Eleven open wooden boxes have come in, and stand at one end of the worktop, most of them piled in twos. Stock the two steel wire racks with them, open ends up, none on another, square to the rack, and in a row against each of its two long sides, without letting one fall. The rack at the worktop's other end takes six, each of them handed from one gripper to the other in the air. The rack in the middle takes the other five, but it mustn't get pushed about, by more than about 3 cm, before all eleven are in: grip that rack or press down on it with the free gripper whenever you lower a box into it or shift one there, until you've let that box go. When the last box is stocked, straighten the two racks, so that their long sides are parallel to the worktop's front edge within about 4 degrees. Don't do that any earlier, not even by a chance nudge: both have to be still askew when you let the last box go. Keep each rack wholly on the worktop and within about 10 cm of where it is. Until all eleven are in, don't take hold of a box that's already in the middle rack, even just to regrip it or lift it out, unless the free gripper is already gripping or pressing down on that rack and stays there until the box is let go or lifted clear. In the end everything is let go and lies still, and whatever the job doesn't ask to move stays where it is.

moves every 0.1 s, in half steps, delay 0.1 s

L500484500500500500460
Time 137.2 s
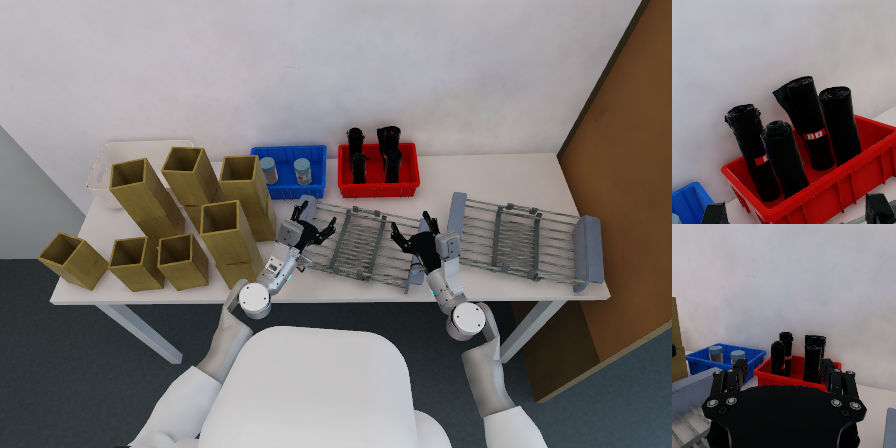C556 R528701395467495594406503467073e569709254 L477702402550500587585521451073e405705274

L500468500500500500460
L498428500502500500469
L498400502502500500488
L500372502
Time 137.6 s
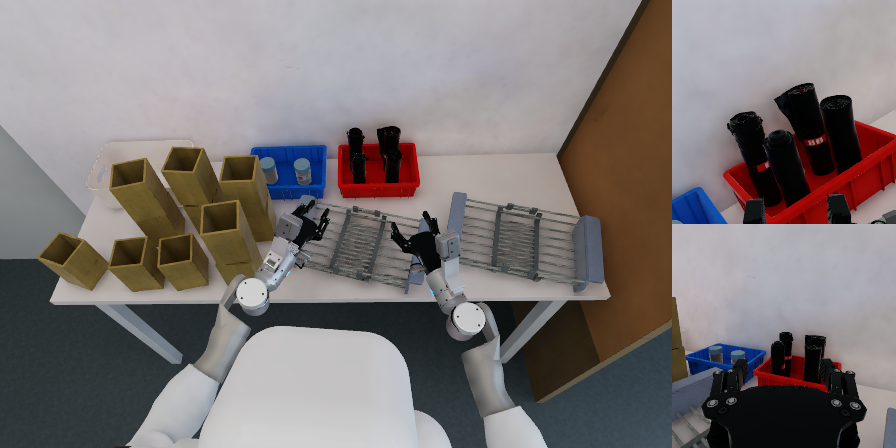C556 R528701395467495594406503467073e569709254 L477692402550501587585521451031e404704276

L500362502
L494370500
L488386499502498500500
L467420495494494500500
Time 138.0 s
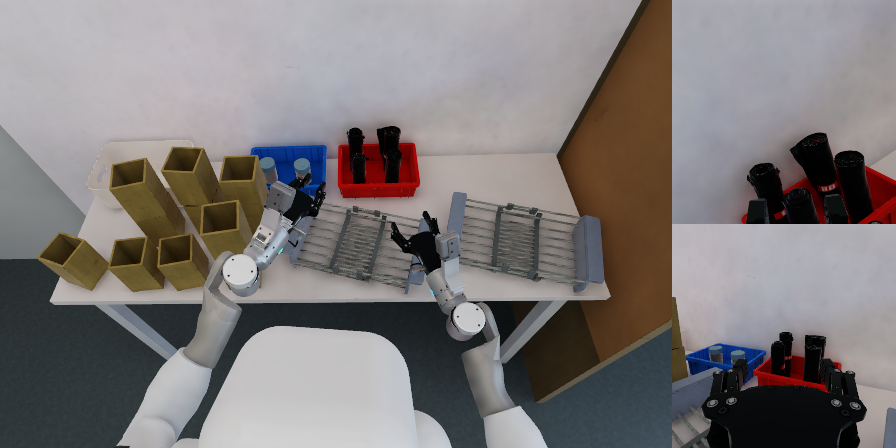C556 R528701395467495594406503467073e569709254 L476670402550502587585521451030e403702282

L451438490492490499500
L418460485484484499500
L396470478478480498500
L378474476476476498500
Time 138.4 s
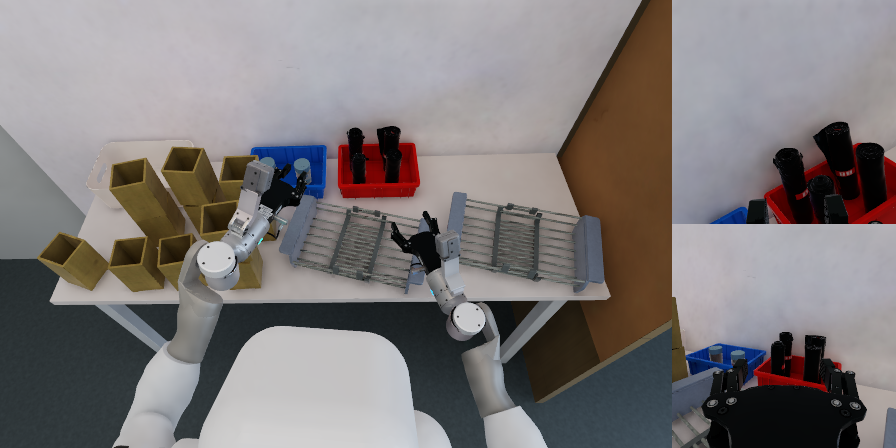C556 R528701395467495594406503467073e569709254 L461662399541513590589514457030e402700284

L373482474474474500500
L369478472472474500500
L371470472474474498500
L366466477476474502500
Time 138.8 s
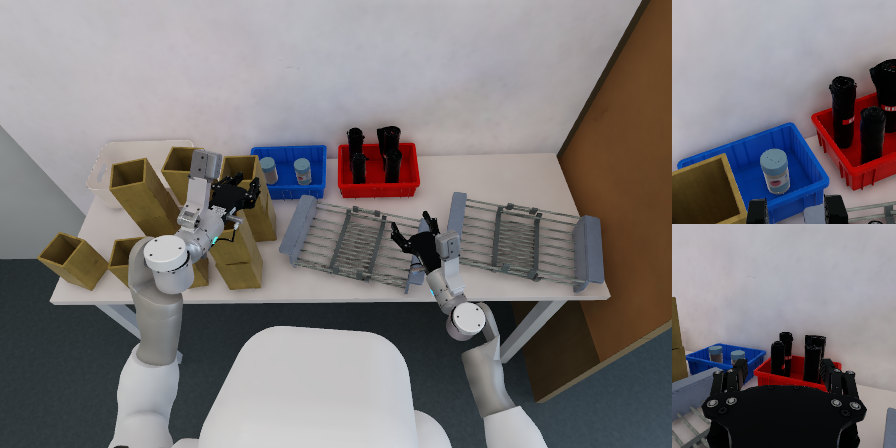C556 R528701395467495594406503467073e569709254 L438659394527532591595504470030e395695284

L355476472468472505500e354374484
L333476467464468505500e364362477
L321470464460464503500e371344462
L314468463460462503500e381326447
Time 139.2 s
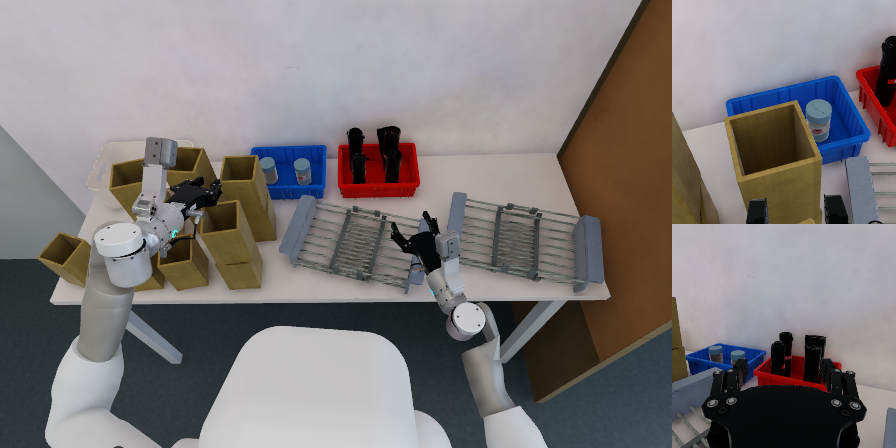C556 R528701395467495594406503467073e569709254 L418658389516549586598500482030e375676281

L314464461460462503500e400314434
L339466467468466505500e433334437
L378472480478474506500
L431490486484486501500
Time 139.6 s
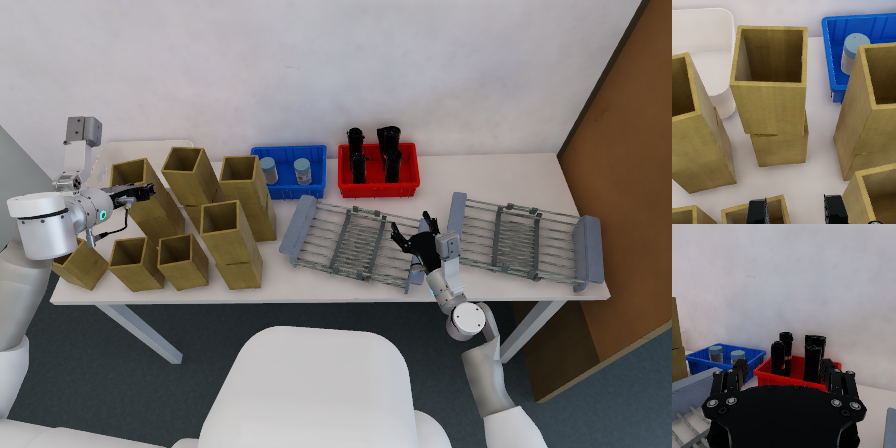C556 R528701395467495594406503467073e569709254 L389654382499568573600499503030e361650272

L449488492492490501500e495458486
L476494496e497474488
L488494499
hold
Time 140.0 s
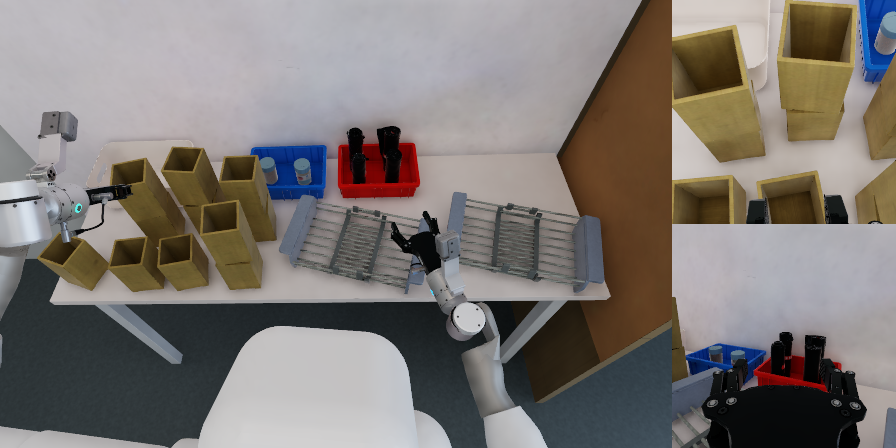C556 R528701395467495594406503467073e569709254 L383652381495571571600500507030e360643270

hold
hold
hold
L512510501500500500506
L524522500502498500506
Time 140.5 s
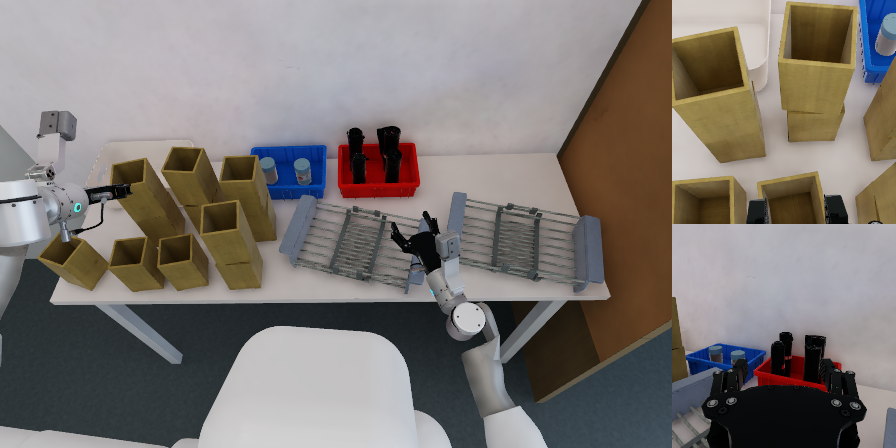C556 R528701395467495594406503467073e569709254 L383652381495570571600500507032e360643269

L552550500502498502500e497482484
L570568496504496502500
L588580495504496502500
L594586494504496504500e509556535
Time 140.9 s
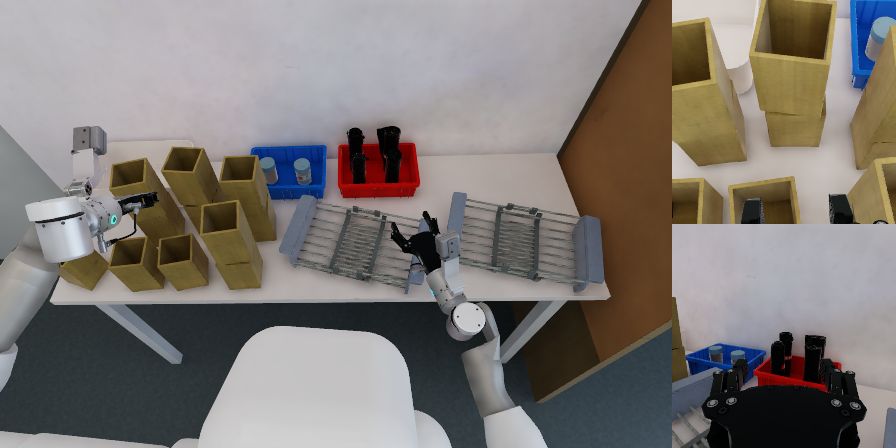C556 R528701395467495594406503467073e569709254 L394662382491566574599500512035e360644270

L592586495502500500500
L580572494502500500500
L554552496
L544540494500502498500
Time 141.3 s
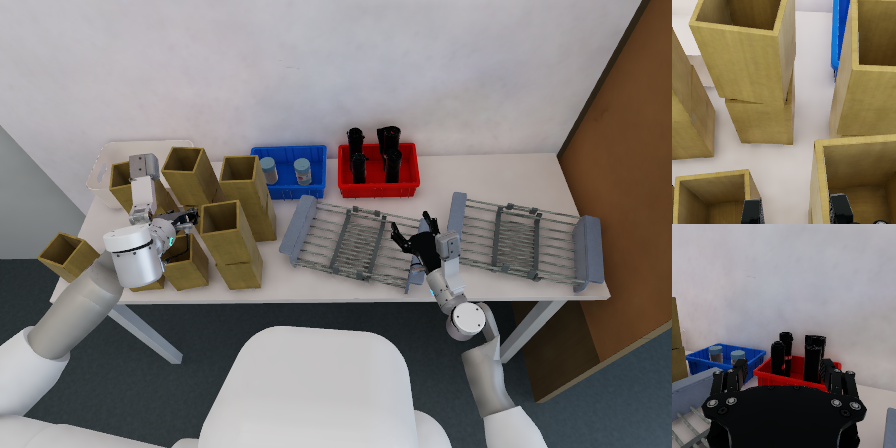C556 R528701395467495594406503467073e569709254 L410676382489565576599501514035e362653276

L518520499e502502504
L508512497
hold
hold
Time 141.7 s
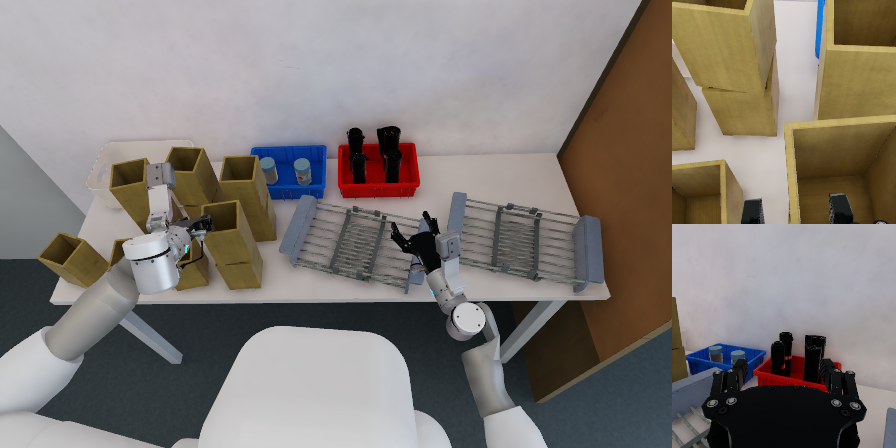C556 R528701395467495594406503467073e569709254 L412678381490565576599500514035e363655277

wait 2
L499510510
L498522520
L495542533
L493556541
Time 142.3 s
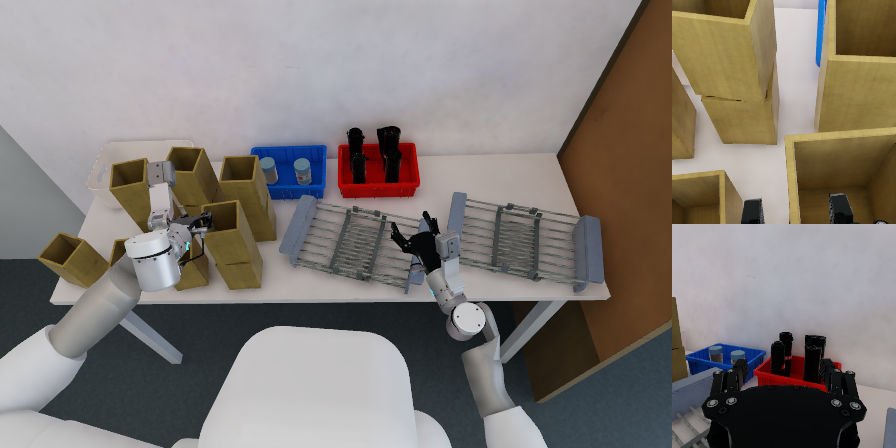C556 R528701395467495594406503467073e569709254 L411681386489563577599500514035e364657279

L494560531
L498558520e505508508
L499548510e500500504
L496532506
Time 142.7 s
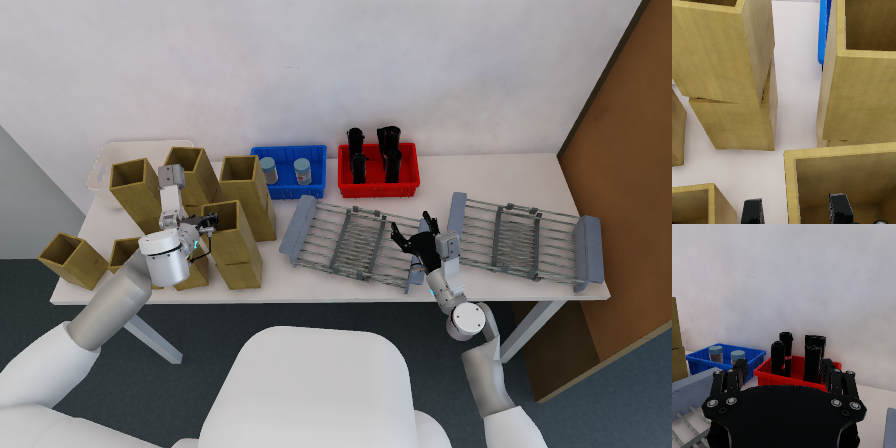C556 R528701395467495594406503467073e569709254 L411691391490564576599500513035e366660281

L496514504500498500464
L498510500500498500464
L500508498500500500477
L500508498498500500494
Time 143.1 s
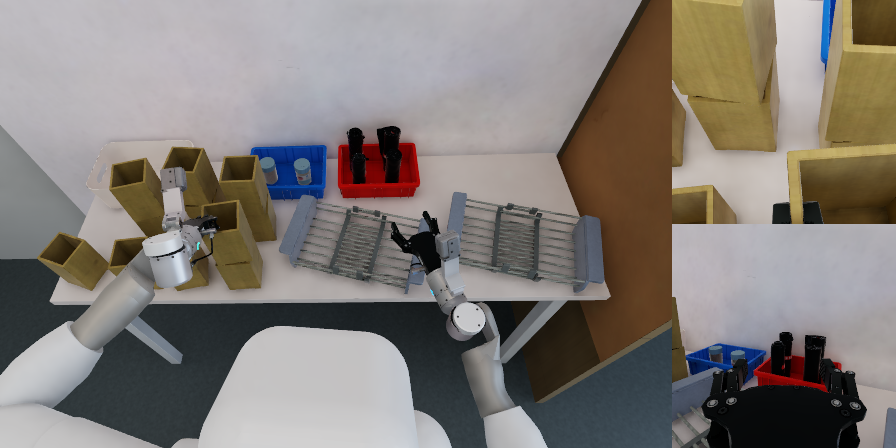C556 R528701395467495594406503467073e569709254 L410692392489563577599500514006e366661281

L500508496498500500494
L500508496498500500494
L502492498
L504474498
R498496500496500498460 L522458504500508500494
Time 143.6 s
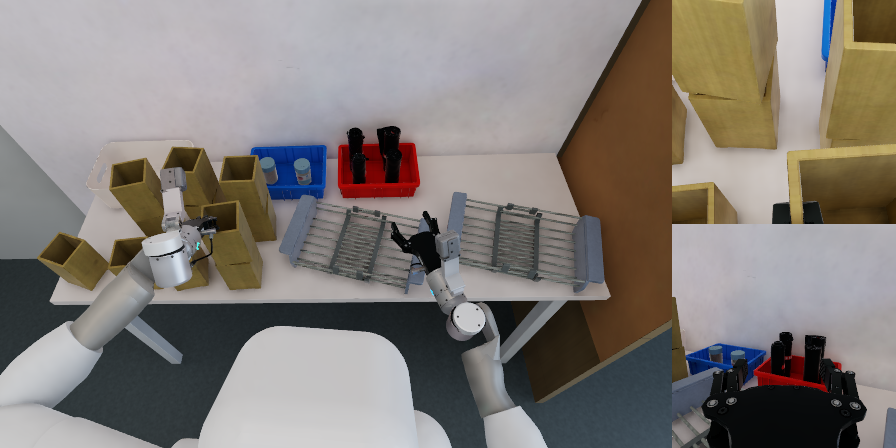C556 R528701395467495594406503467073e569709255 L410692390489566575599500514006e366661281

R496490500494500498460 L537444513504516500494
R492478503490500497464 L564454519506526500494
R490472505486498495483 L584472523504534500494
R486456505481498493493 L608488525502542500494
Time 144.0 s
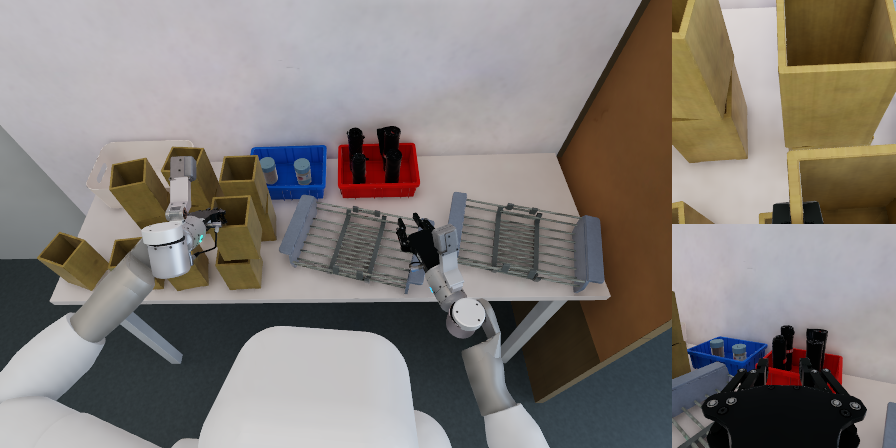C556 R526699395466505594406502466026e570709258 L423686393503565576600500496006e369662286

R485452507477498490500 L621488528502548500494
R481440508475498490500 L629488530502550498494
R479436508473498490500 L627488530502550498494
R475430508473496490500 L627488530502550498494e539488563
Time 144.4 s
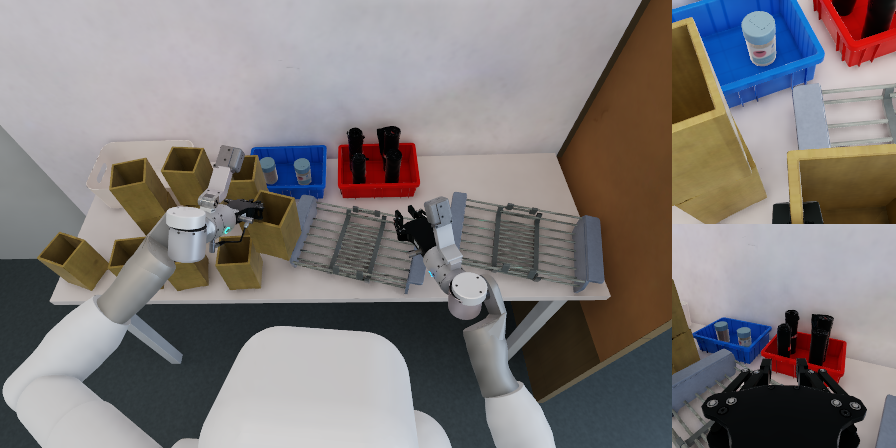C556 R523692396467528590406502465025e569707269 L448686398530565570592500460006e376664297

R473432510473496488500 L627488530502548498494e542472567
R475432510473498490500 L623488530504548500494
R475436510473498492500 L625488528502550500494
R489450509473498484500e606364614 L625488528502550500494
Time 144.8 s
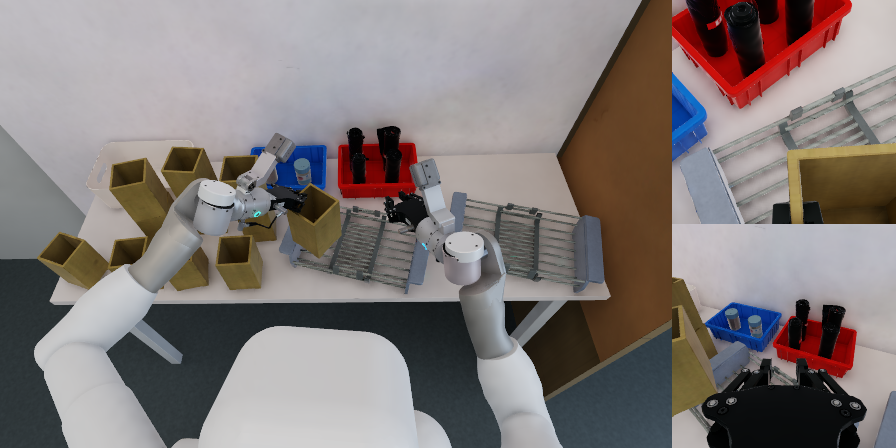C556 R517681397465544583407498462025e571699288 L475687402554565554571499430006e386660310

R491452507468498480500e587352611 L625484532502548500494
R498456506470500480500e564362597 L607486529502542500494
R505458508472502482500e541376581 L590486527504536502494
R507464507481502486500e529400558 L562488521504524502494
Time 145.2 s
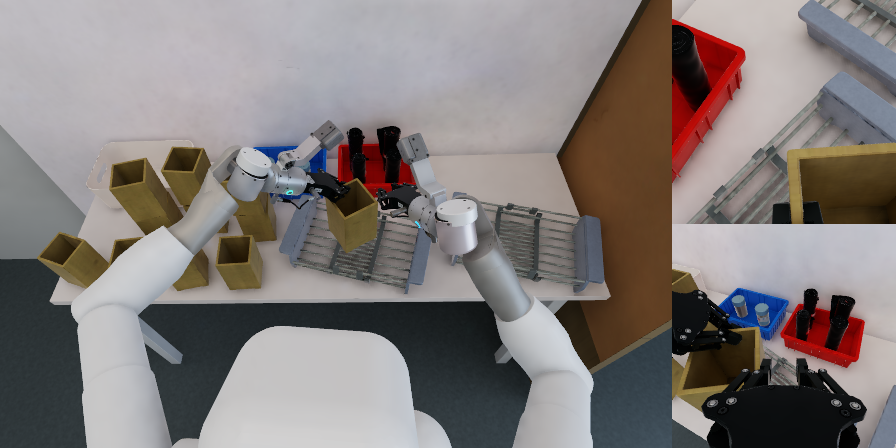C556 R514676397467560573408498461025e581682302 L497686407568565534545499411006e399653322

R507470509491502491500e521428534 L545488514502516500494
R505486508 L519490511502508500494
R502498504 L505490508
L500488504
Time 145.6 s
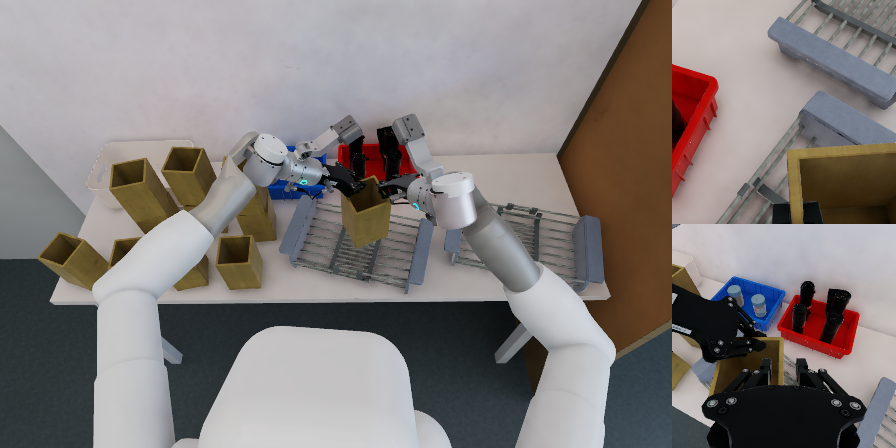C556 R514672398470564571408500461025e584671308 L503686408570565529539499408006e406650326

L502488504
L502488504
L502492502
L500496500
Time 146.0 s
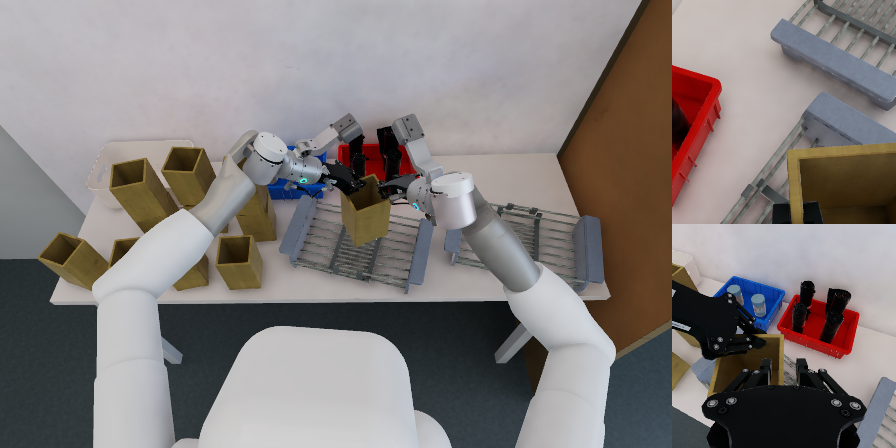C556 R514672398470564571408500461025e584672308 L503685408570565529539500408006e406649326

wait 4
R496510506
R493522515
R484542521e504492502
R480554528498500502500e508486503
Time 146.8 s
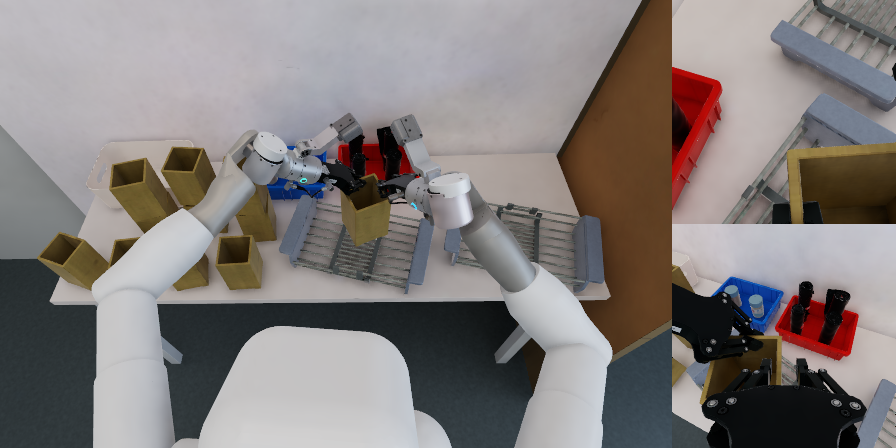C556 R513676401470563571408499461025e583672308 L503685408571564530539500408006e406649326

R492552523
R493546513
R495536506e512486499
R494530502e516478501
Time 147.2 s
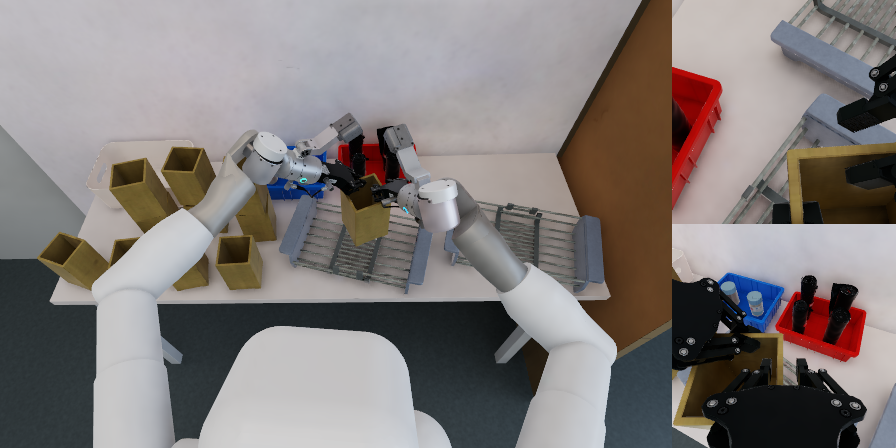C556 R511685405470564571408499462025e584671308 L503685408571564530539500408006e406649326

R504514504500500498475
R502504502500500500475
R500500500500500500487
R502500500500500500495
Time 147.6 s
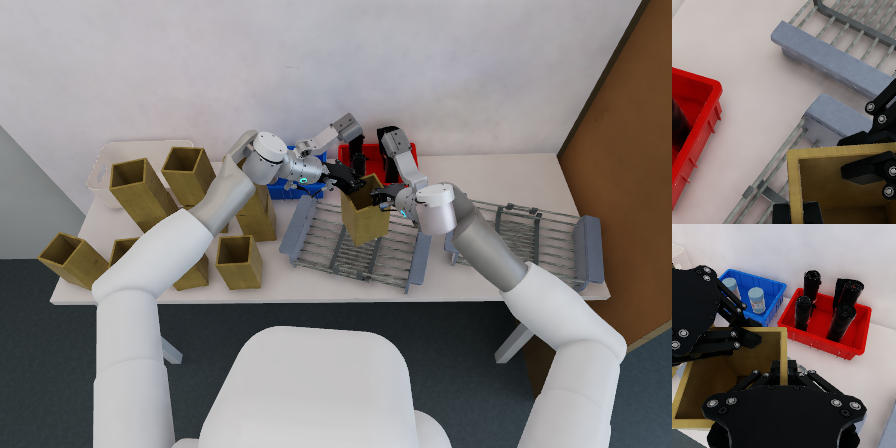C556 R511687405470564571408499462006e586669307 L503685408571564530539500408006e406649326

R502500500500500500495
R502500500500500500495
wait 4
L500500500500500500514
L500500500500500500514
L500500502500500500512
hold
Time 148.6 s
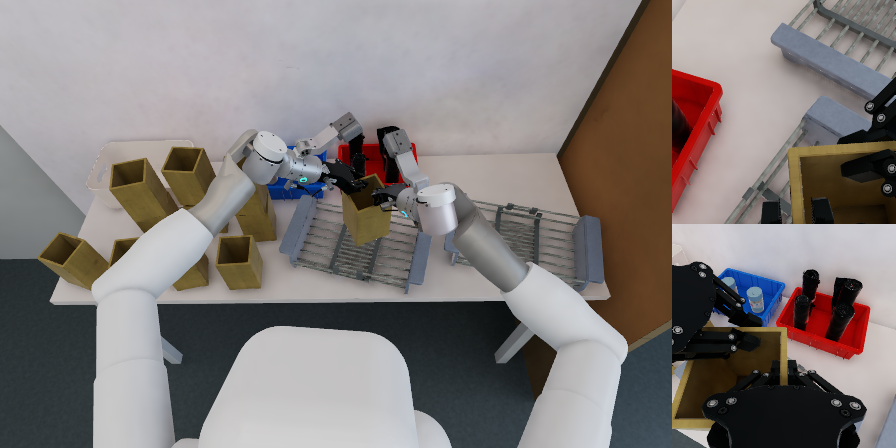C556 R511687405470564571408499462006e586669307 L503684408571564530539500408019e406649326

hold
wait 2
L500488498
L498472498
L486454501500494500500
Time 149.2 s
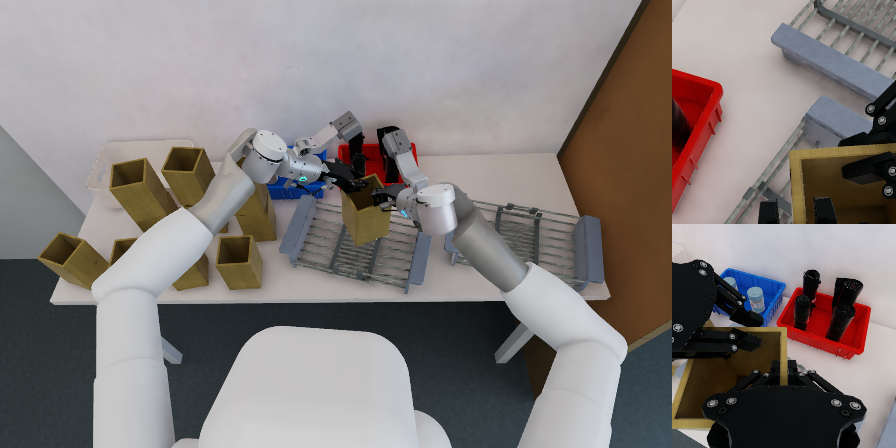C556 R511687405470564571408499462006e586668307 L503682408571565529538500408019e406648326

Re510478503 L472446504500488500500
R516502503500504500495e516474499 L448460508502480500516
R537502509500508498495 L431478510502474500516
R563510513500514500495 L402498510498464498511
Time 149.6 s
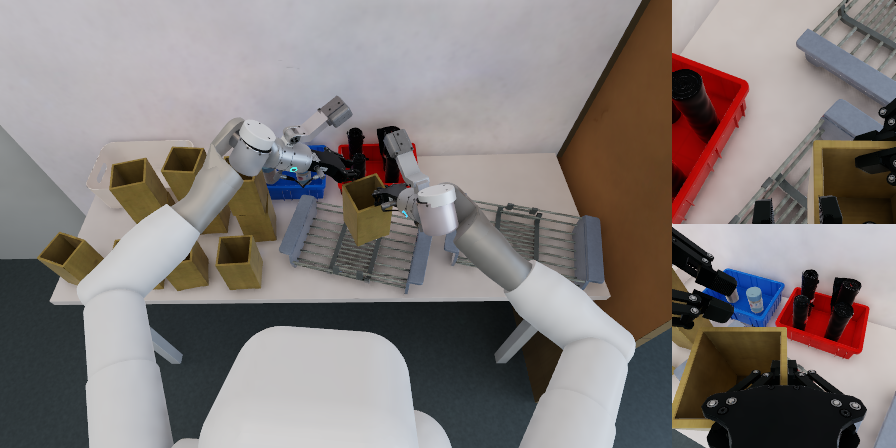C556 R514687406472564571407500464006e589666306 L493674410566564540551501414033e400648323

R586512517500520500495 L387506511498456498500
R612516521500526500495 L377510512500452500500
R618516523500526502495 L378514508498454500500
R626518522498528500495 L378516508498454498500
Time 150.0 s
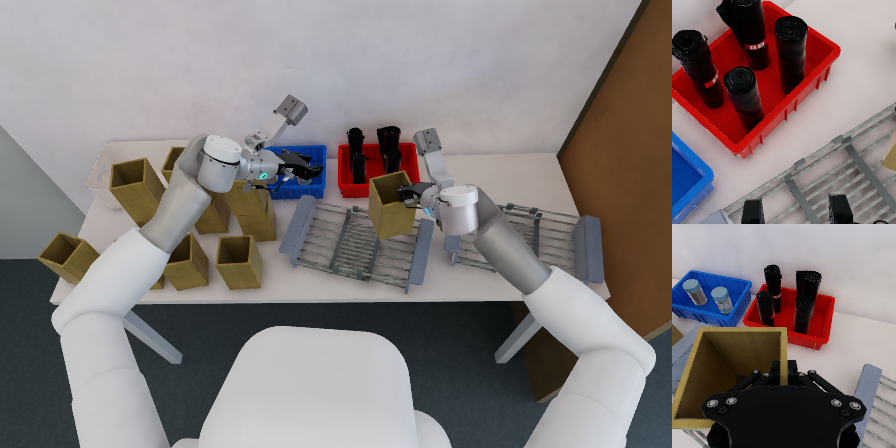C556 R534690409483564575402500478006e594666302 L469674413549564559576501436035e389654315

R624518522500528500495 L376514510498454498500e456518457
R622516524500528502495 L376516508498454500500e457506459
R626518522500528502495 L371514512500452502500
R626516524500528500495 L378516510500454500500
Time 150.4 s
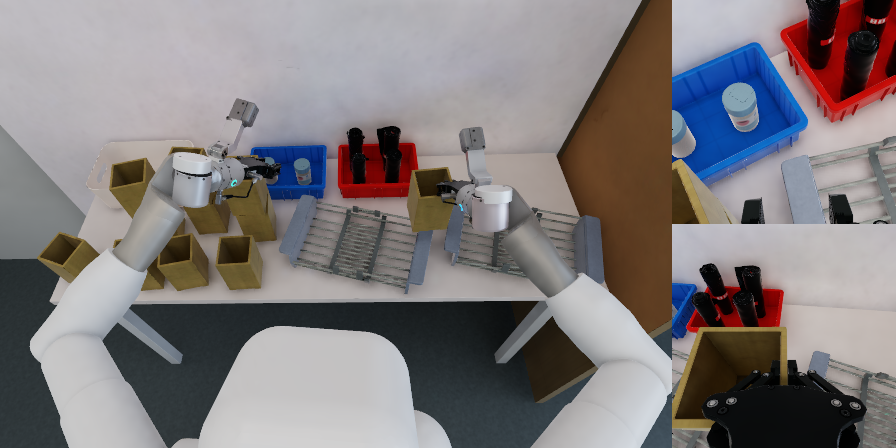C556 R558693414498564577400500497006e599665297 L444675416527564572594500465035e382658308

R626518522500528500495 L378516510498454500500
R622516522500528502495 L394514509498460500500
R622516522500528500495 L410510507500466500500e485492485
R606512520500524500495 L436510505498476500500e487488489
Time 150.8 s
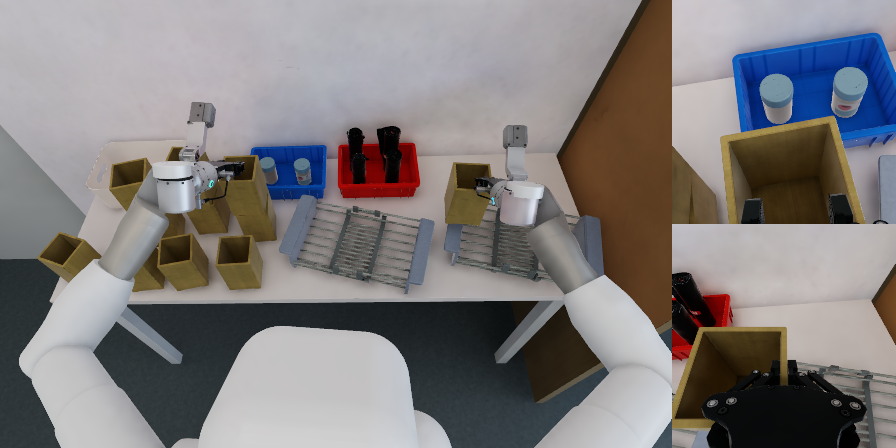C556 R583697418513565575401501516006e601664295 L422677419505564577600499494035e379659304

R590508517502520502495 L452508504498484502500
R561504513502514502495 L478500502500492500500
R545502508502510502495 L490502499
R521498506 L496502498
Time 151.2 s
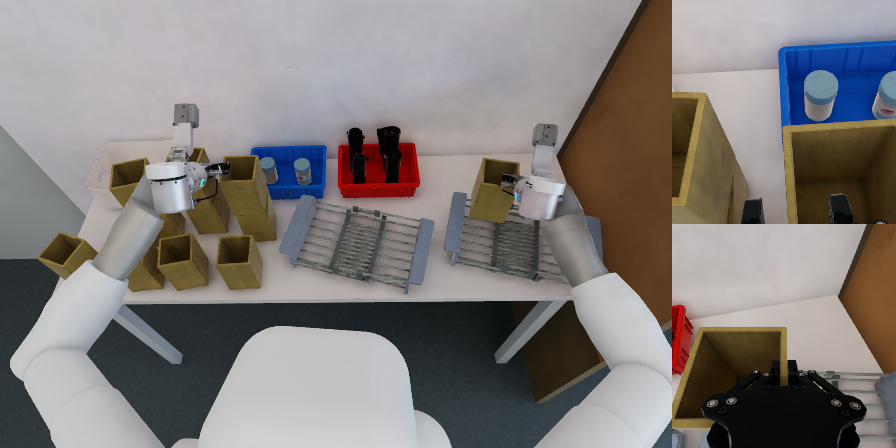C556 R596699420521564574404501526006e601664295 L417678419500564577600500501035e377658303

R508496503e496508500 L496502498
R502494502e496508500
hold
hold
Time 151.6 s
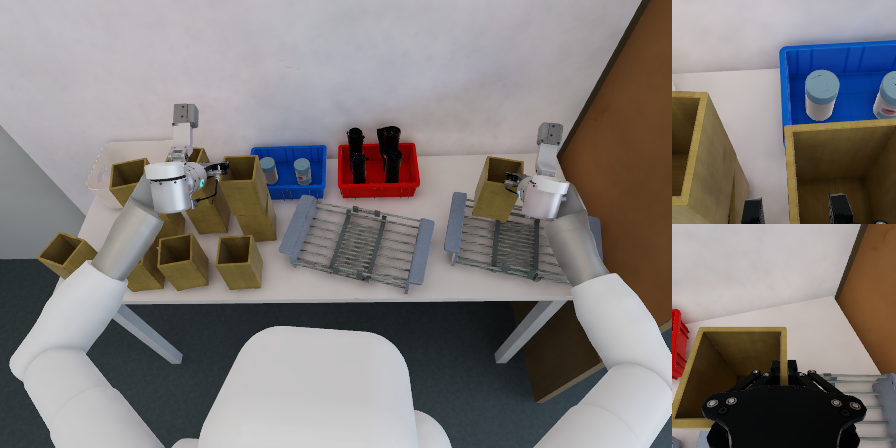C556 R597699421521564574404501527006e600665295 L417678419499564577600500501035e377658303

hold
hold
hold
hold
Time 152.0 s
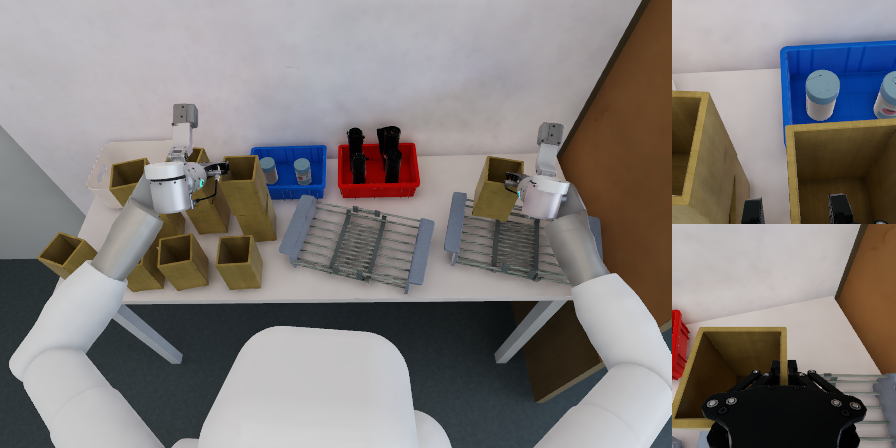C556 R597699421521564574404500527006e600665295 L416678419499564577600500501035e378658303

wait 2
R496516498 L501512512
R494532496498502498495 L500524522
R494554495 L503544534
R494564496 L501556542
R500558496 L503558534
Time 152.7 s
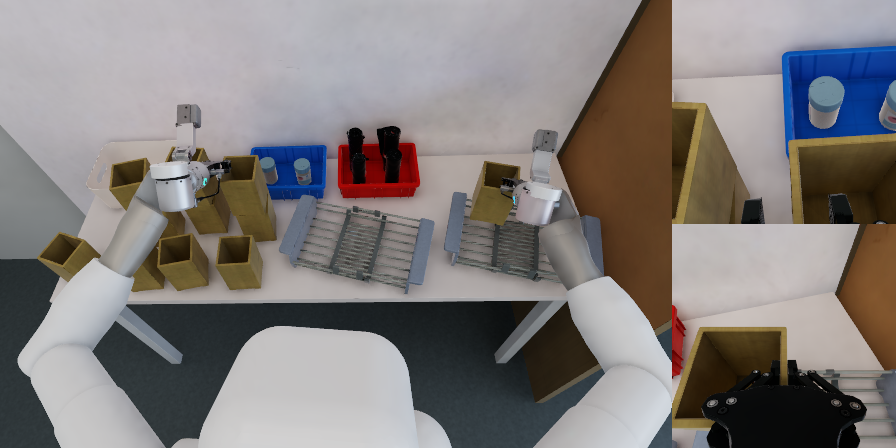C556 R596706420522564574404501528006e600667295 L416684426499563577600500501035e380660305

R500546496 L502554522
R500538500 L501544512
R498538502 L500536506
R500538506 L502520502498502500464
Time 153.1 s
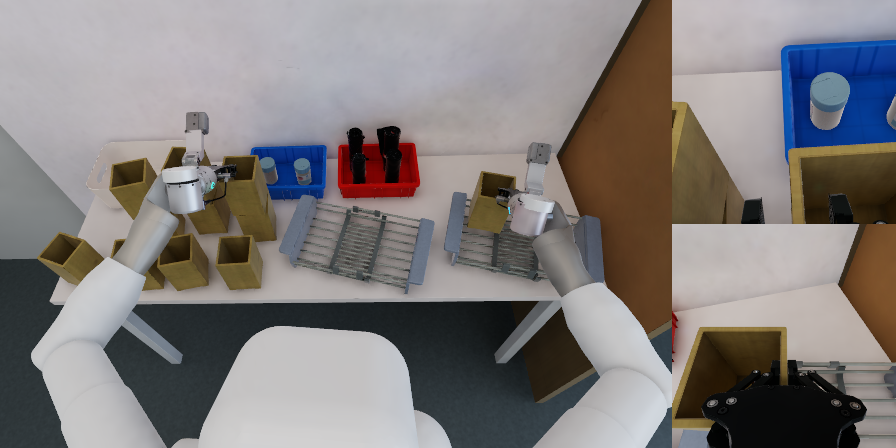C556 R597714420522564574404501528006e599669294 L416692429499564577600500501035e382662307

R501536510 L502510500498502500464
R503534508 L502504500500500500477
R500532506 L500504500500500500494
R500520502 L500504500500500500494
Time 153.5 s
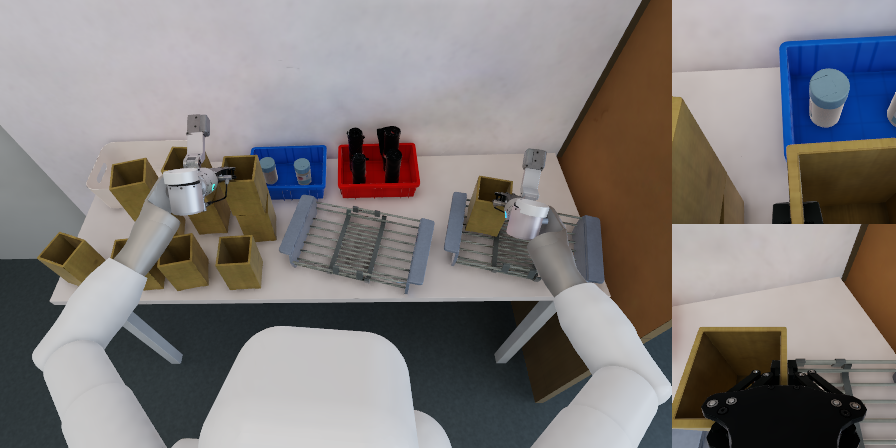C556 R597720422522564574404501528006e597671296 L416693429500564577600500501006e382662307

R500510500 L502504500500500500494
hold
hold
hold
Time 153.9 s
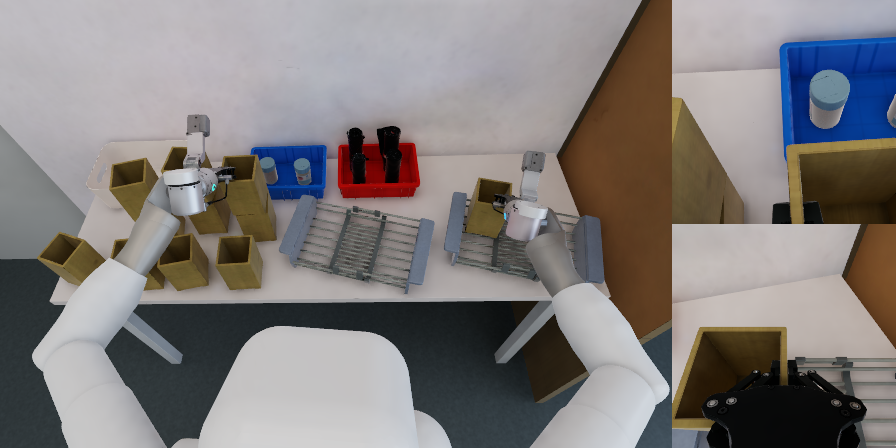C556 R597721422522564573404501528006e597671296 L416693429500564577600499501006e382662306

hold
R498502500500500500515
R498502500500500500515
R500502500500500500512
hold
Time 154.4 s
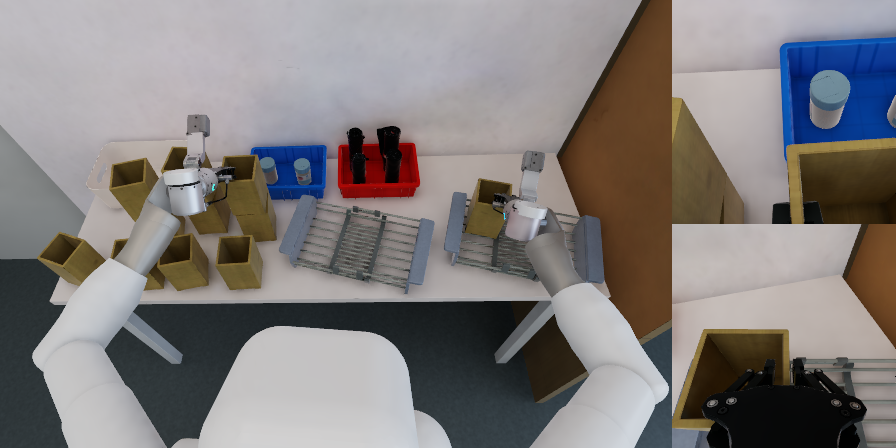C556 R597721423522564574404501528019e596671296 L416693429500564577600499501006e382662307

hold
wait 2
R500484498 L504486500498502500494
R500466498 L506470498
R490432499502496500500 L522452498500508500494
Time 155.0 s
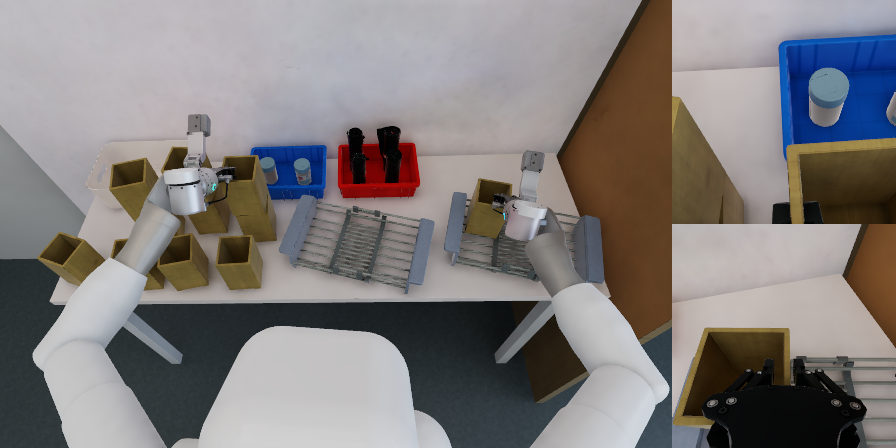C556 R597719422522565573404501528019e597670296 L417693428500566575600500500006e382662307

R480414498502492500500 L538438501504512500494
R449418494502482500500 L572444498506520498494
R425430488502474500500 L596462494506528498494
R400436480500466502505 L618474490504534500494
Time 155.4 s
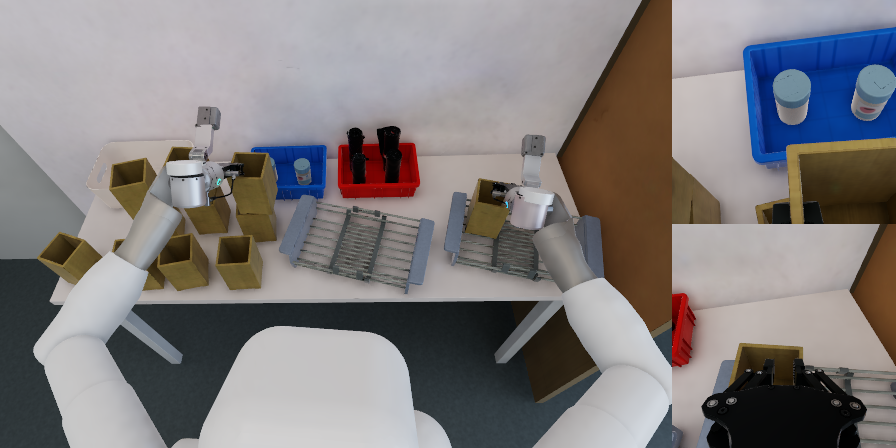C556 R587705420513565575401501516019e600666295 L429687426511566575599500486006e384660309

R390434477500462502505 L625478488504538500494
R384430477502460500500 L633476485504540500494
R382432477502460500500e499488508 L629478486504538500494
R382434475502460500500e495486514 L631476487504538498494
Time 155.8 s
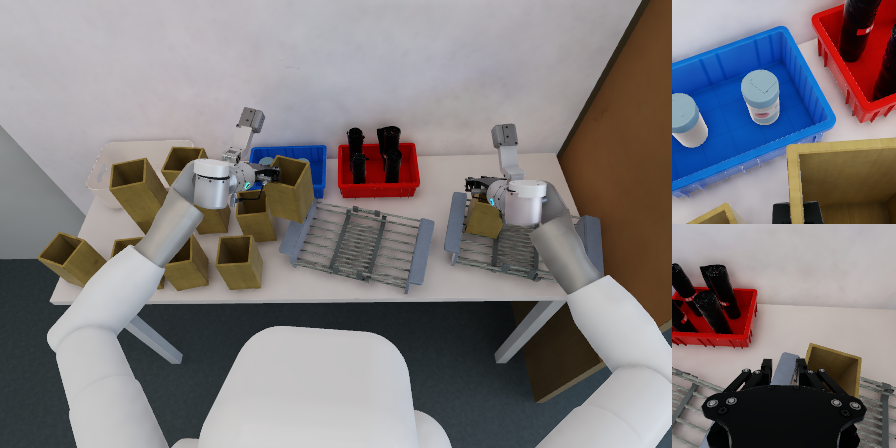C556 R564693415492565575401501488024e601663295 L456687423530566569591500460006e389659314

R380432476502462502500 L629478488504538498494
R384432477502462500500 L627476488504538500494
R382436475502460500500 L629476488504538500494
R396442478502466500500 L628476490504538500494
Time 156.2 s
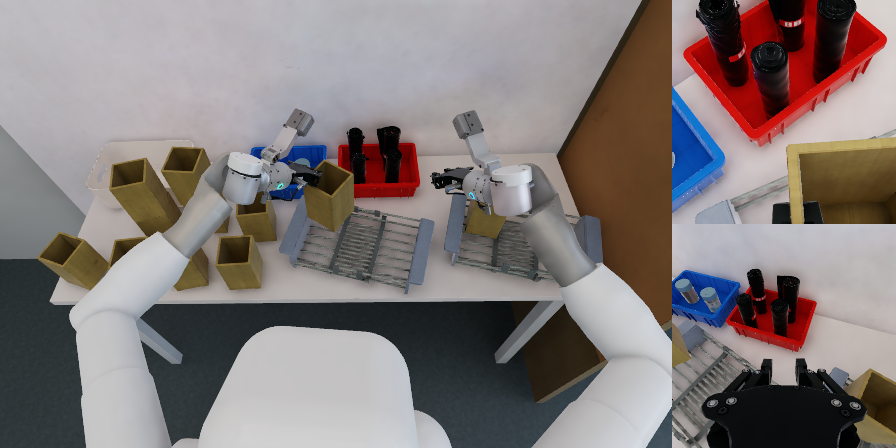C556 R539680410470564570408500461024e599659299 L482687418549566558577500436006e398656321

R410450481502470498500e490454527 L628476490502536498494
R437464487500478498500e495452518 L610476493502530498494
R463474493500486498500 L594476494504528500494
R484488497 L562478499504520500494
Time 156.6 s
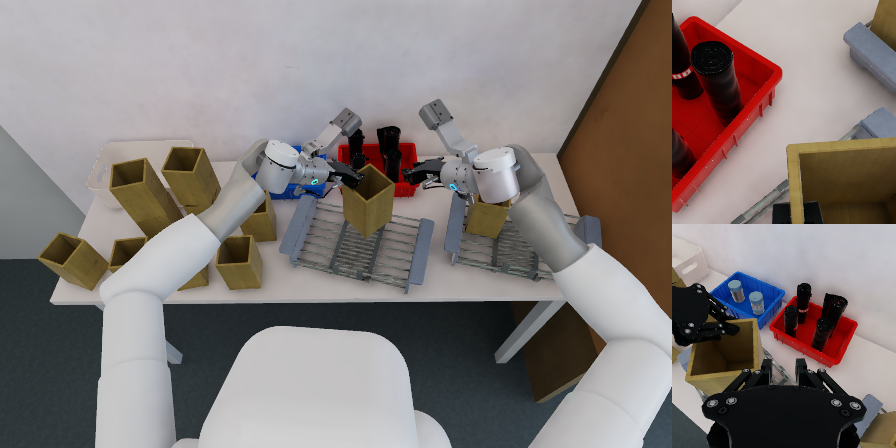C556 R525672407459564565416500446024e597653303 L505687415561566544559499419006e410651327

R494496498 L544478502504512500494
Re506482498 L521480506504504500494
Re508482495 L508480505
R506500502 L500480506
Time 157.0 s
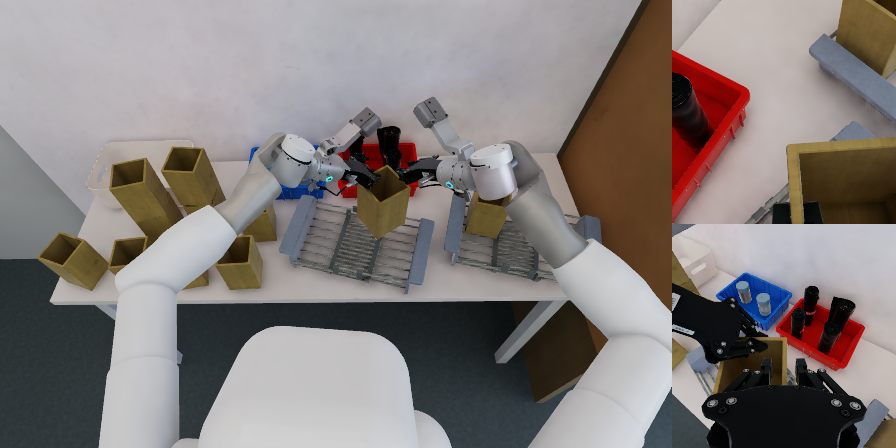C556 R524672407458565564416500445024e597650304 L511687414563566540554499416006e415649328

R504500502 L500480506
L500480506
L500480506
L500484504
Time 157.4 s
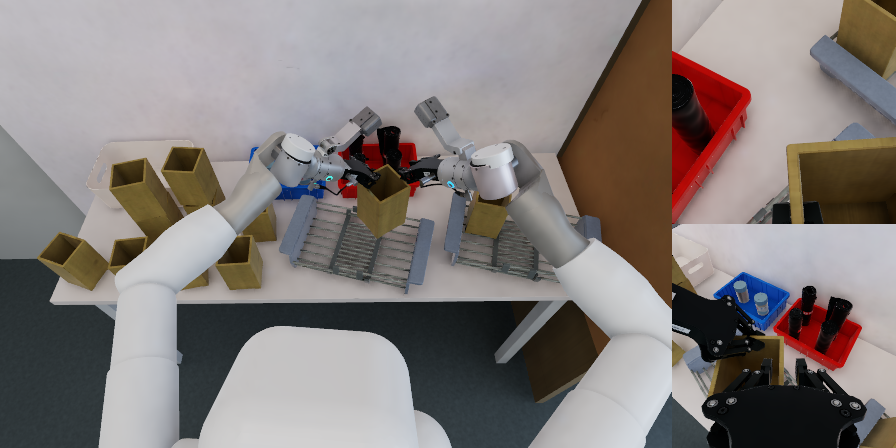C556 R525672407459565564416500446024e598650304 L511686415563566541554500416006e415648328

L500488502
L500492502
L502496500
hold
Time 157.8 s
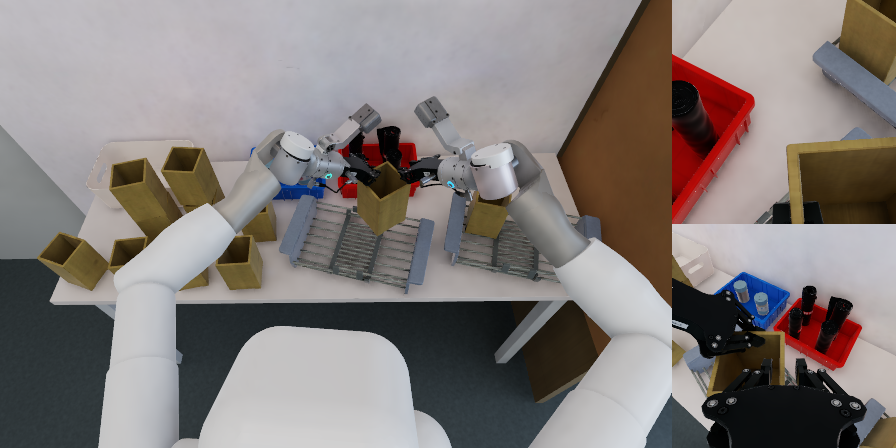C556 R525672407459565564416500446024e597650304 L511684415563565542555500416006e415648329

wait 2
R495510506
R489520515
R480538522500500502500
R476550526
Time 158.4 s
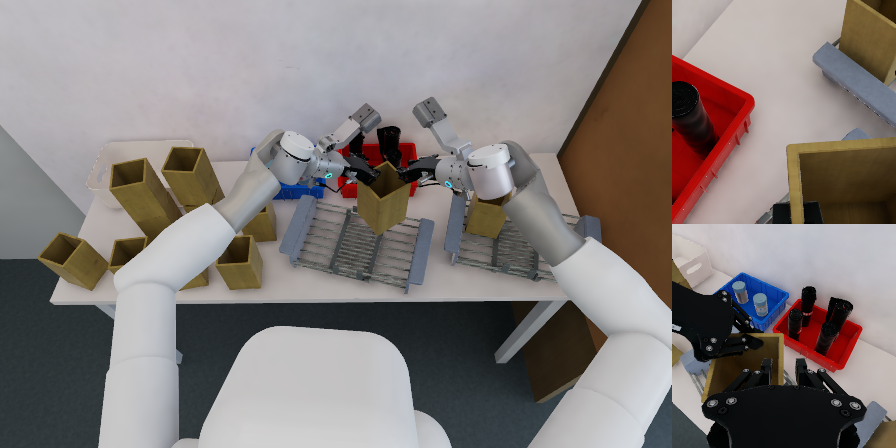C556 R523675410458563565416500446024e596650305 L511684415564565542555500416006e415648329

R482552520e487500513
R487546511e493496509
R497532508
R494526504
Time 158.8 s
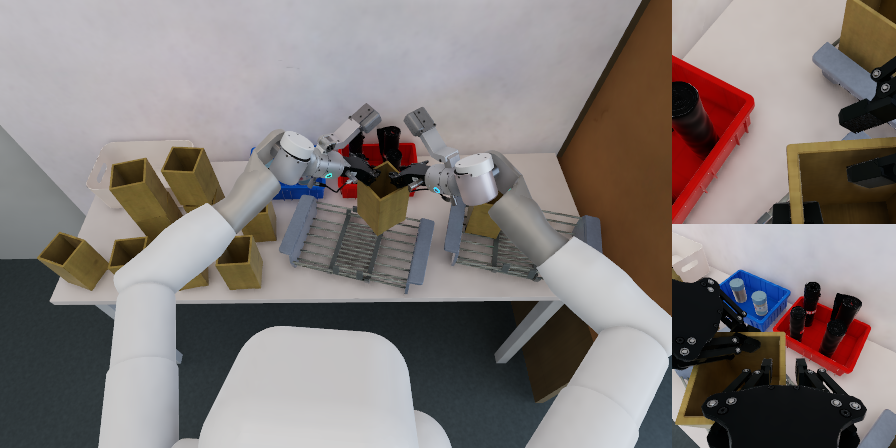C556 R521683413458564565416500446024e594651307 L511684415564565542555500416006e415648329

R496516502498500500476
R496508498498500500476
R498502498498500500487
R500502500500500500495
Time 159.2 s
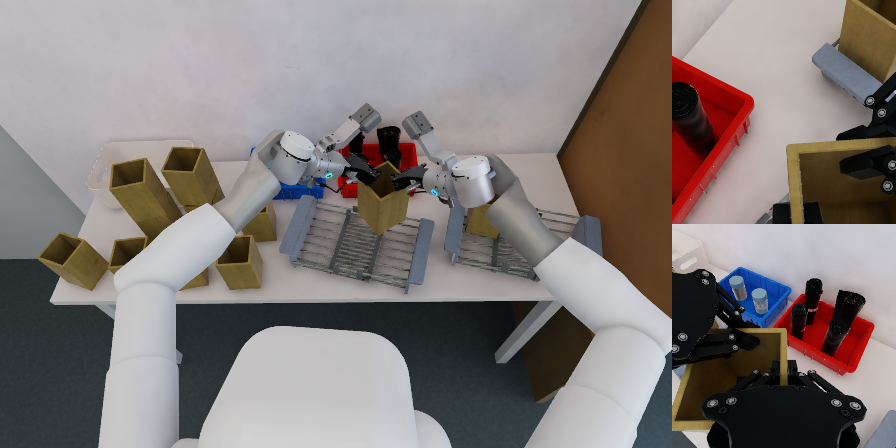C556 R520685414458564564416499446006e594652307 L511684415564565541555500416006e415648329

R500502500500500500495
R500502500500500500495
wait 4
L498500500500500500514
L500500500500500500514
L500500500500500500512
R500494502
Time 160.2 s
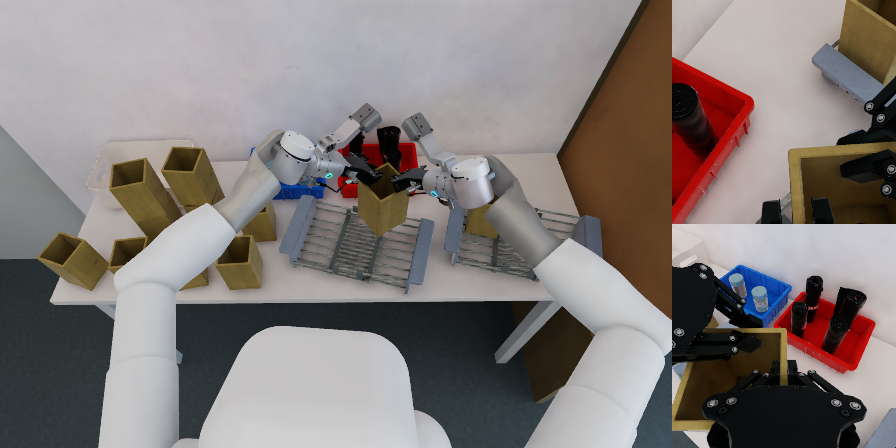C556 R520686413458565564416499446006e594652307 L511684415564565542555500416019e415648329

R500494502
R500494502
R498496500
L498484500
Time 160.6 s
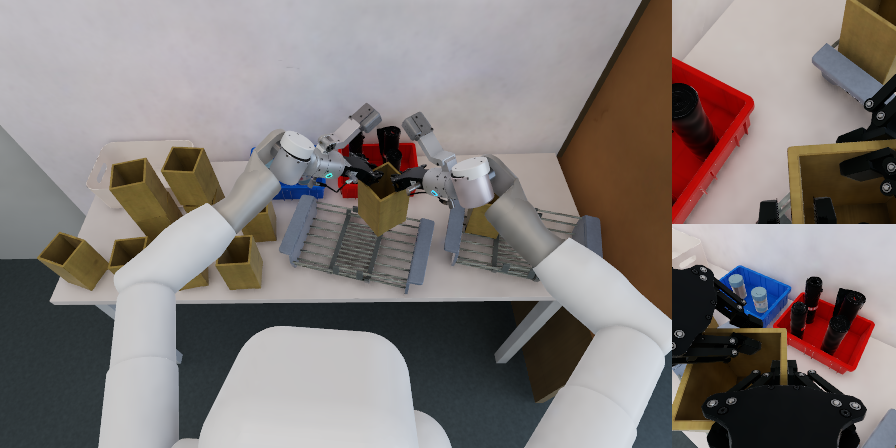C556 R520686414458564564416499446006e594652307 L511684415564565542555500416019e415647329

L498468500
L486448503500498498500
L474438504500496498500
R518496501500504500495 L445454509502490500500
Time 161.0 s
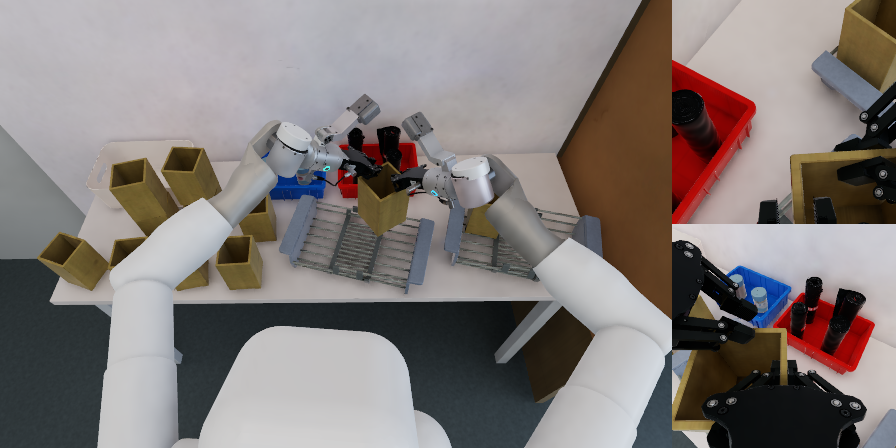C556 R520686414458564564416499446006e594652306 L509676415563565542556499417019e412645328

R538496501500508500495 L423472510502486500500
R580494502500518498495 L391496513500480500500
R606494499500526498495 L375510512498476500500
R628490500500530500495 L366516511498474500500
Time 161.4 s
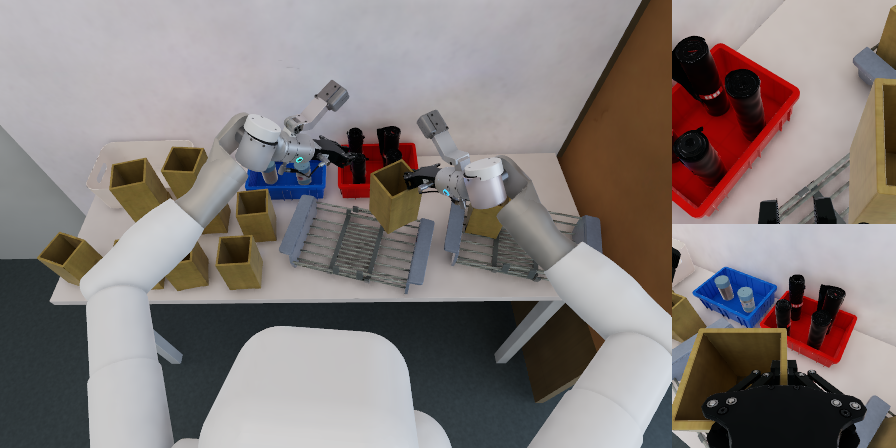C556 R534684414466564569410499457006e599651302 L489671418557564551566500425019e401645324

R634492499500532500495 L368516511498476500500
R641490501500534498495 L368518511498476500500
R636490499500532500495 L367518513498474500500
R636492499500532500495 L366516511498474500500
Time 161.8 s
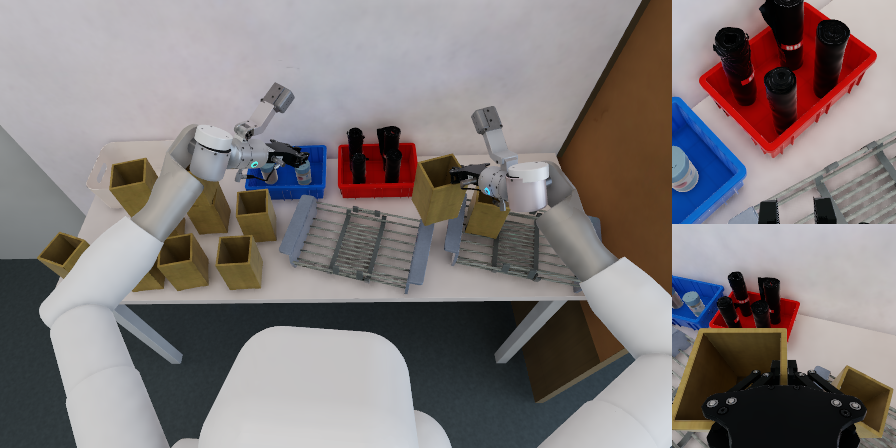C556 R561682414482564575402499478006e605651294 L462672421547564561579500438019e388647316

R643496500500534500495 L366516511498474500500
R641498501500534500495 L366516511498476500500
R640500499500534498495 L366518511500476500500
R640502499498534498495 L365516513500474500500
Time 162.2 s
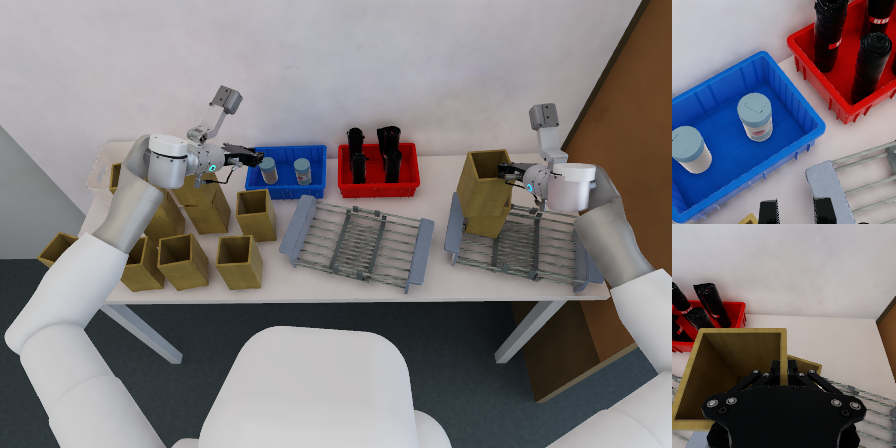C556 R589681414501564577400500502006e609650288 L435674424537564568588500453019e379648308

R640504499498534500495 L363518513498474500500
R624502500500530500495 L365516513498474500500
R608500499500526500495 L363516513498474500500
R574498500500518500495 L365516513498474500500
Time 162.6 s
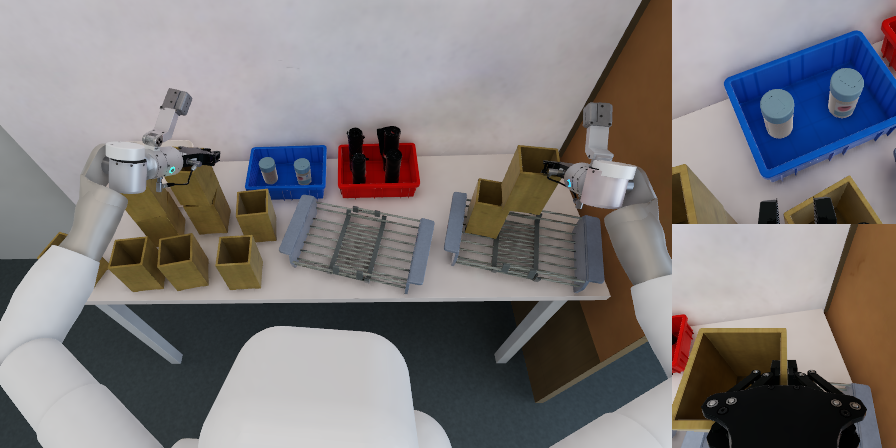C556 R614681414517564575403500523006e610649286 L409675427524564573595500469019e374647302

R552498500500512500495 L364516511498474500500
R522498500 L382514510498478500500
R508500499 L398514508498480500500
L428508506500486500500
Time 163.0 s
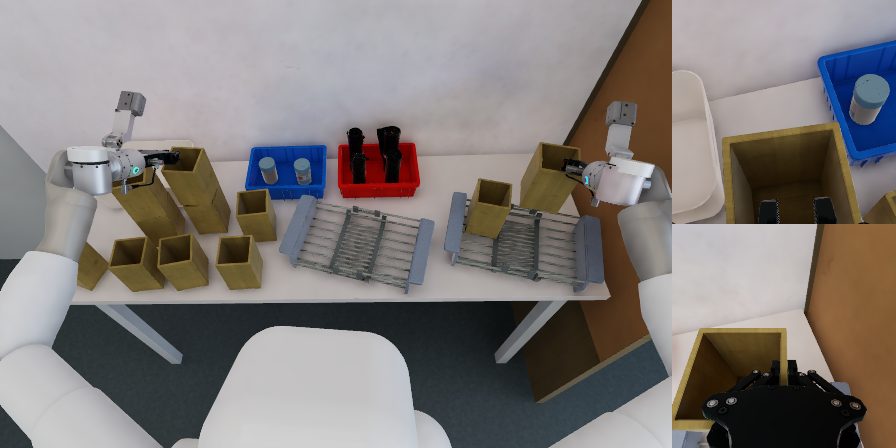C556 R621681414521564574404500528006e610649287 L385677429512564576599500485019e372646300

L450504504500490500500
L476504502
L492504501
hold
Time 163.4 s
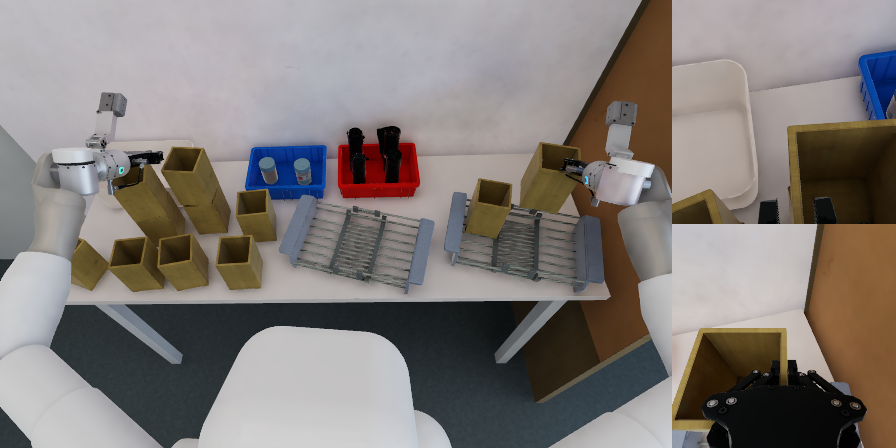C556 R621681414521564574404500528006e610649287 L379678430509564576599500489019e372646300

hold
R500518500 L503514510
R500534500 L504524522
R502562498 L507542534
R502578498 L507552542
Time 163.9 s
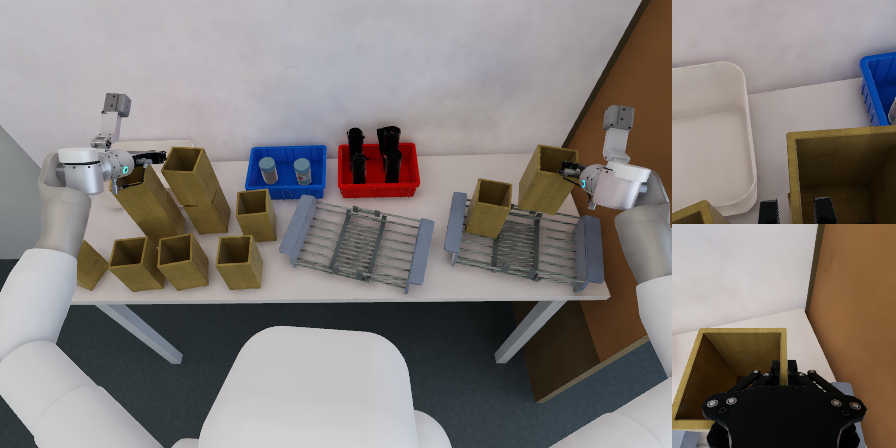C556 R621686414521563574404499528006e610651286 L379682434509564576599500489019e375647303

R500588496 L505554532
R500588496 L502552520
R496584498 L499548510
R498582496 L500544504
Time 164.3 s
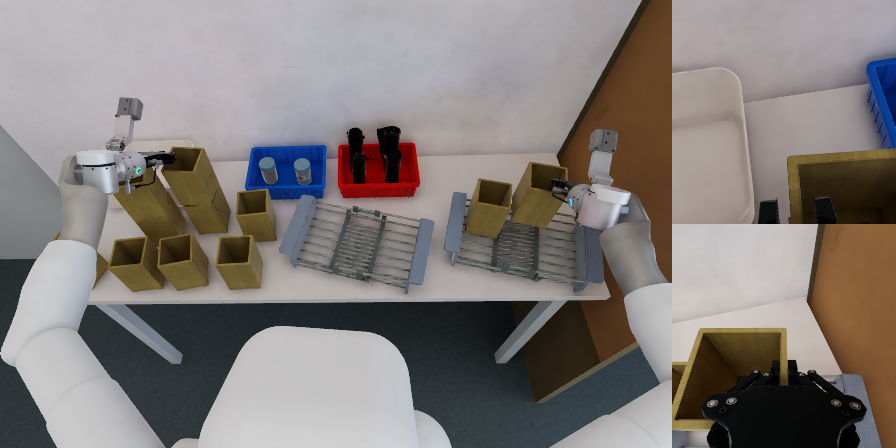C556 R621702414521564574404500528006e609654286 L380690439509564577599500489019e379649308

R500566496 L500526500498500500480
R500552496 L498516496498500500480
R502540500 L500510496498500500490
R500540502 L500510496498500500494
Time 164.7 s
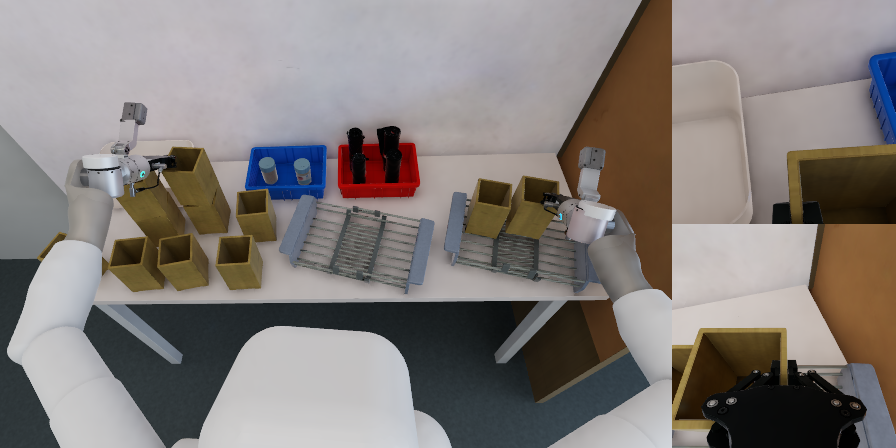C556 R621712414521564574404500528006e608658287 L380692440509564577599500489006e380650309

R502540506 L500510496498500500494
R503538508e487522511 L500510496498500500494
R503536508e487522511 L500510498
R500534506 L500510498
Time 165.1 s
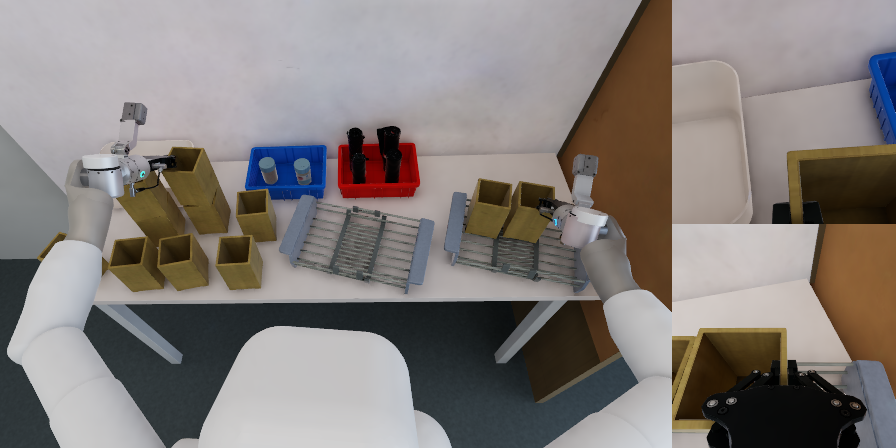C556 R621719416521564574404500528006e606660289 L380692440509564577599500489006e380650309

R500520504 L500508498
R500508500 L500508498
L500508498
L500508498
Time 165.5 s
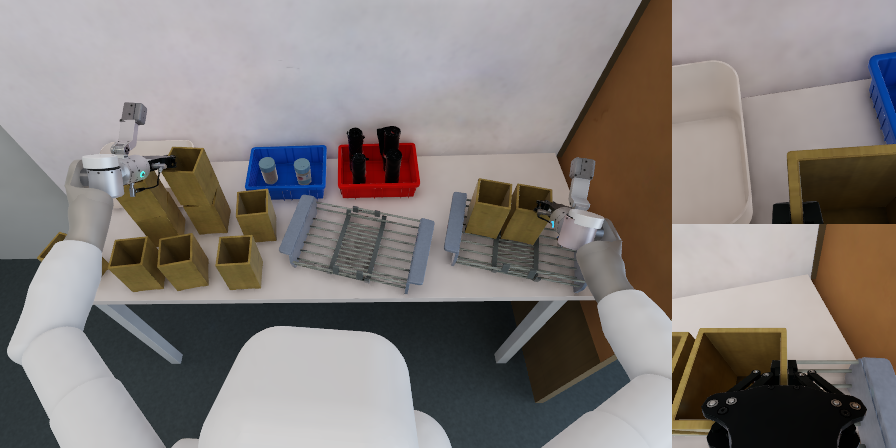C556 R621721416521564574404500528006e605662290 L380692440509564577599500489006e380650309

L500508496
L500508496
L500510498
L500510498
L500508498
L500508498
R500500500500500500515 L500508498
R500500500500500500515 L500508498
R500502500500500500512 L500508496
L500508496
L500508498
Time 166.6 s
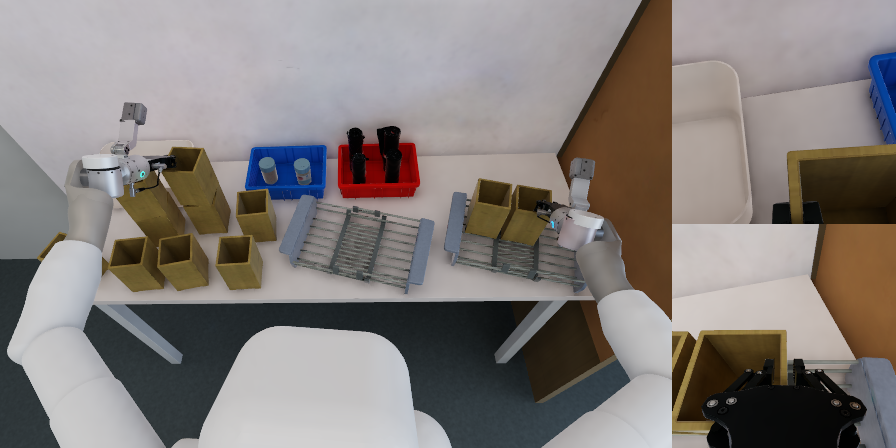C556 R621721416521564574404500528019e605662290 L380692440509564577599500489006e380650309

L500508498
L500508498
R500484500 L502492496
R500468500 L504478496
R492436501502496500500 L522460494500502500494
R482418501502492500500 L538444497502504500494
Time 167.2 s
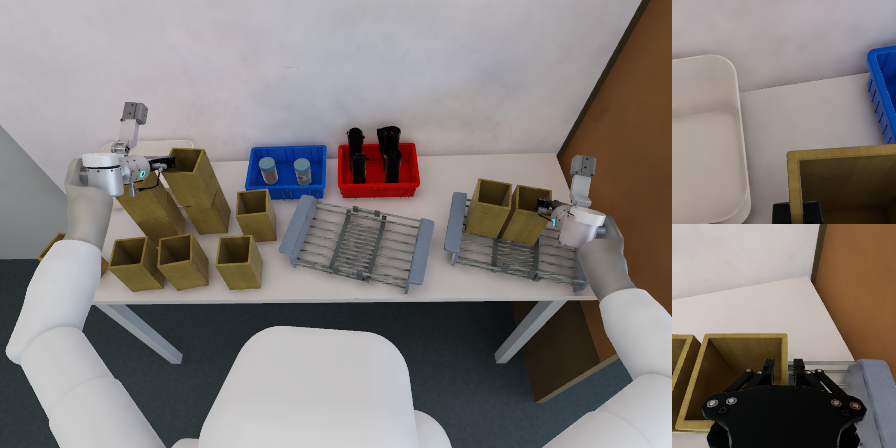C556 R620716416520565573404500527019e606660289 L381691438508566575599500489006e380650308

R456424502502484500500 L572448494504510500494
R434442499502478500500 L596460490506512500494
R403450496502466500505 L617478483504514500494
R387450495500460500505 L625488478502516500494
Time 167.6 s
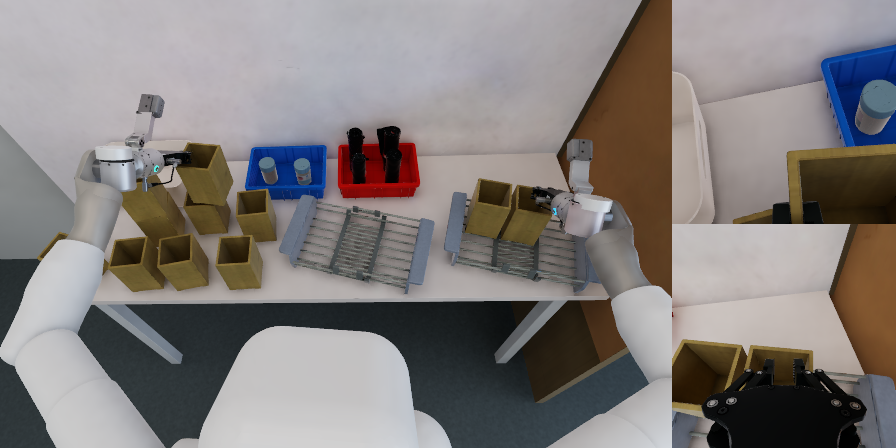C556 R607704416508564576401500510021e608656287 L399686435513565574598500482006e379650307

R379450494500458500500 L629486478504518498494
R377450494502458500500 L629486480504516498494
R379450492500458500500e495498510 L629488478502516498494
R379450492500458500500e489498519 L633488477502518498494
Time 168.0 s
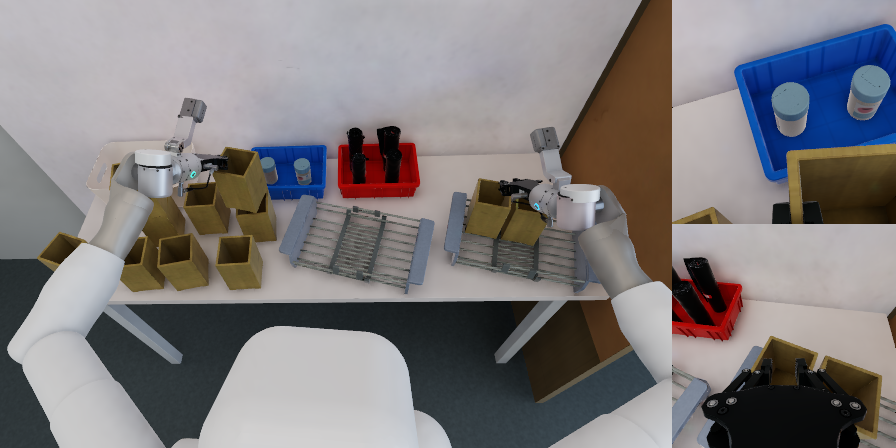C556 R582695414485565575402501480024e609653287 L424686430522565572596500471006e381653308

R373446496502458502500 L631486479502516500494
R377448494502458500500 L629486478502516500494
R375450494500458500500 L631484477504516498494
R377450494500458500500 L629486478504516498494
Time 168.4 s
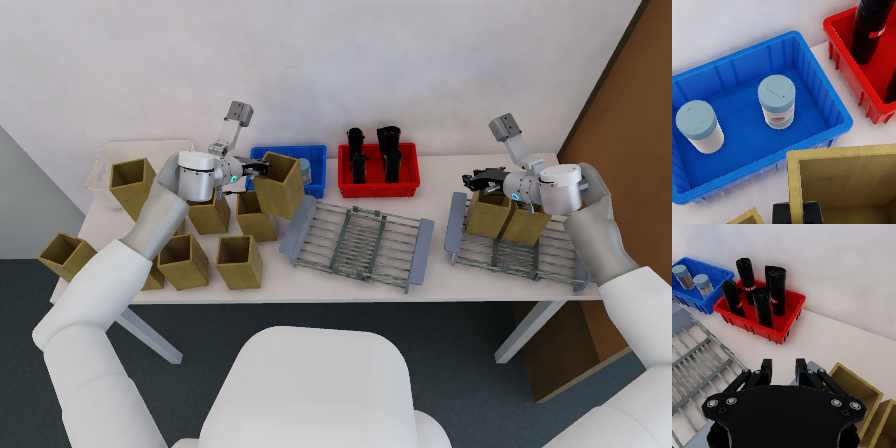C556 R557685413462564567413500451024e605651294 L449685425529565570592500461006e387656313

R379450494500458500500 L631486477502516498494
R383450493500460500500 L631486477502516498494
R397456496502464500500 L631486477502516498494
R412460499502470500500 L629482478504516498494
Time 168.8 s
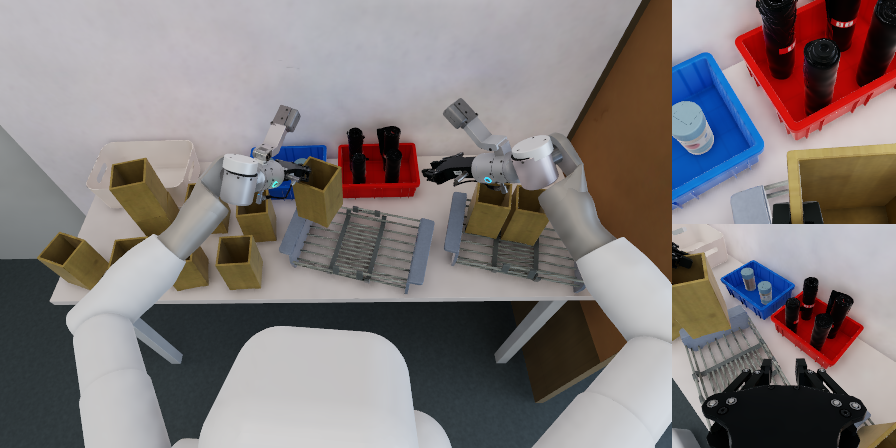C556 R532676411444564553431500428024e599646302 L475686420537566566587499451006e397658319

R440474499500480500500 L627480480504516500494
R456480500500486500500 L623480482504514500494
R482492501500494498500 L607480483504512498494
R494496500 L589480487504510498494
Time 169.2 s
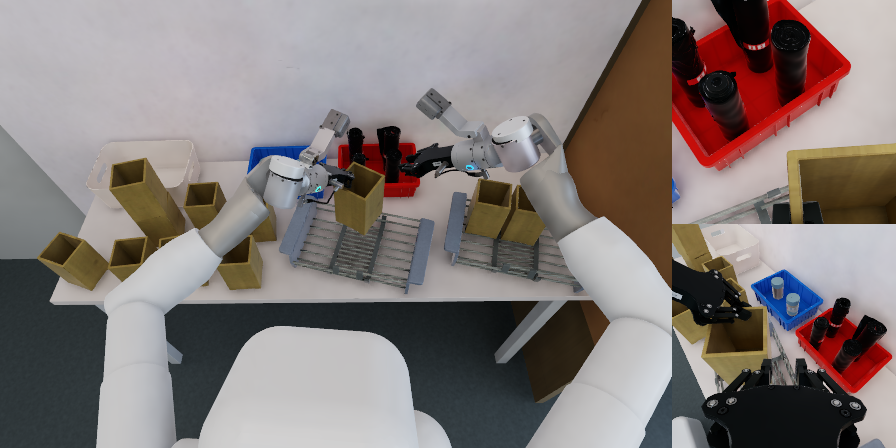C556 R523672411439564546439500421024e595643307 L499686415544565562582499442006e408659324

L560482495504506500494
L544480498504504500494
L520482504e509480507
L506482505e500482504
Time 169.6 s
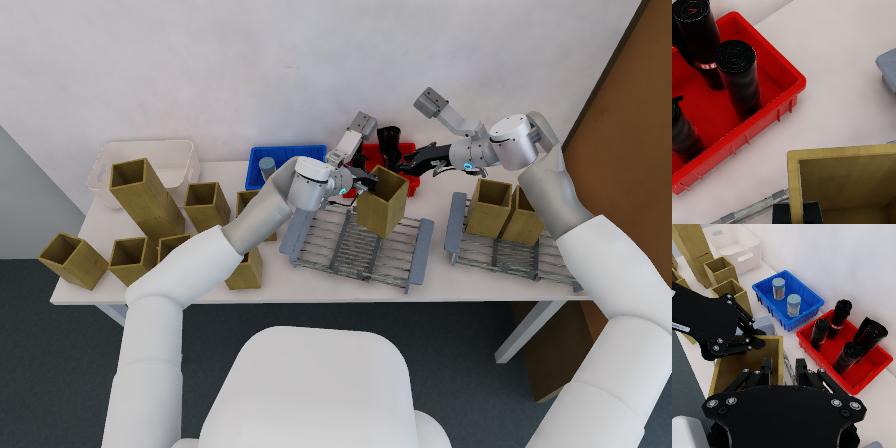C556 R523672411439565546439500421024e594643308 L509686413546565560579499439006e414658326

L497482508
L497482508
L498482506
L498482506
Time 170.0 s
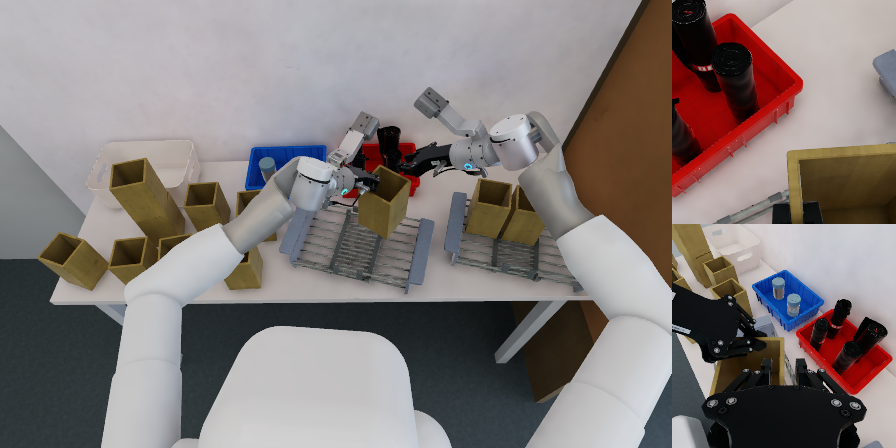C556 R523672411439565546439500421024e594643308 L508685413546565560580500439006e414657327

L500486504
L502490502
L502494502
hold
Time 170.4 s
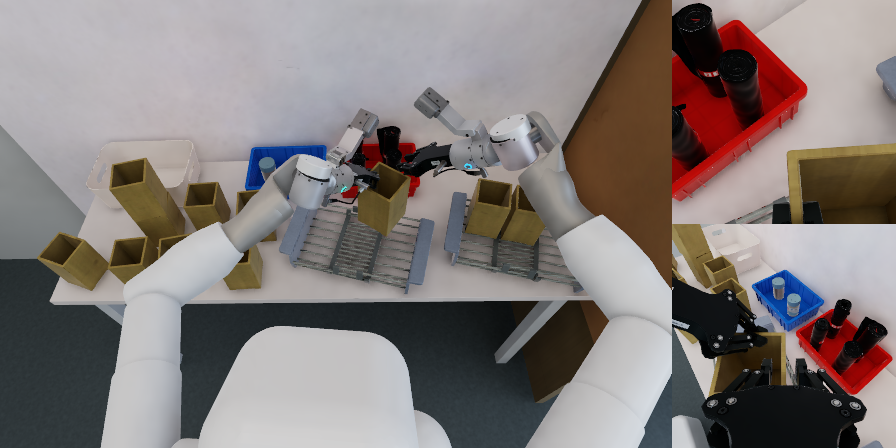C556 R523672411439565546439500421024e594643308 L508684414546564561580500440006e414656327

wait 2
R493510507
R485520511500500502500
R473536516
R470548521
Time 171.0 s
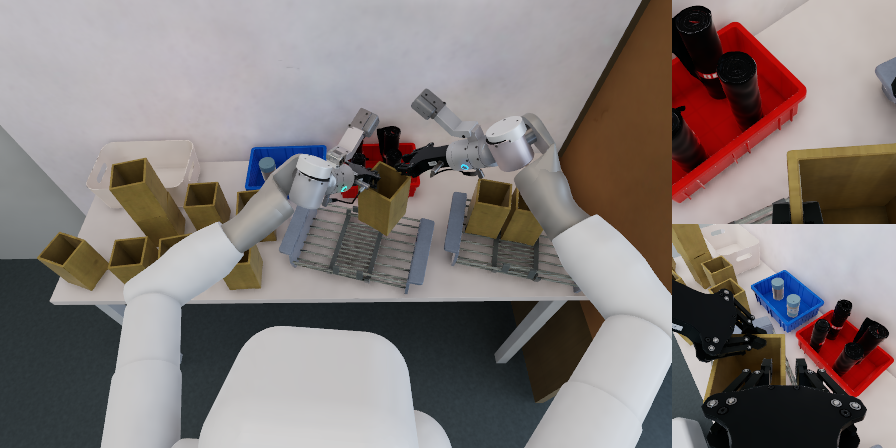C556 R521675413439564547439500421024e592644309 L508683414546564561580500440006e414656327

R475548514
R485544509
R493534507
R492528503
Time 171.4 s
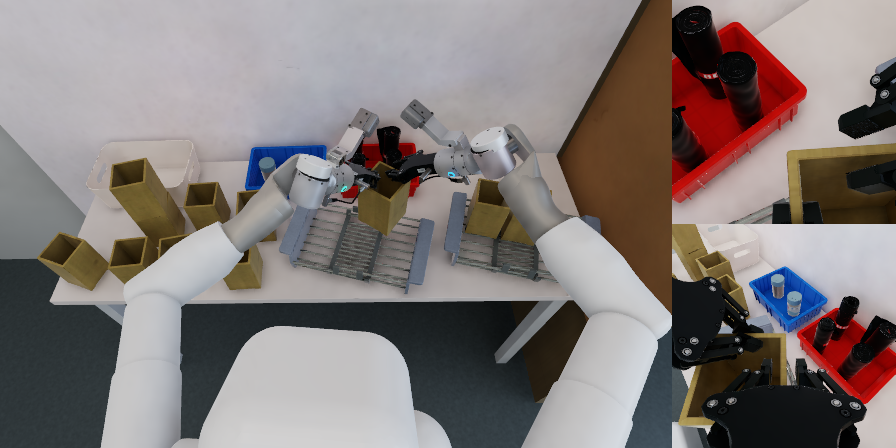C556 R517683415439564547439500421024e590647311 L508683414546564561580500440006e414656327

R496516502500498502476
R496508500500498502476
R498502500500500500487
R498502500500500500495
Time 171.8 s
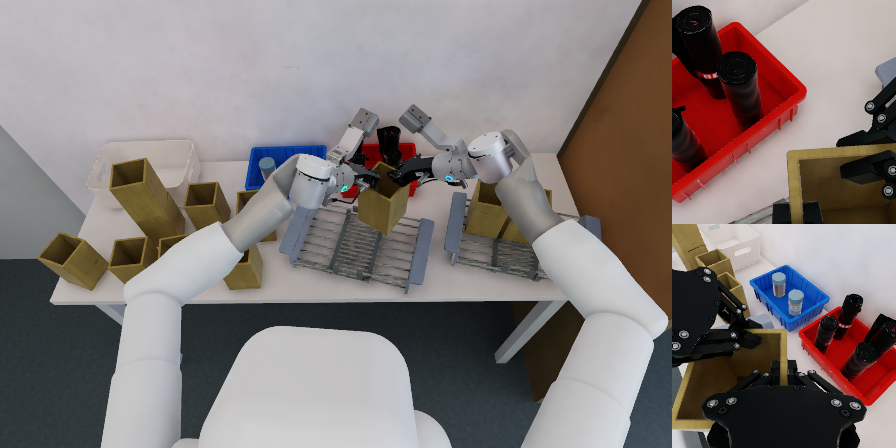C556 R517685415438564546440500420006e589648311 L508683414546564561580500440006e414656327

R498502500500500500495
R498502500500500500495
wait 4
L500500498500500500514
L500500498500500500514
L500500498498500500512
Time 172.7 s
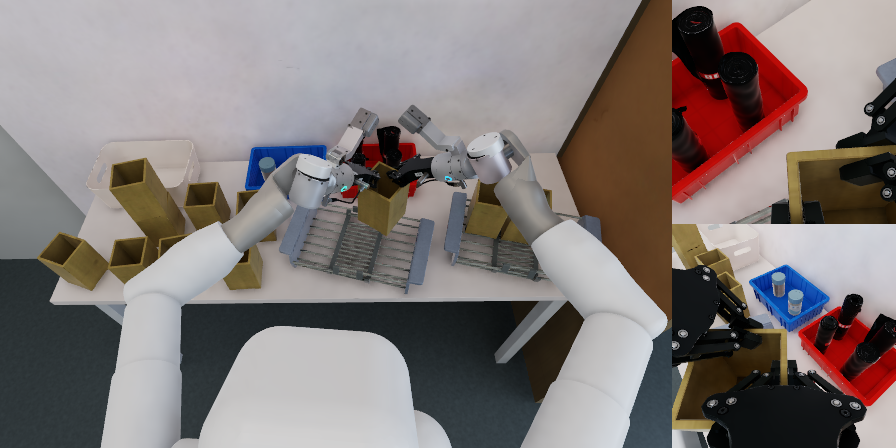C556 R517686415439564546440499420006e589648312 L509683414546564562580500440017e414656327

R502492502 L498504500
R502492502 L496504502
R502494502
R500496500
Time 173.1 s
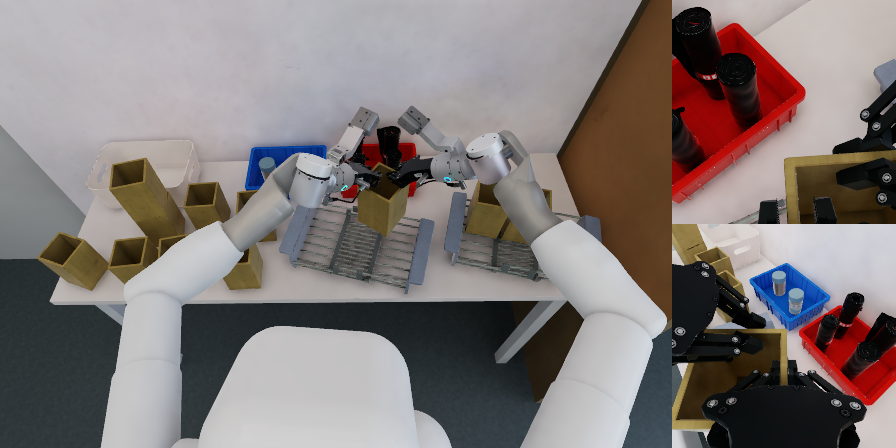C556 R517686415439564546440500420006e589648312 L508683414546564561580500440019e415656327

L498486500
L498468500
L486446503
L474440502502496498500
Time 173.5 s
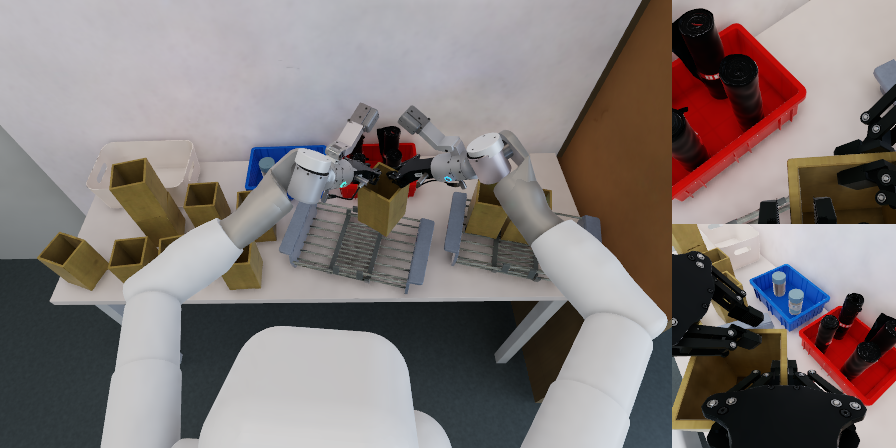C556 R517686415439564546440500420006e590648311 L507678414546565560580500440019e413654327

R518498499500506500495 L440456503502490498516
R538496499500510500495 L420476500502488500516e441484485
R576496496500520500495 L390498503500482500511e424488474
R602494494500528500495 L374502504500480502500
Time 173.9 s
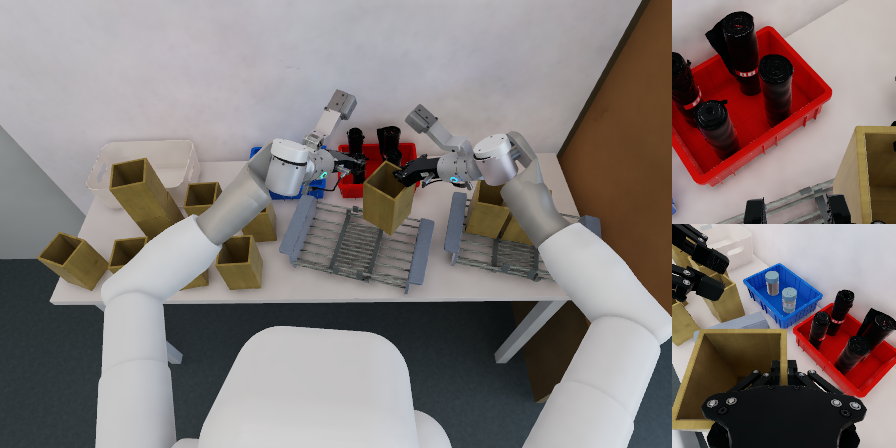C556 R524684415442564551433500425006e594649307 L492672414541564565585499447035e404652324

R626492492500532500495 L368506503500480502500
R630492490500534500495 L367512499500480500500
R636492491500536500495 L367514499500480500500
R634492489500534500495 L367514499498480500500
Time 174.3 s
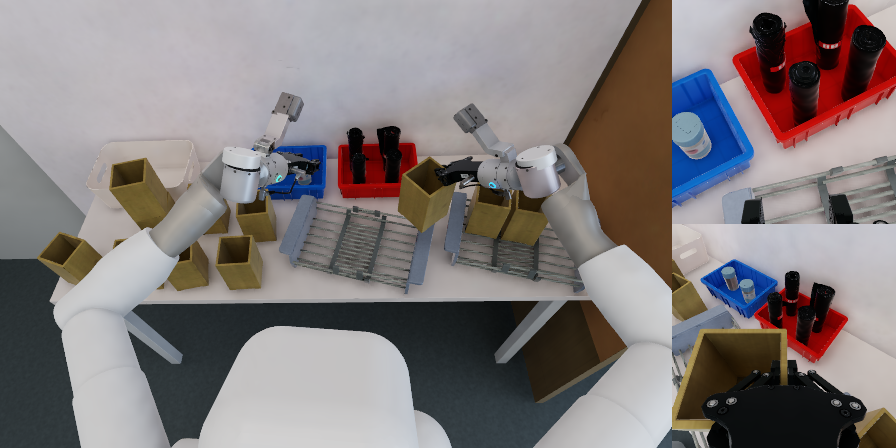C556 R551682414457564564417500444006e603650297 L465672415531564571592501460035e389652316

R634492489500534498495 L369512499498480500500
R634494491498536498495e525510456 L368510501500478500500
R634498491498536500495e521510460 L370512501498480498500
R634500491500536502495 L369514499498480498500
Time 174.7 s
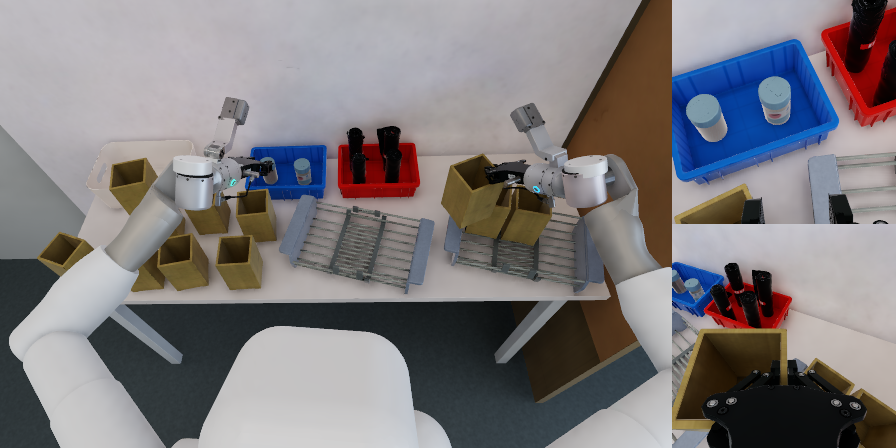C556 R578680412474564572406500467006e609650287 L439673415520564574596500473035e378651305

R640504489500536500495 L365512499498478500500
R638504489500536500495 L365514499498478500500
R638504491500536500495 L366512501500478500500
R638502491500536500495 L364514501500478500500
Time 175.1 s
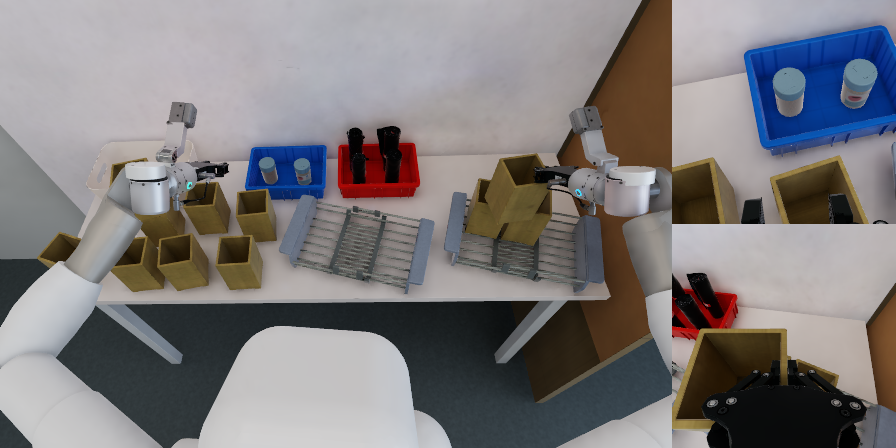C556 R606681410494564577400500492006e612650281 L412674416509564576599500488035e370649296

R638502491500536500495 L365514499498480500500
R638502491500536500495 L363514499498480500500
R620502492500532500495 L363512499498478500500
R602498496500528500495 L363512499498478498500
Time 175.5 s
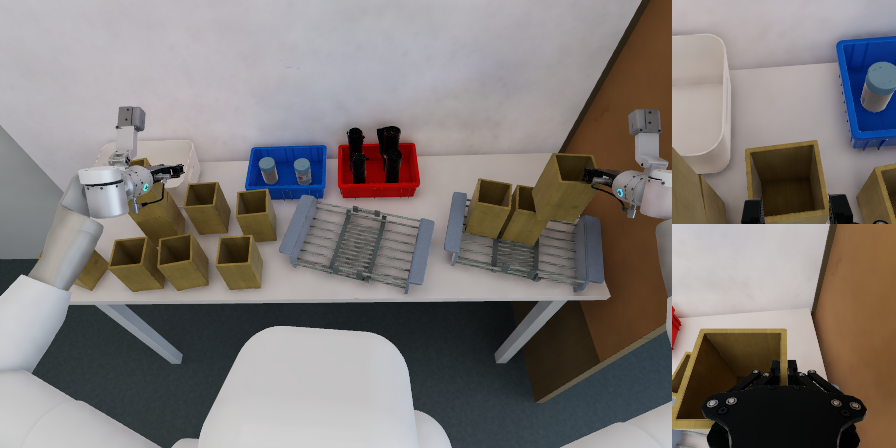C556 R634681408513564575402500517006e612650281 L385676416498564577600500502035e366647289

R568498498500518500495 L367512499500478498500
R548498498500514500495 L365512499500478500500
R522500500500506500495 L384514499498482500500
R504500502 L400512498498484500500
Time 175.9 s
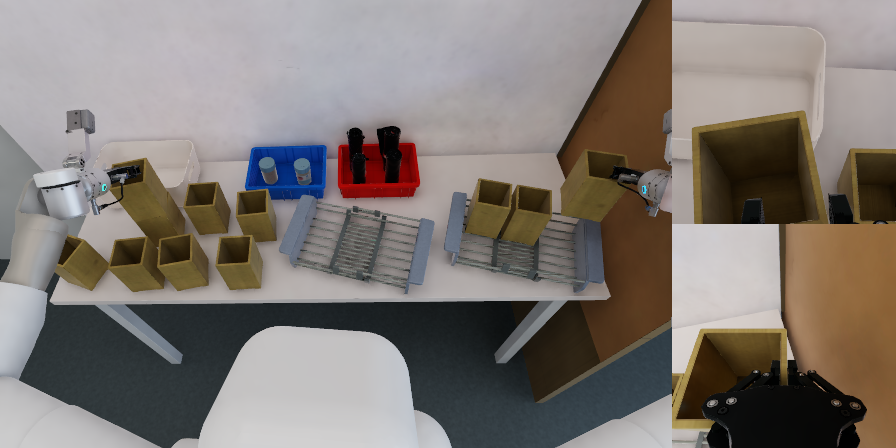C556 R644681407521564574404500527006e612650282 L359677416488564576599500516035e365646287

L432504500500488500500
L456504500500492500500
L482502501
L494500502
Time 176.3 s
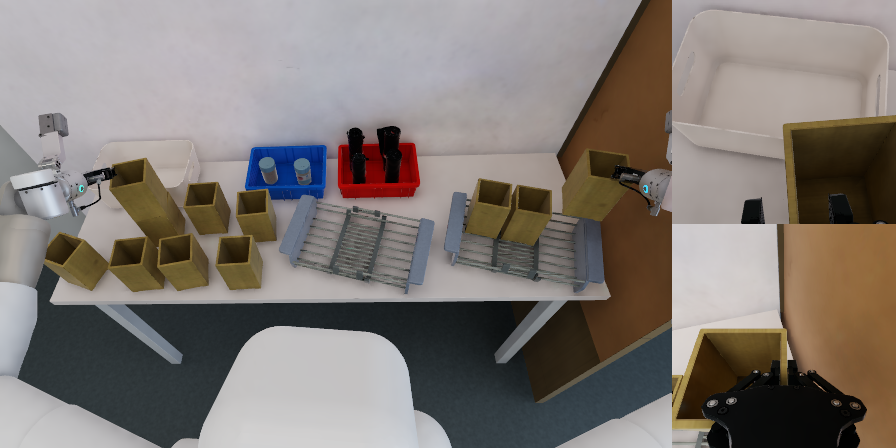C556 R644681407521564574404500527006e612650282 L349678416482564575597500522035e365646287

hold
hold
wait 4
R500518500 L499512510
R500536500 L496524520
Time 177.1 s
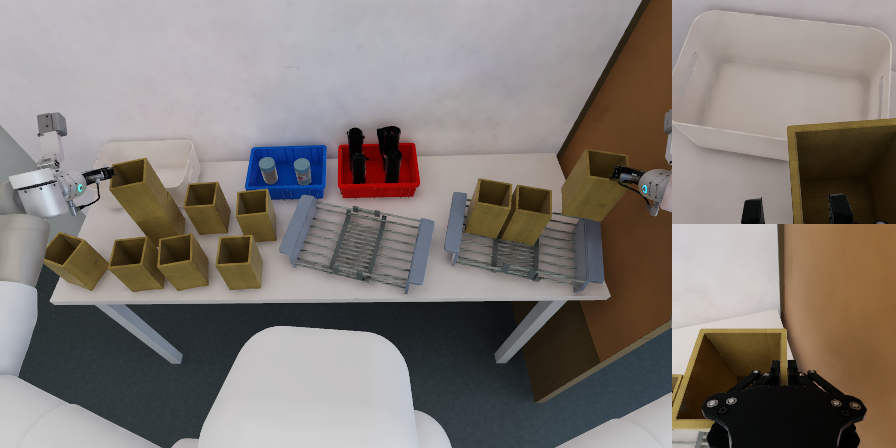C556 R644681408521564574404500527006e612650282 L349678417483564575597500522035e366646289

R500562498 L495542533
R502576498 L493550541
R500584496 L495552533
R498586496 L496548522
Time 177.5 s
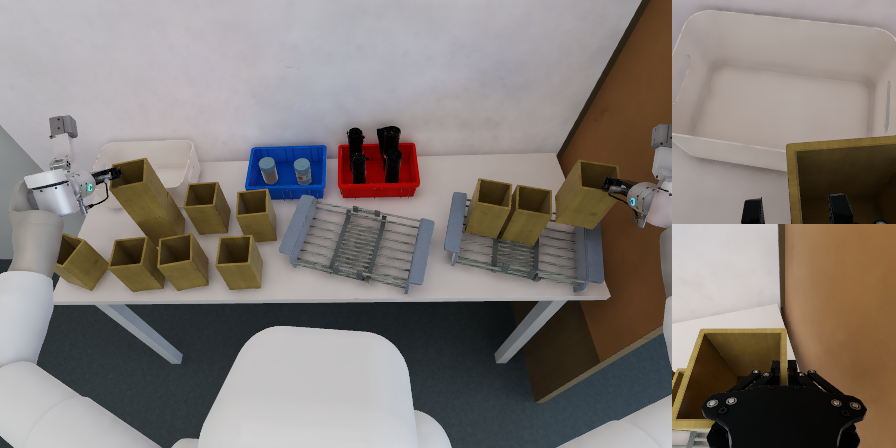C556 R644694408521564574404500527006e611653282 L348687424483564575598500522035e369649294

R498582498 L495540510
R500580496 L498540504
R502564496 L498526500498500498465
R502550496 L498516498496500498465
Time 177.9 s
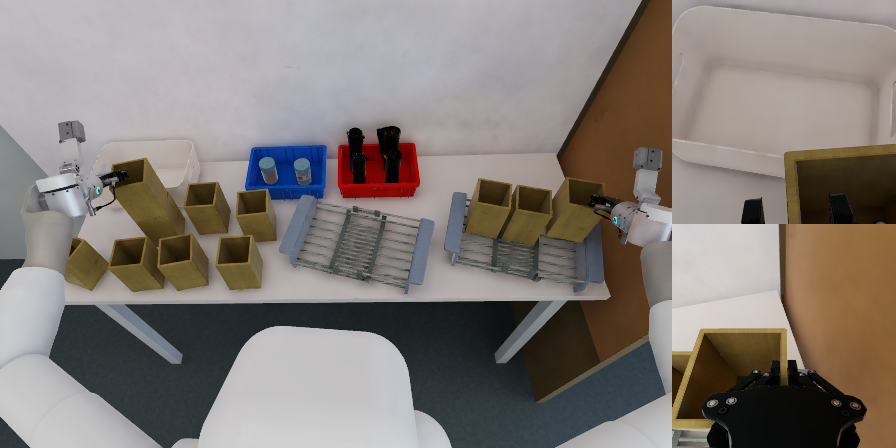C556 R644709408521564574404500527006e610657282 L347692426483564575598500522023e371650297

R502538500 L498508496498498500477
R502538500 L500504498500500500495
R502536506 L502504498500500500494
R505536508 L498504498500500500494
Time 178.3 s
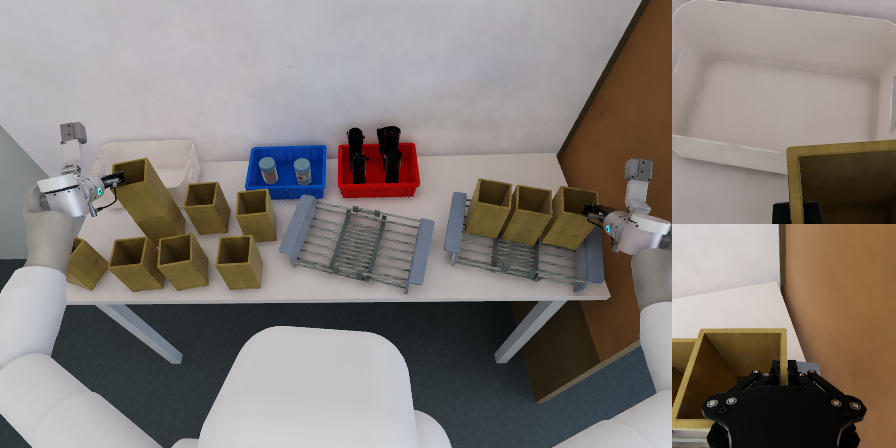C556 R644716408521564574404500527006e609660284 L347693426483564575598500522006e371650297

R503532510 L498504498
R504530506 L498504498
R502518502 L498504498
R502508500 L500504498
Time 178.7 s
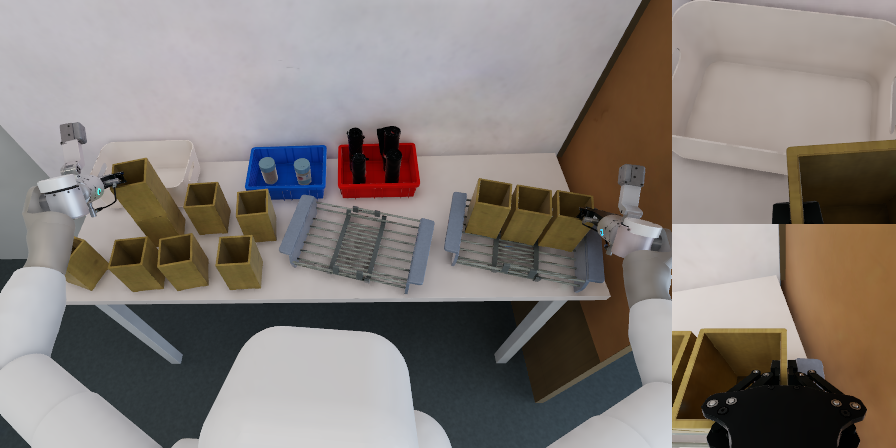C556 R644721410521564574404500527006e607661287 L347693426483564575598500522006e371650297

hold
hold
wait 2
R500500500500500500515
R500500500500500500515
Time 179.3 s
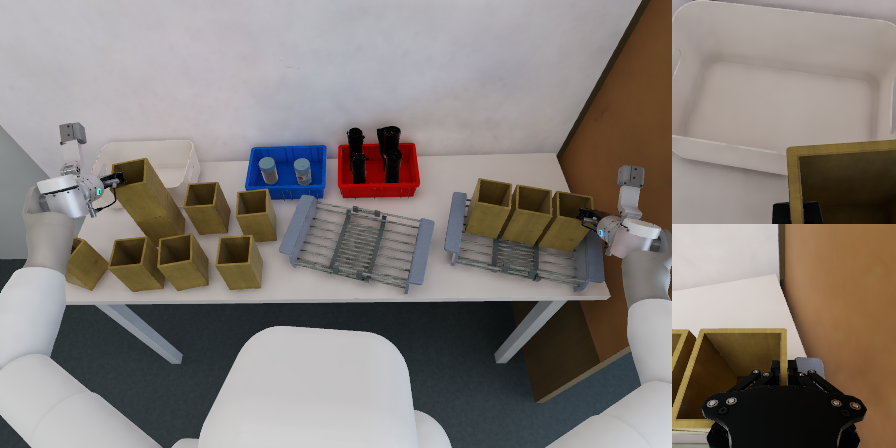C556 R645721410521564574404500527008e607662287 L347693426483564575598499522006e371650297

R500500500500500500512
hold
hold
hold
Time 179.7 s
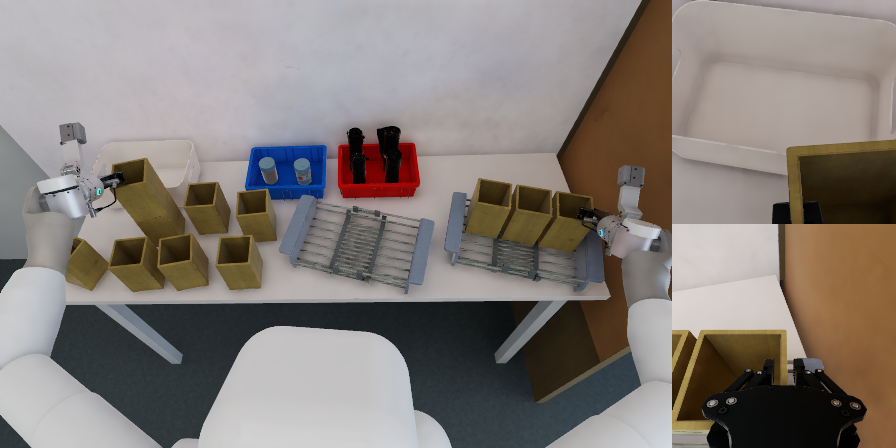C556 R645721410521564574404500527019e607661287 L347693426483564575598499522006e371650297

hold
R500484498 L502490498
R500468500 L502478498
R492442501500498500500 L514460499500502500494
R480426502500496500500 L528444504502504500494
R454432504502490500500 L553446506504510500494
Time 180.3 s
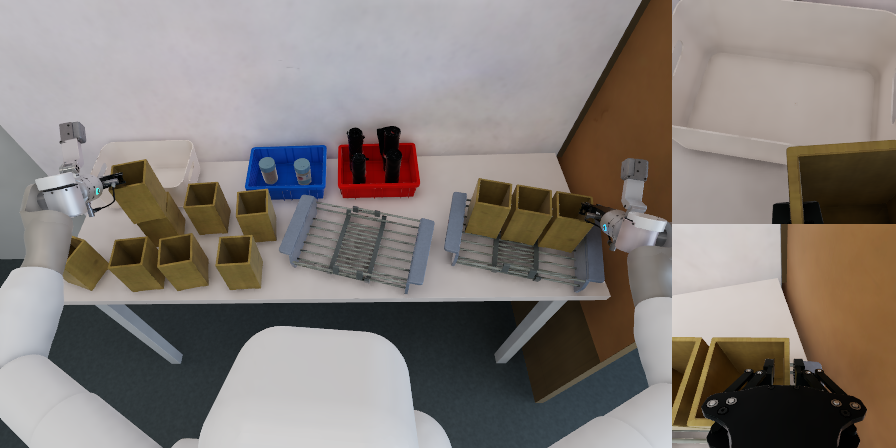C556 R642712410520565573403500526019e609659285 L349690424484566573598501521006e370649296

R432450503502484500500 L569458504504514500494
R402466502502478500505 L590474501504518500494
R384466501502474500505 L604480498504520500494
R372470500500470500500 L614490495504522500494
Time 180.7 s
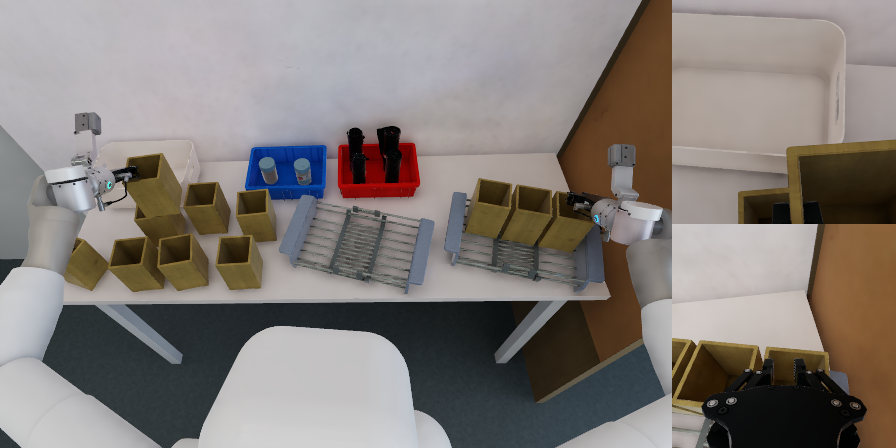C556 R624704410509564576401500511023e611656281 L366686424492565575599500510006e369649294

R374468502500472500500 L614488495502522500494
R374466502500472500500 L614488493502522498494
R372466502500472500500e493510511 L616488495504522498494
R370466503500470500500e489514517 L618490494504522500494e509516511
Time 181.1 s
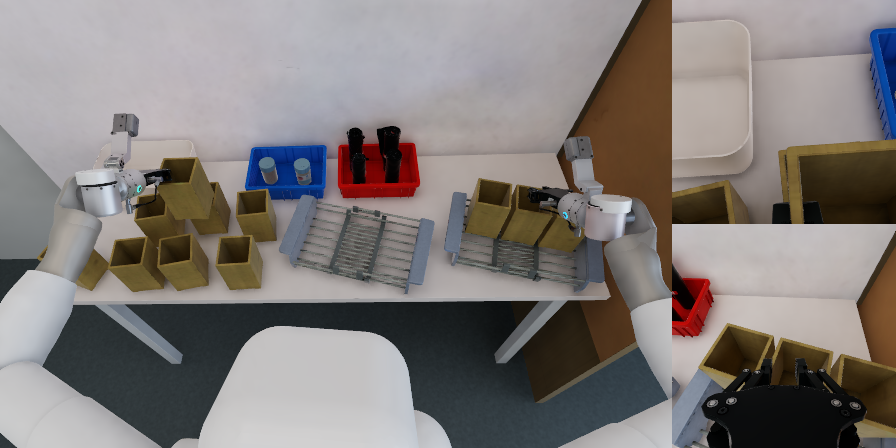C556 R599698411494565576400501491024e611656282 L388686422503565576600500496006e369650294

R368468503500470502500 L618490494502522500494e513518517
R372468502502472502500 L620488494502522498494
R372464504502472500500 L618488494502522498494
R372468502500470500500 L618488494502522498494
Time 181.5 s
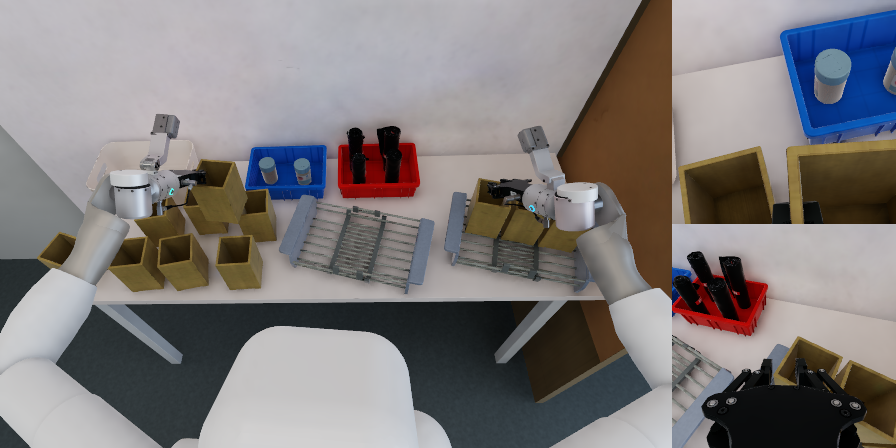C556 R573691411478564573404500471024e608657287 L410686420515565574598500481006e372653297

R370466501500470500500 L618488494502522500494
R372468500500472500500 L618484494504524500494
R370468503500472500500 L618480494504524500494
R372468502500472500500 L618482492504522498494
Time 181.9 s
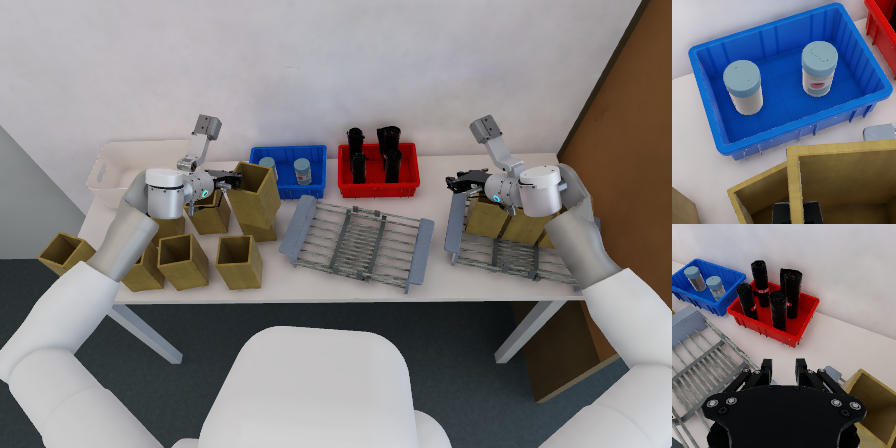C556 R547685411463564567412500452024e602657296 L432687418526566571594500466006e376655303

R374468502502472500500 L620482494504522498494
R374468500502472500500 L616482495504522500494
R374470500500472500500 L618480494504522500494
R376468502500472498500 L612482495504522500494
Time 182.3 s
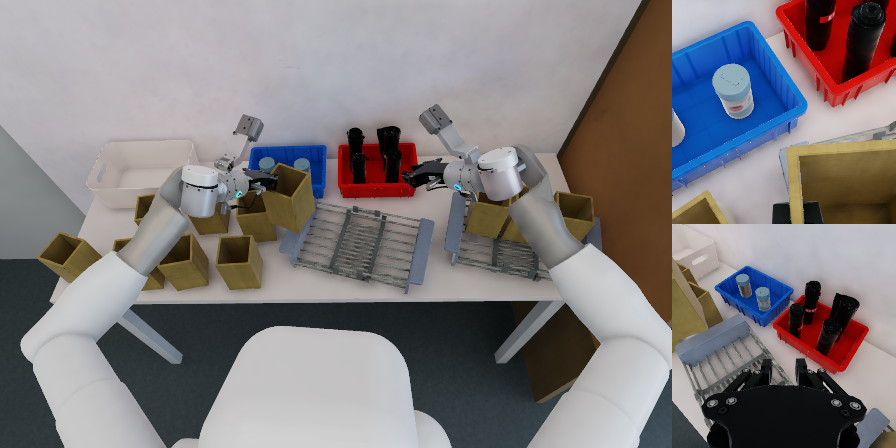C556 R520679411450564559424500435024e593654306 L455686417536565567588500453006e383656310

R378468502500472498500 L608482493502520498494
R394472503500476500500 L588482497502516498494
R410476503500480500500 L576482498504514498494
R440484503500488498500e466468525 L552482500504510500494
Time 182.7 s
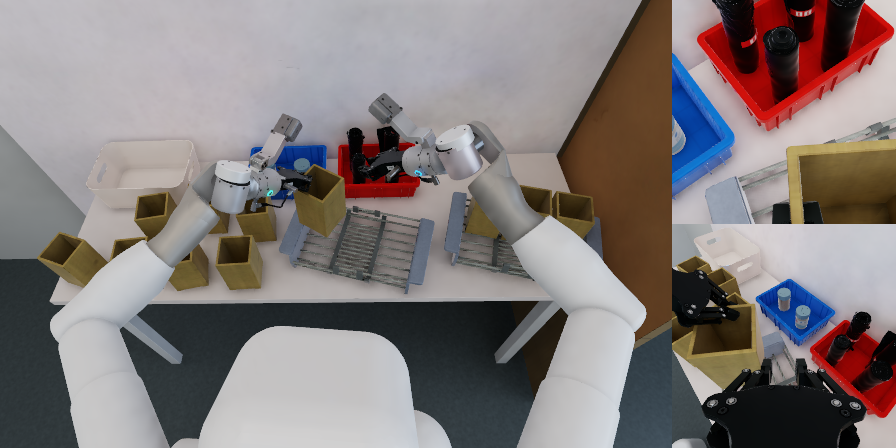C556 R499673412441564549436500423024e583649315 L473686415544565562582499442006e390656315

R456488502500492500500e477472516 L540482501502508500494
R484496503 L520482504
R496500500 L508484503e500486504
L502484504e496486500
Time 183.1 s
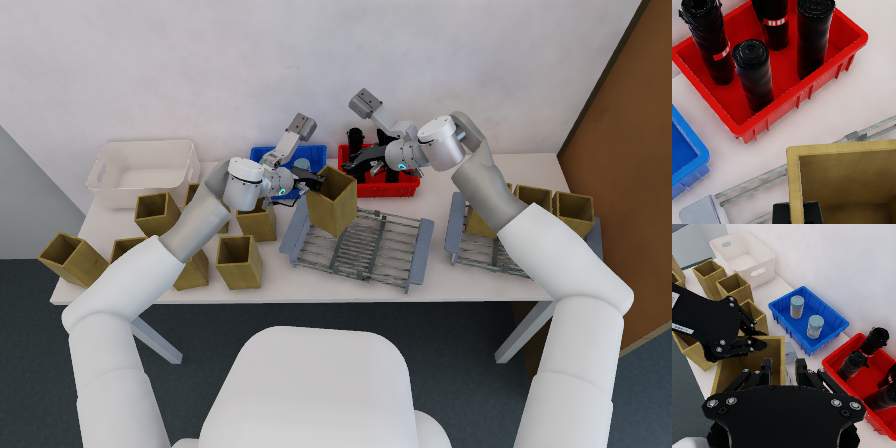C556 R493672412439564546439500421024e579645318 L478686414546566560580499440006e393656318

L502482504
L504480504
L502482504
L502486504
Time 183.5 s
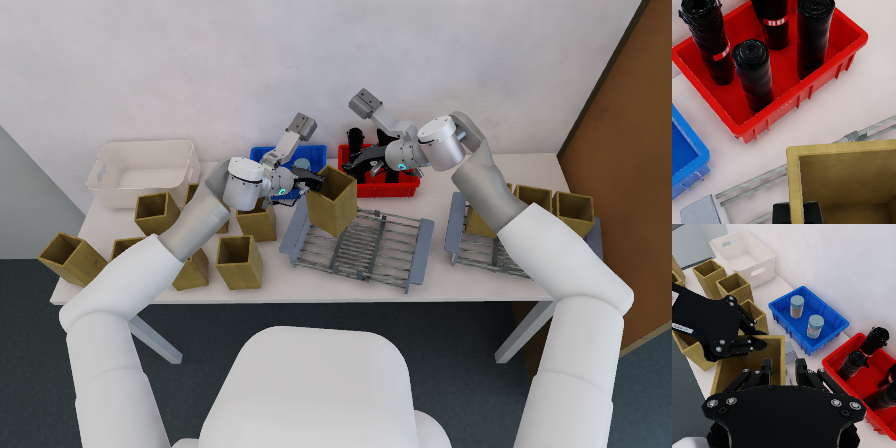C556 R493672412439564546439500421024e579645318 L478685415546565560580499440006e393655318

L502490502
L502494500
hold
hold
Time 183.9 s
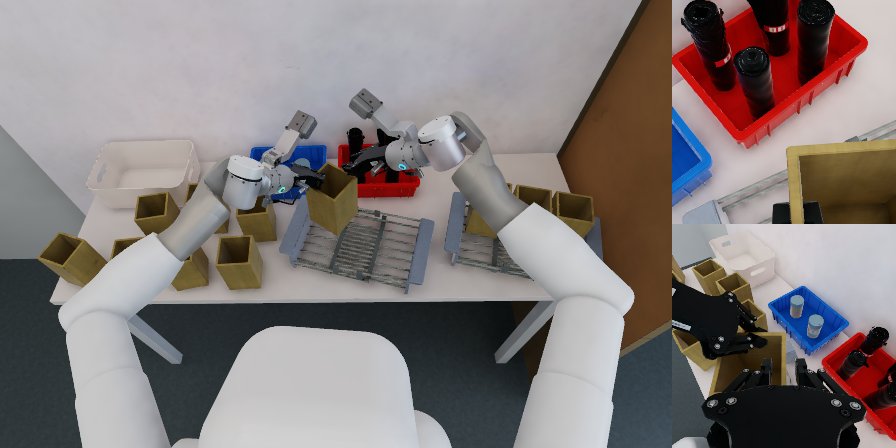C556 R493672412439564546439500421024e579645318 L478684415546565561580500440006e393654318

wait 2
R493510507
R485520511
R475538514
R471550518
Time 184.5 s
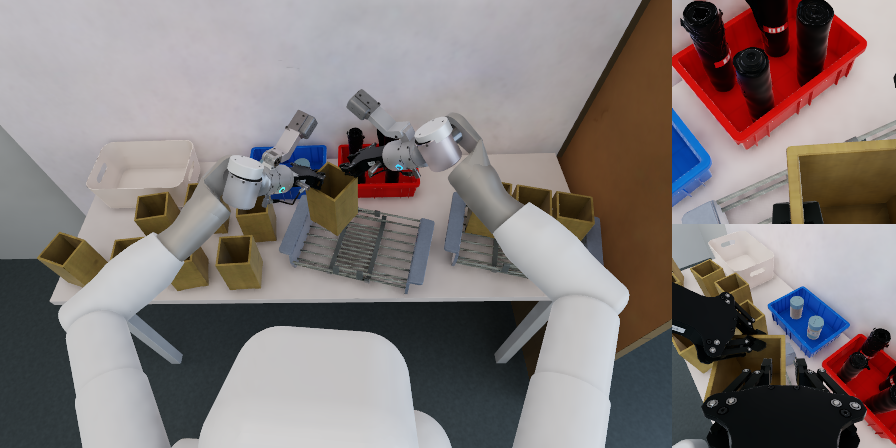C556 R491675414439564547439500421024e577646319 L478684415546565561580500440006e393654318

R477550514
R485544509
R493534507
R494530502
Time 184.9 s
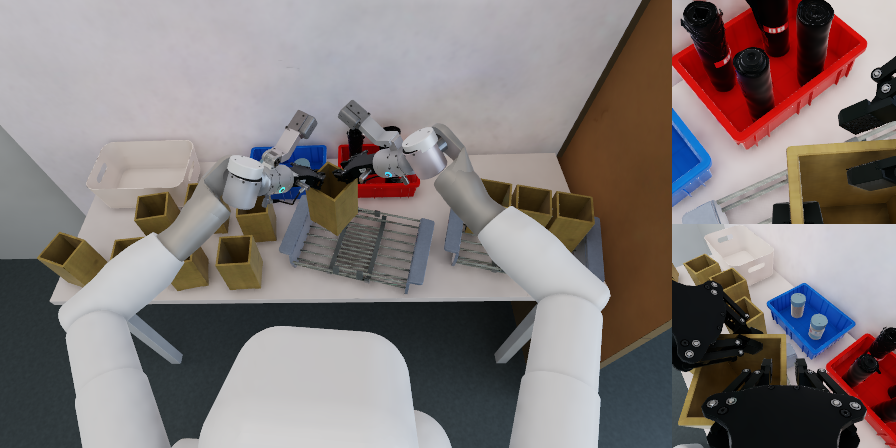C556 R487683416439564547439500421024e573649321 L478684415546565561580500440006e393654318

R496516500498500500476
R498508500498500500476
R498502500500500500487
R500502500500500500495
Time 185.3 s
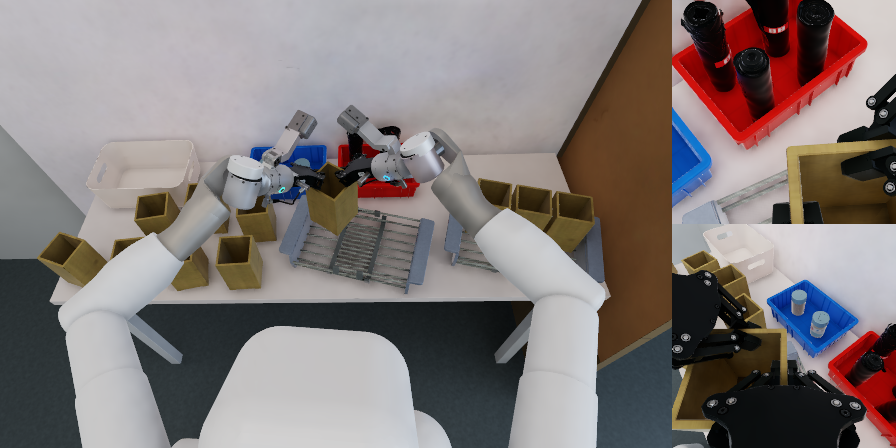C556 R487685416439564546439499421006e573650321 L478684415546565561580500440006e393654318

R500502500500500500495
R500502500500500500495
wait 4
L500500500500500500514
L500500500500500500514
L500502500500500500512
R498494500 L500506500
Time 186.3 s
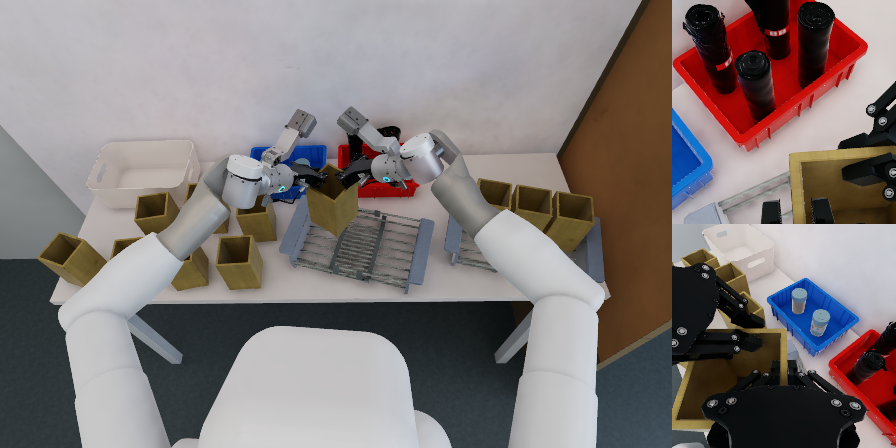C556 R487686416439564546439499421006e573650321 L478683415546564561580500440019e393654318

R498494500 L500506498
R498494500 L500506498
R498496500 L500506500
L498488500
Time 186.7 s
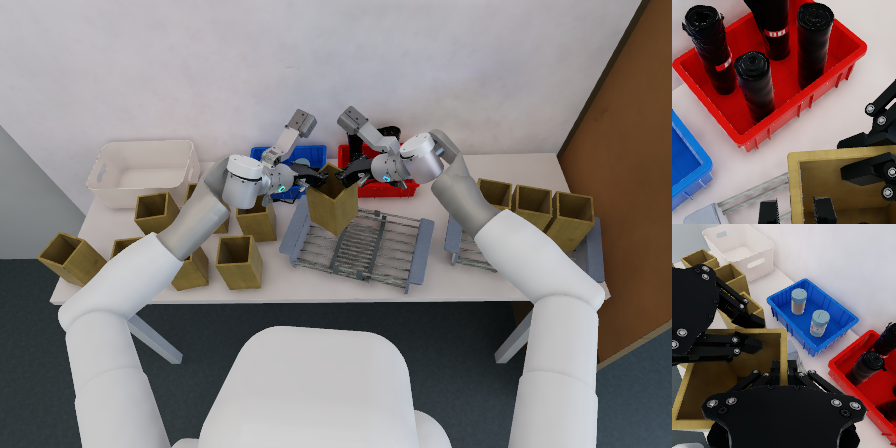C556 R487686416439564546439499421006e573650321 L478683415546564561580500440019e393654318

L498470500
L488442503502496500500
L478428506502492500500
R516498499500506500495 L452446506502484500516
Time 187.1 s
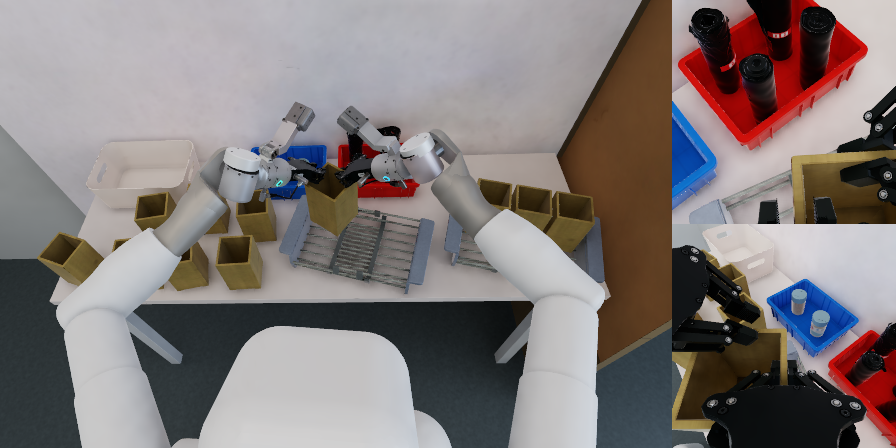C556 R487685416439564546439499421006e574651320 L476676415544565561581499442019e391652317

R534498495500510500495 L432468507504476498516e468484480
R569500490500520500495 L412510505502470500511e457496469
R593500484500530500495 L400538504500468502500
R613498479500536500495 L400570502498468500500
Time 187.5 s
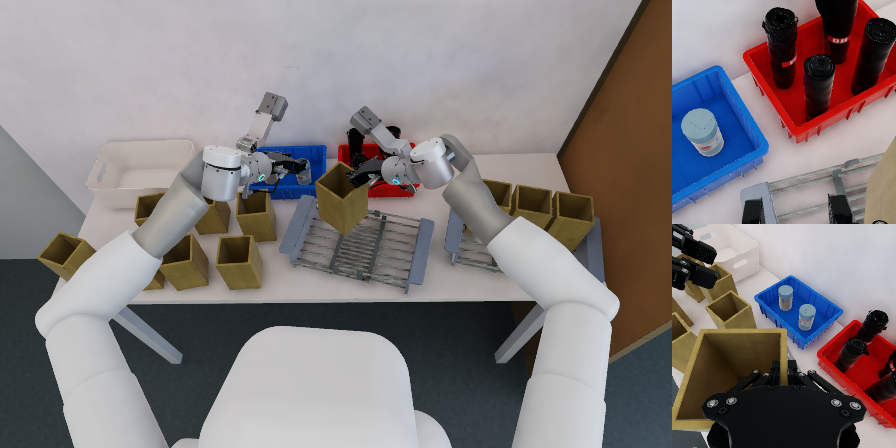C556 R500684415447564555428500431006e581654315 L460675417531564570591500459035e386652313

R618496476500538500495 L400590502498466500500
R624496476500538500495 L404598500498466500500
R624498476500538500495 L404600498498468500500
R627498478500540500495 L402600498496468502500
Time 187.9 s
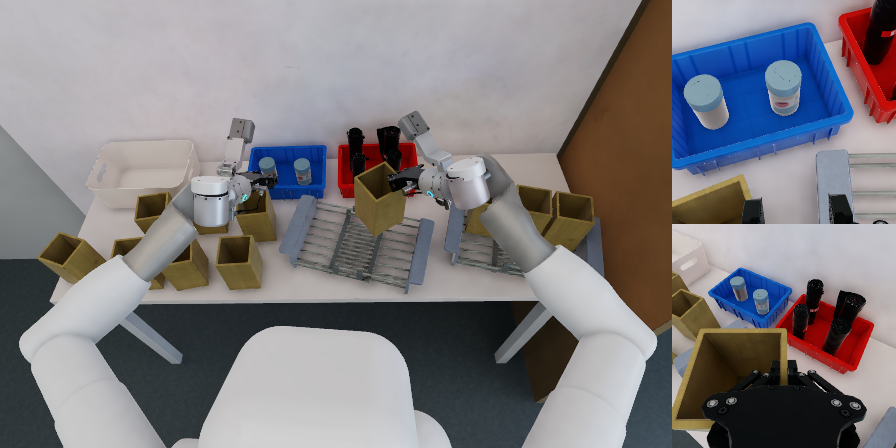C556 R525683411464564568411500454006e594660305 L440691418514563577598499482035e380657306

R625498478500540500495e552496444 L402600498496468502500
R624498476500540500495e552484444 L414588499498472500500
R631498477500540498495 L422580498496474500500
R627498478500540498495 L444556499496482500500
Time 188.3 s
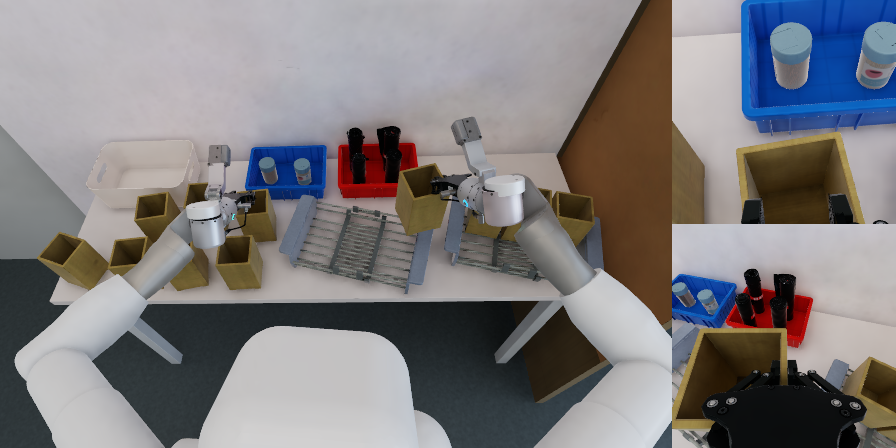C556 R550682406485565575402499481006e603660294 L422707419498564577600500503035e378662302

R627496478500542498495 L464540497498488500500
R625496478500540498495 L482522497500494500500e504516494
R625496478502538500495 L492514497e504512496
R609496481502534500495 L500506498
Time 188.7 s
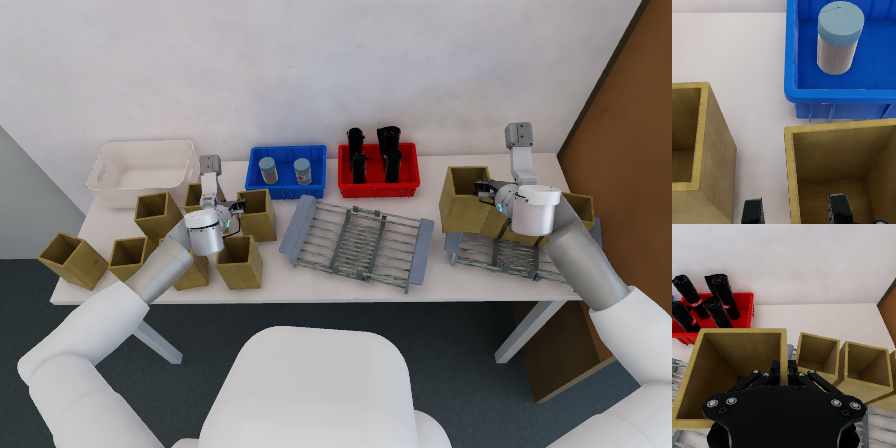C556 R576681402507564576401499510006e608658286 L418712418494564577600500508035e378664301

R595500482500530498495 L498502500
R565502489498520500495 L498502500
R548502492500516500495
R524500496500508500495
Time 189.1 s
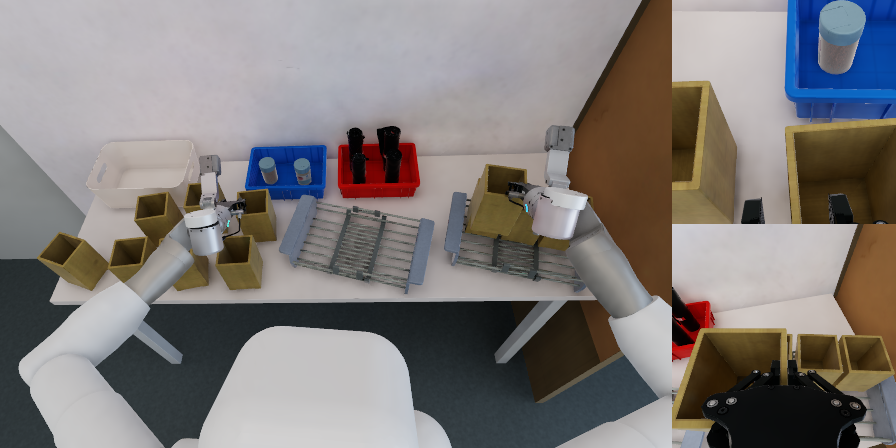C556 R590681399520564574404500526006e611657281 L418712418494564577600500508035e378664301

R508502497
hold
hold
hold
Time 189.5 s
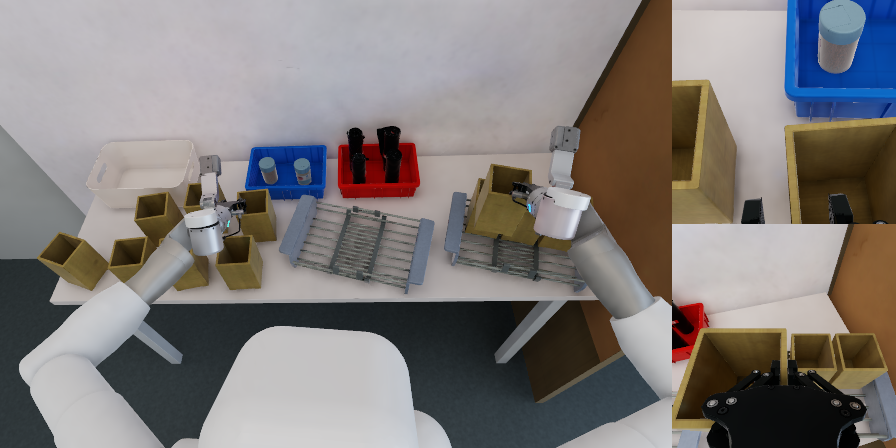C556 R591681399521564574404500527006e611657281 L418712418494564577600500508035e379665301

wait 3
R502518502 L499512510
R500534502 L500524522
R498564500 L499540534
R498580500 L497550542
R500588504 L497548534
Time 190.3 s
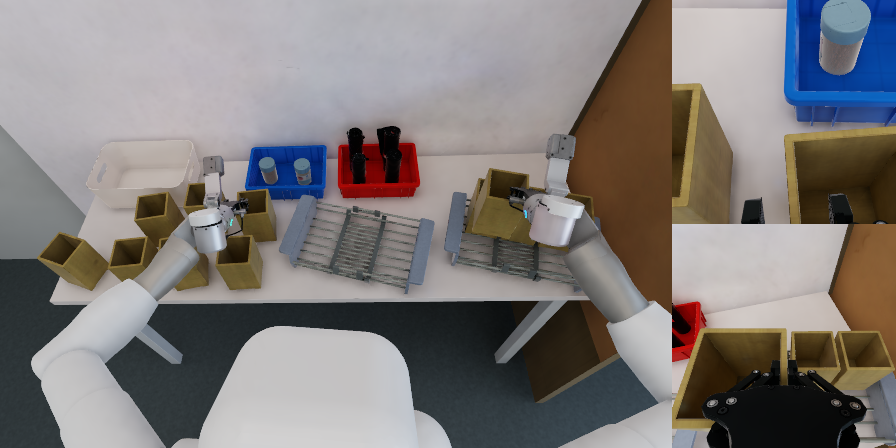C556 R591690400521563574404500527006e611659280 L417720424494564576600500508035e382667304

R501586508 L498542526
R498584506 L499532516
R498582502 L499526508
R498566498 L500516504500498500465
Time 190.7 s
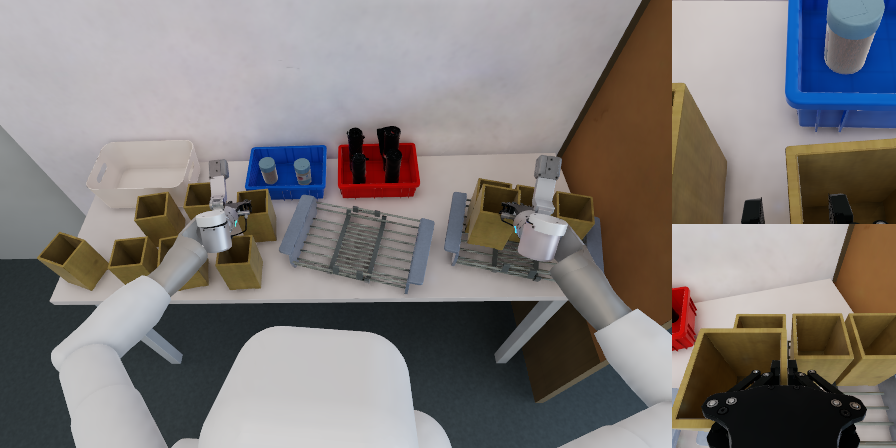C556 R592705402521564574404500527006e610662280 L417727428494564577600499508035e386669307

R498552496 L500508500498498500465
R498542496 L502502500500500500477
R496540496 L500498500500500502494
R495540492 L500498500500500502494
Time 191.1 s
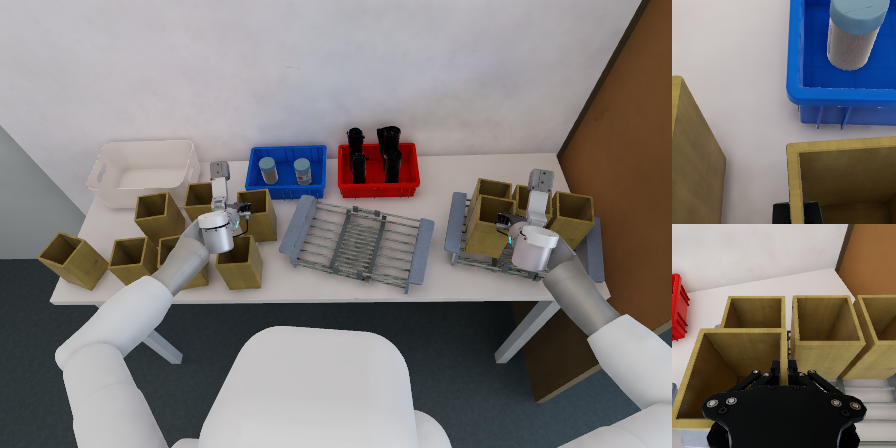C556 R592713401521564574404500527006e609665279 L417728428493565576600500509006e387669307

R493540489 L500498500500502500494
R495538488
R495536490
R496522494e494516498
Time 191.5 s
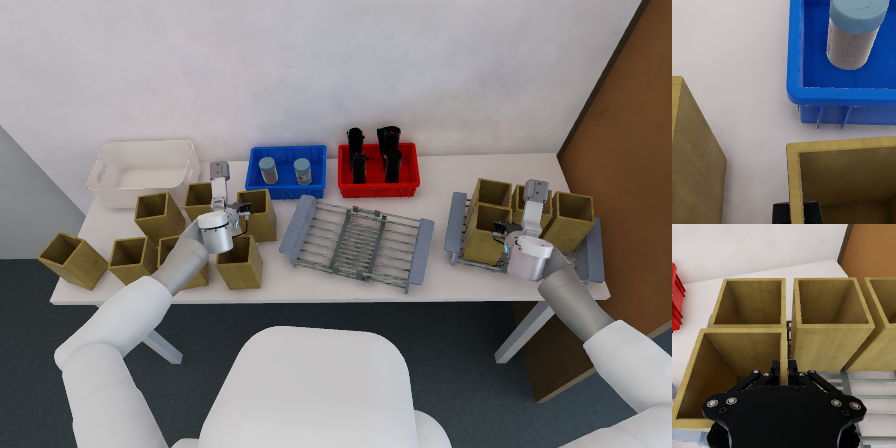C556 R591720400521564574404500527006e609666279 L417728428494565576600500509006e386669307

R496512496e496512500
R496502500
hold
hold
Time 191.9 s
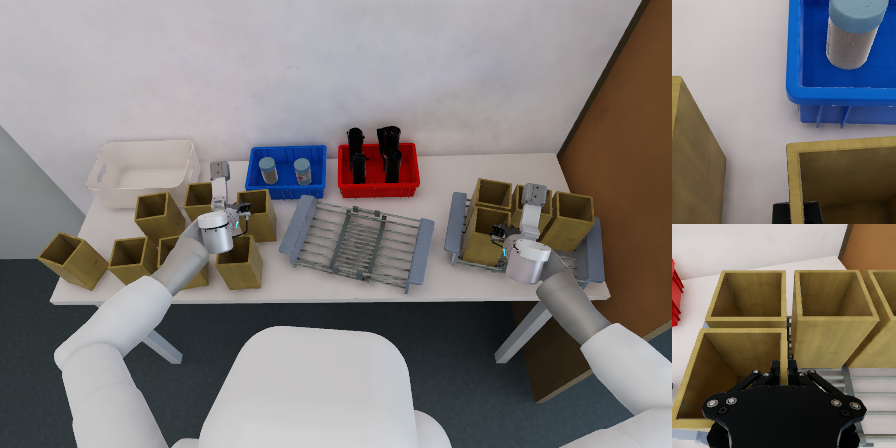C556 R591721399521564574404500527006e608667278 L417728428494565576600500509006e386669307

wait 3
R500502500500500498515
R500502500500500498515
R500502500500500500512
R500504498
R500504498
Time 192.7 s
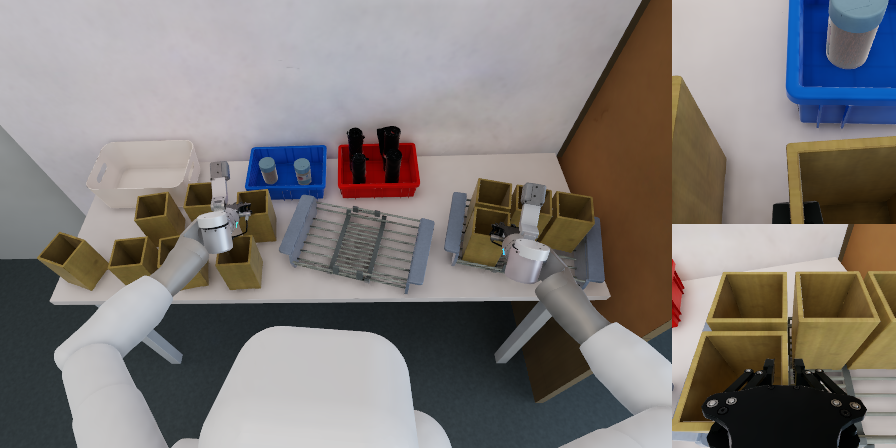C556 R591721400521564574404500527019e608668279 L417728428494565576600500509006e386669307

hold
hold
R500484498 L502484502
R500468500 L502466502
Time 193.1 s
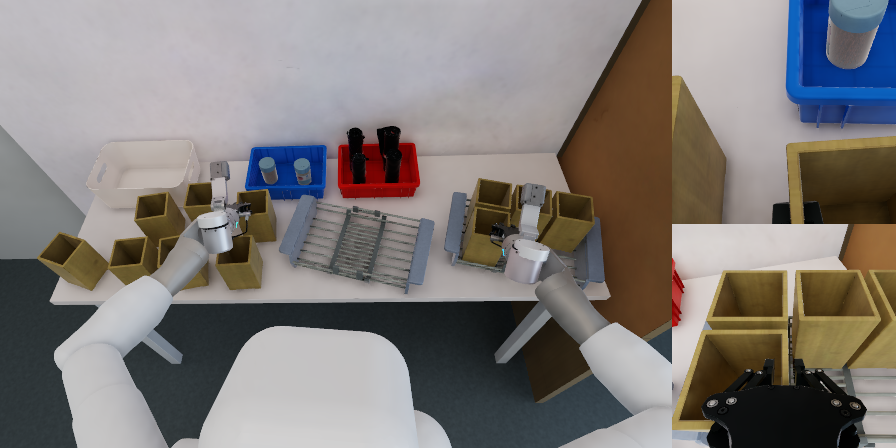C556 R591721399521565573404500527019e609667279 L417728428494565575600500508006e386668307

R492436503502496500500 L510428501502502500494
R482416503502492500500 L518398501504504500494
R458418507502482500500 L538384499504510500494
R438430507502472500500 L552388496504514500494
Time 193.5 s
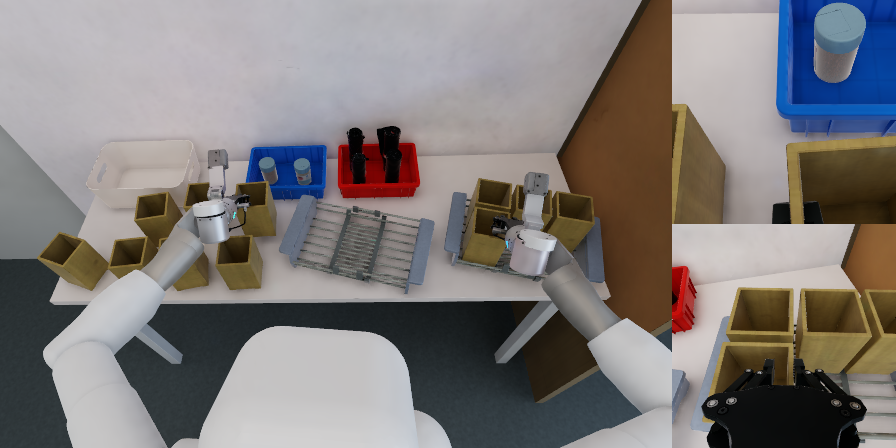C556 R586708399516565574402501521019e610664279 L421712426496566575600500505006e384665307

R412434505502462500505 L570412492504518500494
R398430506502456500505 L579436488504522500494
R388428507502452500500 L601458480502528500494
R388426507502452502500 L620466476502532498494e519508516
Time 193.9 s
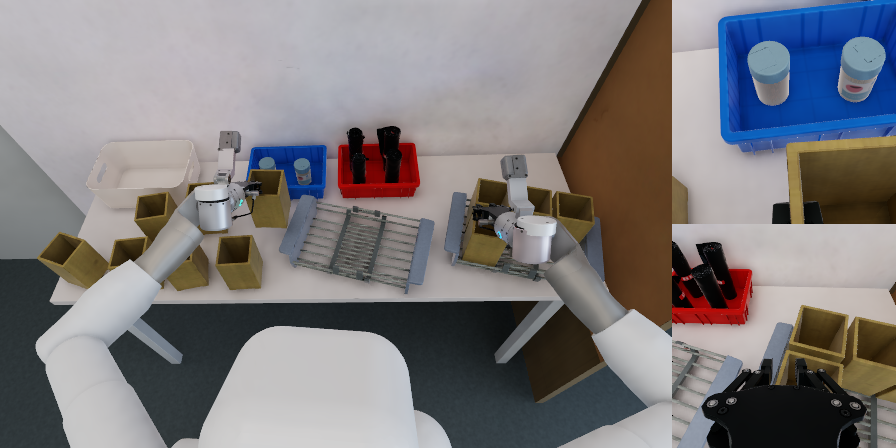C556 R566696400493565575401501490024e609661282 L436699423508565576599500489006e384661309

R388428507502452502500 L630470473502536498494e528510520
R390430507502452500500 L630472473502536498494
R390432507502452500500 L626474472500534500494
R390432507502454500500 L628468474502534500494
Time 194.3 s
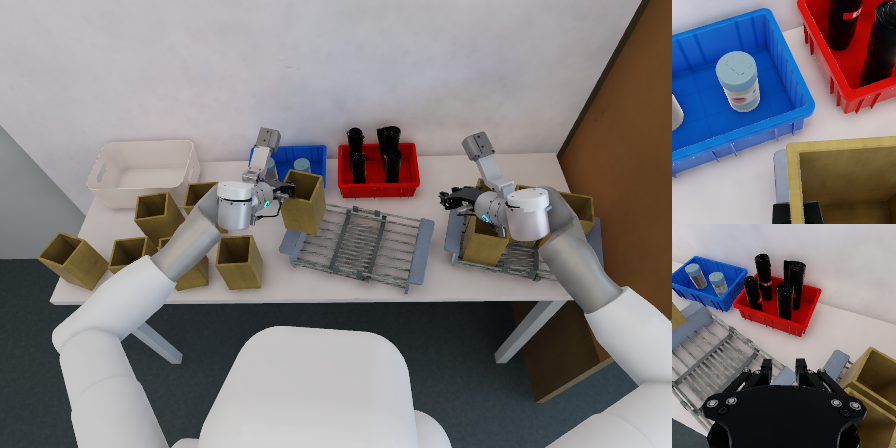C556 R543683401466565568411500455024e606657290 L462695418527565571593500464006e390661313

R406440506502460500500 L628468474502534500494
R418448505502466500500 L626470474502534500494
R446464504500478500500 L622468476502534500494
R460474503500484500500e490464521 L620470476502534500494
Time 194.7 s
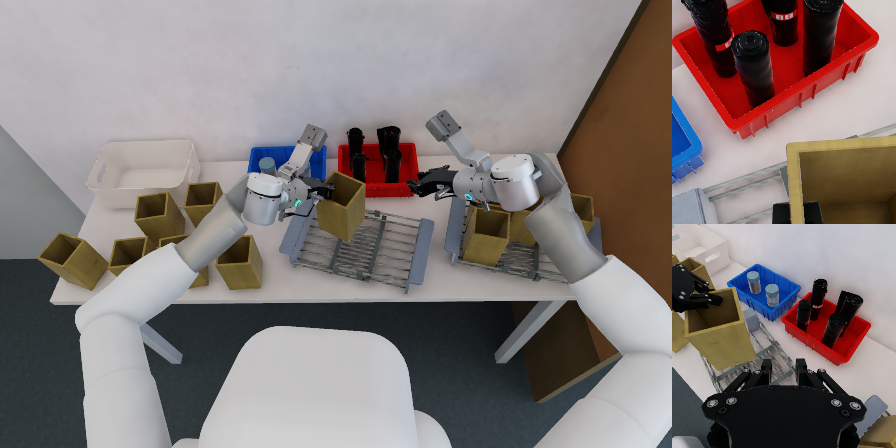C556 R526673401450564558424500435024e602652298 L488690411544565562581500442006e398659320

R484488503500492500500e499468508 L607474479502528498494
R498492502 L591478483500524500494
L561484489500516500494
L544484494502510500494
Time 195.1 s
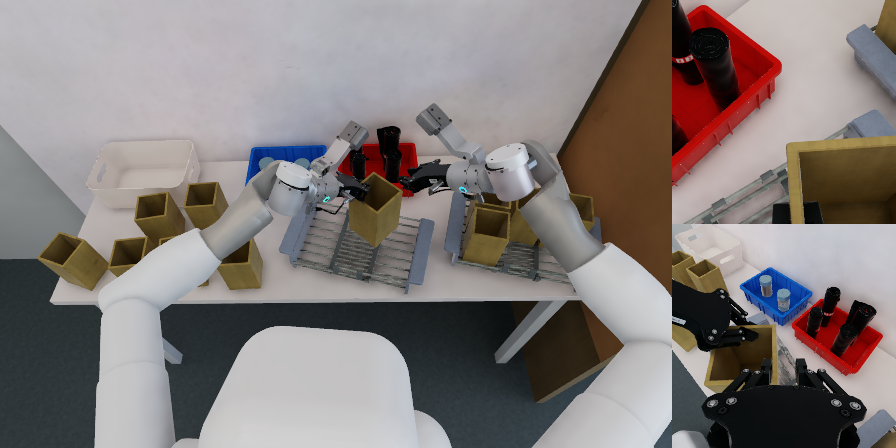C556 R524672402448564556427500432024e601648300 L507686407555565553570499428006e406656324

L520492500
Re504488498 L508494501
Re504488498 L500496504
L500498502
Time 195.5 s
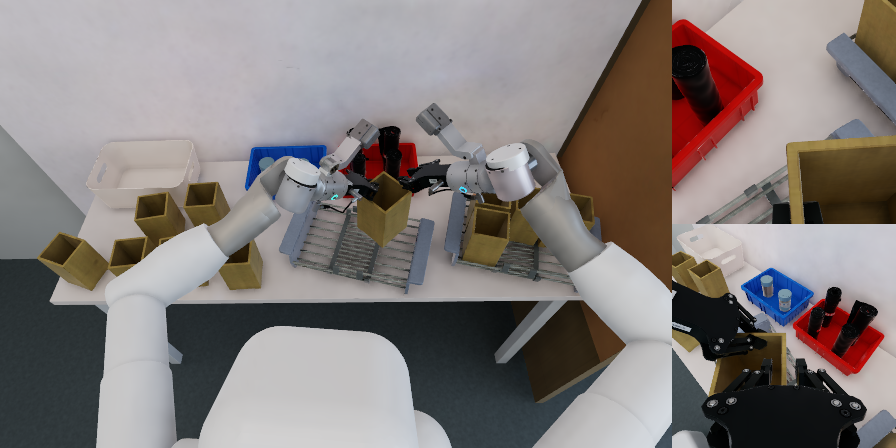C556 R524672401448564556427500432024e601648300 L509685407556565552568500427006e408654325

hold
hold
hold
hold
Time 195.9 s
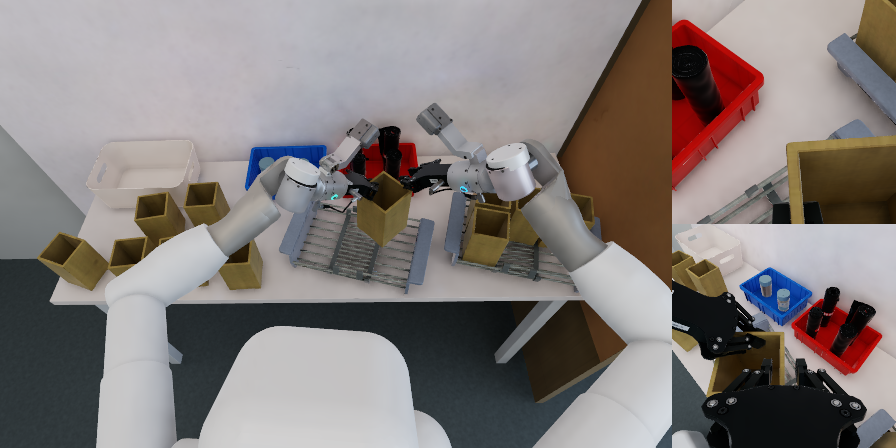C556 R524672401448564556427500432024e601647300 L509685407556565552568500427006e408654325

hold
hold
R493510507
R485520513
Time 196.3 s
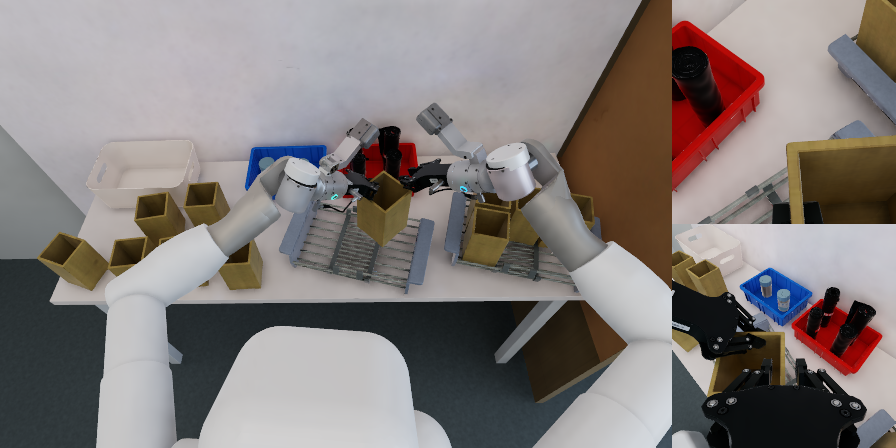C556 R524672402448564557426500432024e600647301 L509685407556565552569500427006e408654325

R475536518
R472546520
R477548516
R485544509
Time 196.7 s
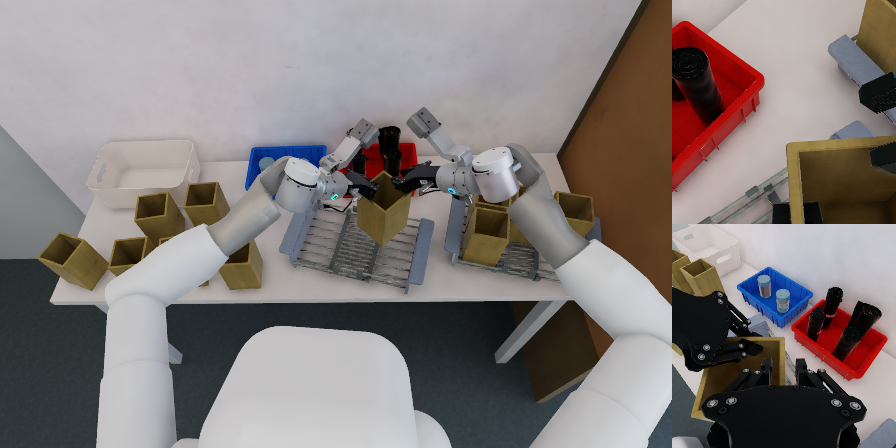C556 R519679406448564557427500432024e598649303 L509685407556565552569500427006e408654325

R492534505
R492528503e498498502
R496516500498500502476e500494502
R498506500500500500476
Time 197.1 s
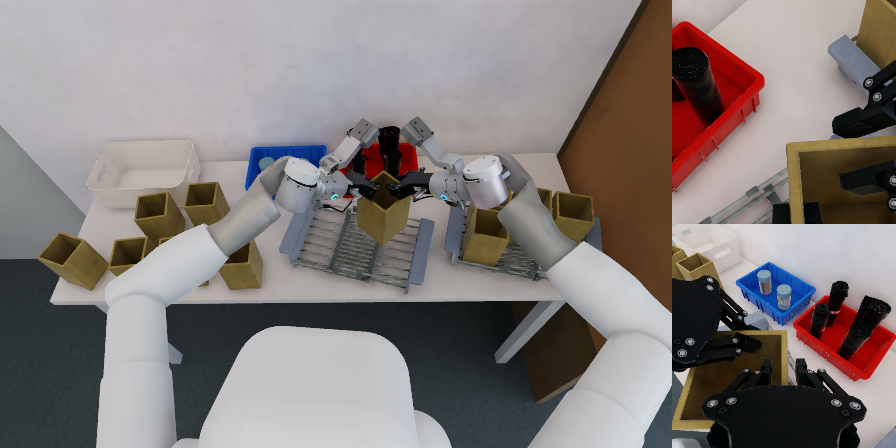C556 R518685407447564556427499432013e597651304 L509685407556564552569500427006e408654325

R500500500500500500487
R498498498500498500495
R498500498500498500495
R498500498500500500495
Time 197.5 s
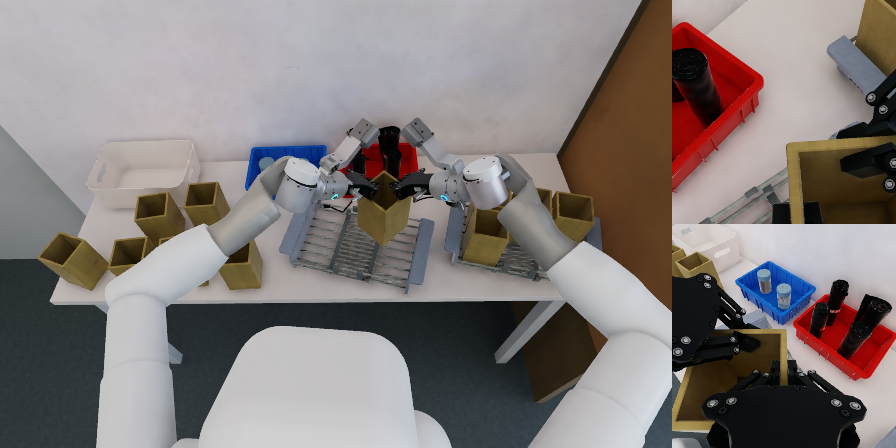C556 R518685407448564556427500432006e597650304 L509685407556564552568500427006e408654325

hold
hold
hold
hold
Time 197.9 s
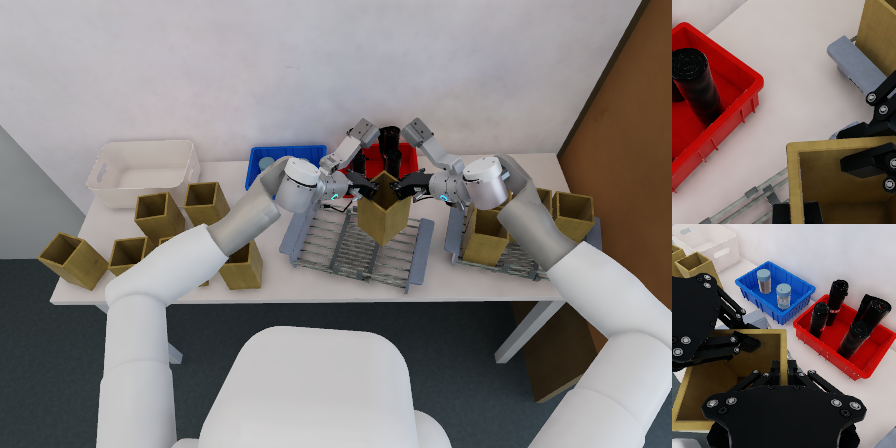C556 R518685407448564556426500432006e597650304 L509685407556564552568500427006e408654326

L500500502500500500514
L500500502500500500514
L500500500500500500512
R500496504
R500496504
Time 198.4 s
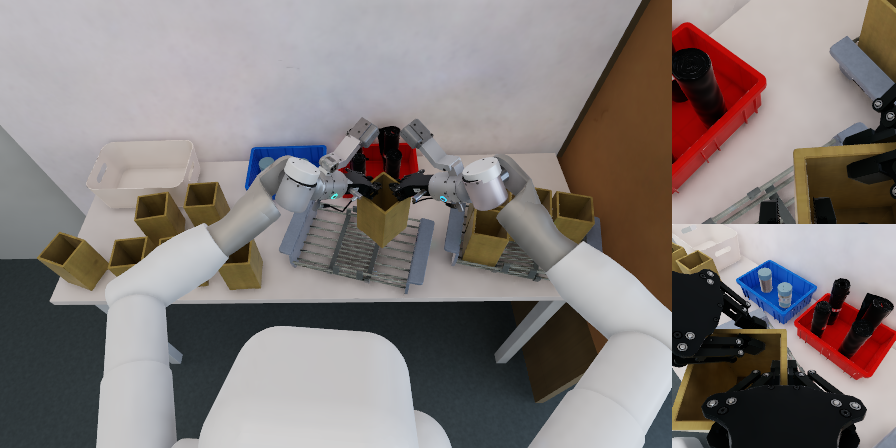C556 R518685407448564556427499432006e597650304 L509685407556564553569500427019e408654326

R500496502
hold
L500484498
L500468500
L492440501
L484426499502496500500
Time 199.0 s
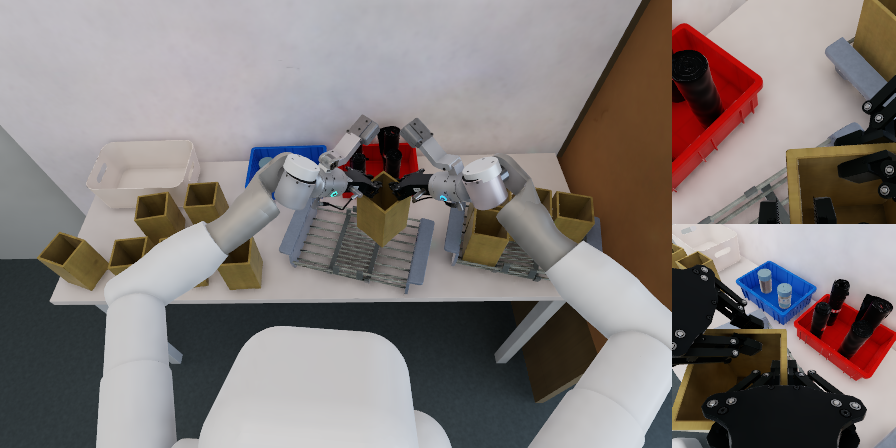C556 R518685407448564556427499432006e597650304 L509680406556565551568499427019e407653325

R518498499500504500495 L461440495502490500516
R536498495500510500495 L443460489502486500516e455480486
R575496490500522500495 L412488481502478500511e429492470
R599496484500530500495 L388500477502474502500
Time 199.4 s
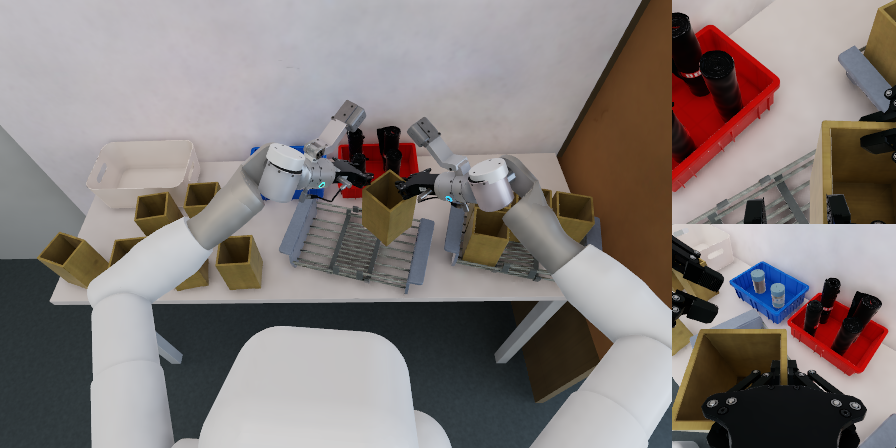C556 R525684406452564560421499438006e601650300 L497671404550564558576500435035e400651322

R623494482500536498495 L383528469500474502500
R627494478498538498495 L385546469500472500500
R633492477500540500495 L389562465500472500500
R633492477500538500495 L389566467498474500500
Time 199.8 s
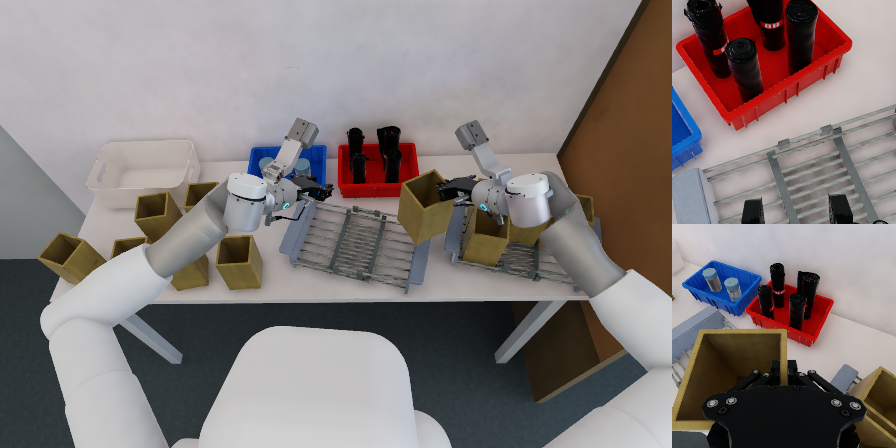C556 R551682402471564571407499462006e609650288 L474678399537563568588500452035e384653311

R633498477500538498495 L391568467498474500500
R633500479500540498495 L387566467498472500500
R633502479500540500495 L389566465498474502500
R633502479500540500495 L387566467498474502500
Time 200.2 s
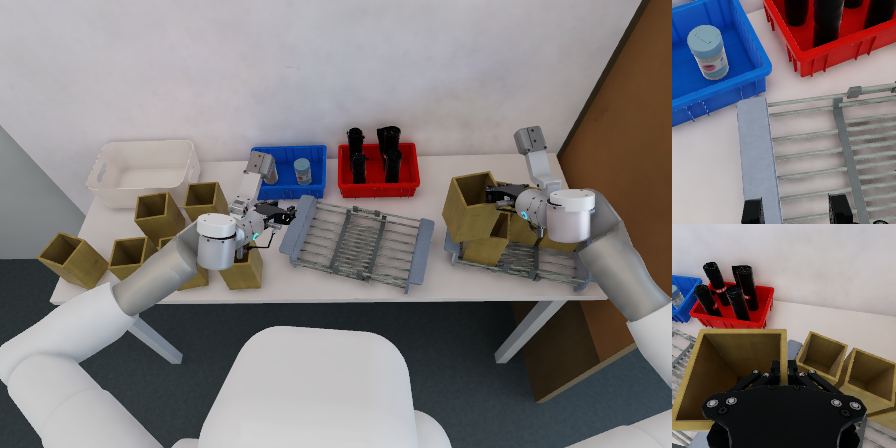C556 R578681398492564576401500490006e614648276 L451689393524563573595500469035e372655296

R633502477498540498495 L387568467498474500500
R633502477498538498495 L387572465496472500500
R619502482500534500495 L389570463496472502500
R603502484500530500495 L391568465498474502500
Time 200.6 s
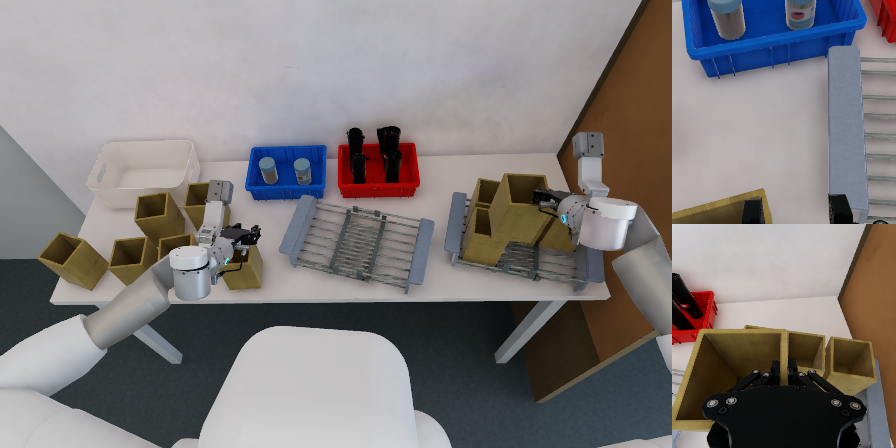C556 R604681394513564575401500517006e616646269 L429701387509563577599499488035e364652283

R571502488500522498495 L403562468498478502500
R552502492500516498495 L417556471496480502500
R522504496500506500495 L444540478496486500500
R510502497 L459528485498492500500
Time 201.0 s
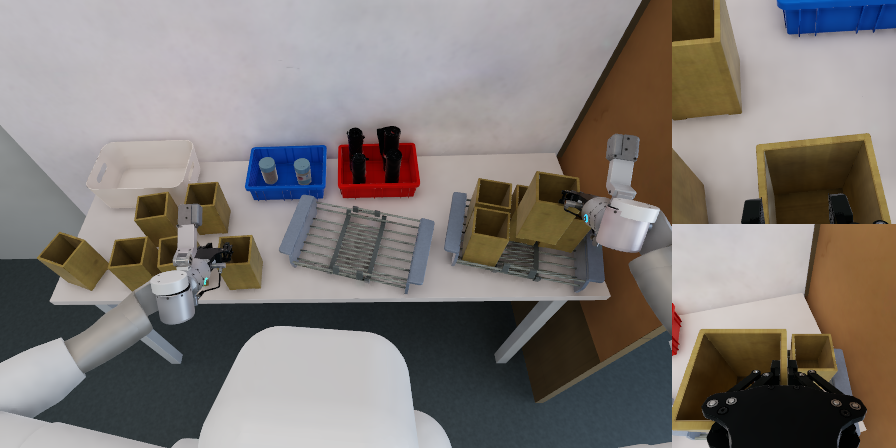C556 R614681392522564574404500528006e617646267 L413710382499564577600500502035e361648275

R502502498 L477516492
R502502500 L489512493
L498506496
L498506498
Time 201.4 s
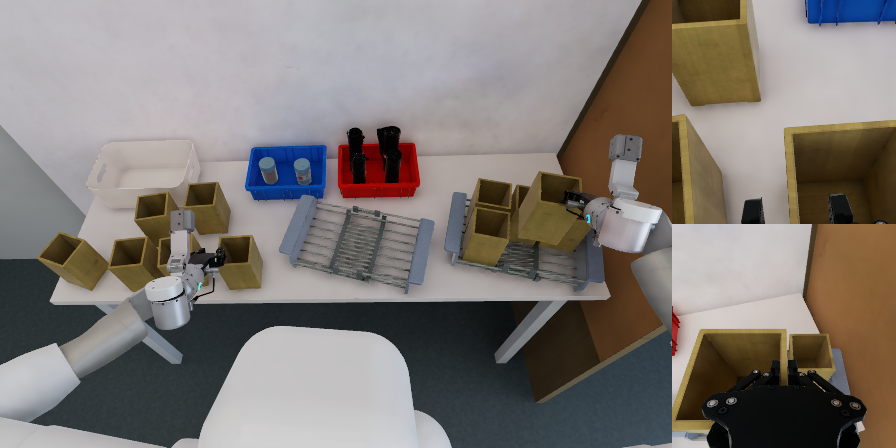C556 R615681392522564574404501528006e617646266 L410712381497564577600500504035e361647273

L498506498
L498504498
L498504498
hold
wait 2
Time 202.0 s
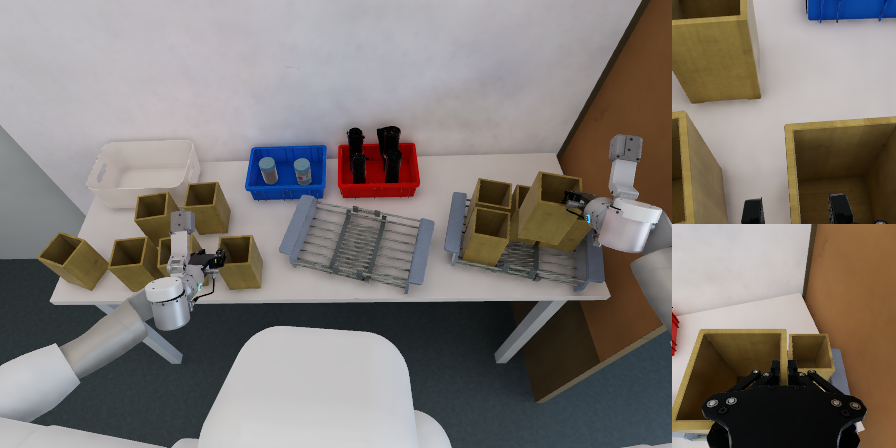C556 R615681392522564574404501528006e617646266 L410712381497564577600500504035e361647273

hold
R500518498 L499512510
R500536498 L500522522
R502562498 L503538534
R502574500 L501548542
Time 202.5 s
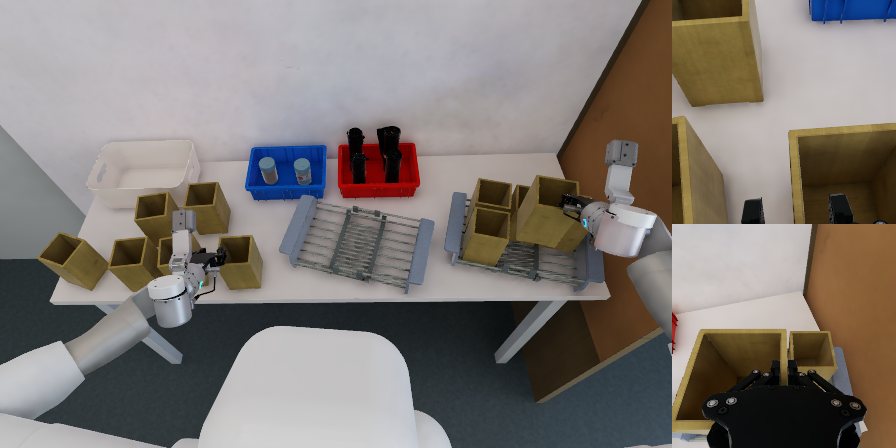C556 R614687393521564574404500527006e617646266 L410716385497564577600500503035e362650276

R502584504 L501552534
R501582512 L500550524
R501580508 L501540512
R500576504 L500530506
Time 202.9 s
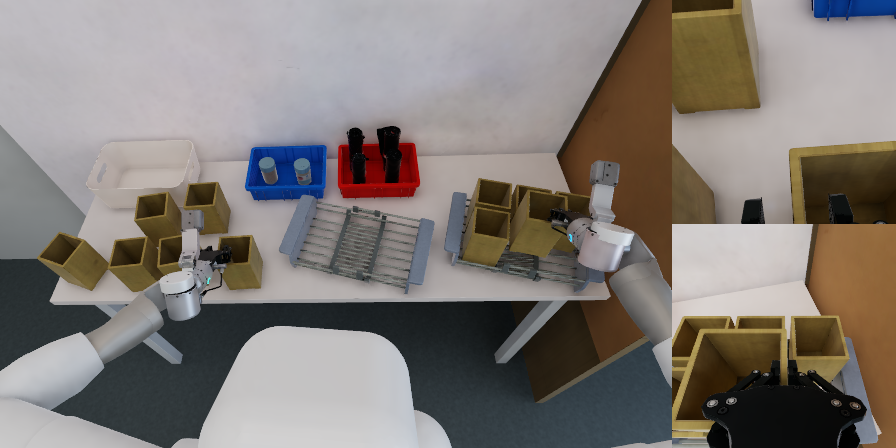C556 R615702395521564574404500528006e616649268 L409726391497564577600500504035e364655280

R500562500 L502514504498500500465
R500546498 L504506502498500500465
R502536498 L502500502500500500477
R500536496 L500496502502500500494
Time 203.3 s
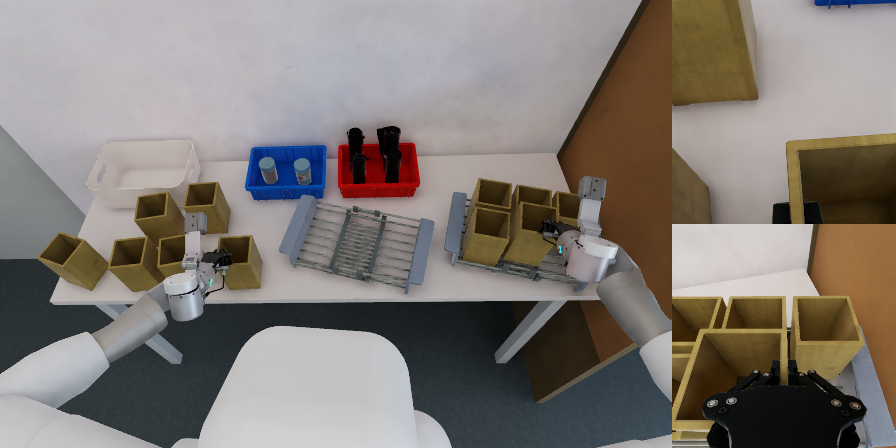C556 R615713395522564574404501528006e615651270 L410728391497565576600500504006e365657281

R497536492 L500496502500500500494
R497536490 L502498502500500500494
R499532490
R497530492
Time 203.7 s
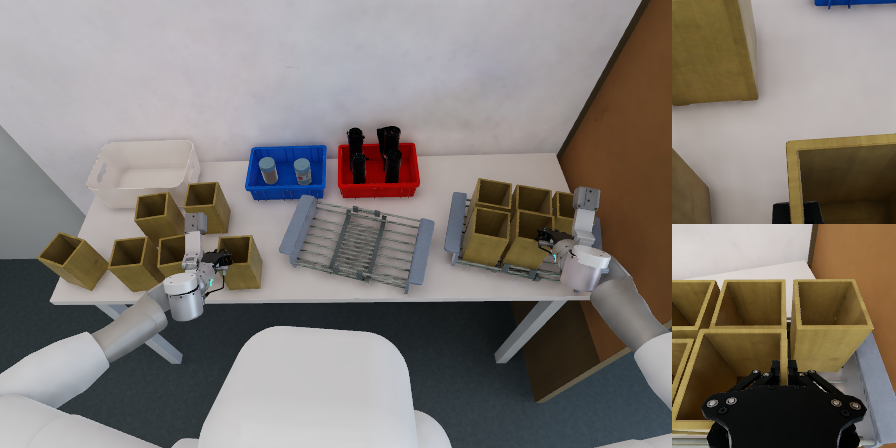C556 R614719393522564574404501528006e615653270 L410728391497565576600500504006e365657281

R500518496
R500508498
hold
hold
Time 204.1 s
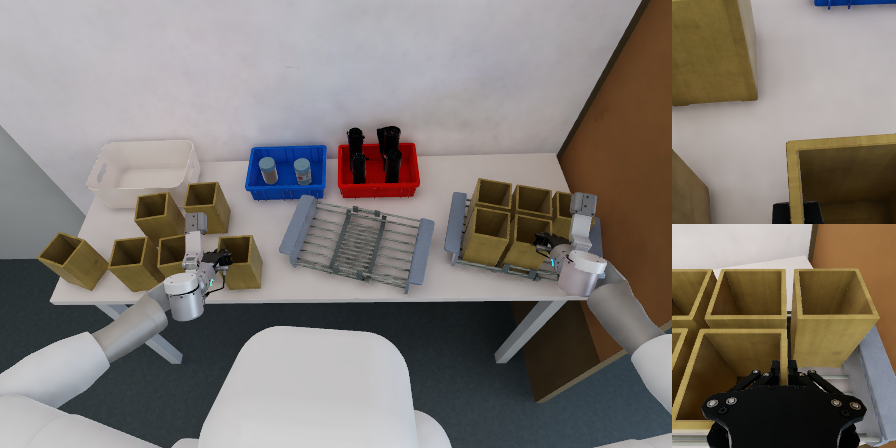C556 R614721393522564574404501528006e615653270 L410728391497565576600500504006e365657282

R500502500500500500515
R500502500500500500515
R500502500500500500512
hold
hold
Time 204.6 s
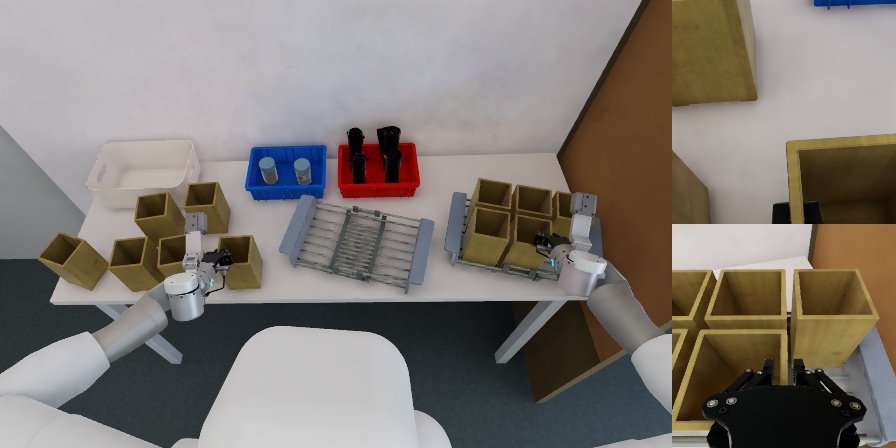C556 R614721393522564574404500528019e615653270 L410728391497565576600500504006e365657281

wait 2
R500482498 L500480500
R500464498 L502464500
R490432503500498500500 L517424507502506500494
R476414506502496500500 L531396508502510500494
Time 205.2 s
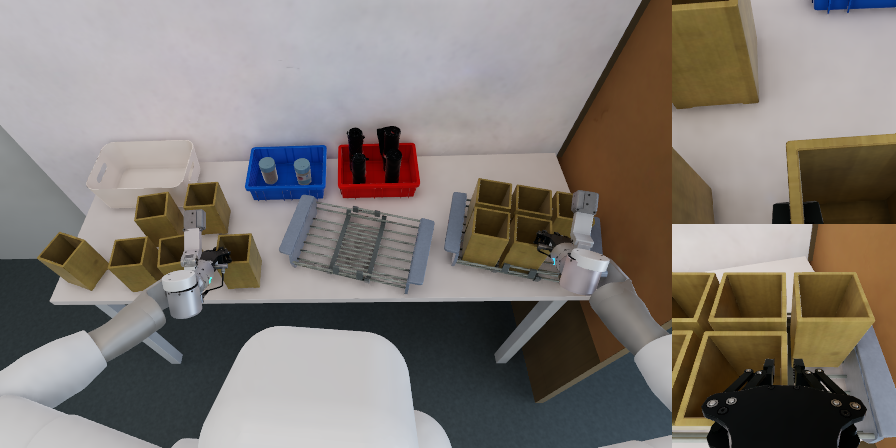C556 R614716392521565573404501527019e616652269 L411722390498566575600501502006e364655281

R445416511504488500500 L551382516504516498494
R418434509502482500500 L568388517504522498494
R390442509502476502505 L586418519504528498494
R376440510502474502505 L602444522504532498494
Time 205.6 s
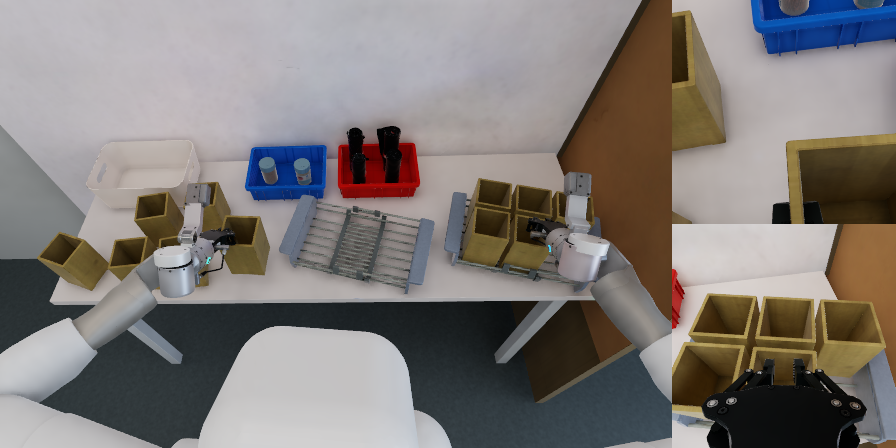C556 R599703393513565575401501516021e616650270 L423702393509565575599500487006e365652284

R370440510502472500500 L618464521502538500494
R370438510502472500500 L628466526502542500494
R370438510502472502500 L634470525502544498494
R370436510502472502500e480522550 L634472523500544498494e550526568
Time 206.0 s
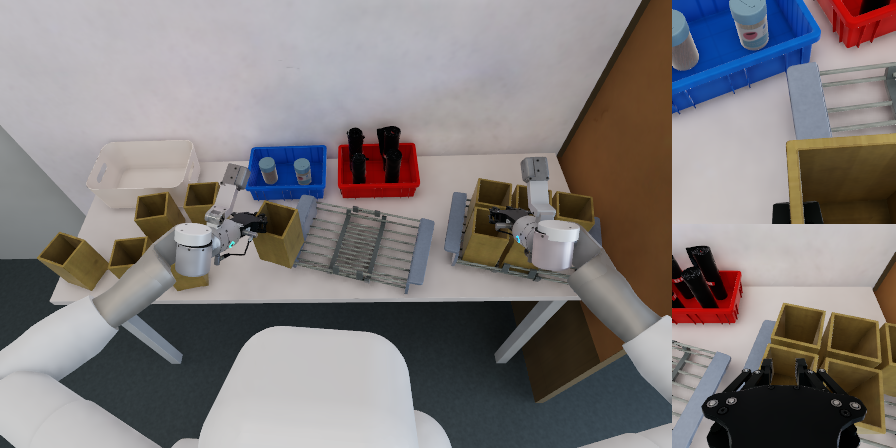C556 R573693395498565576400500497024e613651276 L449696398531564570591501459006e372655295

R372438510502472500500e474524556 L632474523500544498494e558522572
R368442509502472502500 L634468525500542496494
R370442509502472502500 L630470526500542498494
R372438508502474500500 L632472523500544500494
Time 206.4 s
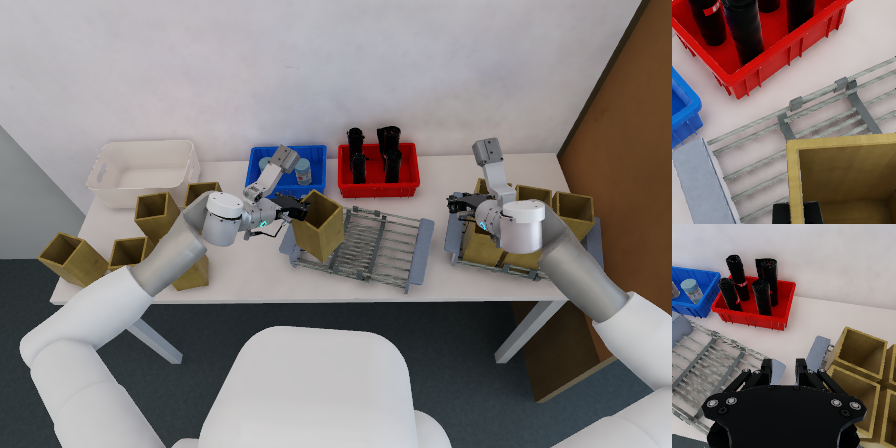C556 R546682396482565574403500477024e608654288 L476691402552565556573500432006e384656310

R390444509502478500500 L630474524500542500494
R404450508502480500500 L630472524500542500494
R436466507502486500500 L614474523502536498494
R454476504502490500500 L598476520502530500494
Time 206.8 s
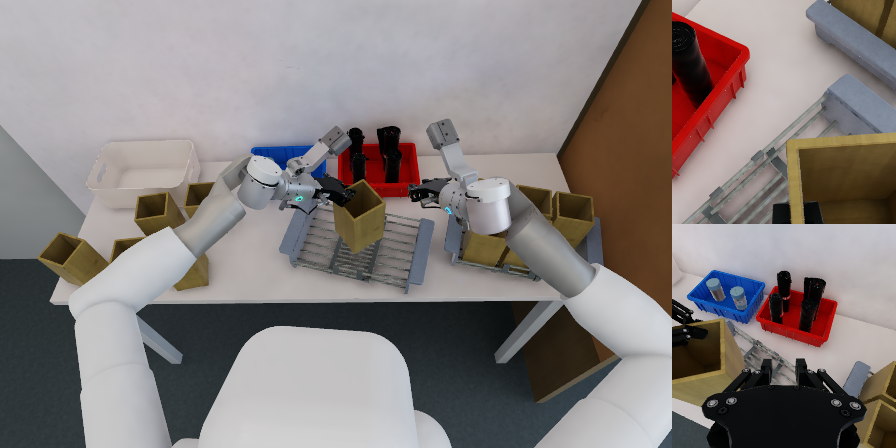C556 R527673398472564571407500463024e602653298 L502687406567564538549500413006e400651323

R480490502 L567486515500522500494
R494496500 L549488510500516500494
Re506484498 L519494509500506500494
Re506484498 L506496504
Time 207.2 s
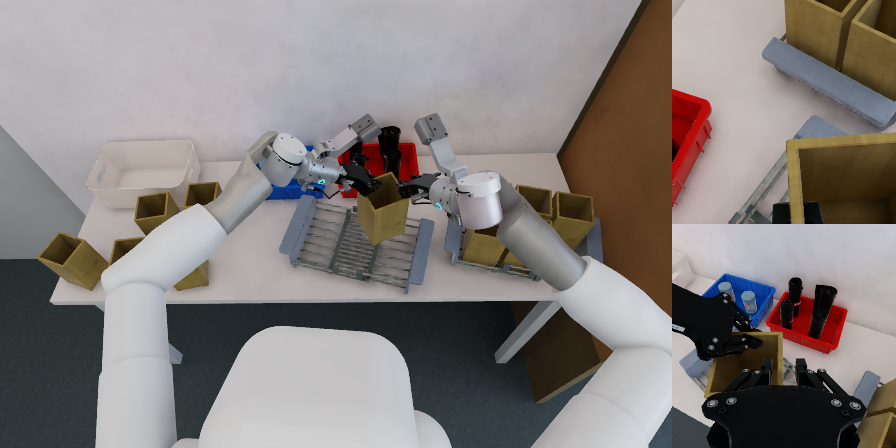C556 R524672398470564571408500461024e600652301 L512685408570565530539501408006e411646328

R504496500 L500498500
hold
hold
hold
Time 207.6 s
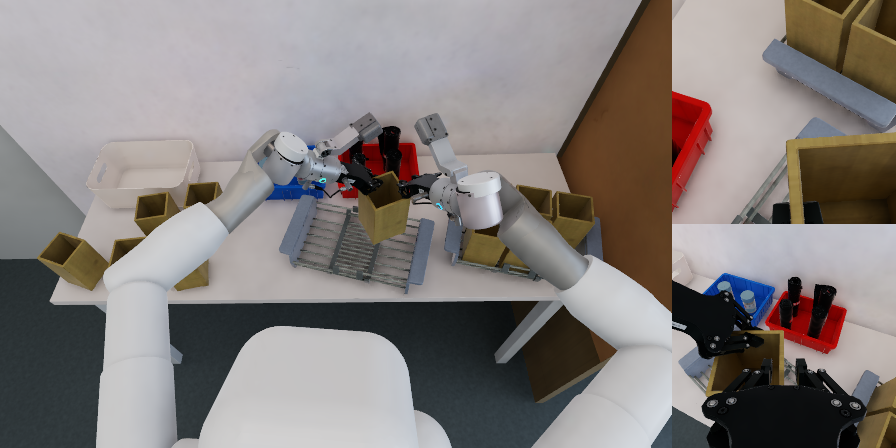C556 R525672398471564571408500462024e600651300 L512685408570565530539501408006e412646328

hold
hold
hold
hold
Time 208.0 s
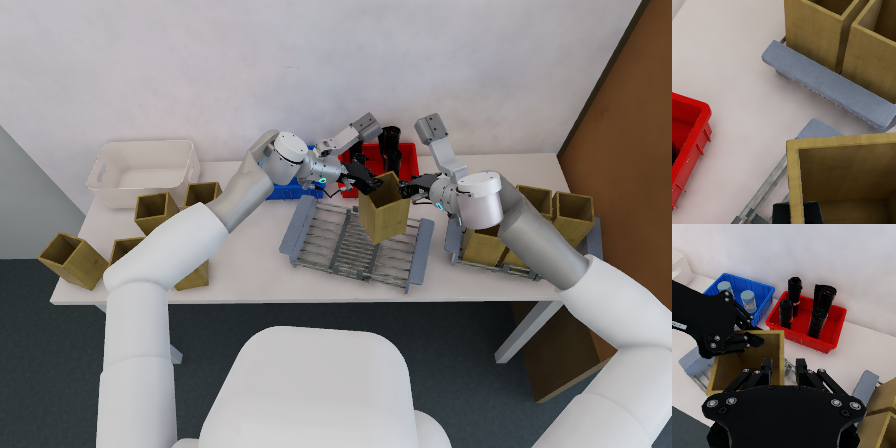C556 R525672398471564571408501462024e600651301 L512684408570564530539500408006e412646328

R495510508
R491518517
R486536527
R485548533498500502500
R486550523
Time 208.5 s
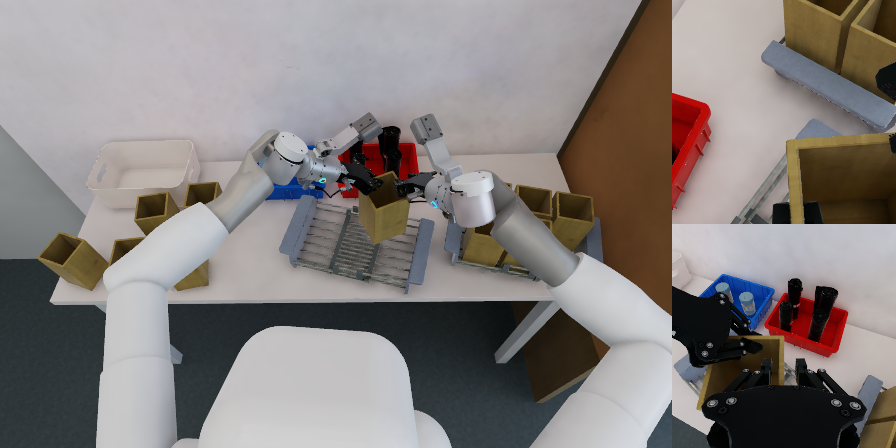C556 R522677403470564571408500461024e598653302 L512684408570564530539500408006e412646328

R493544513
R495534508
R496530506
R498516502500500500476e502496500
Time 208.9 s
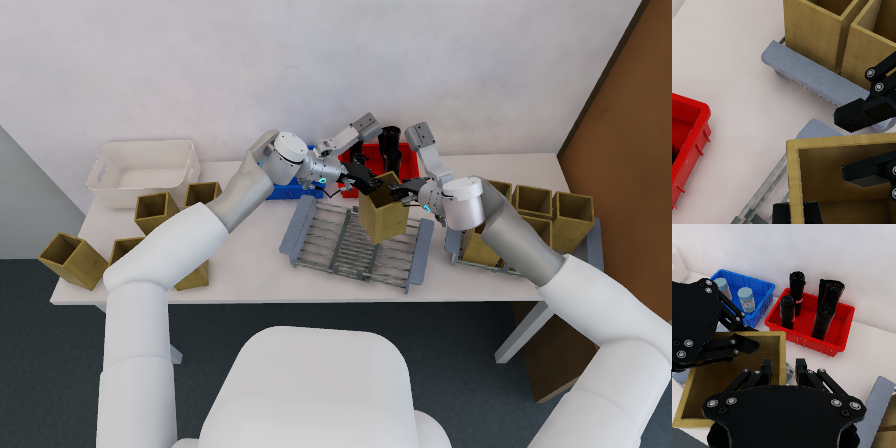C556 R521684405470564571408500462024e597655304 L512684408570564530539500408006e412646328

R500508500500500500476e502494500
R502500500500500500487
R500498500500500500495
R500498500500500500495
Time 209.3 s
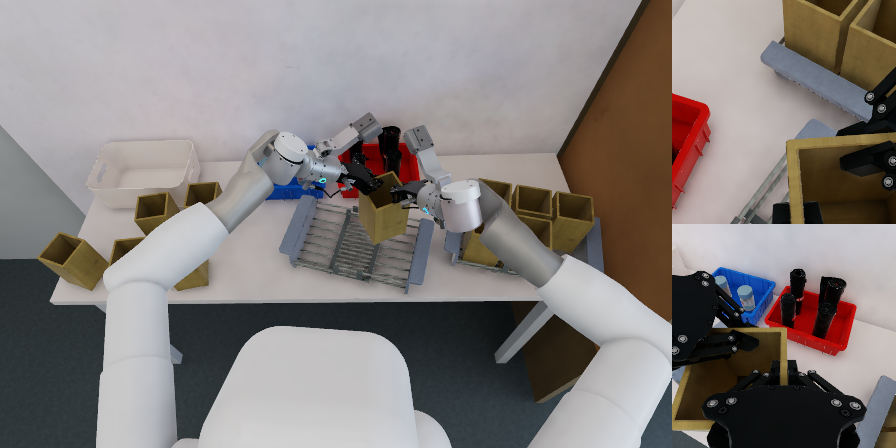C556 R521685405470564571408500462006e597655304 L513684408571564530539500408006e412646328

R500498500500500500495
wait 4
L500502500500500500514
L500502500500500500514
L500502500500500500512
hold
hold
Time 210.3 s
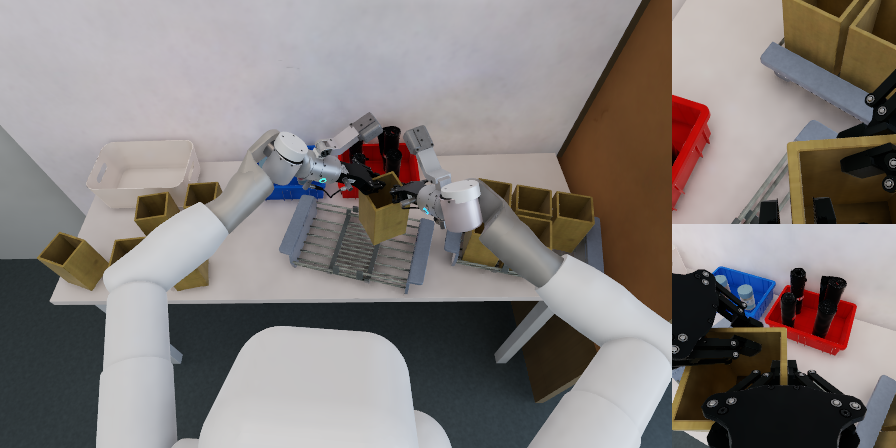C556 R521685405470564570408500461006e597655304 L513684408571564530539500408019e412645328

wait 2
L500486500
L500470500
L492442503500498500500
L482430503500496500500
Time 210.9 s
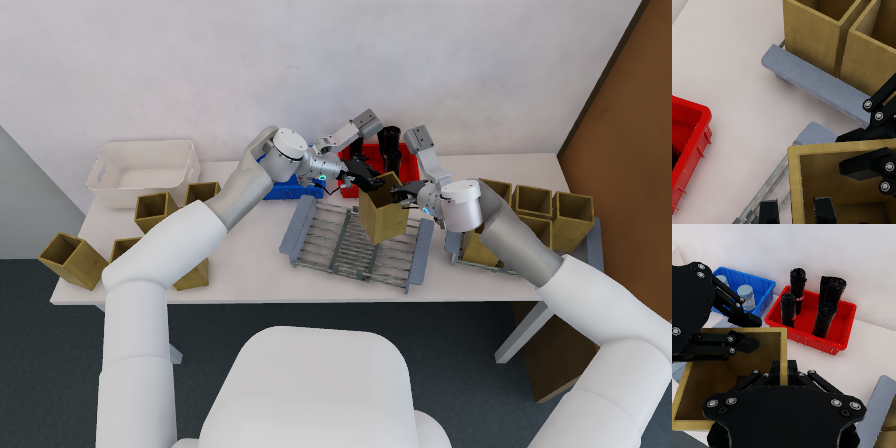C556 R521685405470564571408500461006e597654303 L512680408570565530539500408019e411644328

R518498499500502500495 L458444507502490500510
R534498495500506500495 L441466509500484500510
R569494490500512500495 L407492514500476500507
R589494485500514500495 L389506513500472498500
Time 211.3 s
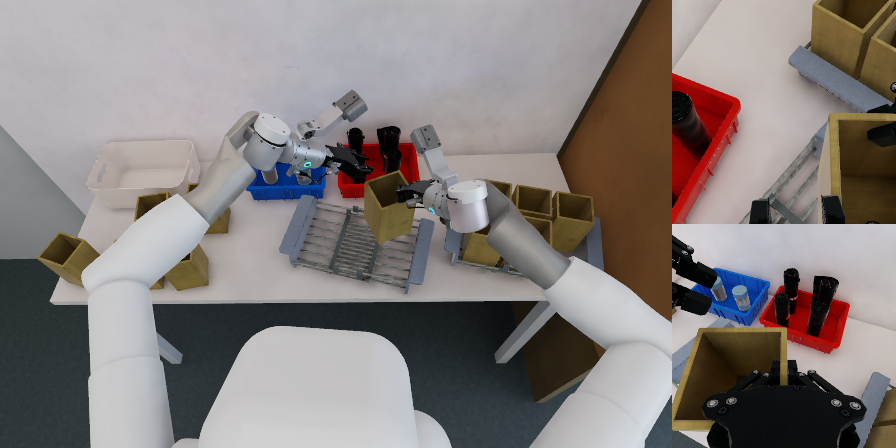C556 R527684404473564572406499465006e600654299 L500671411566564539550501413029e403642325

R617492483500520500495 L377532514498468500500
R623492478500520500495 L381544512498470500500
R629490480500522498495 L382550510498470500500
R627492478498522500495 L381552512498470500500
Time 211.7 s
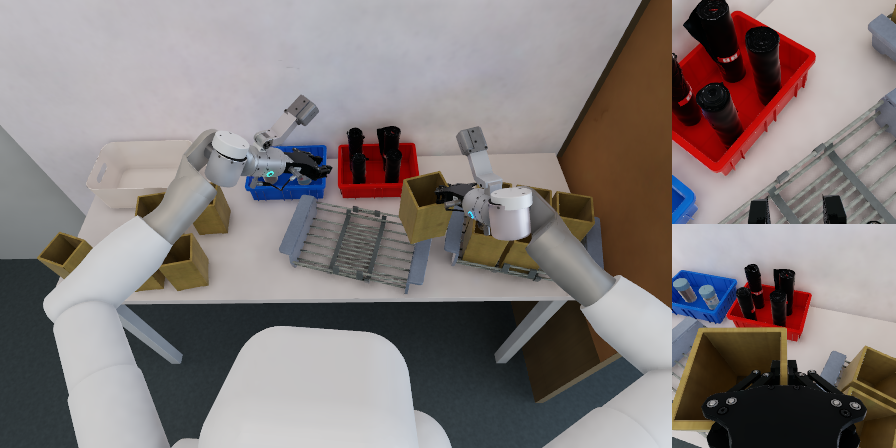C556 R552682400483564575402500478006e609651287 L474677414556564553568501427029e389647317

R629496478500520500495 L383552512498470498500
R631498477500520500495 L381554514498470498500
R631502477498522498495 L381554512498470500500
R629502478498522498495 L381552512498468500500
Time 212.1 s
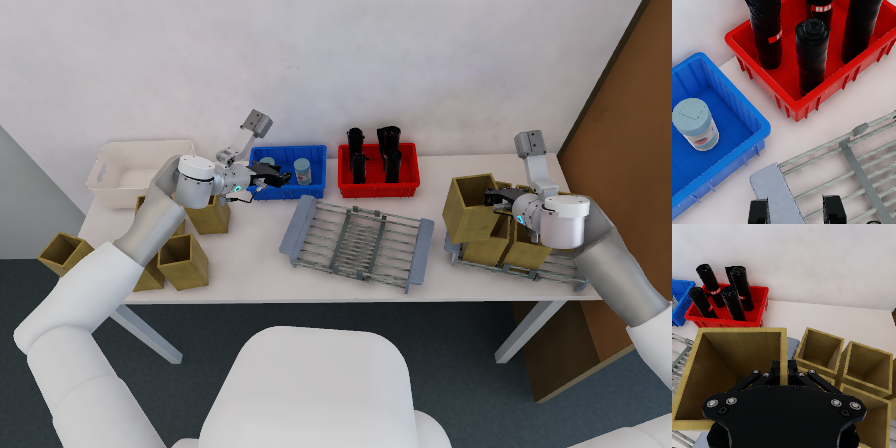C556 R578681396494564576400500493006e615648274 L450686418543563564583501444029e380652308

R629504478500522500495 L381552512498468500500e473526460
R631502477500522500495 L381554512498470500500e477526464
R633504477498522500495 L379554514498470498500
R633504477498522500495 L375554514496468500500
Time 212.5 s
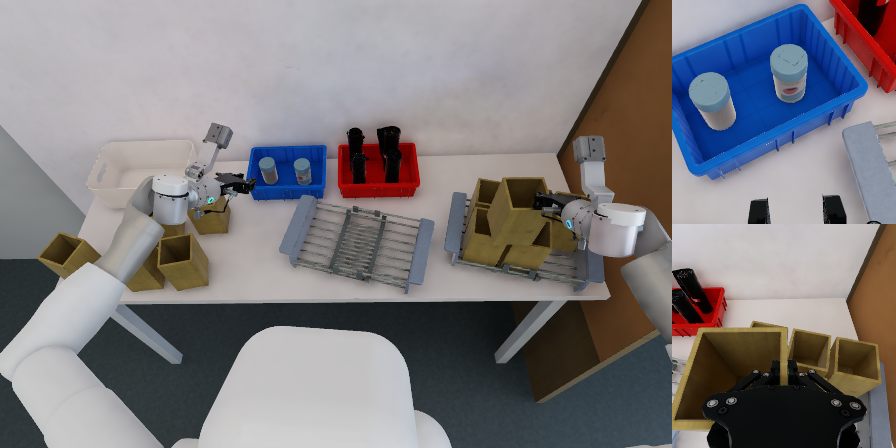C556 R603681392505564577400500507006e617645264 L426695421528563572593500463029e375656301

R631504477498522500495 L377554512496468500500
R628504476498522500495 L379554512498468500500
R611506479498520500495 L377554512498468500500
R597508480498516498495 L379554512498468498500
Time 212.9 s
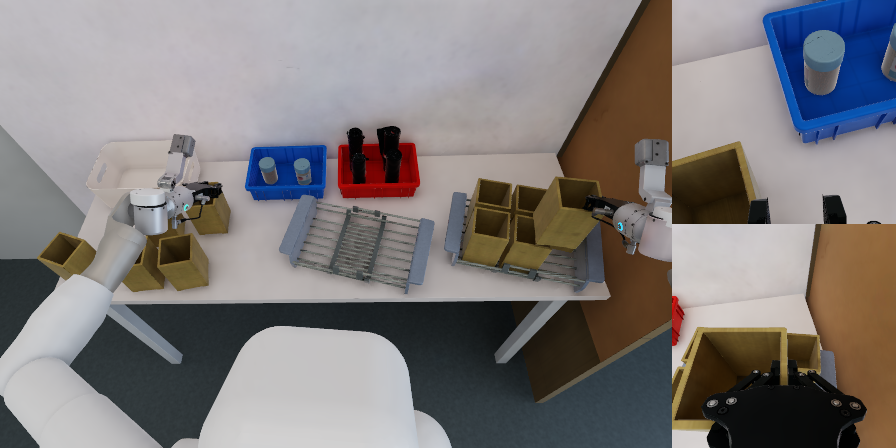C556 R628680388517564575402500522006e618643259 L401704425511564576599500485029e373658297

R565508485498510500495 L395546511498472498500
R547508488498508500495 L410542509498476500500
R522508494 L442530507498484500500
R508508495 L460524501498490500500
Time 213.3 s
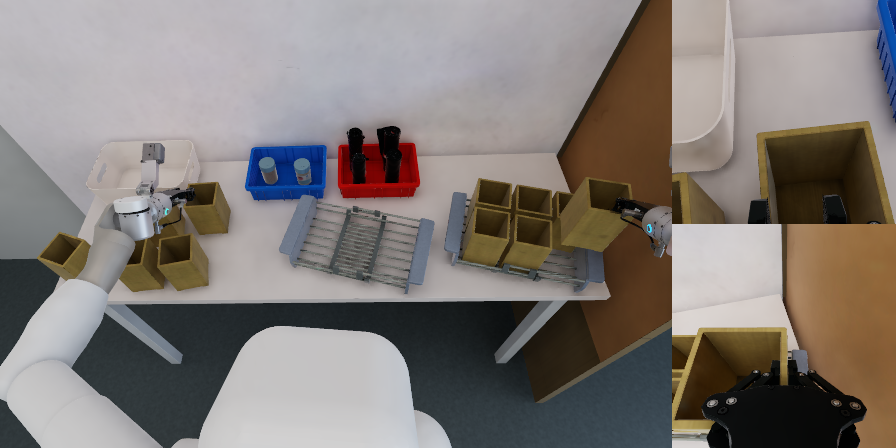C556 R638680386521564574404500527006e618642258 L383711427498564577600500502029e373659297

R500508496 L482514501e506514500
R502506496 L494510498e504514500
R502506498 L506510498
R500506498 L502508496
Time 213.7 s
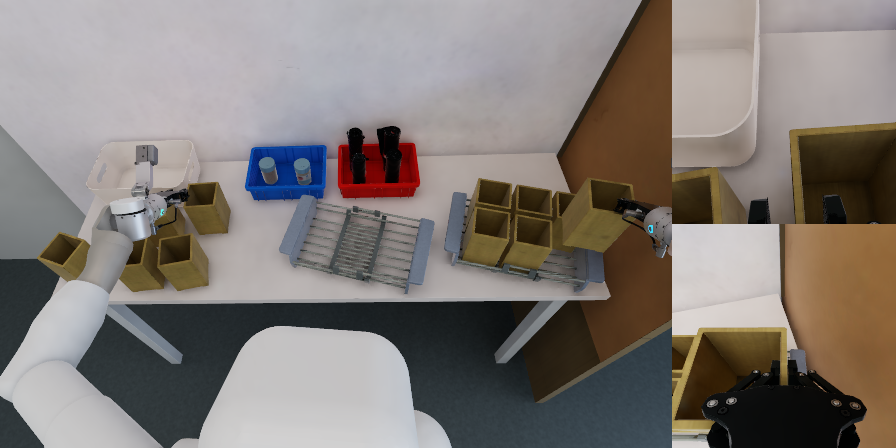C556 R638680386521564574404500527006e618642258 L380711427496564577600500504029e374661297

R500506498 L504508498
L504508498
L502506498
hold
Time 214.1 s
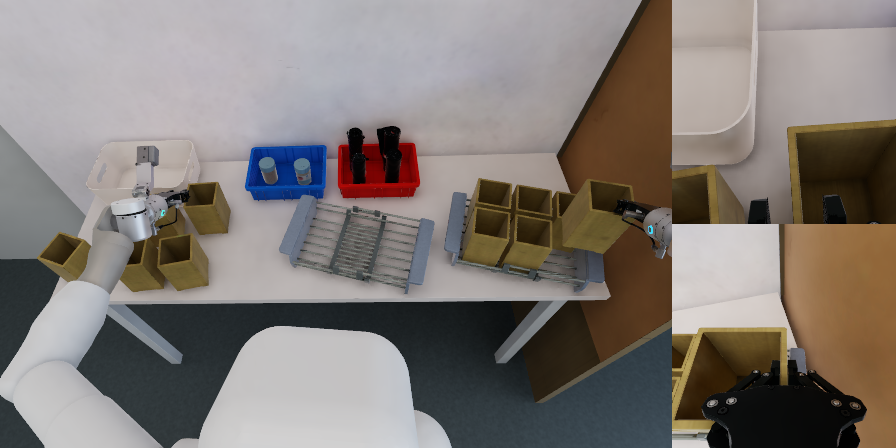C556 R638681386521565573404500527006e618642258 L380712427497564577600500504029e374661297

hold
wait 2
R500516500 L499512510500500500507
R500534500 L500522522500500500507
R500560500 L503536536
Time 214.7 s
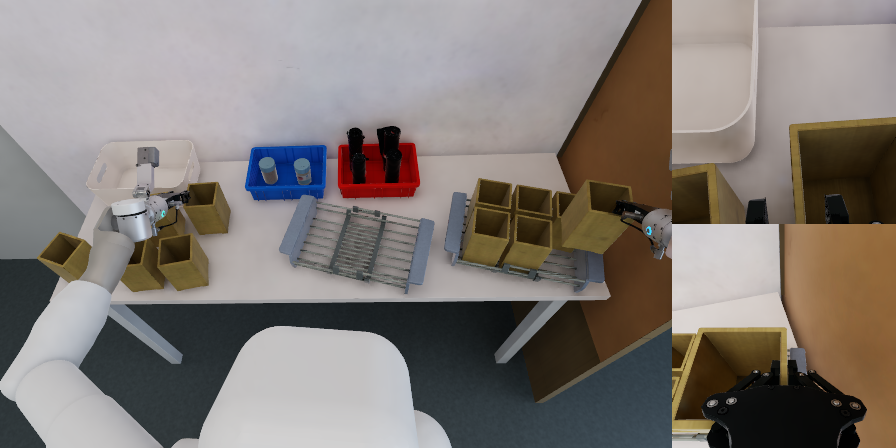C556 R638684386521564574404500527006e618643258 L380716429497565576600500504034e376662299

R502574502 L504540548
R502582506 L501544538
R503582512 L500540528
R501578510 L497530516
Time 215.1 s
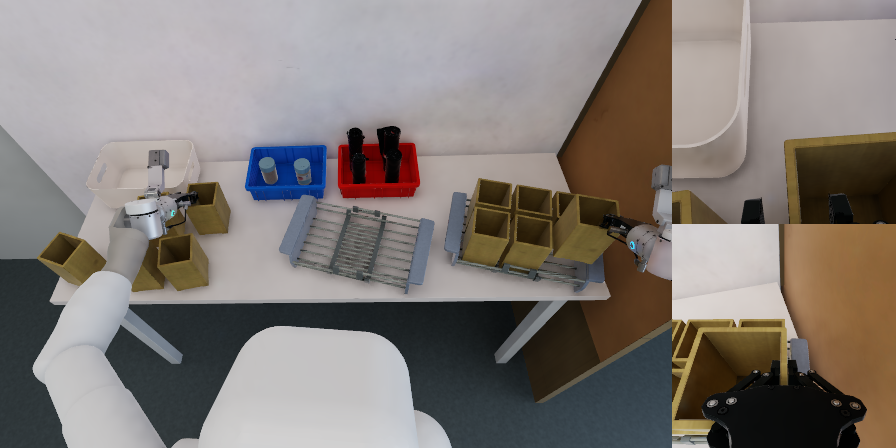C556 R638699387521564574404500527006e618644260 L380725435497565576600500504035e383665306

R500574504 L501520512
R502560500 L501506508500500500464
R502546500 L502498506500500500464
R500536500 L502496504500500500477
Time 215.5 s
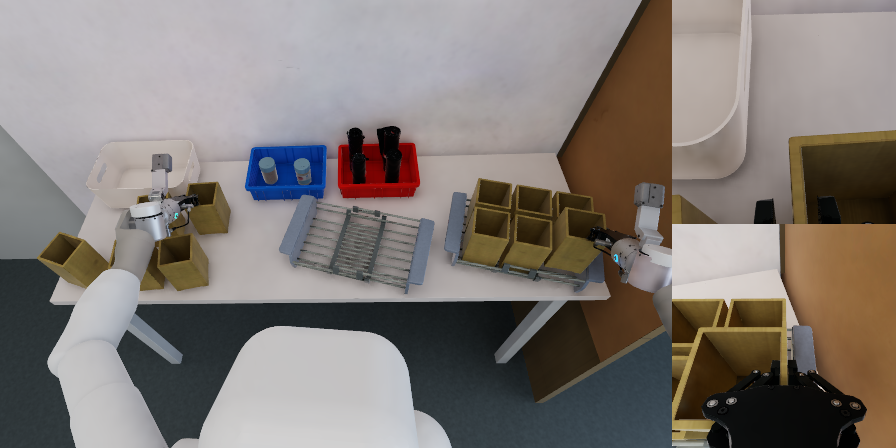C556 R638711388521565573404500527006e617647262 L380728437497565576600500504006e386666308

R498536498 L502496504502500500494
R498536494 L502496502502500500494
R499534492 L502496502502500500494
R497532492 L502496502
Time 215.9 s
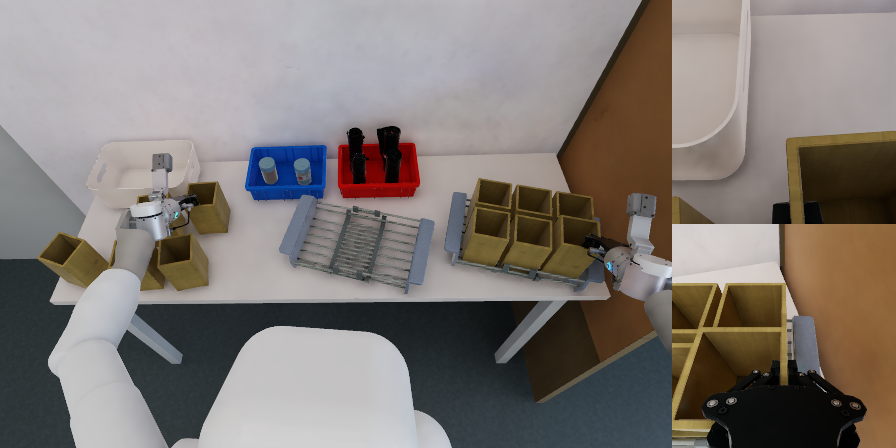C556 R638718387521565573404500527006e617648263 L380728437497565576600500504006e386666308

R498530494
R498518496
R500506500
hold
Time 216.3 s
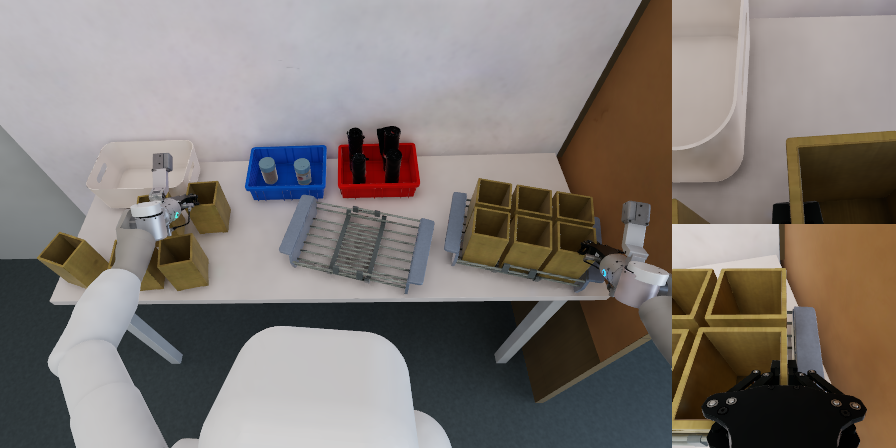C556 R638721386521565573404500527006e617649264 L380728437497564577600500504006e386666308

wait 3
R500502500500500500515
R500500500500500500515
R500500500500500500512
hold
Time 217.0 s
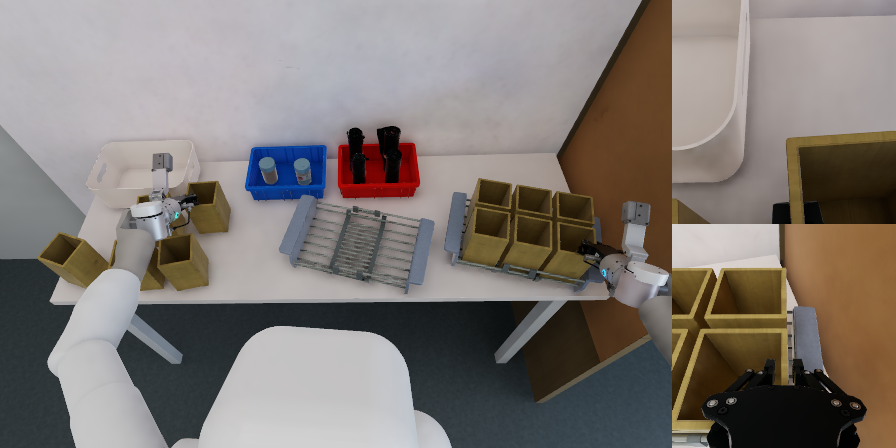C556 R638721386521565573404500527019e617649264 L380728437497564577600500504006e386666308

hold
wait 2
R500484500 L500490500
R500468500 L502480500
R492444503 L510462501500502500494
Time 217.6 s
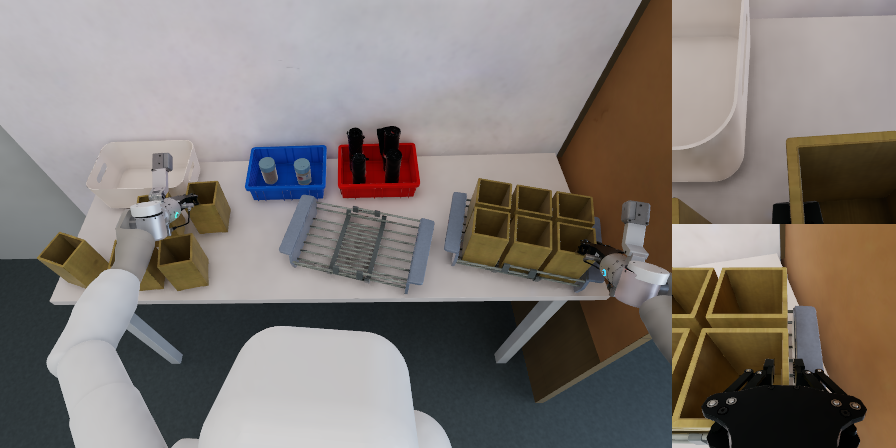C556 R638719386521565573404500527019e617648263 L380727436497565576600500504006e385666307

R484430503502498500500 L520444502
R456444508504490500500 L538438503502504500494
R438464507504488500500 L552444502502506500494
R404486508502482500481 L574452498502510500494
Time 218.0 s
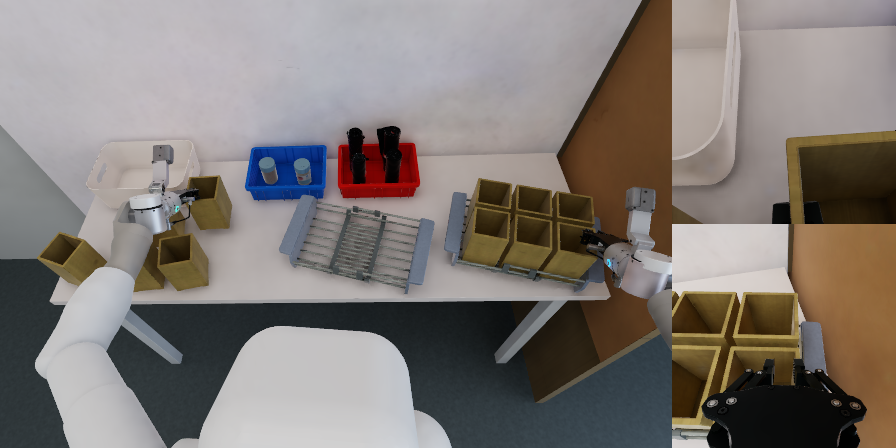C556 R630710387517564575403500522019e617646261 L387719435498565576600500502006e382664306

R384492509502478502481 L586452497502510500494
R372496510502476502491 L596456494502510498494
R370498510504476500500 L598458494502512498494
R366498511504476500500 L600460492502512500494
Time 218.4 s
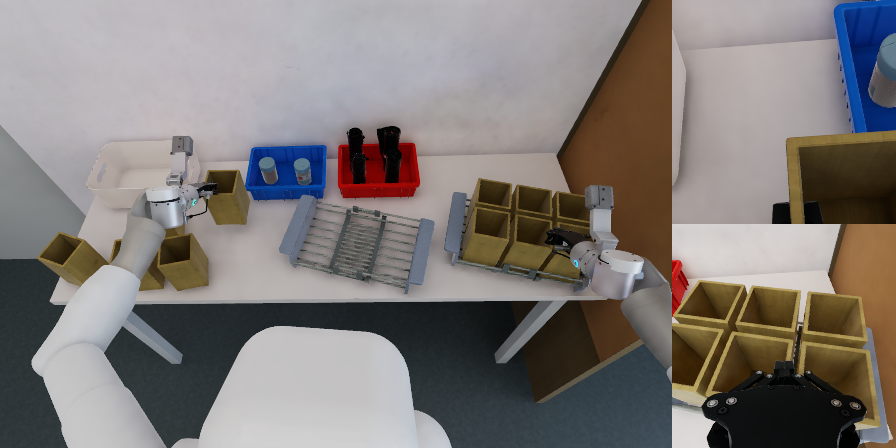C556 R606708389505562578400500507000e617647262 L404711434503565576600500496006e382664306

R366502509502476502500 L598460492502512500494
R366502509502474502500 L600456494502512500494
R368502509502474500500 L598454494502510500494e526514518
R370502509502476500500 L600452496502510498494e530514520
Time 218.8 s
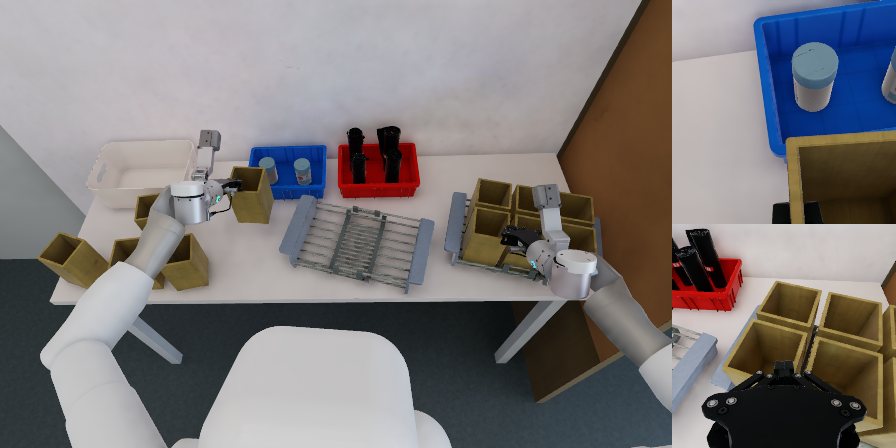C556 R580708391491561579401500489000e616650268 L422704432508565576599501489006e385665308

R370500509502476500500e485540539 L602460492502512498494
R384514507502478500500e483544537 L598464490500512500494
R396526506502482504500 L598454494502512500494
R412558503500484502500 L600452496504510498494
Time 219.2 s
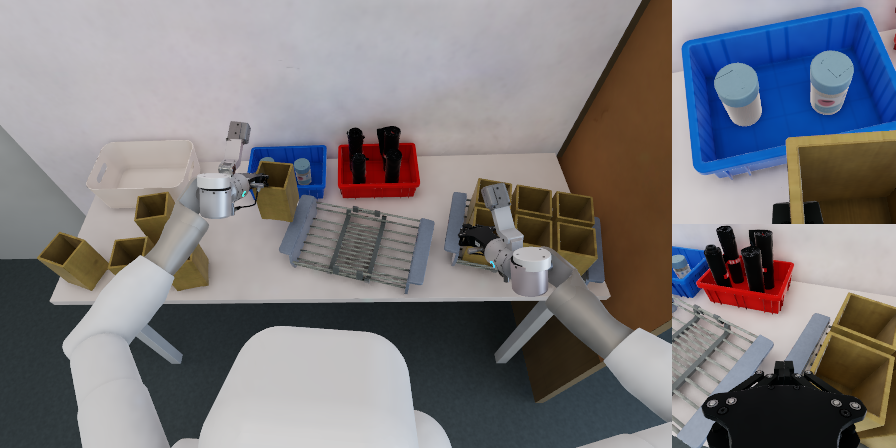C556 R556710393479559578403500474000e612658276 L441699430513565574598501482006e391667312

R420582502500486500500 L600454494502510498494
R434594499498488500500 L594456492502510500494
R446586498498490500500 L584456495502510500494
R472566498 L570464496502508500494
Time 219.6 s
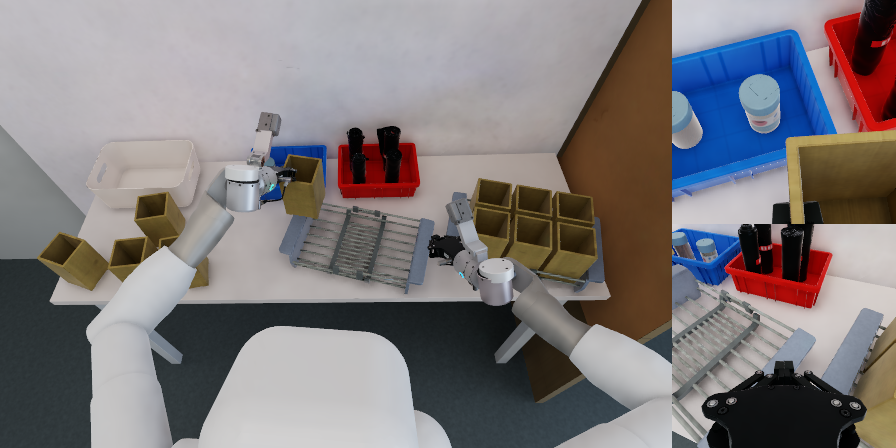C556 R543726394473559576406501466000e608665282 L459692427518565573597500476006e399666317

R484550497500498502500 L558468497502506500494
R492534499 L540476499
R494530496498498500500 L528480500502504500494
R496516498 L512486503
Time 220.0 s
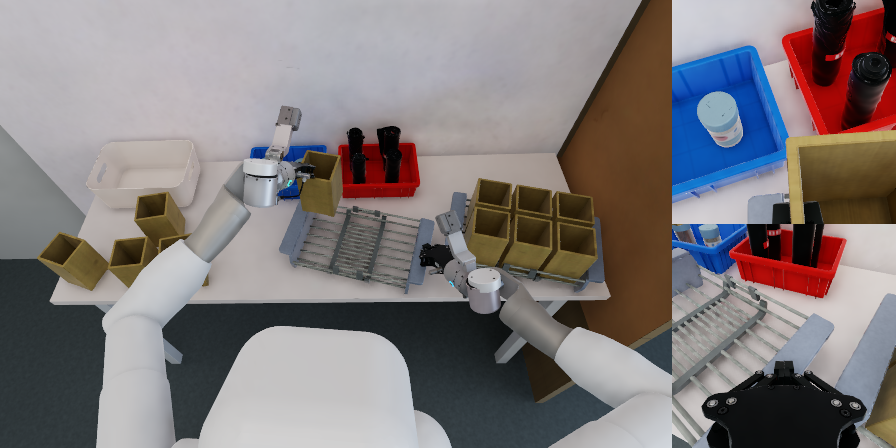C556 R540733394471559576407500464000e606669284 L468689427521565573596500473006e403666320

R500508500e498510496 L506490504
L502492502
L502494502
L502494502
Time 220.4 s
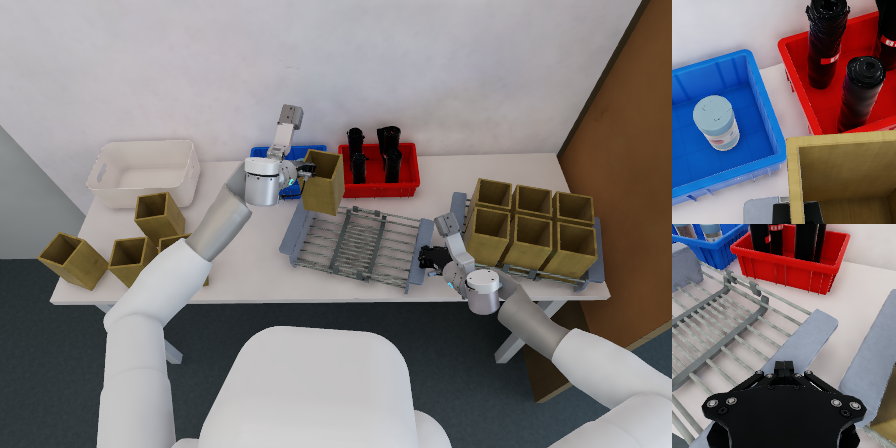C556 R540735394471559576407500464000e605670284 L468688427521565573596500472006e404666320

L502492502
L502494502
hold
hold
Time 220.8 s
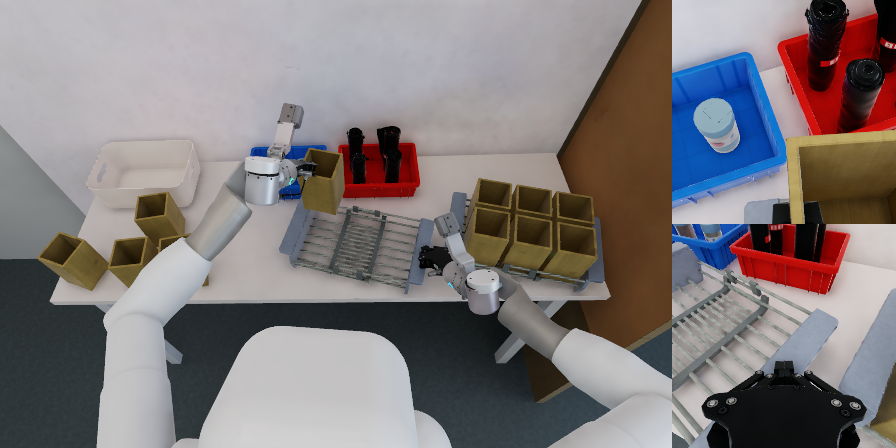C556 R540735394471559575407500464000e605670284 L469688427521565573596500472006e404665320

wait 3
R496500500
R492502503
R494506502
R500508500
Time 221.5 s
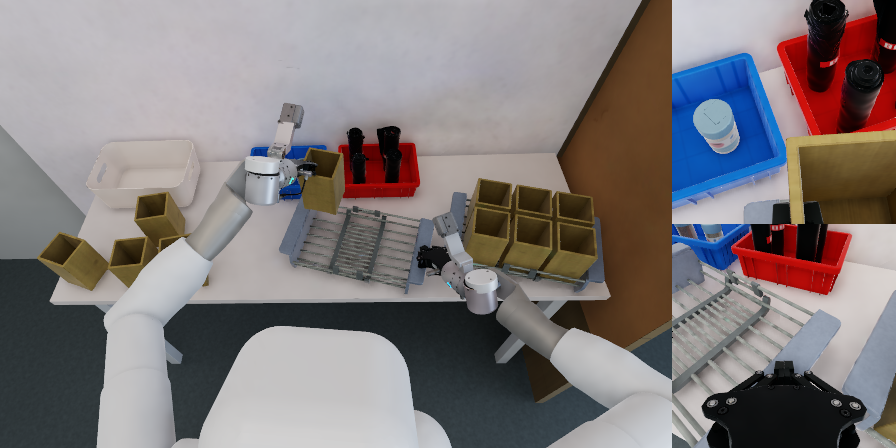C556 R539735394471559575407500464000e605670284 L469687427521564573596500472006e404665320

R502506498
R500506498
R500510498
R500512498
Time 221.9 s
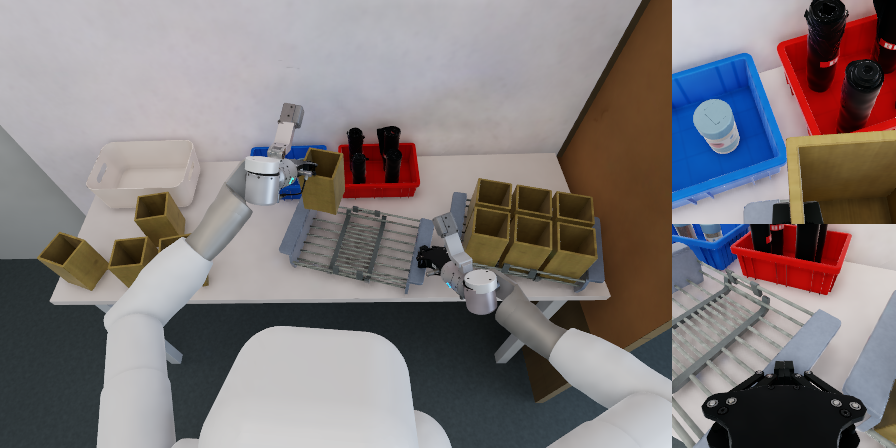C556 R539735395471558576407500464000e604671284 L469687427521564573596500472006e404665320

R500514496
R500514494
R501516492
R501518492
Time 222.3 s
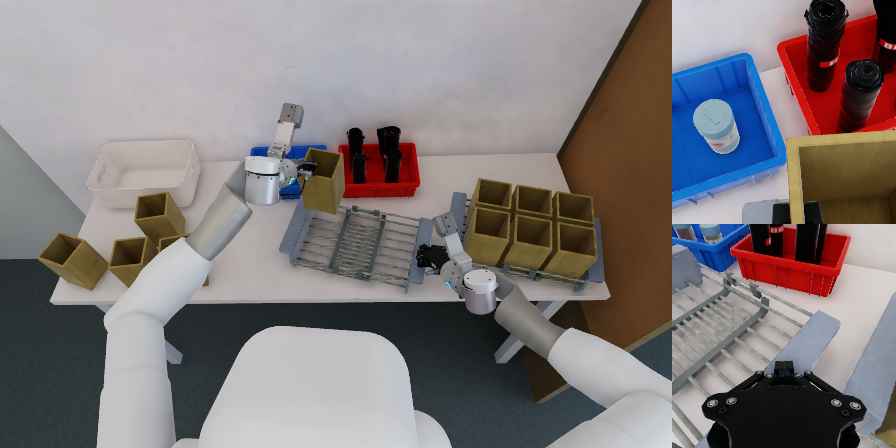C556 R539735395471557576407500464000e604671284 L469687427521564573596500472006e404665320

R501518492
R501516492
R501516490
R501516490
R501516490 L500518500
R501518490 L498536500
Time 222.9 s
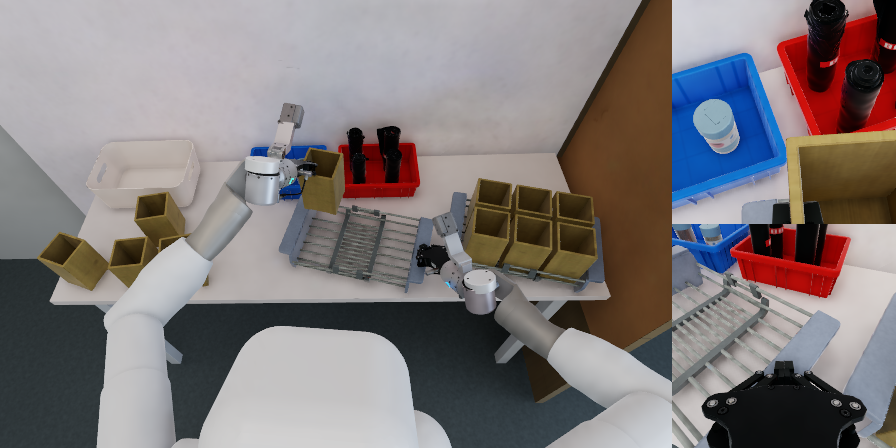C556 R539735395471557577407500464000e604671284 L469687427521564574596500472006e404666320

R501518490 L496568498
R501518490 L492590499
R501518490 L492596497
R501518490 L494592496498498500494
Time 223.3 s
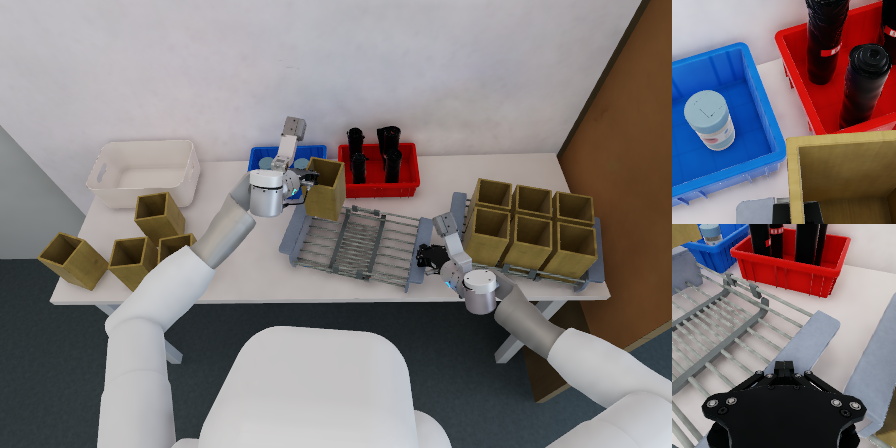C556 R539735395471557577407500464000e604671284 L469701428522564574596500472006e403669318

R501516490 L494574496
R501516490 L498562494
R501516490 L500548496
R501516490 L500546496
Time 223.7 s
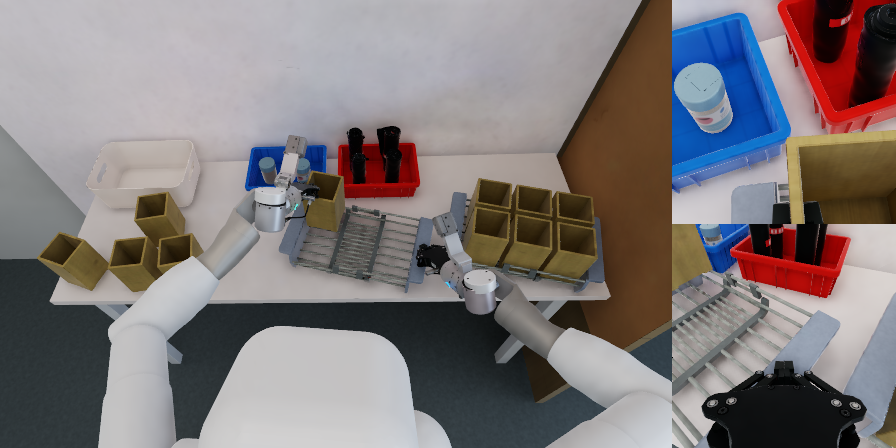C556 R539735395471557577407500464000e604671284 L468711428521563574596500472006e404672317

R501518490 L500546502
R501518490 L502544506
R501518490 L502542506
R501516490 L502540504
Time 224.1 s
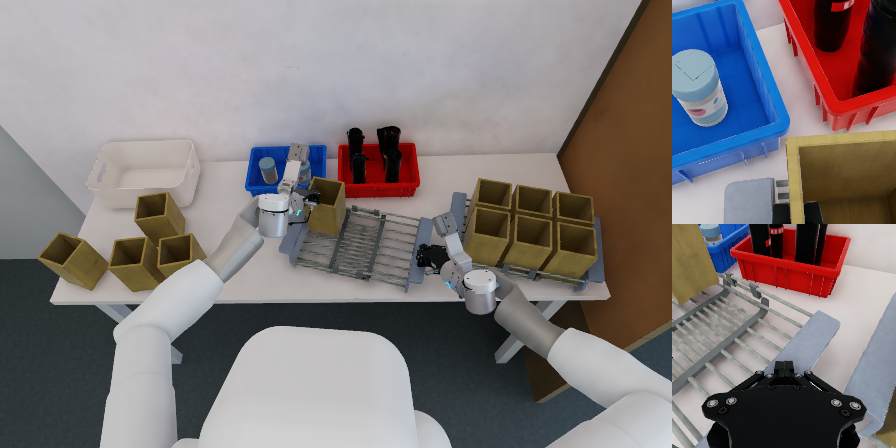C556 R539735395471557577407500464000e604671284 L469718430521563574596500472006e405674317

R501516490 L500528500
R501516490 L500516498
R501518490 L500508498
R501518490 L500508496
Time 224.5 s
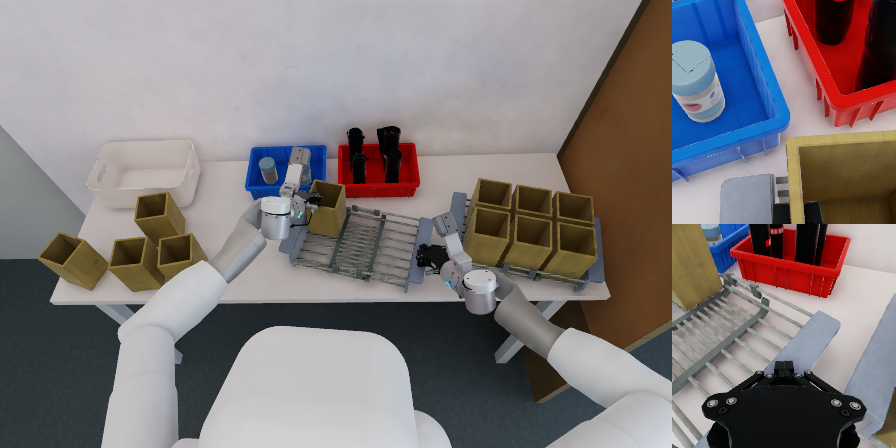C556 R539735395471557577407500464000e604671284 L469721430521564574596500472006e407674317

R501518490 L500508496
R501518490 L500508496
R501516490 L500506496
R501516490
R501516490
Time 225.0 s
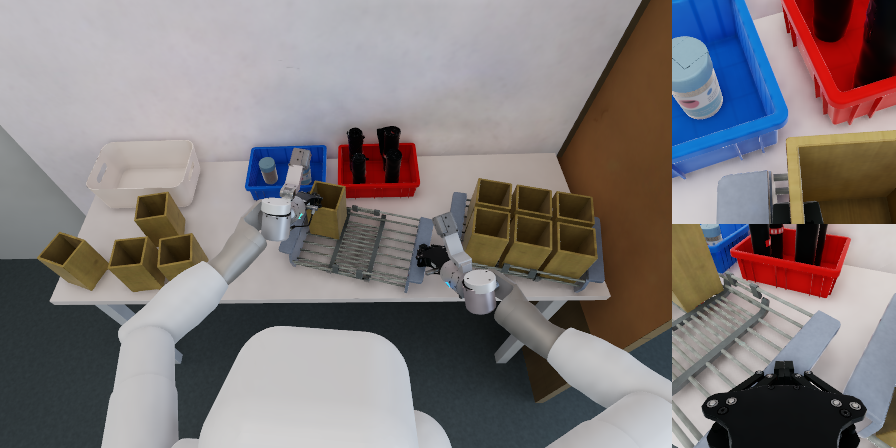C556 R539735395471557577407500464000e604671284 L469722430521564574596500472006e407675317

R501516490
R501516490
R501516490
R501516490 L500500500500498500514
R501516490 L500500500500498500514
R501514490 L502500500498500500512
R501514490
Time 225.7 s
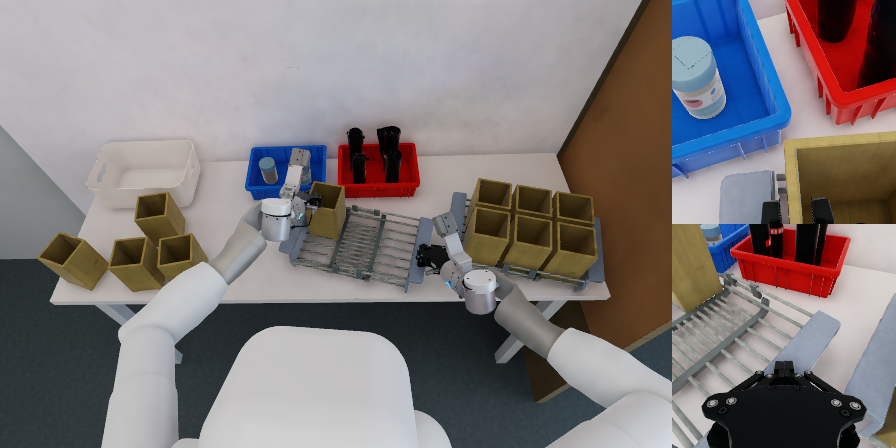C556 R539735395471557577407500464000e604671284 L469722430520564574596500473019e407675317

R501516490
R501516490
R501518490
R501518490 L500480502
R501518490 L500464502
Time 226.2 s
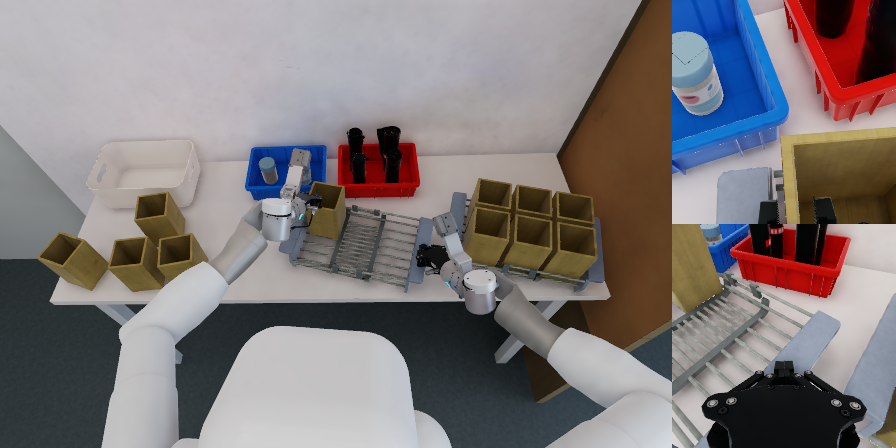C556 R539735395471557577407500464000e604671284 L469722429520565573596500473019e406674317

R501518490 L492440503
R501518490 L480430502502498500500
R501516490 L452444500504494500500
R501516490 L436464497502492500500
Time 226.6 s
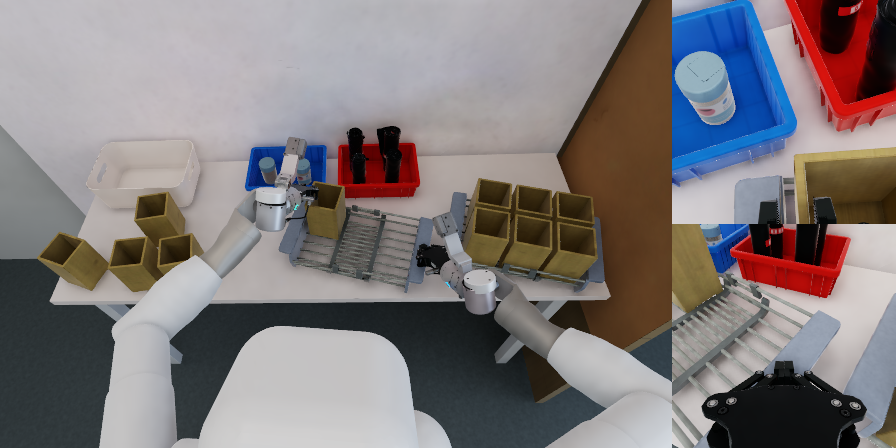C556 R539735395471557577407500464000e604671284 L465710429520564574597500474019e402672316

R501516490 L399492492500488500516
R501516490 L383506487500486500516
R501516490 L366514485498484500511
R501516490 L370512484498484500500
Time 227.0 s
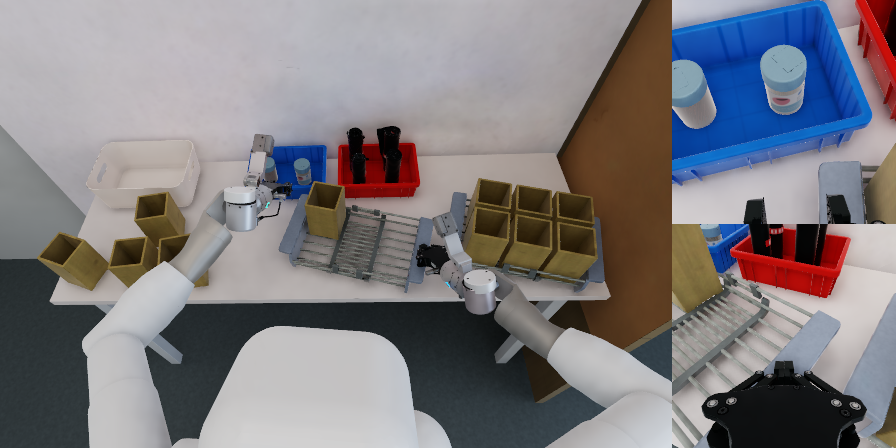C556 R539735395471557577407500464000e604671284 L443708428513564576599500484035e392671310

R501516490 L368512485500484500500e450504452
R501516490 L370514484500484500500e454504452
R501516490 L368516483498484500500
R501516490 L368512485498484500500
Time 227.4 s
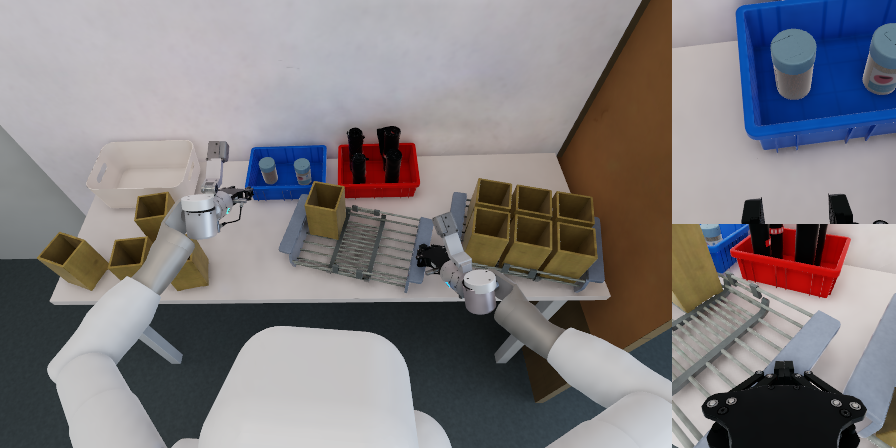C556 R539735395471557577407500464000e604671284 L417710426504564577600500495035e382670301

R501516490 L366512485498482500500
R501516490 L364514485498482502500
R501516490 L366514485498484502500
R501516490 L366514485500484500500
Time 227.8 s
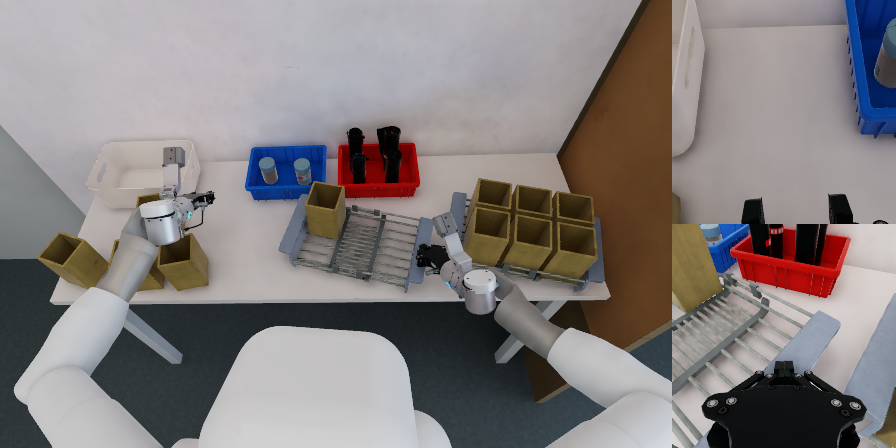C556 R539735395471557577407500464000e604671284 L391711423496564577600500506035e375667295

R501516490 L382512485500484500500
R501516490 L399512486498486502500
R501516490 L431510490498492502500
R501516490 L449508492498494500500
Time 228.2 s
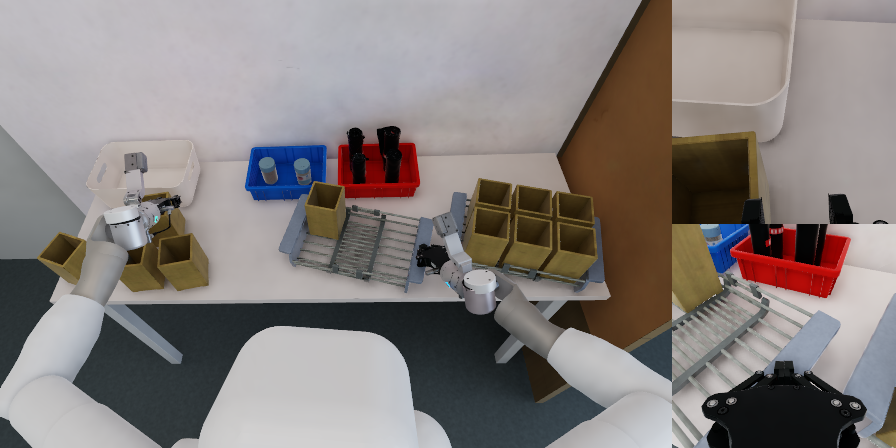C556 R539735395471557577407500464000e604671284 L371712421489564576599500515035e372664291

R501516490 L475506494
R501516490 L490504497
R501516490 Le502510498
R501516490
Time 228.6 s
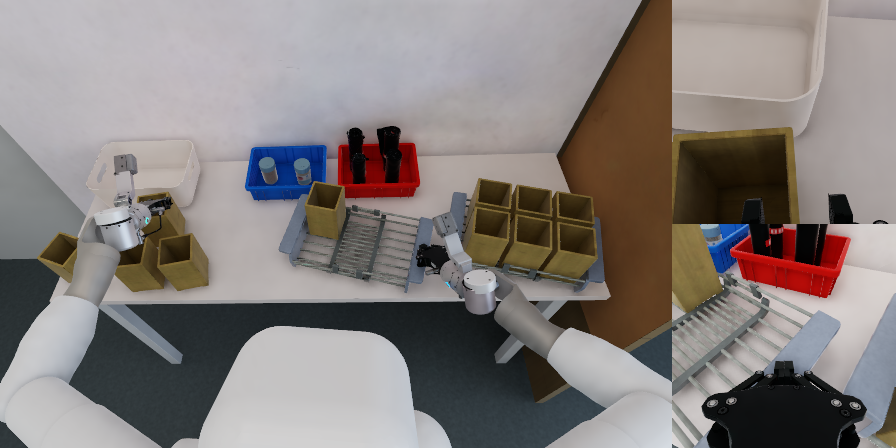C556 R539735395471557577407500464000e604671284 L368712421488564576599500516035e371664291

R501516490 L500508496
R501516490 L500508496
R501516490 L498504498
R501516490
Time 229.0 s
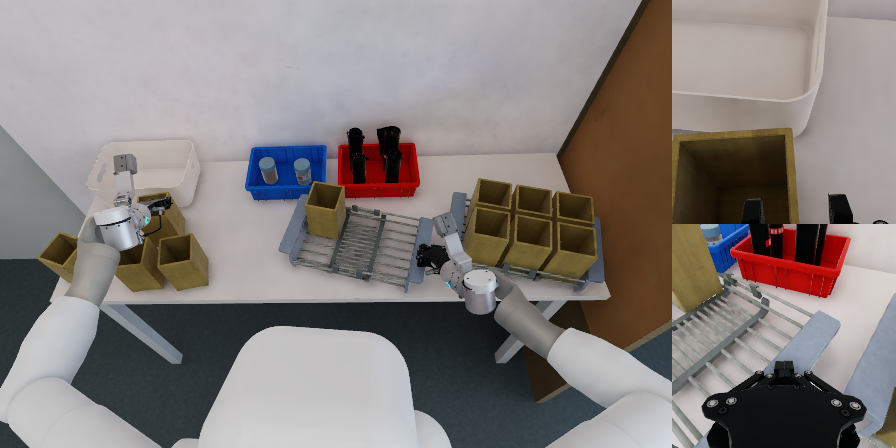C556 R539735395471557577407500464000e604671284 L368712421488564576599500516035e372665291

R501516490
R501516490
R501516490
R501516490 L499512510
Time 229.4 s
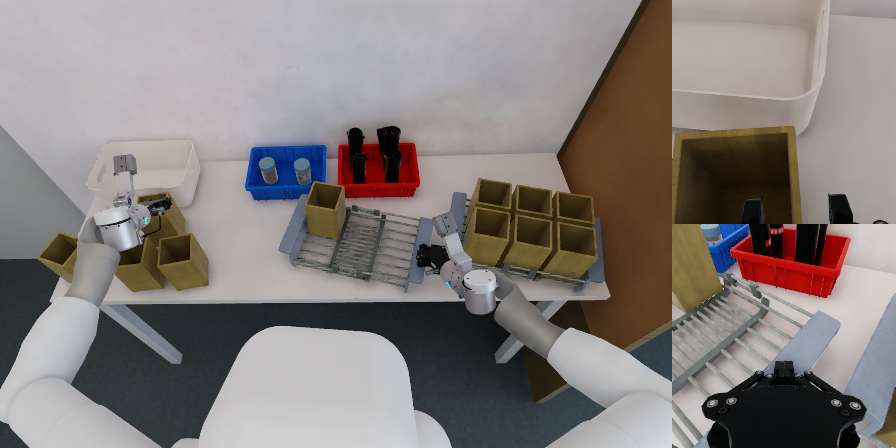C556 R539735395471557577407500464000e604671284 L368712421488564576599500516035e372665291

R501516490 L498524520
R501518490 L497536534
R501518490 L496540546
R501516490 L497542536
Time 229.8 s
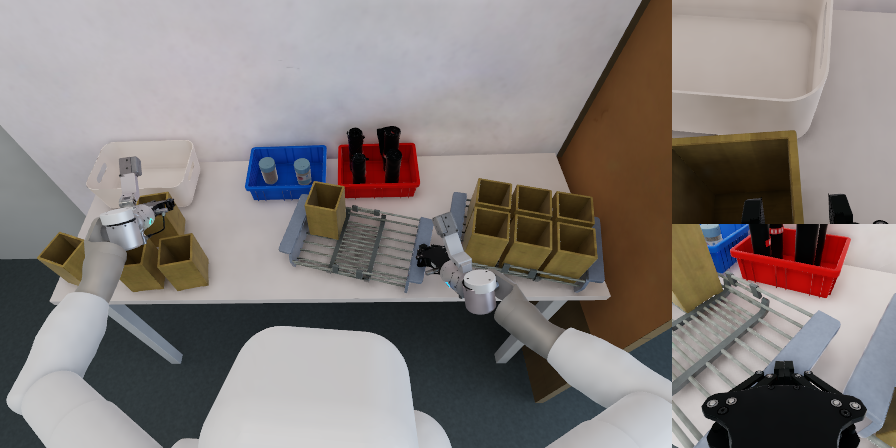C556 R539735395471557577407500464000e604671284 L367721426488565575599500515035e376667296

R501516490 L498538526
R501516490 L495530516
R501516490 L499522512
R501516490 L499506508502502500465
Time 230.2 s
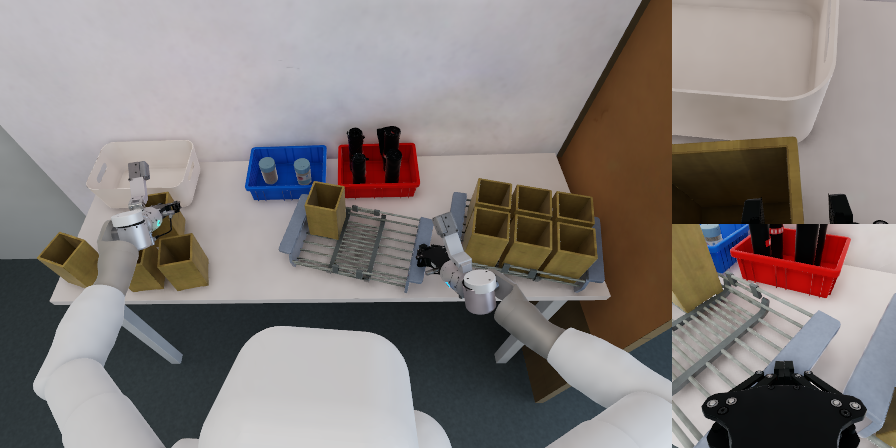C556 R539735395471557577407500464000e604671284 L367728429488565575599500516035e381669301

R501516490 L500496506502502500465
R501516490 L498494502500500502477
R501516490 L498496502500500502494
R501514490 L500496502500500500494
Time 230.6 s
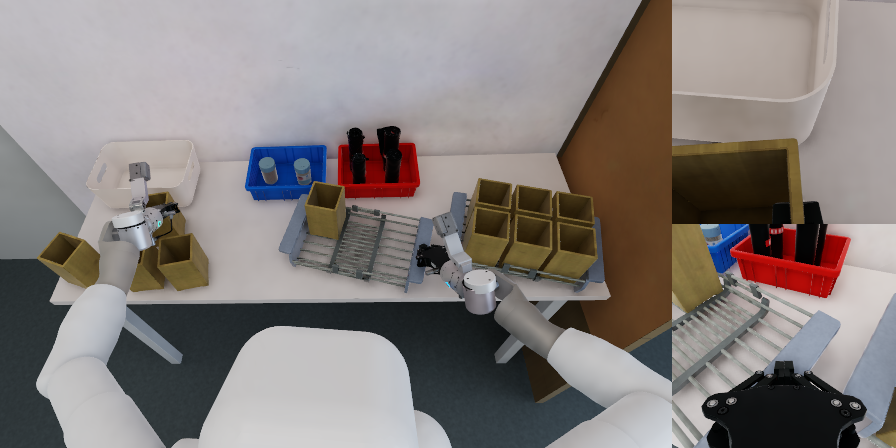C556 R539735395471557577407500464000e604671284 L367728430489564576599500515006e381669301

R501514490 L500496502500500500494
R501516490 L502478502
R501516490 L504462502
R501516490 L524438504502502500494
R501516490 L542422503504504500494
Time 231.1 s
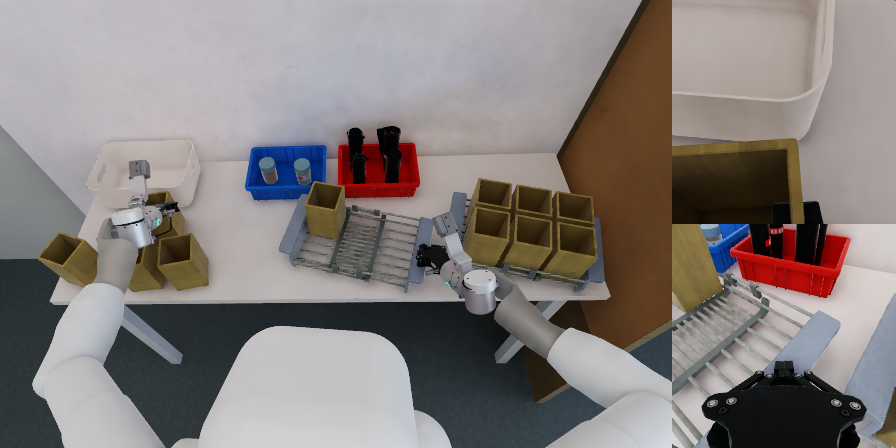C556 R539735395471557577407500464000e604671284 L368724429489566574599500515006e380668300

R501518490 L580424502504508500494
R501518490 L602434496504510500494
R501518490 L624444492504512500494
R501518490 L623448488502512500494
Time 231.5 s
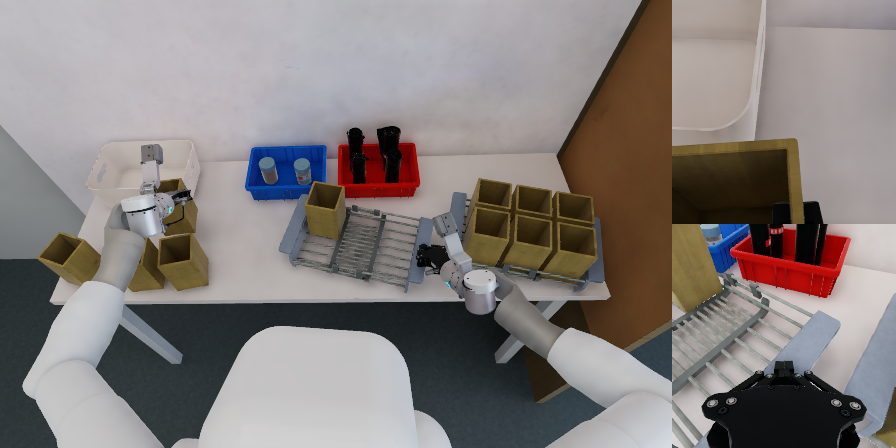C556 R539735395471557577407500464000e604671284 L387711428492565576600500510006e379668299

R501518490 L628446490502512500494
R501516490 L628444492502512500494e530526518
R501516490 L628442492502512500494e536526525
R501516490 L628442492504512498494
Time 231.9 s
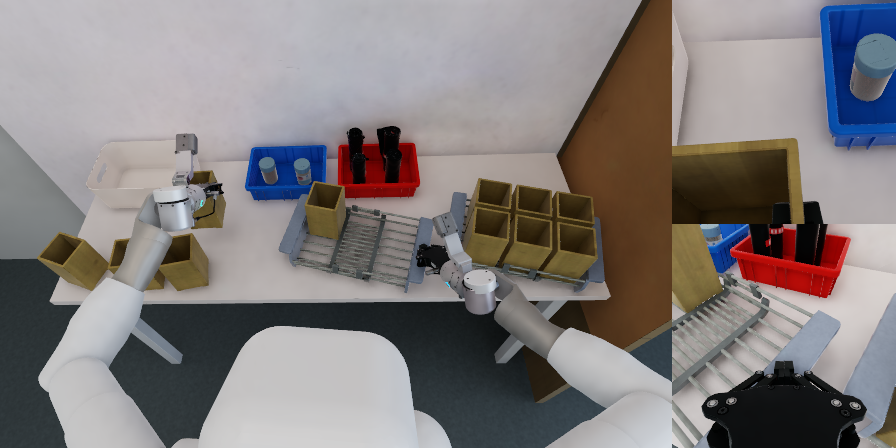C556 R539735395471557577407500464000e604671284 L412701425498565576600501502006e383671302

R501516490 L626444490504512498494
R501516490 L626434494504512498494
R501514490 L628434494504512498494
R501514490 L628432494504510498494
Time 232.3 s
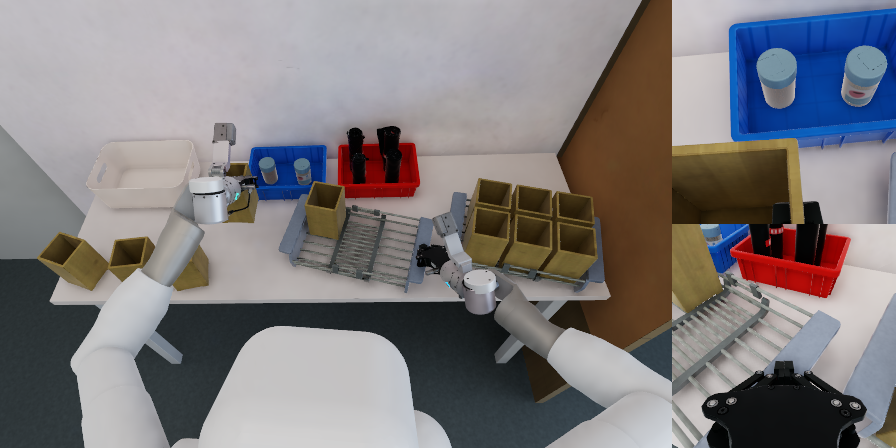C556 R539735395471557577407500464000e604671284 L436692423504565575600500494006e393673309

R501514490 L628436492504510500494
R501516490 L628438490504512500494e554476546
R501516490 L632454489502514498494e554472542
R501516490 L628466492504512500494
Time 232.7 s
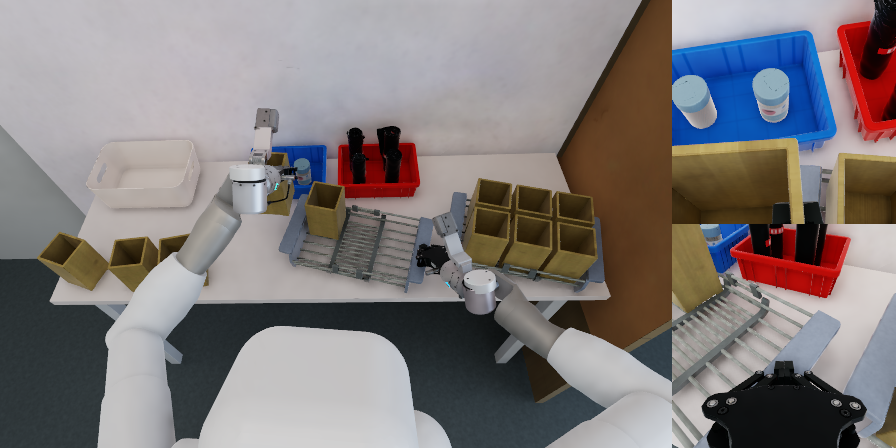C556 R539735395471557577407500464000e604671284 L462683421510565575599500487006e405672317

R501518490 L634484489502510500494
R501518490 L635490487502512500494
R501518490 L633490487502512500494e573476528
R501518490 L630492490502510500494e572470524
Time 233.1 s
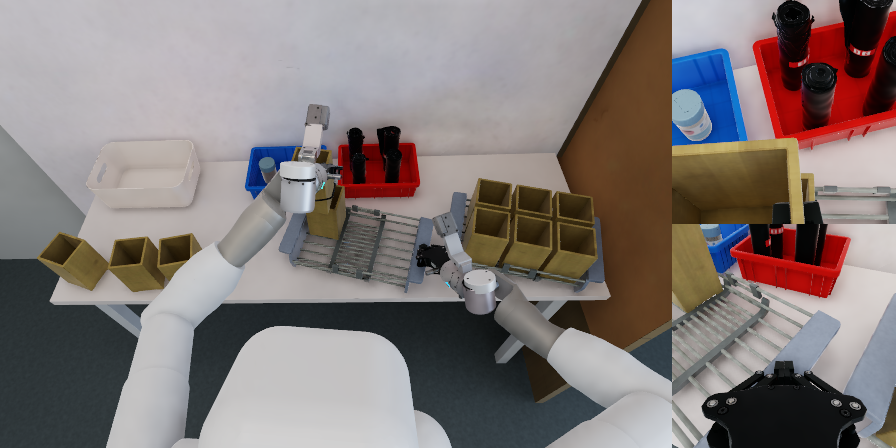C556 R539735395471557577407500464000e604671284 L489682418517565574598499479006e419669323

R501516490 L614490491502510502494
R501516490 L600492492502510500494
R501516490 L568492497
R501516490 L546492496
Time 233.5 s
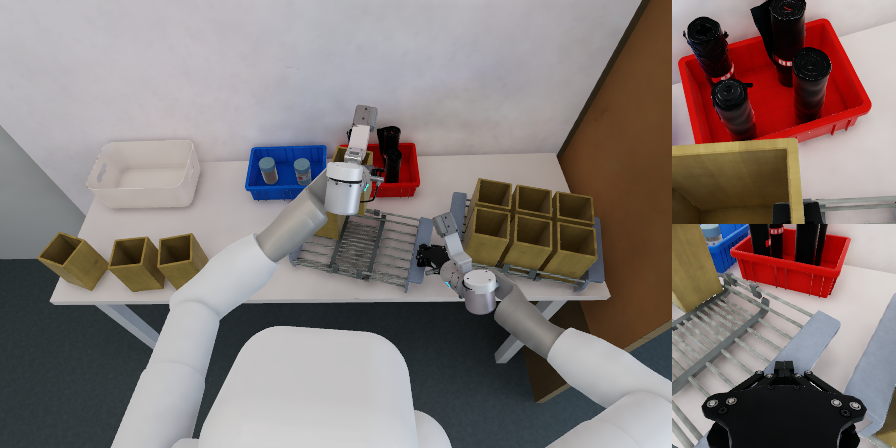C556 R539735395471557577407500464000e604671284 L509682416521565573596500473006e430665326

R501516490 L520492500e511482507
R501516490 L508492501e498484506
R501516490 L496492504
R501514490 L498492504
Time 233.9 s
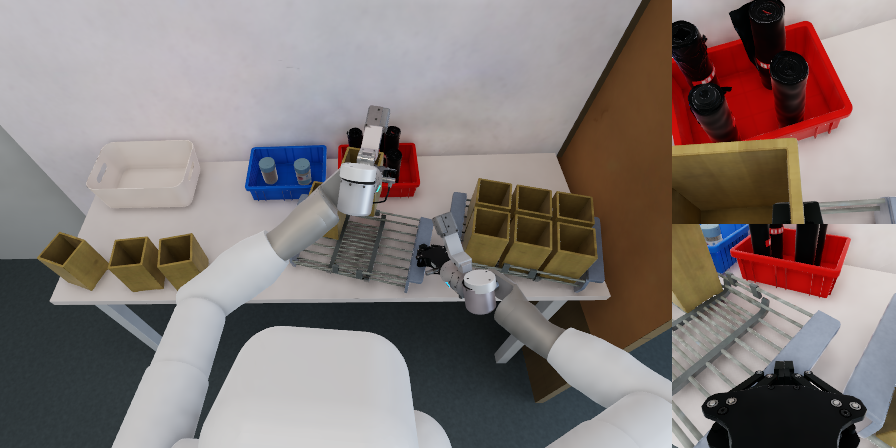C556 R539735395471557577407500464000e604671284 L511682416521565573596500473006e433663327

R501514490 L500492502
R501516490 L500492502
R501516490 L500494502
R501516490 L500496500
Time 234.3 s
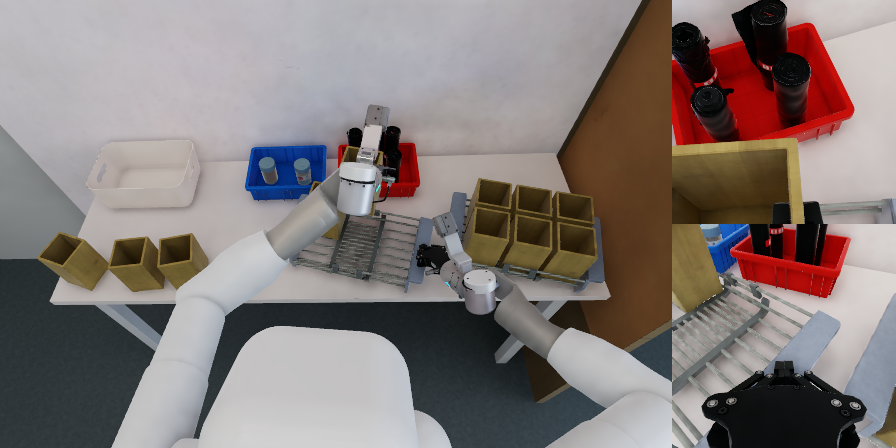C556 R539735395471557577407500464000e604671284 L511681416521564574596500473006e433663327

R501516490
R501518490
R501518490
R501518490
R501518490 L500518500
R501518490 L500536500
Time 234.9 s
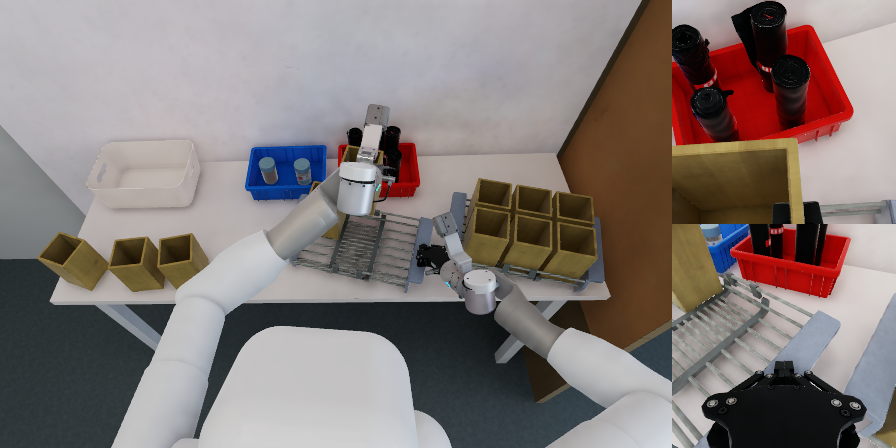C556 R539735395471557577407500464000e604671284 L511680416521563575596500473006e432664327

R501516490 L500568496
R501516490 L500586494
R501516490 L499594492
R501516490 L500594494e489524489
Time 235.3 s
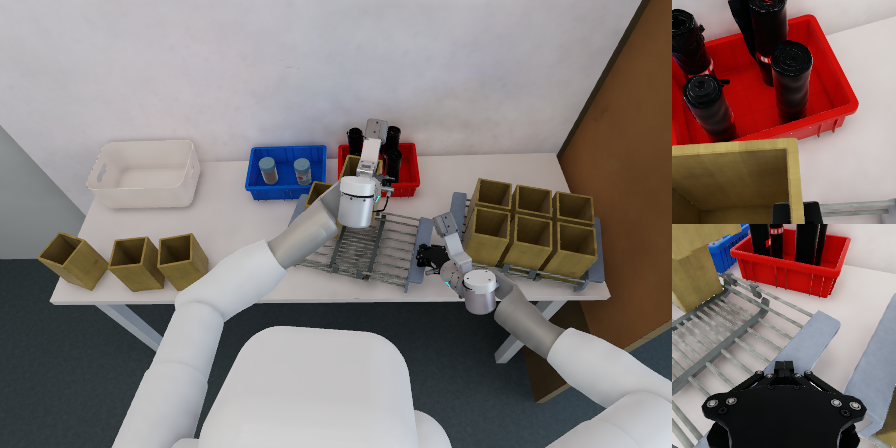C556 R539735395471557577407500464000e604671284 L511693416521563575596500473006e431668325

R501516490 L498592496e491520491
R501516490 L496586496
R501516490 L496572494
R501516490 L498560494
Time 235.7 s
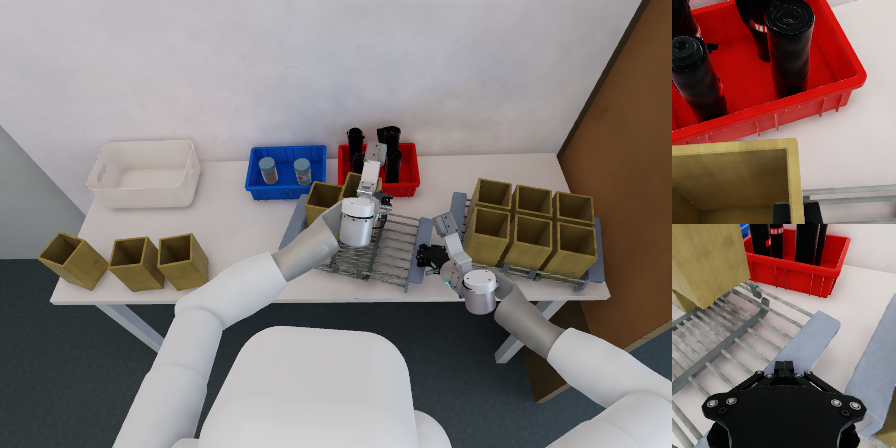C556 R539735395471557577407500464000e604671284 L511708416521563574596500473006e430671324

R501516490 L498548498
R501516490 L500546498
R501516490 L504544502
R501516490 L506544505
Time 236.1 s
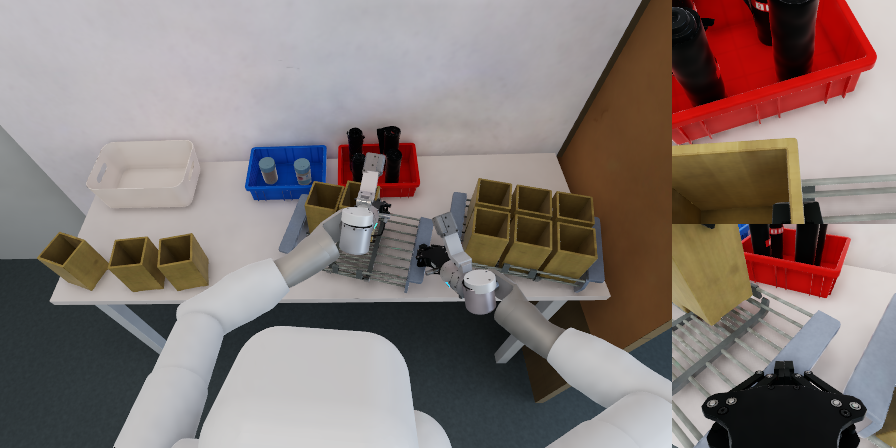C556 R539735395471557577407500464000e604671284 L511715417521563575596500473006e431673323

R501516490 L504542506
R501516490 L502540502
R501516490 L502528498
R501516490 L502516498
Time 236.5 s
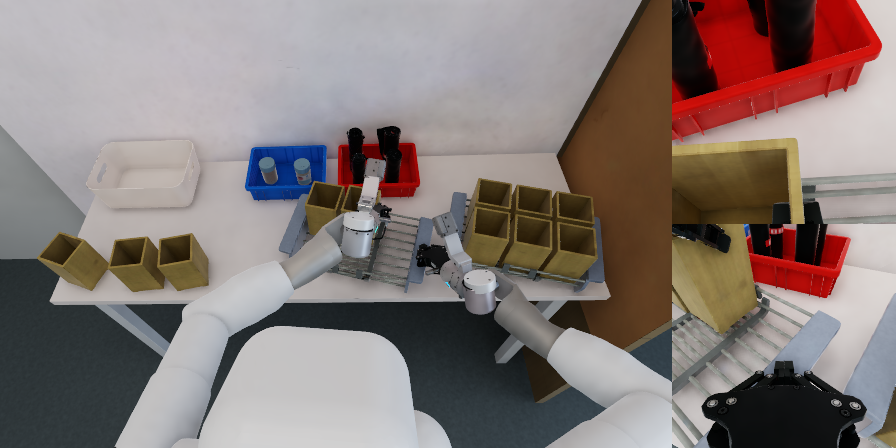C556 R539735395471557577407500464000e604671284 L511721418521564574596500473006e433674322

R501516490 L504510496
R501514490 L502508496
R501516490 L502508496
R501516490 L502508496
R501516490 L502506496
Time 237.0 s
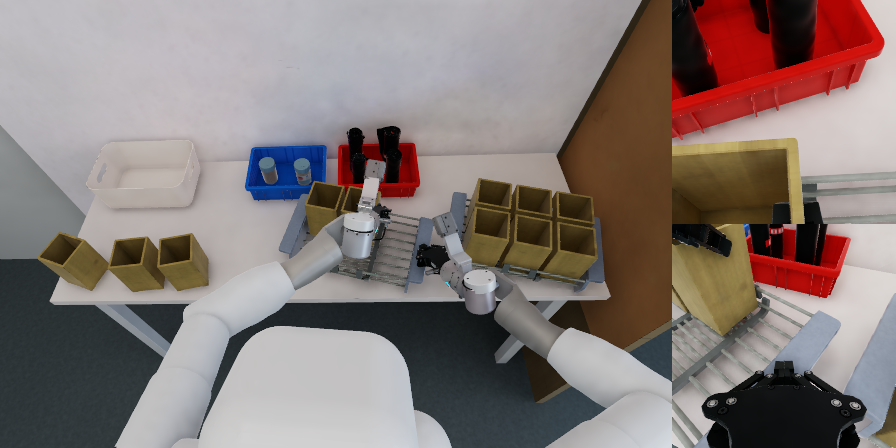C556 R539735395471557577407500464000e604671284 L511721418521564574596500473006e433674322

R501516490 L502504498
R501518490
R501518490
R501518490
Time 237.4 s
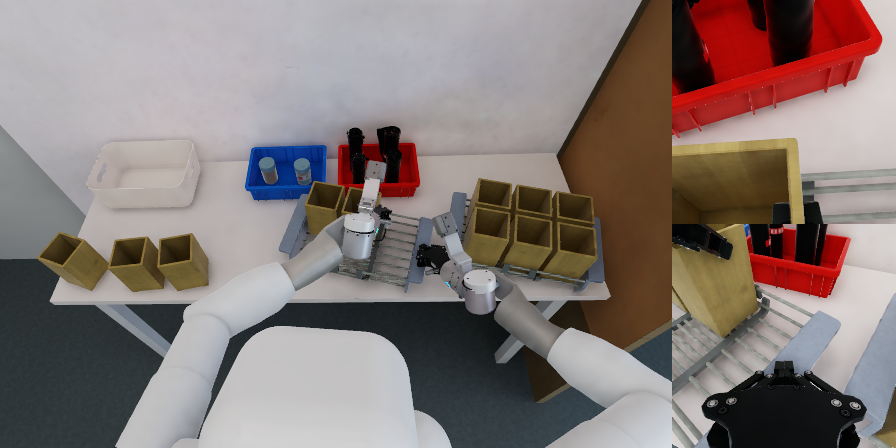C556 R539735395471557577407500464000e604671284 L512722418521564574596500473006e433675322

R501518490
R501516490 L498500500500500500514
R501516490 L500500500500500500514
R501516490 L500500500500500500512
R501516490
R501516490
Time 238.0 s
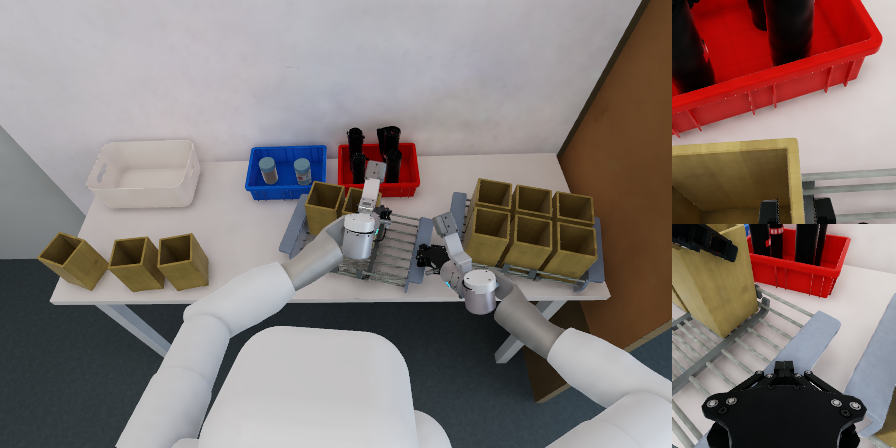C556 R539735395471557577407500464000e604671284 L512722418521564574596500473019e433675322

R501516490
R501516490
R501516490 L500484500
R501516490 L500466500
R501516490 L490440501
R501516490 L480424500
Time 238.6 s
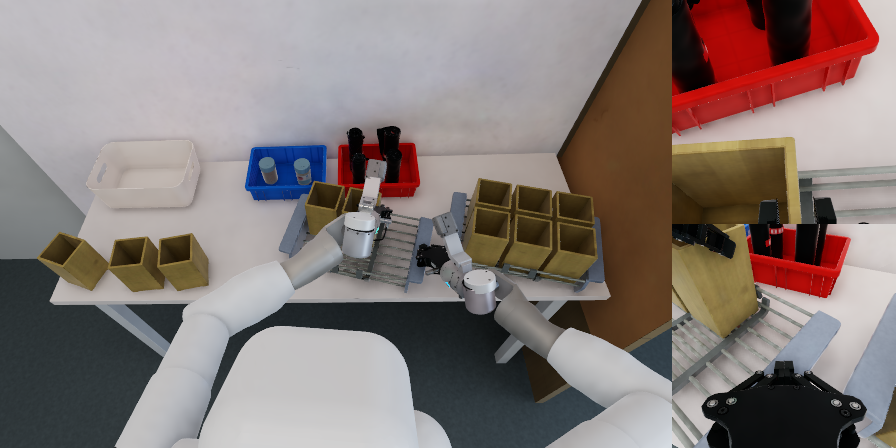C556 R539735395471557577407500464000e604671284 L511717417521565573596500473019e431674322

R501516490 L453440494502496500500
R501516490 L433460487502494500500
R501518490 L402484478500490500510
R501518490 L383498469500488500510
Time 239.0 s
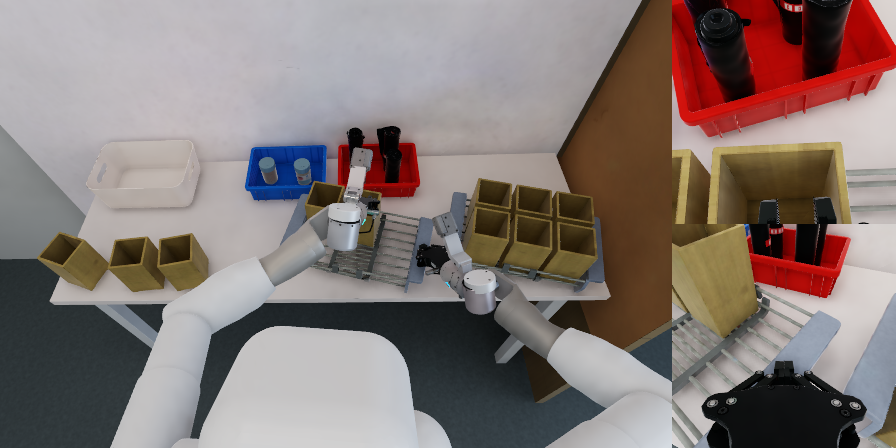C556 R539735395471557577407500464000e604671284 L498708415517564575597500477022e419674321

R501518490 L373502466500488500507
R501516490 L373502464500488498500
R501516490 L371502464500488498500
R501516490 L371504464500488500500
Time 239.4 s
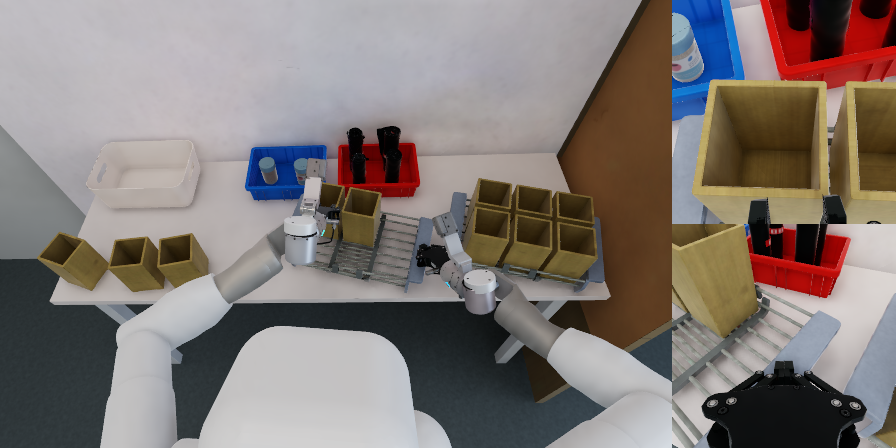C556 R539735395471557577407500464000e604671284 L473709408512564576599499485029e400676312

R501516490 L371506464500488502500
R501516490 L371506464500488500500e418496430
R501514490 L371506464500488500500e422490426
R501514490 L371506464498488500500
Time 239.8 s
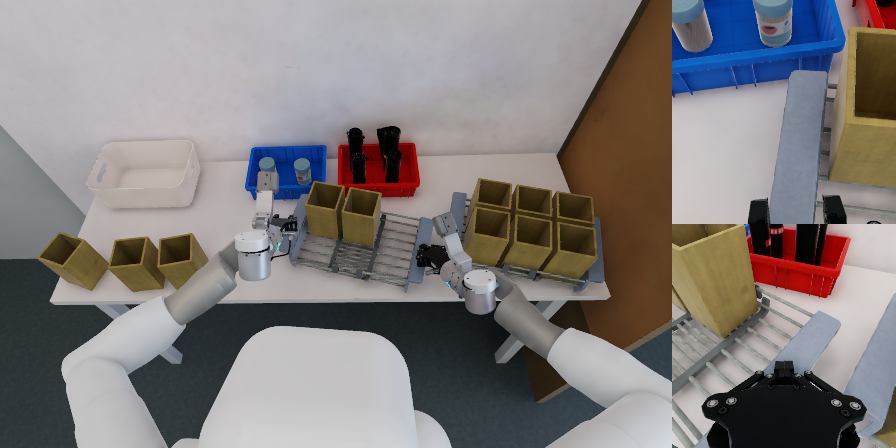C556 R539735395471557577407500464000e604671284 L446710401505564577600500494029e382673299

R501514490 L371506464498488500500
R501516490 L369504466500486502500
R501516490 L371506464500486502500
R501516490 L371506464500488500500
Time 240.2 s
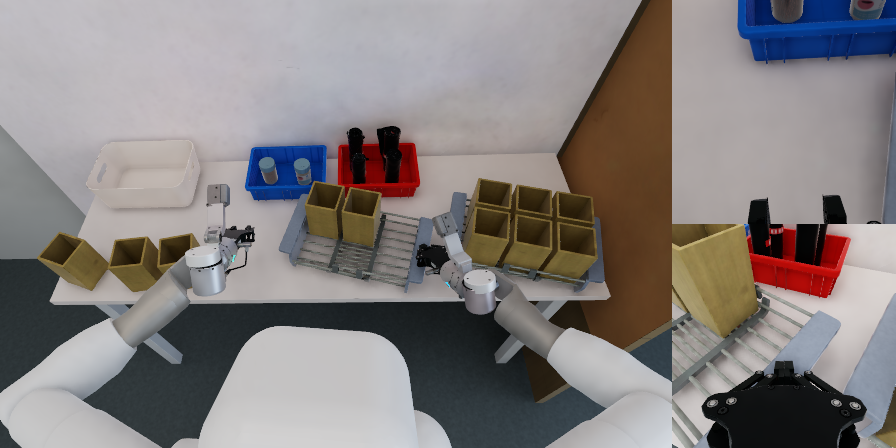C556 R539735395471557577407500464000e604671284 L421711394498564577600499503029e369664284

R501518490 L369506462500488502500
R501518490 L367506463498488502500
R501518490 L371508462498488502500
R501518490 L367506465500486504500
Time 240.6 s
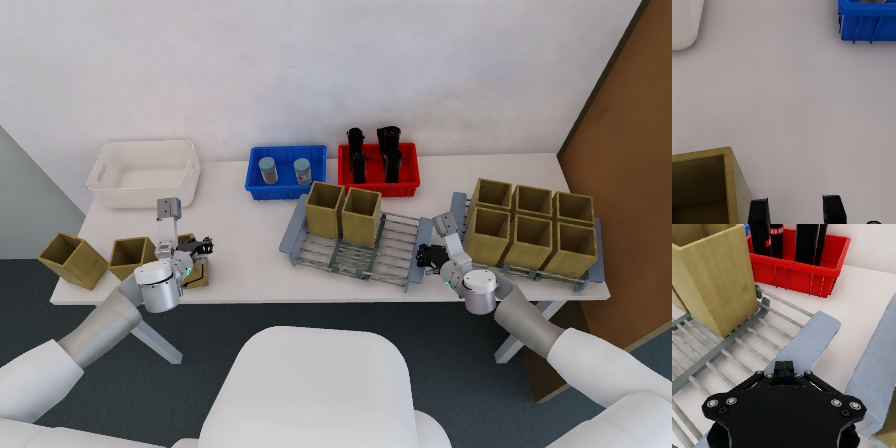C556 R539735395471557577407500464000e604671284 L396711387493564577599499510029e361649271

R501518490 L383508467498488502500
R501516490 L399510470496490502500
R501516490 L428506480498492502500
R501516490 L449506484
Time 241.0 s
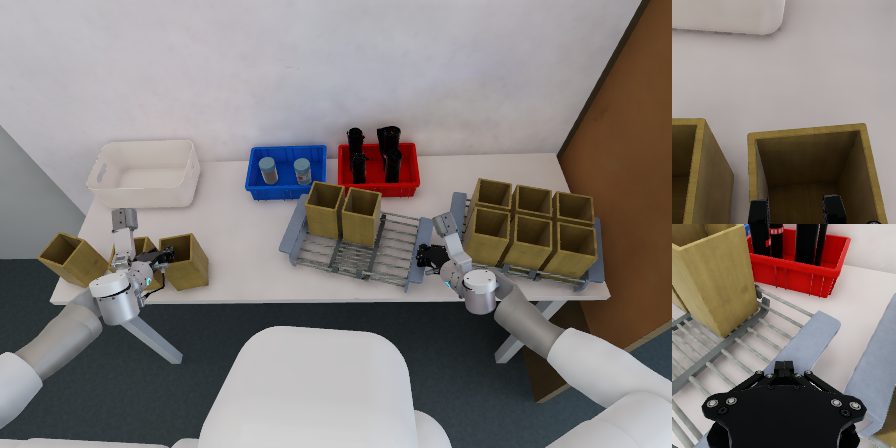C556 R539735395471557577407500464000e604671284 L376712382487564576599500517029e359637264

R501514490 L477506492
R501514490 L488504495
R501514490
R501516490
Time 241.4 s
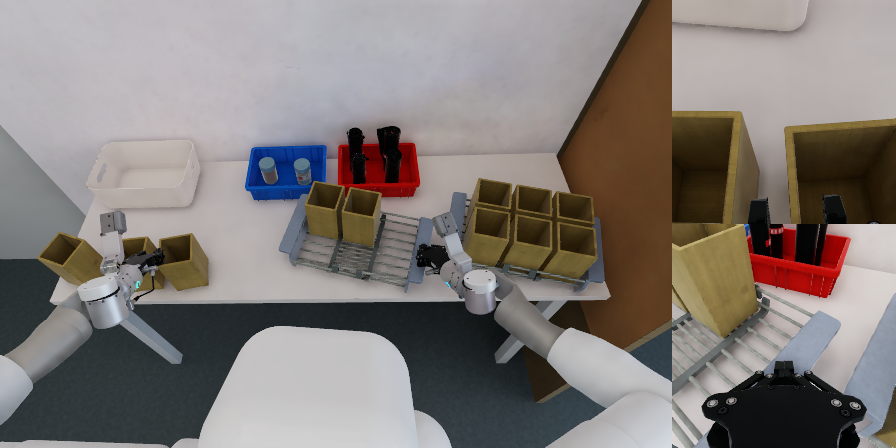C556 R539735395471557577407500464000e604671284 L373713381486564576598500518029e359637263

R501516490
R501516490
R501518490
R501518490
R501518490
R501516490 L499512510
R501516490 L496522522
R501516490 L497538534
R501516490 L496544545
R501516490 L499546538
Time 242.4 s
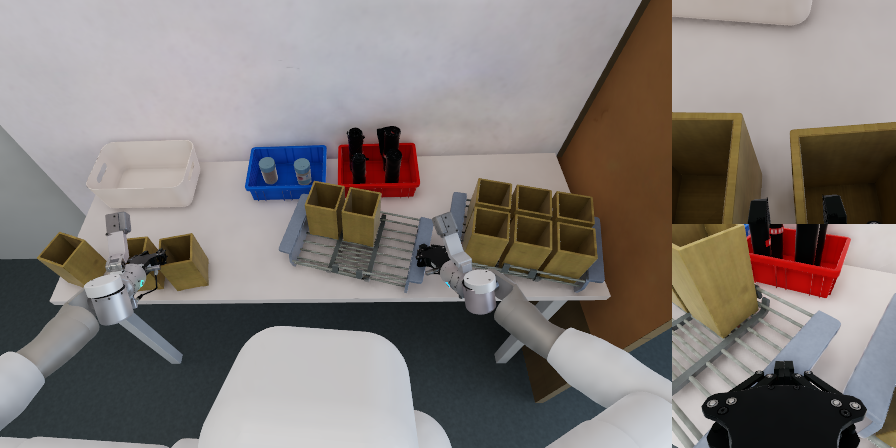C556 R539735395471557577407500464000e604671284 L372721386486565575598501518029e360643266

R501516490 L498538530
R501514490 L500530520
R501514490 L501522514
R501514490 L501508510502500500471
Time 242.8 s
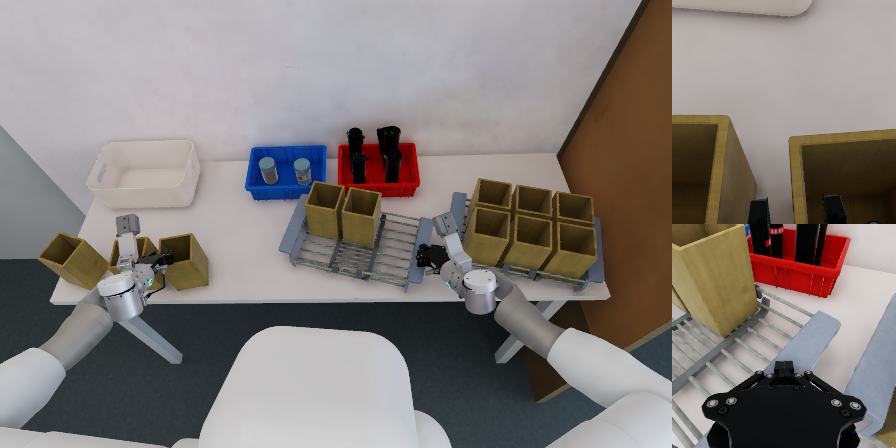C556 R539735395471557577407500464000e604671284 L371728390486565575598500518029e361651270

R501516490 L500498506502500500471
R501516490 L502496504500500500482
R501516490 L502496504500500500494
R501518490 L502496504500500500494
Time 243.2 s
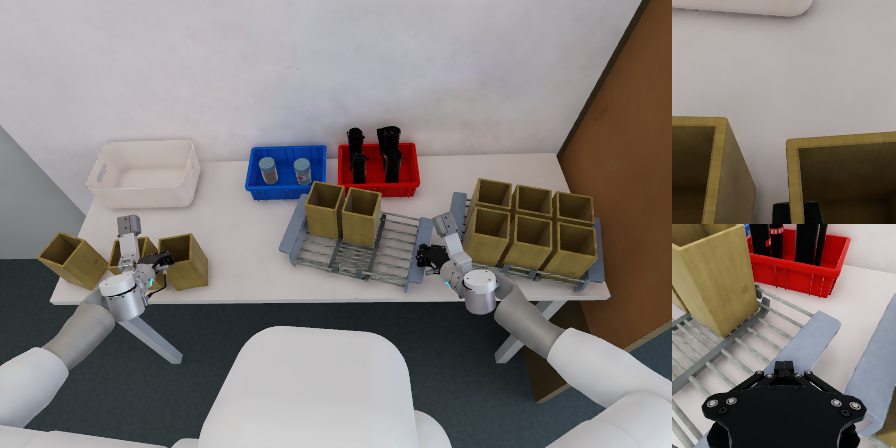C556 R539735395471557577407500464000e604671284 L371728391486564575598500518006e361652270

R501518490 L502496504500500500494
R501518490 L504480504
R501518490 L506464502
R501516490 L527440506502502500494
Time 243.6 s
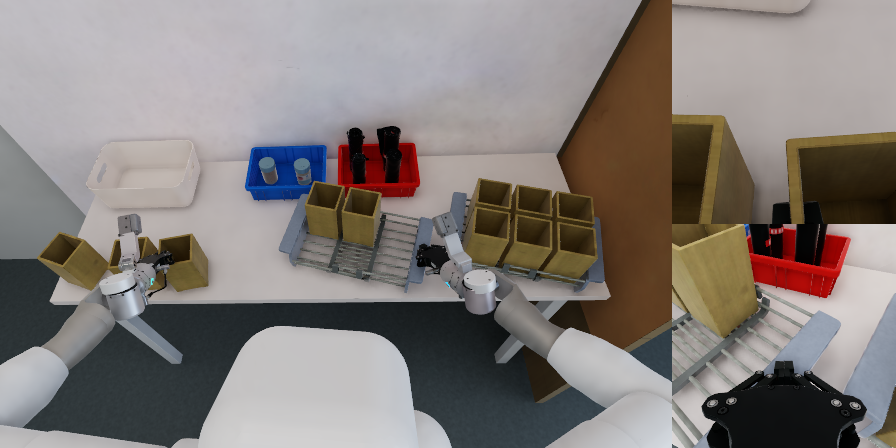C556 R539735395471557577407500464000e604671284 L372727390486566574598500518006e361651270

R501516490 L545424510504504500494
R501516490 L581426511506510500494
R501516490 L603436510504512500494
R501514490 L625442510502514500494
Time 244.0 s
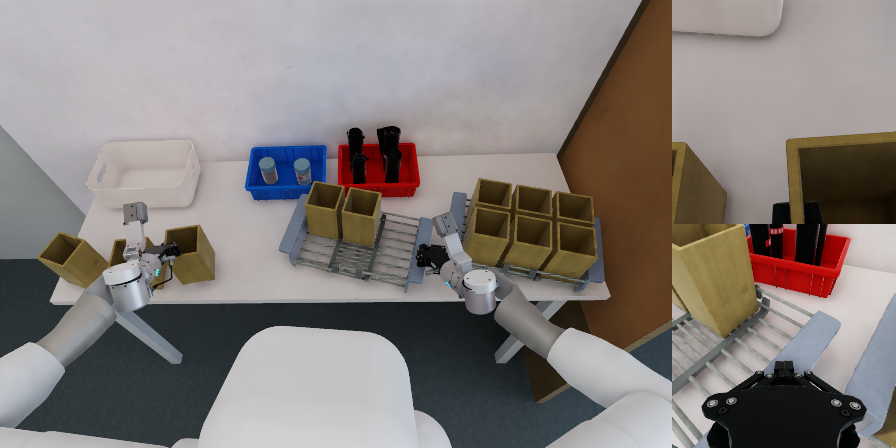C556 R539735395471557577407500464000e604671284 L385716390489566575599501514006e361650271

R501514490 L632438513504514500494
R501514490 L634436513506514498494
R501516490 L631438511504514498494
R501516490 L631440509504514498494
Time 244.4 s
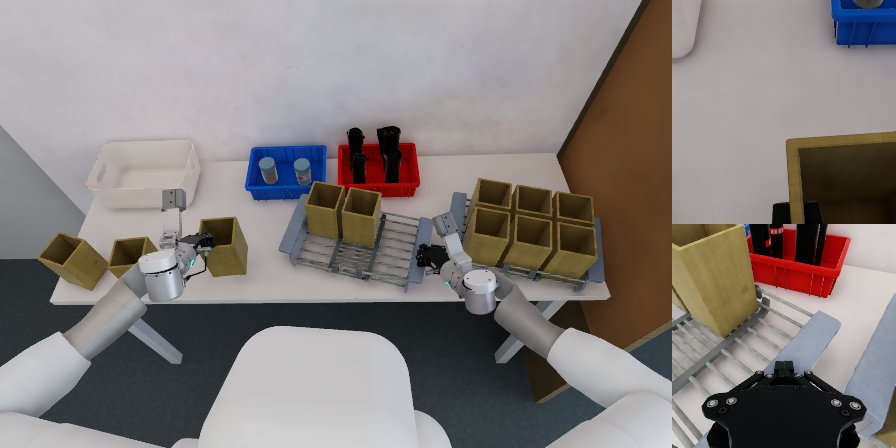C556 R539735395471557577407500464000e604671284 L410706391495566575600501505006e365658279

R501516490 L633442511506514498494
R501518490 L635448511504514498494e554560568
R501518490 L637456507502516498494e562556573
R501518490 L637454509504514496494
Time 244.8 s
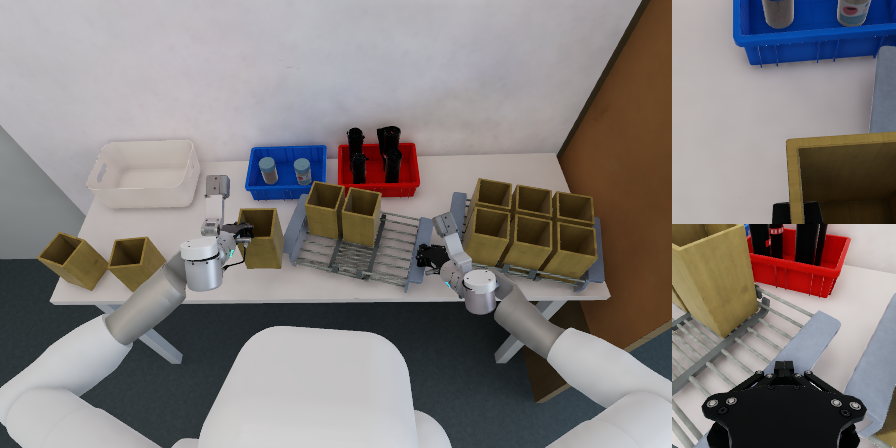C556 R539735395471557577407500464000e604671284 L437698392503566575600501496006e375668292

R501518490 L633454509504514498494
R501518490 L633458507504514500494
R501516490 L631456507504514500494
R501516490 L633458505502514498494e578484576
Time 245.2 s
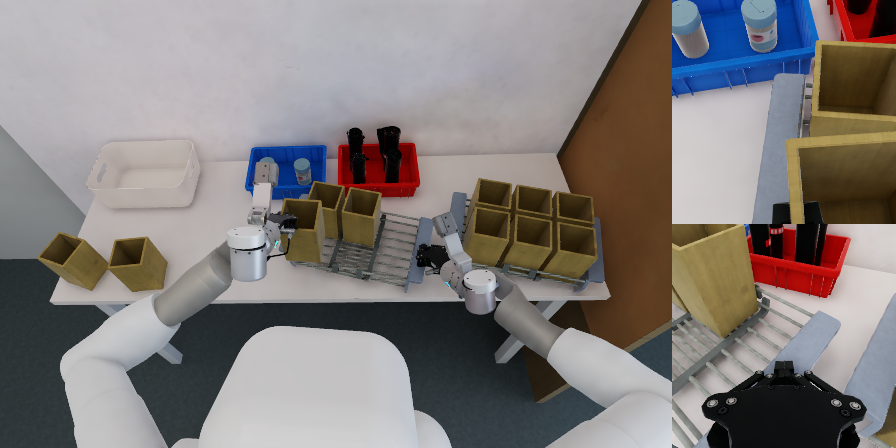C556 R539735395471557577407500464000e604671284 L463691393510565575599500487006e390672307

R501516490 L631458507502514498494e572456576
R501516490 L627456510504512500494
R501514490 L625456508504512502494
R501514490 L613462505502512502494e570444552
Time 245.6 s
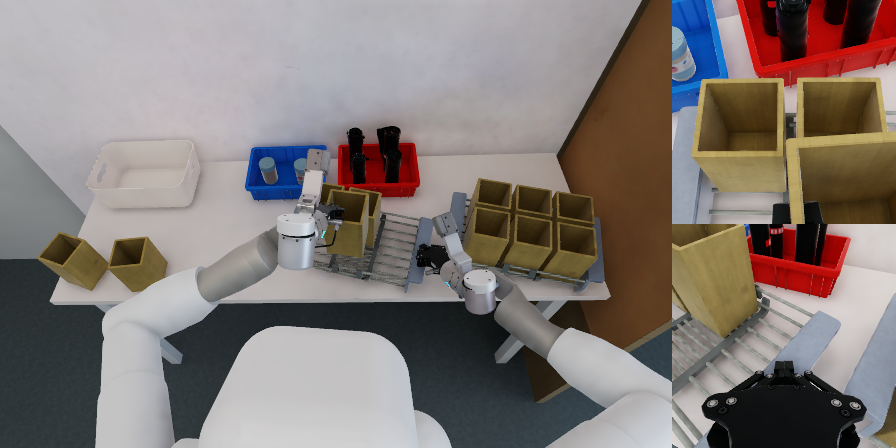C556 R539735395471557577407500464000e604671284 L489685394518565574597499477006e405667320

R501514490 L595466508504510500494
R501516490 L567476509504506500494
R501516490 L546486504e528462518
R501516490 L520490504e509466511
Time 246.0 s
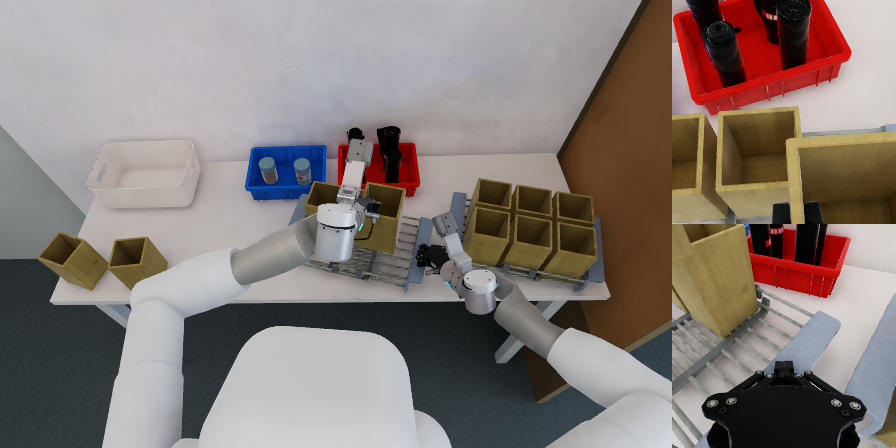C556 R539735395471557577407500464000e604671284 L504682394521565573596499473006e415660326

R501518490 L504486506
R501518490 L500492502
R501518490 L500494502
R501518490 L500492502
R501516490 L500494502
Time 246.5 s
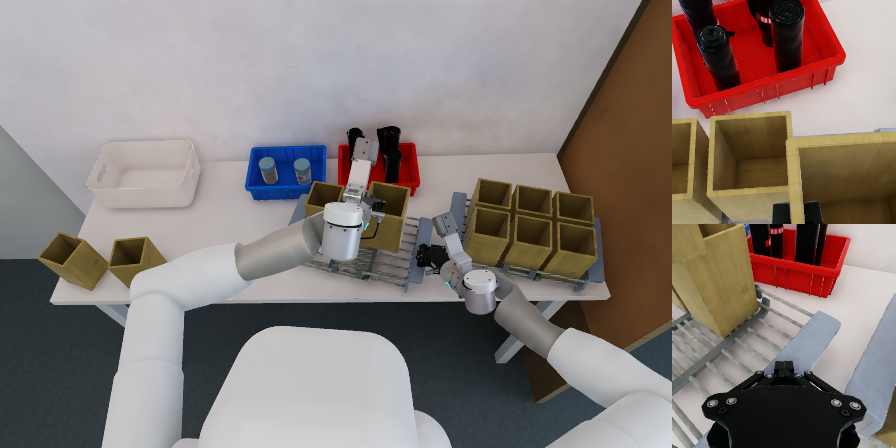C556 R539735395471557577407500464000e604671284 L505681395521564574596500473006e416657327

R501516490 L500496502
R501516490
R501516490
R501514490 L500514500
R501514490 L500532500
R501514490 L498568496
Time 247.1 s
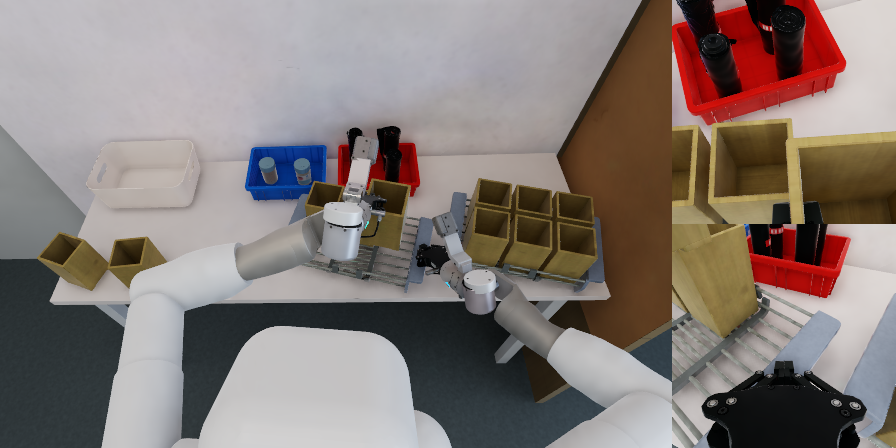C556 R539735395471557577407500464000e604671284 L505682395521563575596500473006e415658327

R501516490 L496588496e483512493
R501516490 L498596500e488510495
R501516490 L497588508
R501516490 L496584506
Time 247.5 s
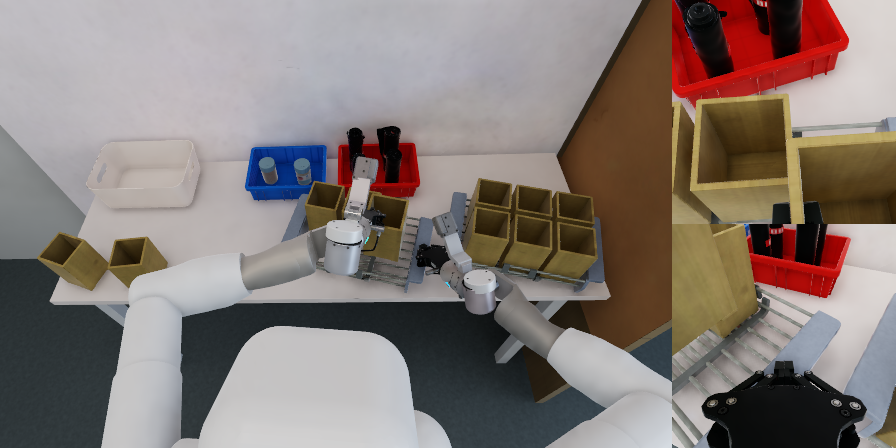C556 R539735395471557577407500464000e604671284 L505697397521562575596500473006e414661326

R501518490 L500590498
R501518490 L500574494
R501518490 L499560492
R501518490 L500548494
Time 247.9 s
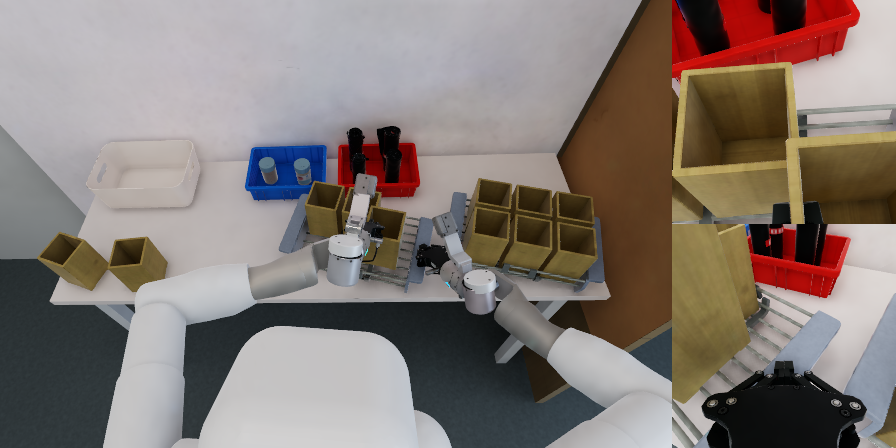C556 R539735395471557577407500464000e604671284 L505709397521563575596500473006e415665324

R501518490 L497548492
R501516490 L497546488
R501516490 L497546484
R501516490 L497544486
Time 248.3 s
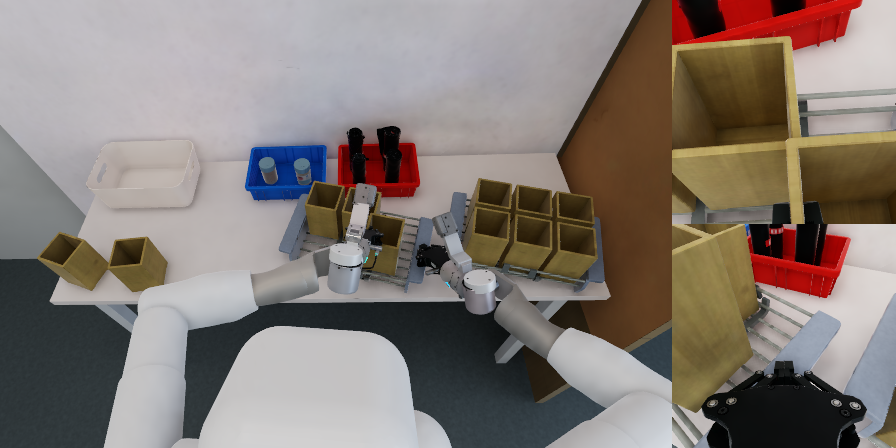C556 R539735395471557577407500464000e604671284 L505716396521563575596500473006e415668323

R501514490 L497544488
R501514490 L495530490
R501514490 L497518492
R501516490 L500510494
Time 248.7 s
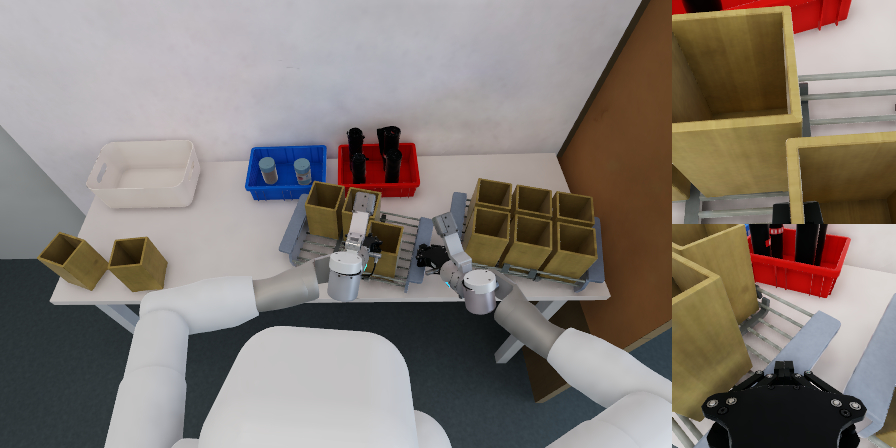C556 R539735395471557577407500464000e604671284 L504720395521563575596500473006e415669322

R501516490 L500510494
R501516490 L500510494
R501516490 L500510494
R501518490 L500508496
R501518490 L500504498
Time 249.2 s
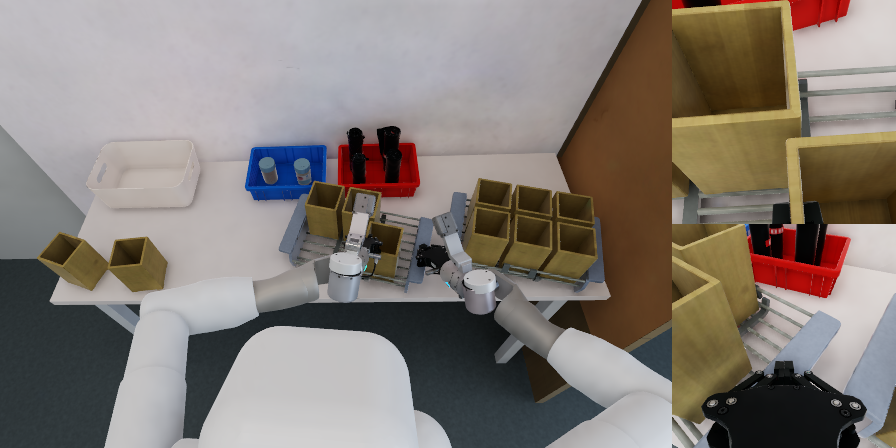C556 R539735395471557577407500464000e604671284 L504721395521564574596500473006e415670322

R501518490
R501518490
R501516490 L500502500498502500514
R501516490 L500502500498502500514
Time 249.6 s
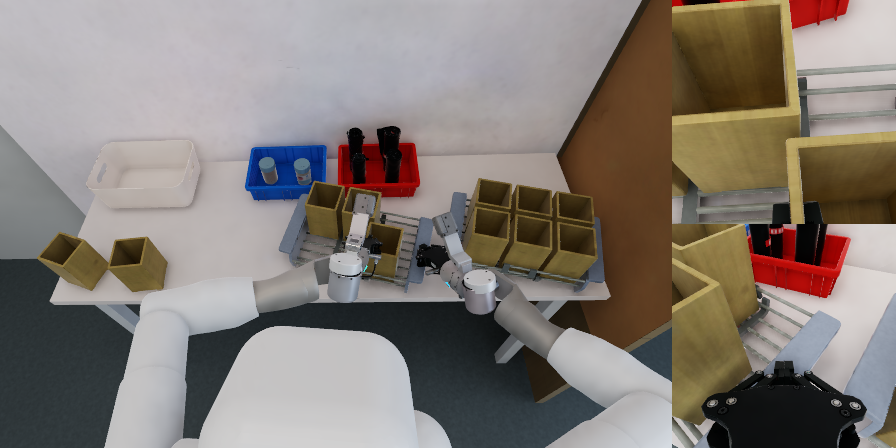C556 R539735395471557577407500464000e604671284 L505721395521564574596500472008e415670322

R501516490 L498500500500500500512
R501514490
R501514490
R501514490
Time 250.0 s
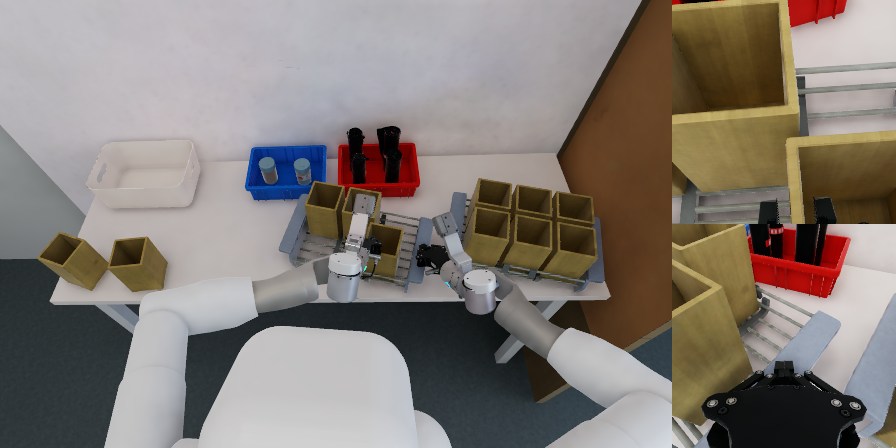C556 R539735395471557577407500464000e604671284 L504721395521564574596500472019e414669322

R501516490
R501516490 L500484500
R501516490 L500468500
R501518490 L492442503
R501518490 L482430503
R501518490 L458442503502496500500
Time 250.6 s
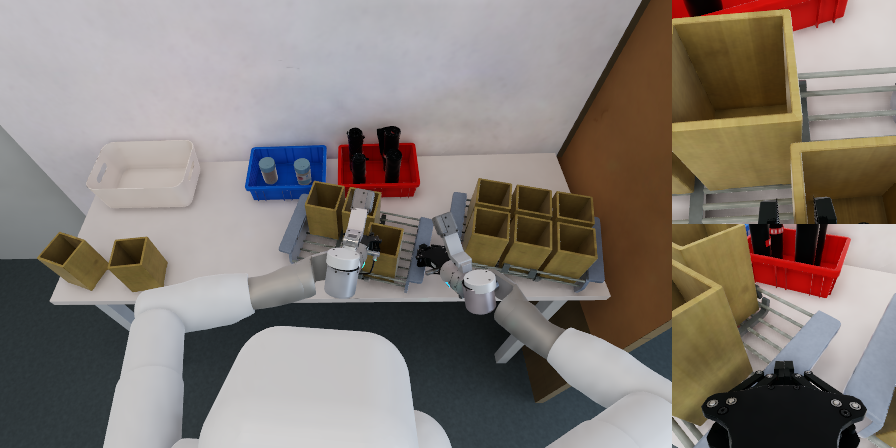C556 R539735395471557577407500464000e604671284 L503713394521565573596500472019e411667322

R501518490 L438462499
R501516490 L405484496502494500516
R501516490 L385492493502492500516
R501516490 L375502490500492500511
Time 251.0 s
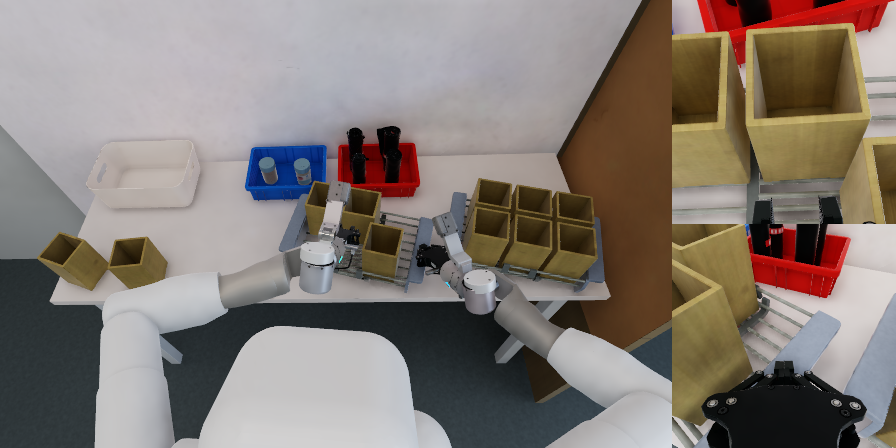C556 R539735395471557577407500464000e604671284 L485708393518564575597500477033e398663317

R501516490 L375506488500492500500
R501514490 L373506488500490500500
R501514490 L372506486500492500500
R501514490 L373504488500492500500
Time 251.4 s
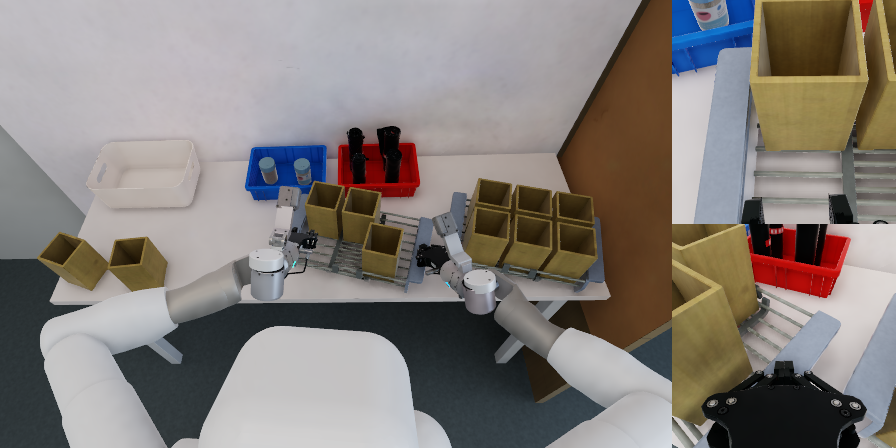C556 R539735395471557577407500464000e604671284 L460709391514564576598500481035e380659305

R501516490 L371506488498490500500
R501516490 L373504488500490500500e441476414
R501516490 L371504488500490500500e447472412
R501516490 L370510486498492500500
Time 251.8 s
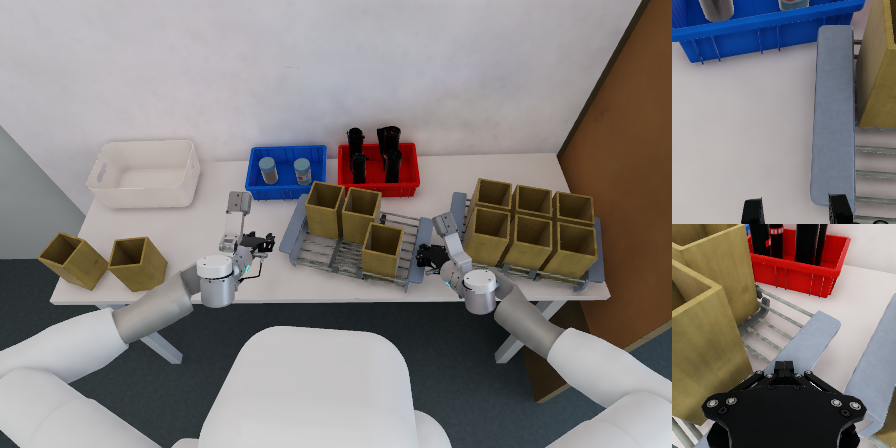C556 R539735395471557577407500464000e604671284 L434710389510564576599499488035e367652289

R501518490 L368508487500492502500
R501518490 L367506489500490502500
R501518490 L367508489498488500500
R501518490 L364508487498490500500
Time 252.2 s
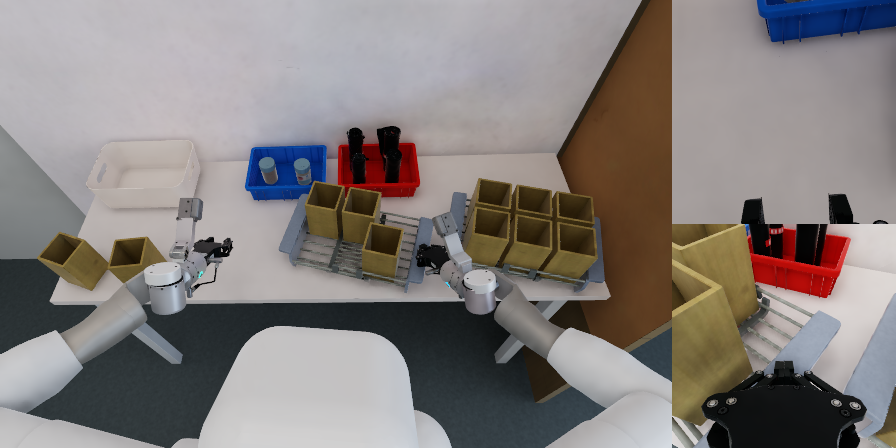C556 R539735395471557577407500464000e604671284 L409710387506564577600499493035e361645274

R501516490 L364510487498490502500
R501516490 L363510487498488502500
R501516490 L366510487500490502500
R501514490 L364510487500490502500
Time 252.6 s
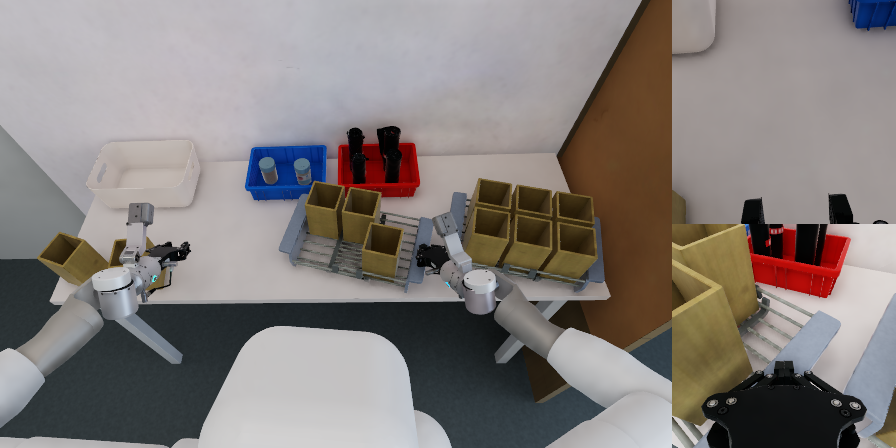C556 R539735395471557577407500464000e604671284 L383710385502564577600499499035e359638264

R501514490 L364510485498490502500
R501514490 L366508485498490502500
R501516490 L366508487498490500500
R501516490 L385510487498490500500
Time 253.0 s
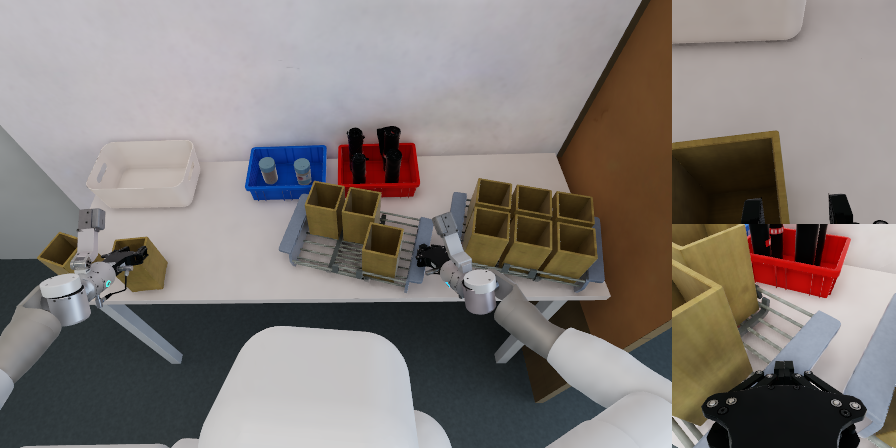C556 R539735395471557577407500464000e604671284 L358711383498564577600499504035e359635259

R501516490 L401508488498490502500
R501518490 L433508491
R501518490 L451506494
R501518490 L478506496
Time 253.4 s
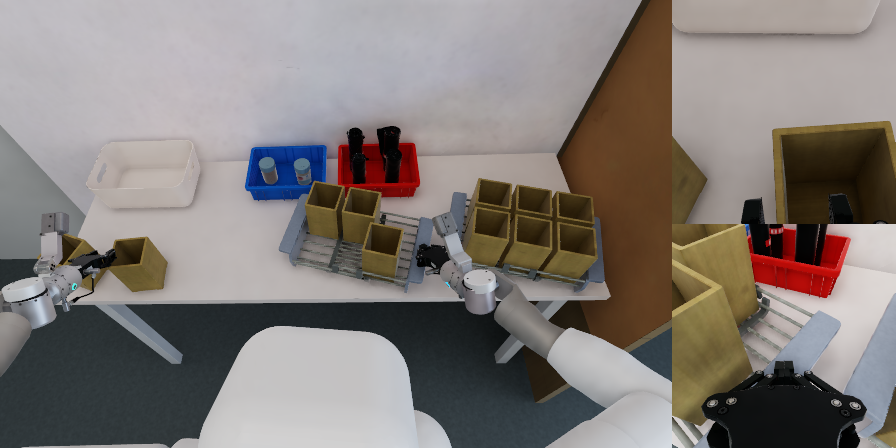C556 R539735395471557577407500464000e604671284 L342712382494564577600500508035e359635259

R501518490 L492506497
R501516490 L502508498
R501516490 L500508498
R501516490 L500504498
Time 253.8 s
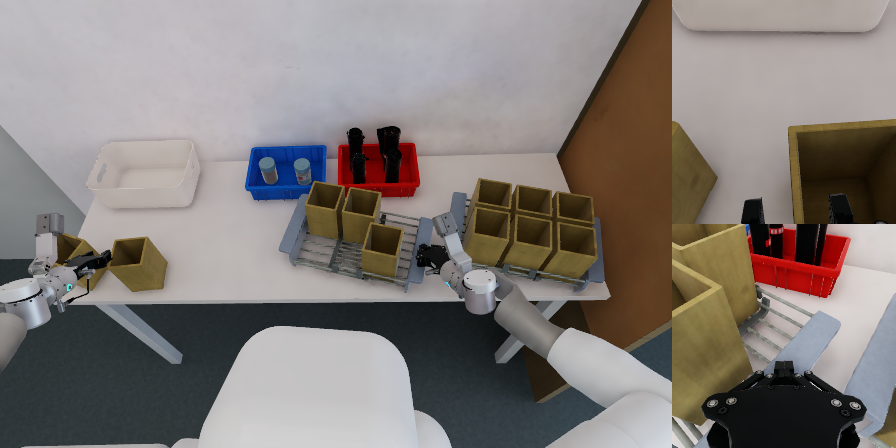C556 R539735395471557577407500464000e604671284 L342712381494564576600500508035e359635259

R501514490
R501514490
R501514490
R501516490 L501512510
R501516490 L500524522
R501516490 L501540534
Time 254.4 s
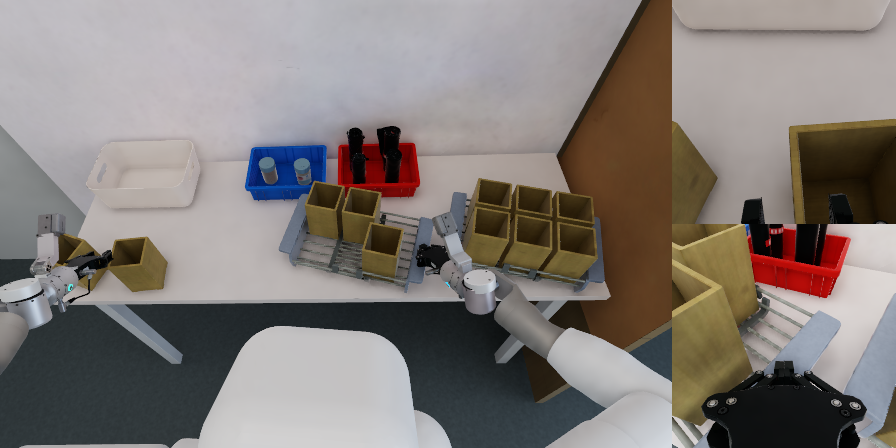C556 R539735395471557577407500464000e604671284 L341715383494564576600500508035e359637262

R501516490 L499548542
R501518490 L499552534
R501518490 L498550524
R501518490 L497540512
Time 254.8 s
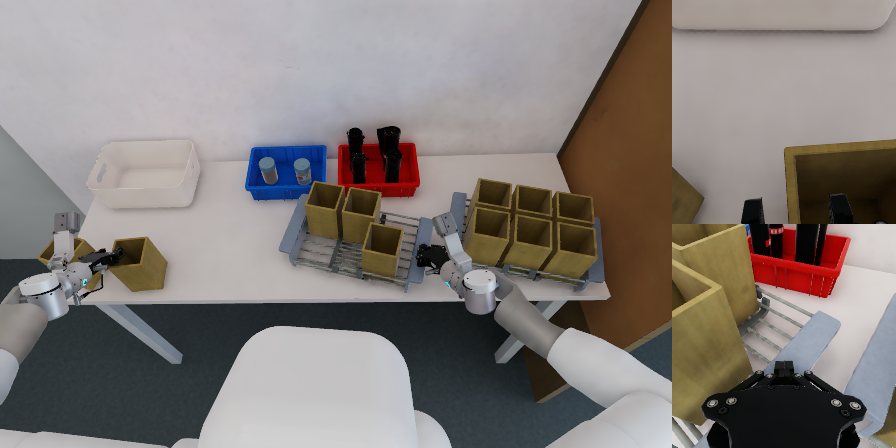C556 R539735395471557577407500464000e604671284 L341724390494564576600500508035e360643269

R501518490 L499530508
R501516490 L498514502500500500464
R501516490 L500506500500500500464
R501516490 L500500500500500500477
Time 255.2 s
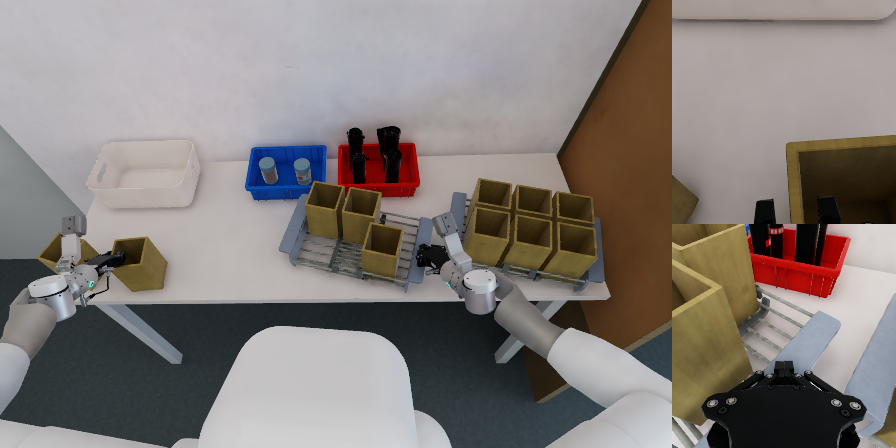C556 R539735395471557577407500464000e604671284 L341728391494564576600500508006e360645272

R501514490 L500500500500500500494
R501514490 L500500500500500500494
R501514490 L500500500500500500494
R501516490 L502484500
R501516490 L504468502
R501516490 L523446506
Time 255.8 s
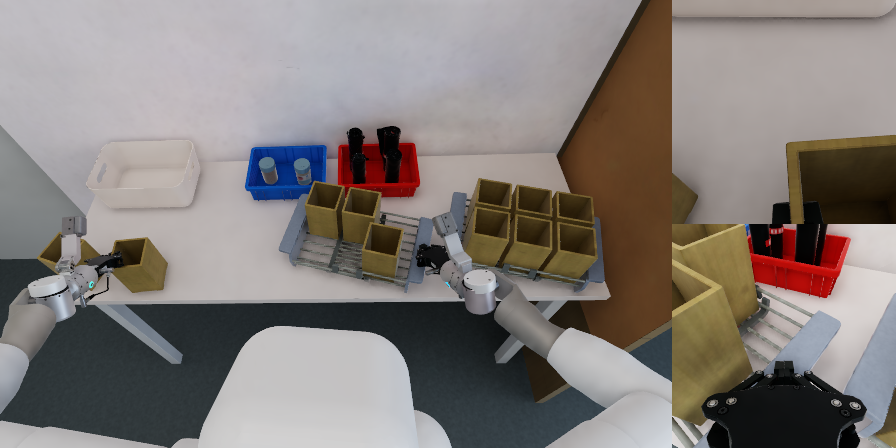C556 R539735395471557577407500464000e604671284 L342727390494566575600500508006e360644271

R501516490 L539426515504502500494
R501518490 L576432518506508498494
R501518490 L598442518506508500494
R501518490 L620450516504510500494
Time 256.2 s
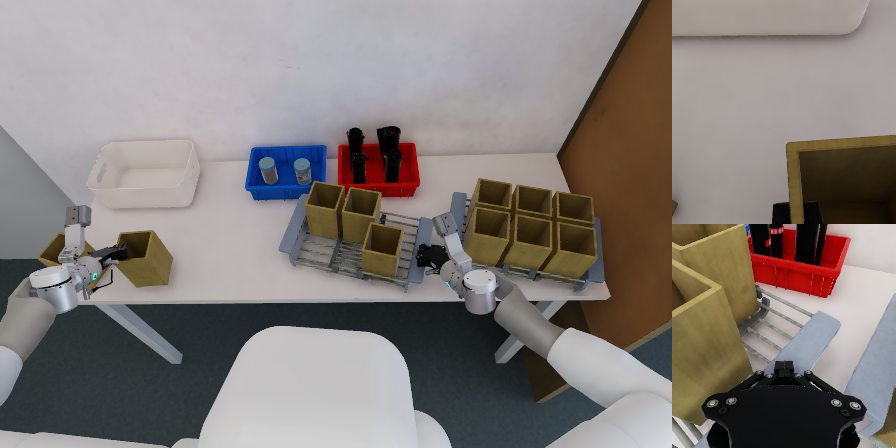C556 R539735395471557577407500464000e604671284 L354718391495566575600501505006e360641268

R501516490 L628448518504510498494
R501516490 L628448520504510498494
R501516490 L630448520504512500494
R501516490 L632448519504512500494
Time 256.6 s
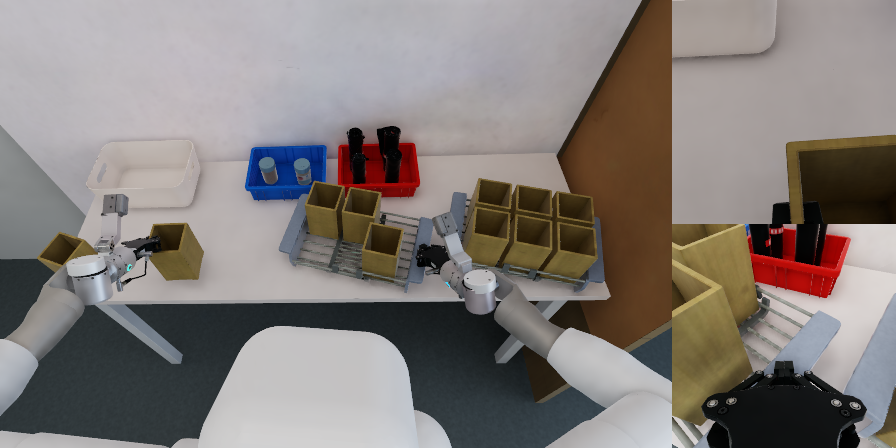C556 R539735395471557577407500464000e604671284 L379711393500566575600501499006e360642269

R501516490 L630448520504512498494
R501514490 L630446520506512498494
R501514490 L630446518506510500494
R501514490 L632448515504510500494
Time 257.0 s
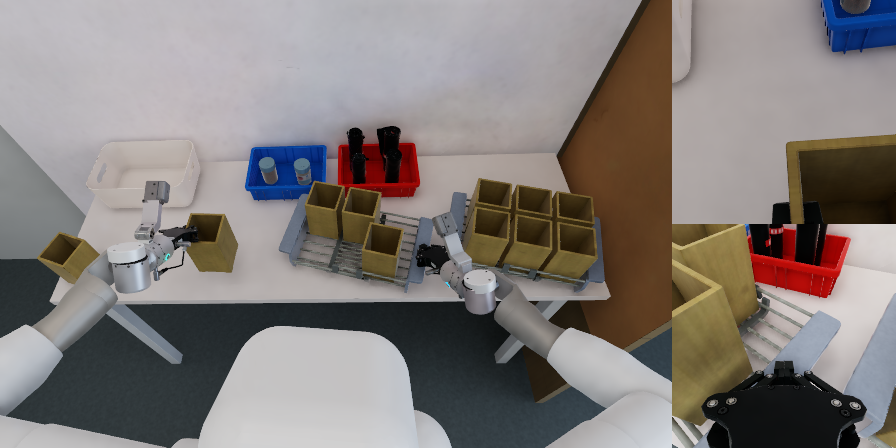C556 R539735395471557577407500464000e604671284 L403704395505566575600501493006e362645277

R501516490 L634448517504512498494
R501516490 L630446518504512498494e529540564
R501516490 L630446516504512498494e536544569
R501516490 L632454513504510498494
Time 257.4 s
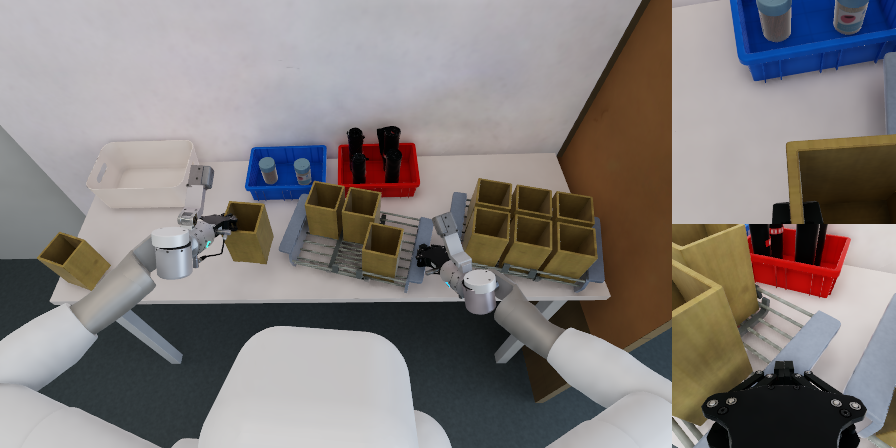C556 R539735395471557577407500464000e604671284 L429696397510565575599500486006e367651289

R501518490 L629456512504510498494
R501518490 L630448514504512498494
R501518490 L626446516504510498494
R501518490 L626446516504510498494
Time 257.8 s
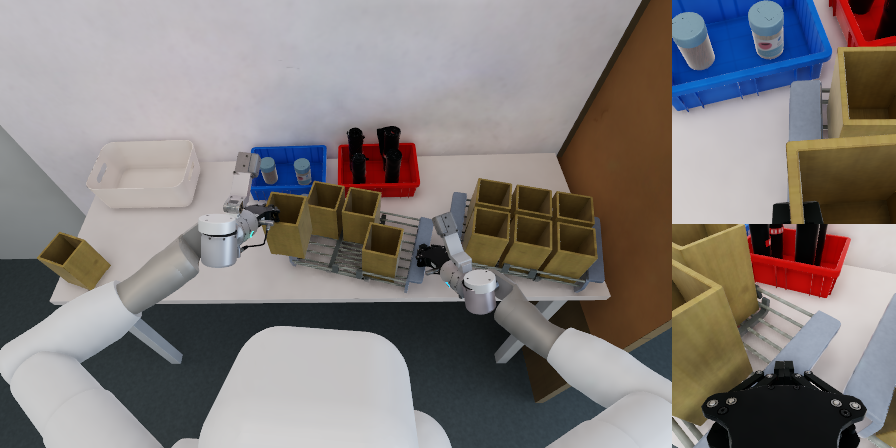C556 R539735395471557577407500464000e604671284 L454690399516566574598500479006e378656304

R501516490 L626450514504510500494
R501516490 L605458514504508500494
R501516490 L591464511504508500494
R501516490 L561472509
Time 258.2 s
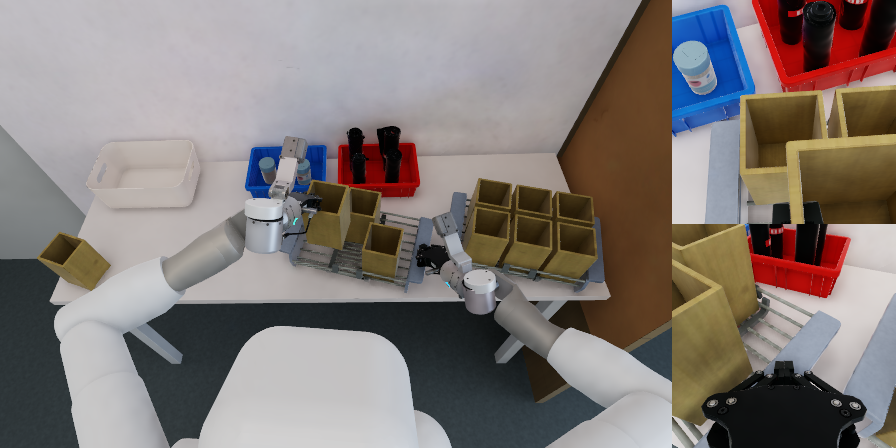C556 R539735395471557577407500464000e604671284 L475684400520565573596500473006e391657316

R501514490 L545476506502504500494
R501514490 L521482506
R501514490 L506486505
R501516490 L498488504
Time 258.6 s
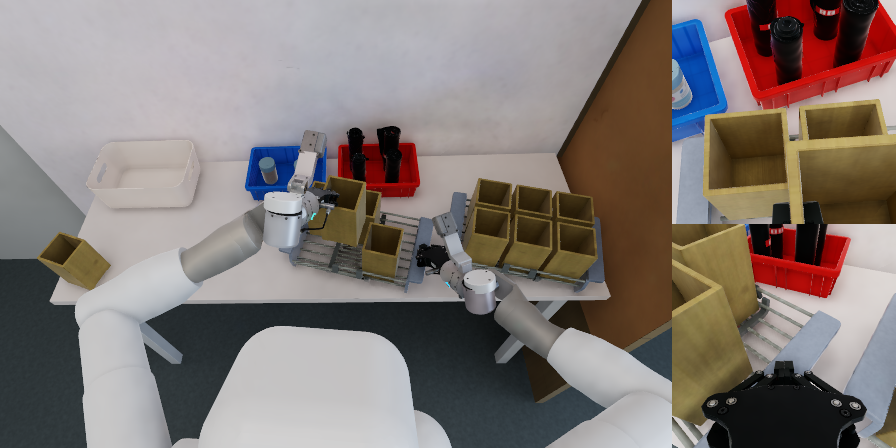C556 R539735395471557577407500464000e604671284 L481682401522565573596500472006e396657319

R501516490 L498488504
R501516490 L500488504
R501516490 L500488504
R501518490 L500492502
R501518490 L500494502
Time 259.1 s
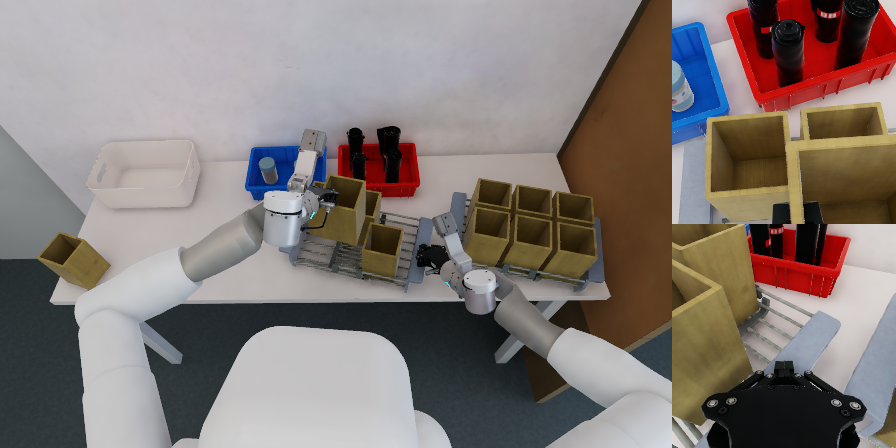C556 R539735395471557577407500464000e604671284 L481681401521565573596500472006e396656320

R501518490 L500496500
R501518490
R501516490
R501516490
R501516490 L500516500
R501516490 L500534500
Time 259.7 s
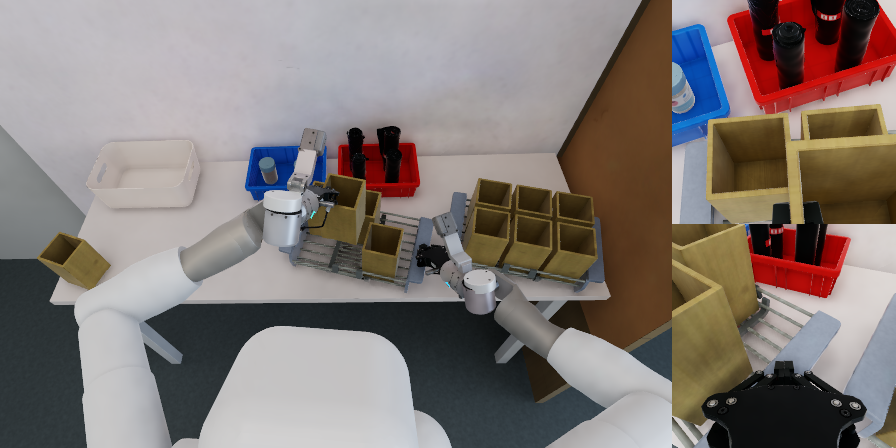C556 R539735395471557577407500464000e604671284 L481680402522563574596500472006e396657319

R501514490 L502568498
R501514490 L502588496
R501514490 L504596500
R501516490 L508596503
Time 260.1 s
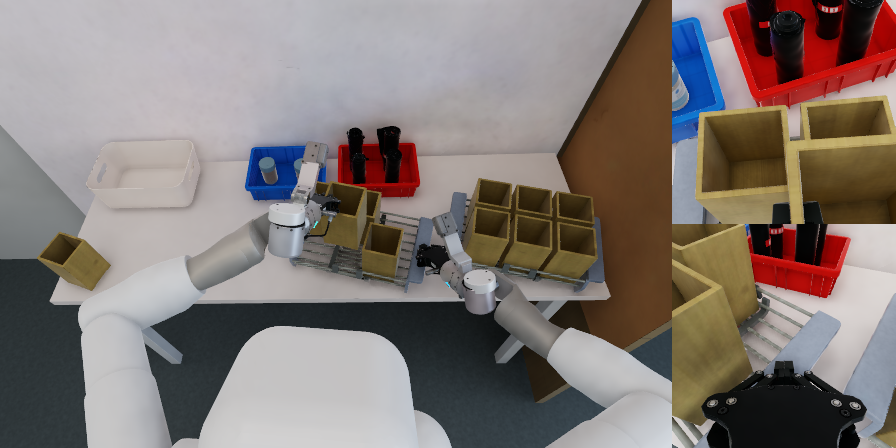C556 R539735395471557577407500464000e604671284 L482693402522563575596500472006e397661318

R501516490 L510592501
R501516490 L506590498
R501516490 L502576496
R501518490 L500562494
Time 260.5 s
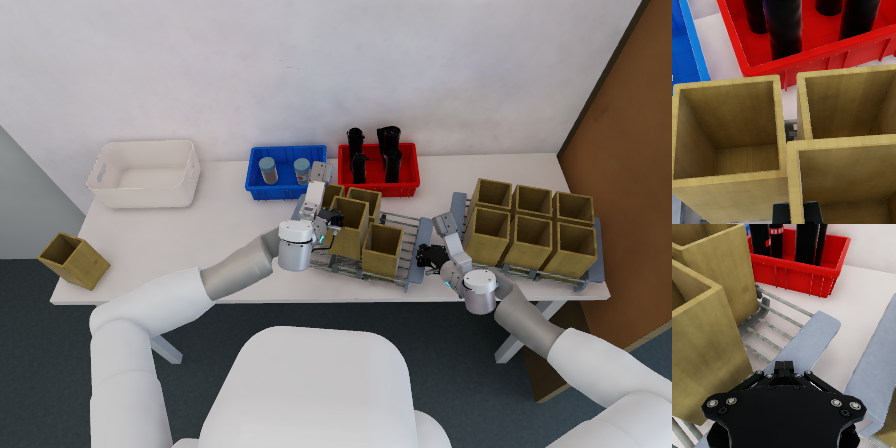C556 R539735395471557577407500464000e604671284 L483708404522563574596500472006e398666317

R501518490 L502550494
R501518490 L499548492
R501518490 L499548490
R501516490 L499548486
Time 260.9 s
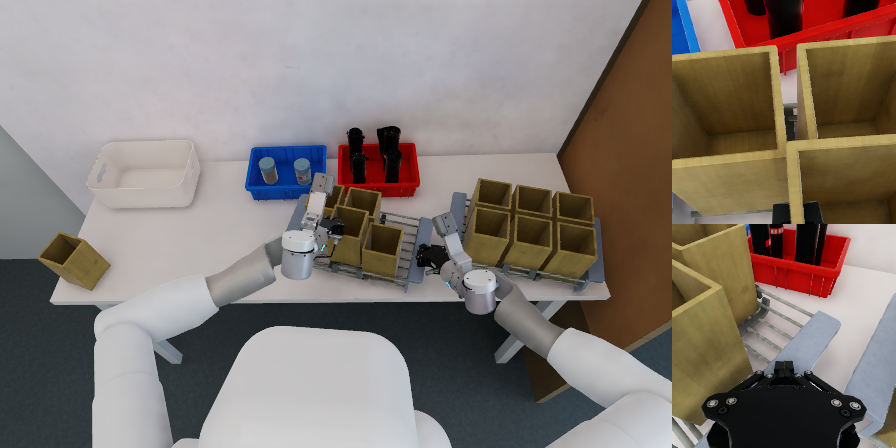C556 R539735395471557577407500464000e604671284 L483715403522563574596500472006e398669316

R501516490 L499544486
R501516490 L499542488
R501514490 L499530492
R501514490 L500518494
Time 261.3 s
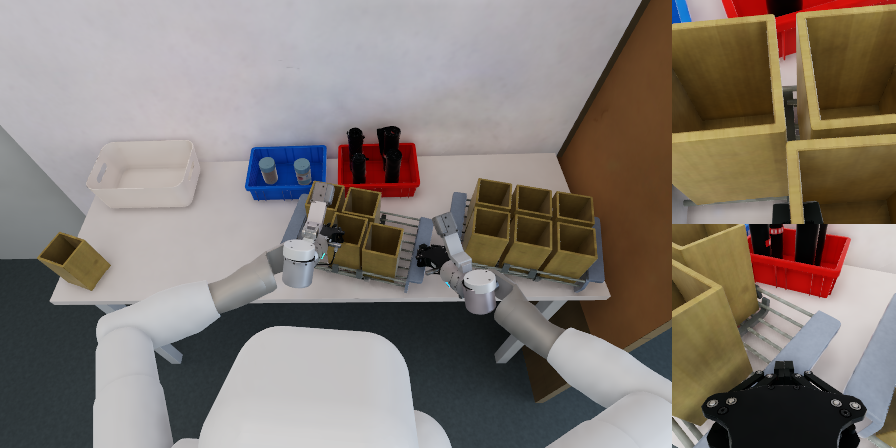C556 R539735395471557577407500464000e604671284 L483721402521564574596501472006e398671315

R501514490 L502510494
R501514490 L500510496
R501516490 L500510496
R501516490 L500510496
R501516490 L500508496
R501518490 L500504498
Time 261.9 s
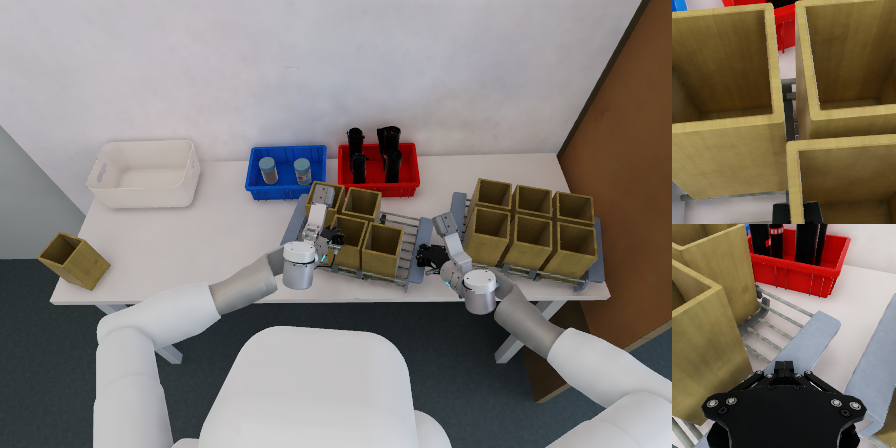C556 R539735395471557577407500464000e604671284 L483721402522564574596500472006e398671315

R501518490
R501518490
R501518490
R501516490
R501516490
R501516490
R501514490
R501514490
R501514490 L500502498500500500514
R501516490 L500502498500500500514
R501516490 L500502500500500500512
R501516490 L500498502
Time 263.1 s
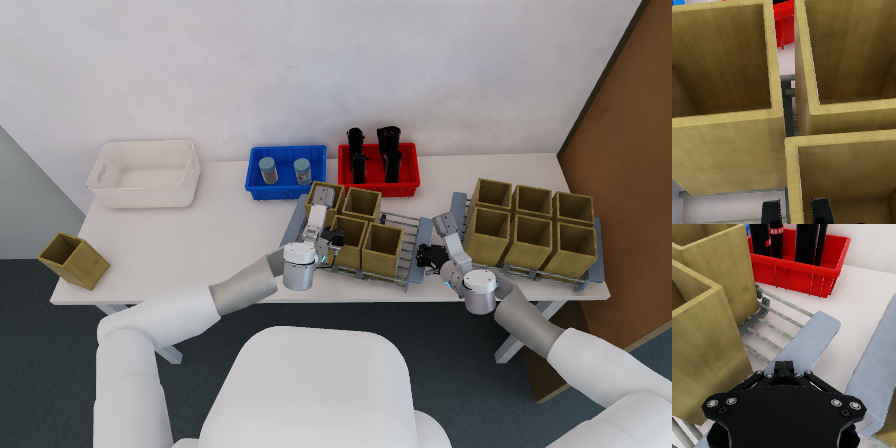C556 R539735395471557577407500464000e604671284 L483722401522564573596500472019e398672314

R501516490
R501518490
R501518490
R501518490 L500480500
R501518490 L500462500
R501516490 L492436503502498498500
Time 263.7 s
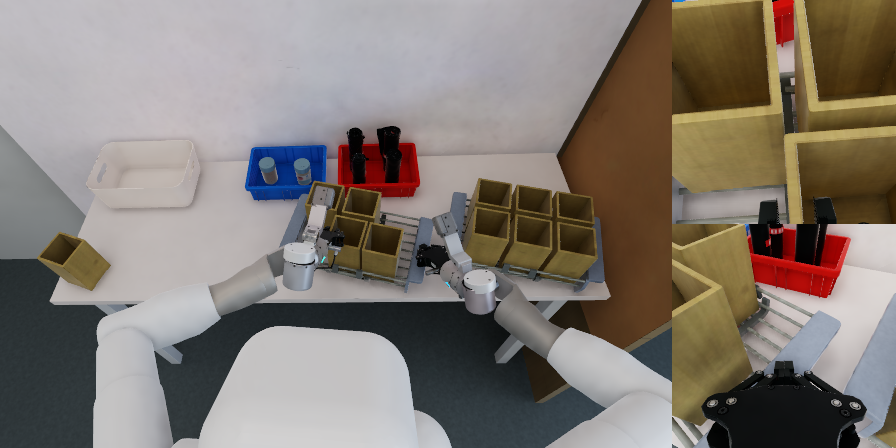C556 R539735395471557577407500464000e604671284 L483720400521565573596500472019e397671314

R501516490 L480422504502494498500
R501514490 L452438502502488500500
R501514490 L434460499504484500500
R501514490 L399484492502476500516
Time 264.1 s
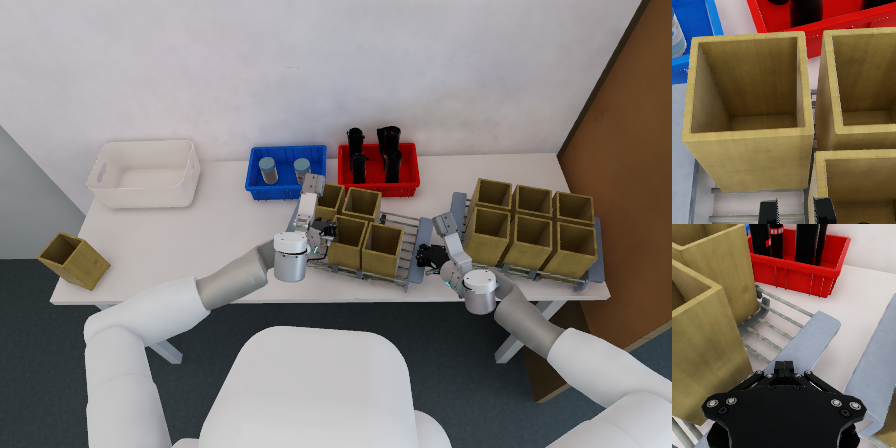C556 R539735395471557577407500464000e604671284 L474709401516564575598500479019e392667312

R501514490 L378498484500470500516
R501516490 L366504483500468500511
R501516490 L368504483500468500500
R501516490 L364504483498466500500e449496446
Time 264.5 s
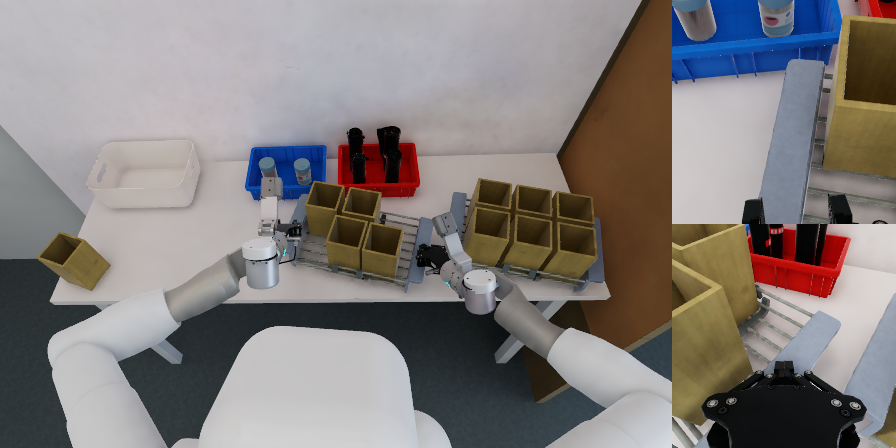C556 R539735395471557577407500464000e604671284 L448709398499564577600500502035e382666304

R501518490 L366504483498468500500e453494446
R501518490 L366504483500468498500
R501518490 L364504483500466500500
R501518490 L364504481500466500500
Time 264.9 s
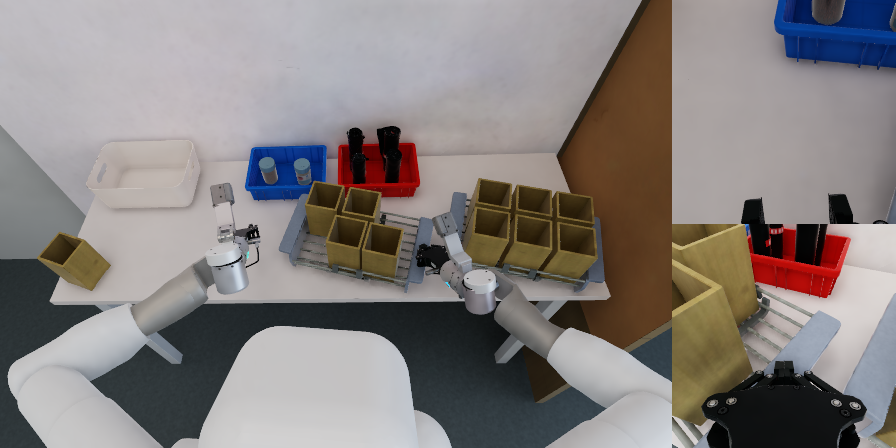C556 R539735395471557577407500464000e604671284 L420710395481564574597500525035e373663294

R501516490 L364502483500468500500
R501516490 L362502483500468500500
R501516490 L362502483500466500500
R501514490 L362504483500466502500
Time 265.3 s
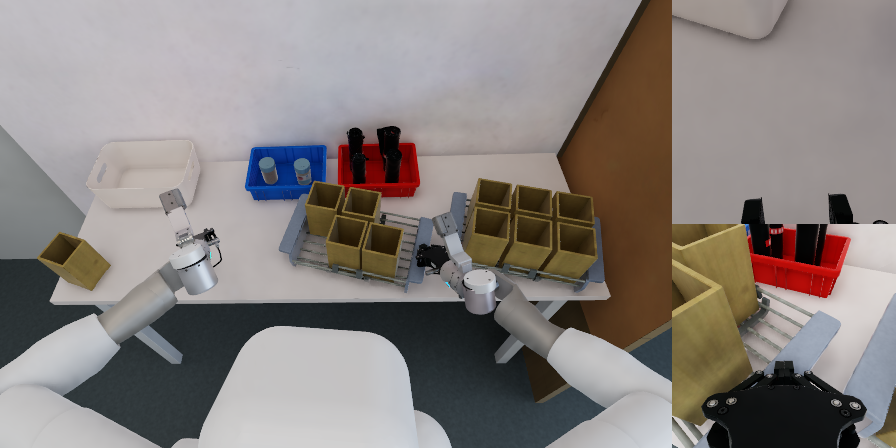C556 R539735395471557577407500464000e604671284 L393710391465564568588499547035e367658285

R501514490 L362504483500466502500
R501514490 L362504481498466500500
R501514490 L362502483500466500500
R501516490 L362500485500466500500
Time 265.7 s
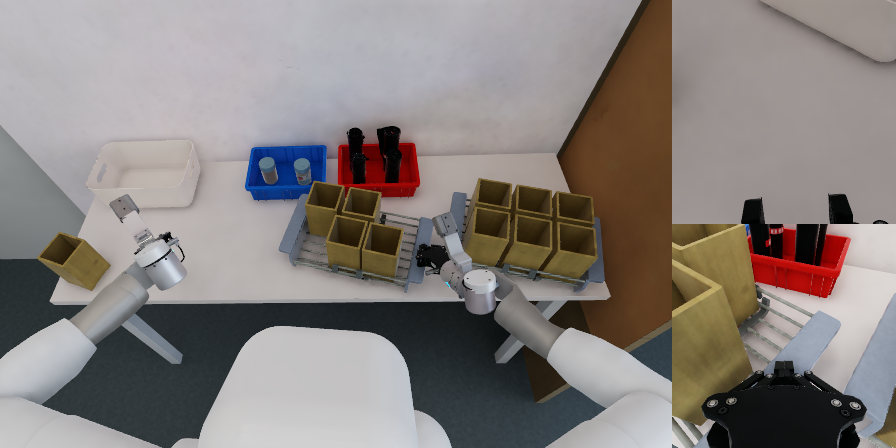C556 R539735395471557577407500464000e604671284 L366711388449564557575500566035e364654281

R501516490 L362502483500466500500
R501516490 L362500483500466500500
R501518490 L362502481500466500500
R501518490 L362500483500466500500
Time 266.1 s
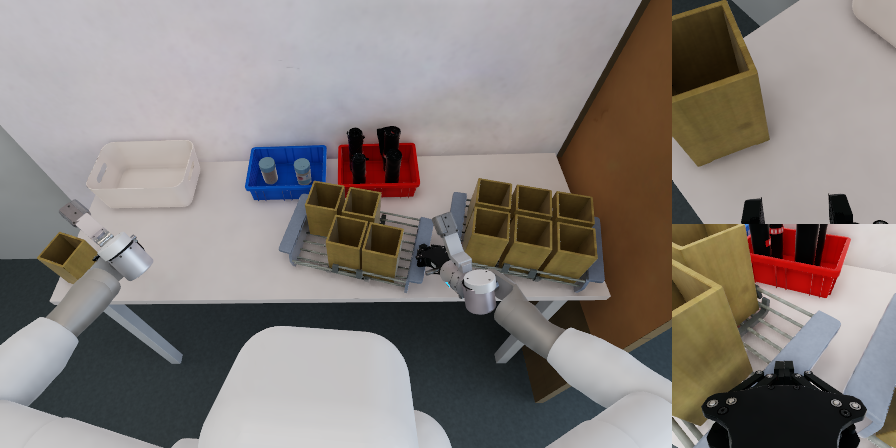C556 R539735395471557577407500464000e604671284 L338713384437565543557501582035e364653280

R501518490 L366496487502468500500
R501518490 L385496491502472500500
R501516490 L401496490502474500500
R501516490 L431496496502482500500
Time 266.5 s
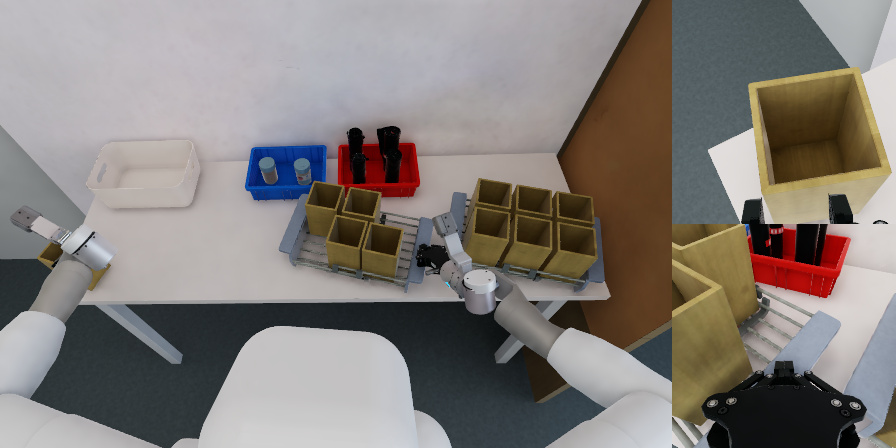C556 R539735395471557577407500464000e604671284 L314713380429564529539501592035e365654282

R501516490 L452494500502488500500
R501516490 L480494504502494498500
R501514490 L494494504
R501514490 L502496506
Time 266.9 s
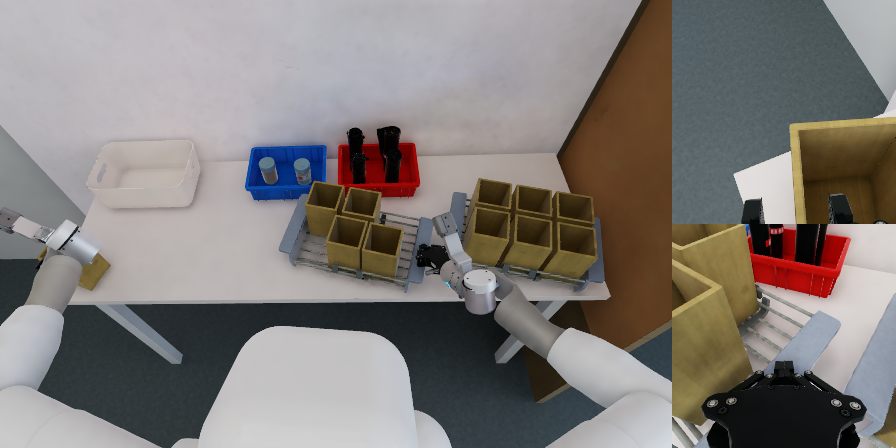C556 R539735395471557577407500464000e604671284 L308713380428564525534501594035e366656285

R501514490 L502496504
R501516490 L502494504
R501516490 L502494504
R501516490 L502496504
R501518490
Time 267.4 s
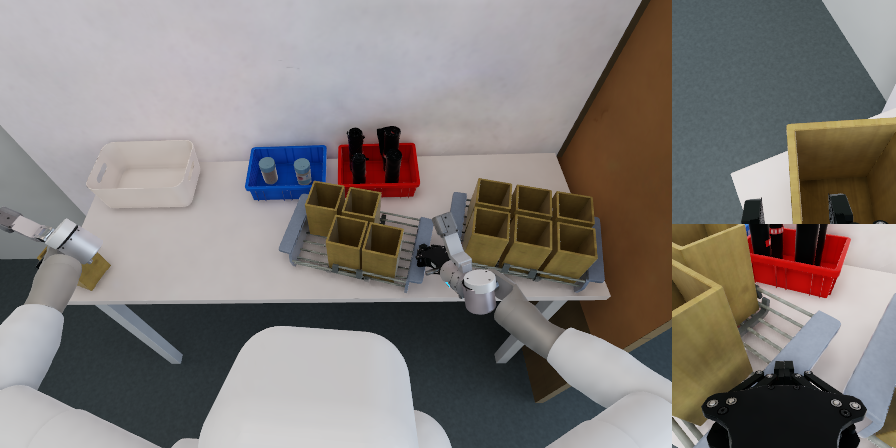C556 R539735395471557577407500464000e604671284 L308713380428564526534500594035e366656286

R501518490
R501518490
R501516490
R501516490 L490512503
R501516490 L481524508
R501516490 L467540511
R501516490 L459550511
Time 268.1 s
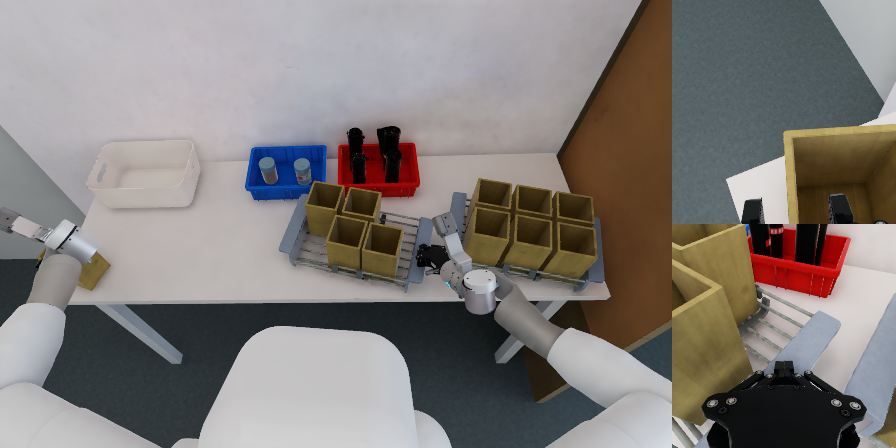C556 R539735395471557577407500464000e604671284 L305716382428564527534499594035e368658288

R501516490 L466552507
R501514490 L476548502
R501514490 L486540501
R501514490 L490530499
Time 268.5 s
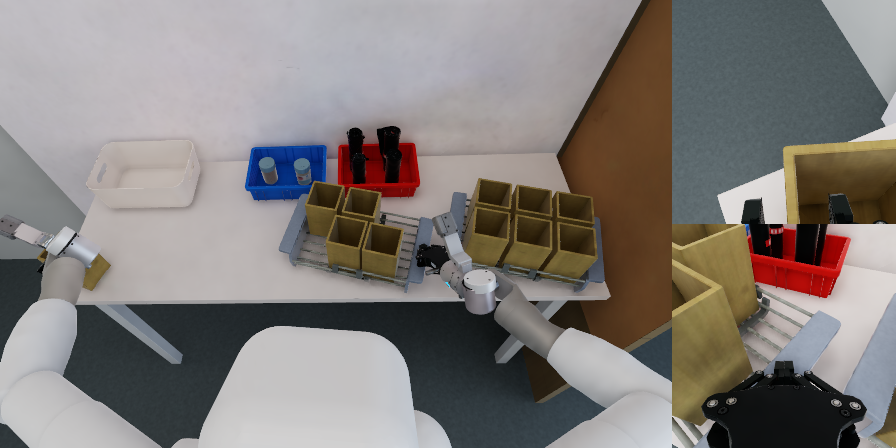C556 R539735395471557577407500464000e604671284 L300726384428565526534499594035e371661293

R501516490 L496516498498500502465
R501516490 L498506498498500502465
R501516490 L498502498500500500477
R501518490 L498502498500500500494
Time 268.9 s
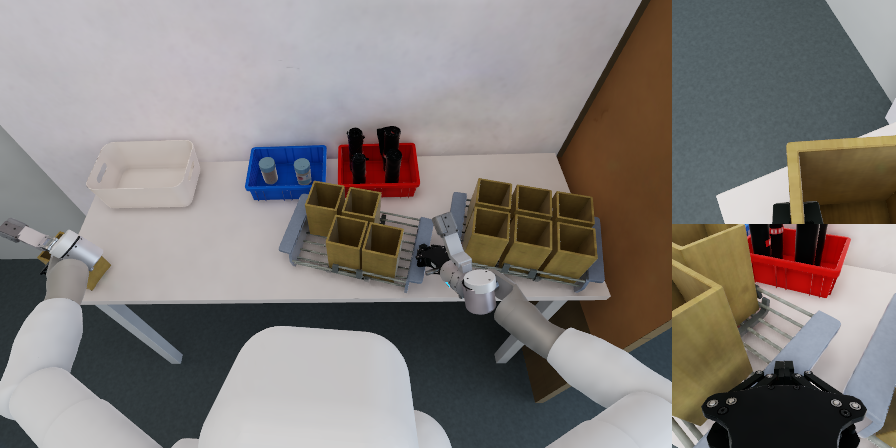C556 R539735395471557577407500464000e604671284 L299728384428565526534500594006e372662294

R501518490 L498502498500500500494
R501518490 L498502498500500500494
R501518490 L500484500
R501516490 L504466500500502500494
R501516490 L522448504500508502494
R501516490 L539440509502512502494
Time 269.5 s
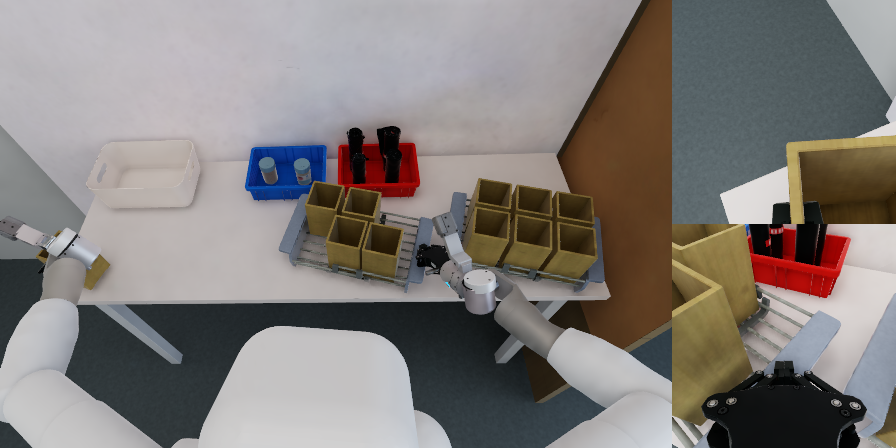C556 R539735395471557577407500464000e604671284 L301722384428565527536501593006e370660291

R501516490 L573452514502520500494
R501514490 L597466514500526500494
R501514490 L618472519500532500494
R501514490 L626470518500534500494
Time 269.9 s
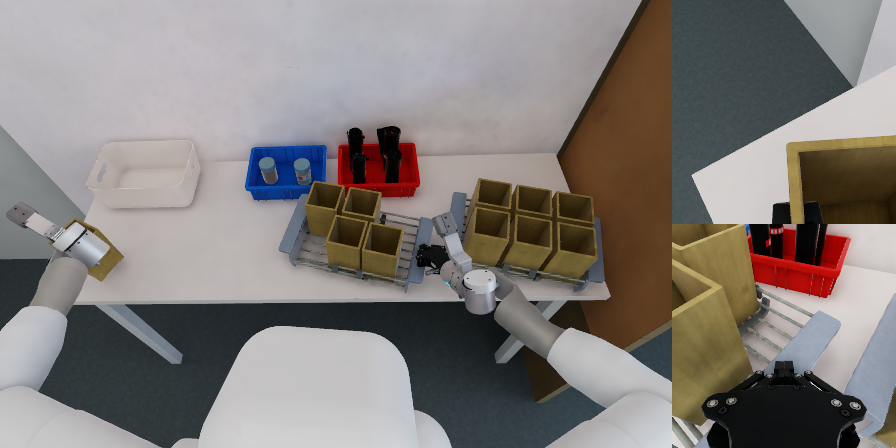C556 R539735395471557577407500464000e604671284 L319714387434565539551500586006e365655283

R501516490 L628468518500536500494
R501516490 L628470518500536500494
R501516490 L626470518500534500494
R501516490 L628470518500534502494
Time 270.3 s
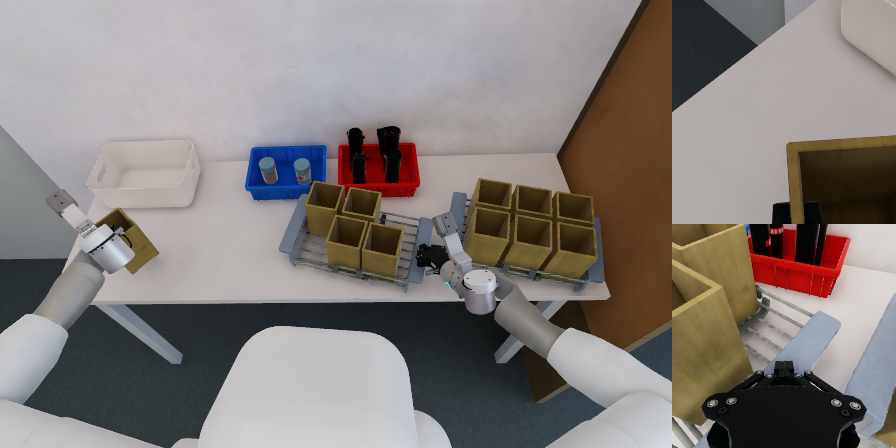C556 R539735395471557577407500464000e604671284 L345708391446565554571500571006e363651279

R501518490 L628464520500534502494
R501518490 L628460522502534500494
R501518490 L630458524502534500494
R501518490 L632460523502536500494e509520515
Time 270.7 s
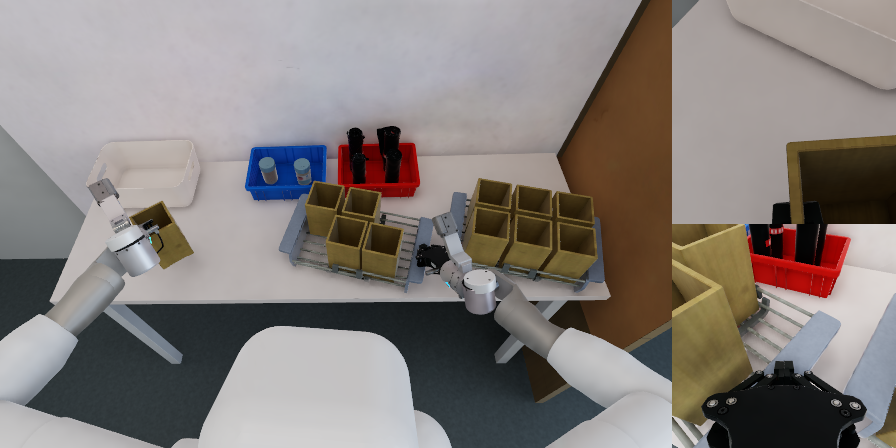C556 R539735395471557577407500464000e604671284 L371703394460565564586501552006e363652280

R501516490 L632458523504536500494e512522521
R501516490 L630466520502534498494
R501516490 L630468520500534500494
R501514490 L630458524504534500494
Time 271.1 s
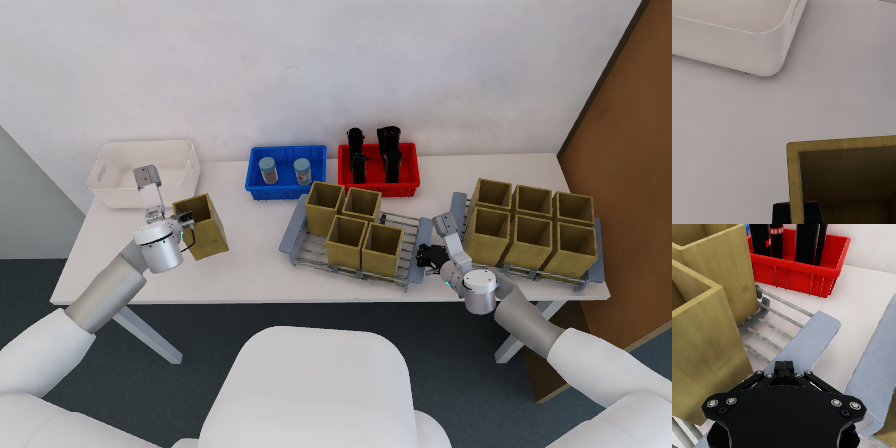C556 R539735395471557577407500464000e604671284 L397697398478566572596501529006e366655285

R501514490 L630456524504534498494
R501514490 L632460521502534498494
R501516490 L632460521502534500494
R501516490 L632460521502536500494
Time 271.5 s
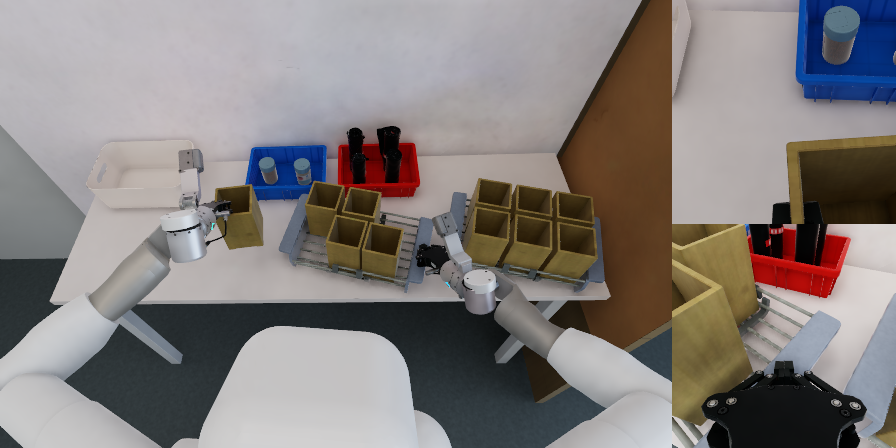C556 R539735395471557577407500464000e604671284 L424690402496565576600501505006e372658295

R501516490 L630460522502534498494
R501516490 L626460522504532498494
R501518490 L612466519504530500494
R501518490 L596472516502526500494
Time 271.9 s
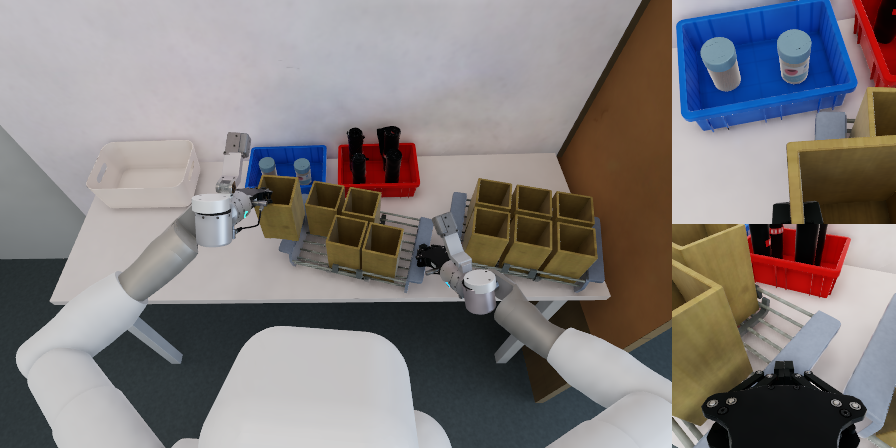C556 R539735395471557577407500464000e604671284 L449684406515565575598500481006e380659305

R501518490 L567478513500516500494
R501518490 L547482508502510500494
R501516490 L520490504
R501516490 L508494501
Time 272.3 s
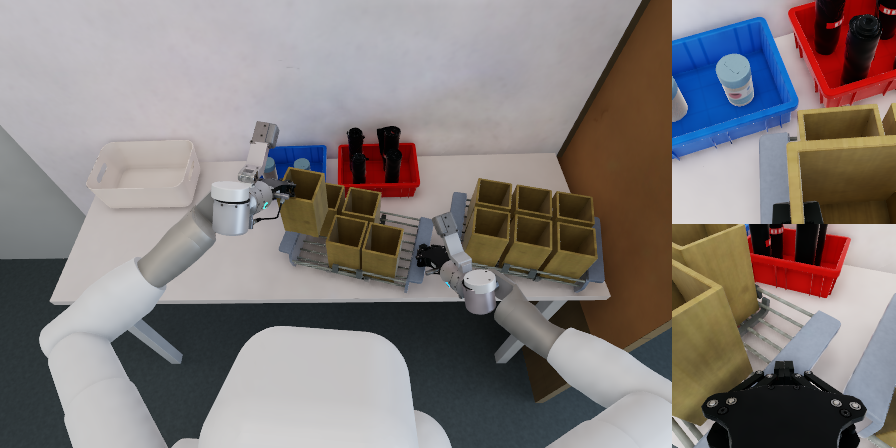C556 R539735395471557577407500464000e604671284 L459681407521564573596500472006e385659310

R501516490 L500496502
R501514490 L500496502
R501514490 L500496502
R501514490 L500496502
R501516490 L500496502
R501516490
R501516490
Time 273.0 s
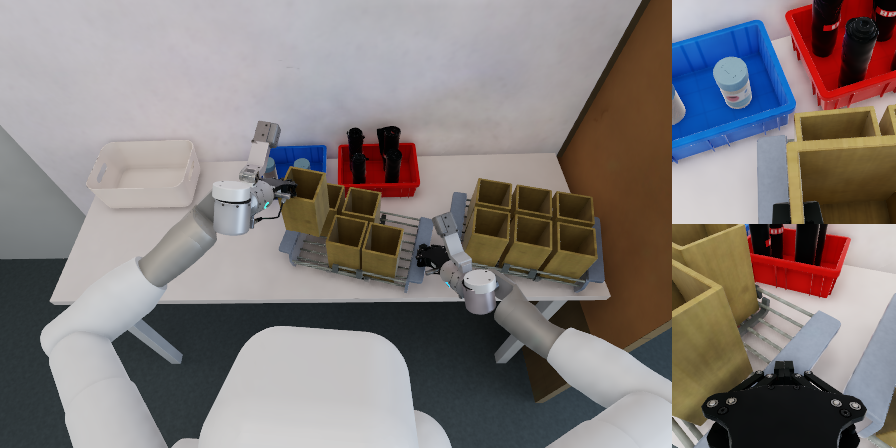C556 R539735395471557577407500464000e604671284 L459681408521564574596500472006e385660310

R501518490
R501518490 L500516500
R501518490 L500534500
R501518490 L502566496
R501516490 L500586496
R501516490 L506594498
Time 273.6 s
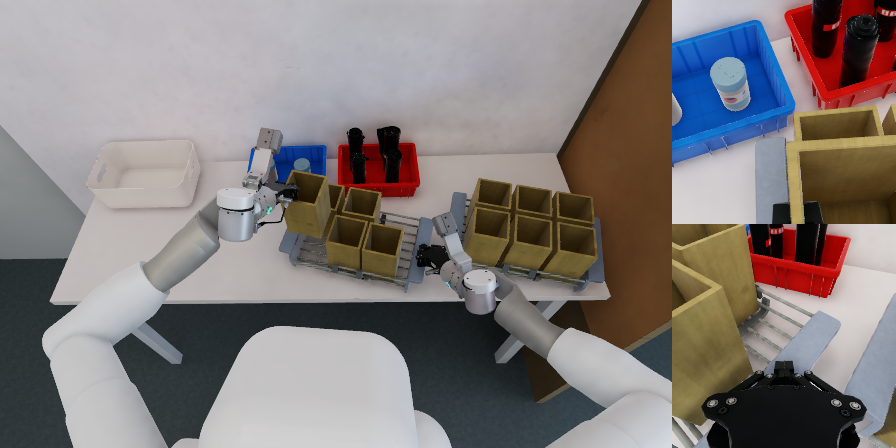C556 R539735395471557577407500464000e604671284 L460689408522563575596501472006e385662309

R501516490 L508592501
R501514490 L512588499
R501514490 L506586498
R501514490 L502570496
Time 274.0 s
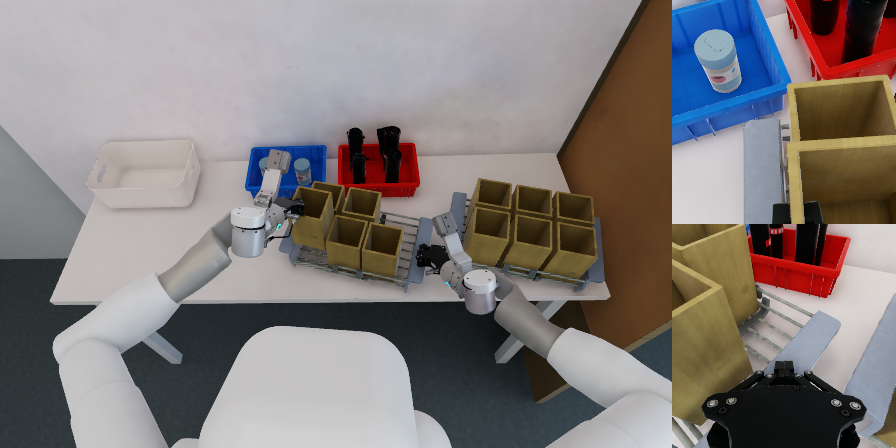C556 R539735395471557577407500464000e604671284 L461704410521563575596501472006e386667308

R501516490 L500556494
R501516490 L500546494
R501516490 L500546494
R501516490 L497546490
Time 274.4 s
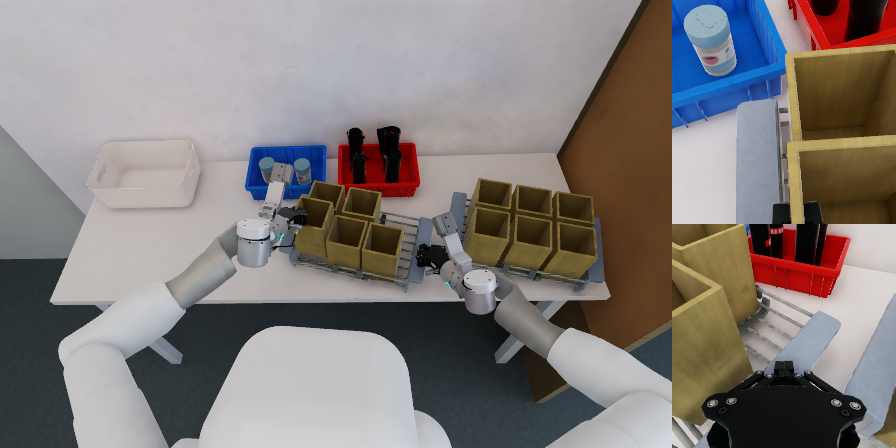C556 R539735395471557577407500464000e604671284 L461713410521563574596501472006e387670307

R501518490 L495544488e501522486
R501518490 L495544488e501522486
R501518490 L497540490
R501518490 L500524494
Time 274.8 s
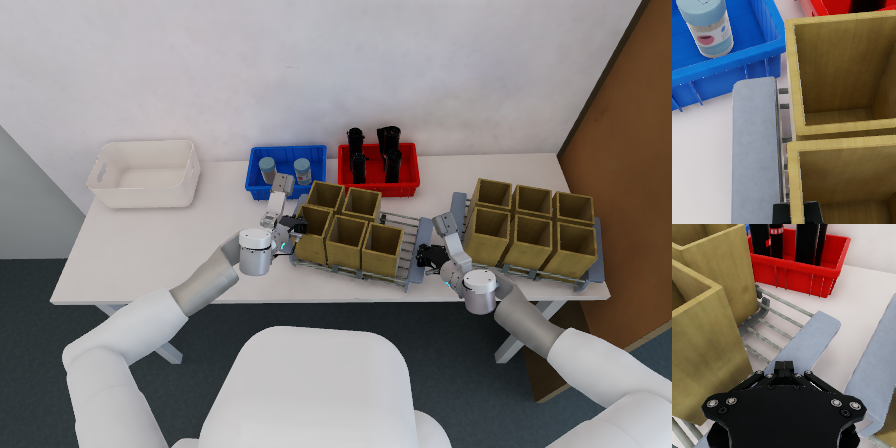C556 R539735395471557577407500464000e604671284 L461719409521563574596501472006e387672306

R501516490 L500516494
R501516490 L500510494
R501516490 L500510494
R501516490 L500508494
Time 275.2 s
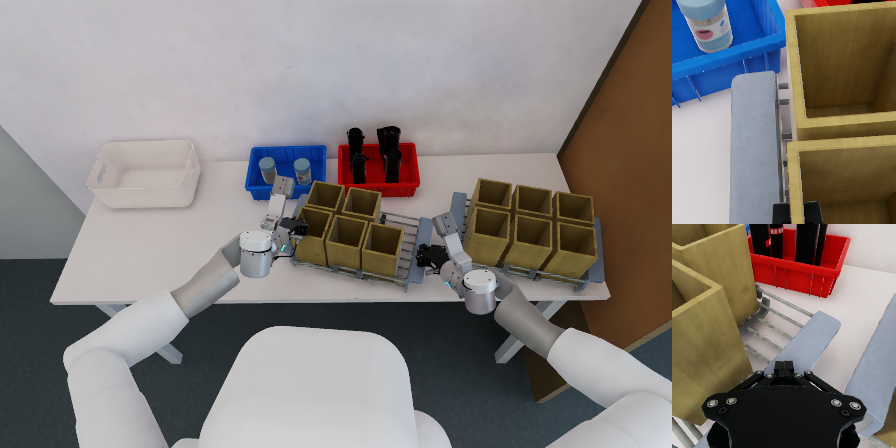C556 R539735395471557577407500464000e604671284 L461721408521564574596500472006e387673305

R501514490 L500504496
R501514490
R501514490
R501516490
R501516490
R501516490 L500502500500500500514
R501516490 L500502500500500500514
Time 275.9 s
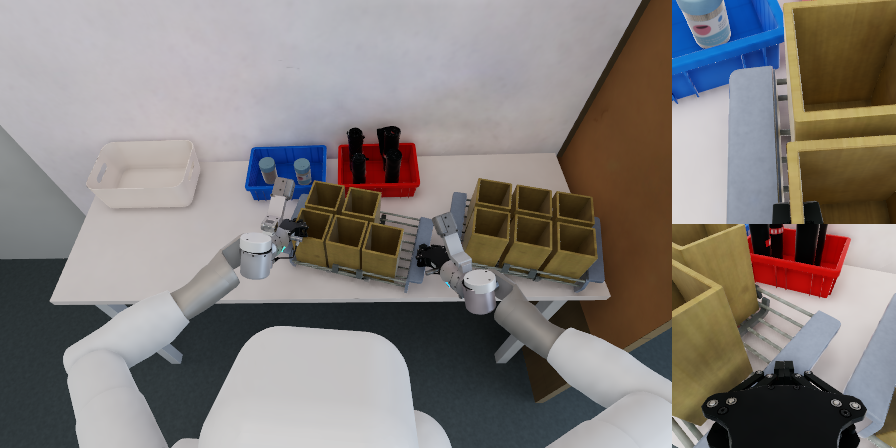C556 R539735395471557577407500464000e604671284 L461721408521564574596500472008e387673305

R501518490 L500502500500500500512
R501518490
R501518490
R501518490
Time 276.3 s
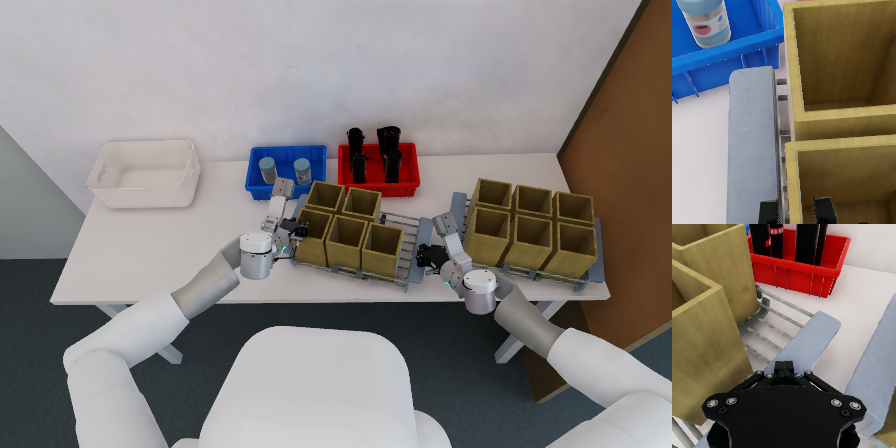C556 R539735395471557577407500464000e604671284 L461721408521564574596500472019e387673305

R501516490
R501516490 L500490500
R501516490 L500480500
R501516490 L500460502
R501514490 L498442506
R501514490 L499446508
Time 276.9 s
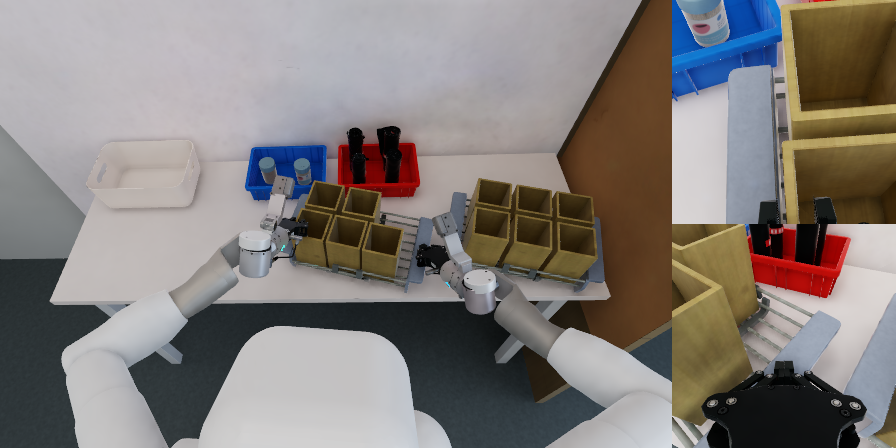C556 R539735395471557577407500464000e604671284 L461717407521565573596500472019e387672305

R501514490 L500458506
R501516490 L500476504
R501516490 L500484504
R501516490 L498490504
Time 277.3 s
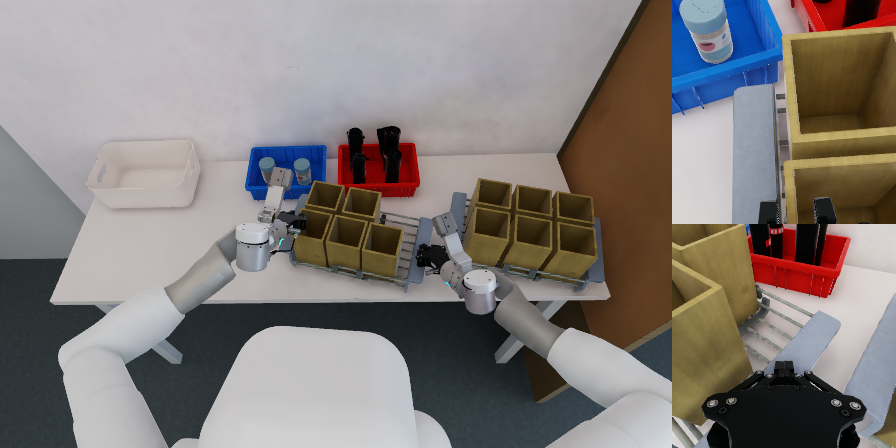C556 R539735395471557577407500464000e604671284 L461713407521564574596500472019e386671306

R501518490 L498490504
R501518490 L498490504
R501518490 L498490504
R501518490 L500492502
R501516490 L500496502
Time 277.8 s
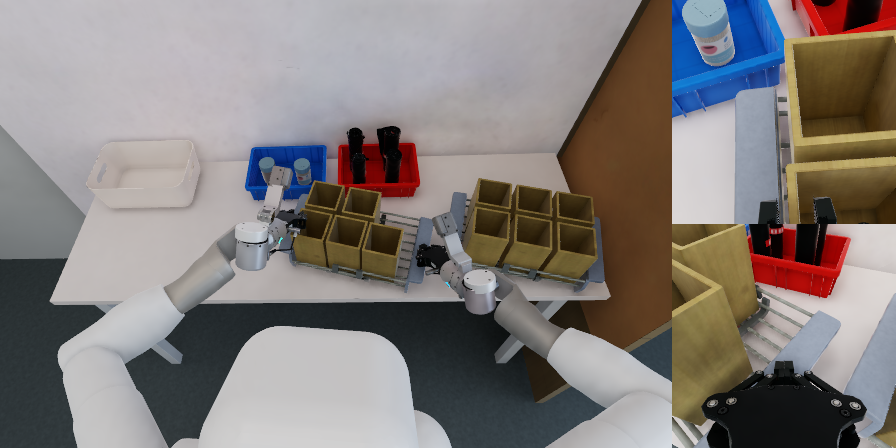C556 R539735395471557577407500464000e604671284 L461712407521564574596500472019e386671306

R501516490
R501516490
R501516490
R501516490
R503500490 L504484498
R507484487 L507468493
R523450486498504498500 L527460484502504498500
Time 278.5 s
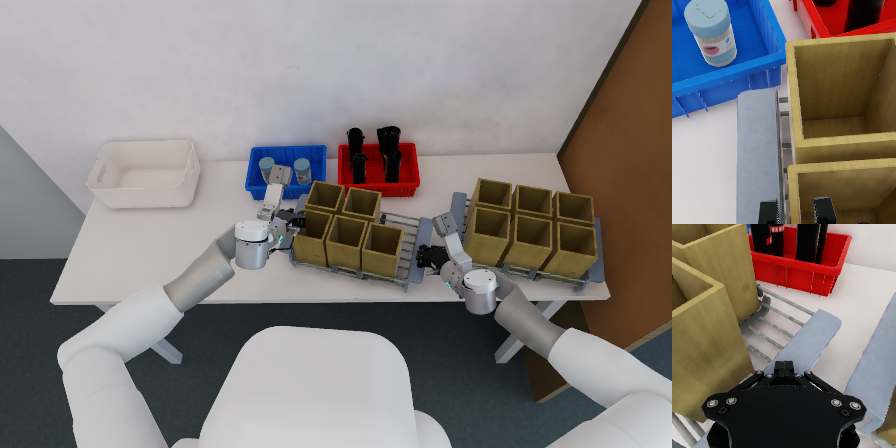C556 R539735394471559575407500464000e606669283 L461709407521564574596500473019e387670306

R537418491502506500500 L542466475504506498500
R559404487504508500500 L569484454504510498480
R576404478504512500500 L591500440504512498480
R588418475504514500500 L606516425504514498490
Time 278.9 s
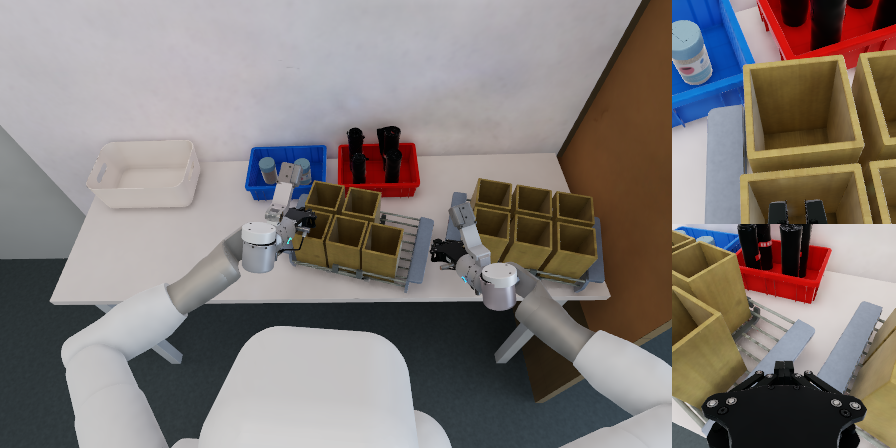C556 R550718390475559577405499470000e611661276 L473703400525561575595500468000e389672308

R590434473504512498500 L610522419504516498500
R602462468504514498500 L612522417504516496500
R610482465504516500500 L612522419502516496500e552548502
R617508458502518500500 L610522419502516498500e558548501
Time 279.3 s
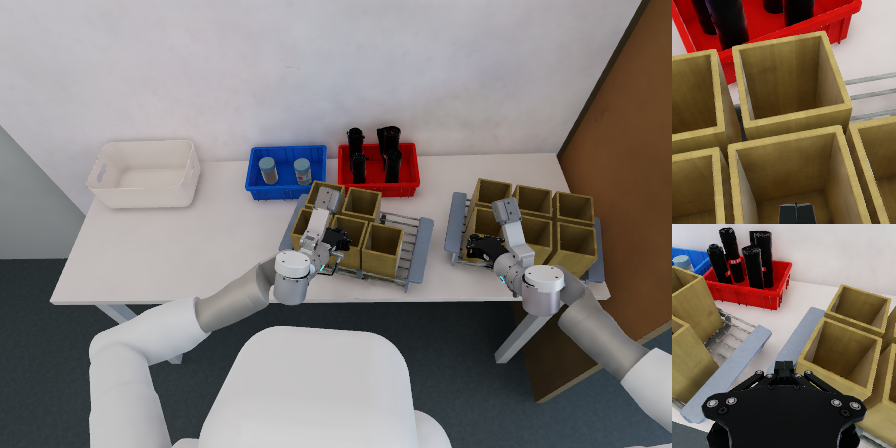C556 R570709384483556581402500480000e616650263 L494705386534557575591500458000e397678309

R619520456502518500500 L608522419502514498500
R617538454500518500500 L595534428502512498500
R619546456500518498500 L583546435502512496500
R617552456498518498500 L564580447500510498500
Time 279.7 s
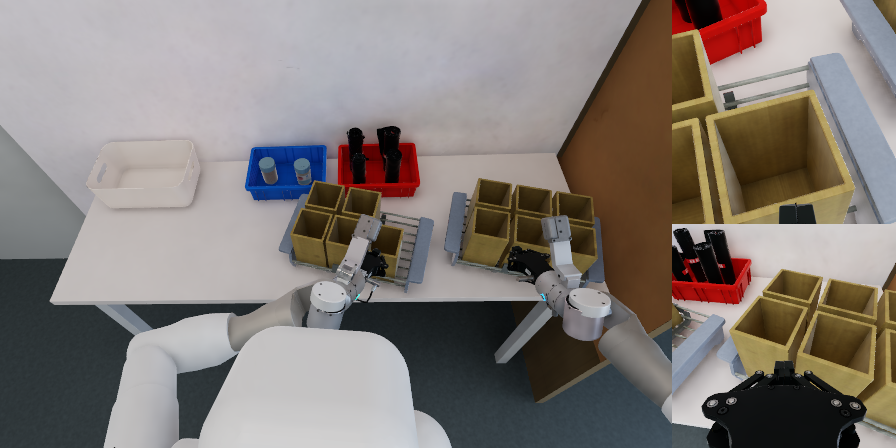C556 R593714377493554584400500492000e618642253 L513709373541553574587500451000e408685309

R619550456500518500500 L558604451498508500500
R619548456500518500500 L541624461498506502500
R619550456500518498500 L533628465e527544464
R609548459500516498500 L514622477e519538464
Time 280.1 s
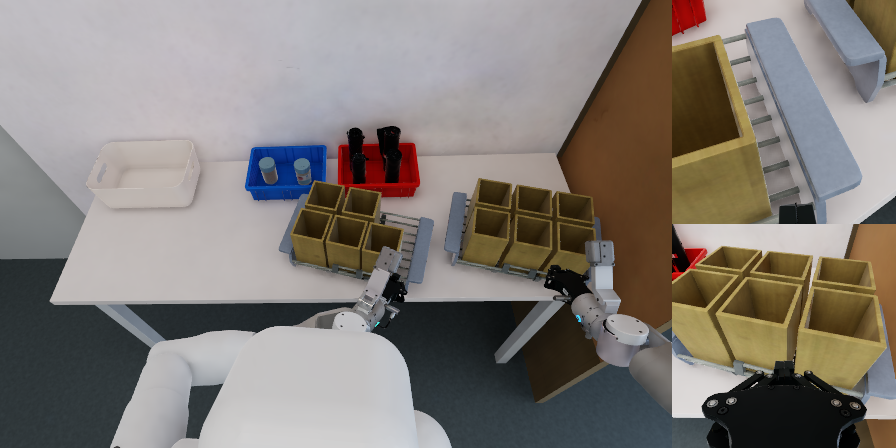C556 R616722369503553585400500504000e618639250 L522729368545551573585501447000e413691306

R601548462500516500500 L507608481
R576556470500512500500 L499576490
R550570478498508498500 L499556490
R521582486 L503530490
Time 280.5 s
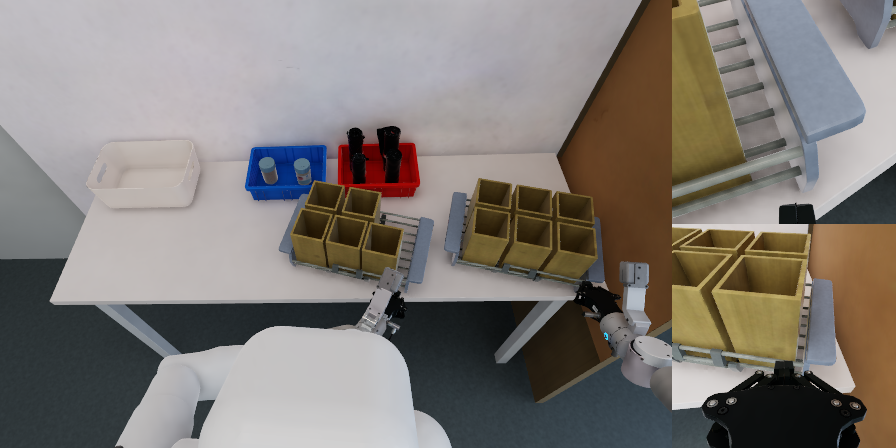C556 R632733364510553584401500512000e618641252 L523744367545552573585501447000e416695302

R509584493 L501516490
R500566496 L503506492
R502546496 L501506492
R502522496 L501506492
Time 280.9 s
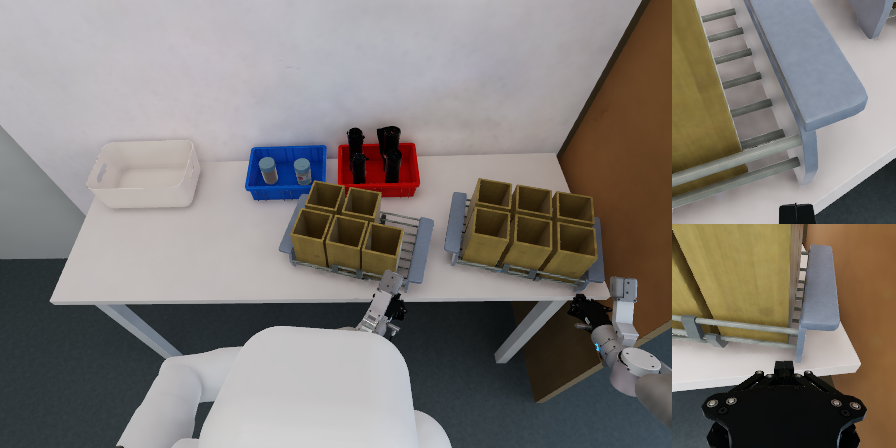C556 R633746363511553584401500513000e618648256 L523745366544553572585501447000e416696302

R500510496 L501506492
L502506494
L502504496
hold
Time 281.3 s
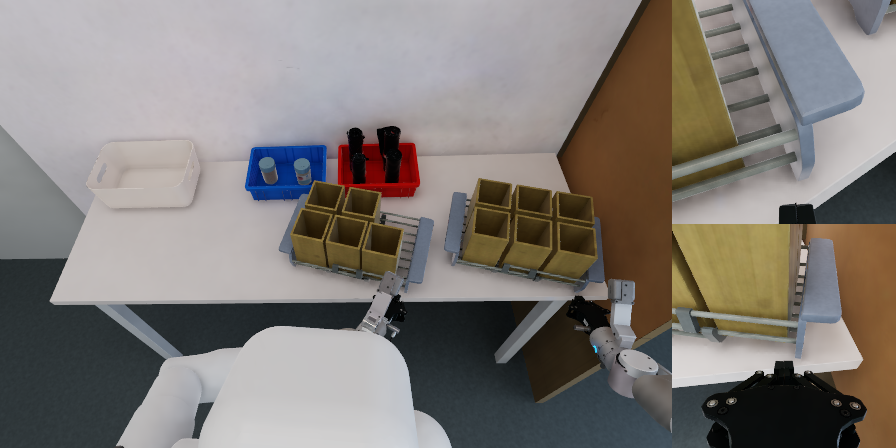C556 R633747363511553584401500513000e617650257 L523746365545553572585500447000e417696301

hold
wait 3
R505500512 L505498512
R508498523 L508498523
R509494533 L511494535
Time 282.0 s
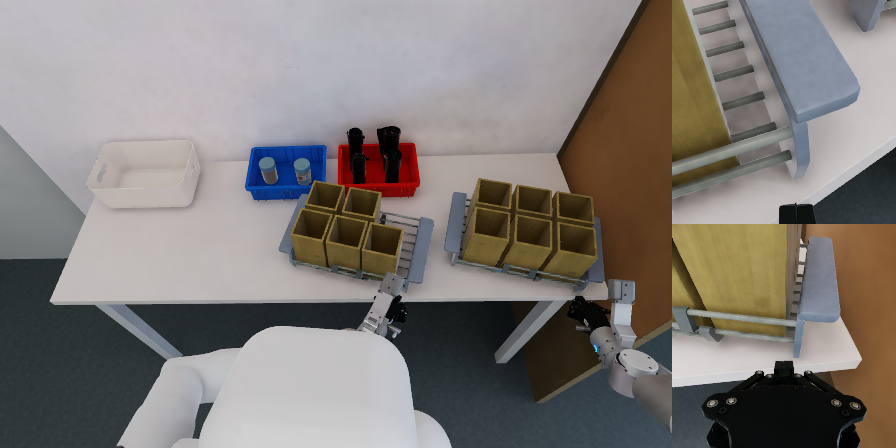C556 R634748364511554584401501513000e617651258 L524747366545554571585500447000e418696302

R511492539 L512490545504500500500
R515494539 L516490545
R517494539 L516490545
R519494539 L518488545
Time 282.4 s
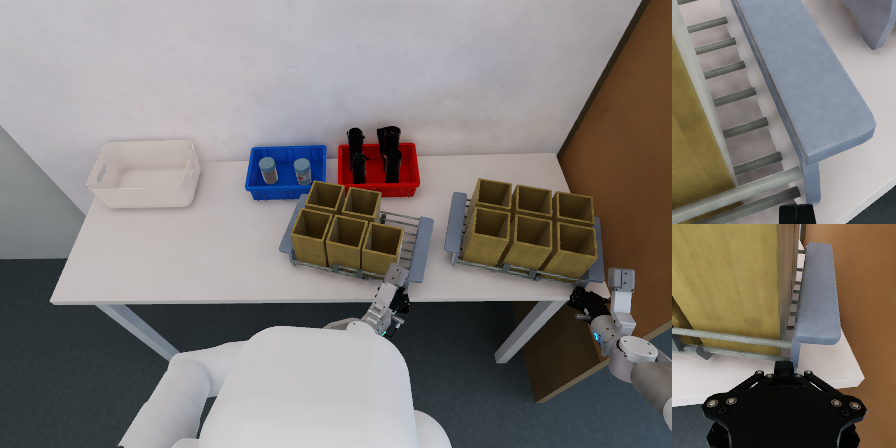C556 R637748371511554583401501513000e616654261 L527747373545553571584500446000e422695304

R517492541 L516488547
R517492541 L514490547
R515492541 L514490547
R516492543 L512490547
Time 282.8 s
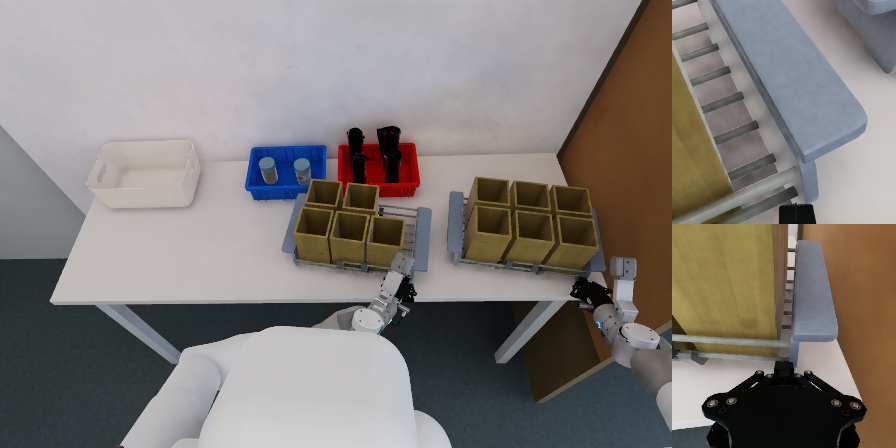C556 R640747378511554583401501513000e615658265 L531747380546553571584500446000e427693307

R516492543 L512490549
R514492543 L510490549
R513492541 L510488549
R511492539 L510488545
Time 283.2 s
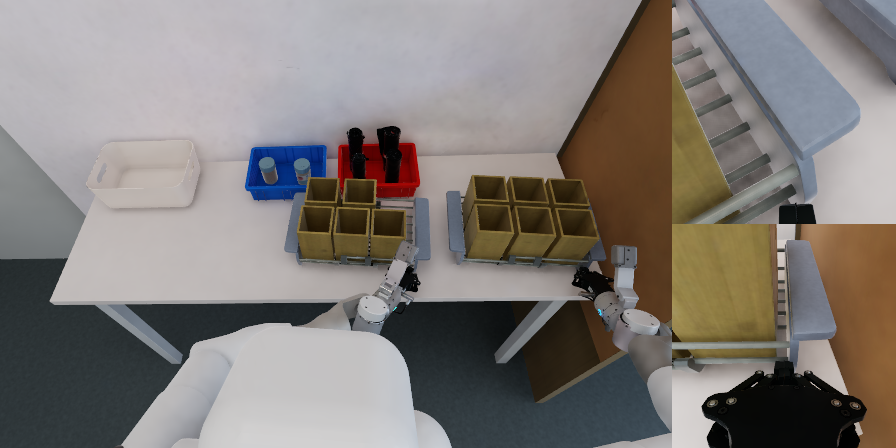C556 R643747385511554583401501512000e613662270 L534747387546553571584500446000e432692309

R509492535 L507488542
R504492524 L502488528
R501494512 L497488516
R498494504 L497490510
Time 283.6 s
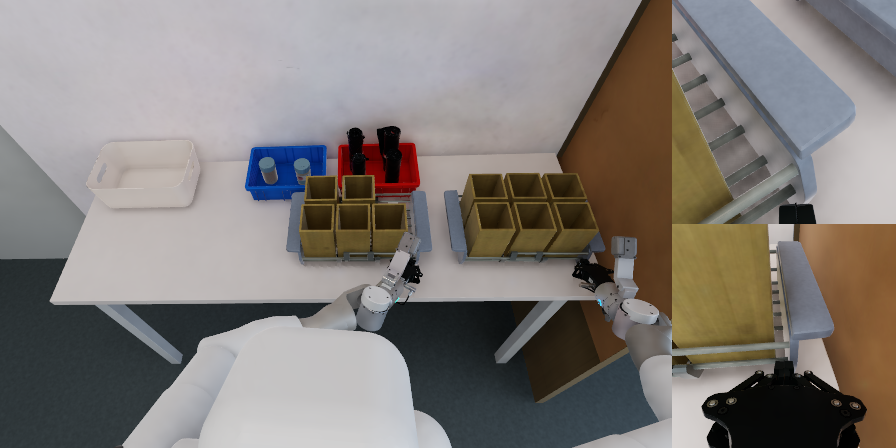C556 R644747389511554584401501513000e611664274 L535747391545553572584501446000e435690310

R498496504 L499490510
R498496504 L499490510
R498496504 L497490510
R498496504 L499492508
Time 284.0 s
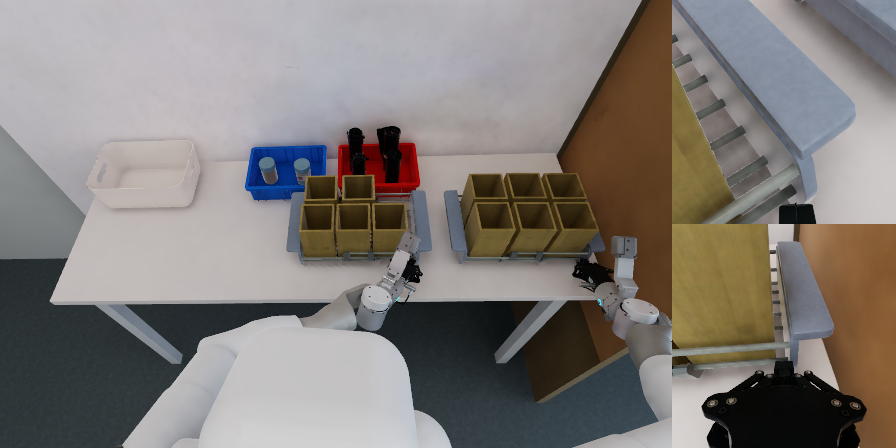C556 R644747389511554584401501513000e611664274 L535746392545553572584501446000e435690310

R498496502 L498494506
L498498504
hold
hold
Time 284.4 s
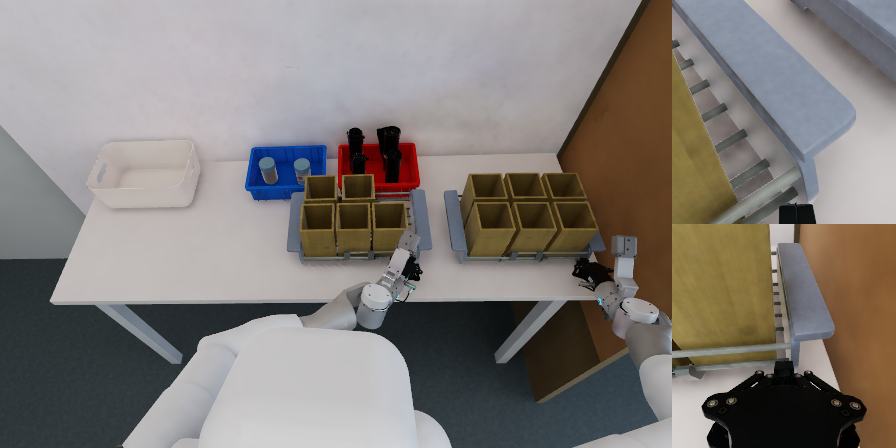C556 R644746389511553584401501513000e612663273 L535746392545553572585501447000e435690310

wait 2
R501498488 L495498486
R500496474 L492496471
R502486450500500500540 L492492450500504498540
R501474436500500500540 L495490436500506498540
R503462440498500500531 L504470450504508494531
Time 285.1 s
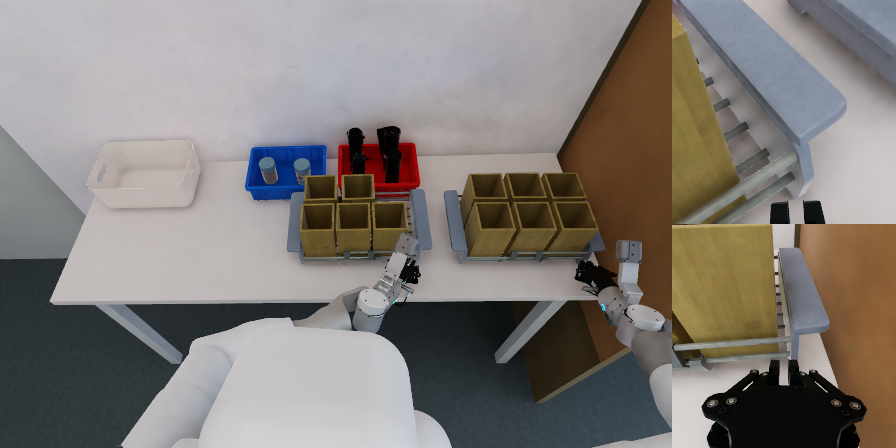C556 R644742382511552585401500513029e614658267 L533742387546551573584501446028e430691310

R498456450498500500511 L517454464507512491511
R499464466 L524428480515516487500
R500476476 L533406485521518482500
R499492486 L533394487521520482500
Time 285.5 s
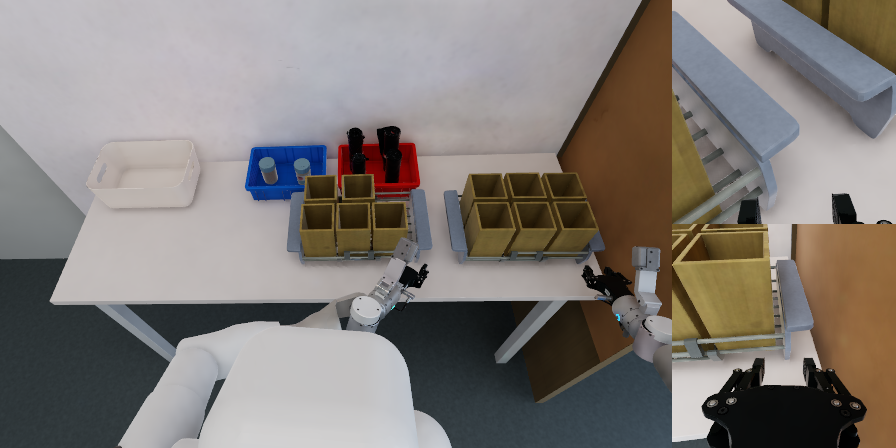C556 R643734375511552585401500512040e617650260 L537728383557538573579499439039e424690310

R501500492 L535394485521522482500
R502506496 L529406492519518484500
R504506496 L525420492515514487500e492494505
R504504496 L519442492511510491500e496500500
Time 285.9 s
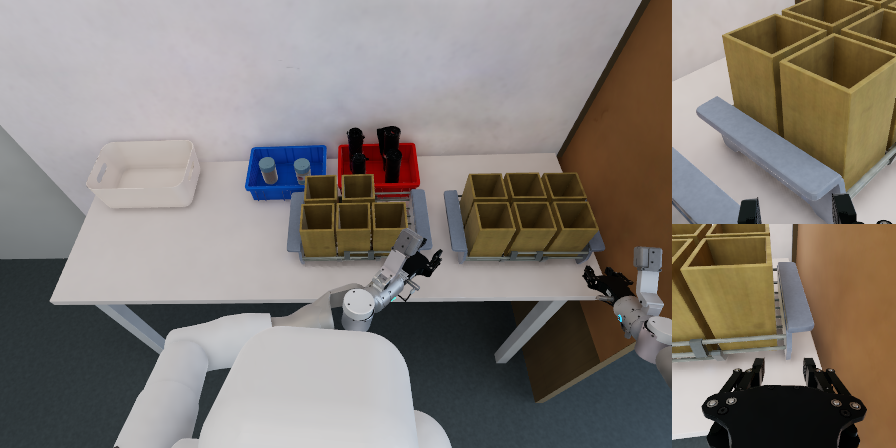C556 R643733375511552585401500513040e617649259 L543708381569522569570500429039e421687312

R502504496 L513462493507508491500
R502504496 L507488493502504496500
R502504496 L502496496
L502500496
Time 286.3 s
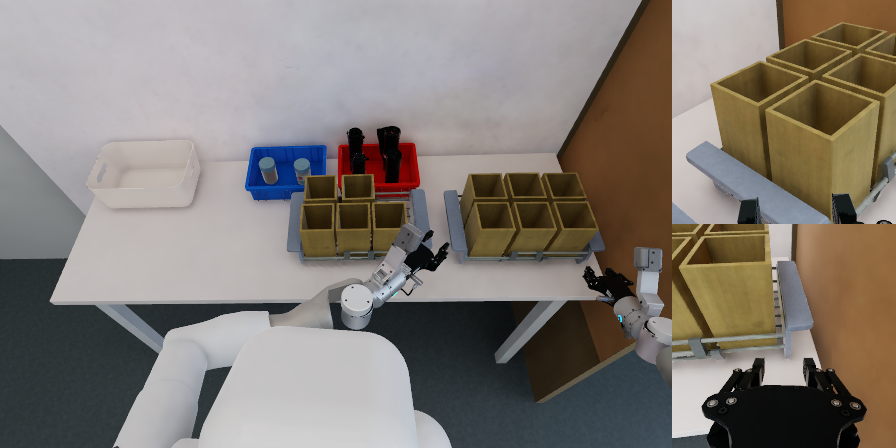C556 R643734375511553584401500513040e617649259 L544703381572517567568500427039e420687312

L502500496
L502502496
L502502496
L502502496
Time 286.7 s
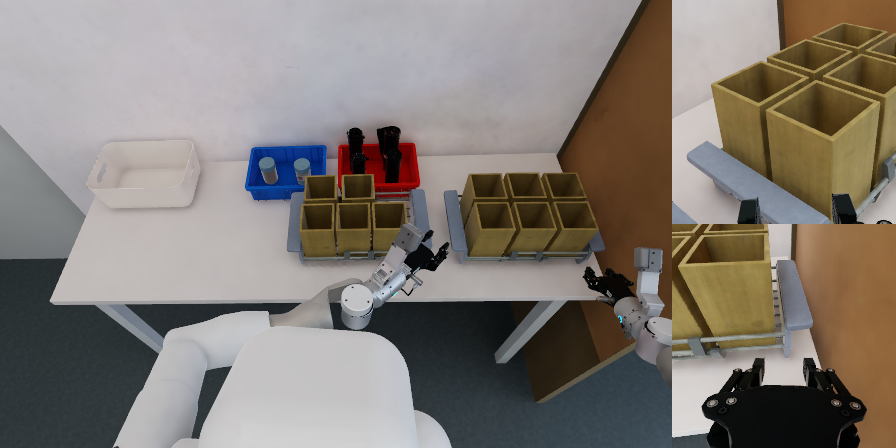C556 R644734374511553584401500513040e617649259 L544703381572517567568500427039e420687312

hold
hold
hold
hold
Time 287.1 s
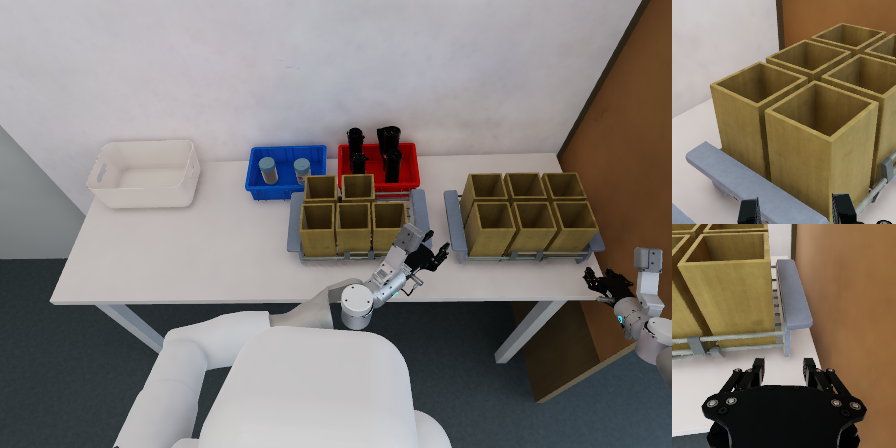C556 R644734374511553584401500513040e617649259 L545703380572517567568500427039e420687312

hold
hold
hold
hold
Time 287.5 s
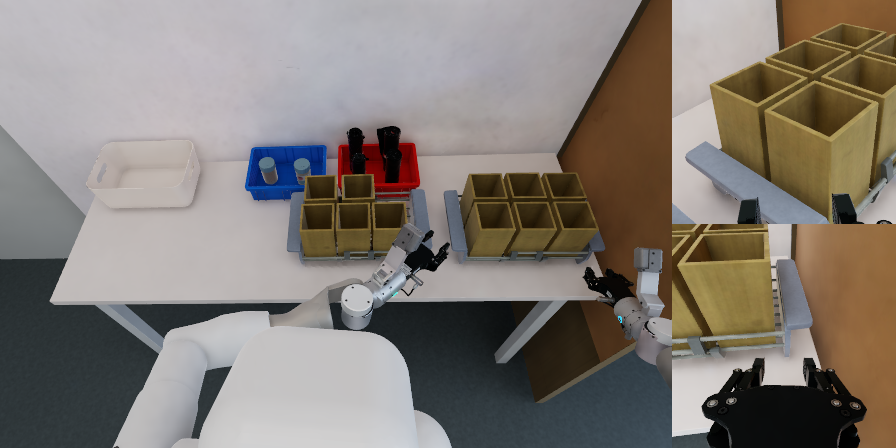C556 R644734374511553584401500513040e617649259 L545703380572517567568500427039e420687312

done
